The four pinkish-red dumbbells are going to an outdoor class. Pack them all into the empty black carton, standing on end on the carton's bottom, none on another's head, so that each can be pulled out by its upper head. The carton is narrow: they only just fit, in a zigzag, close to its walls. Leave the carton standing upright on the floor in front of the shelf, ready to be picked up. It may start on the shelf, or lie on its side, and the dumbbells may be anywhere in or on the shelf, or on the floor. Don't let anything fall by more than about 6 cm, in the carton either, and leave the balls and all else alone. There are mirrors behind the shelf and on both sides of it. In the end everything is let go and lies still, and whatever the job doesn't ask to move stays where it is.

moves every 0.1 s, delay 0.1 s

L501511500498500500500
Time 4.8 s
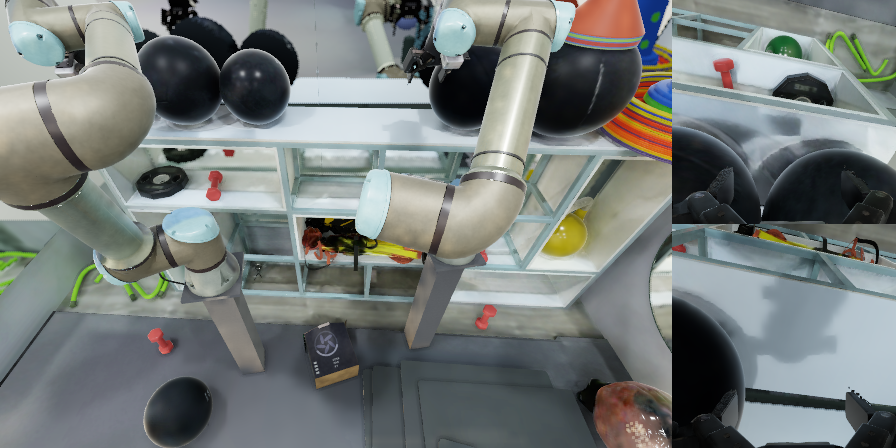C544 R561583473493586550401500486088 L339590473495589545401501489087

L503542498491501499500
L508585492482503498500
L514623479473505498500
L521647459466507499500
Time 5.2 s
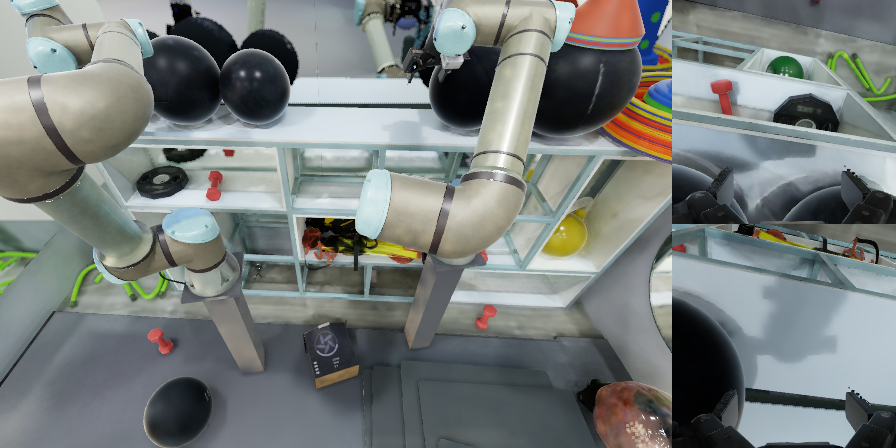C544 R561583473493586550401500486088 L341609471498595532400501490087

L515599468476505500500
L518600452474507501500
L520607429469509503500
L518594435472508502500
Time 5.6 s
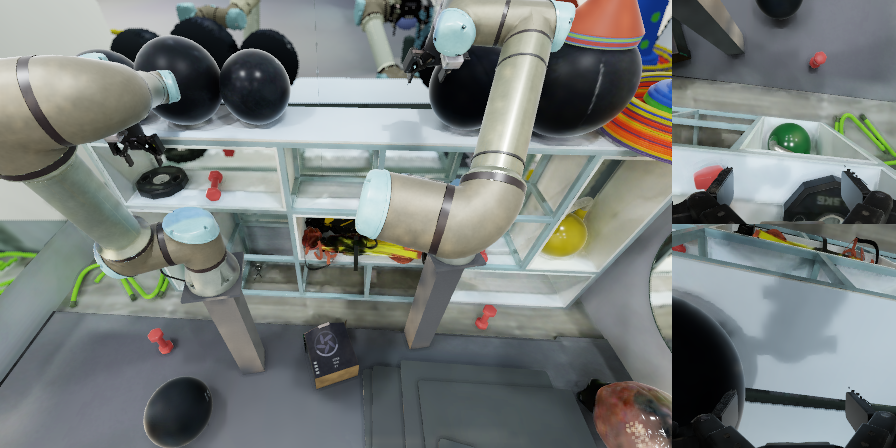C544 R561583473493586550401500486088 L348651455499600497400499499087

L514577425473509504500
L511570409471511504500
L510561418474510504500
L504540424478510504500
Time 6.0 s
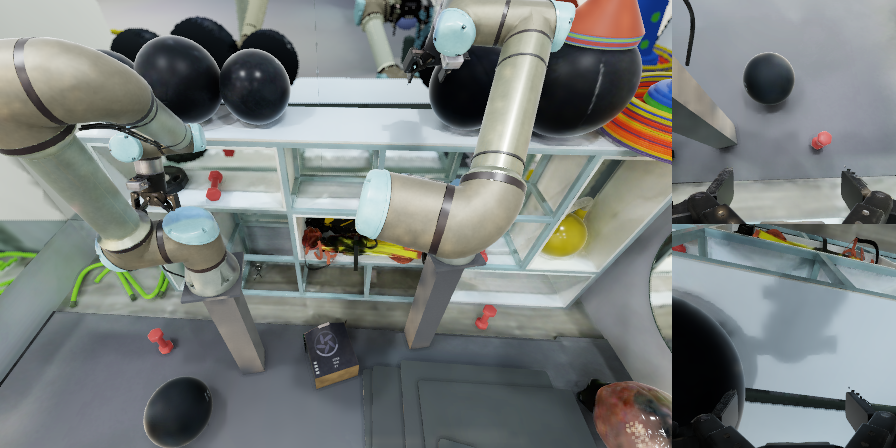C544 R561583473493586550401500486088 L354682425492591460401497513087

L500530423479511504500
L498531409475512504500
L496514444485508503500
L498505476493503501500
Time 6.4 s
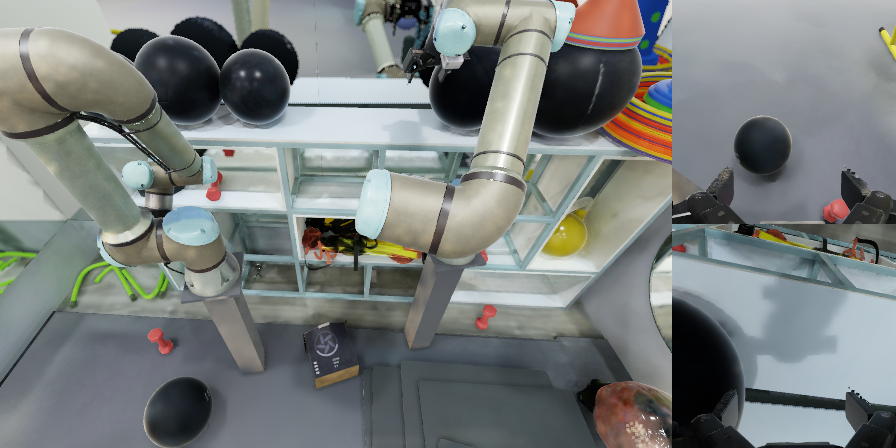C544 R561583473493586550401500486088 L355693397482577439403498526087

L500501494
hold
hold
hold
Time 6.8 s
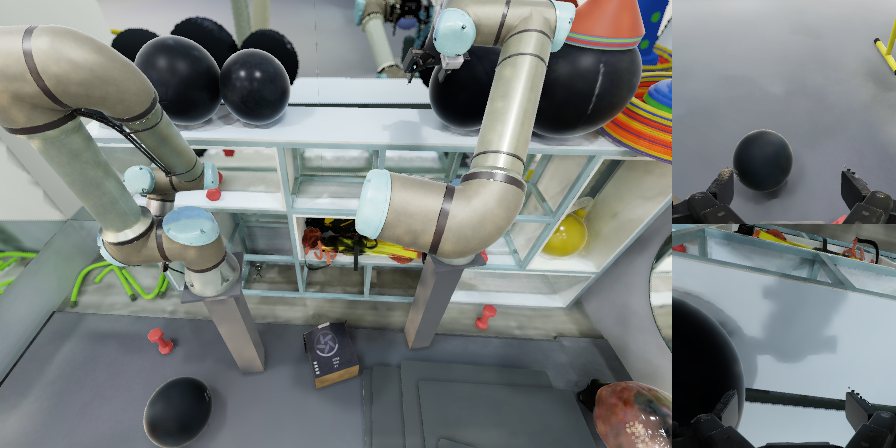C544 R561583473493586550401500486088 L354694393481574436404499527087

L501502504
L504506512502501501500
L510512525504502502500
L518518537506503503500
L528524545507503503500
L538529551509504502500
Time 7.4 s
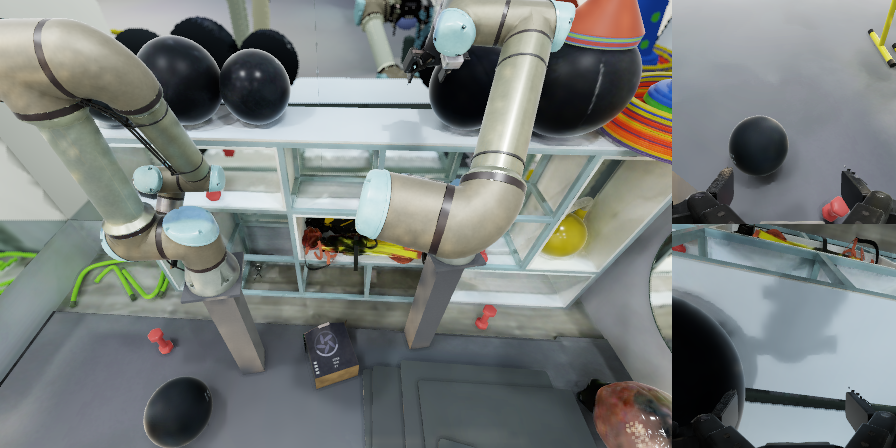C544 R561583473493586550401500486088 L359699403477577440405495530087

L549533554510504501500
L559536552510505500500
L569538545510505500500
L577540535510505499500
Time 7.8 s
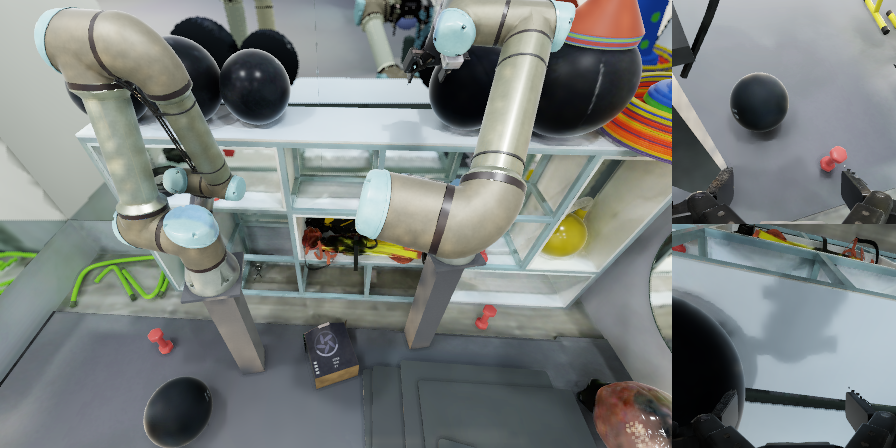C544 R561583473493586550401500486088 L380713424473584453407489535087

L583540523509505497500
L585540509507505496500
L583538496505505496500
L579536484504505496500
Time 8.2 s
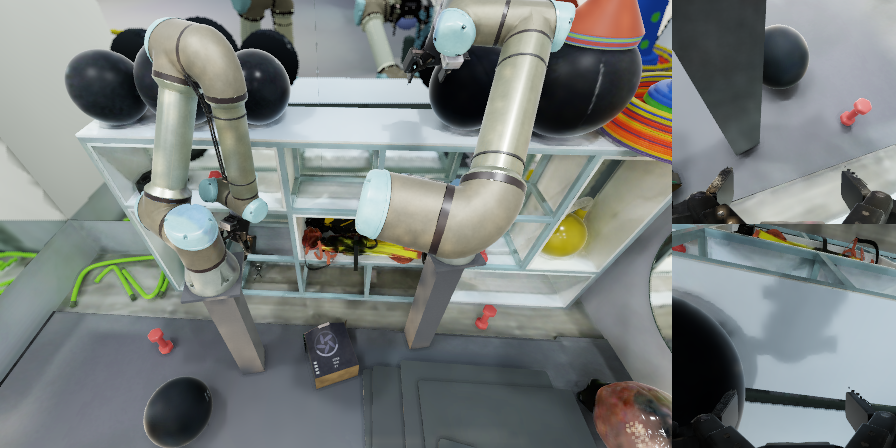C544 R561583473493586550401500486088 L407726430473589463409489539087

L571532473502505495500
L562529465501505495500
L551525460500504496500
L541521460499504497500
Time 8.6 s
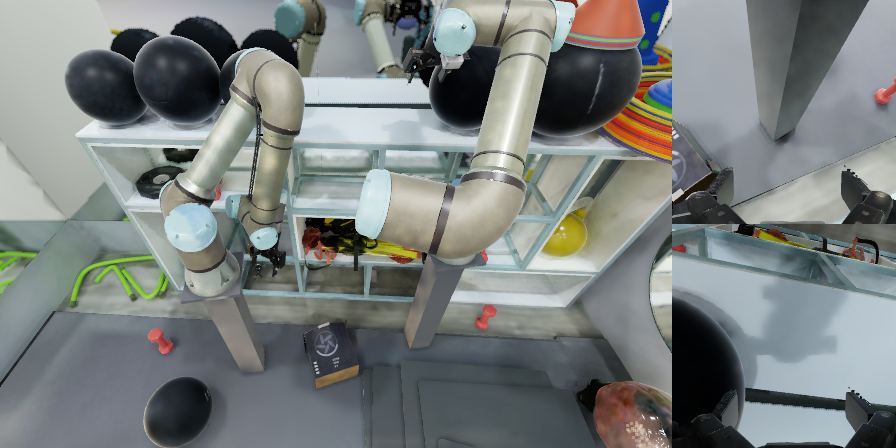C544 R561583473493586550401500487088 L432737421477592467411493544087

L530517462498503498500
L521513467498503499500
L514510474
L508506484499502499500
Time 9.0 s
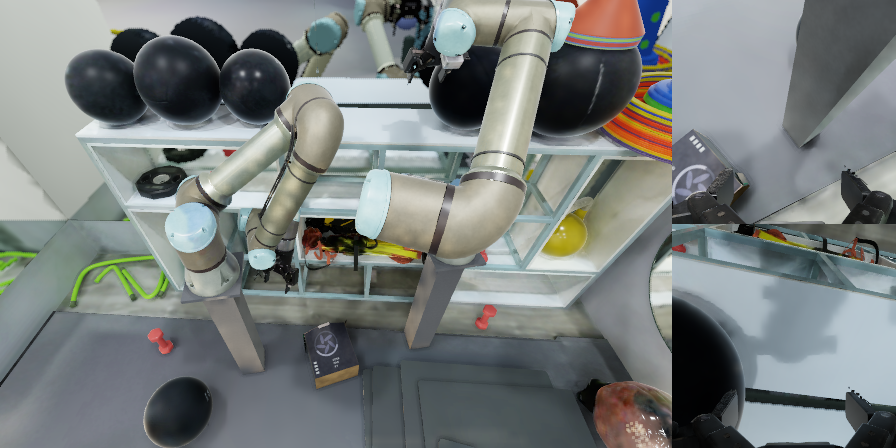C544 R561583473493586550401500487088 L443743408478592466412496548087

L503503493
L501500499
hold
hold
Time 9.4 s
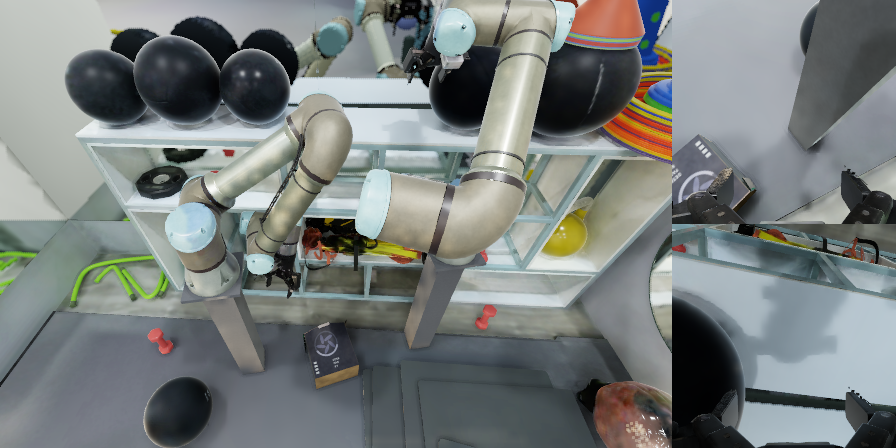C544 R561583473493586550401500487088 L445744405478591466413497549087

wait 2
L503504501501499500500
L510514502502495500500
L520529505504491500500
L528545507506486500500
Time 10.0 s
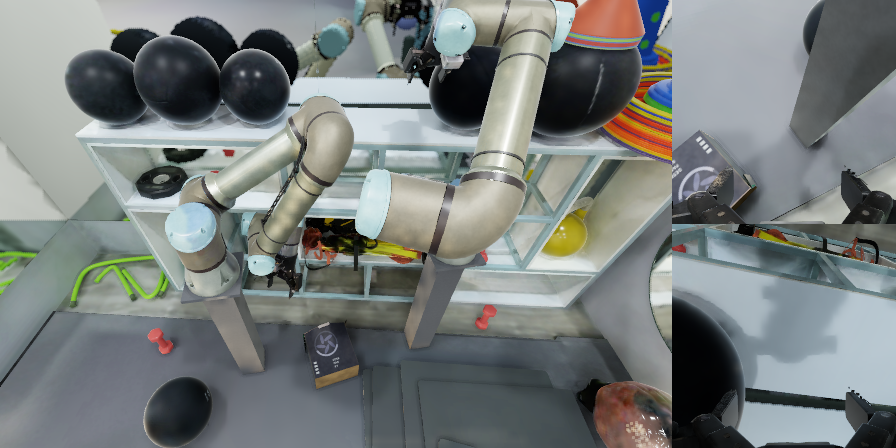C544 R561583473493586550401500487088 L447747406479592467411497546087

L532559508507483500500
L531570508507480500500
L527578508507478499500
L521582507507476499500
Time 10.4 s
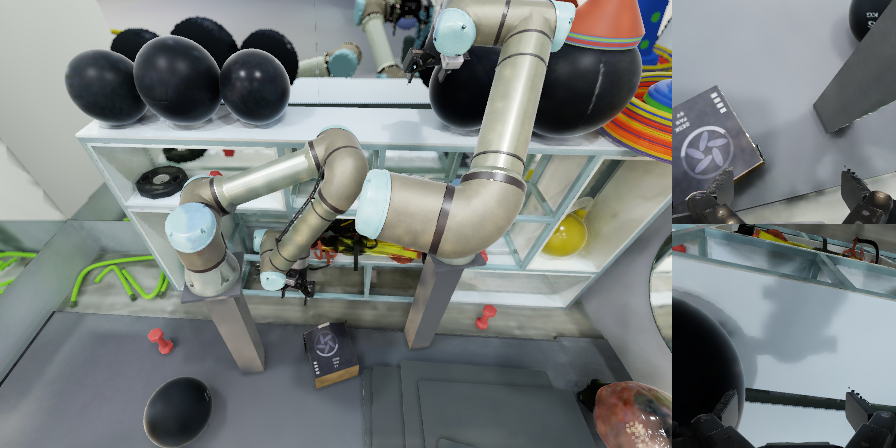C544 R561583473493586550401500487088 L458769409486595471403494525087

L514584505507475498500
L505581504506475498500
L497575503505477497500
L491565502504479498500
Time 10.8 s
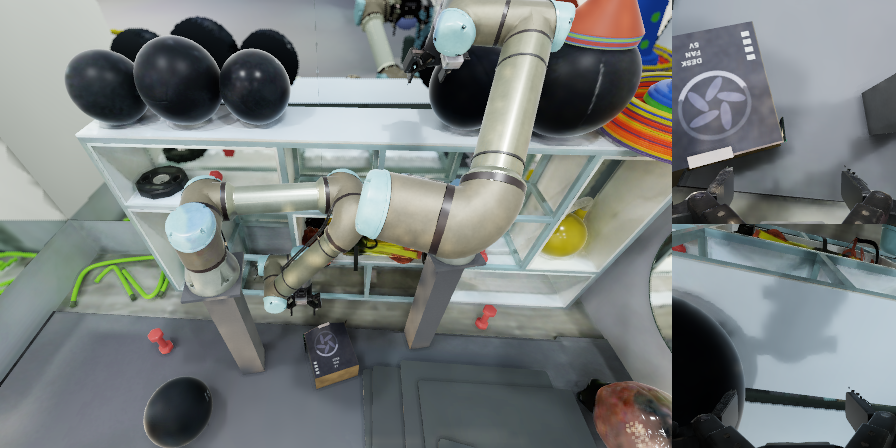C544 R561583473493586550401500487088 L463802411499597477401496490087

L488553501503482498500
L488540500502486498500
L491525500501492499500
L495511499500497500500
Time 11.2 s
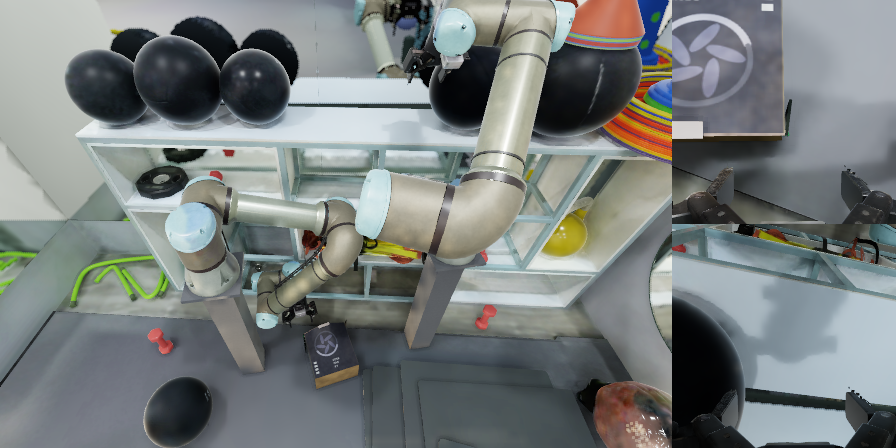C544 R561583473493586550401500487088 L459818411505598480404499471087

L499503500
hold
hold
hold
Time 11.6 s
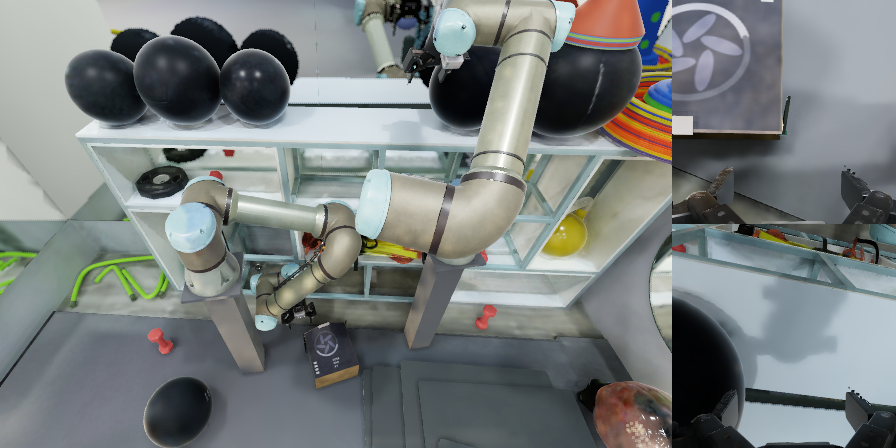C544 R561583473493586550401500487088 L459818411505598480404499471087

hold
L500506498498500499460
L501511496496500499460
L501515494495500498460
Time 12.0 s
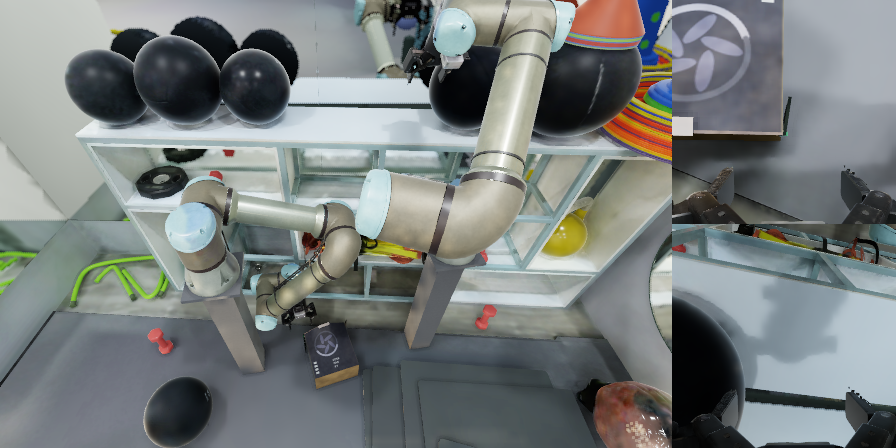C544 R561583473493586550401500487088 L459819411505598479404499471078

L501512495496500499464
L501513495497500499480
L502514495496500499487
L501516494495500499500
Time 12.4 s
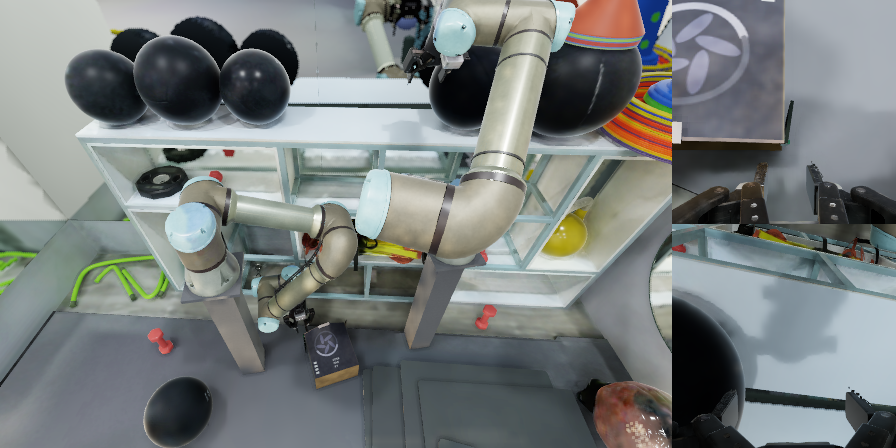C544 R561583473493586550401500487088 L460824409507596474404499471034

L501512496496500499500
L501512494496500499500
L501512493496500499500
L501514491495499499500
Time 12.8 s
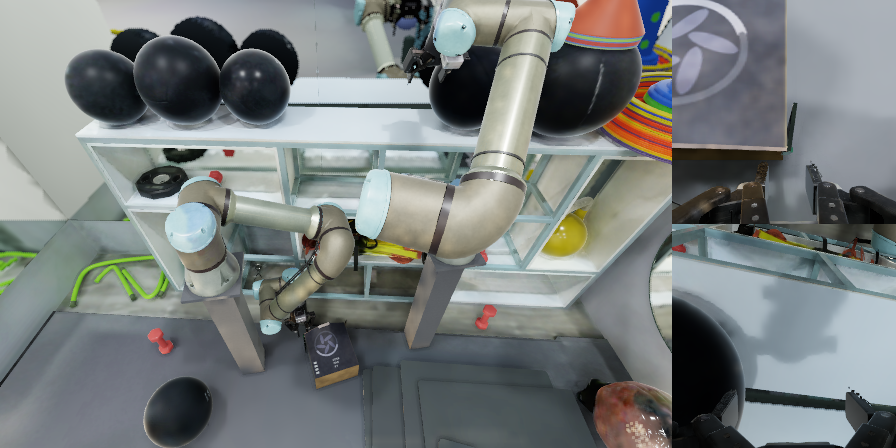C544 R561583473493586550401500487088 L461829407509595469404499471033

L501511493496500499500
L501512493496500499500
L501512492496500499500
L501514490495500499500
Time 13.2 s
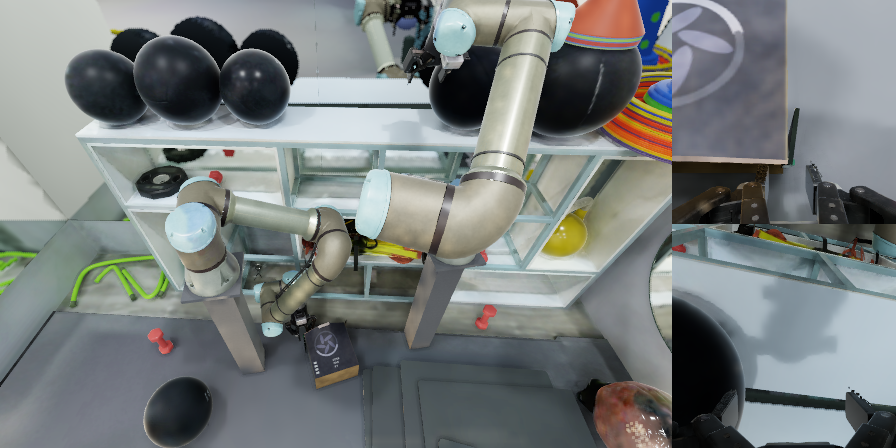C544 R561583473493586550401500487088 L462833404510593464404499471033

L501511492496500499500
L502510492496500499500
L502510491497499499500
L502511490496500499500
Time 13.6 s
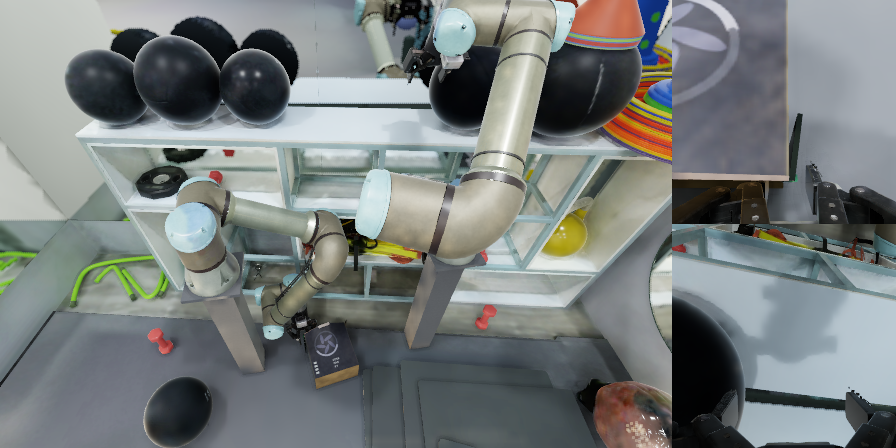C544 R561583473493586550401500487088 L463837401512590459404499471033

L500507493
L500503497499500500466
L499500499500500500466
L499500500500500500467
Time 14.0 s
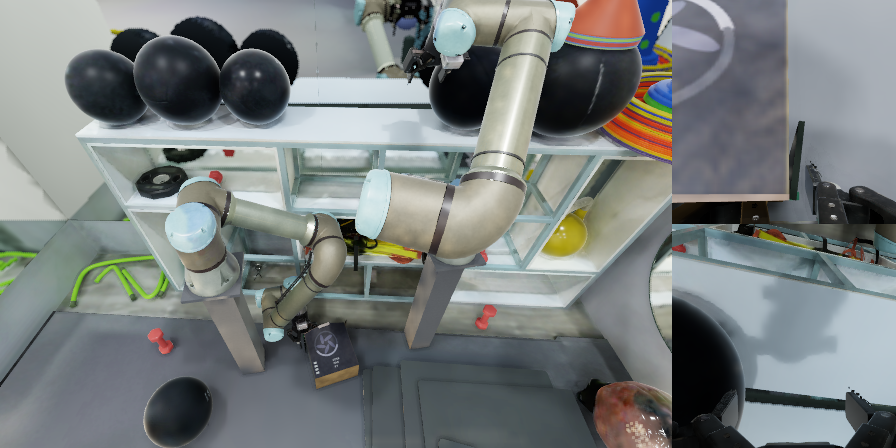C544 R561583473493586550401500487088 L463840399513589456404499471025

L499500500500500500483
L499500500500500501492
L499500500500500500492
L499500500500500500492
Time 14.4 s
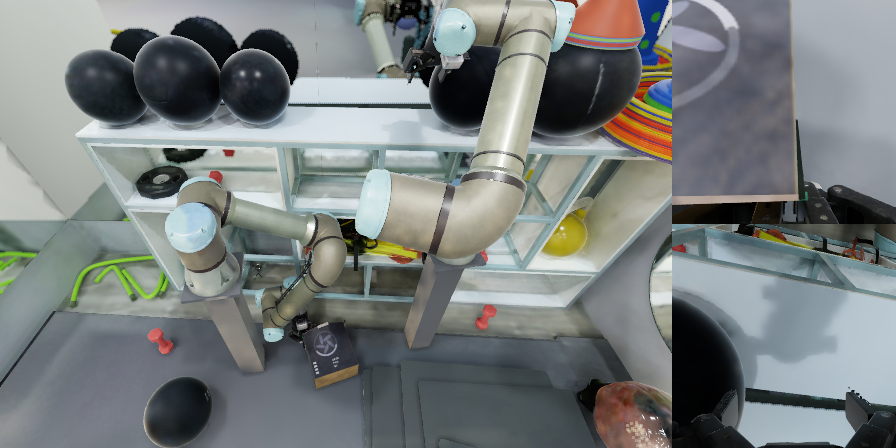C544 R561583473493586550401500487088 L463840399512589456404499471007

hold
hold
hold
hold
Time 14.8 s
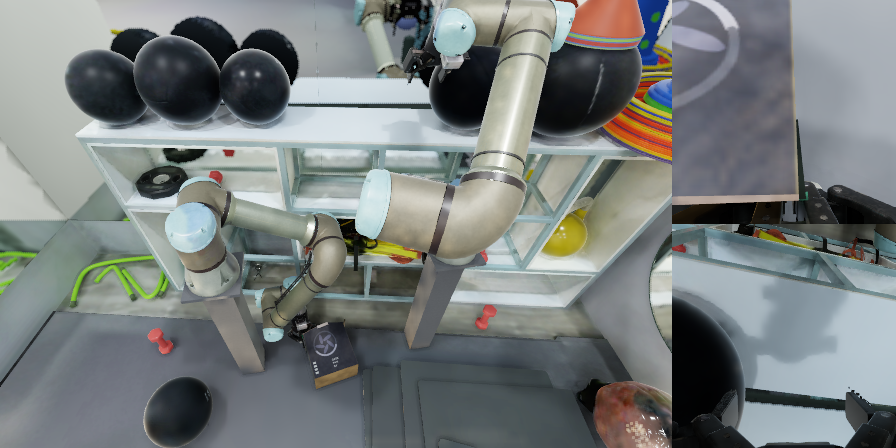C544 R561583473493586550401500487088 L463840399512589457404499471007

L501494498
L501488497
L502483496
L502489498
L502489497
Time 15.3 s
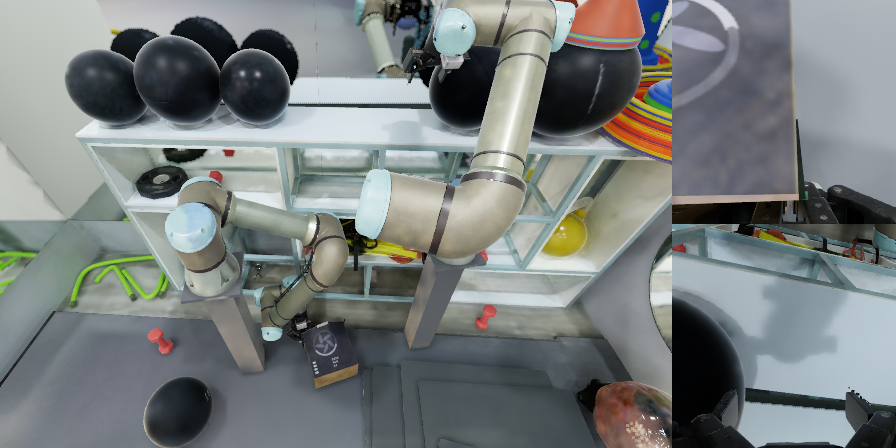C544 R561583473493586550401500487088 L463836398512589456404499471007

L502488497
L503484495
L503484495
L503488496
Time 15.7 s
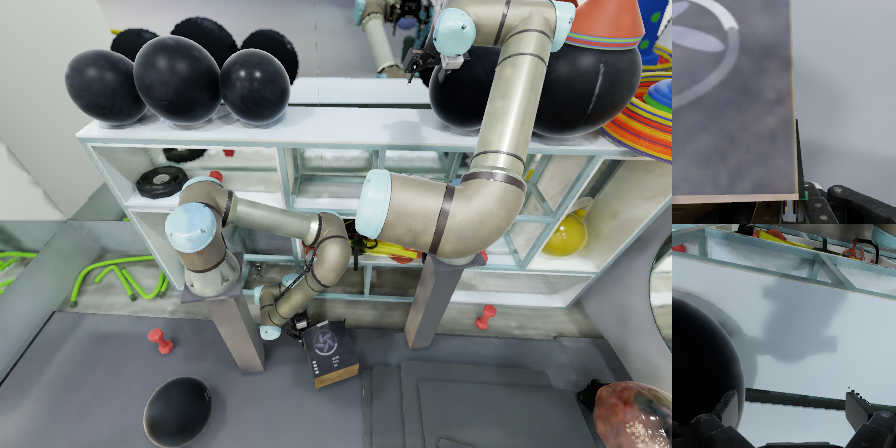C544 R561583473493586550401500487088 L463831397512589456404499471007

L502493499
L502498500
hold
hold
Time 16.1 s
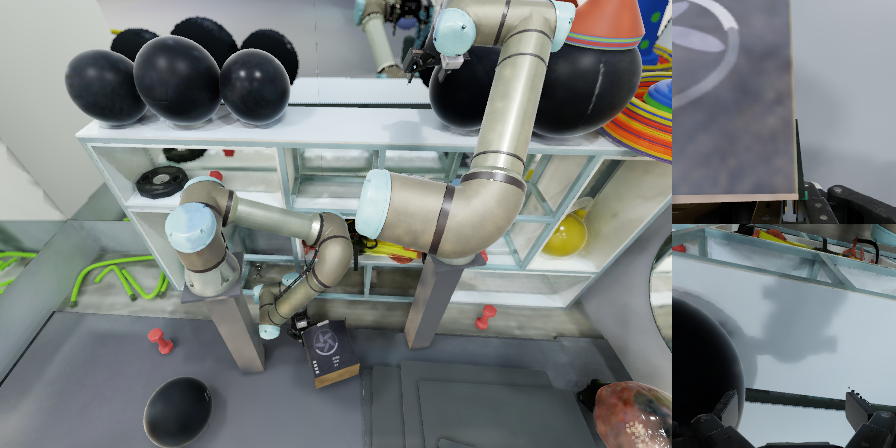C544 R561583473493586550401500487088 L463829396512589456404499471007

hold
L502498499501500502492
L504493496503501506492
L507485492506502512492
L509475488511503516492
L509464484516504518492
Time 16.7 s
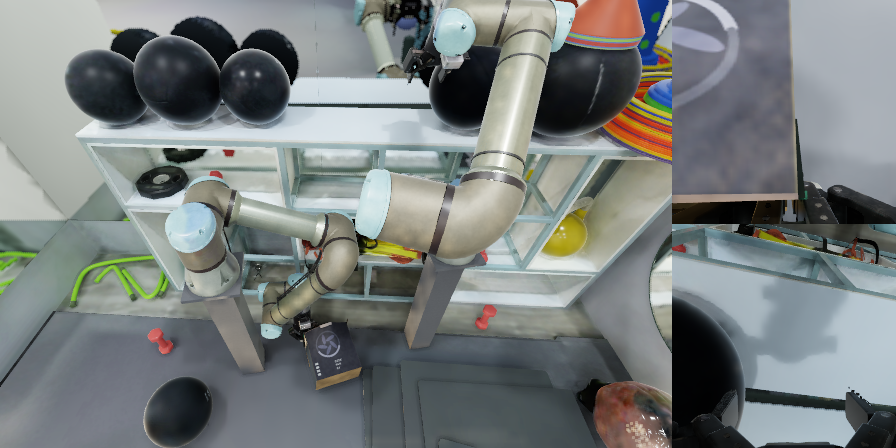C544 R561583473493586550401500487088 L465826394503592461404491472007

L506455482520505518492
L502446482524506517492
L499440485527507513492
L496436488528508508492
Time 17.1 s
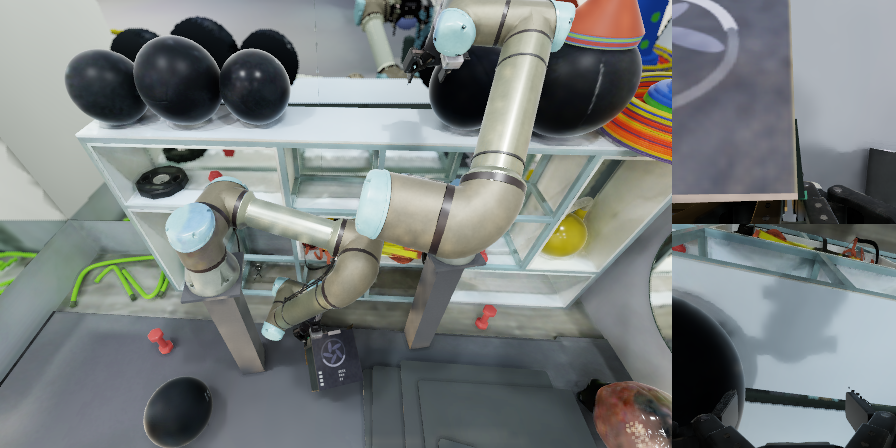C544 R561583473493586550401500487088 L466806387477597491407476474007

L496438492526508504492
L496444495522507501492
L497455498517506499492
L498471500511504498492
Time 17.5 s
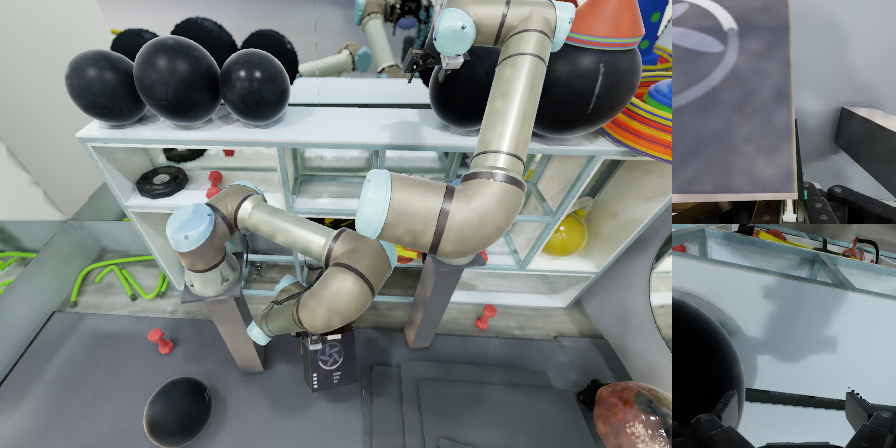C544 R561583473493586550401500487088 L465787385474595519405479476007

L499487500505502499492
L500497500
hold
hold
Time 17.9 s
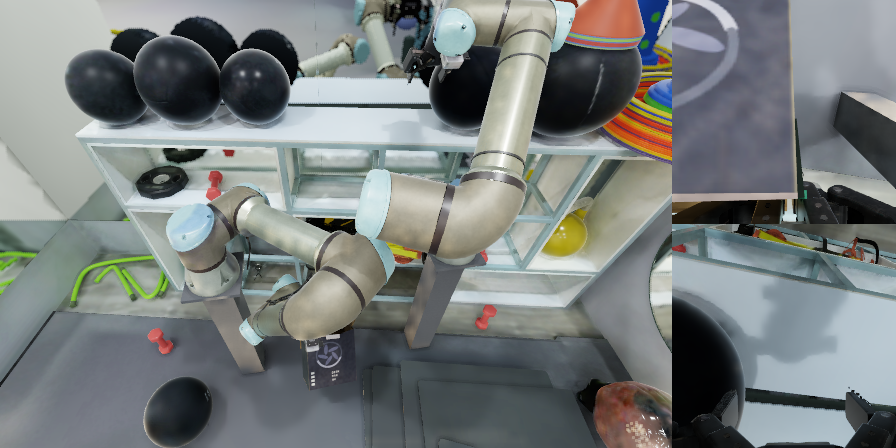C544 R561583473493586550401500487088 L465782385476593526404482477007

hold
L500502501502500500492
L499508504506501501492
L498516507512502502492
L497522511518504503492
L498524512523506502492
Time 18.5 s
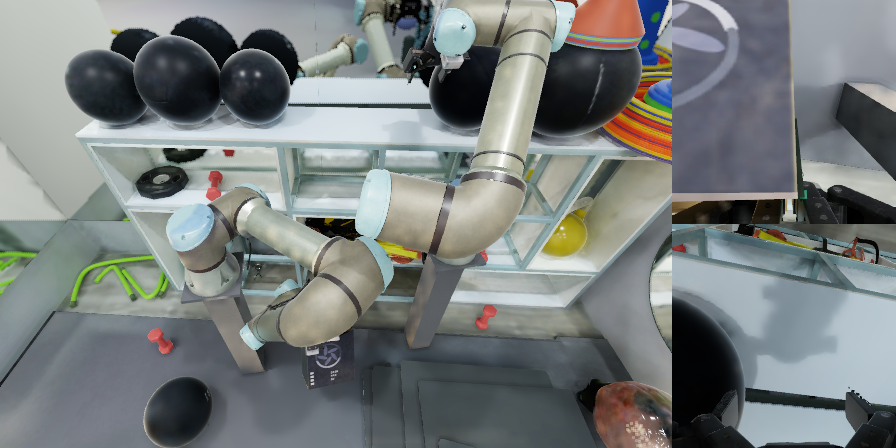C544 R561583473493586550401500487088 L464785387475590536404482477007

L501523513526508500492
L505520513528509498492
L509516511528511497492
L512511507526512496492
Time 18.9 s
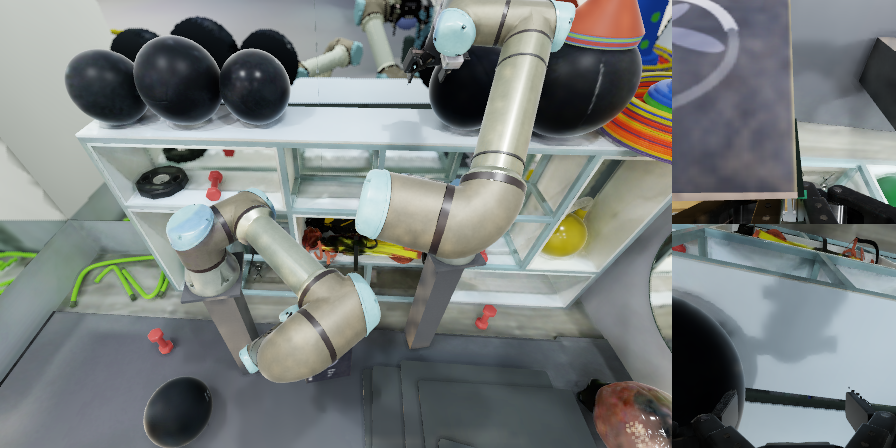C544 R561583473493586550401500487088 L465793392479573565402489482007

L514506503524513495492
L514502500520512494492
L512501498515510495492
L507500498509507497492
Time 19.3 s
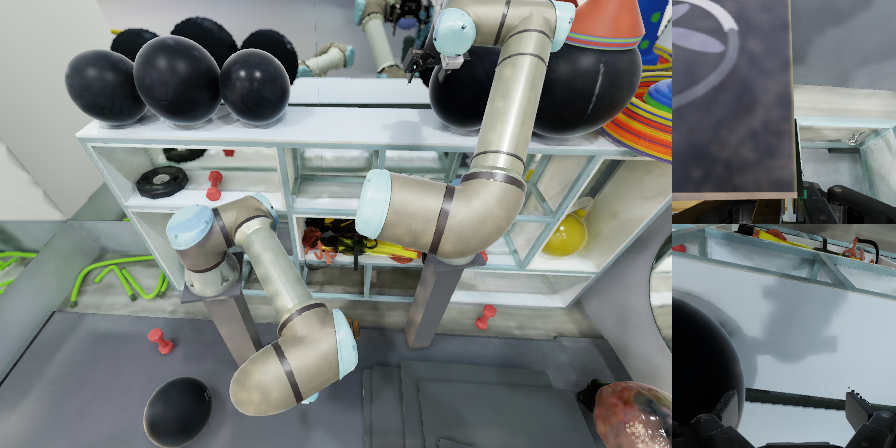C544 R561583473493586550401500487088 L470795393495552585400498495007

L503500499504503499492
hold
hold
hold
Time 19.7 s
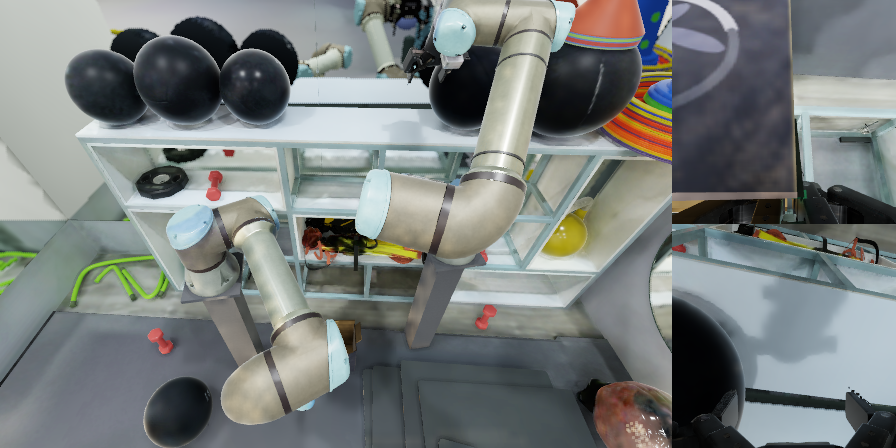C544 R561583473493586550401500487088 L471795392499547588400500499007

hold
L500507500
L500513501
L500517501
L500515501
L500513500
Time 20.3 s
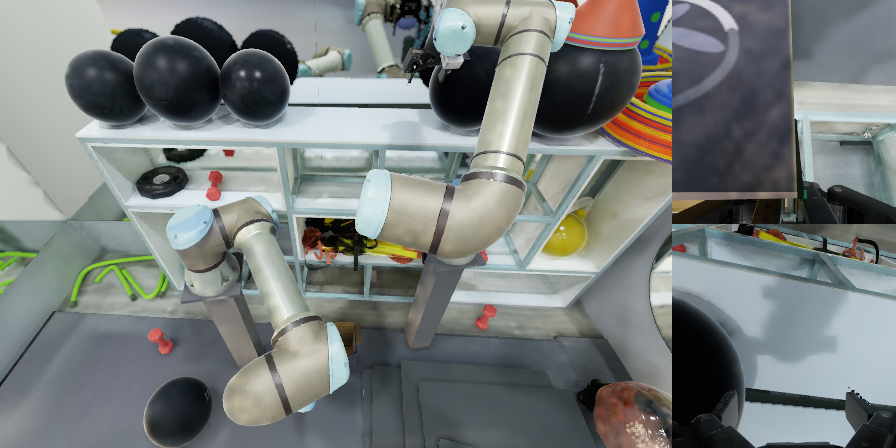C544 R561583473493586550401500487088 L471799392499547588400500499007

L500512501
L500508501500500500526
L500504501500500500526
L500500500500500500526
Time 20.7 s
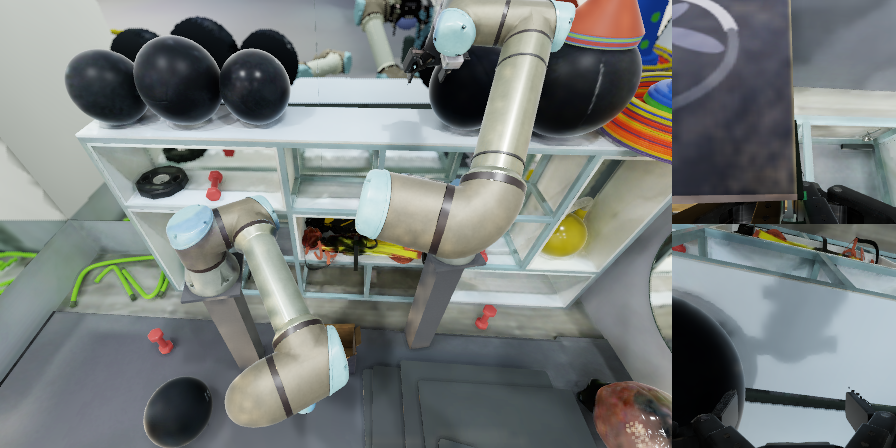C544 R561583473493586550401500487088 L471802392499547588400500499013

L500500500500500500515
hold
hold
hold
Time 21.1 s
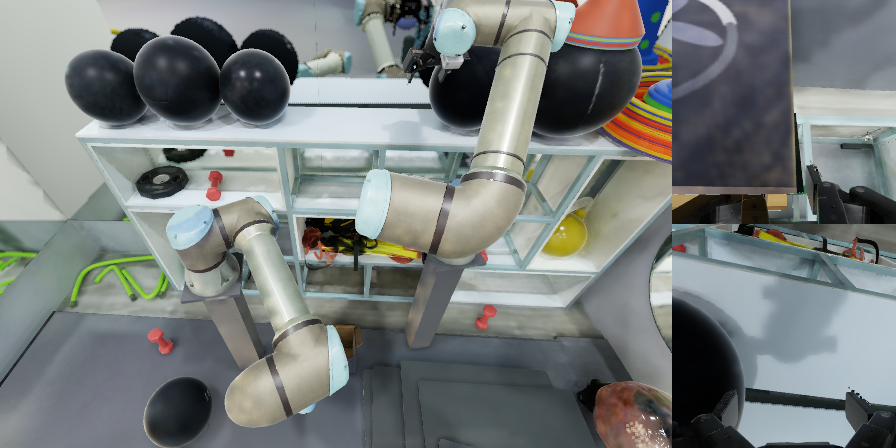C544 R561583473493586550401500487088 L471802392499547588400500499033

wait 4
L500495497
L500490493
L500489493
L500489493500500500515
L500488494500500500515
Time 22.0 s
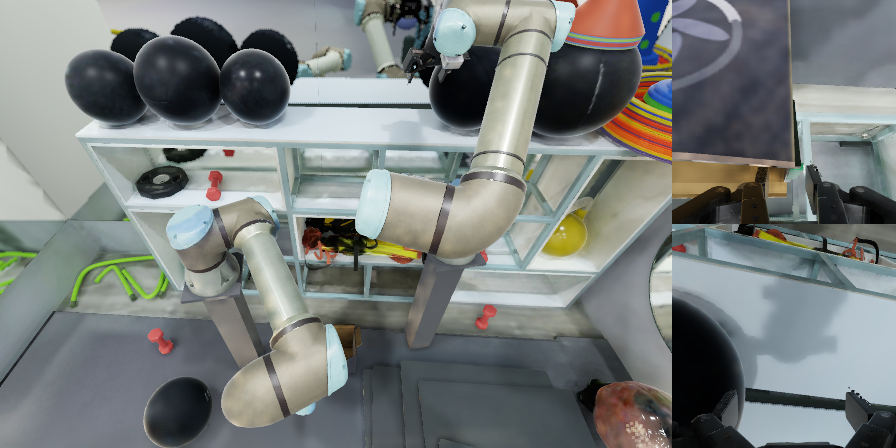C544 R561583473493586550401500487088 L471799390499547588400500499033

L500485493500500500514
L500485493
L500490496
L500490496500500500539
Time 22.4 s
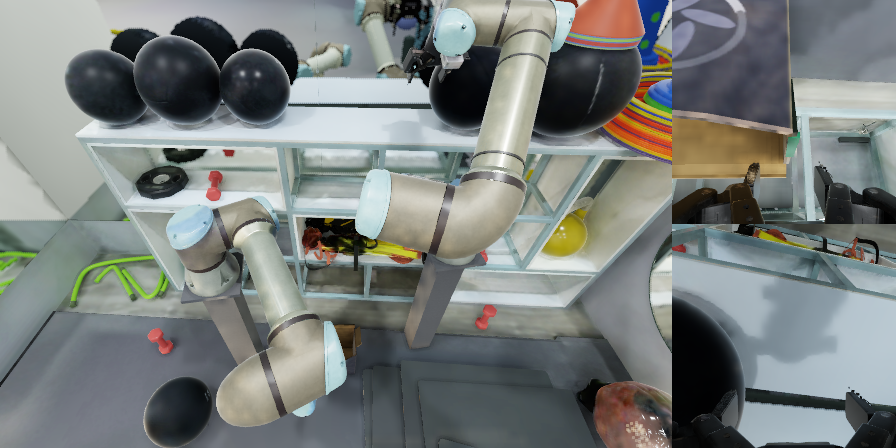C544 R561583473493586550401500487088 L471794388499547588400499499048

L500488497500500500539
L500484496500500500539
L500484496500500500525
L500490497500500500512
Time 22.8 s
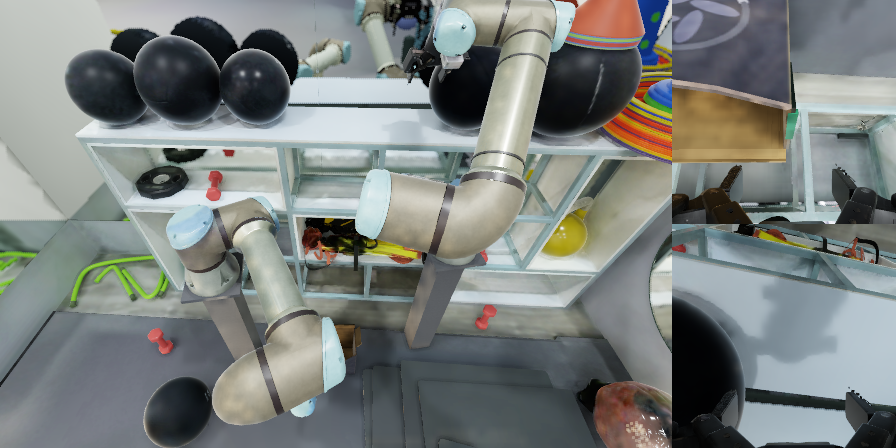C544 R561583473493586550401500487088 L471789387499547588400499499081

L500495498
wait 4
L500499495499501500500
L500497480498505502500
L498494458495511504500
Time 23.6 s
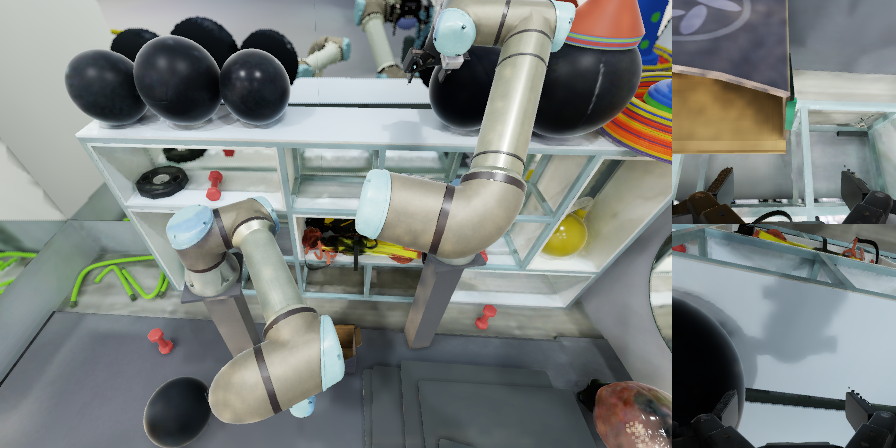C544 R561583473493586550401500487088 L471787385500547588400499500087

L493491436493518507500
L485487420491523509500
L473484409490527511500
L459481404490530513500
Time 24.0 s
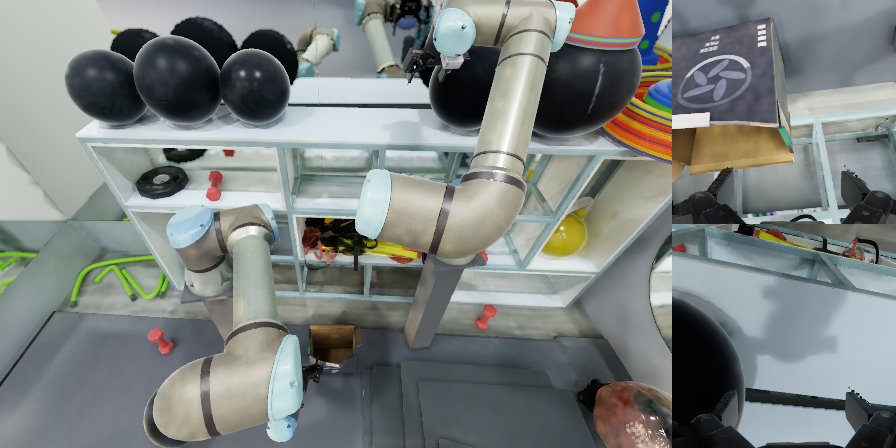C544 R561583473493586550401500487088 L467783357517557580404490527087

L443478406491532515500
L431477412492533516500
L422476423493533516500
L418477437494532516500
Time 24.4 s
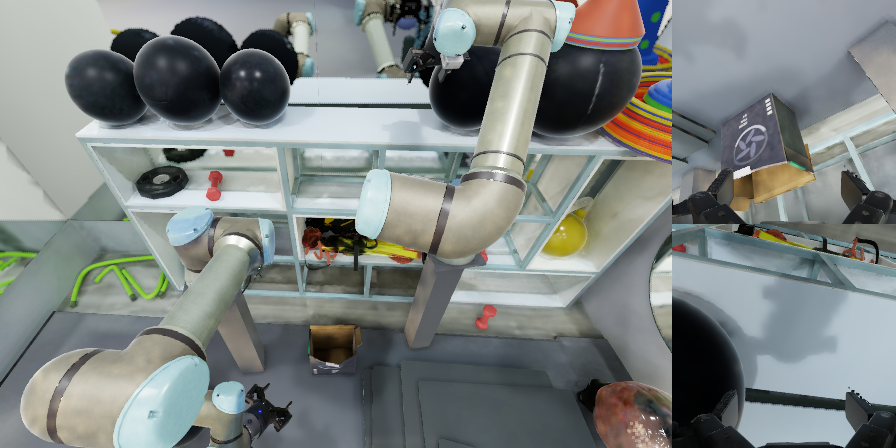C544 R561583473493586550401500487088 L444775325535570562427479565087

L420478452496529515500
L428480466497525513500
L443485478498519509500
L464490489499512506500
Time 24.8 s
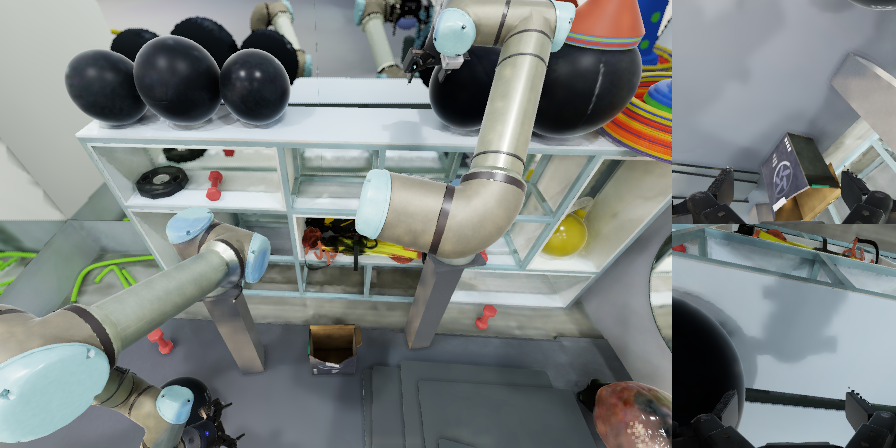C544 R561583473493586550401500487088 L420768311540578548453473584087

L485496495499505502500
L497499498
hold
hold
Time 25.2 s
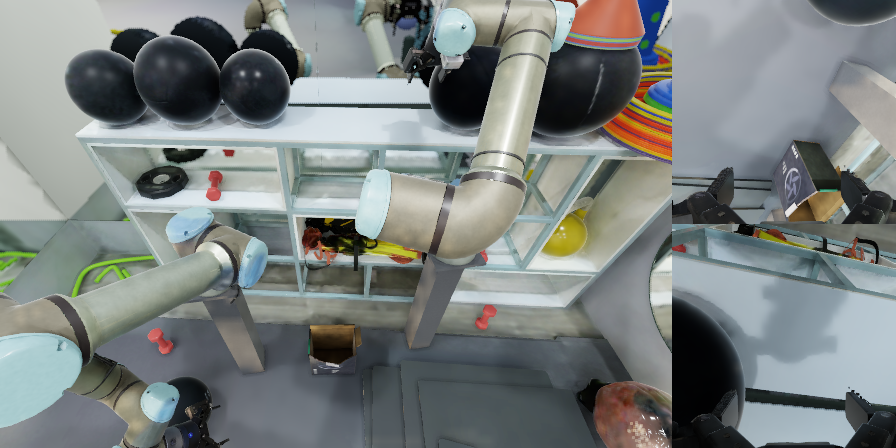C544 R561583473493586550401500487088 L414766309541580544460472587087

hold
L497501499500501501500
L488504497499504502500
L474509495498508503500
L460514493497512504500
L447518494497516505500
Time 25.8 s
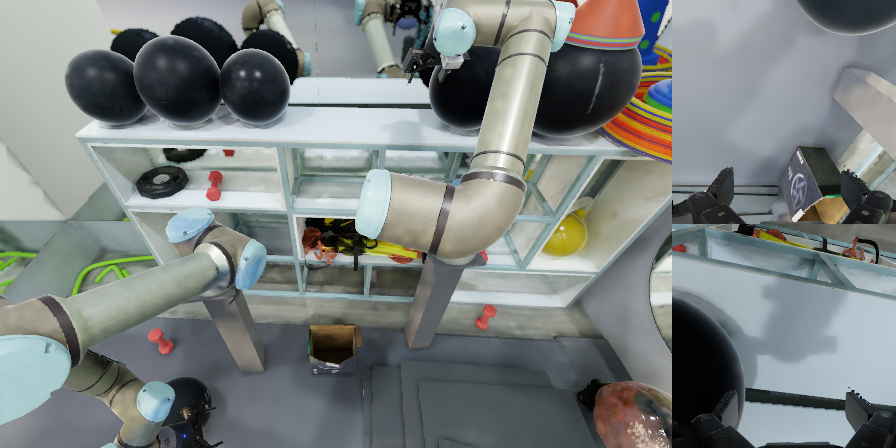C544 R561583473493586550401500487088 L408768307541582540466473590087

L435520496496519506500
L424523502496523507500
L415525510496525509500
L408527521497528510500
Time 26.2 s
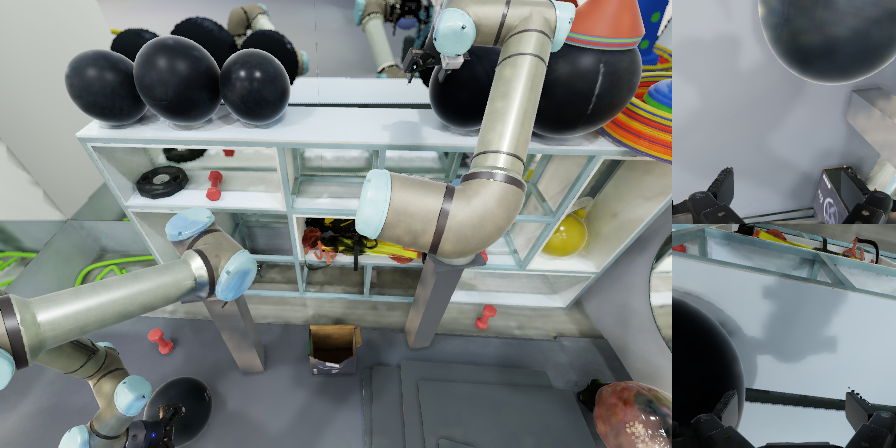C544 R561583473493586550401500487088 L384775306543587525492476597087

L404527532497529511500
L403527545498531512500
L406526557499532512500
L412526570500532512500
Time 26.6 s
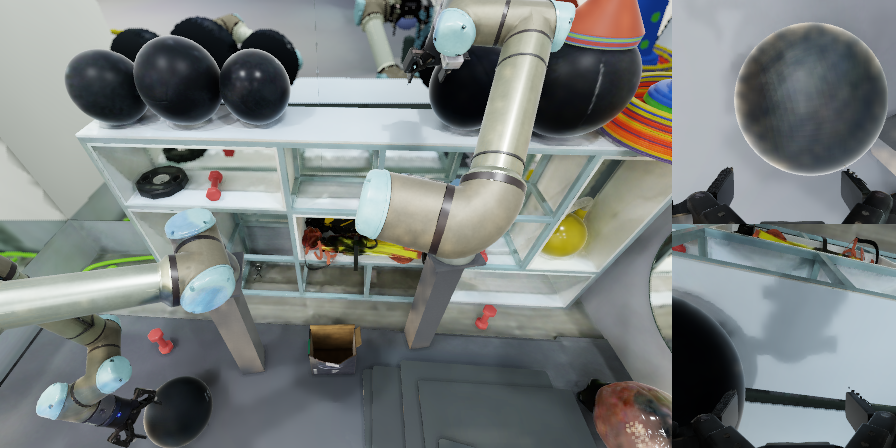C544 R561583473493586550401500487088 L348785318535593506531482593087

L419524580501532512500
L429523589502532512500
L441520594503532512500
L454519597504530511500
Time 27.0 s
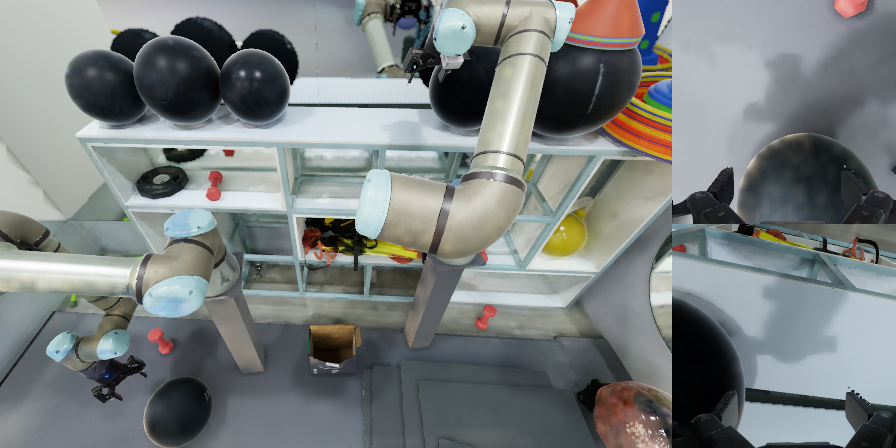C544 R561583473493586550401500487088 L319793347521598496568489572087

L466517595505528510500
L476515591505526508500
L486512582504523507500
L493510572504520506500
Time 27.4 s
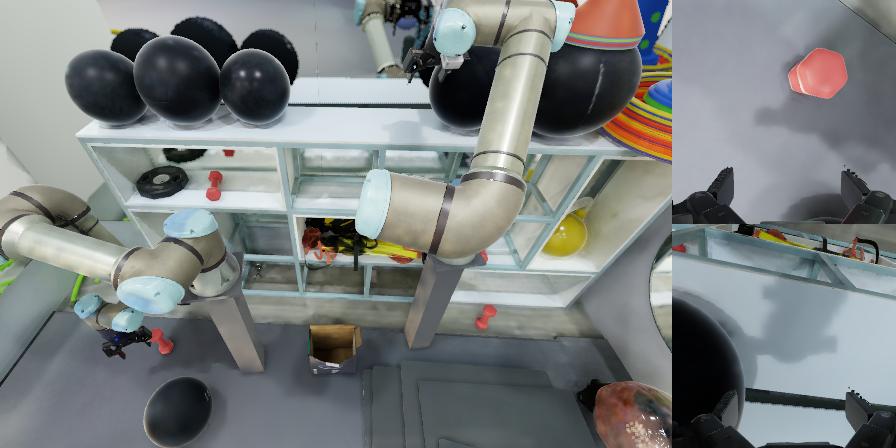C544 R561583473493586550401500487088 L306799381507600496590496544087

L499508558504516505500
L501506544503512503500
L502504526502507502500
L501502511501503501500
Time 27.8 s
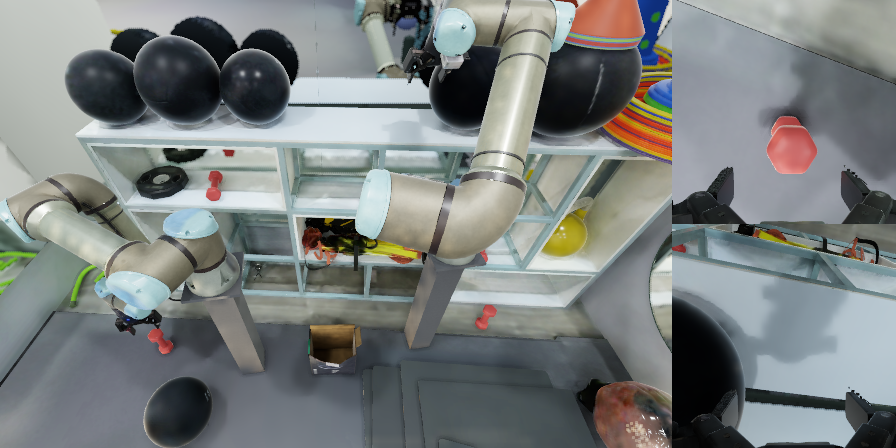C544 R561583473493586550401500487088 L305801401500600500597500526087

L501501502
hold
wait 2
R499500500500499499500
R498499502499495498500
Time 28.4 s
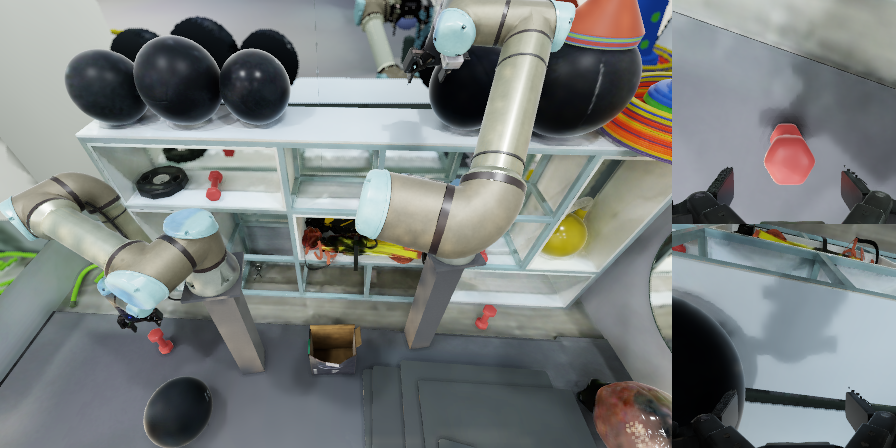C544 R561583473493586550401500486088 L305801403500600501597500524087

R496498504498489495500
R493497507498483493500
R488497509498477490500
R484496513497472488500
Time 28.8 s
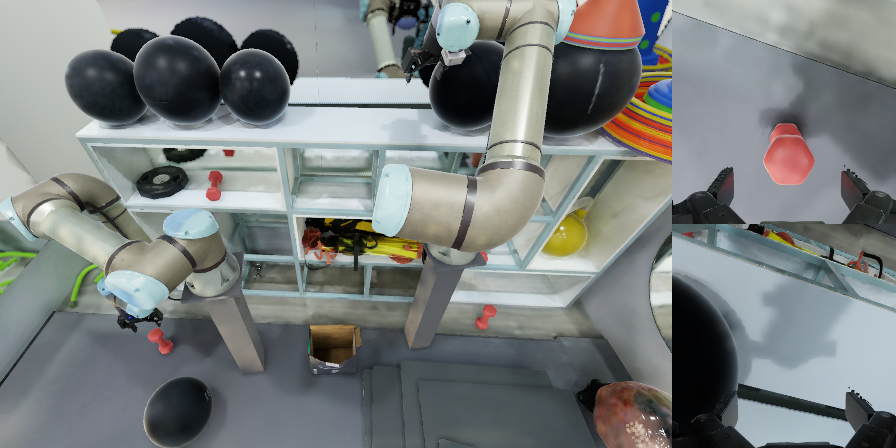C544 R559583475492588547404506472088 L305801403500600501597500524087

R479497516497466486500
R472499518497462484500
R464501520498458483500
R455503521498455481500
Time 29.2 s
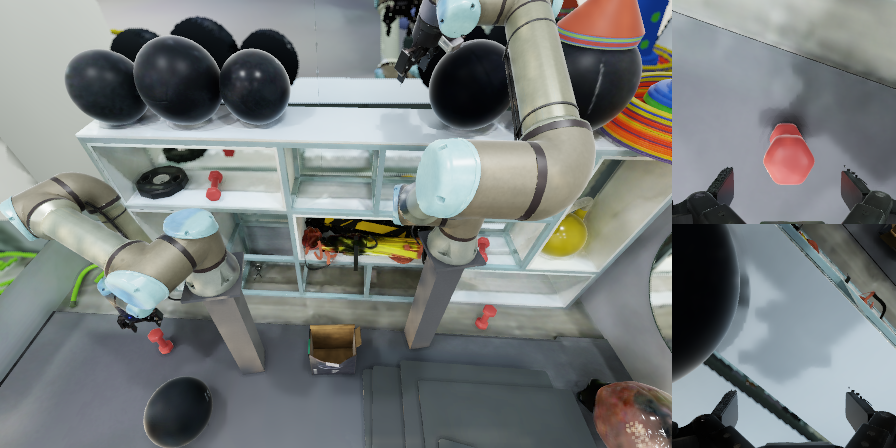C544 R549582481489591539433522429088 L305801403500600501597500524087

R446506520499452481500
R435511517500450480500
R425515512501448479500
R416519505502446479500
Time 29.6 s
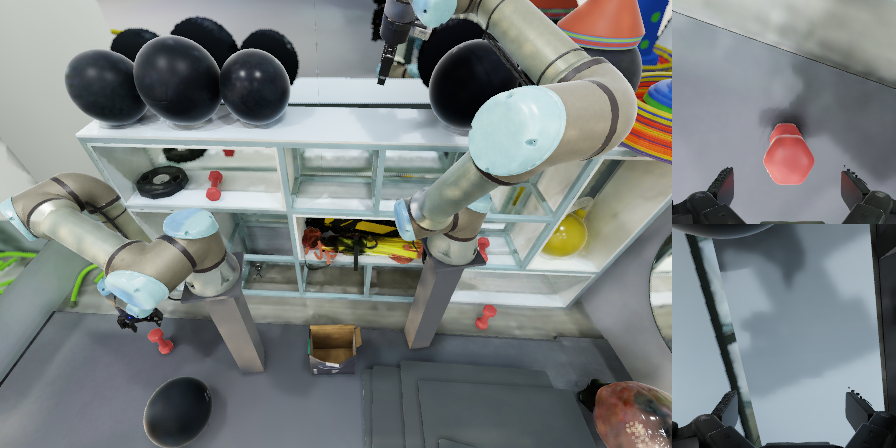C544 R530585487490594533485531406088 L305801403500600501597500524087

R408522496502445479500
R402527485503445479500
R398530473505446479500
R398534461506447480500
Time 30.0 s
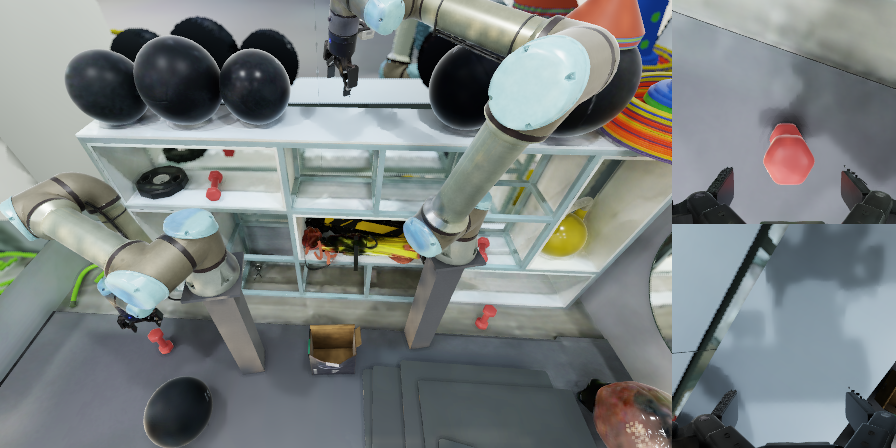C544 R496594484494595530556528422088 L305801403500600501597500524087

R400536450506449481500
R406538440506451482500
R413538432507453483500
R423538428507457485500
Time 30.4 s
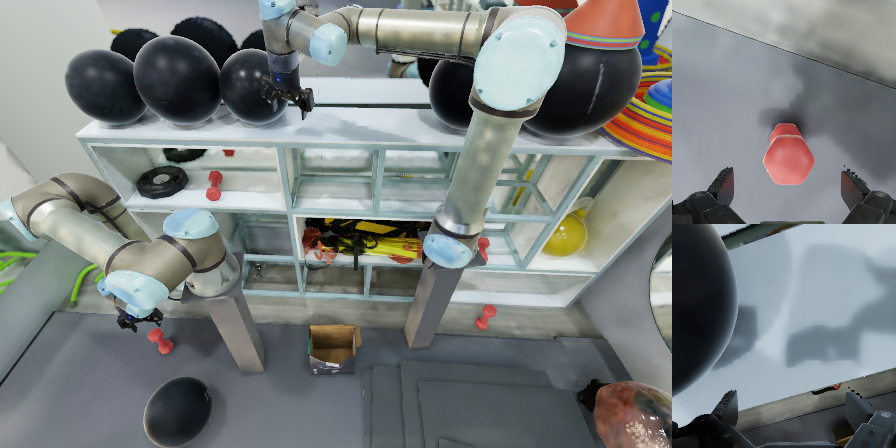C544 R457609461496593535598511483088 L305801403500600501597500524087

R434536427507461486500
R445534429506466488500
R456529436506471490500
R467525446505477492500
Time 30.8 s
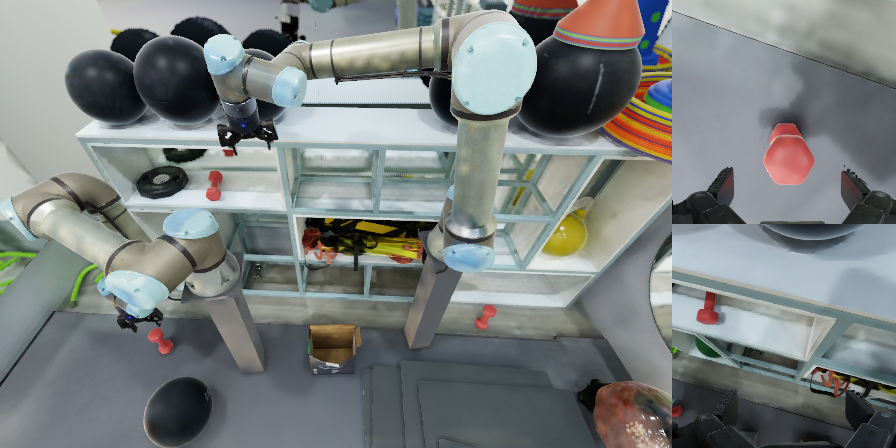C544 R438620438494591540597496524088 L305801403500600501597500524087

R477518459504483494500
R487511474502489496500
R494504489501495499500
R498501498
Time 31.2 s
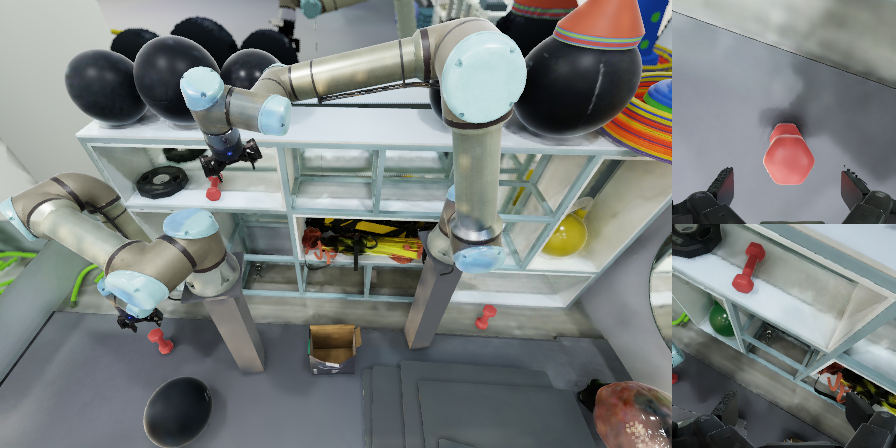C544 R430626424491590543590488543088 L305801403500600501597500524087

hold
hold
hold
R494503504501501500500
R477512515503502502500
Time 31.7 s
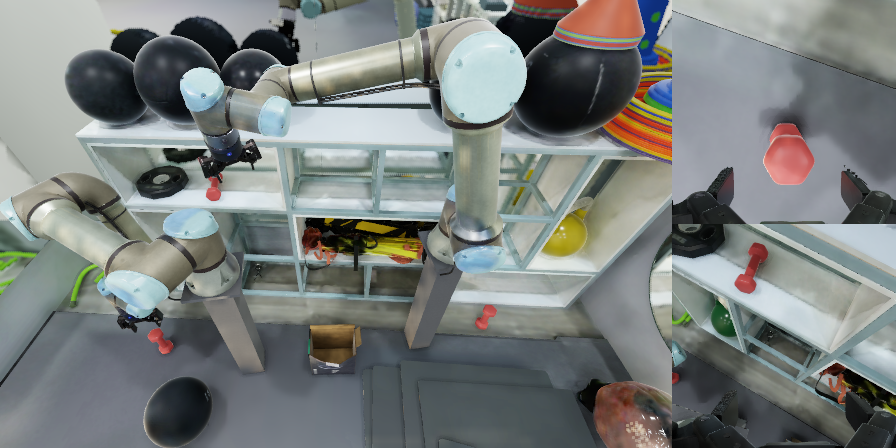C544 R430627424491590543589488543088 L305801403500600501597500524087

R454524532506504504500
R435538549509505507500
R425551561512507508500
R424564568513508509500
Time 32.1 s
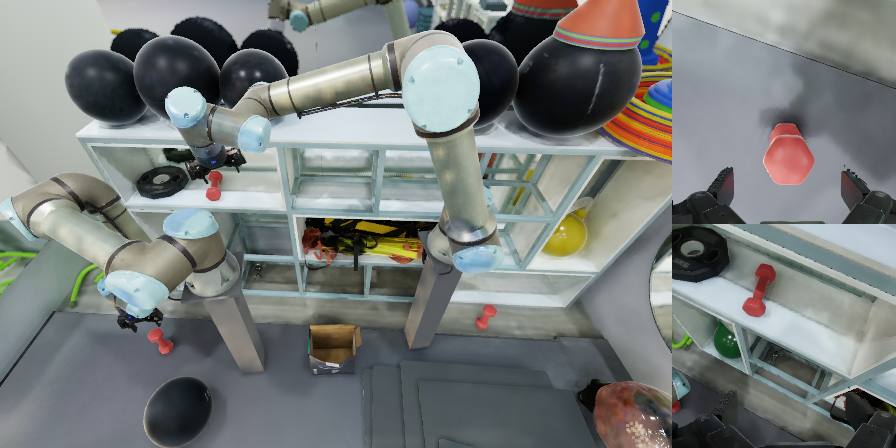C544 R413637436488585551592490538088 L305801403500600501597500524087

R430573572514509509500
R441579571513509509500
R455578566512509508500
R469571556511508507500
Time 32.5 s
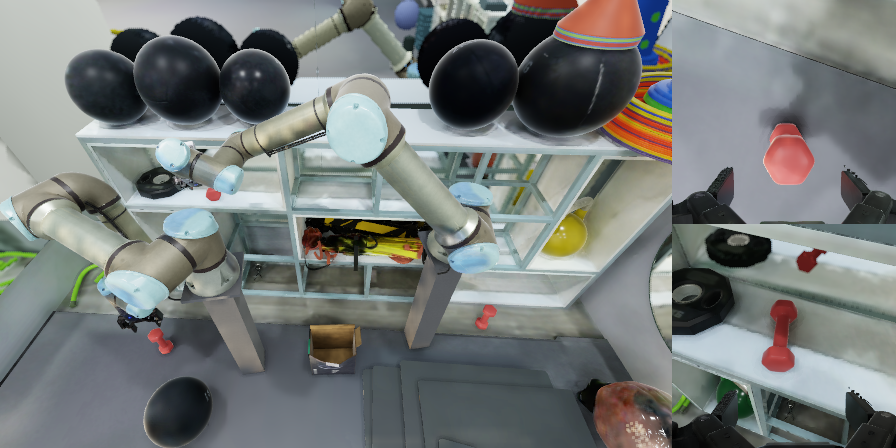C544 R388663461485574566596496526088 L305801403500600501597500524087

R482557543509507505500
R491537527506504503500
R497517513502502502500
R499504504
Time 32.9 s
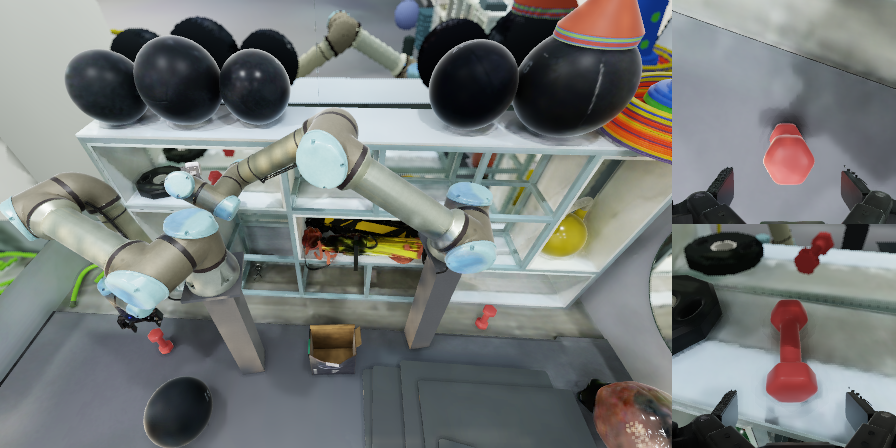C544 R381682475486566574598499519088 L305801403500600501597500524087

hold
hold
hold
R500504504502500500487
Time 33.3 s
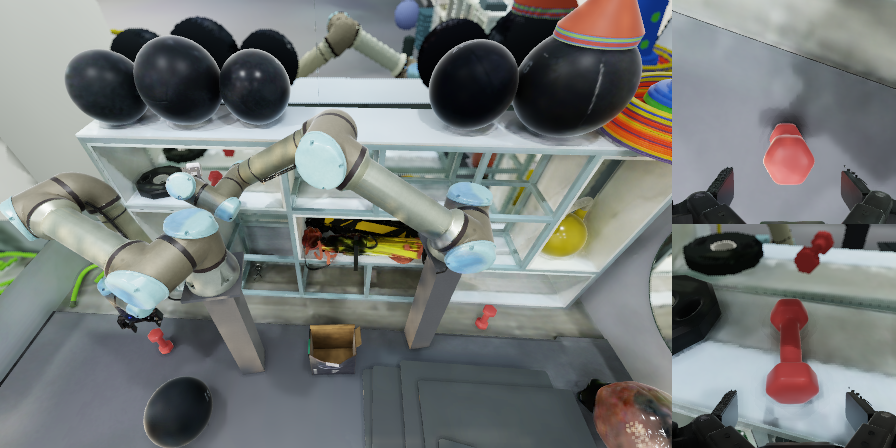C544 R381683475486566574598500519088 L305801403500600501597500524087

R500508508504500501487
R500511512506501501488
R500508508504501501500
R499508509503500500500
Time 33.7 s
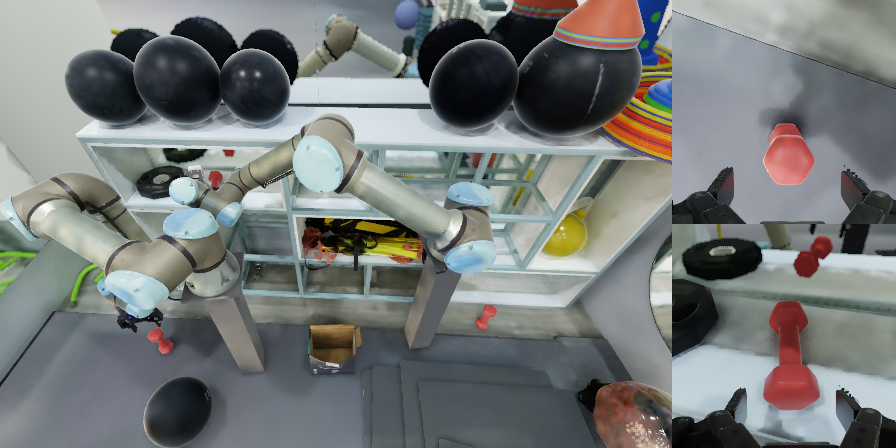C544 R381685478486562577598500518075 L305801403500600501597500524087

R499509510503500500500
R499512513504500500500
R500507508
R499507509
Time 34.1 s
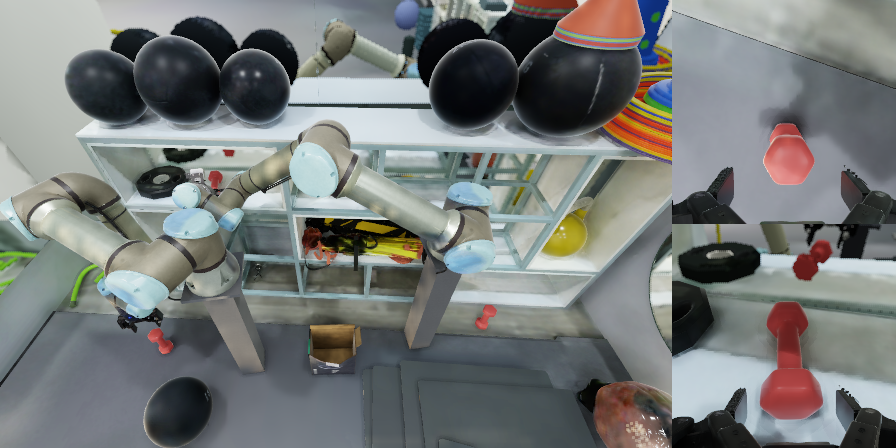C544 R381688482486559579598500518075 L305801403500600501597500524087

R499507510
R498510513
R499507508
R498507509
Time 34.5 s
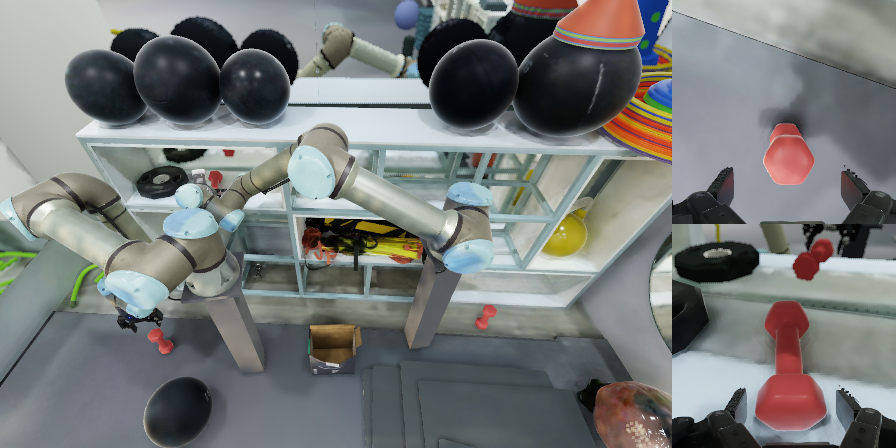C544 R380691485486559580598500518075 L305801403500600501597500524087

R498508510
R498507509500500500460
R499503504500500500460
R500500500500500500462
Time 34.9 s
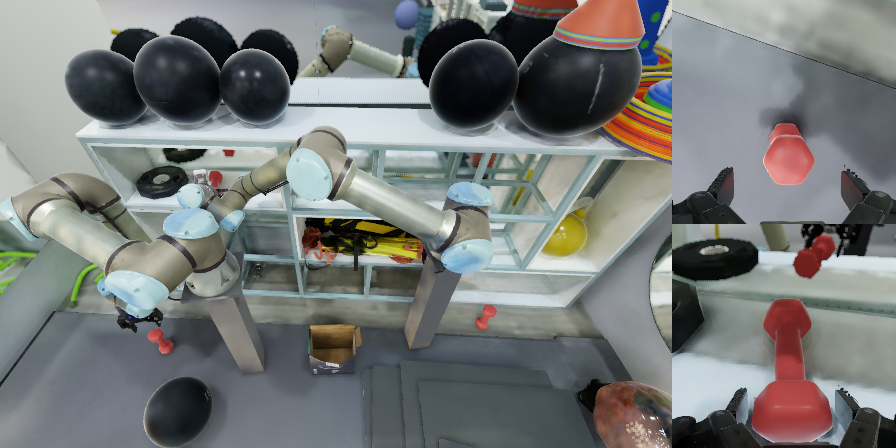C544 R380693488486559580598500518068 L305801403500600501597500524087

R500501500500500500474
R500501500500500500474
R500501500500500500474
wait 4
R501495498499500500490
R501490495498500500490
R502485493497500499490
R500481493497500500490
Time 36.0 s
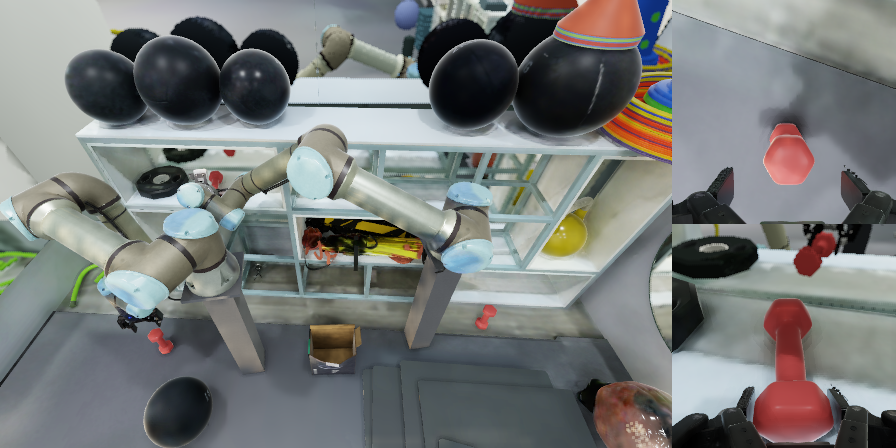C544 R380692487486561578598499518062 L305801403500600501597500524087

R500480493497500500490
R500483494
R500484491498500500490
R501486489498500500490
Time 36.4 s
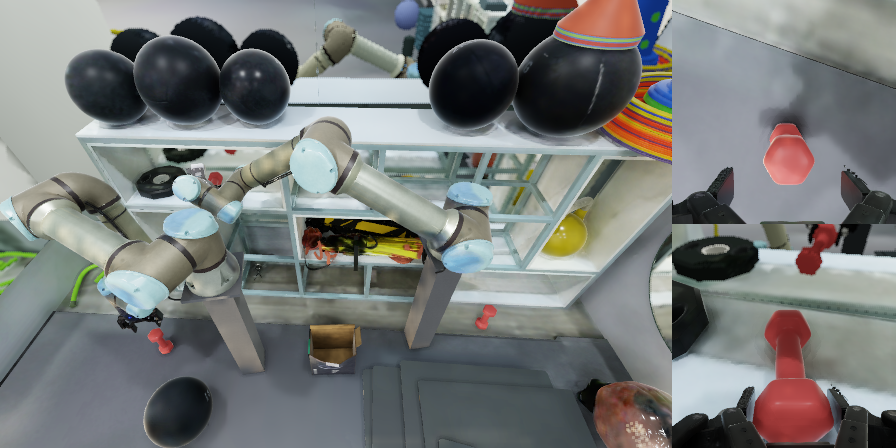C544 R380687485487563576598499518062 L305801403500600501597500524087

R501485486497500500490
R501486486
R501485486497500501490
R501486487
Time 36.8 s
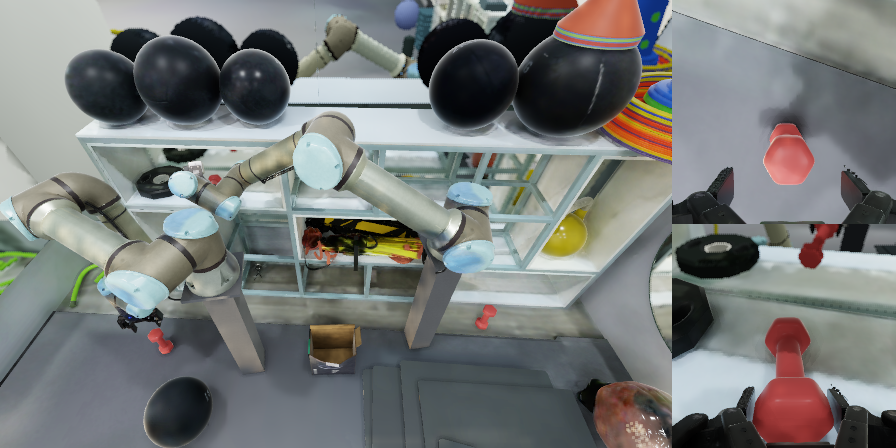C544 R381684480487566574598499518062 L305801403500600501597500524087

R502485488497500500490
R501485487
R502484487497500500490
R501485487
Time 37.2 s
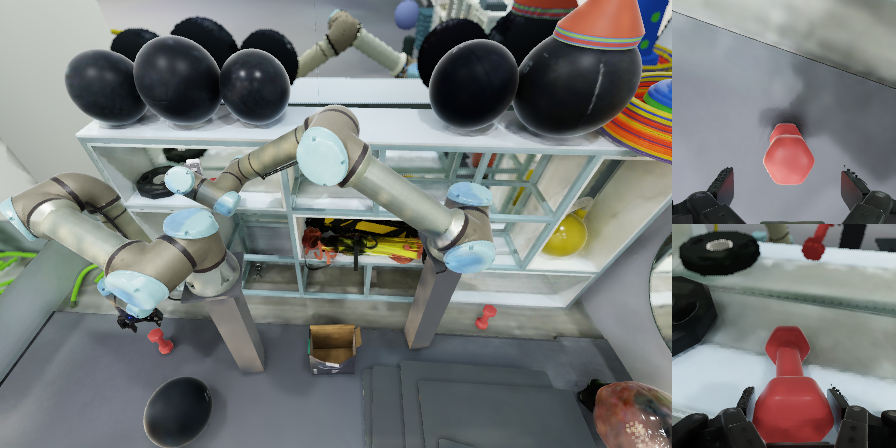C544 R382680476487568572598499518062 L305801403500600501597500524087

R501484488497500500490
R501485488
R501483491497500500490
R500481493
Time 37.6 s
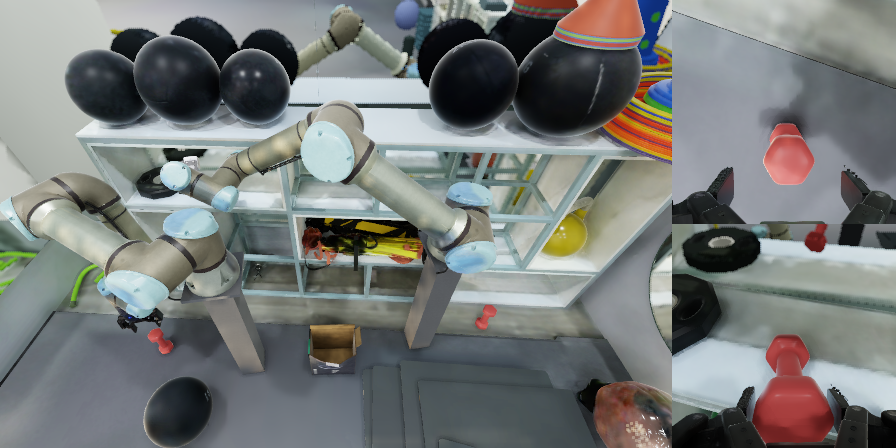C544 R383676471488571570598499518062 L305801403500600501597500524087

R500480494497500501490
R500478495
R500479494497500501490
R500481495
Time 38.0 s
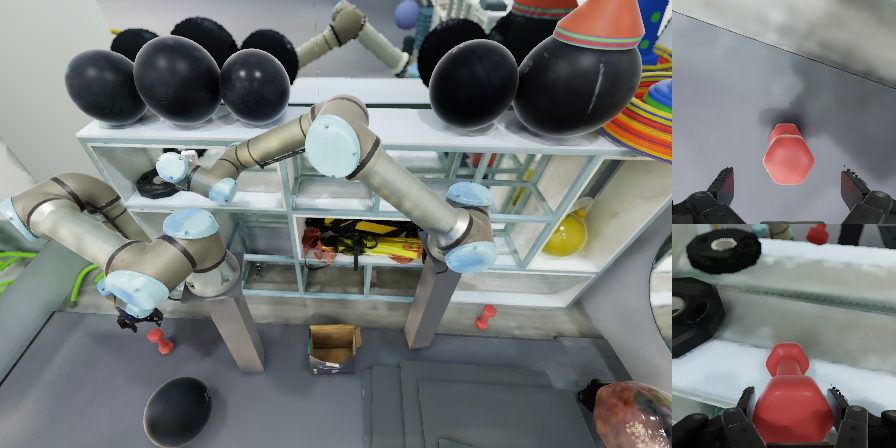C544 R383671469488573568598500518062 L305801403500600501597500524087

R500486496
R499490499
R499494500
R499495500
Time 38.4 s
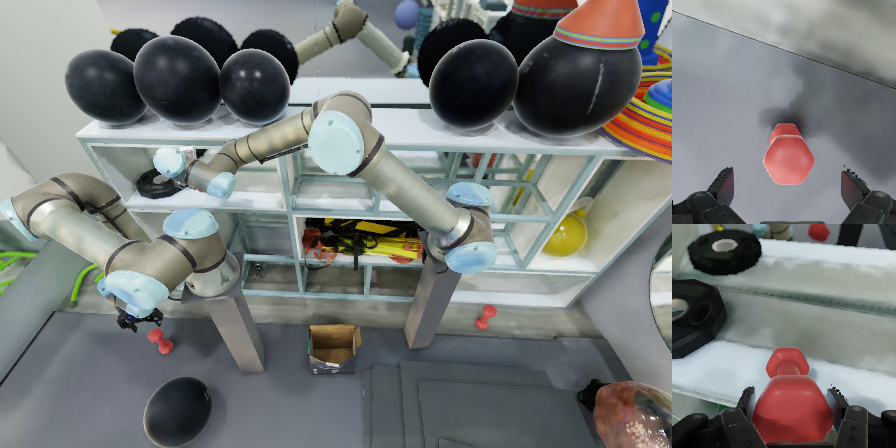C544 R383668468488574567598500518062 L305801403500600501597500524087

R499495500
R499495500
R500496500
R500497500
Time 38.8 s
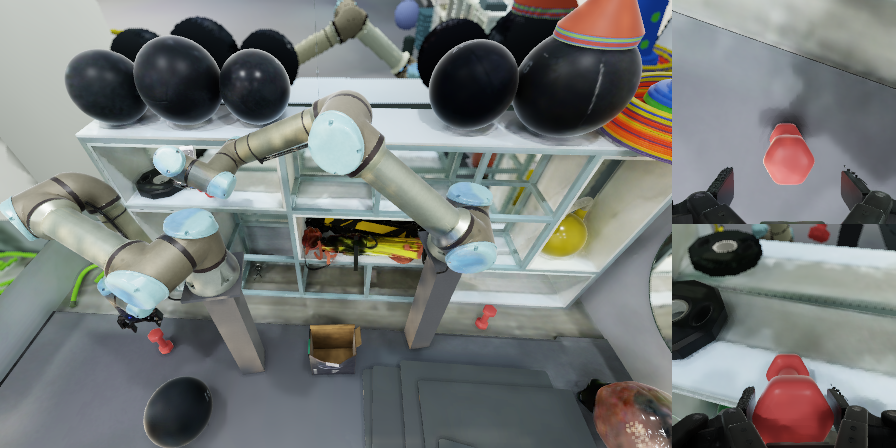C544 R383667468488574567598500518062 L305801403500600501597500524087

hold
hold
hold
hold
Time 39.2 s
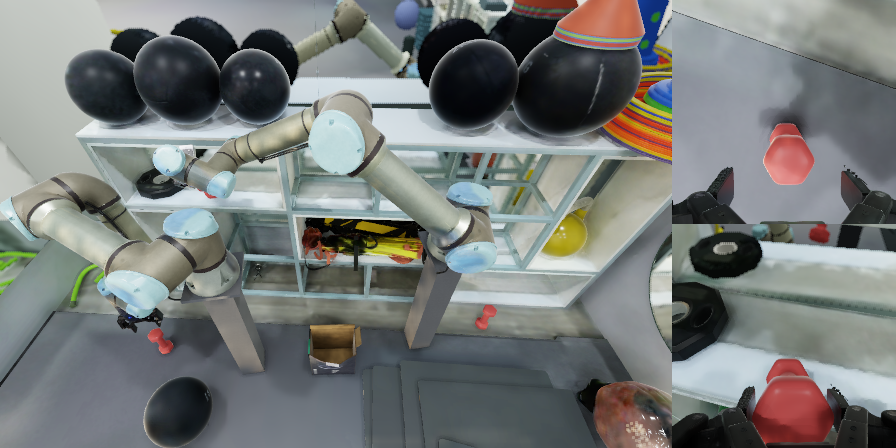C544 R383667468488573567598500518062 L305801403500600501597500524087

hold
R504500498499501500490
R514501491498502502490
R530502482496503504490
R544503474495504507490
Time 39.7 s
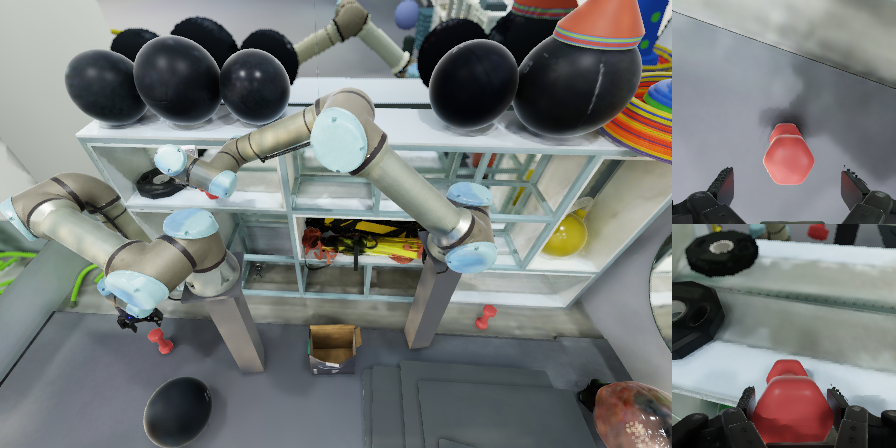C544 R386667466488574566599502517062 L305801403500600501597500524087

R555503470494506508490
R561504468494506508490
R560505469494506507490
R552505474495504506490
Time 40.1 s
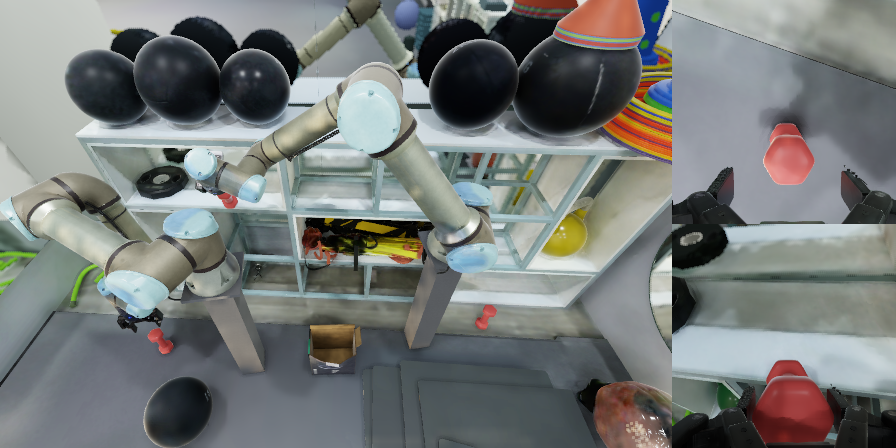C544 R406668456485578561599512509062 L305801403500600501597500524087

R534504483497503504490
R516502492
R503501498
hold
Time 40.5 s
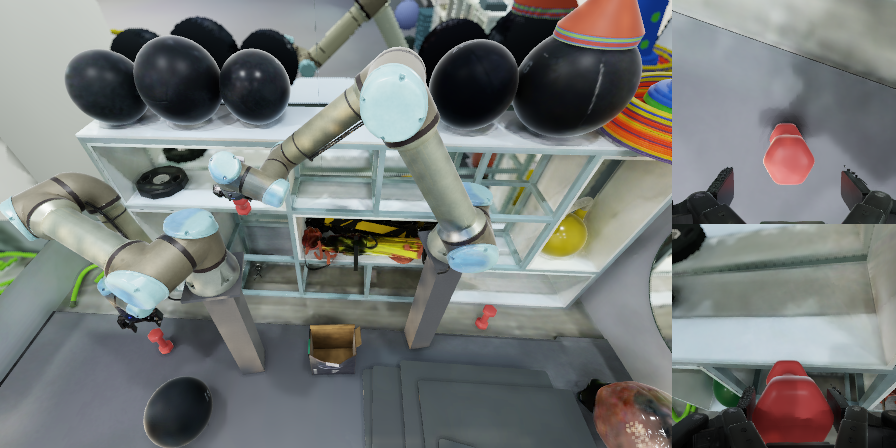C544 R418669450483579559598517505062 L305801403500600501597500524087

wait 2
R505520492497500498490
R520571471491498494490
R549636440483497489490
R542610451486497491490
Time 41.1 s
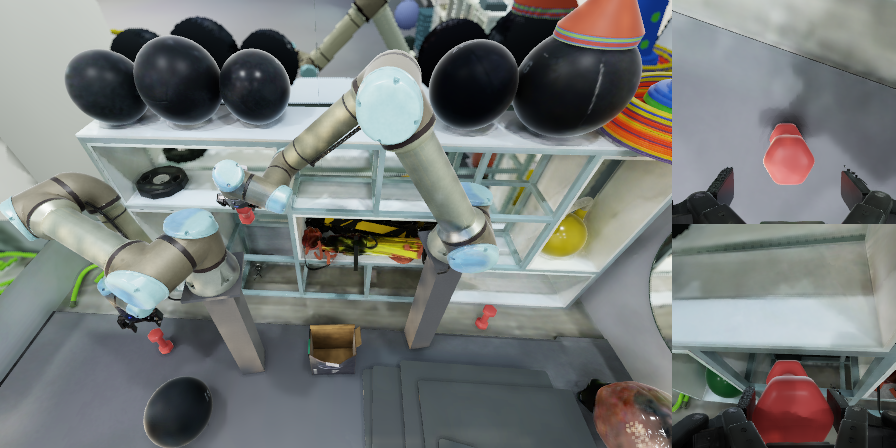C544 R422684444486583554599513506062 L305801403500600501597500524087

R568625436482498488490
R600636420478500485490
R595622427481500485490
R605597429482501486490
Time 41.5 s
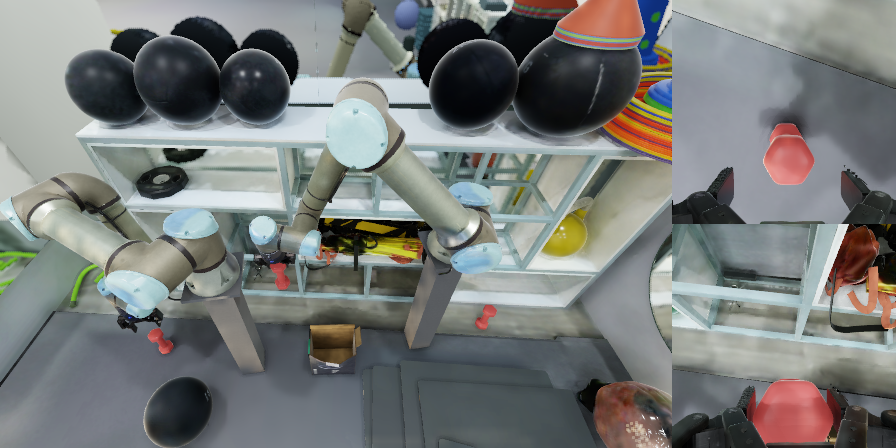C544 R452732419501595531600497506062 L305801403500600501597500524087

R615580429482502486490
R609571436483502486490
R582540455488503490490
R554522471492502493490
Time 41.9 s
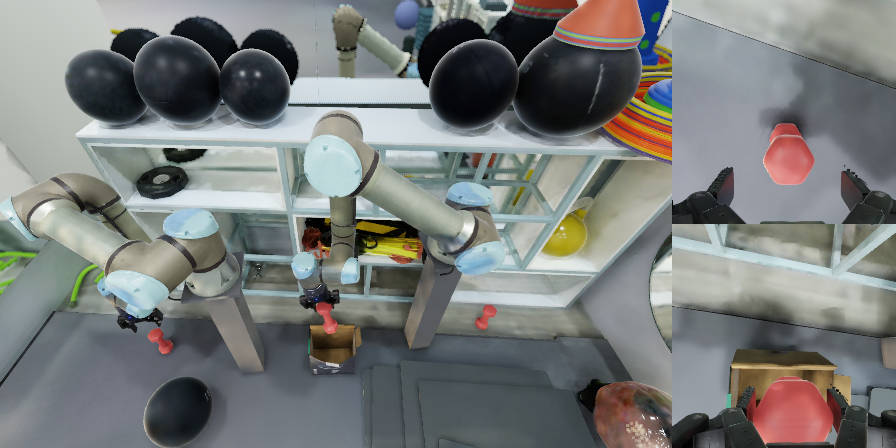C544 R487759397516598512598483506062 L305801403500600501597500524087

R549519475494502493490
R511505493
R502501499
R503502499
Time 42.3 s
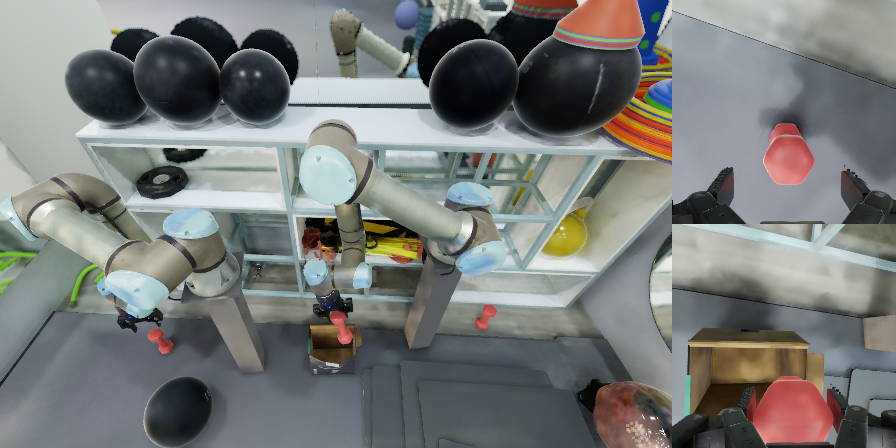C544 R500764391522597506597478505062 L305801403500600501597500524087

R502501499
R502501500
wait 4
R501501502505500500490
R500502504512500501490
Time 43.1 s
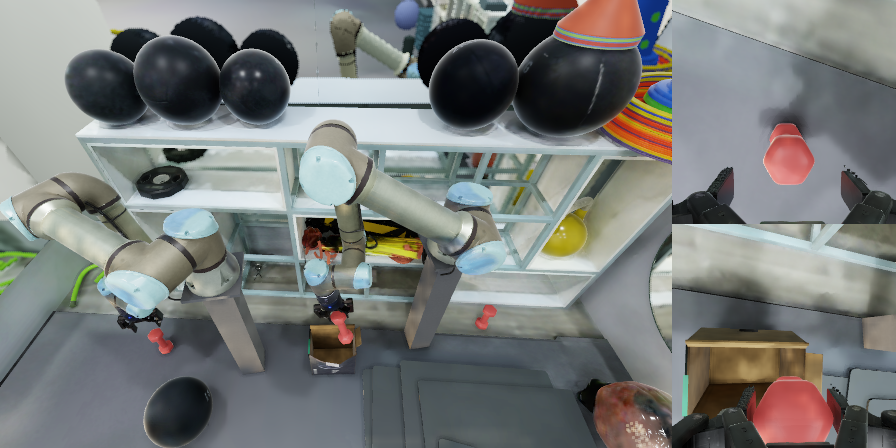C544 R500764391522597507597477505062 L305801403500600501597500524087

R499503505516500502490
R498502505517499502490
R499507504510500501490
R499512502505500501490
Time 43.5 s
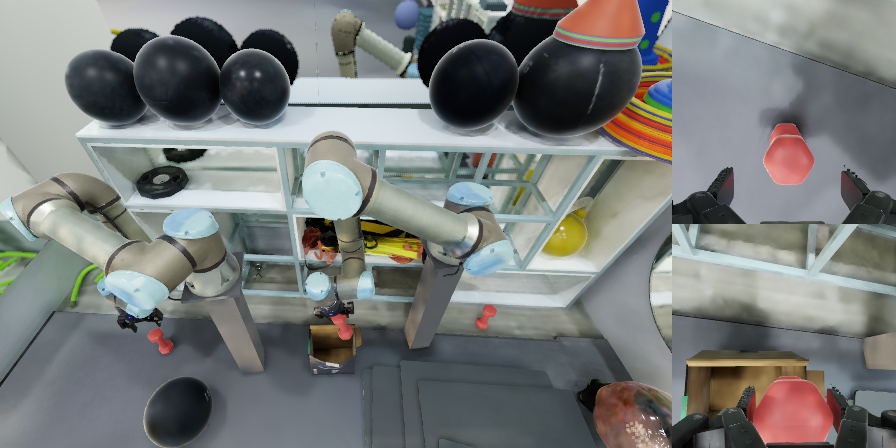C544 R500765392520595524598479502062 L305801403500600501597500524087

R500517500
R499517500
R499516500
R499516501
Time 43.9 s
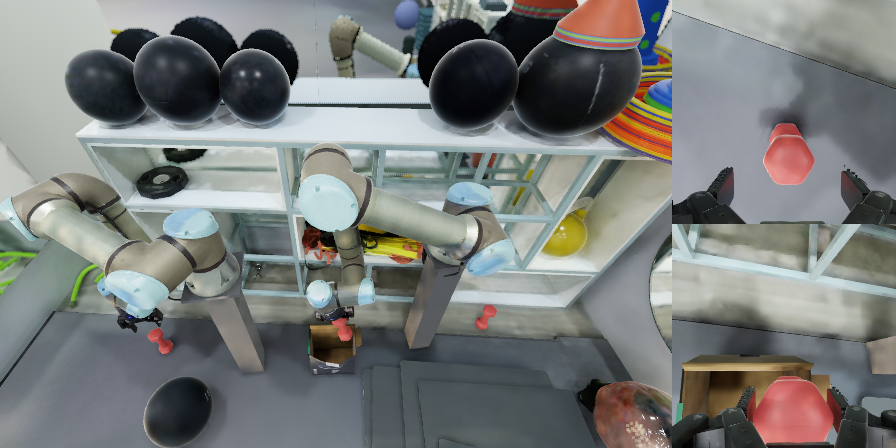C544 R501770393520595526598479501062 L305801403500600501597500524087

R499515500
R499515500
R499515500
R499516501
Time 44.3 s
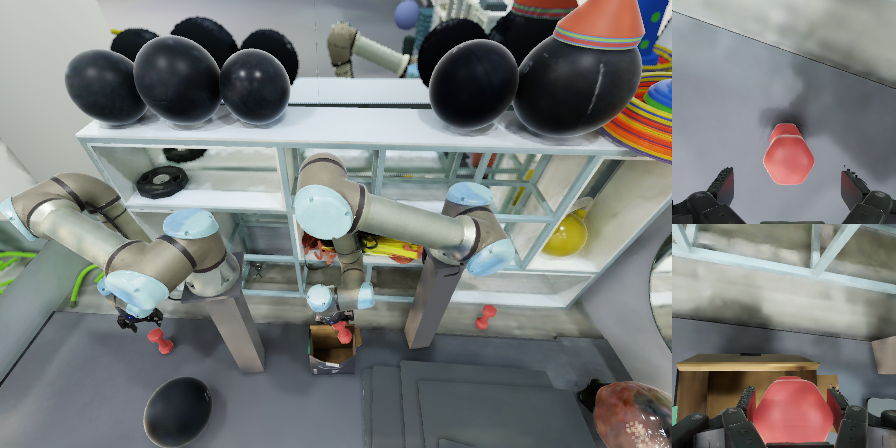C544 R501776393520595526598479501062 L305801403500600501597500524087

R499516501
R499516501
R499516500
R499515500
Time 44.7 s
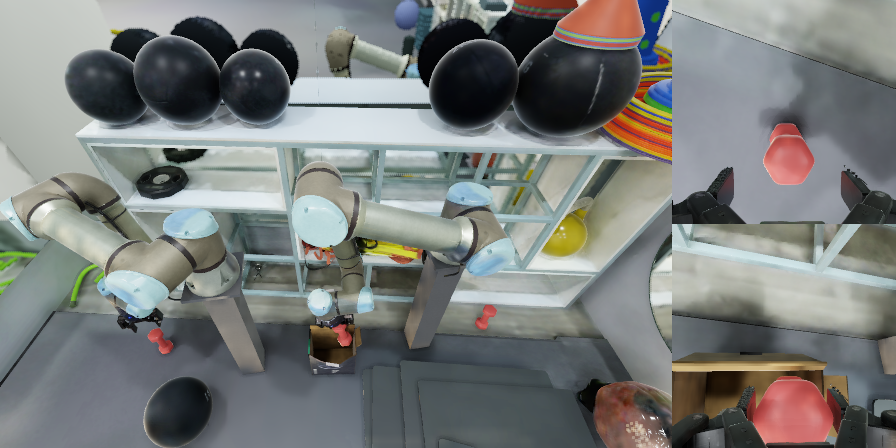C544 R501782393520595526598479501062 L305801403500600501597500524087

R499515500
R500516500
R500517500
R499516501
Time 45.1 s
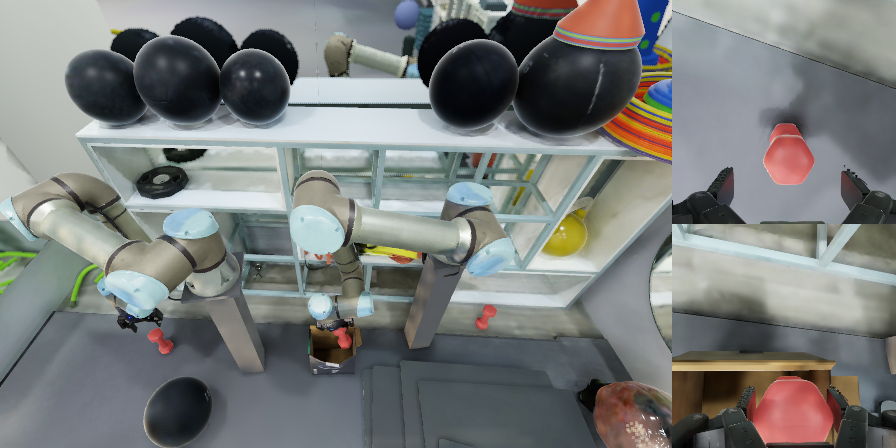C544 R501788393520595526598479501062 L305801403500600501597500524087

R499516501
R499516501
R499515500
R499515500
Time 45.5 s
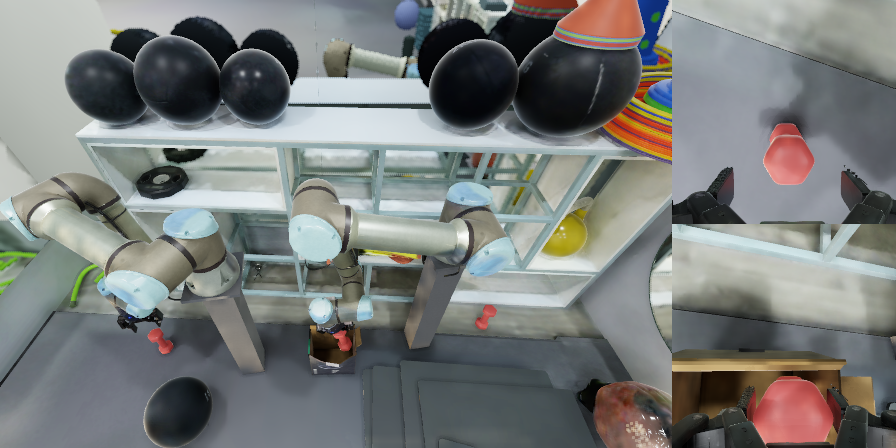C544 R501794393520595526598479501062 L305801403500600501597500524087

R499515500
R499516500
R499516500
R499517501
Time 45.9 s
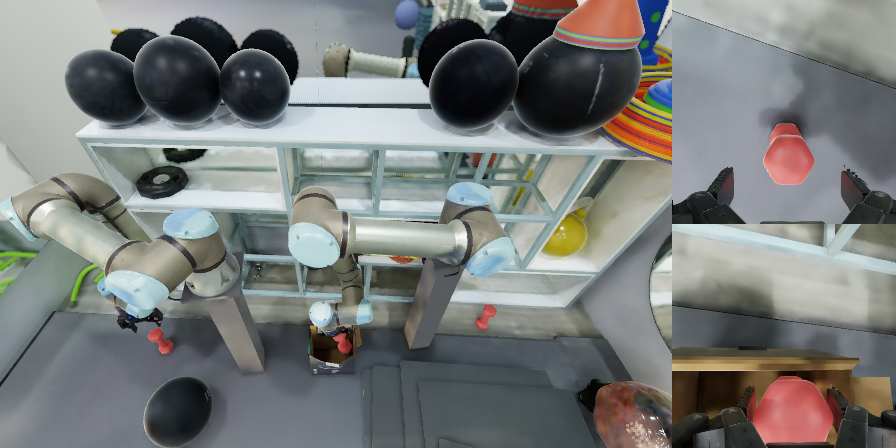C544 R501799393520595526598479501062 L305801403500600501597500524087

R499517501
R499515501
R500514501
R500515502
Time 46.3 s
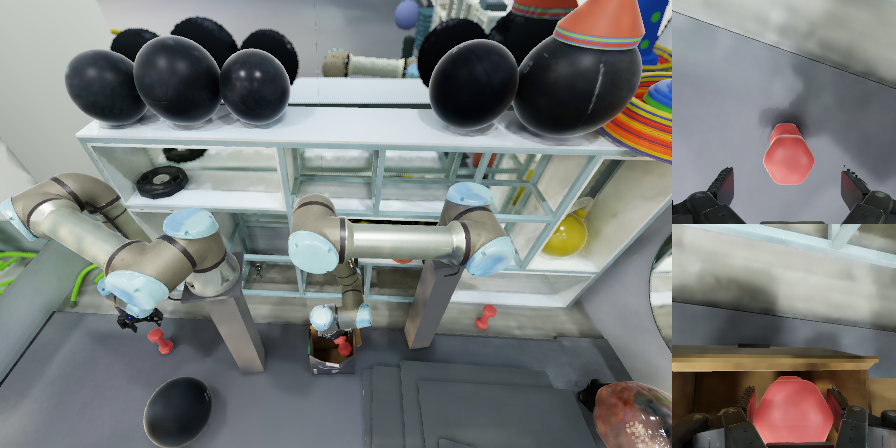C544 R501805393520595526598479501062 L305801403500600501597500524087

R500516503
R500516504
R500516504
R500516504
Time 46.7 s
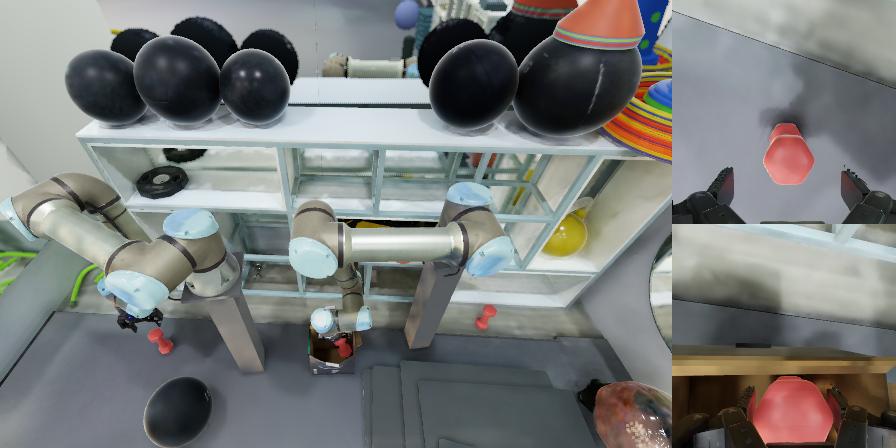C544 R501811394520595526598479501062 L305801403500600501597500524087

R500515503
R502511504
R504507505
R503505504
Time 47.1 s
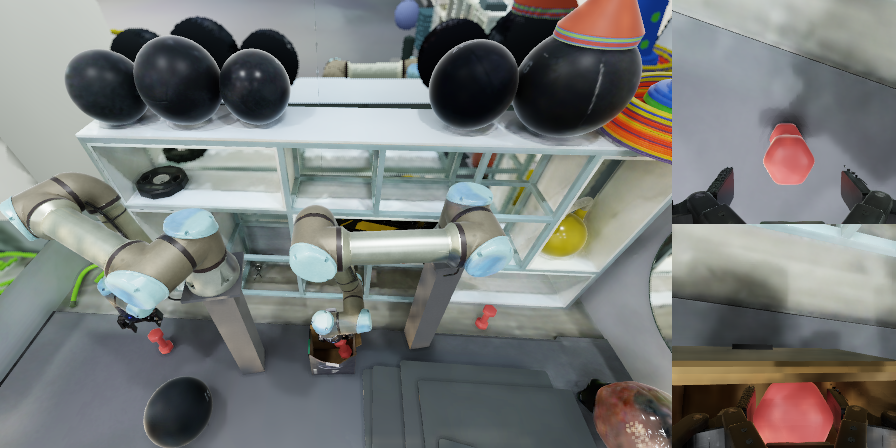C544 R502816395520595526598479501062 L305801403500600501597500524087

R501505502
R500504501
hold
R500500501500500500514
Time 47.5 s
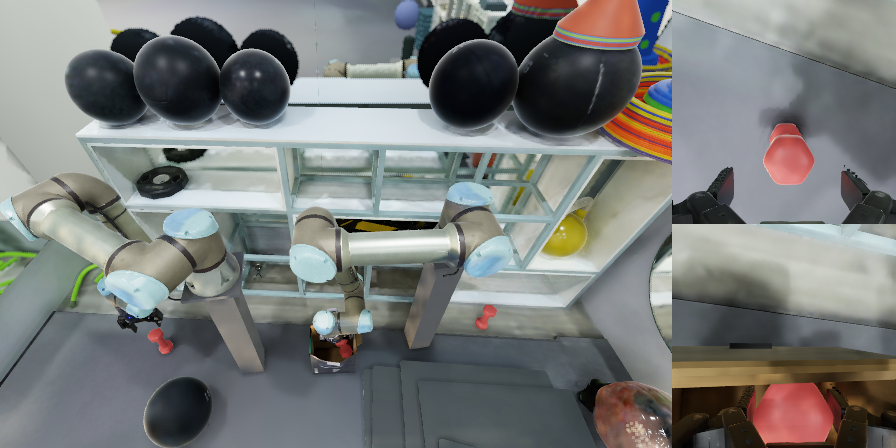C544 R502817396520595526598479501062 L305801403500600501597500524087

R499500500500500500507
R499500500500500500507
hold
hold
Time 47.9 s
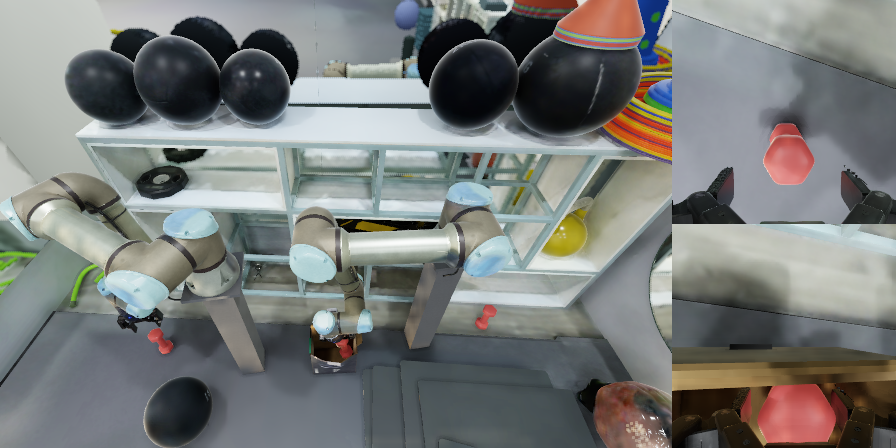C544 R502817396520595526598479501069 L305801403500600501597500524087

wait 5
R500494500
R500488500
R500489500
R499491500
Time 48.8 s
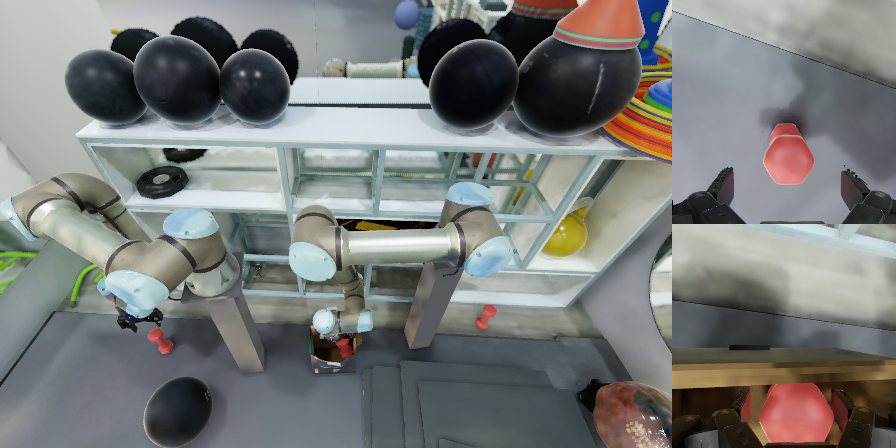C544 R503815396520595526598479501069 L305801403500600501597500524087

R499491500
R502486500
R504485500
R505484500
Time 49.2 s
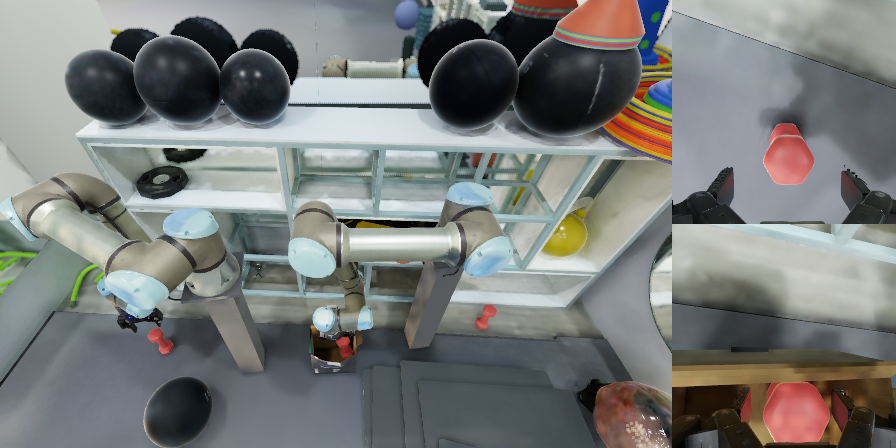C544 R503811396520595526598479501069 L305801403500600501597500524087

R504485500
R503484500
R501484500
R500483500
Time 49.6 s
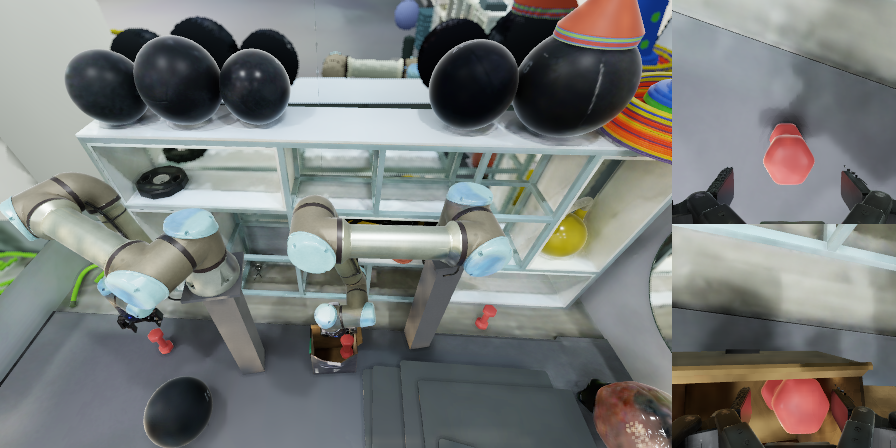C544 R504806396520595526598479501069 L305801403500600501597500524087

R500483500
R501488500
R500489500500500500506
R500488500500500500506
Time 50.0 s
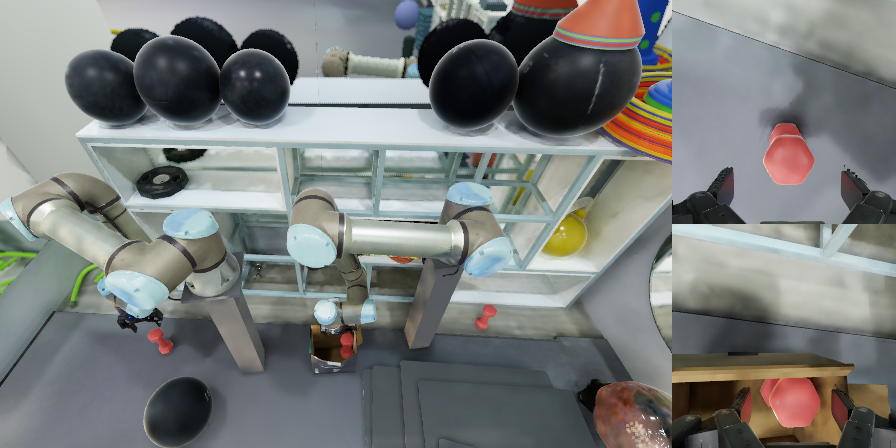C544 R504800396520595526598479501069 L305801403500600501597500524087

R500483500500500500506
R500483500
R500488500
R501489500
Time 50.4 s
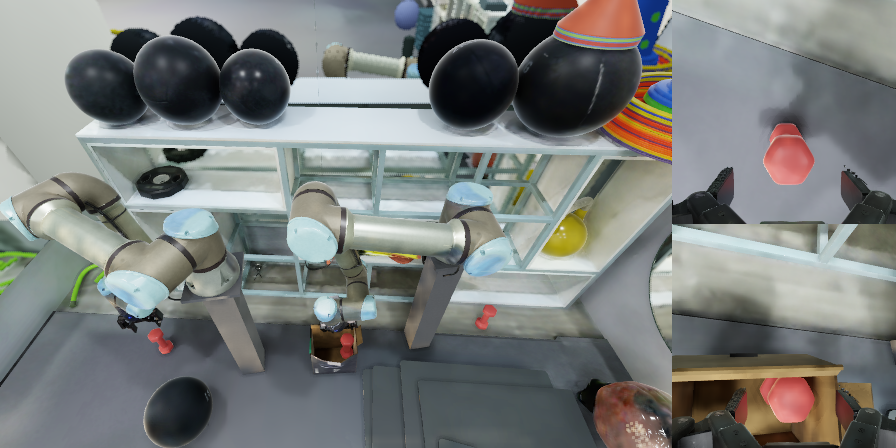C544 R504795396520595526598479501075 L305801403500600501597500524087

R501487500
R501483500
R500483500
R500489500
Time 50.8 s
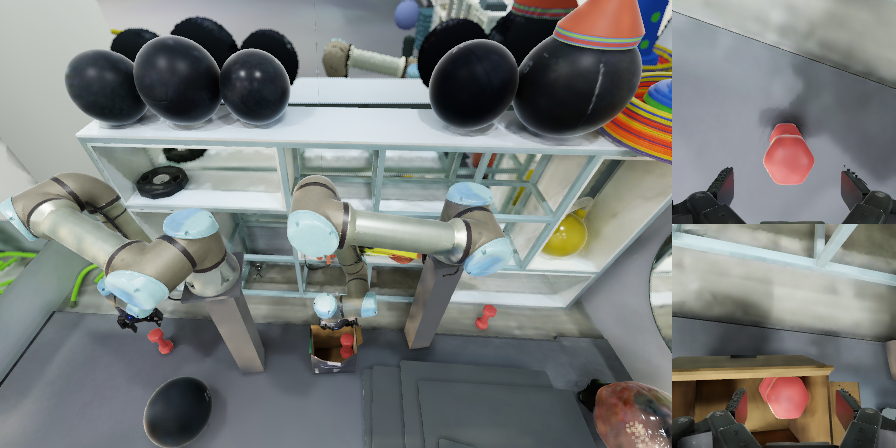C544 R504790396520595526598479501075 L305801403500600501597500524087

R500495500
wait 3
R503501497499499499500
R511503488497499497500
R523506473493498493500
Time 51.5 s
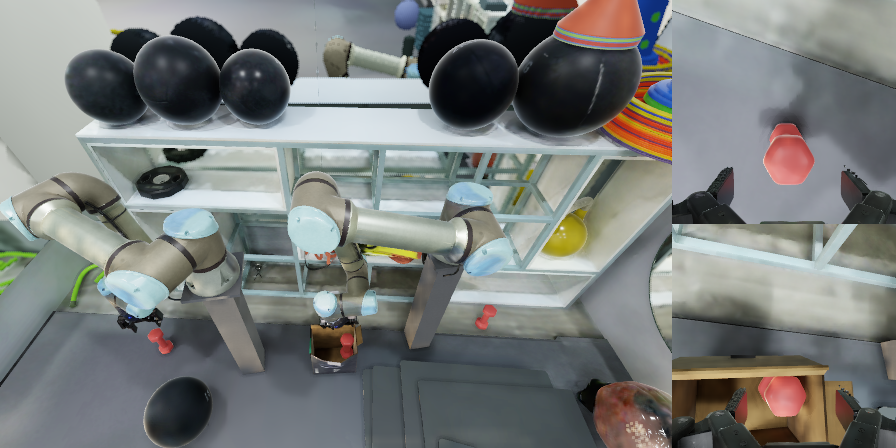C544 R505788395520595525598479502075 L305801403500600501597500524087

R538508459490498489500
R552508447487498485500
R567506439485499481500
R581501432483500477500
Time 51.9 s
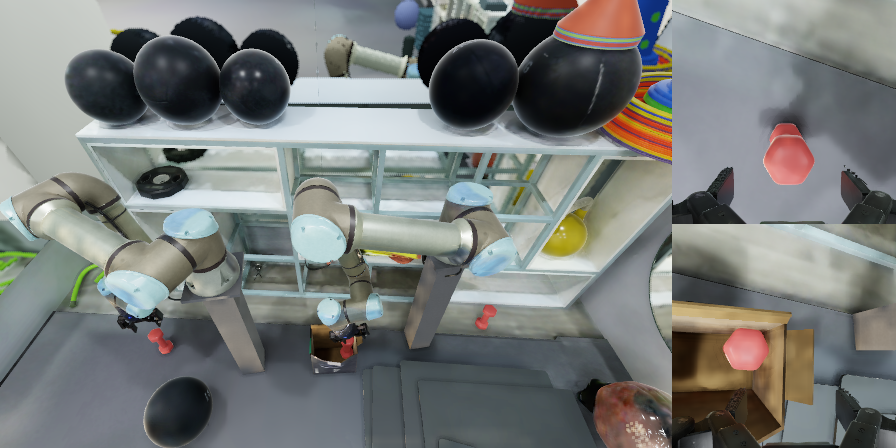C544 R519791380533593514593465507075 L305801403500600501597500524087

R592492429483501474500
R602482429484502471500
R608471432485504468500
R611460437488506466500
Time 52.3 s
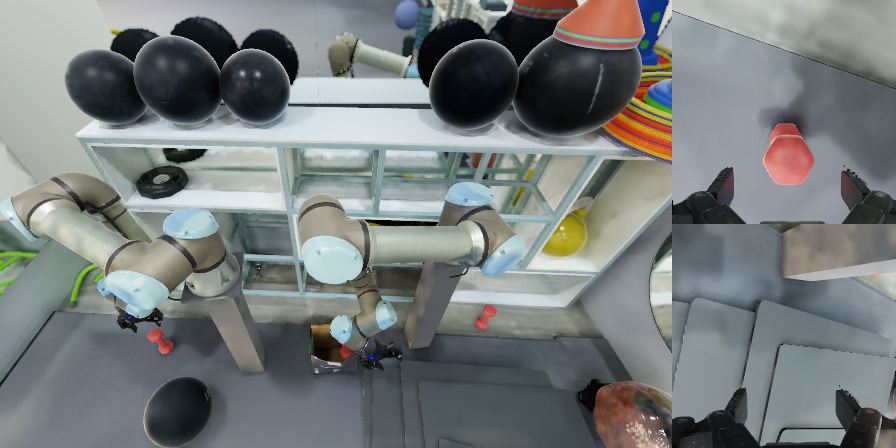C544 R558785352567574493574435517075 L305801403500600501597500524087

R610450442491509464500
R606442448495511464500
R598438454499513464500
R588436459504513465500
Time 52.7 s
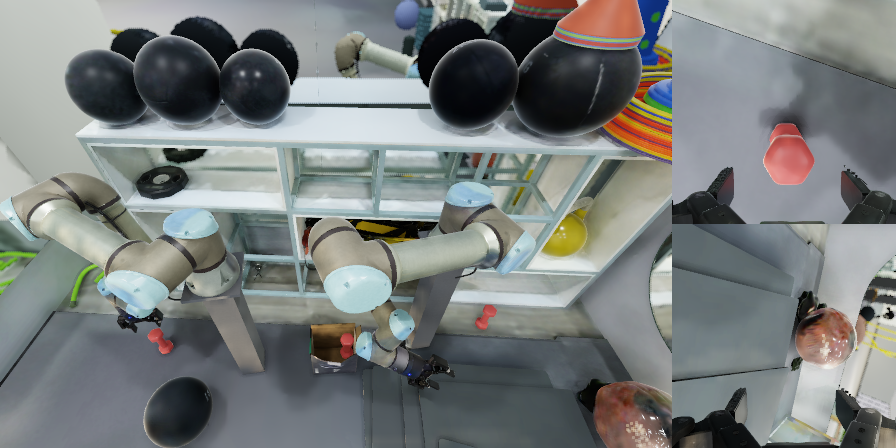C544 R592768334589541479545412516075 L305801403500600501597500524087

R578438464508514466500
R567444468512514468500
R557452472515515471500
R548462475518514474500
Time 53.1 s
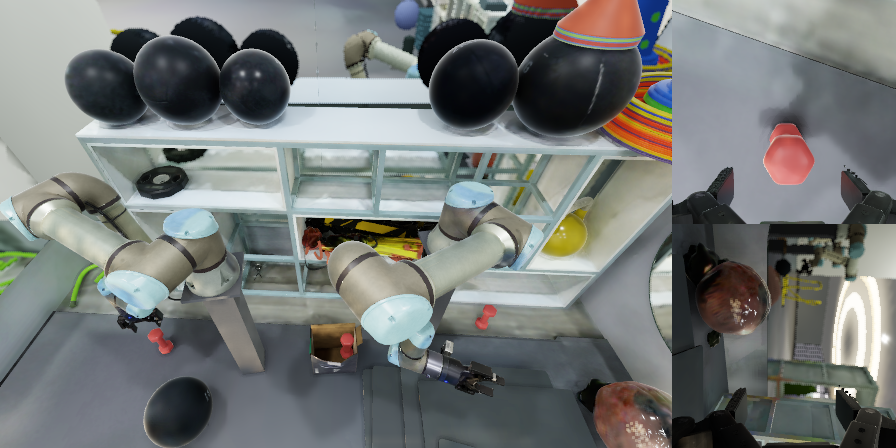C544 R623744320593502463502400498075 L305801403500600501597500524087

R541471479520513478500
R535481484521512481500
R529489488521510485500
R525496492520509488500
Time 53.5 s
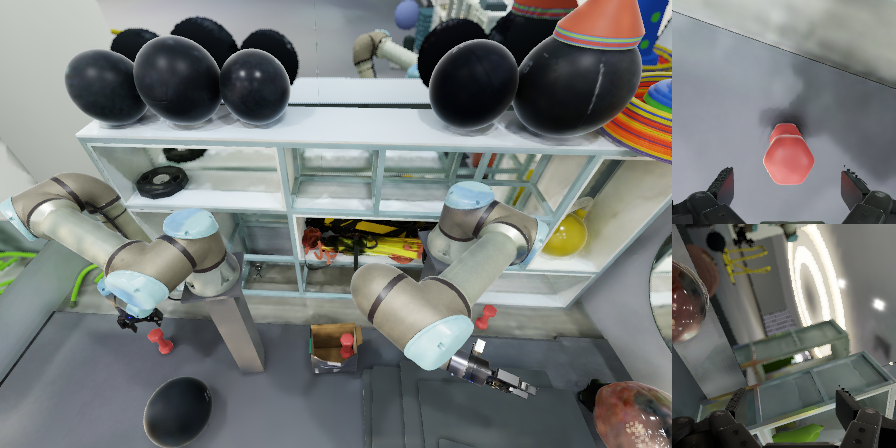C544 R635736314586492450478405477075 L305801403500600501597500524087

R521500495518507491500
R516503498515506493500
R512504500511504496500
R507504500507502498500
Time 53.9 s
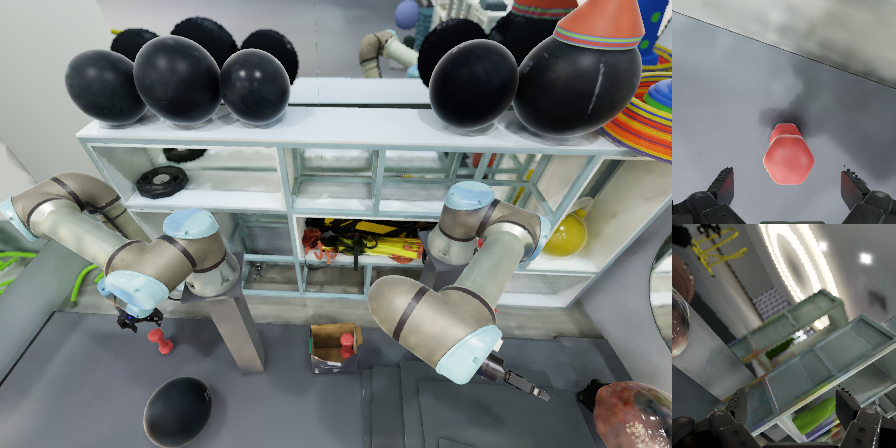C544 R642736312580495441465415460075 L305801403500600501597500524087

R504502500503501499500
hold
hold
hold
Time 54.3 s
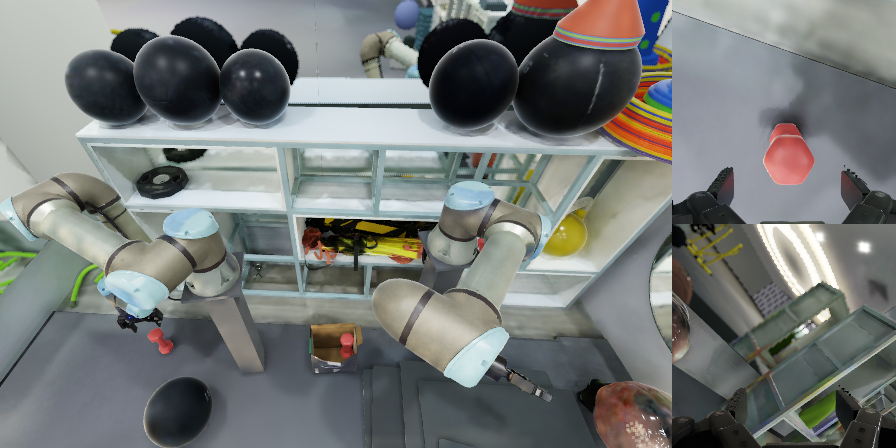C544 R643736312580496440463417457075 L305801403500600501597500524087

hold
hold
hold
hold
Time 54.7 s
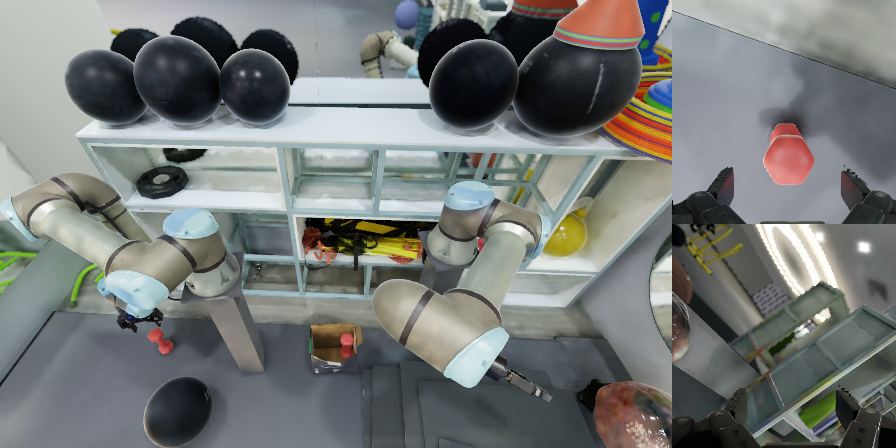C544 R643736312579496439463417457075 L305801403500600501597500524087

hold
R502501501
R507502503502500500500
R514505508504500500500
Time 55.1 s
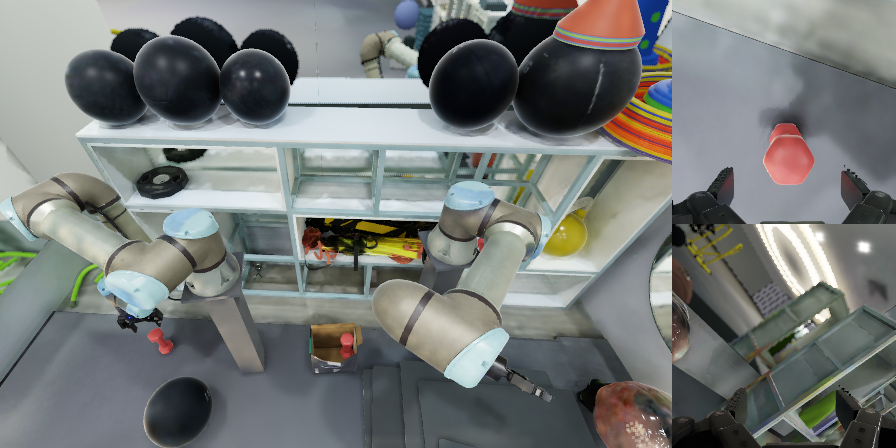C544 R644737312579496439463417457075 L305801403500600501597500524087

R522509513507499500500
R530513520509498500500
R536517526512497501500
R540521535514496503500
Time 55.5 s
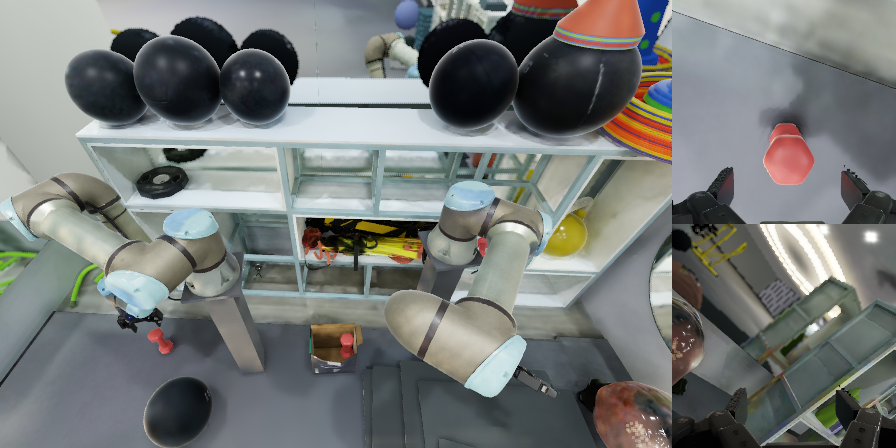C544 R652740318580502440464422449075 L305801403500600501597500524087

R543526545516494506500
R545531556517491508500
R544534568519488510500
R541535580519484512500
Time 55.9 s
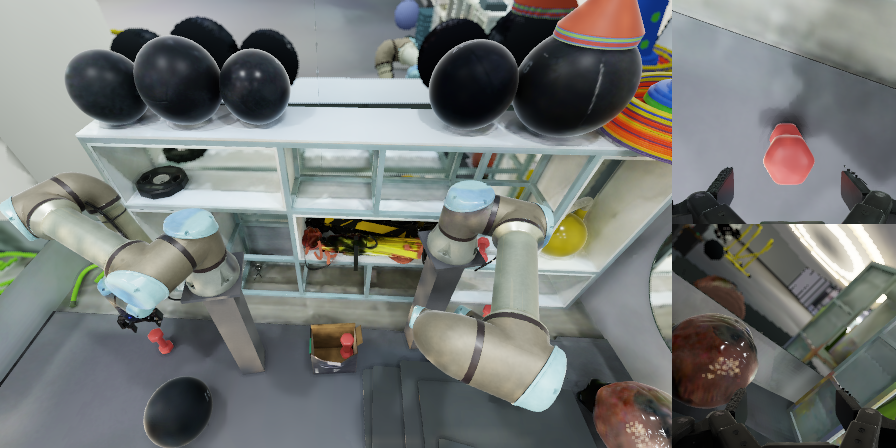C544 R667750335584520450475431432075 L305801403500600501597500524087

R535534593520480514500
R528531604520477515500
R518527613520474515500
R507520618519471515500
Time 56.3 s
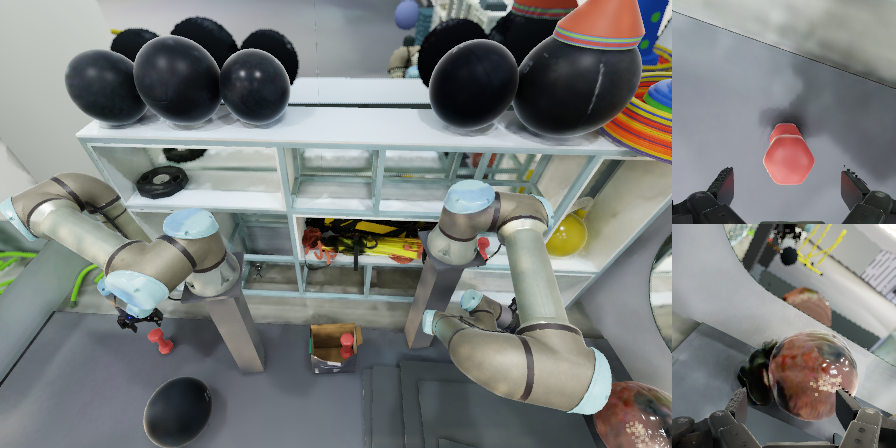C544 R679762370587545480506450414075 L305801403500600501597500524087

R495513620518468514500
R484505618517466513500
R474498612516466511500
R466491602515467509500
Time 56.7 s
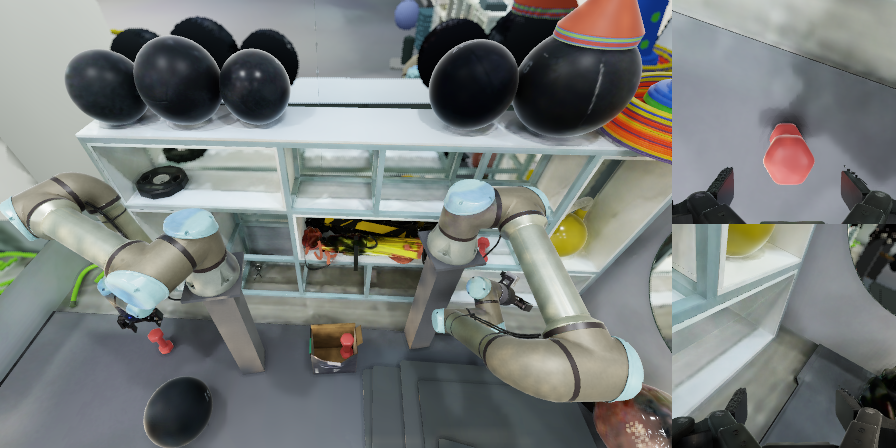C544 R676766413576559526548474416075 L305801403500600501597500524087

R461486590514469507500
R459483577514471505500
R461482562512475504500
R466483547510480503500
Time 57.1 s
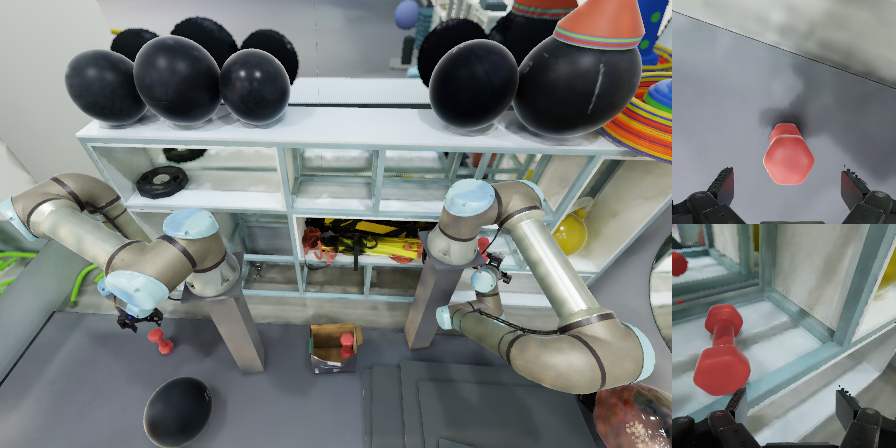C544 R662761445553557562579494439075 L305801403500600501597500524087

R474486533507485502500
R484490520505491501500
R493496508502496500500
R499499502
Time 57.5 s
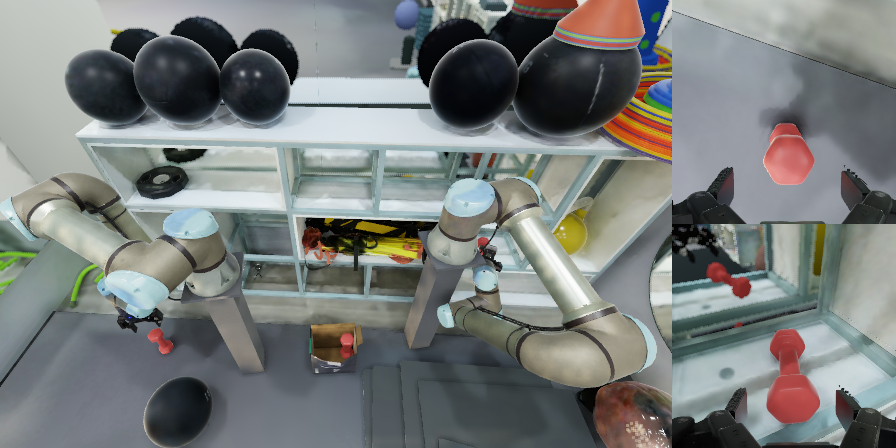C544 R653757457540552575588500453075 L305801403500600501597500524087

hold
hold
hold
hold
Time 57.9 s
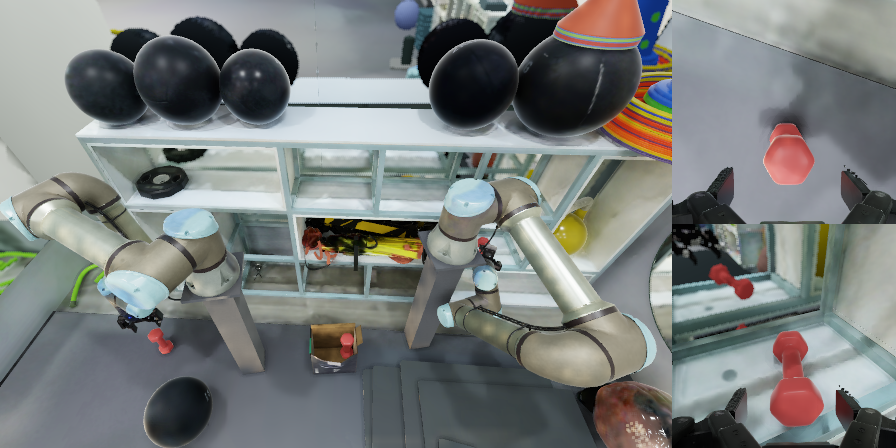C544 R653757457540552576588500453075 L305801403500600501597500524087

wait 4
R502505502503500498510
R505510504505499497510
R507513506507499496509
R506512507506499497500
R505511506506500497500
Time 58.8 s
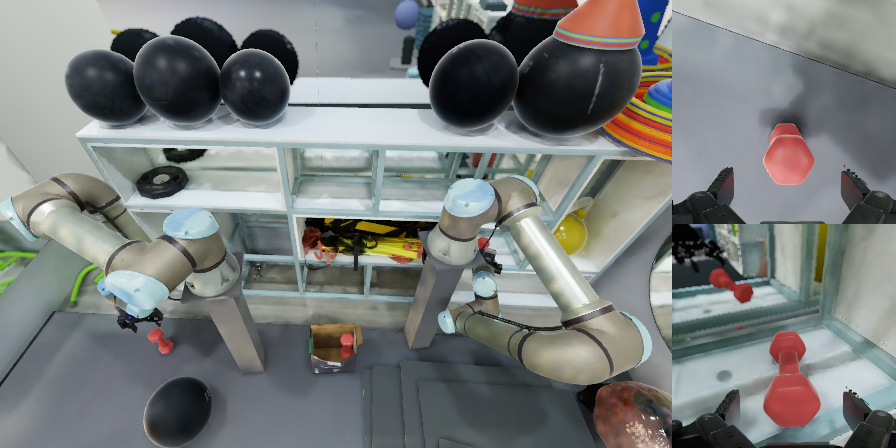C544 R655760458541546579589500454084 L305801403500600501597500524087

R504509506505499498500
R504508505505499498500
R503505504503499499500
R502505505
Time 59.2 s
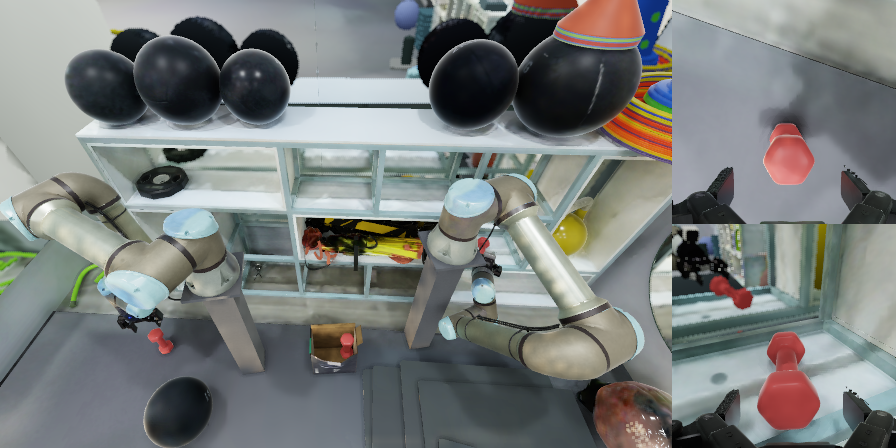C544 R657764459541540582589500455084 L305801403500600501597500524087

R502504506
R503506506
R502504506
R502504505
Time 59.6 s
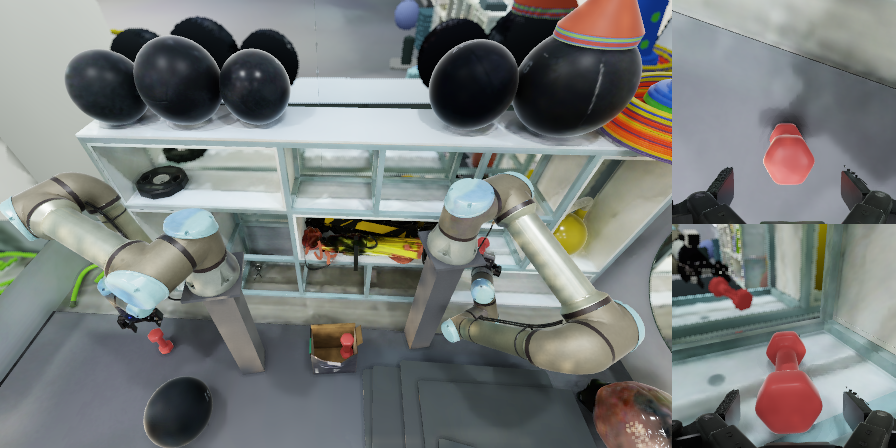C544 R657765461541539582589500455084 L305801403500600501597500524087

R502504504
R502504504
R502503503
R501502503500500500494
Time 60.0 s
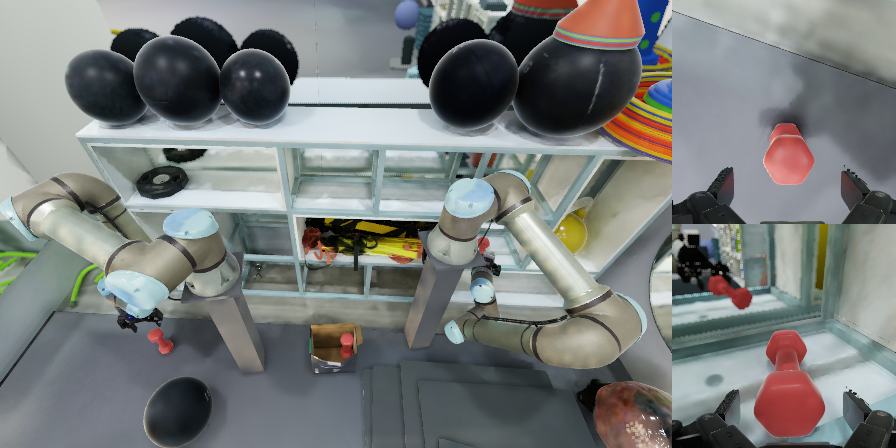C544 R658766463541539582589500455084 L305801403500600501597500524087

R501502503500500500494
R501502503500500500495
R501502504
R501502502
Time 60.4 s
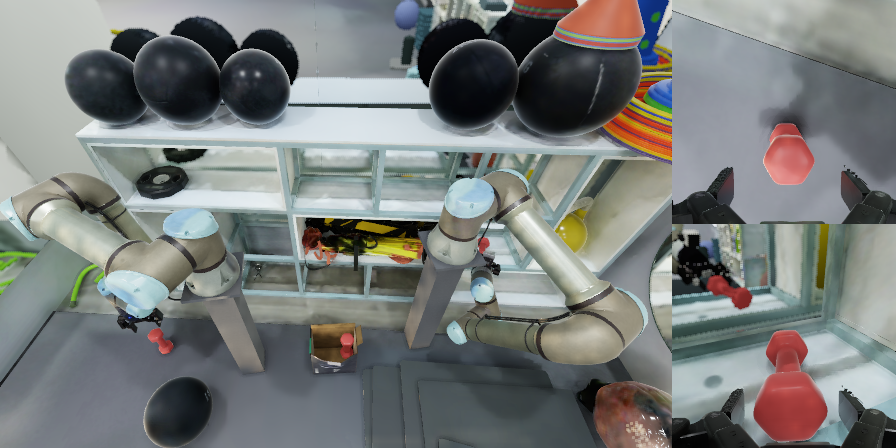C544 R659767464541539582589500455079 L305801403500600501597500524087

R501502502
R501501502
R501501503
R501501503
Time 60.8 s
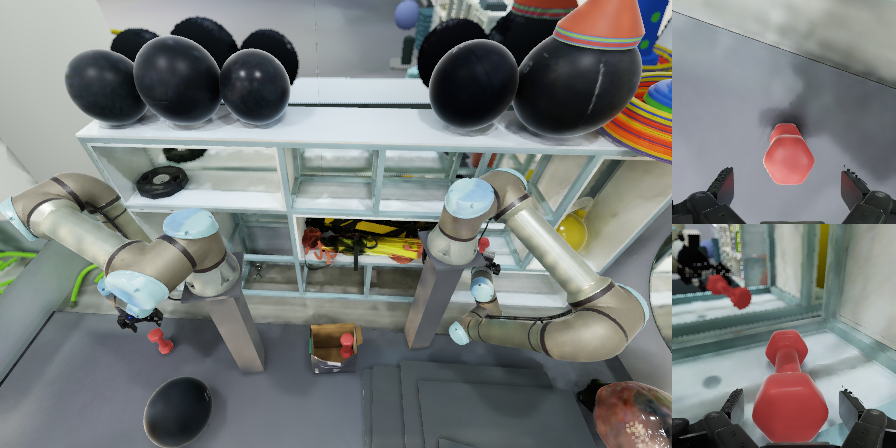C544 R659767465541539582589500455079 L305801403500600501597500524087

R501501503
R501502502
R501502502
R501502502
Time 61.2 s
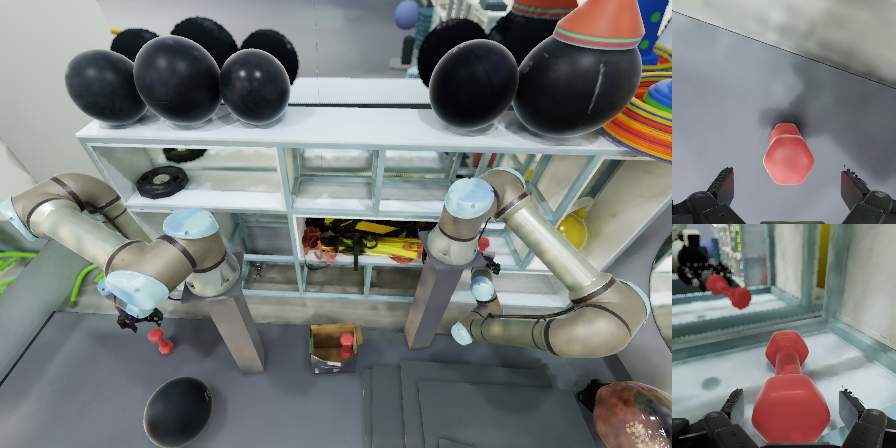C544 R659768466541539582589500455079 L305801403500600501597500524087

R501501502
hold
hold
hold
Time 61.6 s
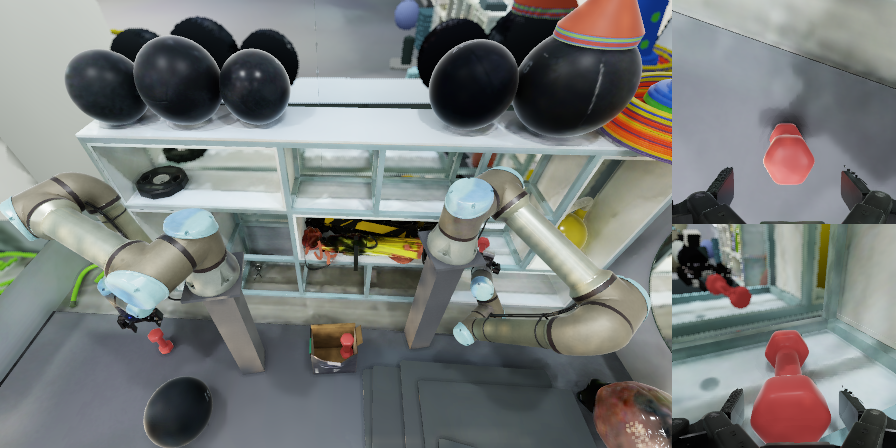C544 R660768466541539582589500455079 L305801403500600501597500524087

hold
R500500500500500500460
R500500500500500500460
R500500500500500500460
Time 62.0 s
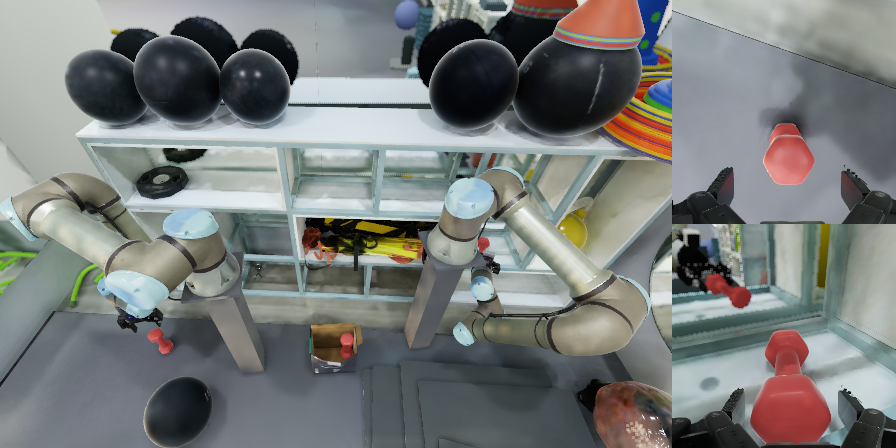C544 R660768466541539582589500455070 L305801403500600501597500524087

R500500500500500500474
R500500500500500500474
R500500500500500500474
hold
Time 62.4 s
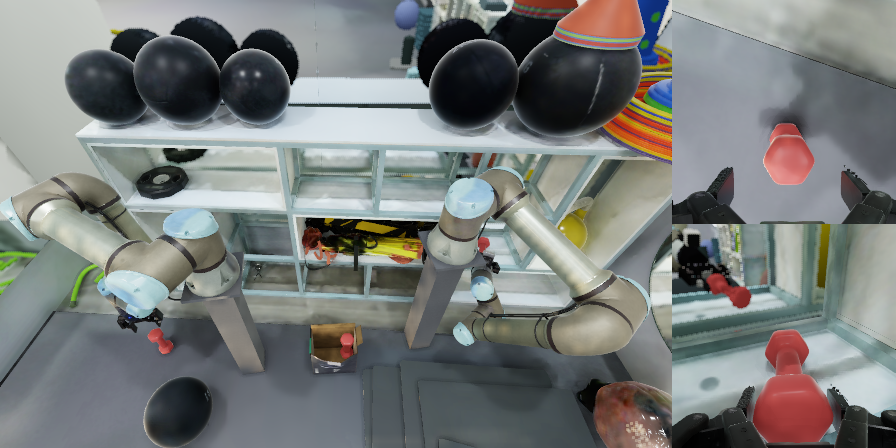C544 R660768466541539582589500455062 L305801403500600501597500524087

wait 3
R501496501
R501493503
R501487502499500500490
R500485501498500501490
R499483499497500502490
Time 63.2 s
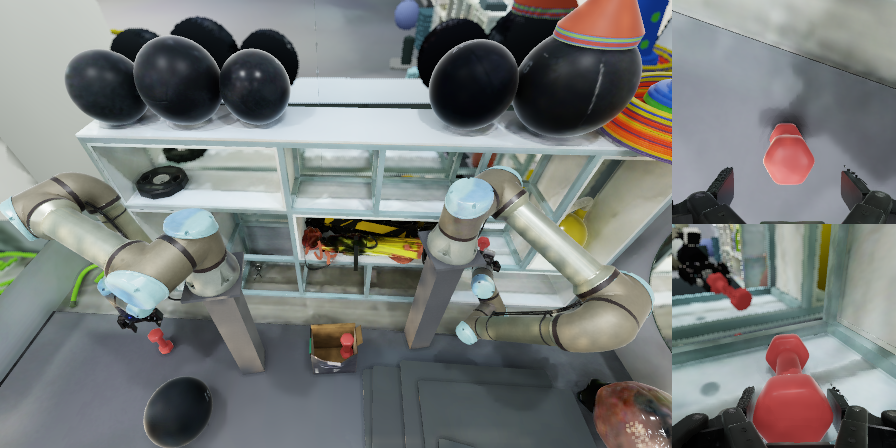C544 R660766467541540582589500455062 L305801403500600501597500524087

R498483499497500502490
R498483499497500502490
R498484498496500502490
R498485496496500503490
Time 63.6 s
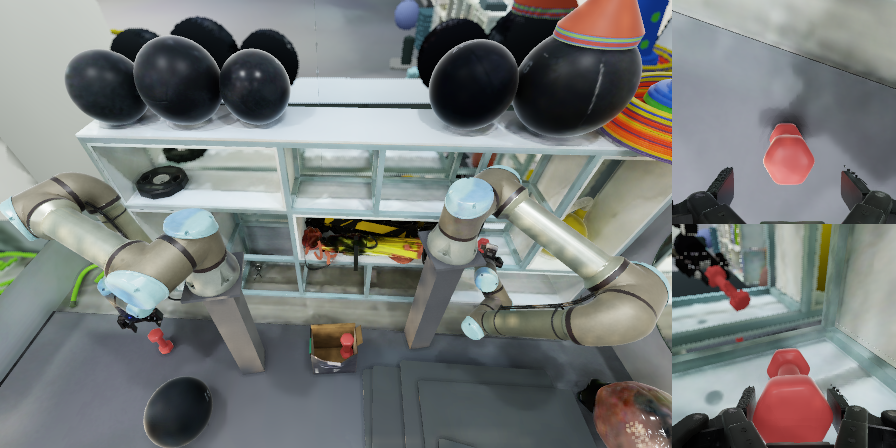C544 R660760466540544580589500455062 L305801403500600501597500524087

R497484495496500503490
R497484495496500503490
R497484496496500502490
R497484496496500502490
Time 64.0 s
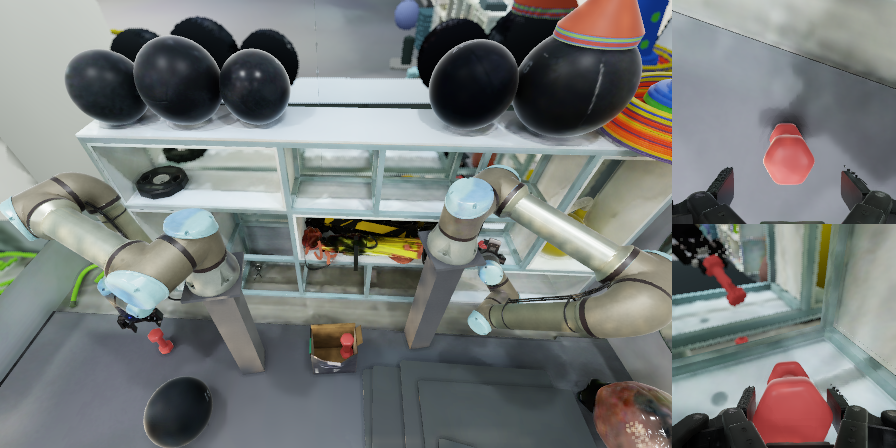C544 R659754464539550577589500455061 L305801403500600501597500524087

R498489498
R498489497498500502490
R498488497498500502490
R497483496497500502490
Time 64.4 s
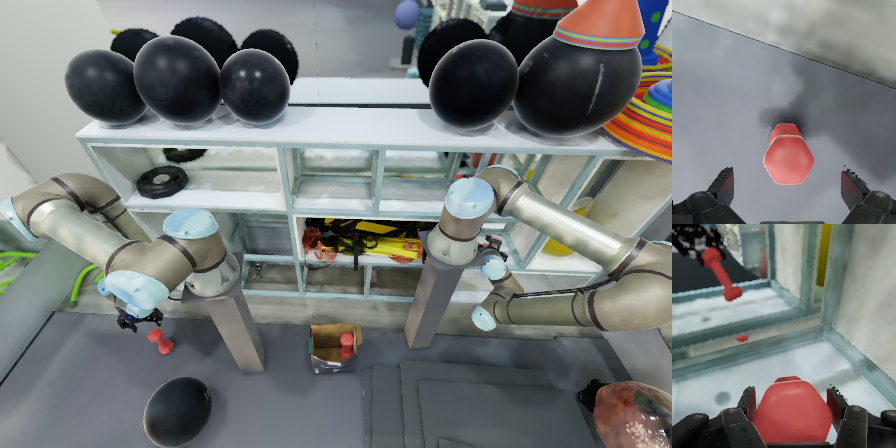C544 R658750463538554576589500455061 L305801403500600501597500524087

R498484496497500502490
R497484497497500502490
R498484497497500502490
R496484496496500502490
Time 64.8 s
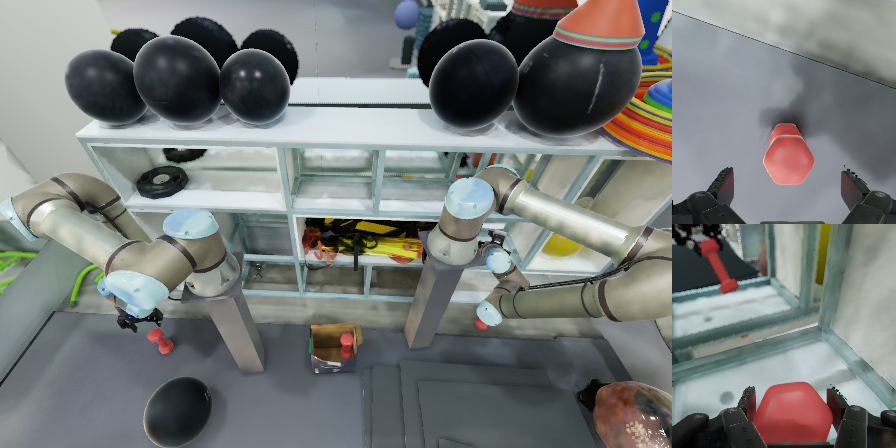C544 R657745461536558573589500455061 L305801403500600501597500524087

R496485493495500502490
R495486492495500503490
R496486492495500503490
R496486493495500503490
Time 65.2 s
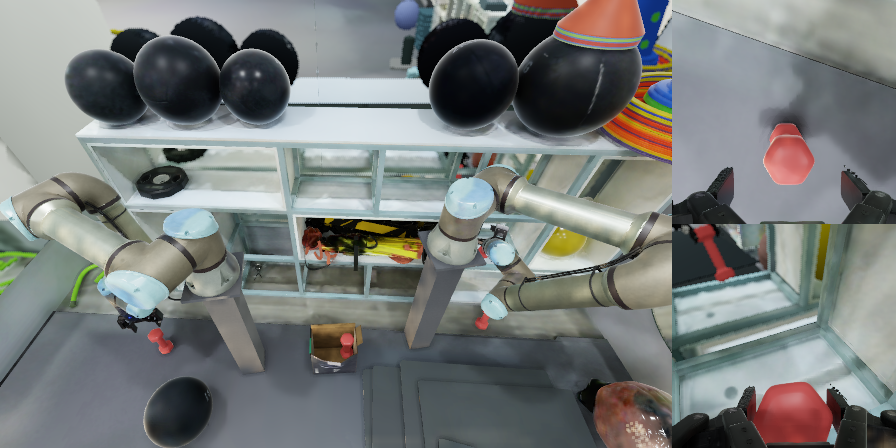C544 R656739459535563569589500455061 L305801403500600501597500524087

R496488495496500502490
R498493498
R499497500
hold
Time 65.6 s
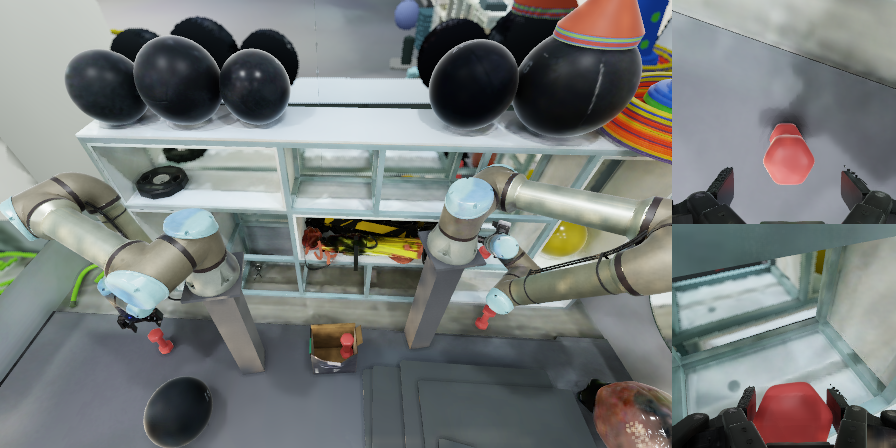C544 R655736457533567567589500455061 L305801403500600501597500524087

hold
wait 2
R501499498
R506497490499502498490
R512495478498503496490
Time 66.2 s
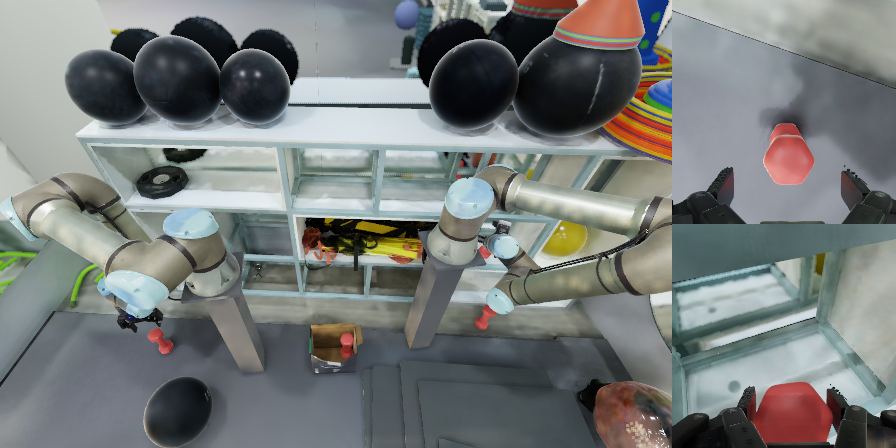C544 R656736456534567567589500455061 L305801403500600501597500524087

R518493465496504494490
R520491454495505492490
R521489443494506490490
R519486435493507489490
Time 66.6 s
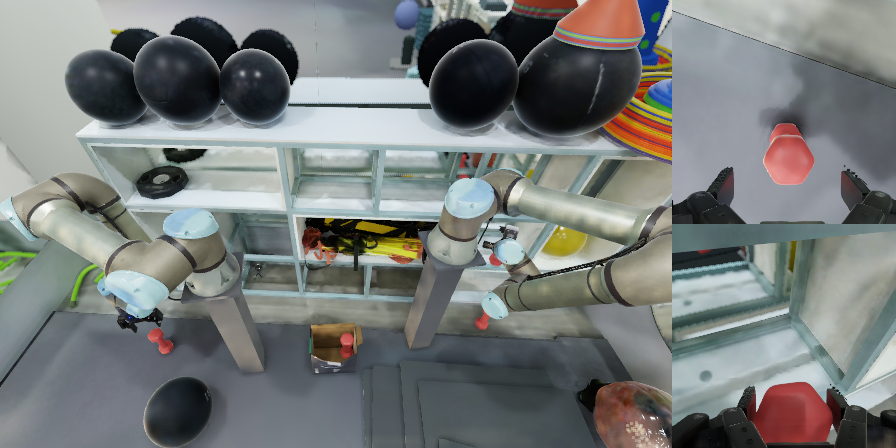C544 R662733443543566561586490450061 L305801403500600501597500524087

R515484430492507490490
R510484425490507489490
R502483424489508489490
R496483424489508489490
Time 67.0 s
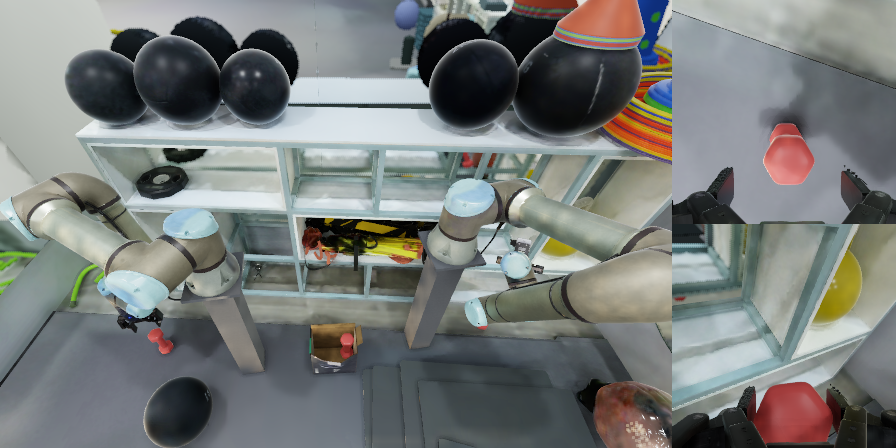C544 R668727418557565550579473445061 L305801403500600501597500524087

R489483427489508491490
R485484433489507492490
R481485440489507493490
R480486449490506494490
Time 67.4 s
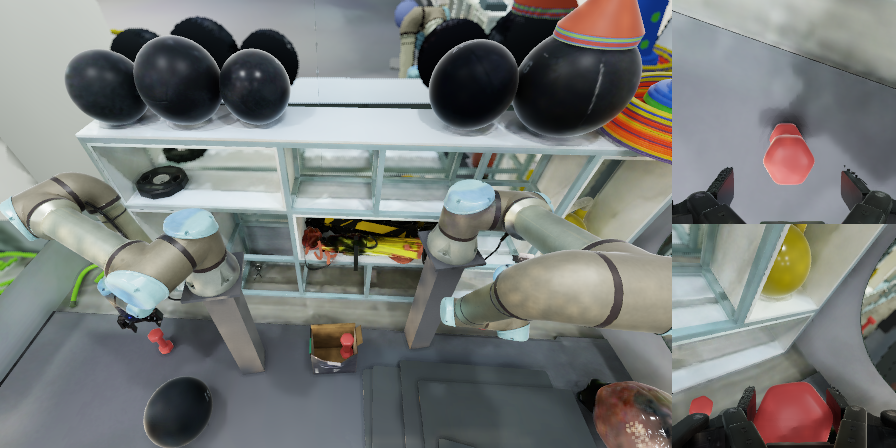C544 R663720389570563532568454443061 L305801403500600501597500524087

R481488459491505495490
R485491470493503497490
R490494483496502498490
R495497493
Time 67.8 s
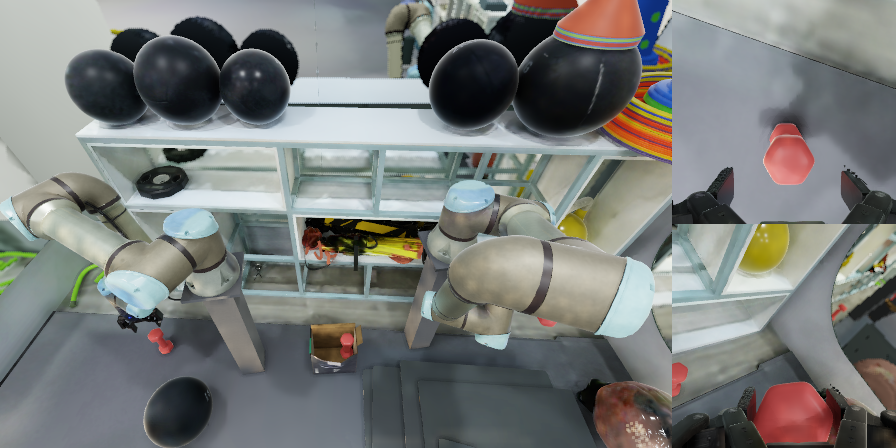C544 R658717377575562523563446444061 L305801403500600501597500524087

R498500498
hold
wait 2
R497503498499500500490
R486512489496499503490
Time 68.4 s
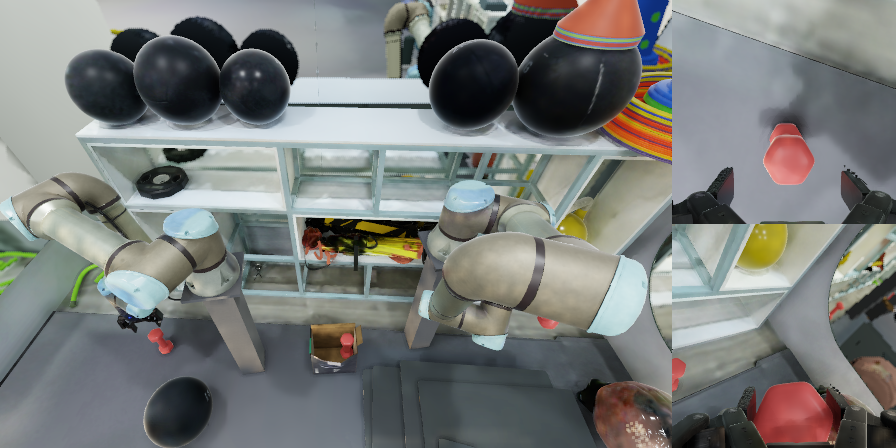C544 R657717376575562523562445444061 L305801403500600501597500524087

R470526475491497506490
R450540462486496510490
R431549453483494513490
R410555450483493517490
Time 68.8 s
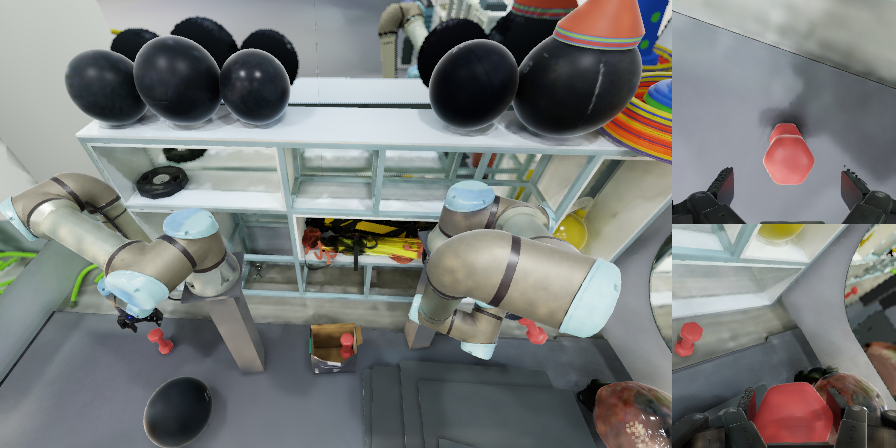C544 R645726366569570517569444453061 L305801403500600501597500524087

R391558451484491521490
R371558458486491524490
R355555470489490526490
R402534485494494517490
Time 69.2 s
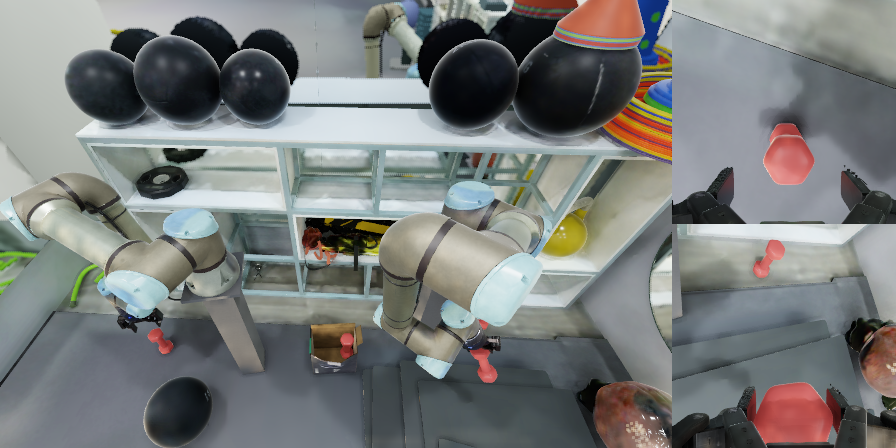C544 R604747349546588508586457472061 L305801403500600501597500524087

R397529496498494517490
R381527509501493519490
R392524509501494517490
R398517523504494515490
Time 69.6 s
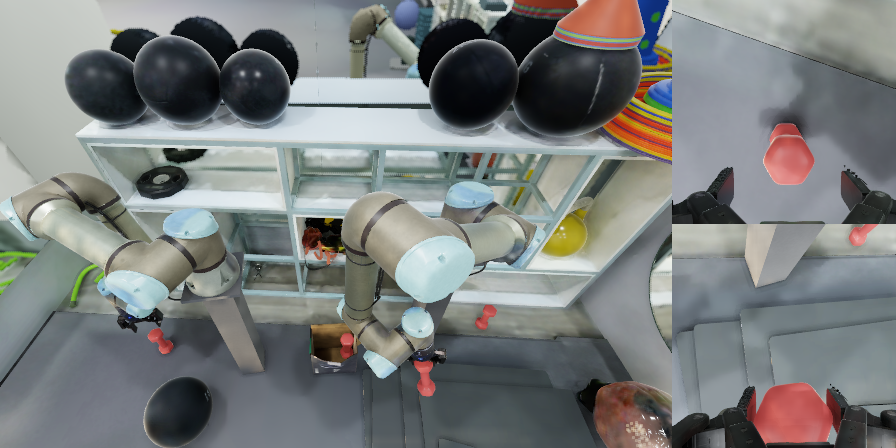C544 R562759347523597508596479481061 L305801403500600501597500524087

R390512537507495516490
R400511534506496515490
R414504542508497512490
R414501551510497511490
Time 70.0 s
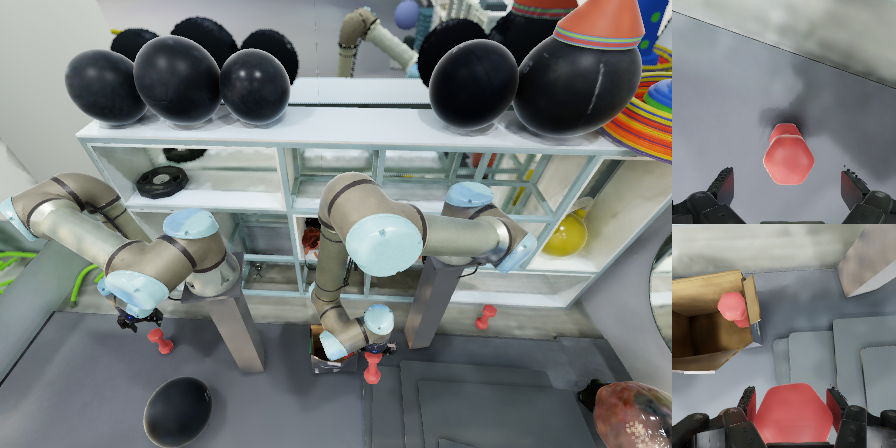C544 R527763358505599515599497486061 L305801403500600501597500524087

R392498571514497513490
R418495566512498509490
R442494553510499506490
R466496534506500504490
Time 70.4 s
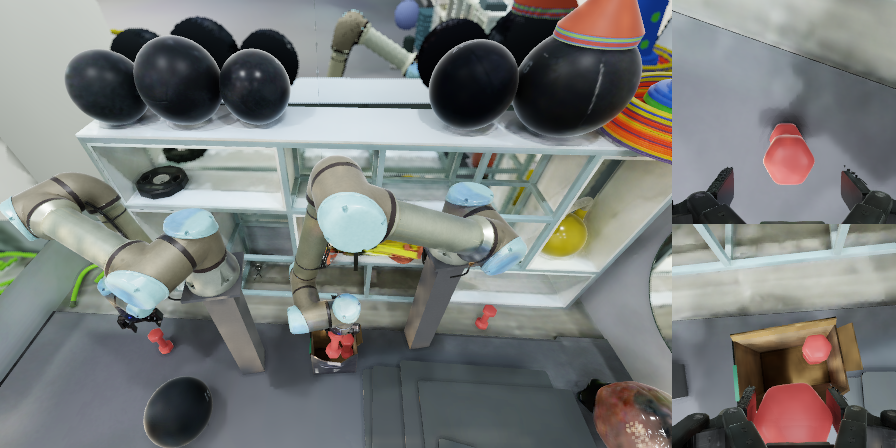C544 R492762382491595530599513490061 L305801403500600501597500524087

R485498515503500502490
R496500504
R498500501
hold
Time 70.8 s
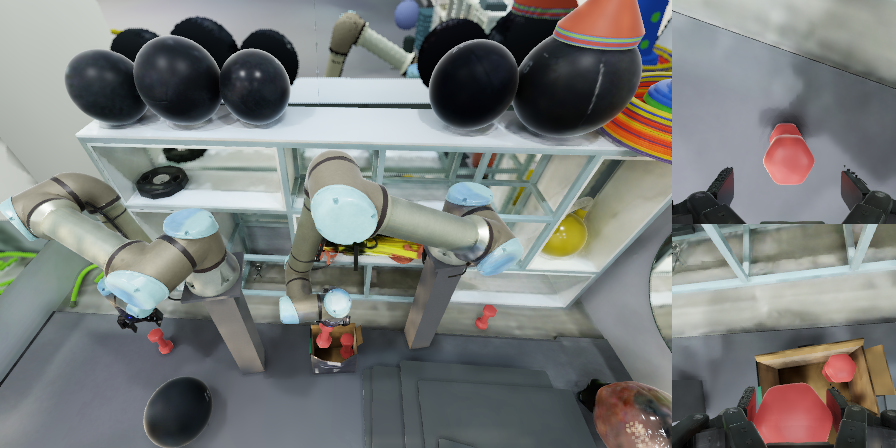C544 R489761385489594533598514490061 L305801403500600501597500524087

hold
R498506501501495503490
R497512502501490506490
R499514502501489507490
R500514501500494504490
R500515500
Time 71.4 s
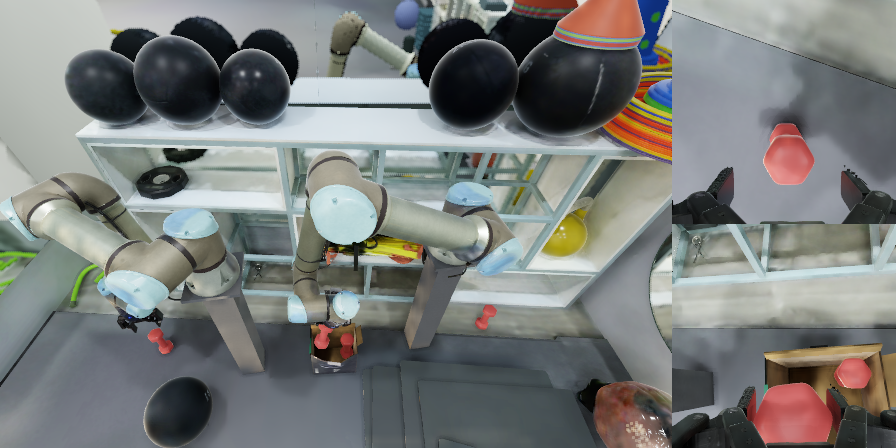C544 R488765386480593532598521501061 L305801403500600501597500524087

R500517500
R500517500
R500516500
R500516500
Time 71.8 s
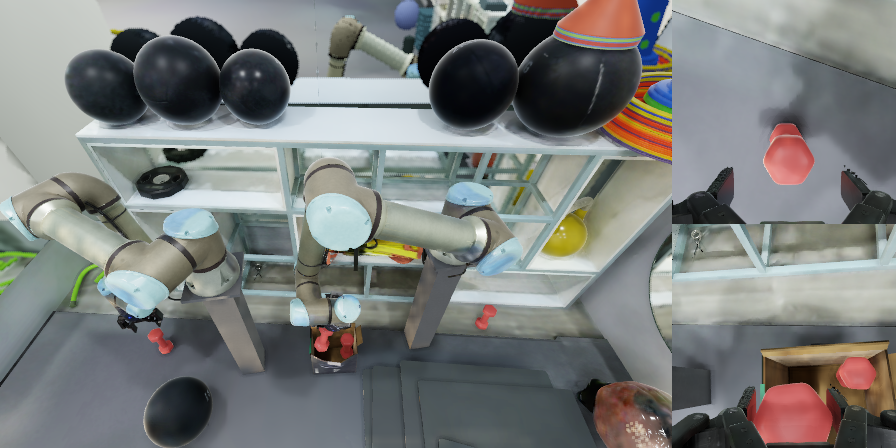C544 R488771386479593532598521501061 L305801403500600501597500524087

R500512500
R500513500
R500514500
R499517500
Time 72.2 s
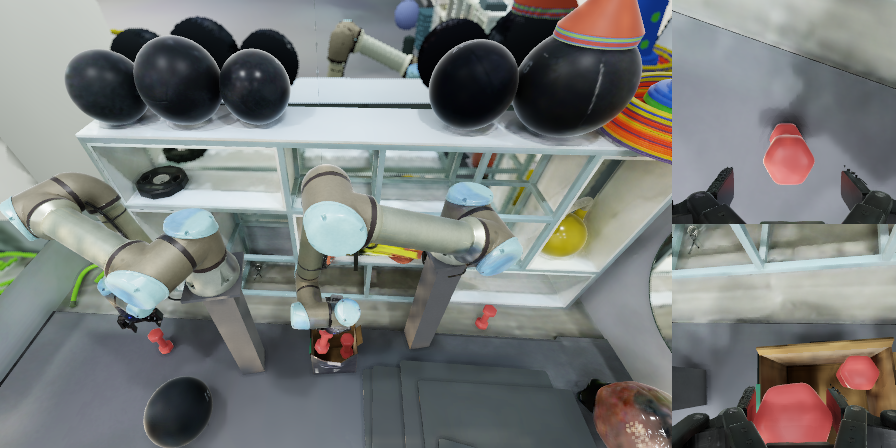C544 R488776386479593532598521501061 L305801403500600501597500524087

R500517500
R500517500
R500517500
R500512499
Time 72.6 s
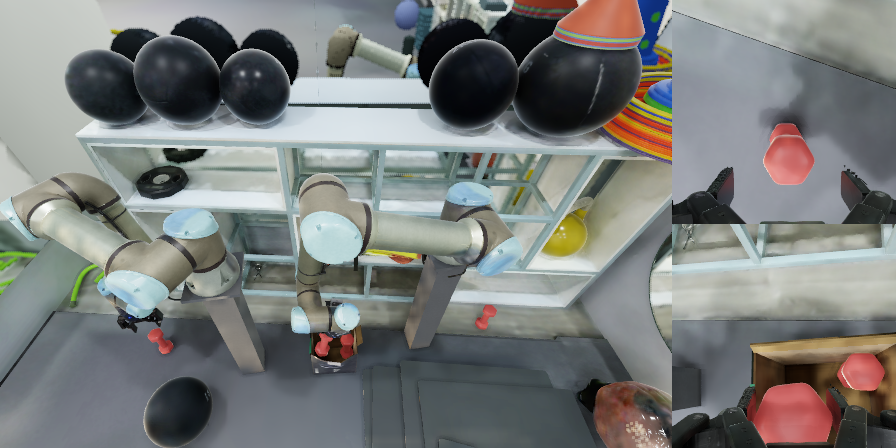C544 R488782386479593532598521501061 L305801403500600501597500524087

R500512499
R500513500
R500517500
R500517500
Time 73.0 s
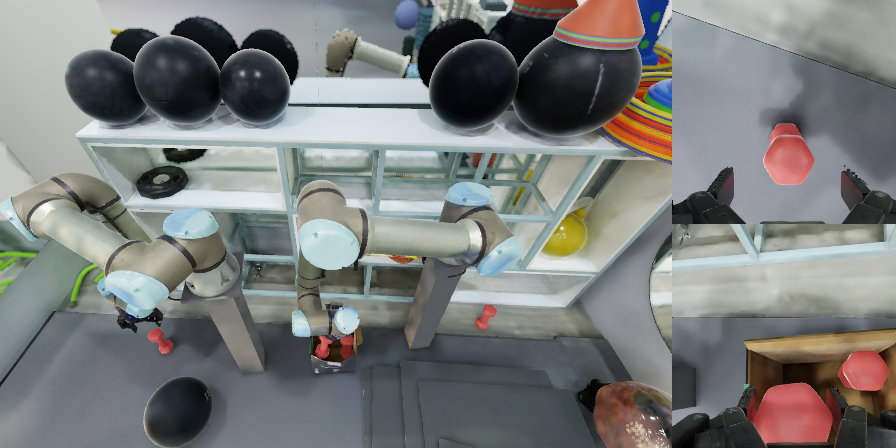C544 R488787386479593532598521501061 L305801403500600501597500524087

R500517500
R500517500
R500512500
R500512500
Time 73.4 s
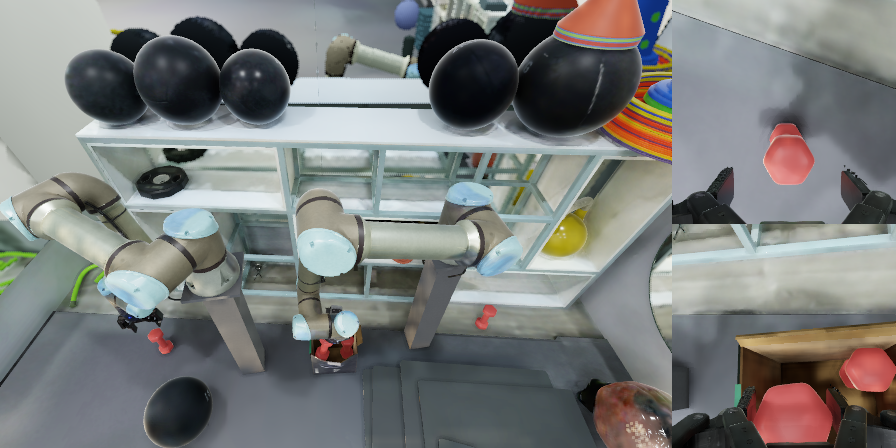C544 R488792386479593532598521501061 L305801403500600501597500524087

R500513499
R500517499
R500517500
R500517500
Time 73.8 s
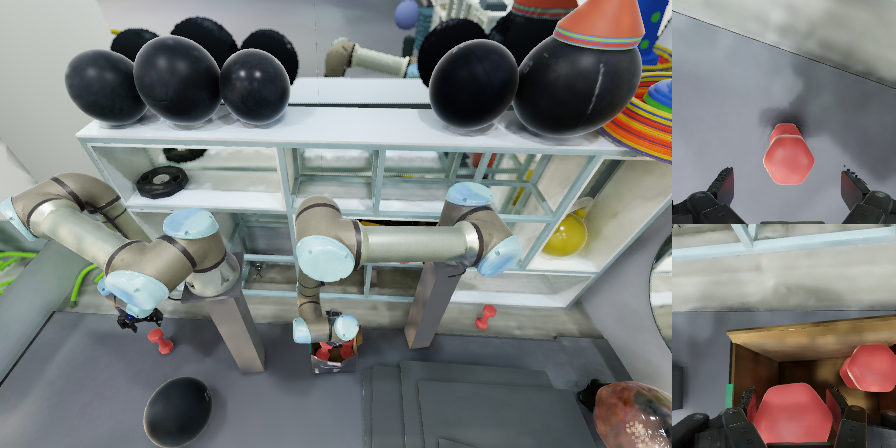C544 R487797386479593532598521501061 L305801403500600501597500524087

R500517500
R500512500
R500512500
R500513500
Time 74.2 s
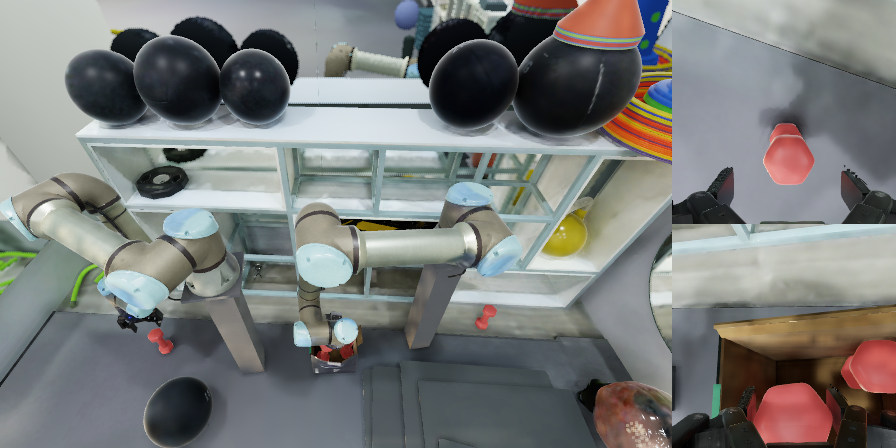C544 R487803386479593532598521501061 L305801403500600501597500524087

R500517500
R500517500
R500517500
R500517500
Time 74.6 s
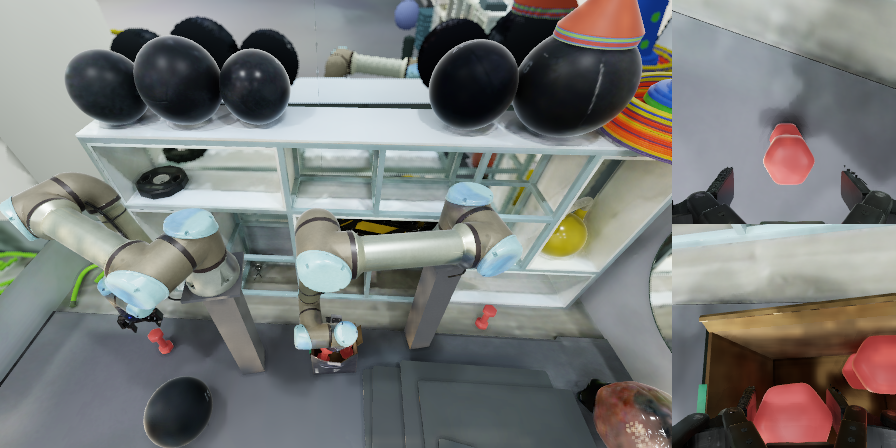C544 R487808386479593532598521501061 L305801403500600501597500524087

R501512500
R498508498
R495505496
R496505496
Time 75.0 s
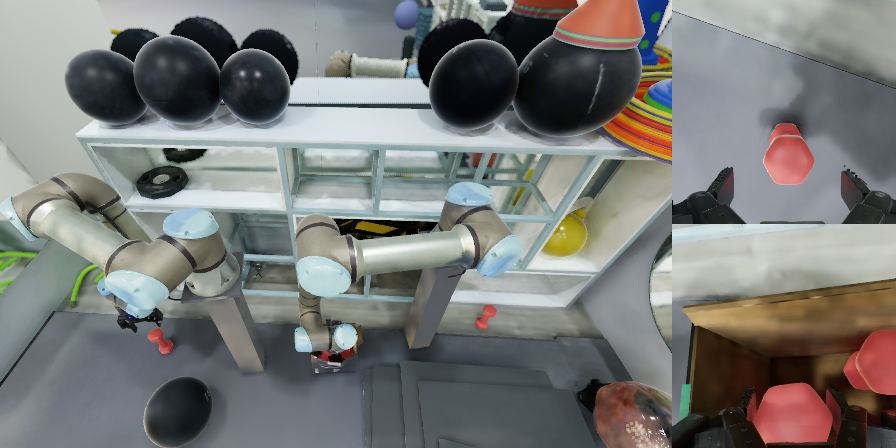C544 R487812385479593532598522501061 L305801403500600501597500524087

R499505498
R501503499
R500502500
R501500500500500500514
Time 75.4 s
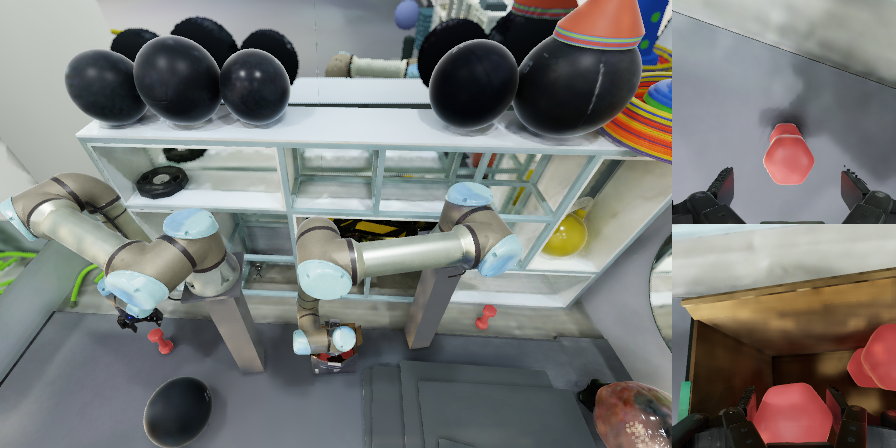C544 R486814385479593532598522501061 L305801403500600501597500524087

R501500500500500500507
R501500500500500500507
hold
hold
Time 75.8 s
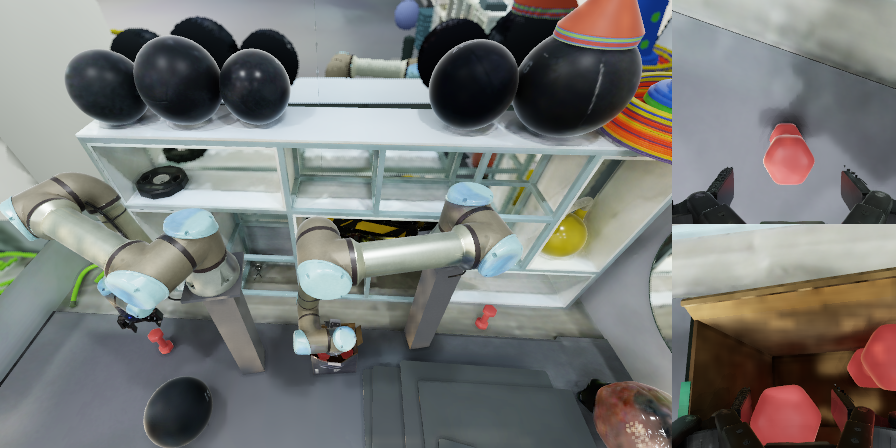C544 R486814385479592532598522501068 L305801403500600501597500524087

hold
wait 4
R500494500
R500488500
R499489500
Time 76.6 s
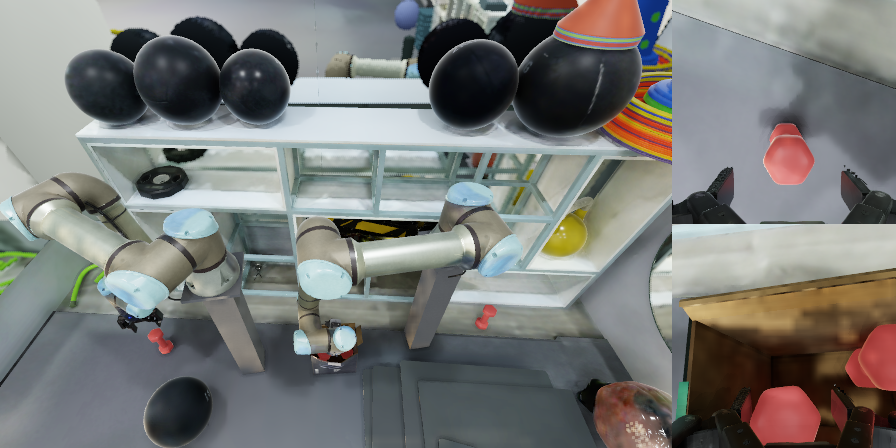C544 R487813385479593532598521501068 L305801403500600501597500524087

R498491499
R498491499
R496486499
R494484500
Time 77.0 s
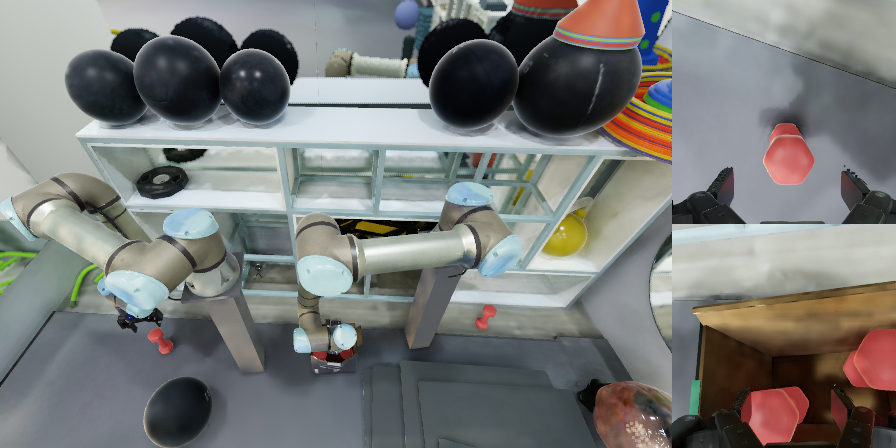C544 R487809385479593532598521501068 L305801403500600501597500524087

R493483500
R494483500
R494486500
R496486500500500500507
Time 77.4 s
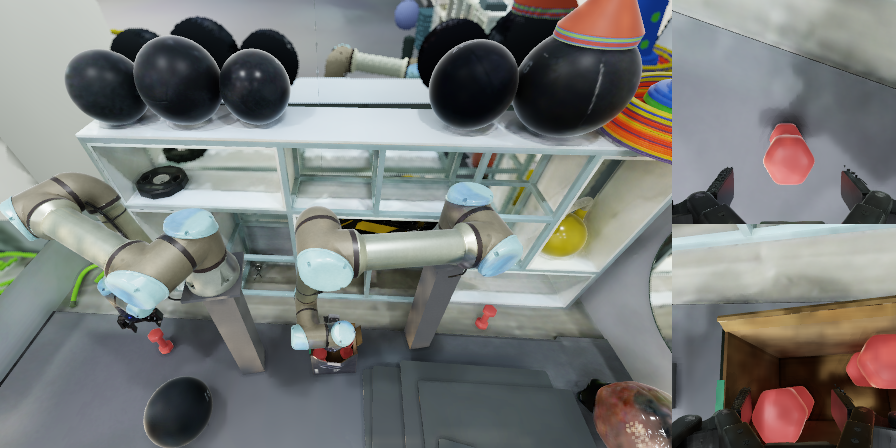C544 R485804384479593532598521501068 L305801403500600501597500524087

R497485501500500500507
R499482501500500500506
R498482500
R498484500
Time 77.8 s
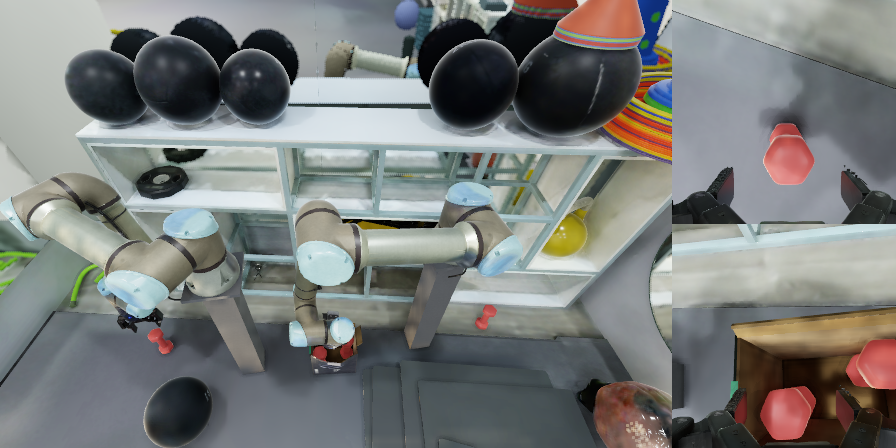C544 R485799385480593532598521501075 L305801403500600501597500524087

R498484500
R499483500
R499482500
R498482500
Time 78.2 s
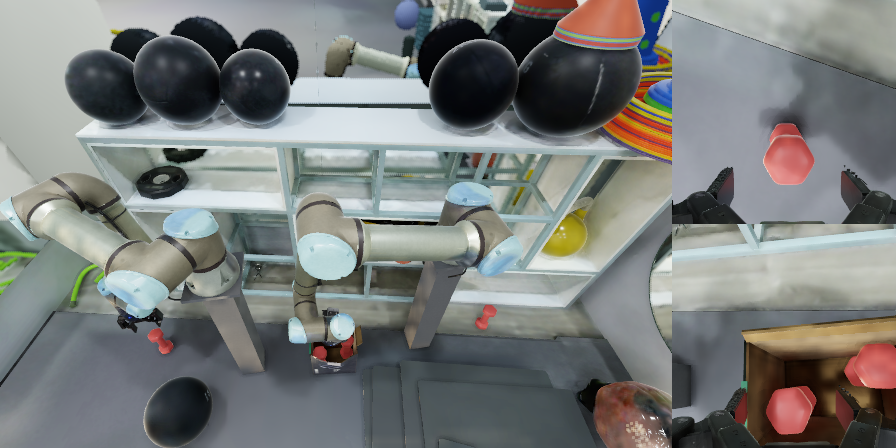C544 R485793385480593532598521501075 L305801403500600501597500524087

R498484500
R498490500
R499496500
hold
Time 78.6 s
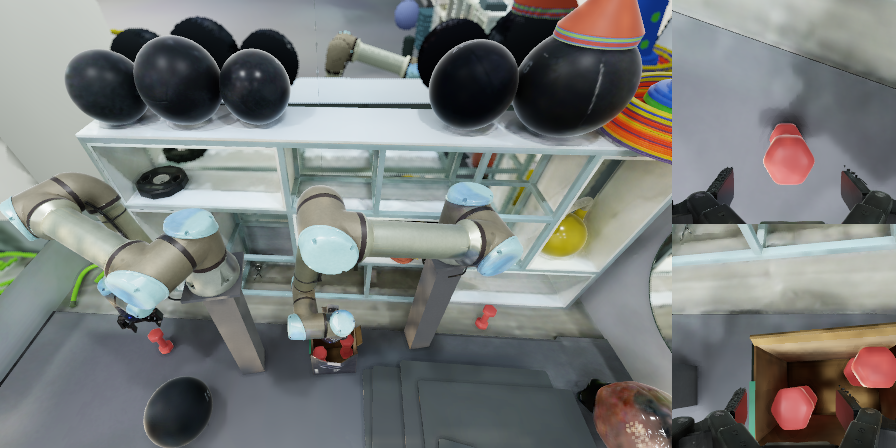C544 R484788385480593532598521501075 L305801403500600501597500524087

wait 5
R503500494500498500500
R513502479499494499500
R530503457498488497500
R549505438496483495500
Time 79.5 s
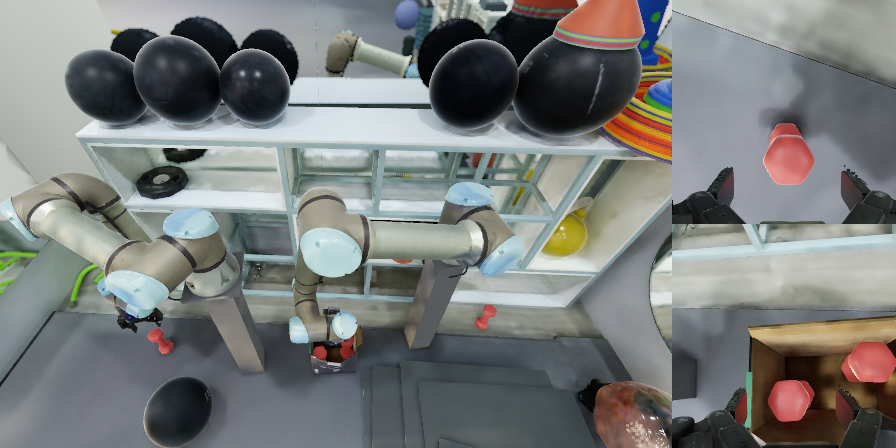C544 R487788380479593530598521505075 L305801403500600501597500524087

R569506426496478493500
R587506423495474491500
R604504427496471490500
R617503438496469488500
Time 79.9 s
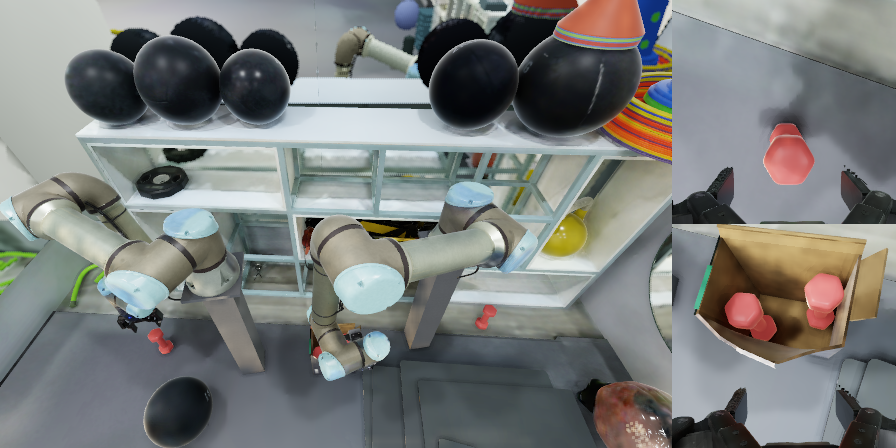C544 R513790354480596519594513532075 L305801403500600501597500524087

R625501452497468488500
R627499470498469488500
R623497488500470489500
R613496503501473489500
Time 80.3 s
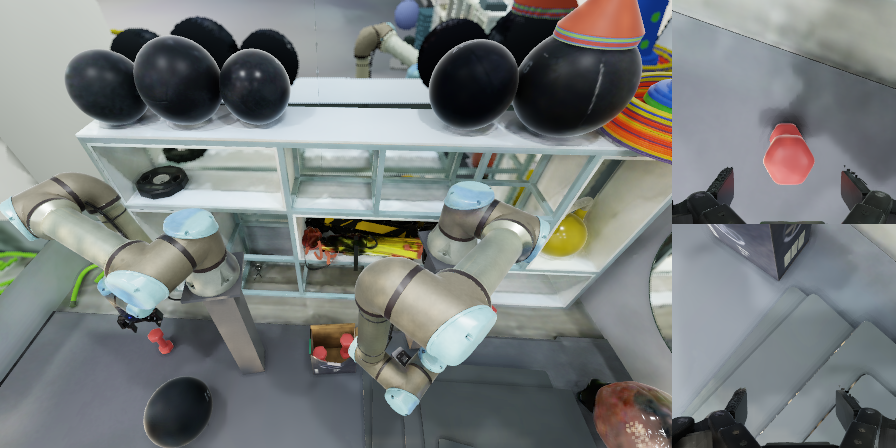C544 R557790338489599509575502566075 L305801403500600501597500524087

R598495514502475490500
R580495520502480492500
R559496520502484494500
R536498515501491496500
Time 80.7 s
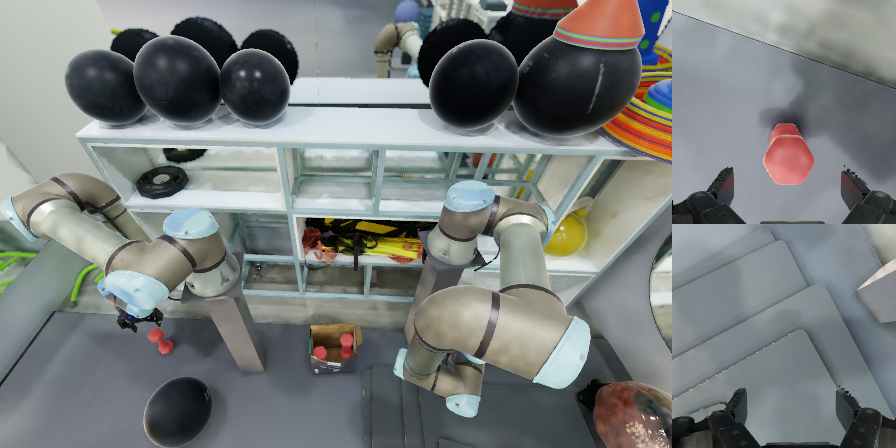C544 R591788342498600509552493585075 L305801403500600501597500524087

R516499508500496498500
R505500504
R501500502
hold
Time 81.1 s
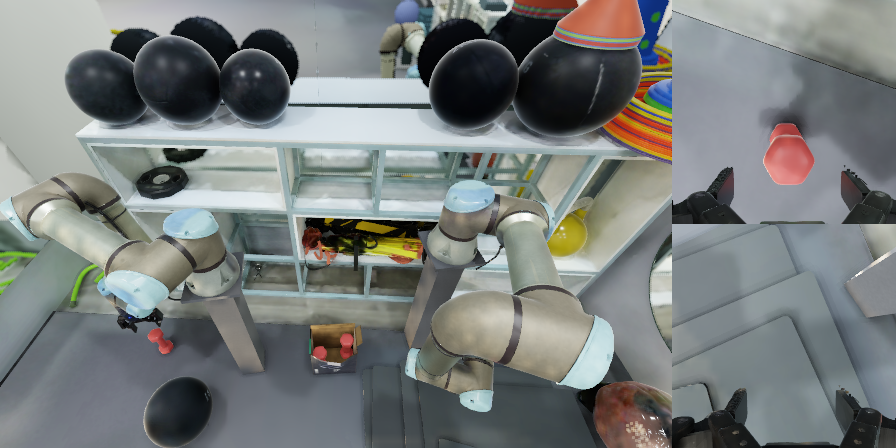C544 R598787345500600509547492588075 L305801403500600501597500524087

hold
R508504501500498499500
R529512504498493495500
R560523511495487490500
R588531525492481484500
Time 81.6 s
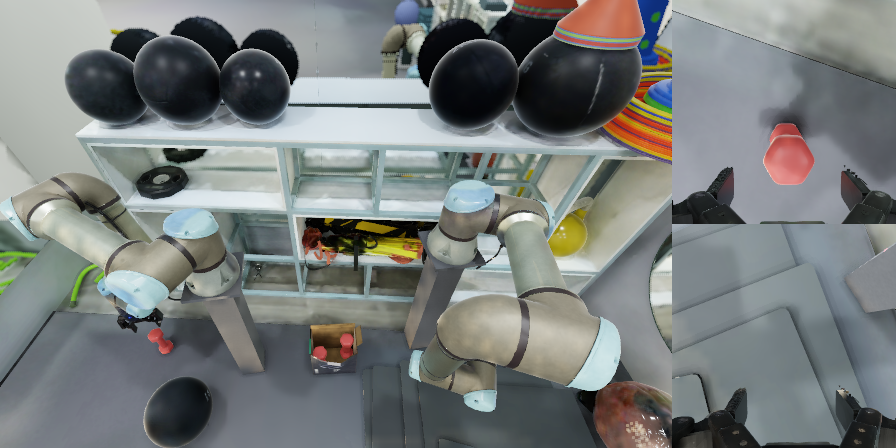C544 R604790346503600508542492590075 L305801403500600501597500524087

R607534544492476480500
R614533567493472476500
R612528590494469474500
R598521609496468473500
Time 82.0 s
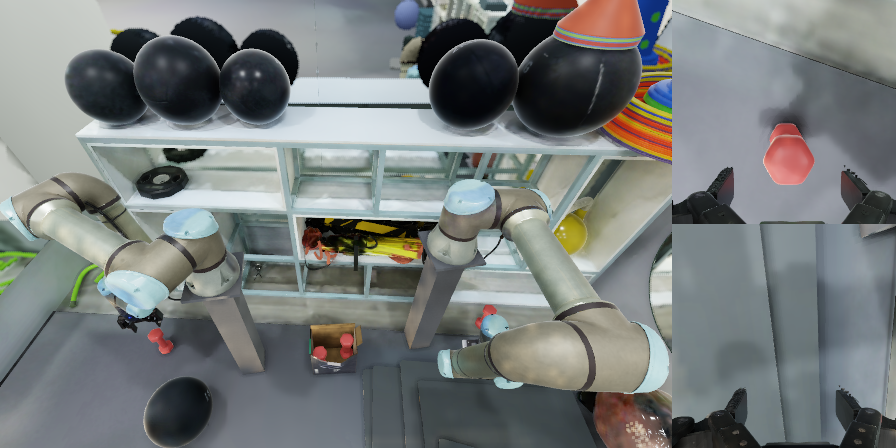C544 R647803368531595504506494600075 L305801403500600501597500524087

R578512622499469474500
R554505625502471476500
R532500614503475479500
R515497591503480484500
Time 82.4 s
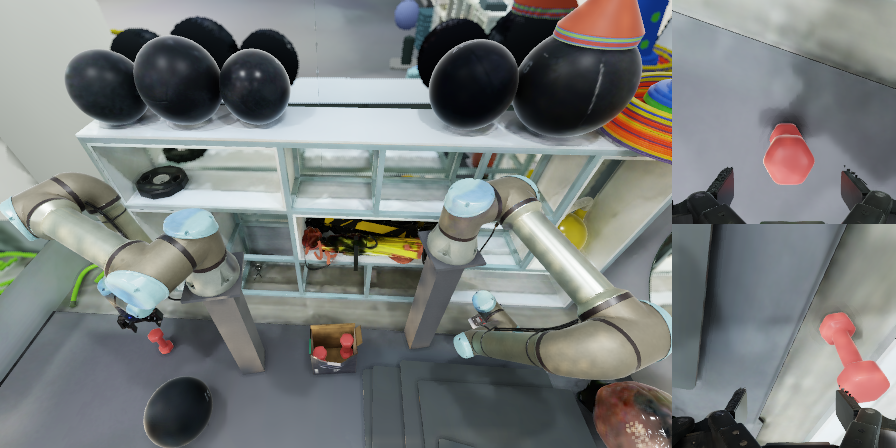C544 R668805407553583518471498596075 L305801403500600501597500524087

R505497558502488490500
R501498526501495496500
R500500507
hold
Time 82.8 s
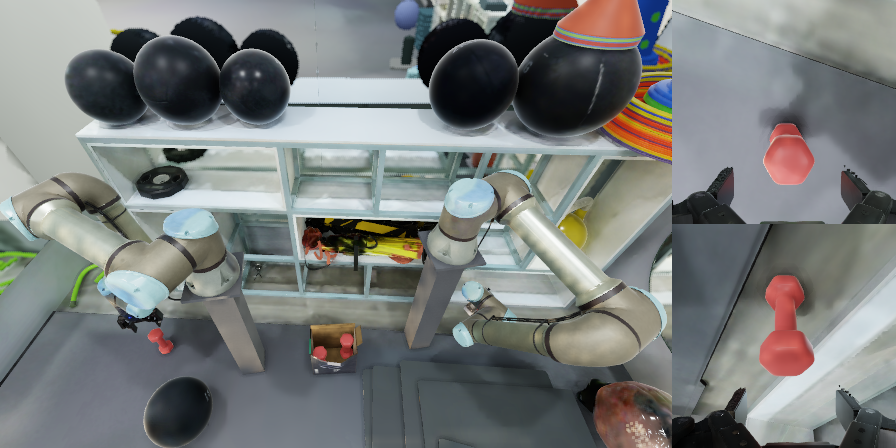C544 R670804427559575528458500591075 L305801403500600501597500524087

hold
hold
hold
R501506499
R502512500
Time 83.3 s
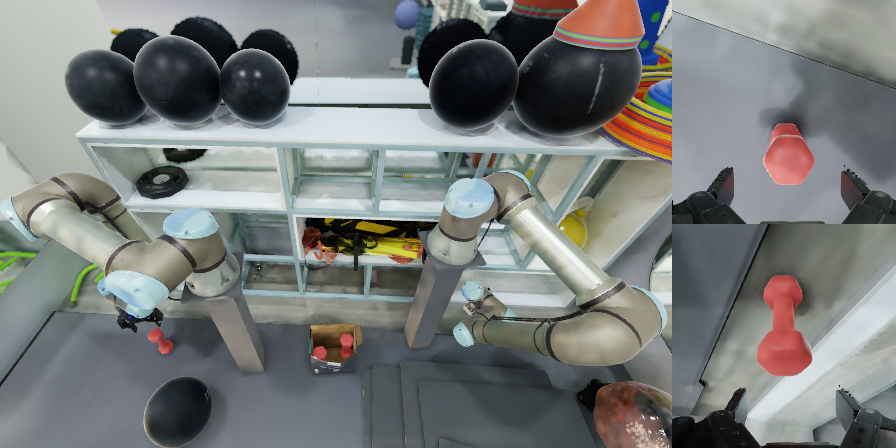C544 R670805427559575528458499591075 L305801403500600501597500524087

R503517501500500501500
R502517502
R501511501
R501511501499500501500
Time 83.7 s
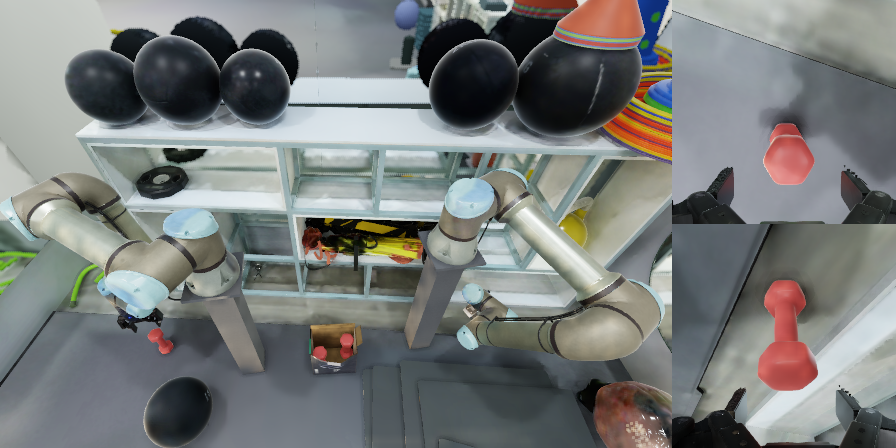C544 R672810426559576528458500591075 L305801403500600501597500524087

R501512502
R503517502
R503514500
R501514503
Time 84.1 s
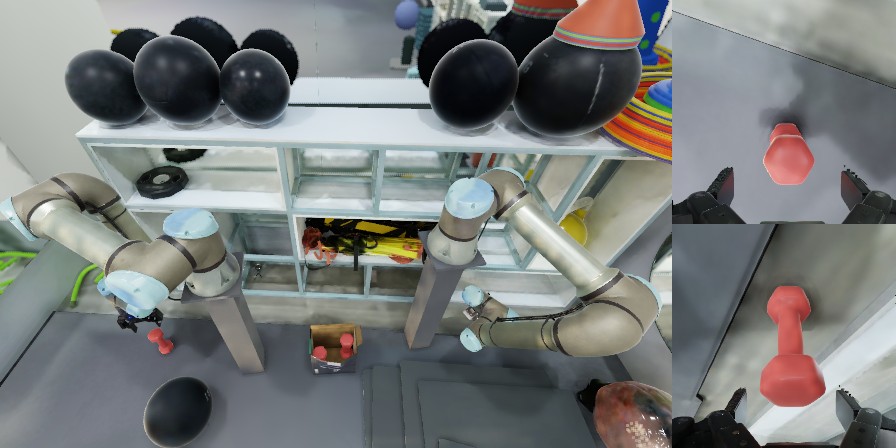C544 R673815427558577527458500591075 L305801403500600501597500524087

R501515501500500501500
R501513502
R500509502
R500506502
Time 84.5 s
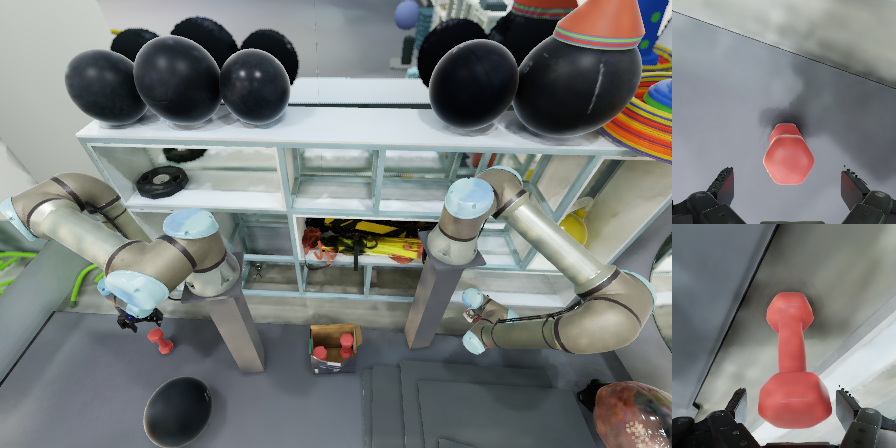C544 R673819427558577527458500591075 L305801403500600501597500524087

R499504502500500501461
R499502502500500501461
R499500502500500501462
R500500500500500500474
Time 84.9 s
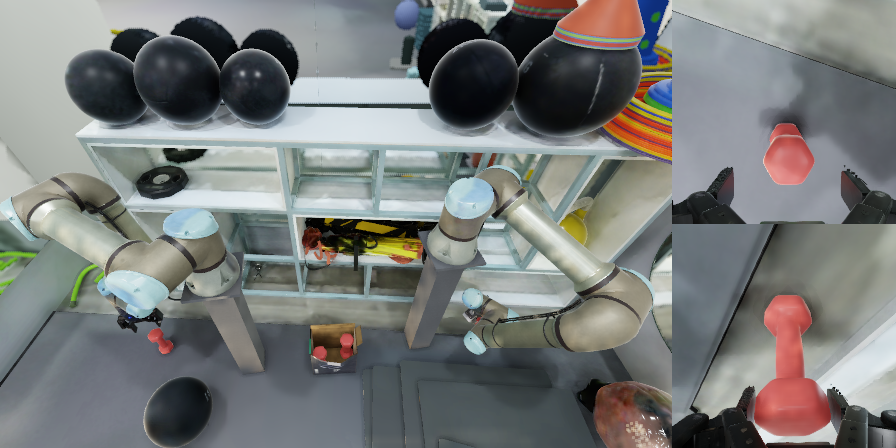C544 R673820427557578527458500591062 L305801403500600501597500524087

R500500500500500500474
R500500500500500500474
R499500502
hold
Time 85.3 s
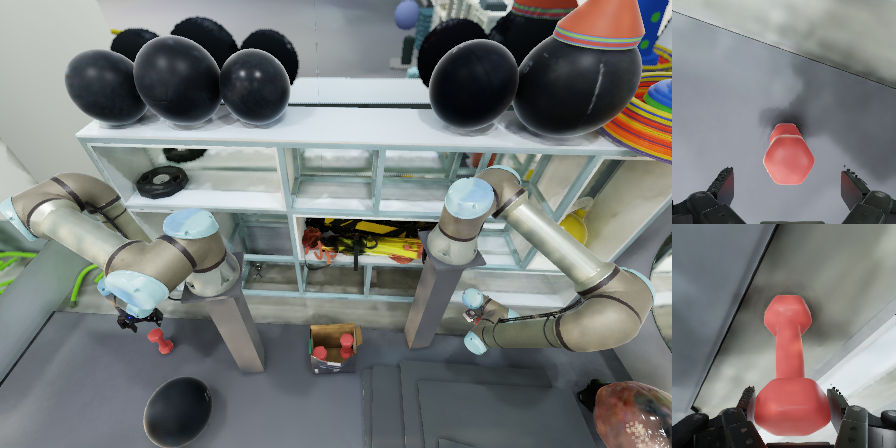C544 R673820427557578527458500591062 L305801403500600501597500524087

hold
hold
R500494500
R499488499
R500483498
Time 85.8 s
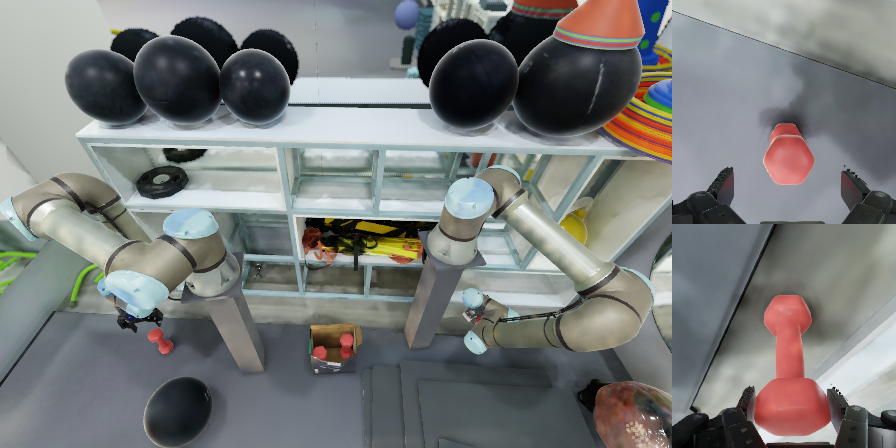C544 R673819427557578527458499591062 L305801403500600501597500524087

R501483497
R502485498
R501485496
R501485494
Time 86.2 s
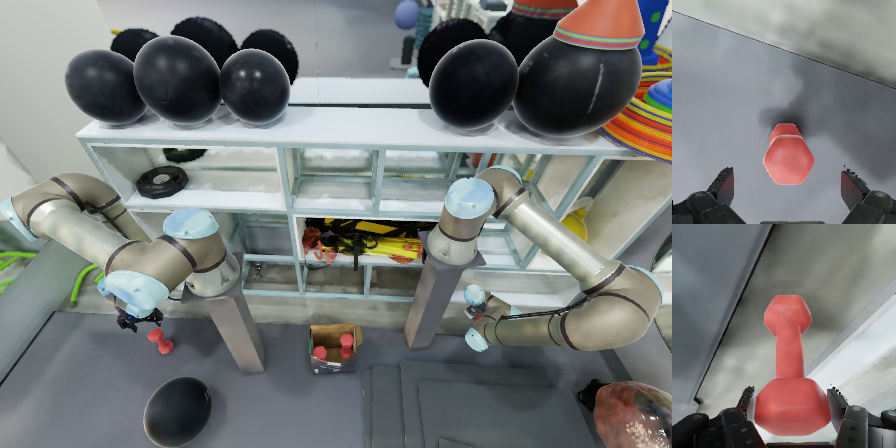C544 R673814427557578527458499591062 L305801403500600501597500524087

R501483493
R501484494
R501485494
R500491496
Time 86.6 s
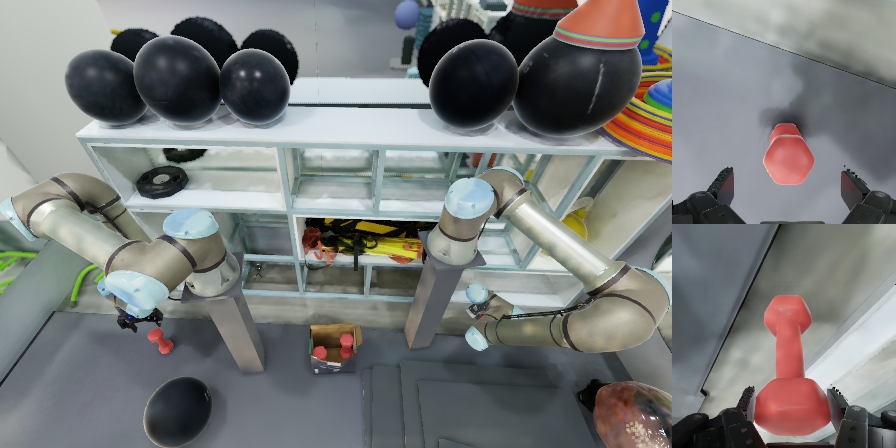C544 R673808425557578527458499591062 L305801403500600501597500524087

R501496498
hold
hold
hold
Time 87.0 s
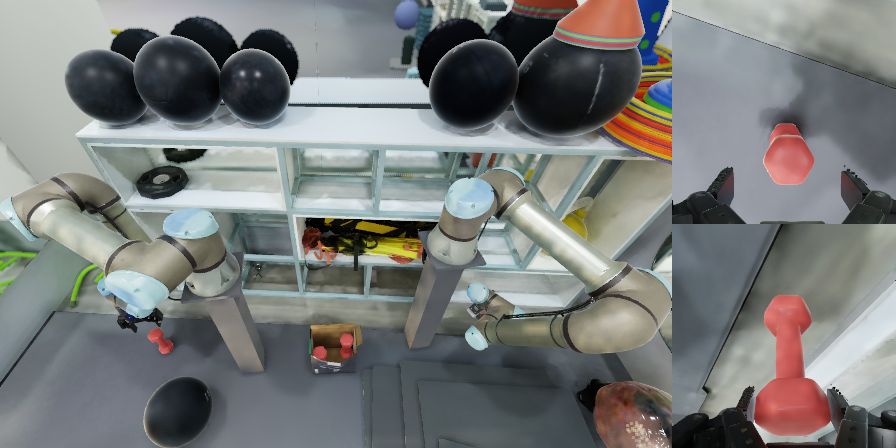C544 R673807424557578527458499591062 L305801403500600501597500524087

hold
R501499495500501500490
R502498486501505502490
R503496471502511505490
R504493455502517508490
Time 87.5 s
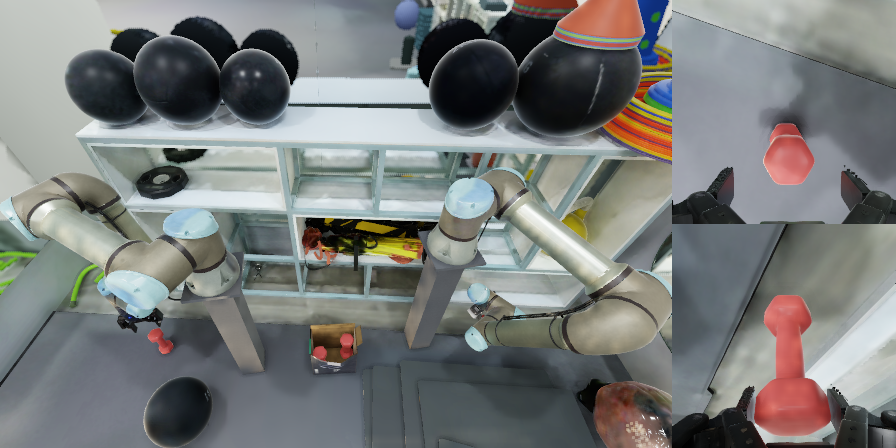C544 R673806421557578525461498592062 L305801403500600501597500524087

R503490440503522510490
R499486429503527511490
R494482419504532512490
R487477413504537512490
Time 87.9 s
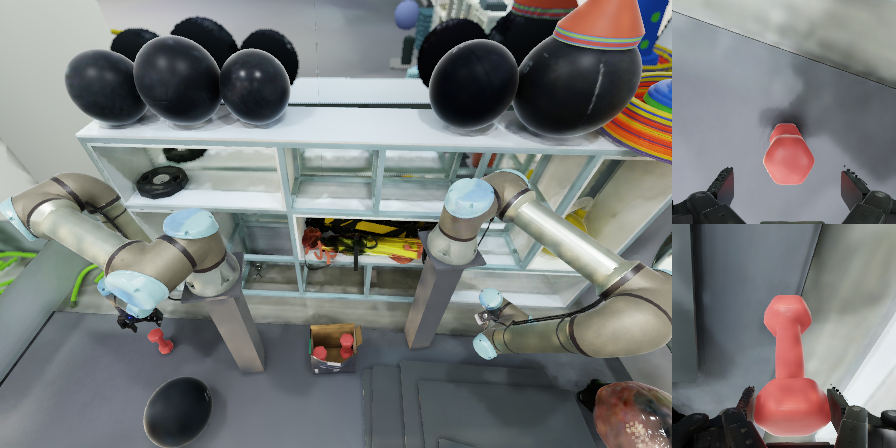C544 R674802399552585512490492599062 L305801403500600501597500524087

R480473408504540512490
R470468408503543512490
R462463409503545511490
R454459413502546510490
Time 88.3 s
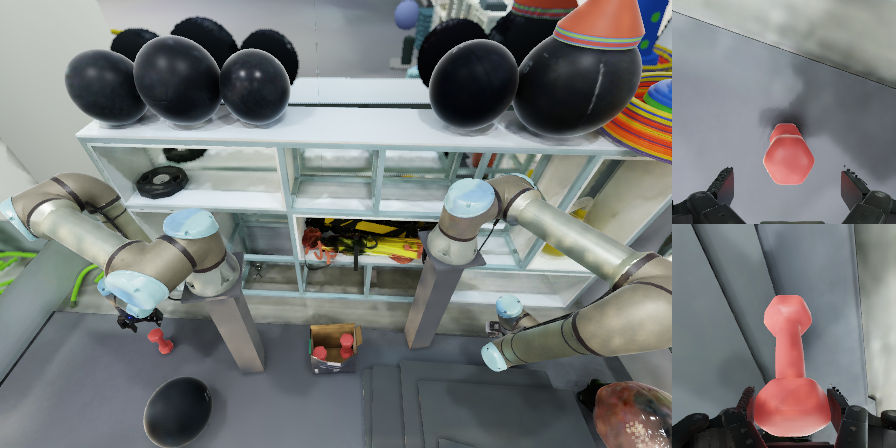C544 R667792366539592492541490591062 L305801403500600501597500524087

R447456419501546509490
R442454427500546508490
R438453436499545507490
R438453446497543505490
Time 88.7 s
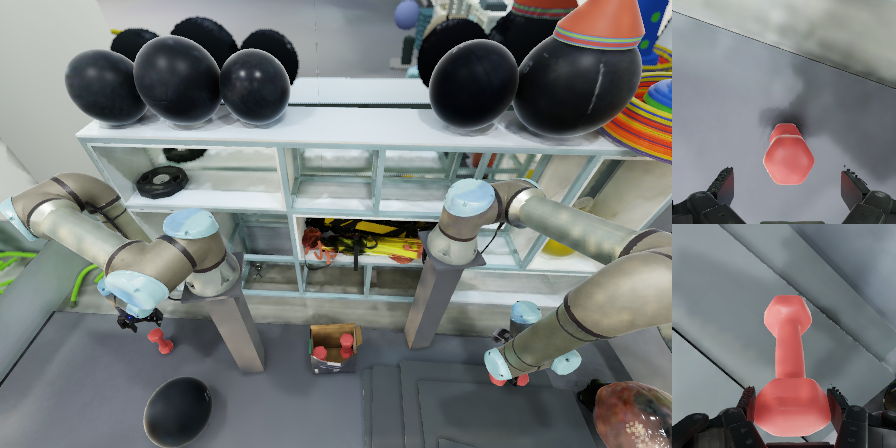C544 R648776337519595476585496552062 L305801403500600501597500524087

R439455456496539505490
R444458465496536504490
R449463473497531504490
R458469481497525502490
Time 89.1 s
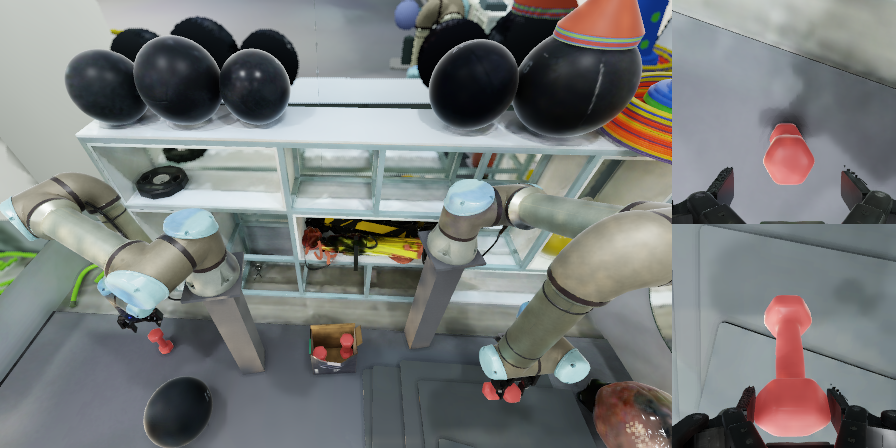C544 R626760321499594467600503506062 L305801403500600501597500524087

R468477488497518502490
R481485493498511501490
R492493497499505501490
R497498499
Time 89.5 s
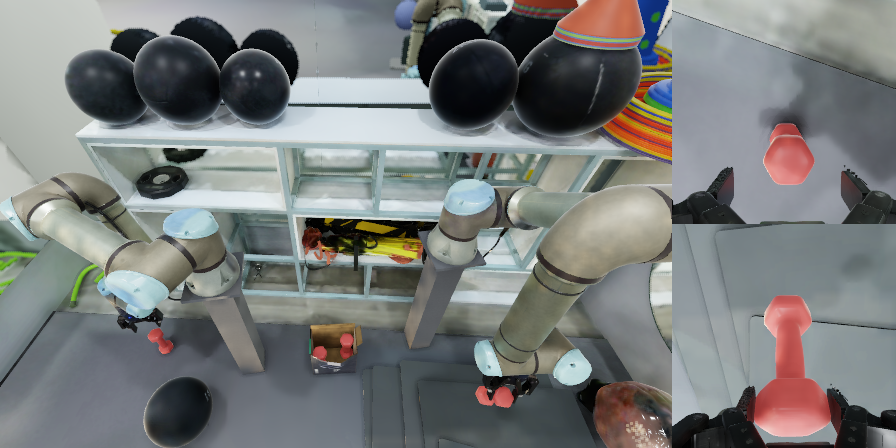C544 R616752316490593465599505484061 L305801403500600501597500524087

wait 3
R497500499500502500490
R490502497501506500490
R478504495502512500490
R465507493502519500490
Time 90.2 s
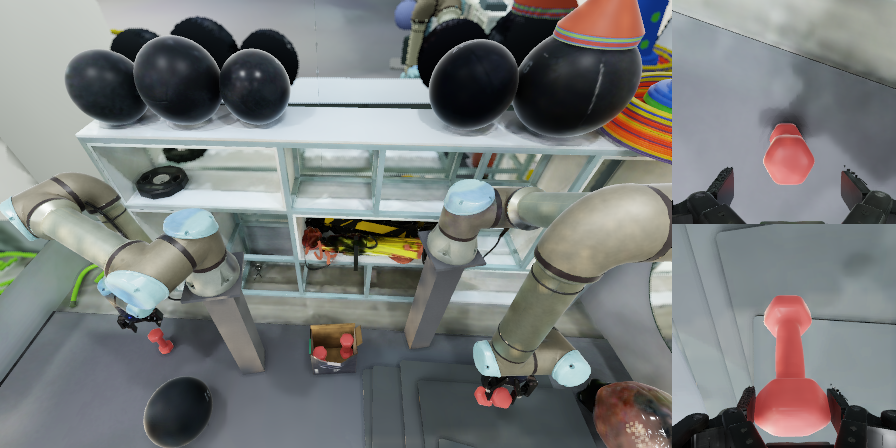C544 R613753315487593467597505477061 L305801403500600501597500524087

R454508494503525500490
R444510494503531500490
R434510498504535500490
R426511502503539501490
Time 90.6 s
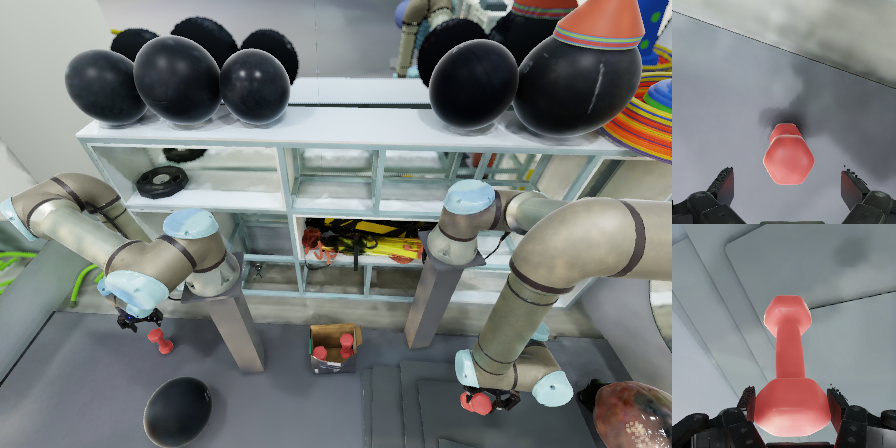C544 R596755313478594475586506449061 L305801403500600501597500524087

R420511508503543502490
R415511515503546503490
R412510523503548503490
R411508532503550504490
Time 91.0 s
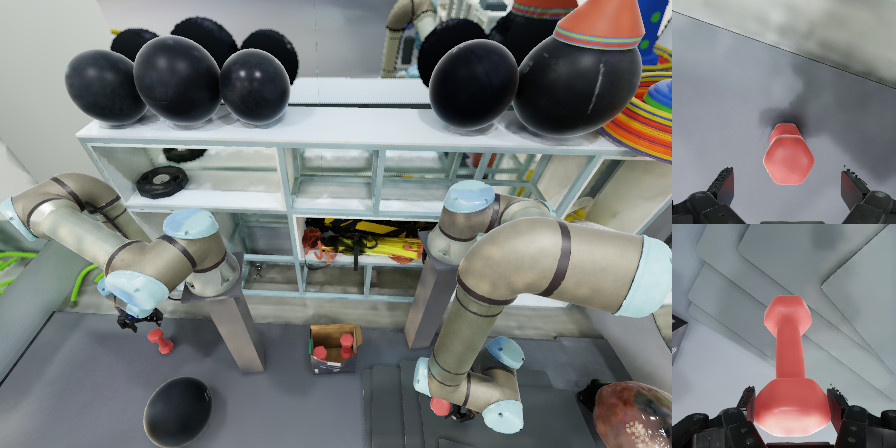C544 R563759317466594496539511409061 L305801403500600501597500524087

R412507539503551505490
R414506548504551507490
R419505555504550508490
R425503562505549509490
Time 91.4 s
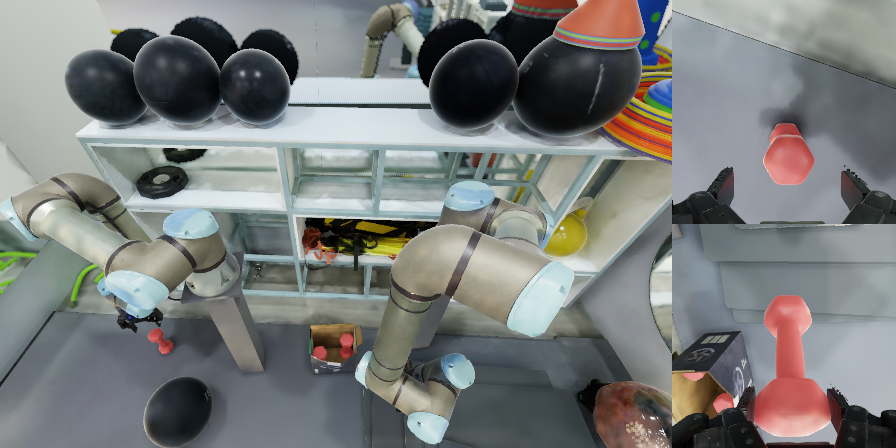C544 R531761332465591523475515404062 L305801403500600501597500524087

R431502566505548509490
R438500569505546510490
R446499570506543510490
R455498570506540510490
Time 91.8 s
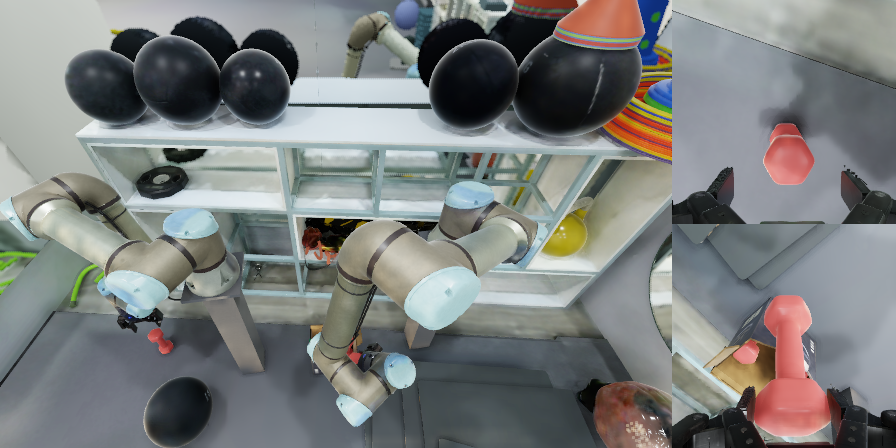C544 R509762353473586544429514431062 L305801403500600501597500524087

R462498568507536510490
R470497564507533509490
R476497557507528508490
R482498550506524507490
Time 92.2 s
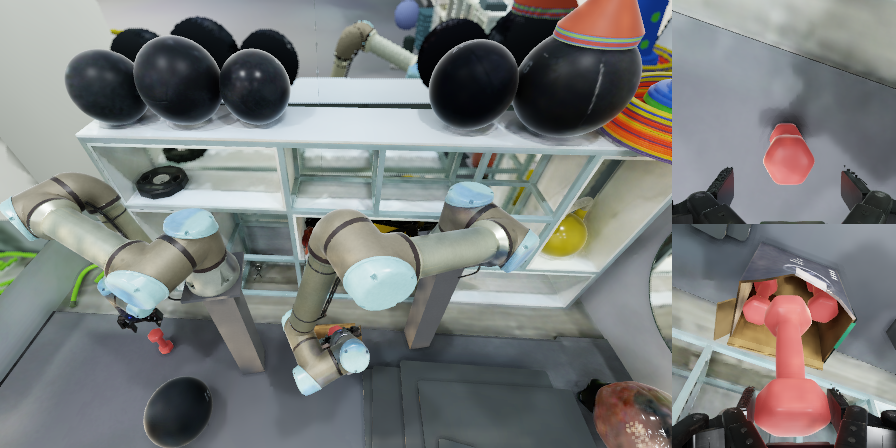C544 R495760377487579560405507470061 L305801403500600501597500524087

R487498541505519506490
R491498531504514504490
R495499519502508502490
R499500508501503500490
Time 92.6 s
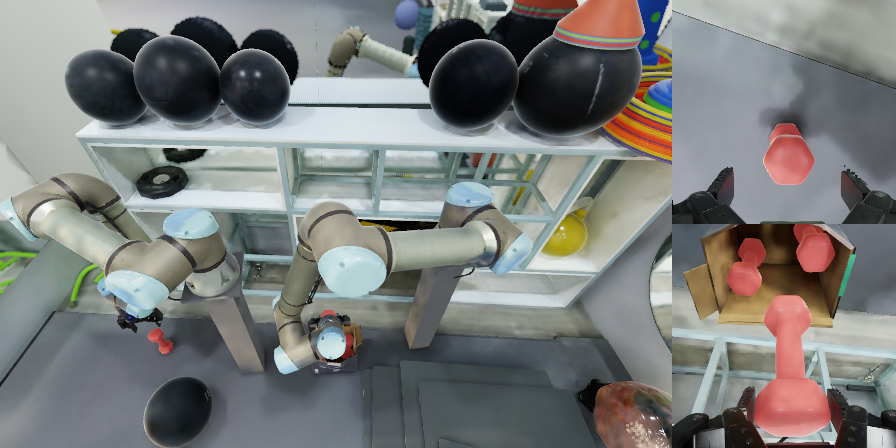C544 R490760390496575566400501492061 L305801403500600501597500524087

R501500502
R501500500
hold
hold
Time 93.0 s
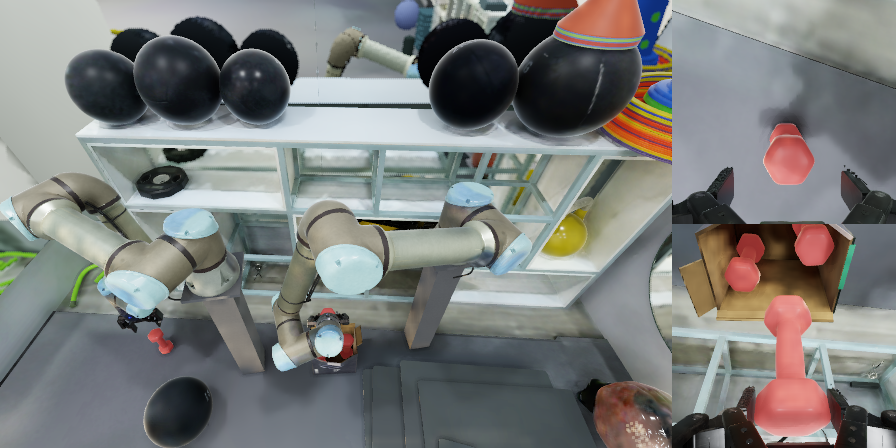C544 R490760392497574567400501494061 L305801403500600501597500524087

R501506500500502500490
R501512499499503501490
R500517499499504501490
R500512500
R500513500
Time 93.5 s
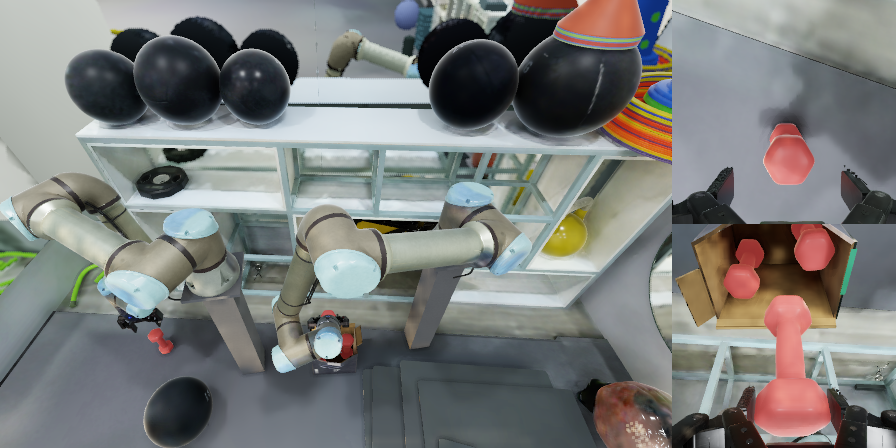C544 R490764391498575566400500497062 L305801403500600501597500524087

R501513500
R500517500
R500517500
R500515500
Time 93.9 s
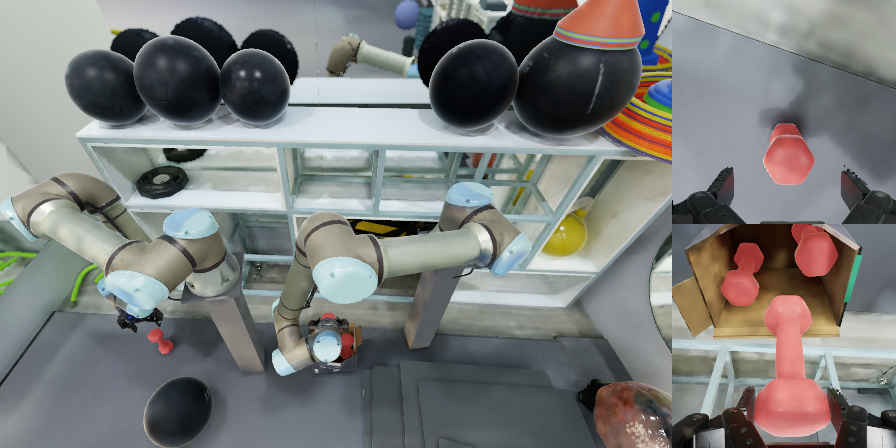C544 R490768391499575566400500498062 L305801403500600501597500524087

R500514503
R499514505
R499516507
R499511505
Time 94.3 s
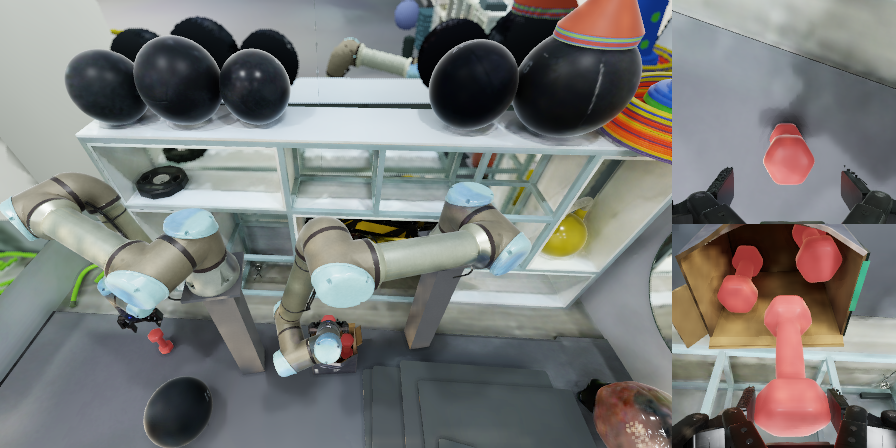C544 R490775393499575566400500498062 L305801403500600501597500524087

R500512503
R500513501
R500515501
R500514501
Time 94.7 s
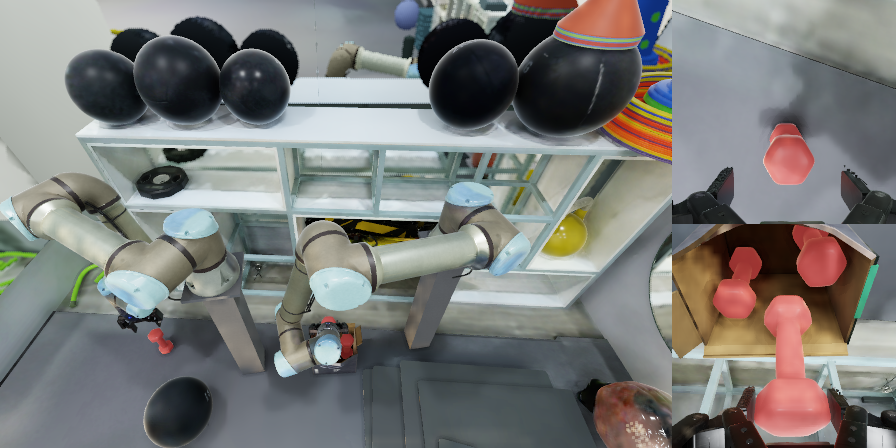C544 R490779393499575566400500498062 L305801403500600501597500524087

R500515501
R500517501
R499517501
R499513500
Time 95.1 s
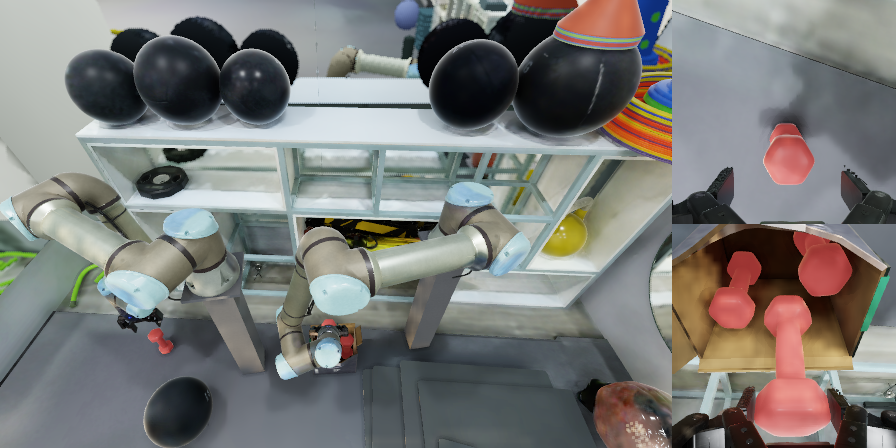C544 R490784394499575566400500498062 L305801403500600501597500524087

R499512500
R501513500
R501516501
R500517501
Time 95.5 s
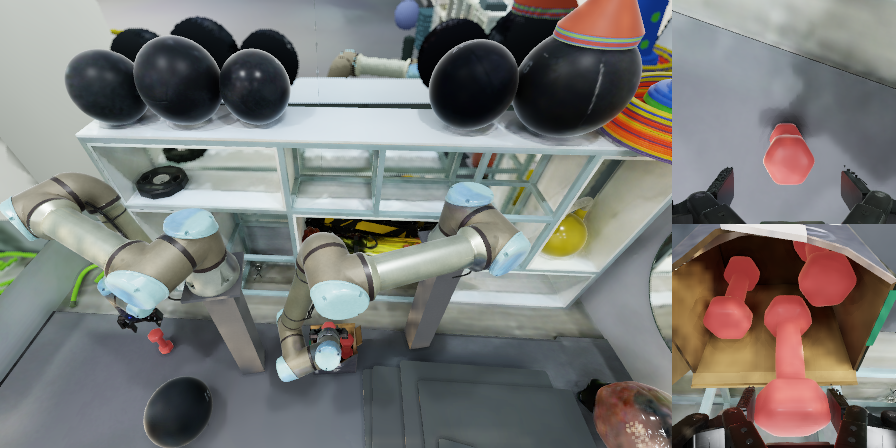C544 R490790394499575566400500498062 L305801403500600501597500524087

R499513500
R499513500
R500513500
R500516500
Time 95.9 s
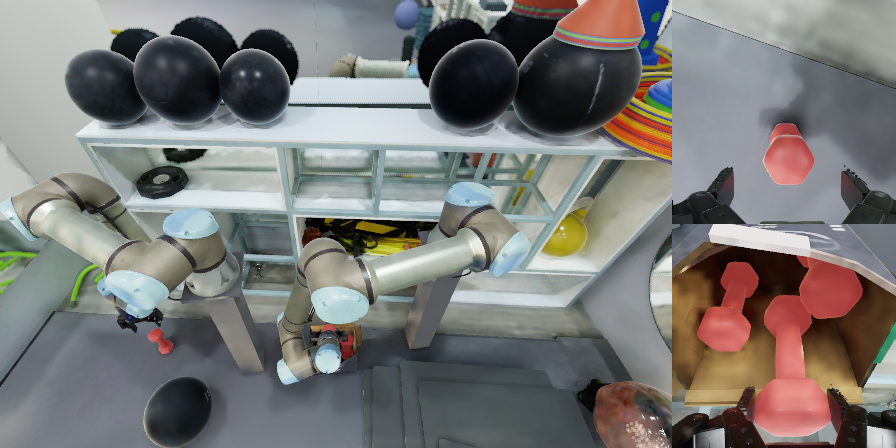C544 R490794394499575566400500498062 L305801403500600501597500524087

R499516500
R499516500
R499516500
R500510500
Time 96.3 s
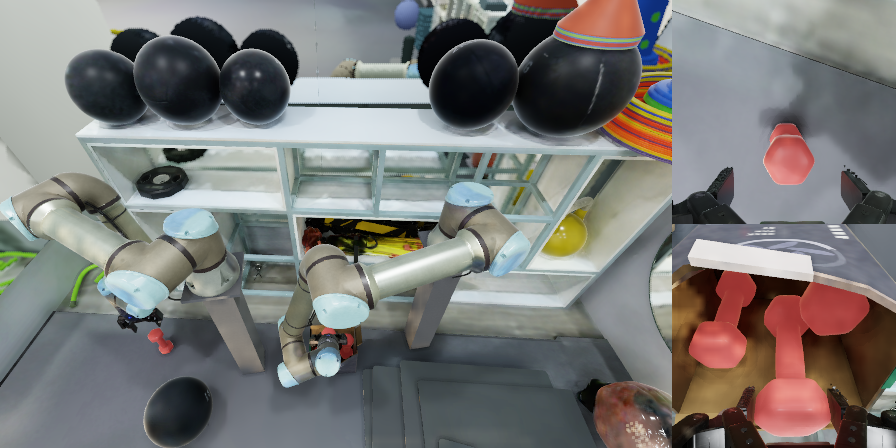C544 R490801393499575566400500498062 L305801403500600501597500524087

R500510502498500500490
R500511504497500500490
R500516506495500500490
R500514505496500500490
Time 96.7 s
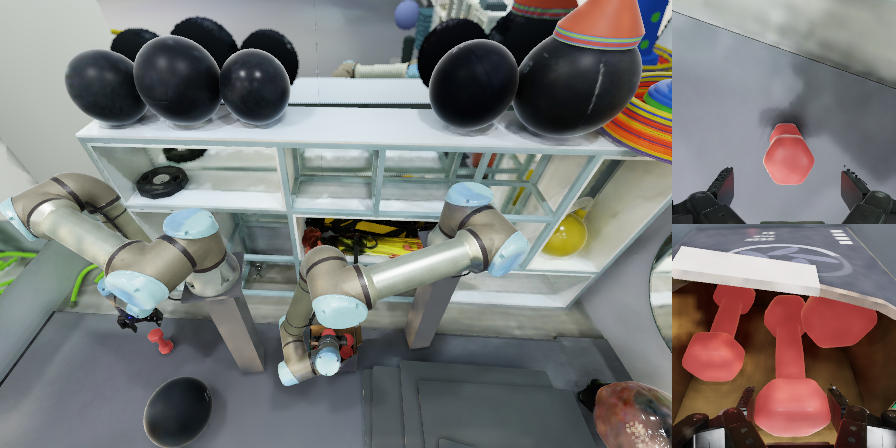C544 R490804394499577564400500498062 L305801403500600501597500524087

R500511504
R500508502
R500507501
R500506501
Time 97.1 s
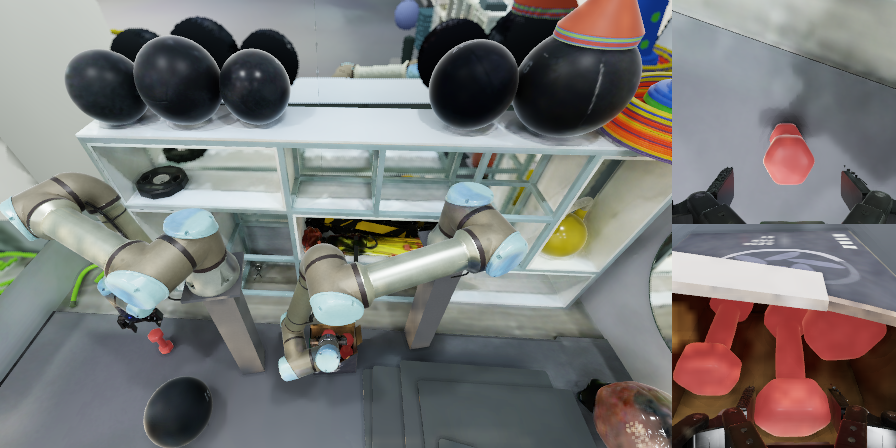C544 R490808395499578562400500498062 L305801403500600501597500524087

R500508501
R500509501
R501507501
R501503501
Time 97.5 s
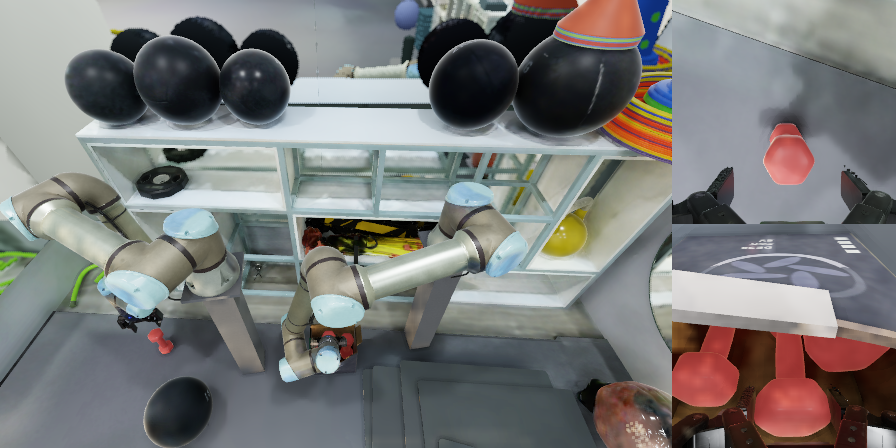C544 R489811395499578562400500498062 L305801403500600501597500524087

R501501501500500499514
R500500501500500499507
R500500501500500500507
hold
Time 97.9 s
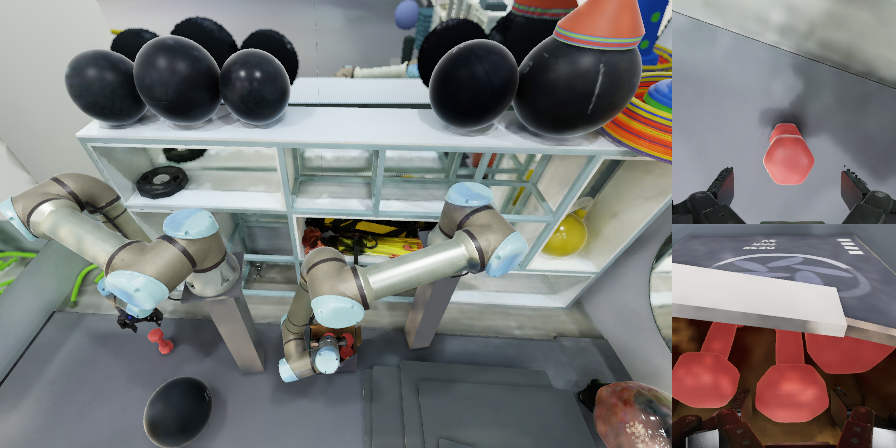C544 R490811396500578562400501498068 L305801403500600501597500524087

hold
R498499499
hold
hold
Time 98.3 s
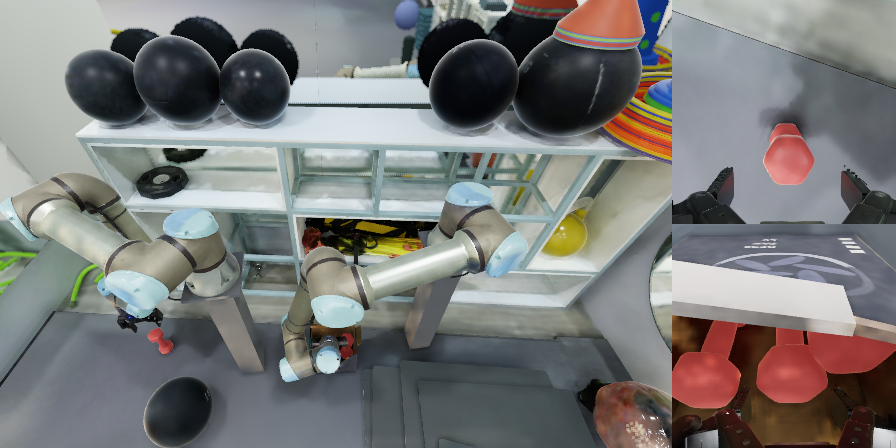C544 R490811396499578562400500498069 L305801403500600501597500524087

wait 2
R500494500
R500488500
R500490500
R500490500
R500489500
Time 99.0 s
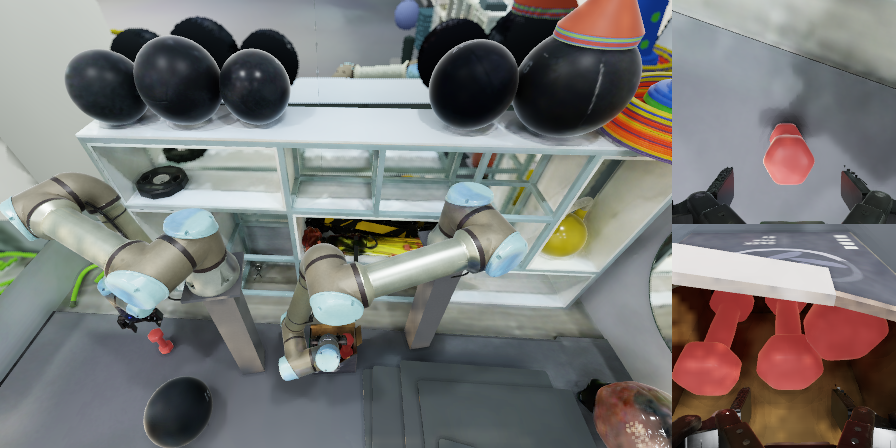C544 R490808396499578562400500498069 L305801403500600501597500524087

R500484500
R500484500
R500486500
R500486500500500500506
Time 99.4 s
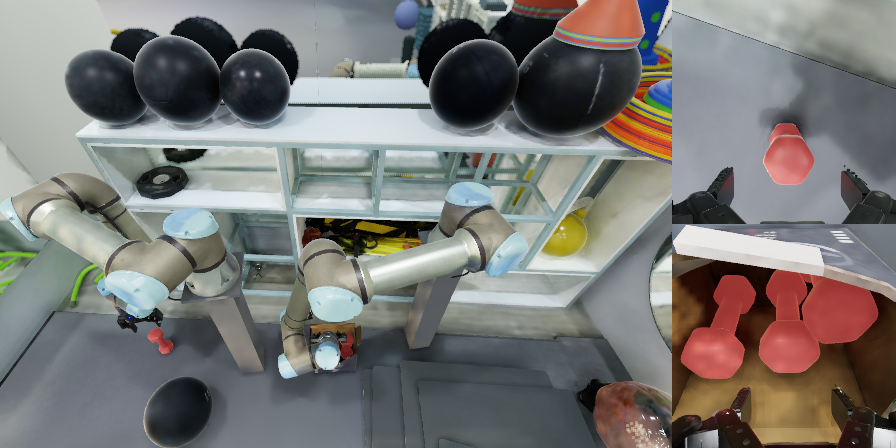C544 R490803396499578562400500498069 L305801403500600501597500524087

R500486500500500500506
R500484500500500500506
R500484500
R500486500
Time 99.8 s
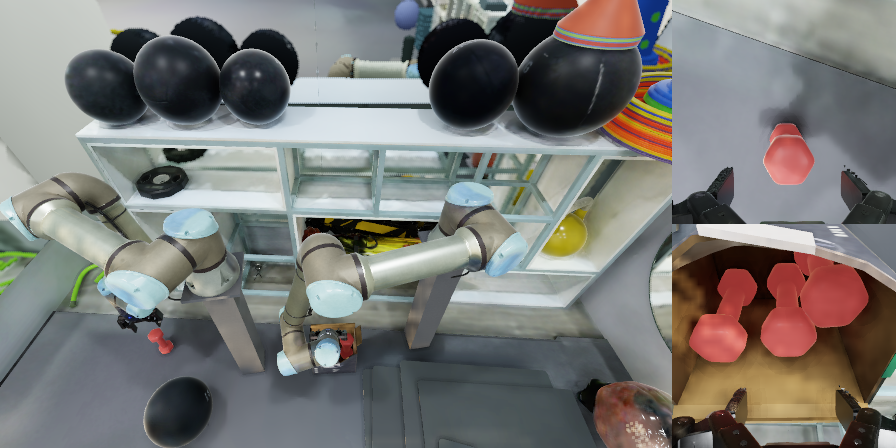C544 R490797396499578562400500498074 L305801403500600501597500524087

R500486500
R500486500
R500484500
R500484500
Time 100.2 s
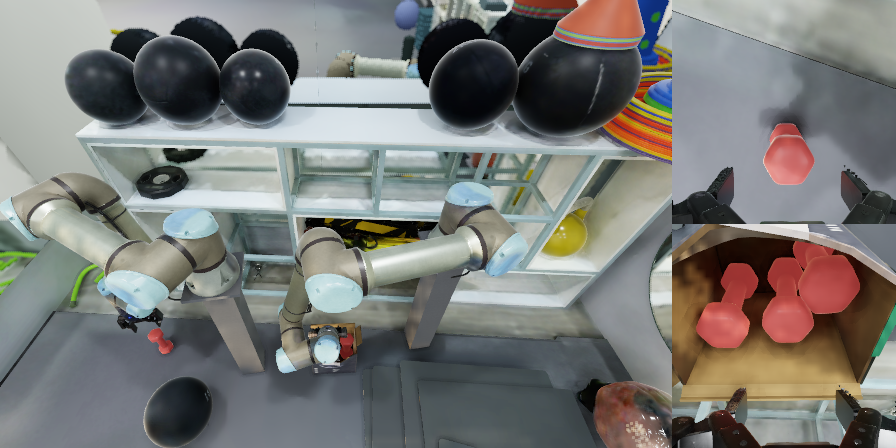C544 R489792396499578562400500498075 L305801403500600501597500524087

R500486500
R500492500
R500498500
hold
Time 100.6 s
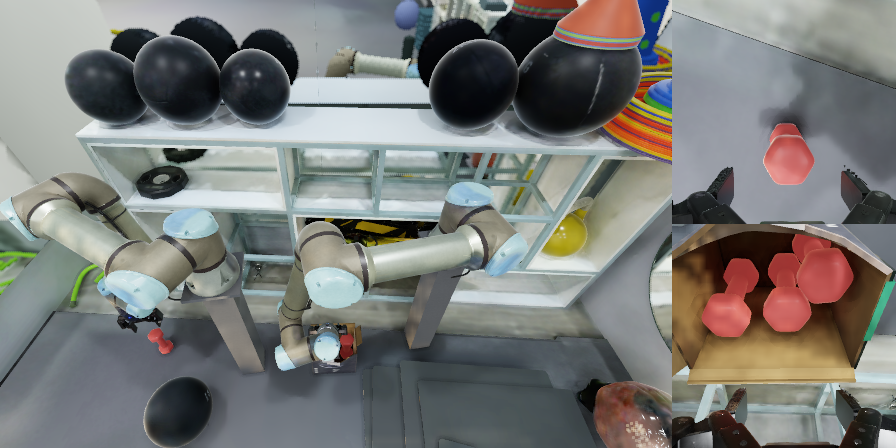C544 R489788396499578562400500498075 L305801403500600501597500524087

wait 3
R502500494500499500500
R504500476499495500500
R510499452497489499500
R517497428495482499500
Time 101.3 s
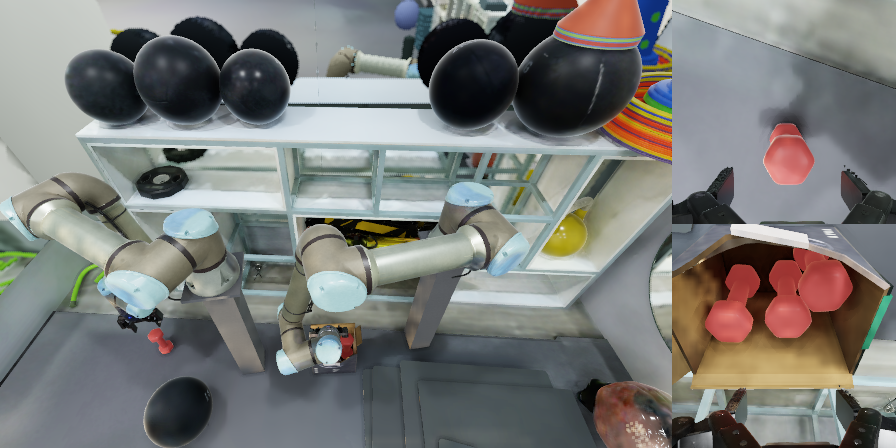C544 R490788390497579561400500494075 L305801403500600501597500524087

R527495412494478498500
R539495402493475498500
R553495400493473497500
R565494403493472497500
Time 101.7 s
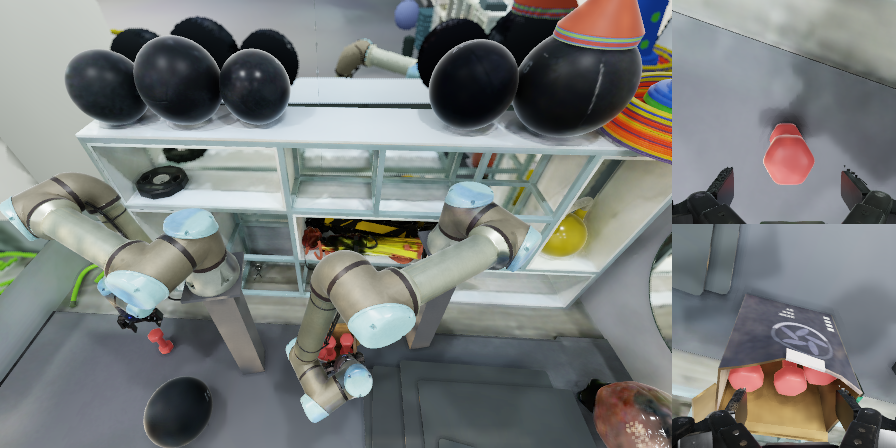C544 R502787359483584552406501467075 L305801403500600501597500524087

R571494412493473497500
R573494425494476496500
R568494441495479496500
R556495458496484497500
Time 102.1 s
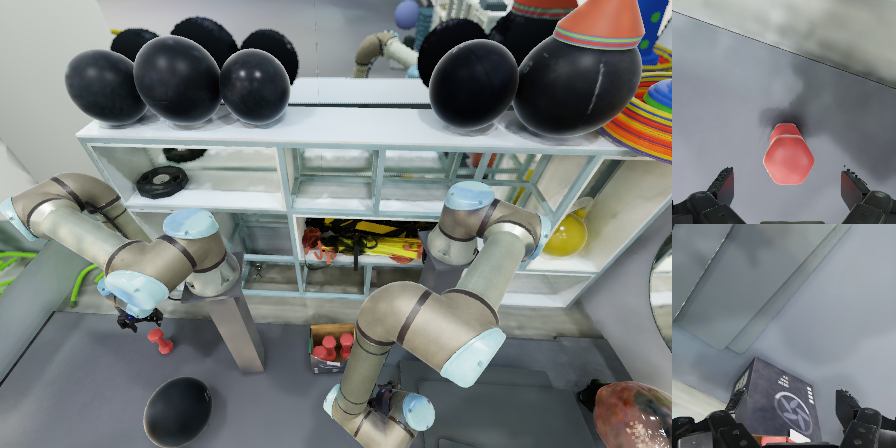C544 R531784326471589536424502435075 L305801403500600501597500524087

R536496476498490498500
R516499490499496499500
R503499497
hold
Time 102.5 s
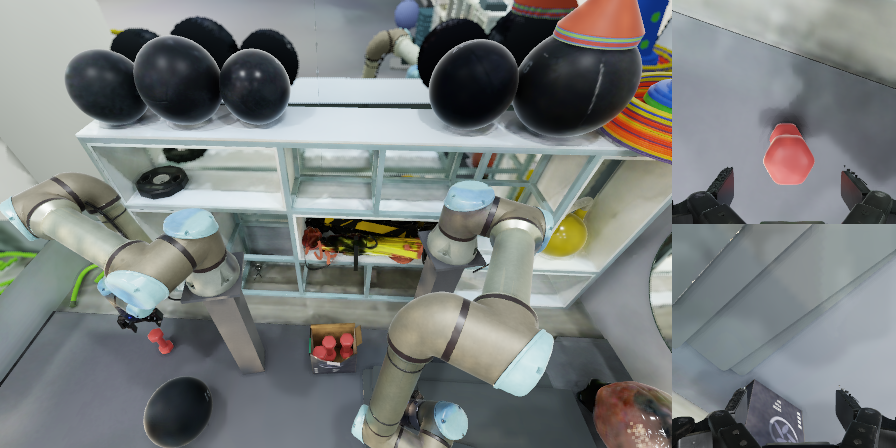C544 R540784320470590532430502429075 L305801403500600501597500524087

hold
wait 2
L500506500497500499489
L501512499495501499488
L501517499494501499489
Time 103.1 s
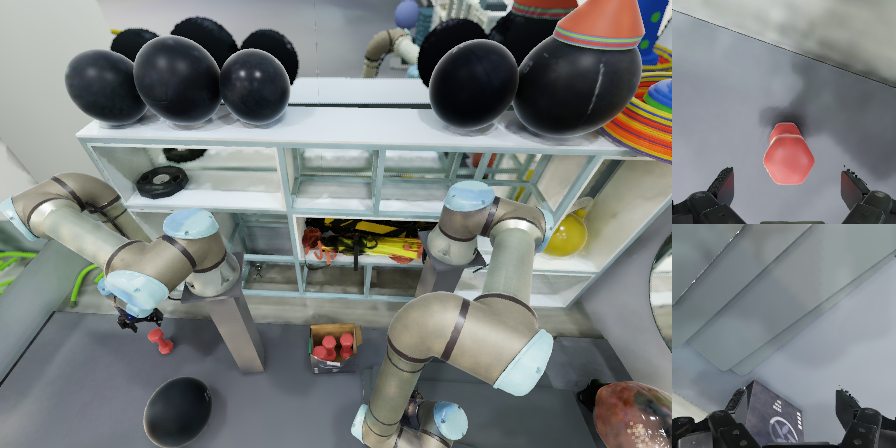C544 R540783320470590532430502429075 L305802403500600499597500524082

L502518498495500499500
L502516499495500498500
L502515499495500498500
L502515499494501498500
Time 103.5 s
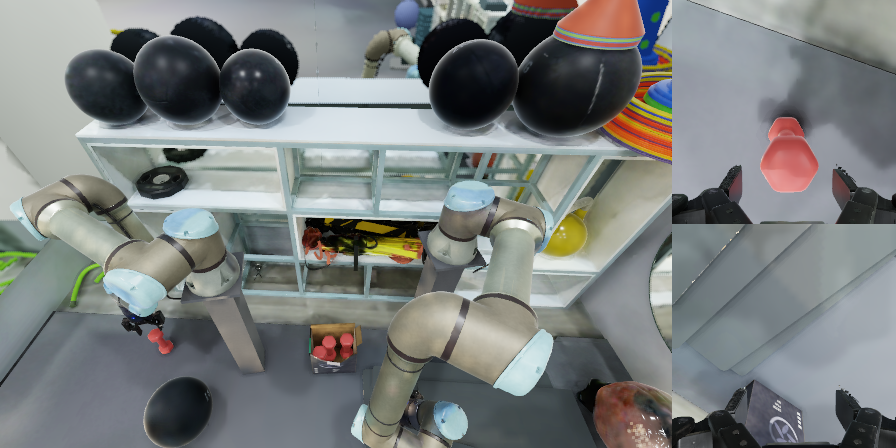C544 R540783320470590532430502429075 L305809402502600491597500523075

L502517499494500499500
L502517499494500499500
L502511499497500499500
L501511499497500499500
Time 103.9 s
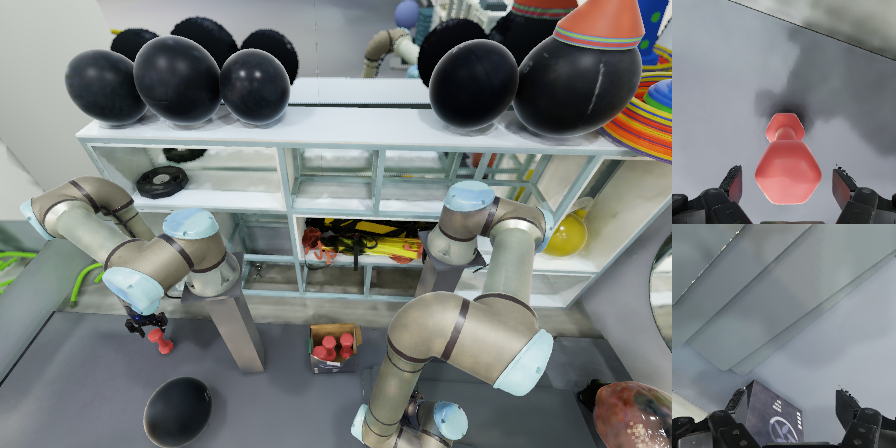C544 R540783320470590532430502429075 L306814402504599485597500523075

L502513499496500499500
L501513499495500499500
L502509499497501499500
L501506499498500499500
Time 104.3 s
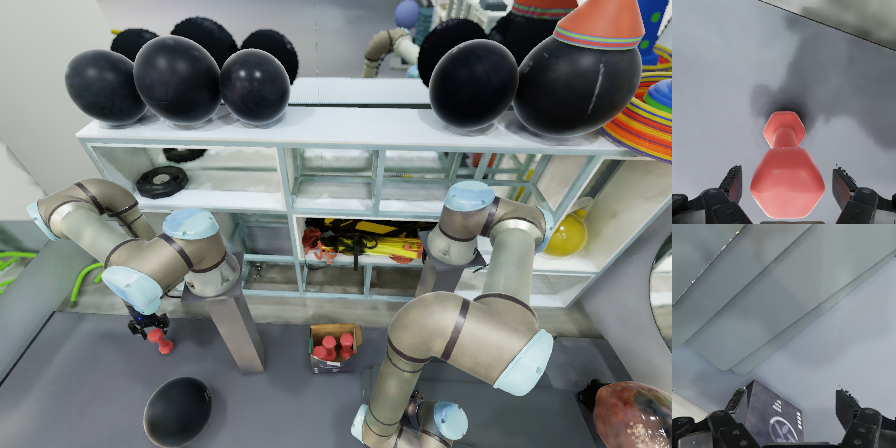C544 R540783320470590532430502429075 L306818402505598481597500523075

L501505499499500500460
L500502499499500500460
L501501499500500500460
L501500500500500500473
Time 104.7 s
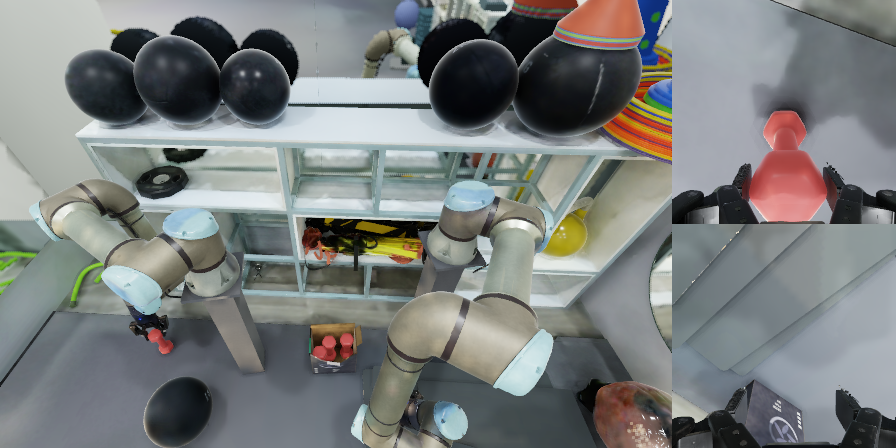C544 R540783320470590532430502429075 L306819402505598480597500523061

L501500500500500500473
L501500500500500500473
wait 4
L500494500
L500488500
L499483501
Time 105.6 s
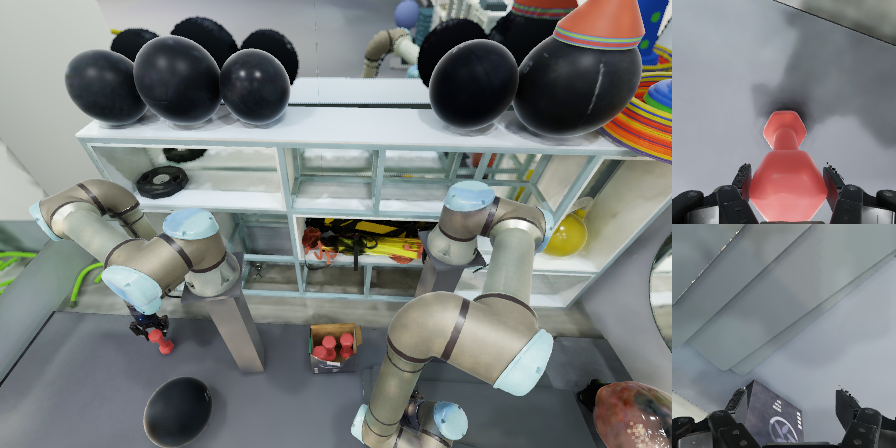C544 R540783320470590532430502429075 L307818401505598479597499523062

L497482502
L497482502
L497482502
L497483501
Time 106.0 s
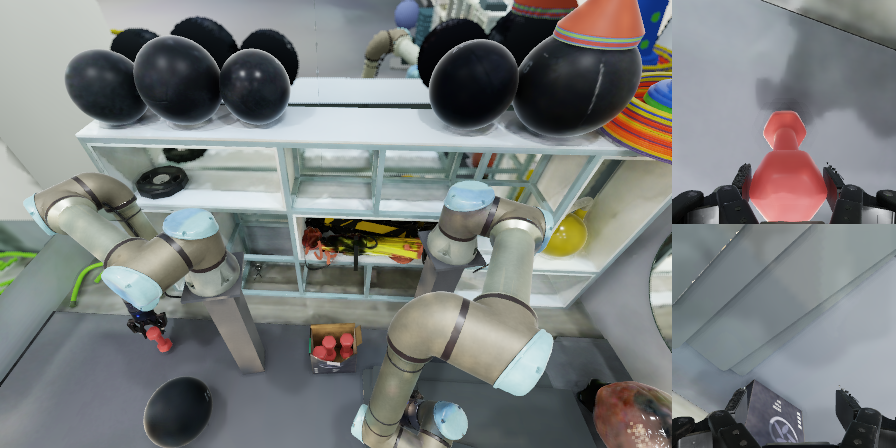C544 R540783320470590532430502429075 L307812401505598479597499523062

L498482501
L498482501
L498482501
L497489501
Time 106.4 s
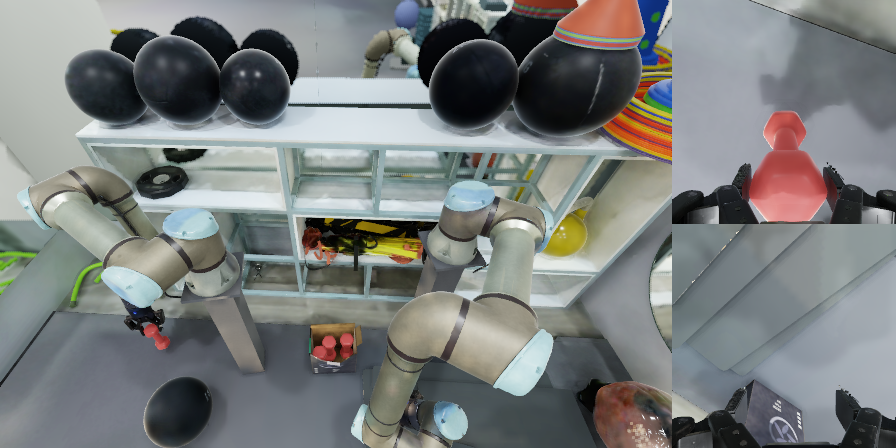C544 R540783320470590532430502429075 L307806401505598479597499523062

L498494501
L498499501
L498499501
L498499501
L498499501
L498499501
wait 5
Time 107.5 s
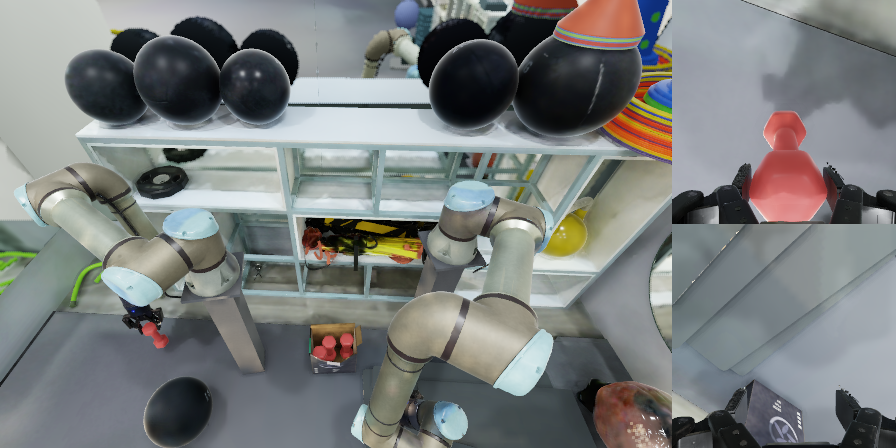C544 R540783320470590532430502429075 L306804401505598480597500523062

L500498497500499500490
L499492489500494500490
L498483476501487500490
L499474462502479499490
L502466450503473499490
L506459440504467499490
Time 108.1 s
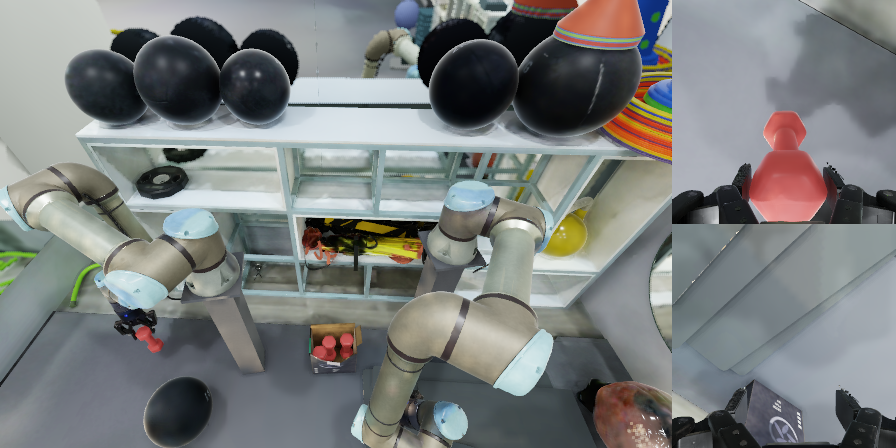C544 R540783320470590532430502429075 L305798392509598482592499540062

L512453432504463500490
L520449427505459500490
L529446425505456500490
L539444425505454500490
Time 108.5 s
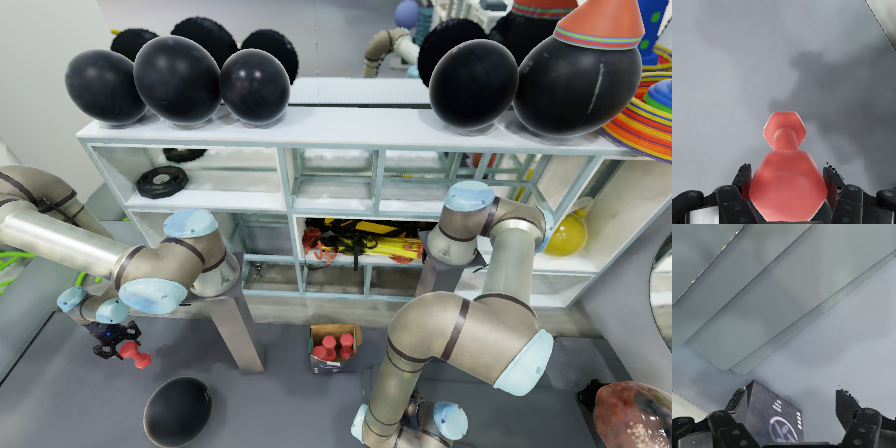C544 R540783320470590532430502429075 L311780367515599494563496577062

L548443427505453500490
L557443433505453500490
L562445442505453500490
L566448452505454500490
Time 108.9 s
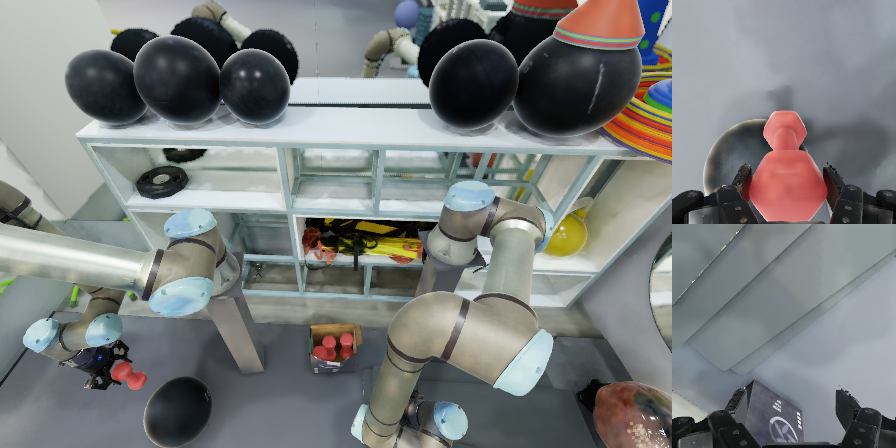C544 R540783320470590532430502429075 L329760341514599509509490599062

L566453462505457500490
L565457472505460500490
L559463482505464500490
L553468489504468501490
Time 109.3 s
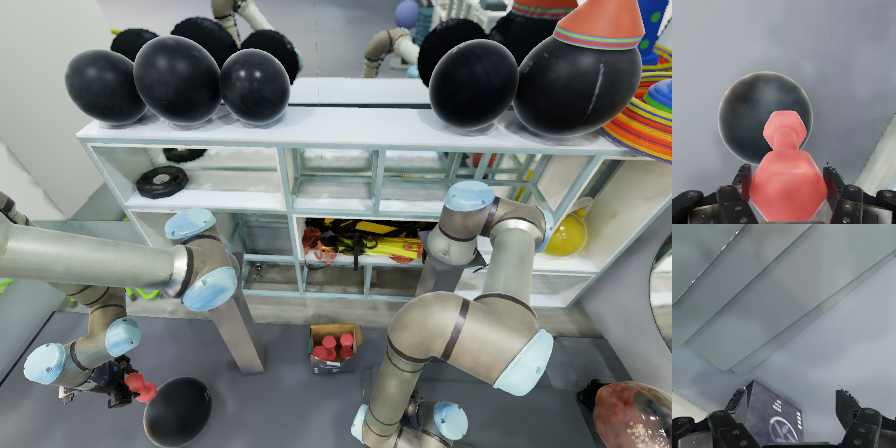C544 R540783320470590532430502429075 L352742328505598520457484589062

L543475494503474501490
L532481498502481501490
L518489500502489500490
L508496501501495500490
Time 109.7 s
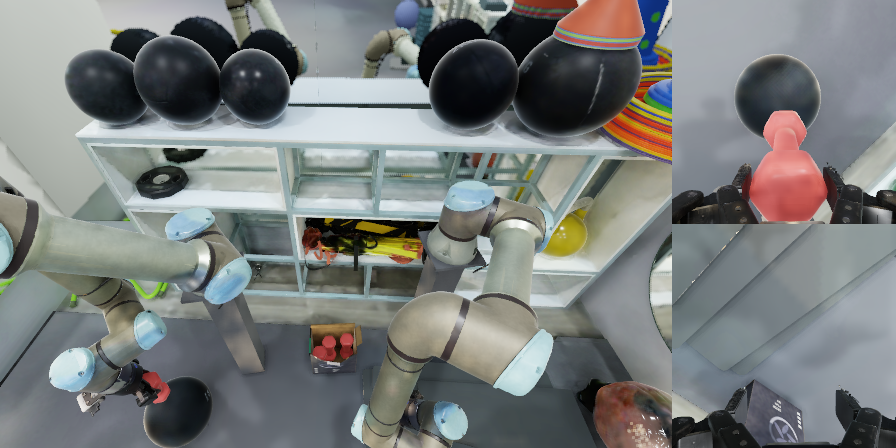C544 R540783320470590532430502429075 L367734326497597524432481571062

L502499501
hold
L501500502
L501501501
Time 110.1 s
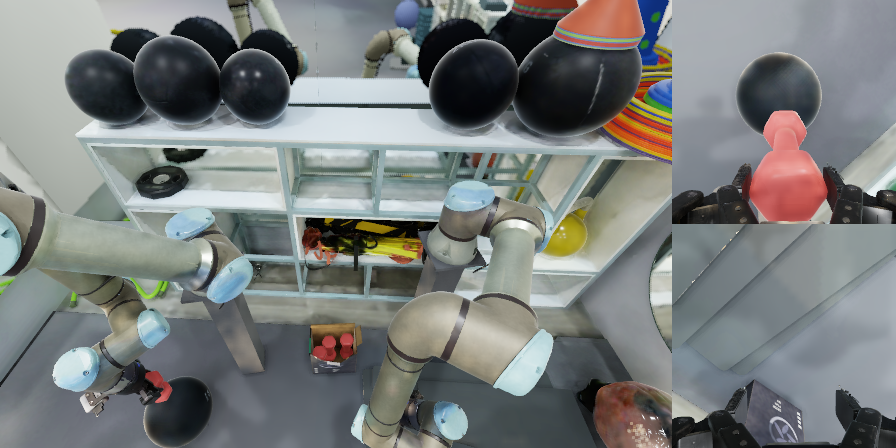C544 R540783320470590532430502429075 L368733326497597524430480569062

L502501500
L505501497501496499490
L510502491500490499490
L515504485500483499490
L521505481499478499490
L528507478500473498490
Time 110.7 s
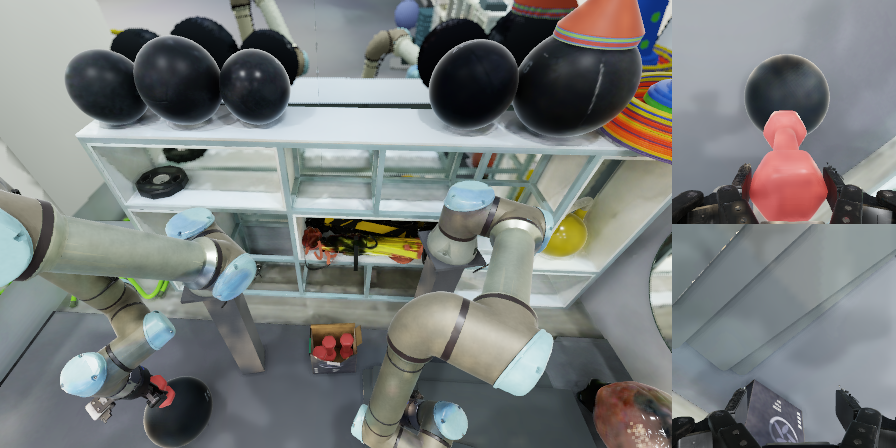C544 R540783320470590532430502429075 L372734322494597524421481558062

L534508476500468497490
L540509474500464497490
L547509474500461497490
L554510475501457497490
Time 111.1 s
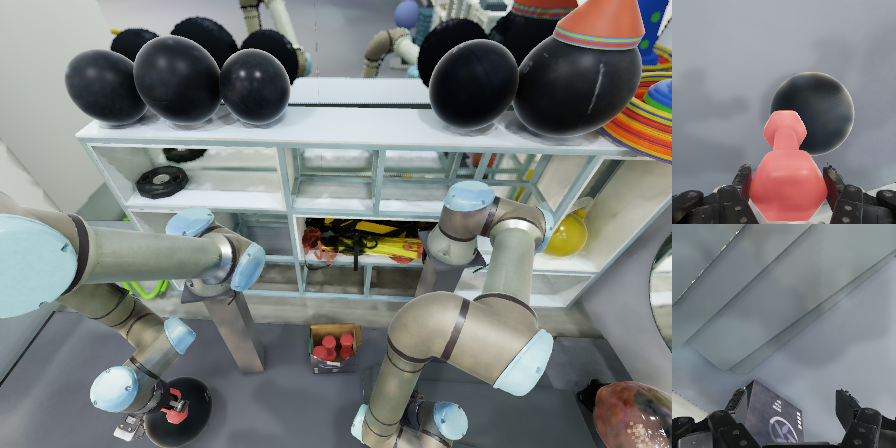C544 R540783320470590532430502429075 L385736314488597520404484522062

L561511478501454497490
L567512482501451497490
L572513488501449498490
L577514494502447498490
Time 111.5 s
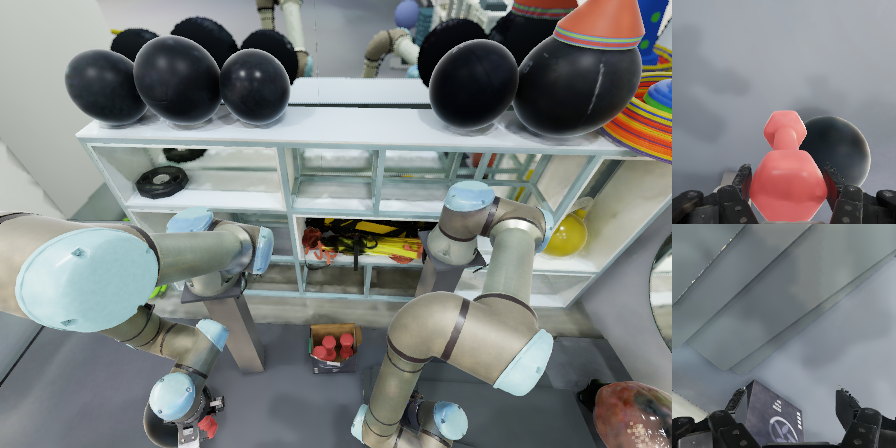C544 R540783320470590532430502429075 L408740306482598512408488464062

L580514502502446498490
L583514509503445498490
L583514518503444499490
L583515526503444500490
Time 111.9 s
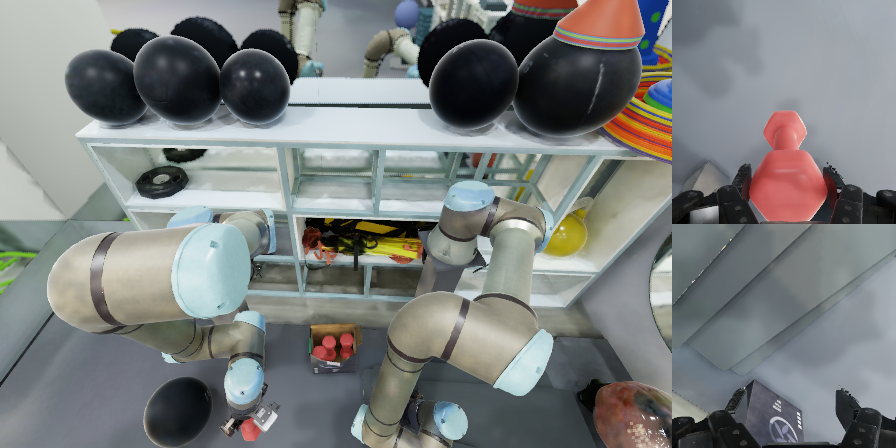C544 R540783320470590532430502429075 L438745308480598502452492413062

L579515535502444500490
L576515542502445500490
L570515550502446500490
L565514555502448501490
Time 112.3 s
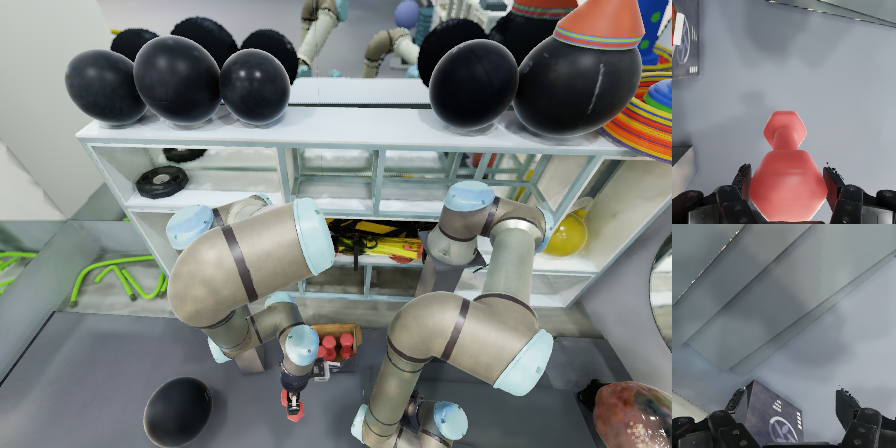C544 R540783320470590532430502429075 L466750321482598491520494402062

L558514560502449501490
L551513562502451502490
L543513563501454502490
L536512561501458502490
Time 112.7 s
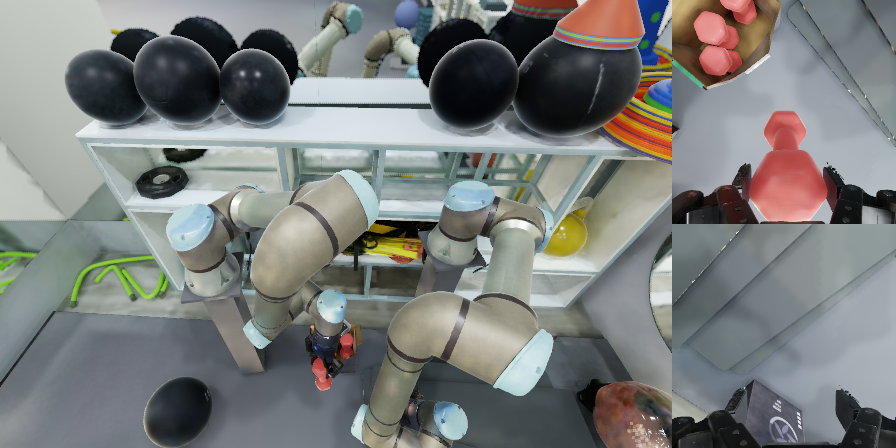C544 R540783320470590532430502429075 L487755343489598484575497434062

L528511559500461501490
L522510555500465501490
L516509550500469501490
L512508542500475502490
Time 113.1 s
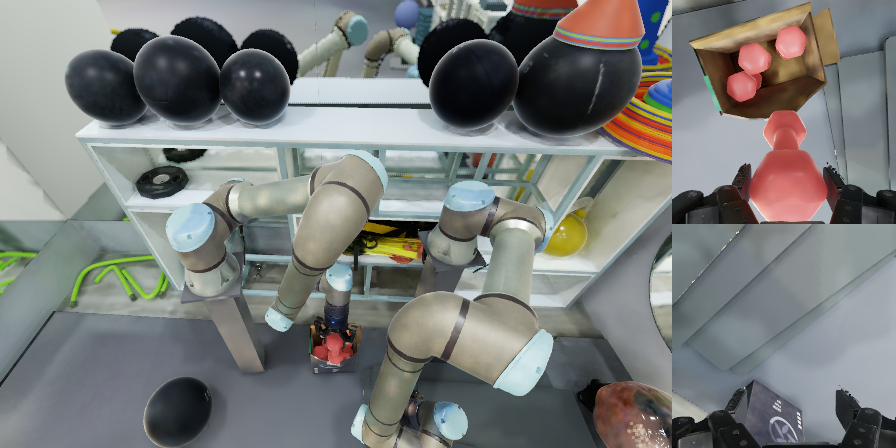C544 R540783320470590532430502429075 L496759365496598481597499477062

L508506534500480501490
L506505525500485501490
L503503515500491500490
L501502507500496500490
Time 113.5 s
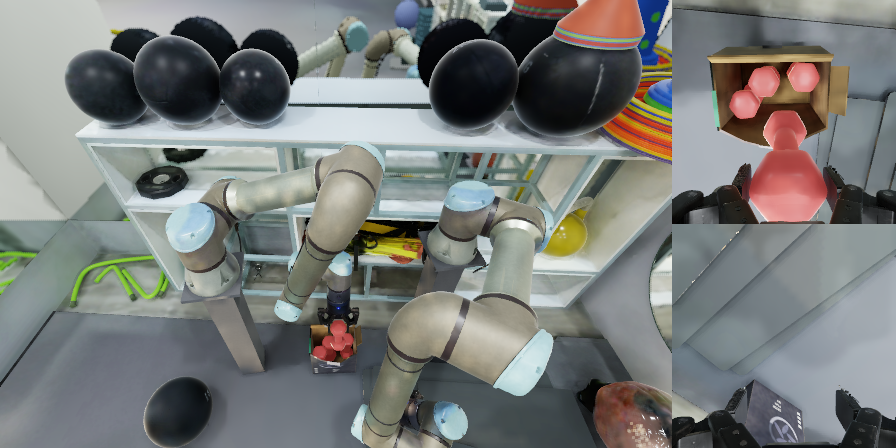C544 R540783320470590532430502429075 L500761377500598480600500502062

L499501502
hold
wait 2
L500506499500501500490
L502512498500503500490
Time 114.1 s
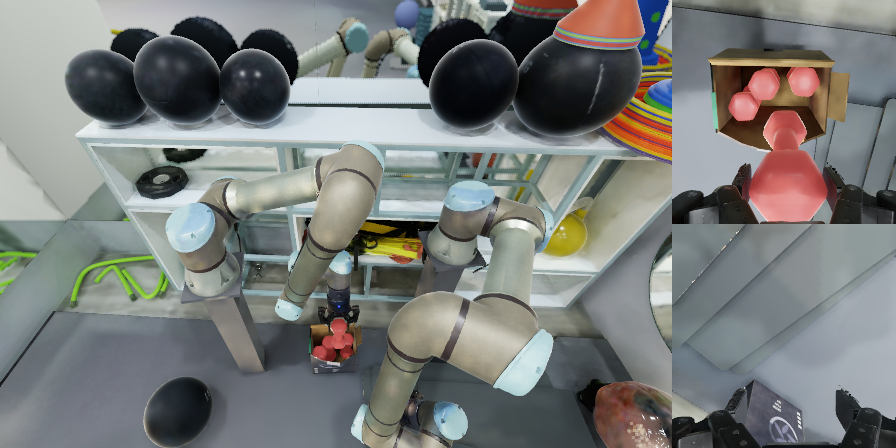C544 R540783320470590532430502429075 L499761378501598480600500503062

L503516496499504500490
L502516497499503500490
L500516499
L501516500
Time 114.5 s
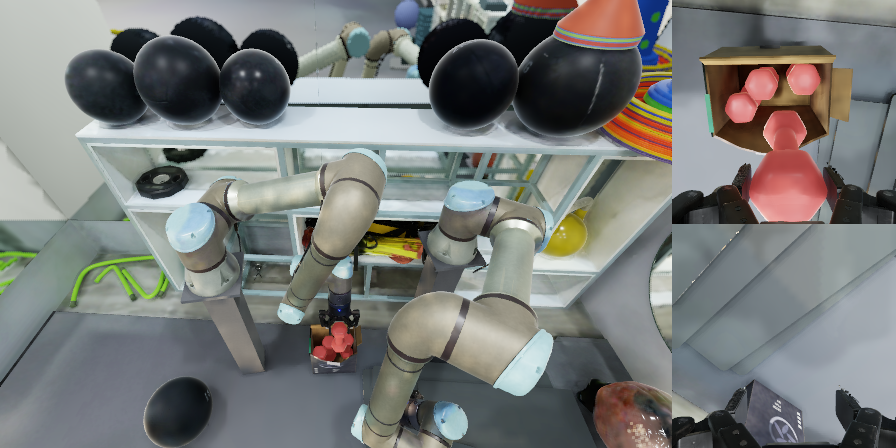C544 R540783320470590532430502429075 L500766377500598479600500500062

L501516500
L501517500
L501515500
L501515500
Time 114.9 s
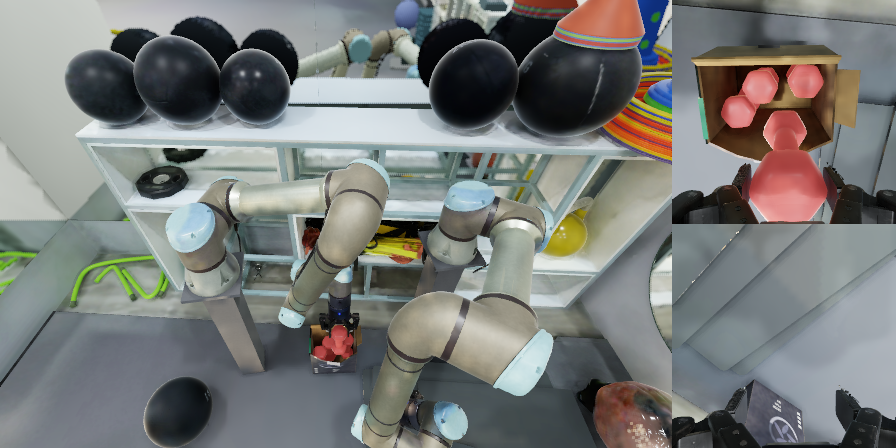C544 R540783320470590532430502429075 L500773377500598479600500499062

L501515500
L501516500
L501516500
L501516500
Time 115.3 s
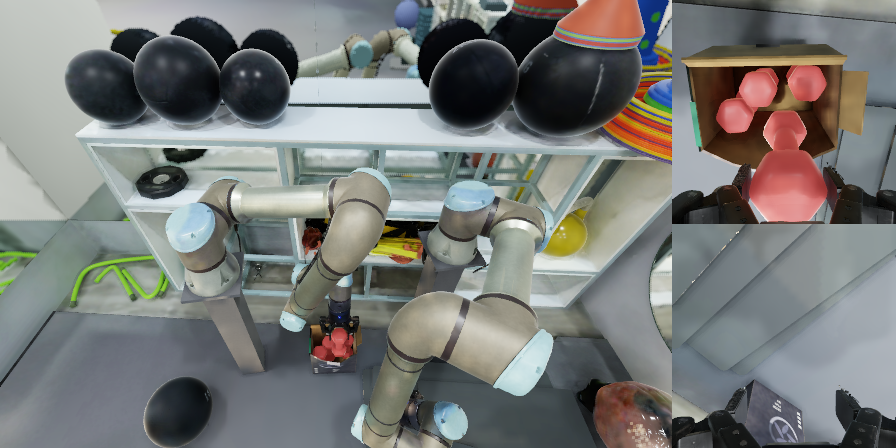C544 R540783320470590532430502429075 L500778377500598479600500499062

L501515500
L501515500
L501515500
L501516500
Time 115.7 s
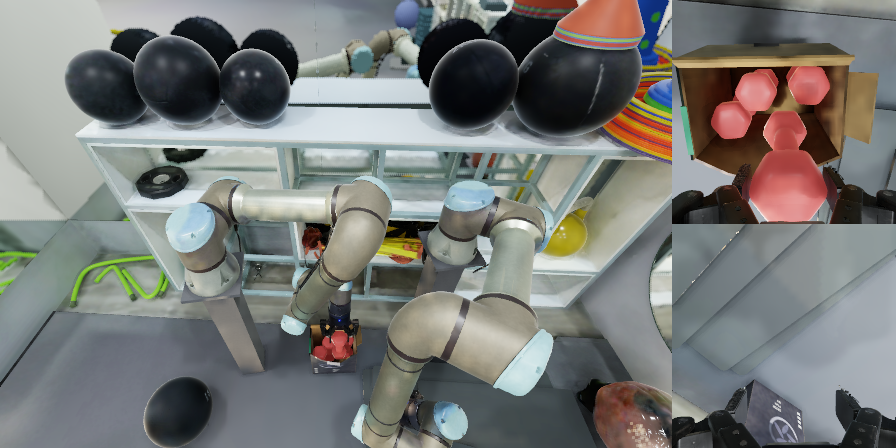C544 R540783320470590532430502429075 L500783377500598479600500499062

L501516500
L500517500
L500515500
L501515501
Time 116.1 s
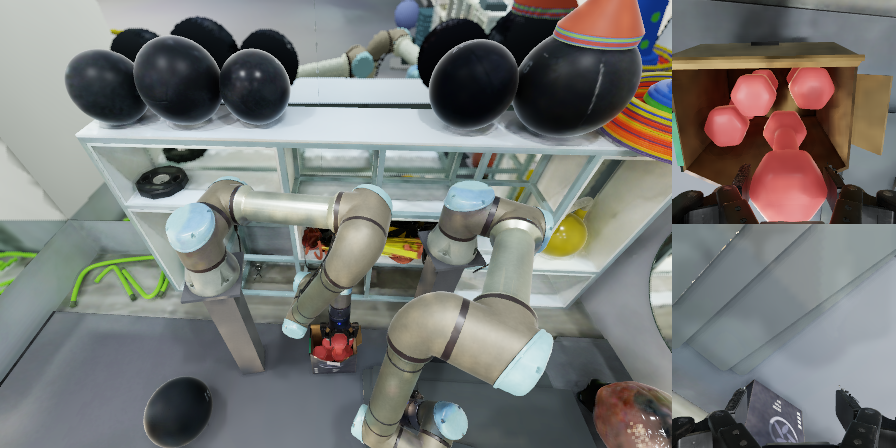C544 R540783320470590532430502429075 L500789377500598479600500499062

L501515501
L501516501
L500515501
L501514501
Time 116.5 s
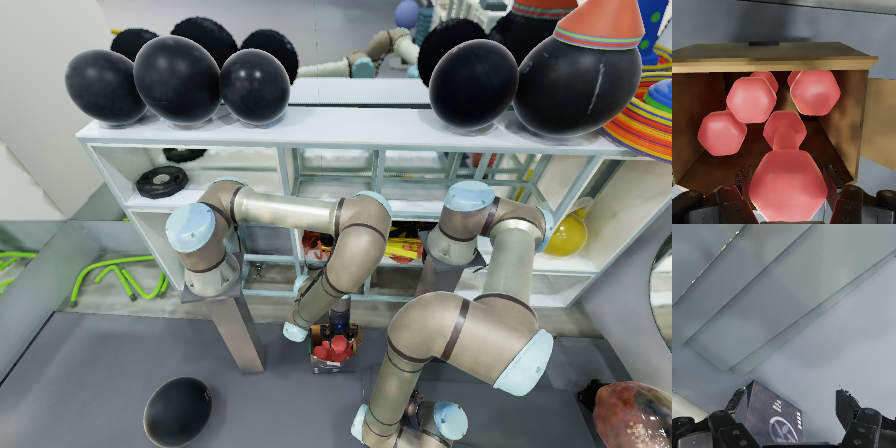C544 R540783320470590532430502429075 L500795378500598479600500499062

L501513501
L501511500
L501509500
L501509500
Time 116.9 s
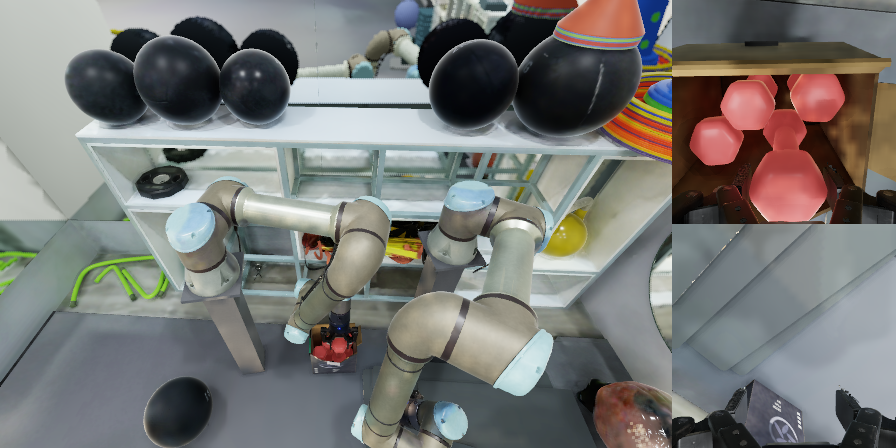C544 R540783320470590532430502429075 L500800378500598479600500499062

L501509500
L500508501
L500507501
L501506500
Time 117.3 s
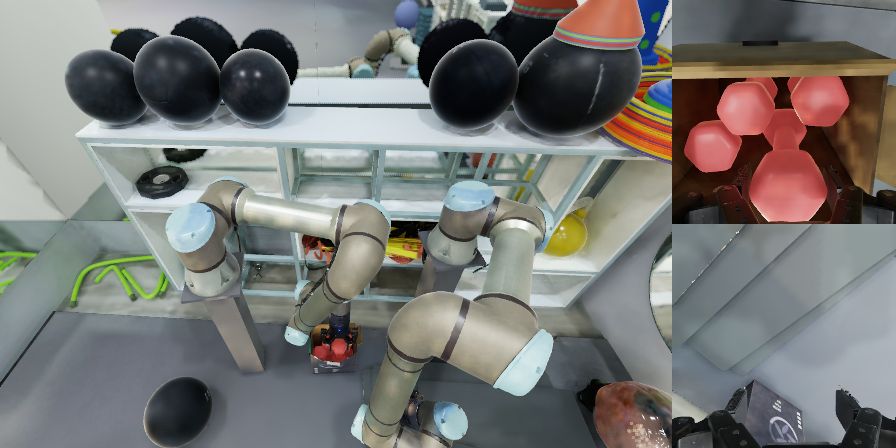C544 R540783320470590532430502429075 L500802378500598479600500499062

L501506500
L500505500
L500505500
L500504500
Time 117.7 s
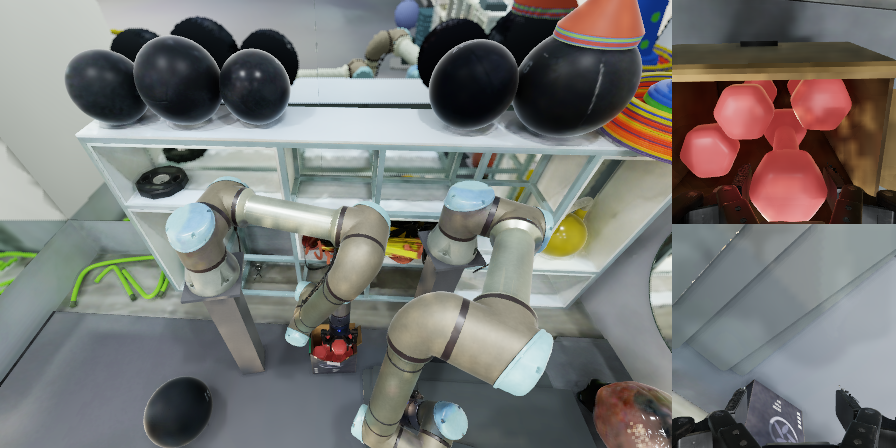C544 R540783320470590532430502429075 L500804379500598479600500499062

L500504500
L500504500
L501504500
L501503500
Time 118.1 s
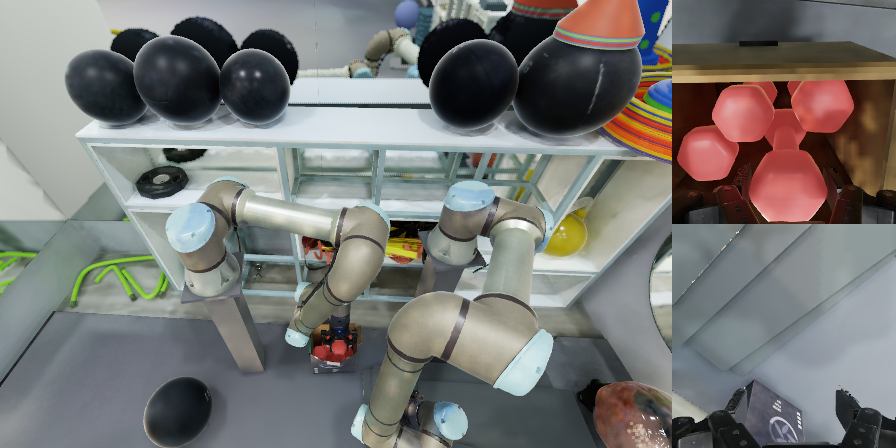C544 R540783320470590532430502429075 L500805379500598479600500499062

L500503500
L500503500
L500504500
L501503500
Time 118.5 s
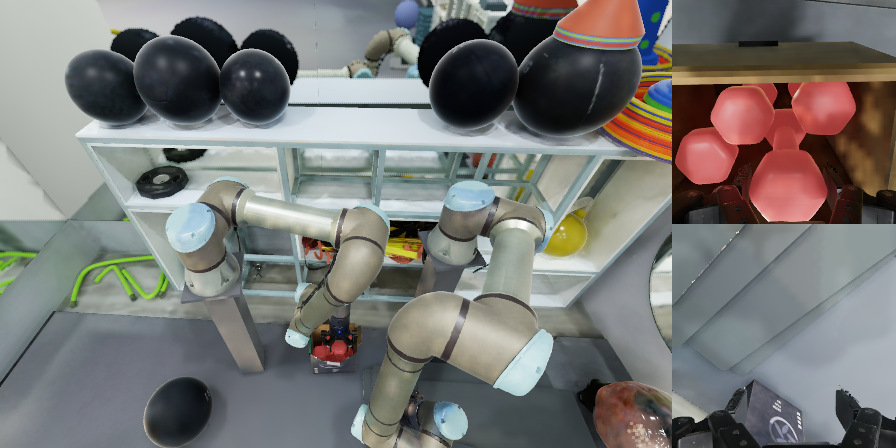C544 R540783320470590532430502429075 L500806379500598479600500499062

L500503500
L500503500
L500503500
L500503500
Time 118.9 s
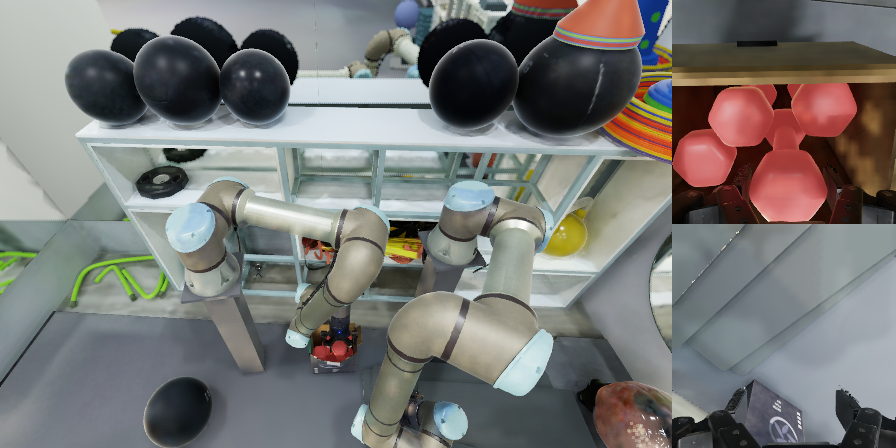C544 R540783320470590532430502429075 L500807379500598479600500499062

hold
hold
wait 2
L500504500
L500507500
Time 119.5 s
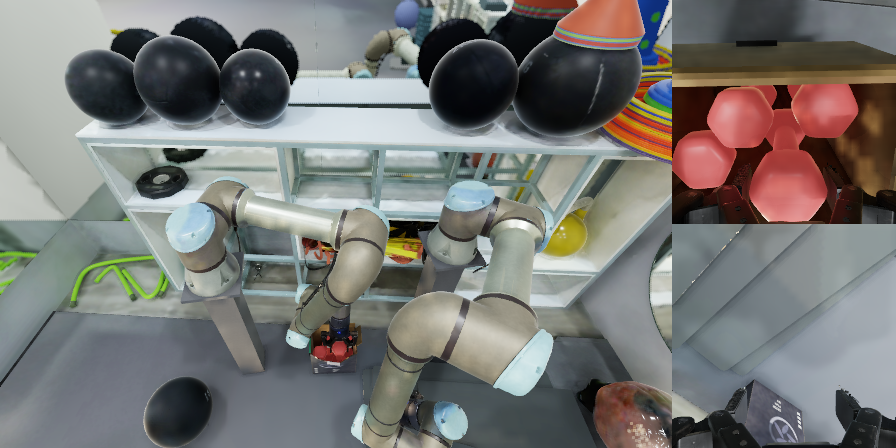C544 R540783320470590532430502429075 L500808379500598479600500499062

L500510499
L500510499
L500506499
L500503500
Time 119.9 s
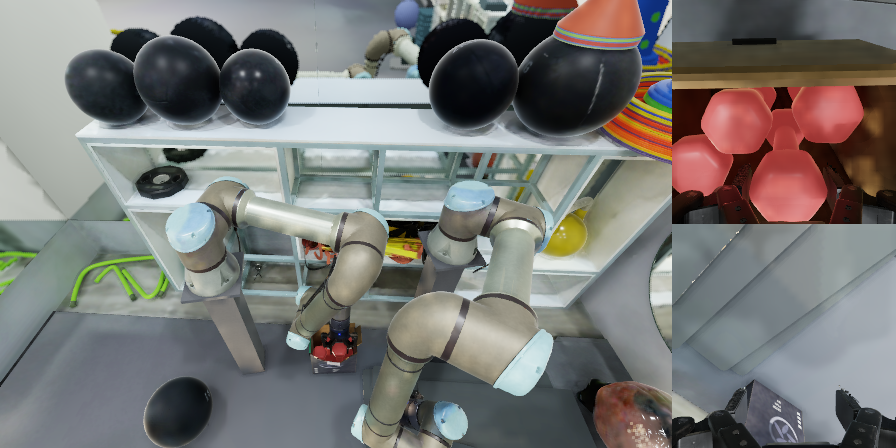C544 R540783320470590532430502429075 L500811379500598479600500499062

L500500500500500500514
L500500500500500500507
L500500500500500500507
hold
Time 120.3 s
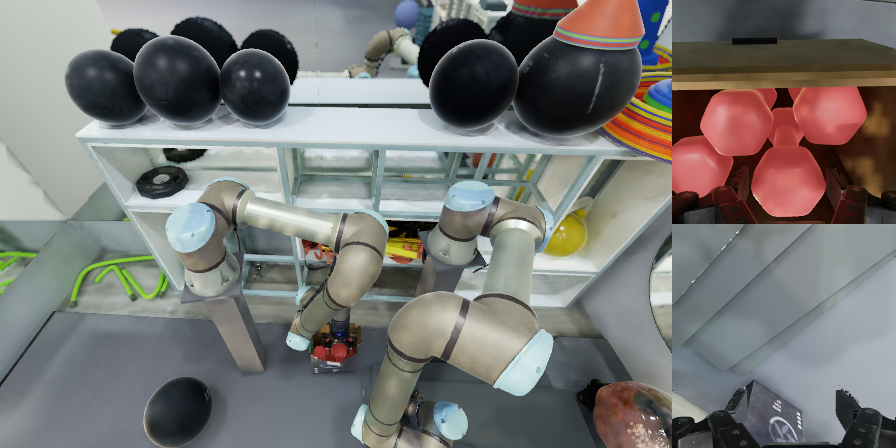C544 R540783320470590532430502429075 L500812379500598479600500499067

hold
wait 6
L500494500
L500488500
L500488500
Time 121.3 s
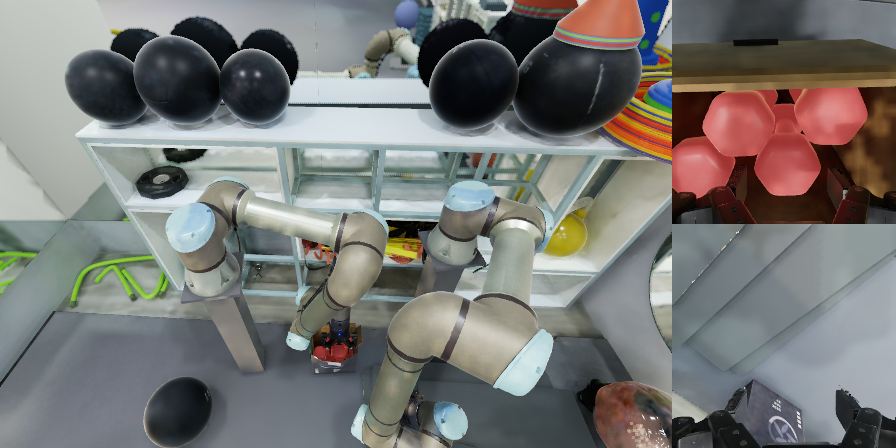C544 R540783320470590532430502429075 L500811379500598479600500499068

L500488500
L500487500
L500483500
L500483500
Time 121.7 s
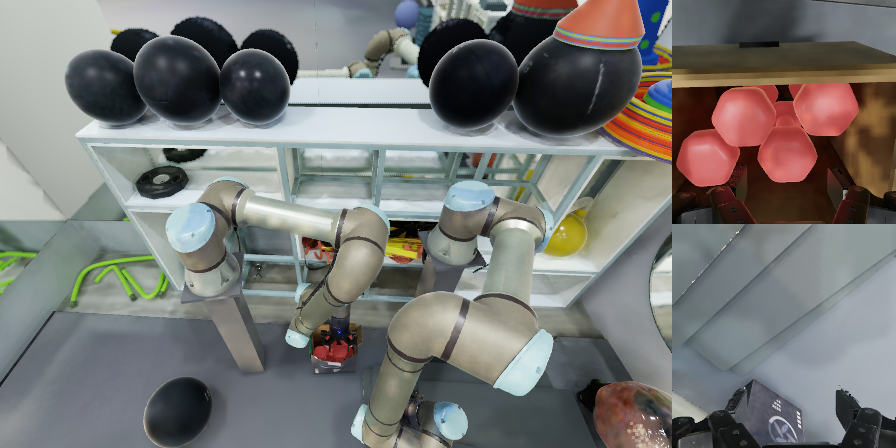C544 R540783320470590532430502429075 L500806379500598479600500499068

L500485500
L500485500500500500506
L500485500500500500506
L500483500500500500505
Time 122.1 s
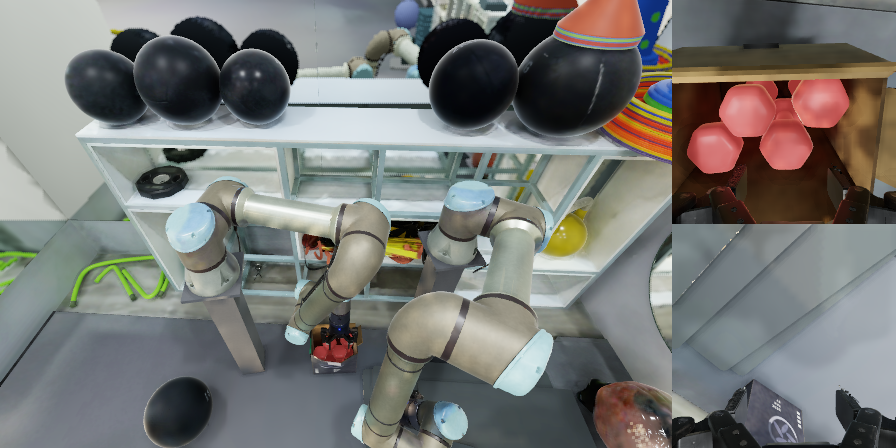C544 R540783320470590532430502429075 L500800379500598479600500499074

L500483500
L500485500
L500486500
L500485500
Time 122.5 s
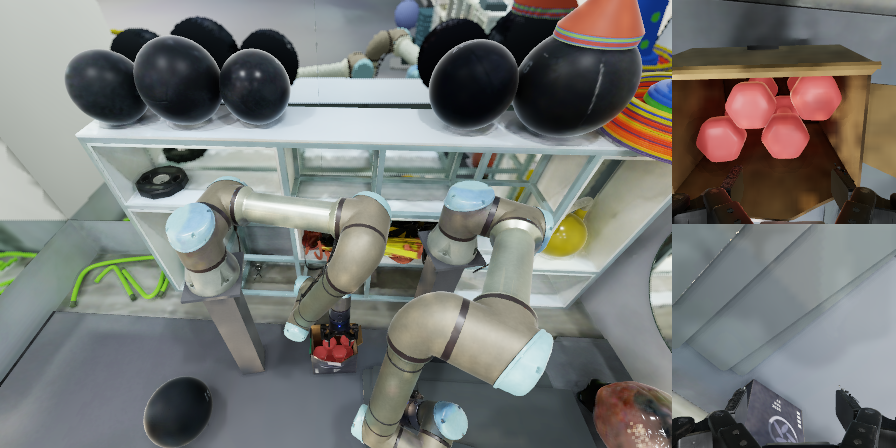C544 R540783320470590532430502429075 L500795379500598479600500499074

L499483500
L499483500
L499486500
L500492500
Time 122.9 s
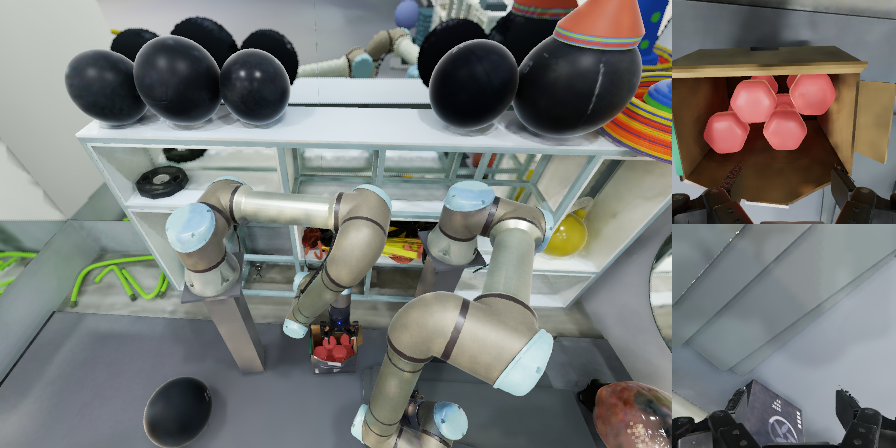C544 R540783320470590532430502429075 L500789379500598479600500499074

L499497500
hold
hold
hold
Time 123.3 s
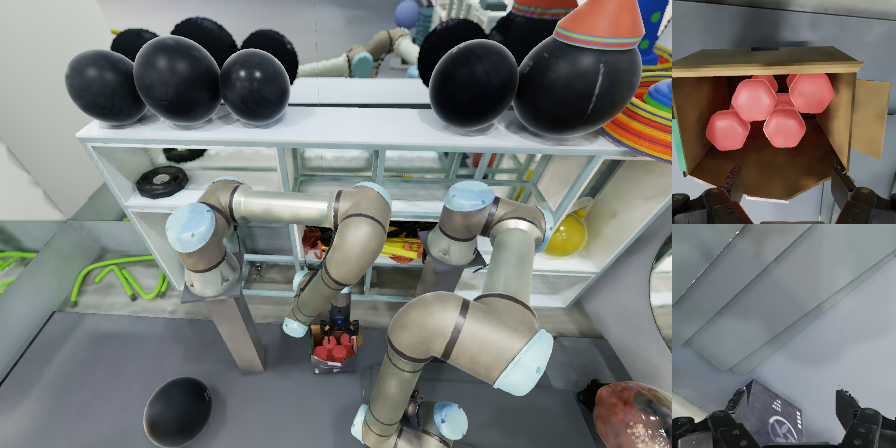C544 R540783320470590532430502429075 L500788379500598479600500499074

hold
hold
hold
hold
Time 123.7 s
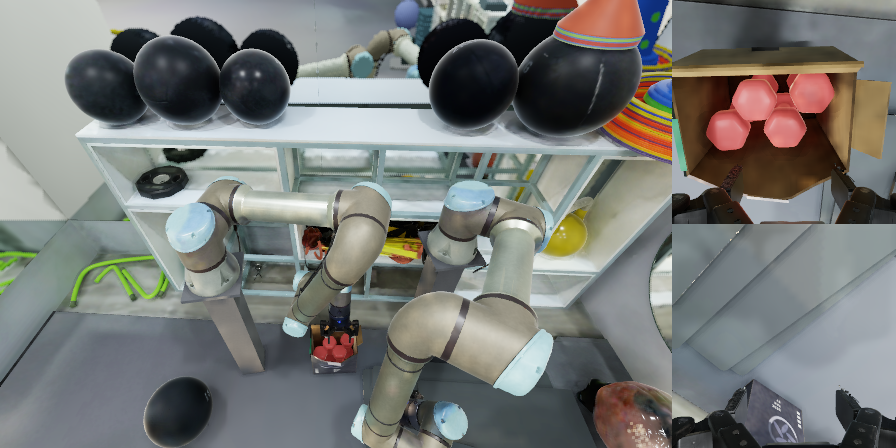C544 R540783320470590532430502429075 L500788379500598479600500499074

hold
hold
hold
hold
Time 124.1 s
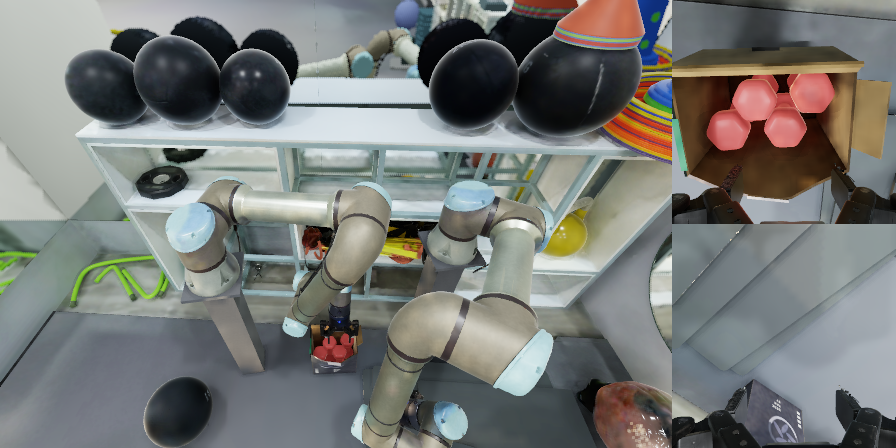C544 R540783320470590532430502429075 L500788379500598479600500499074

hold
hold
hold
hold
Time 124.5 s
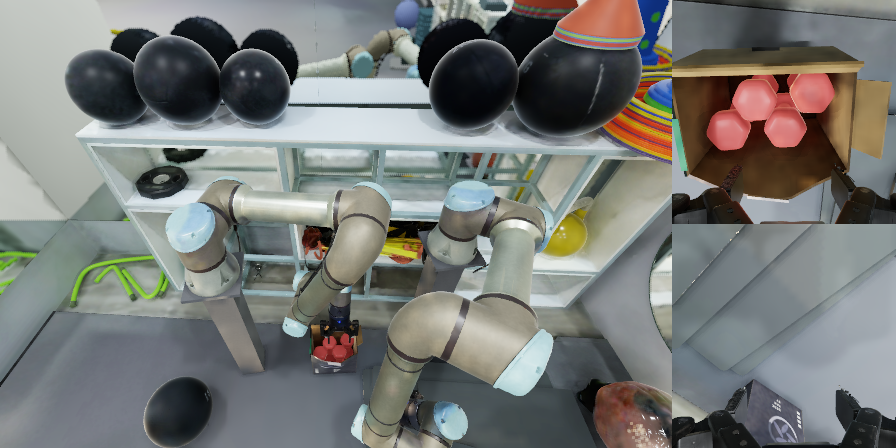C544 R540783320470590532430502429075 L500788379500598479600500499074

done
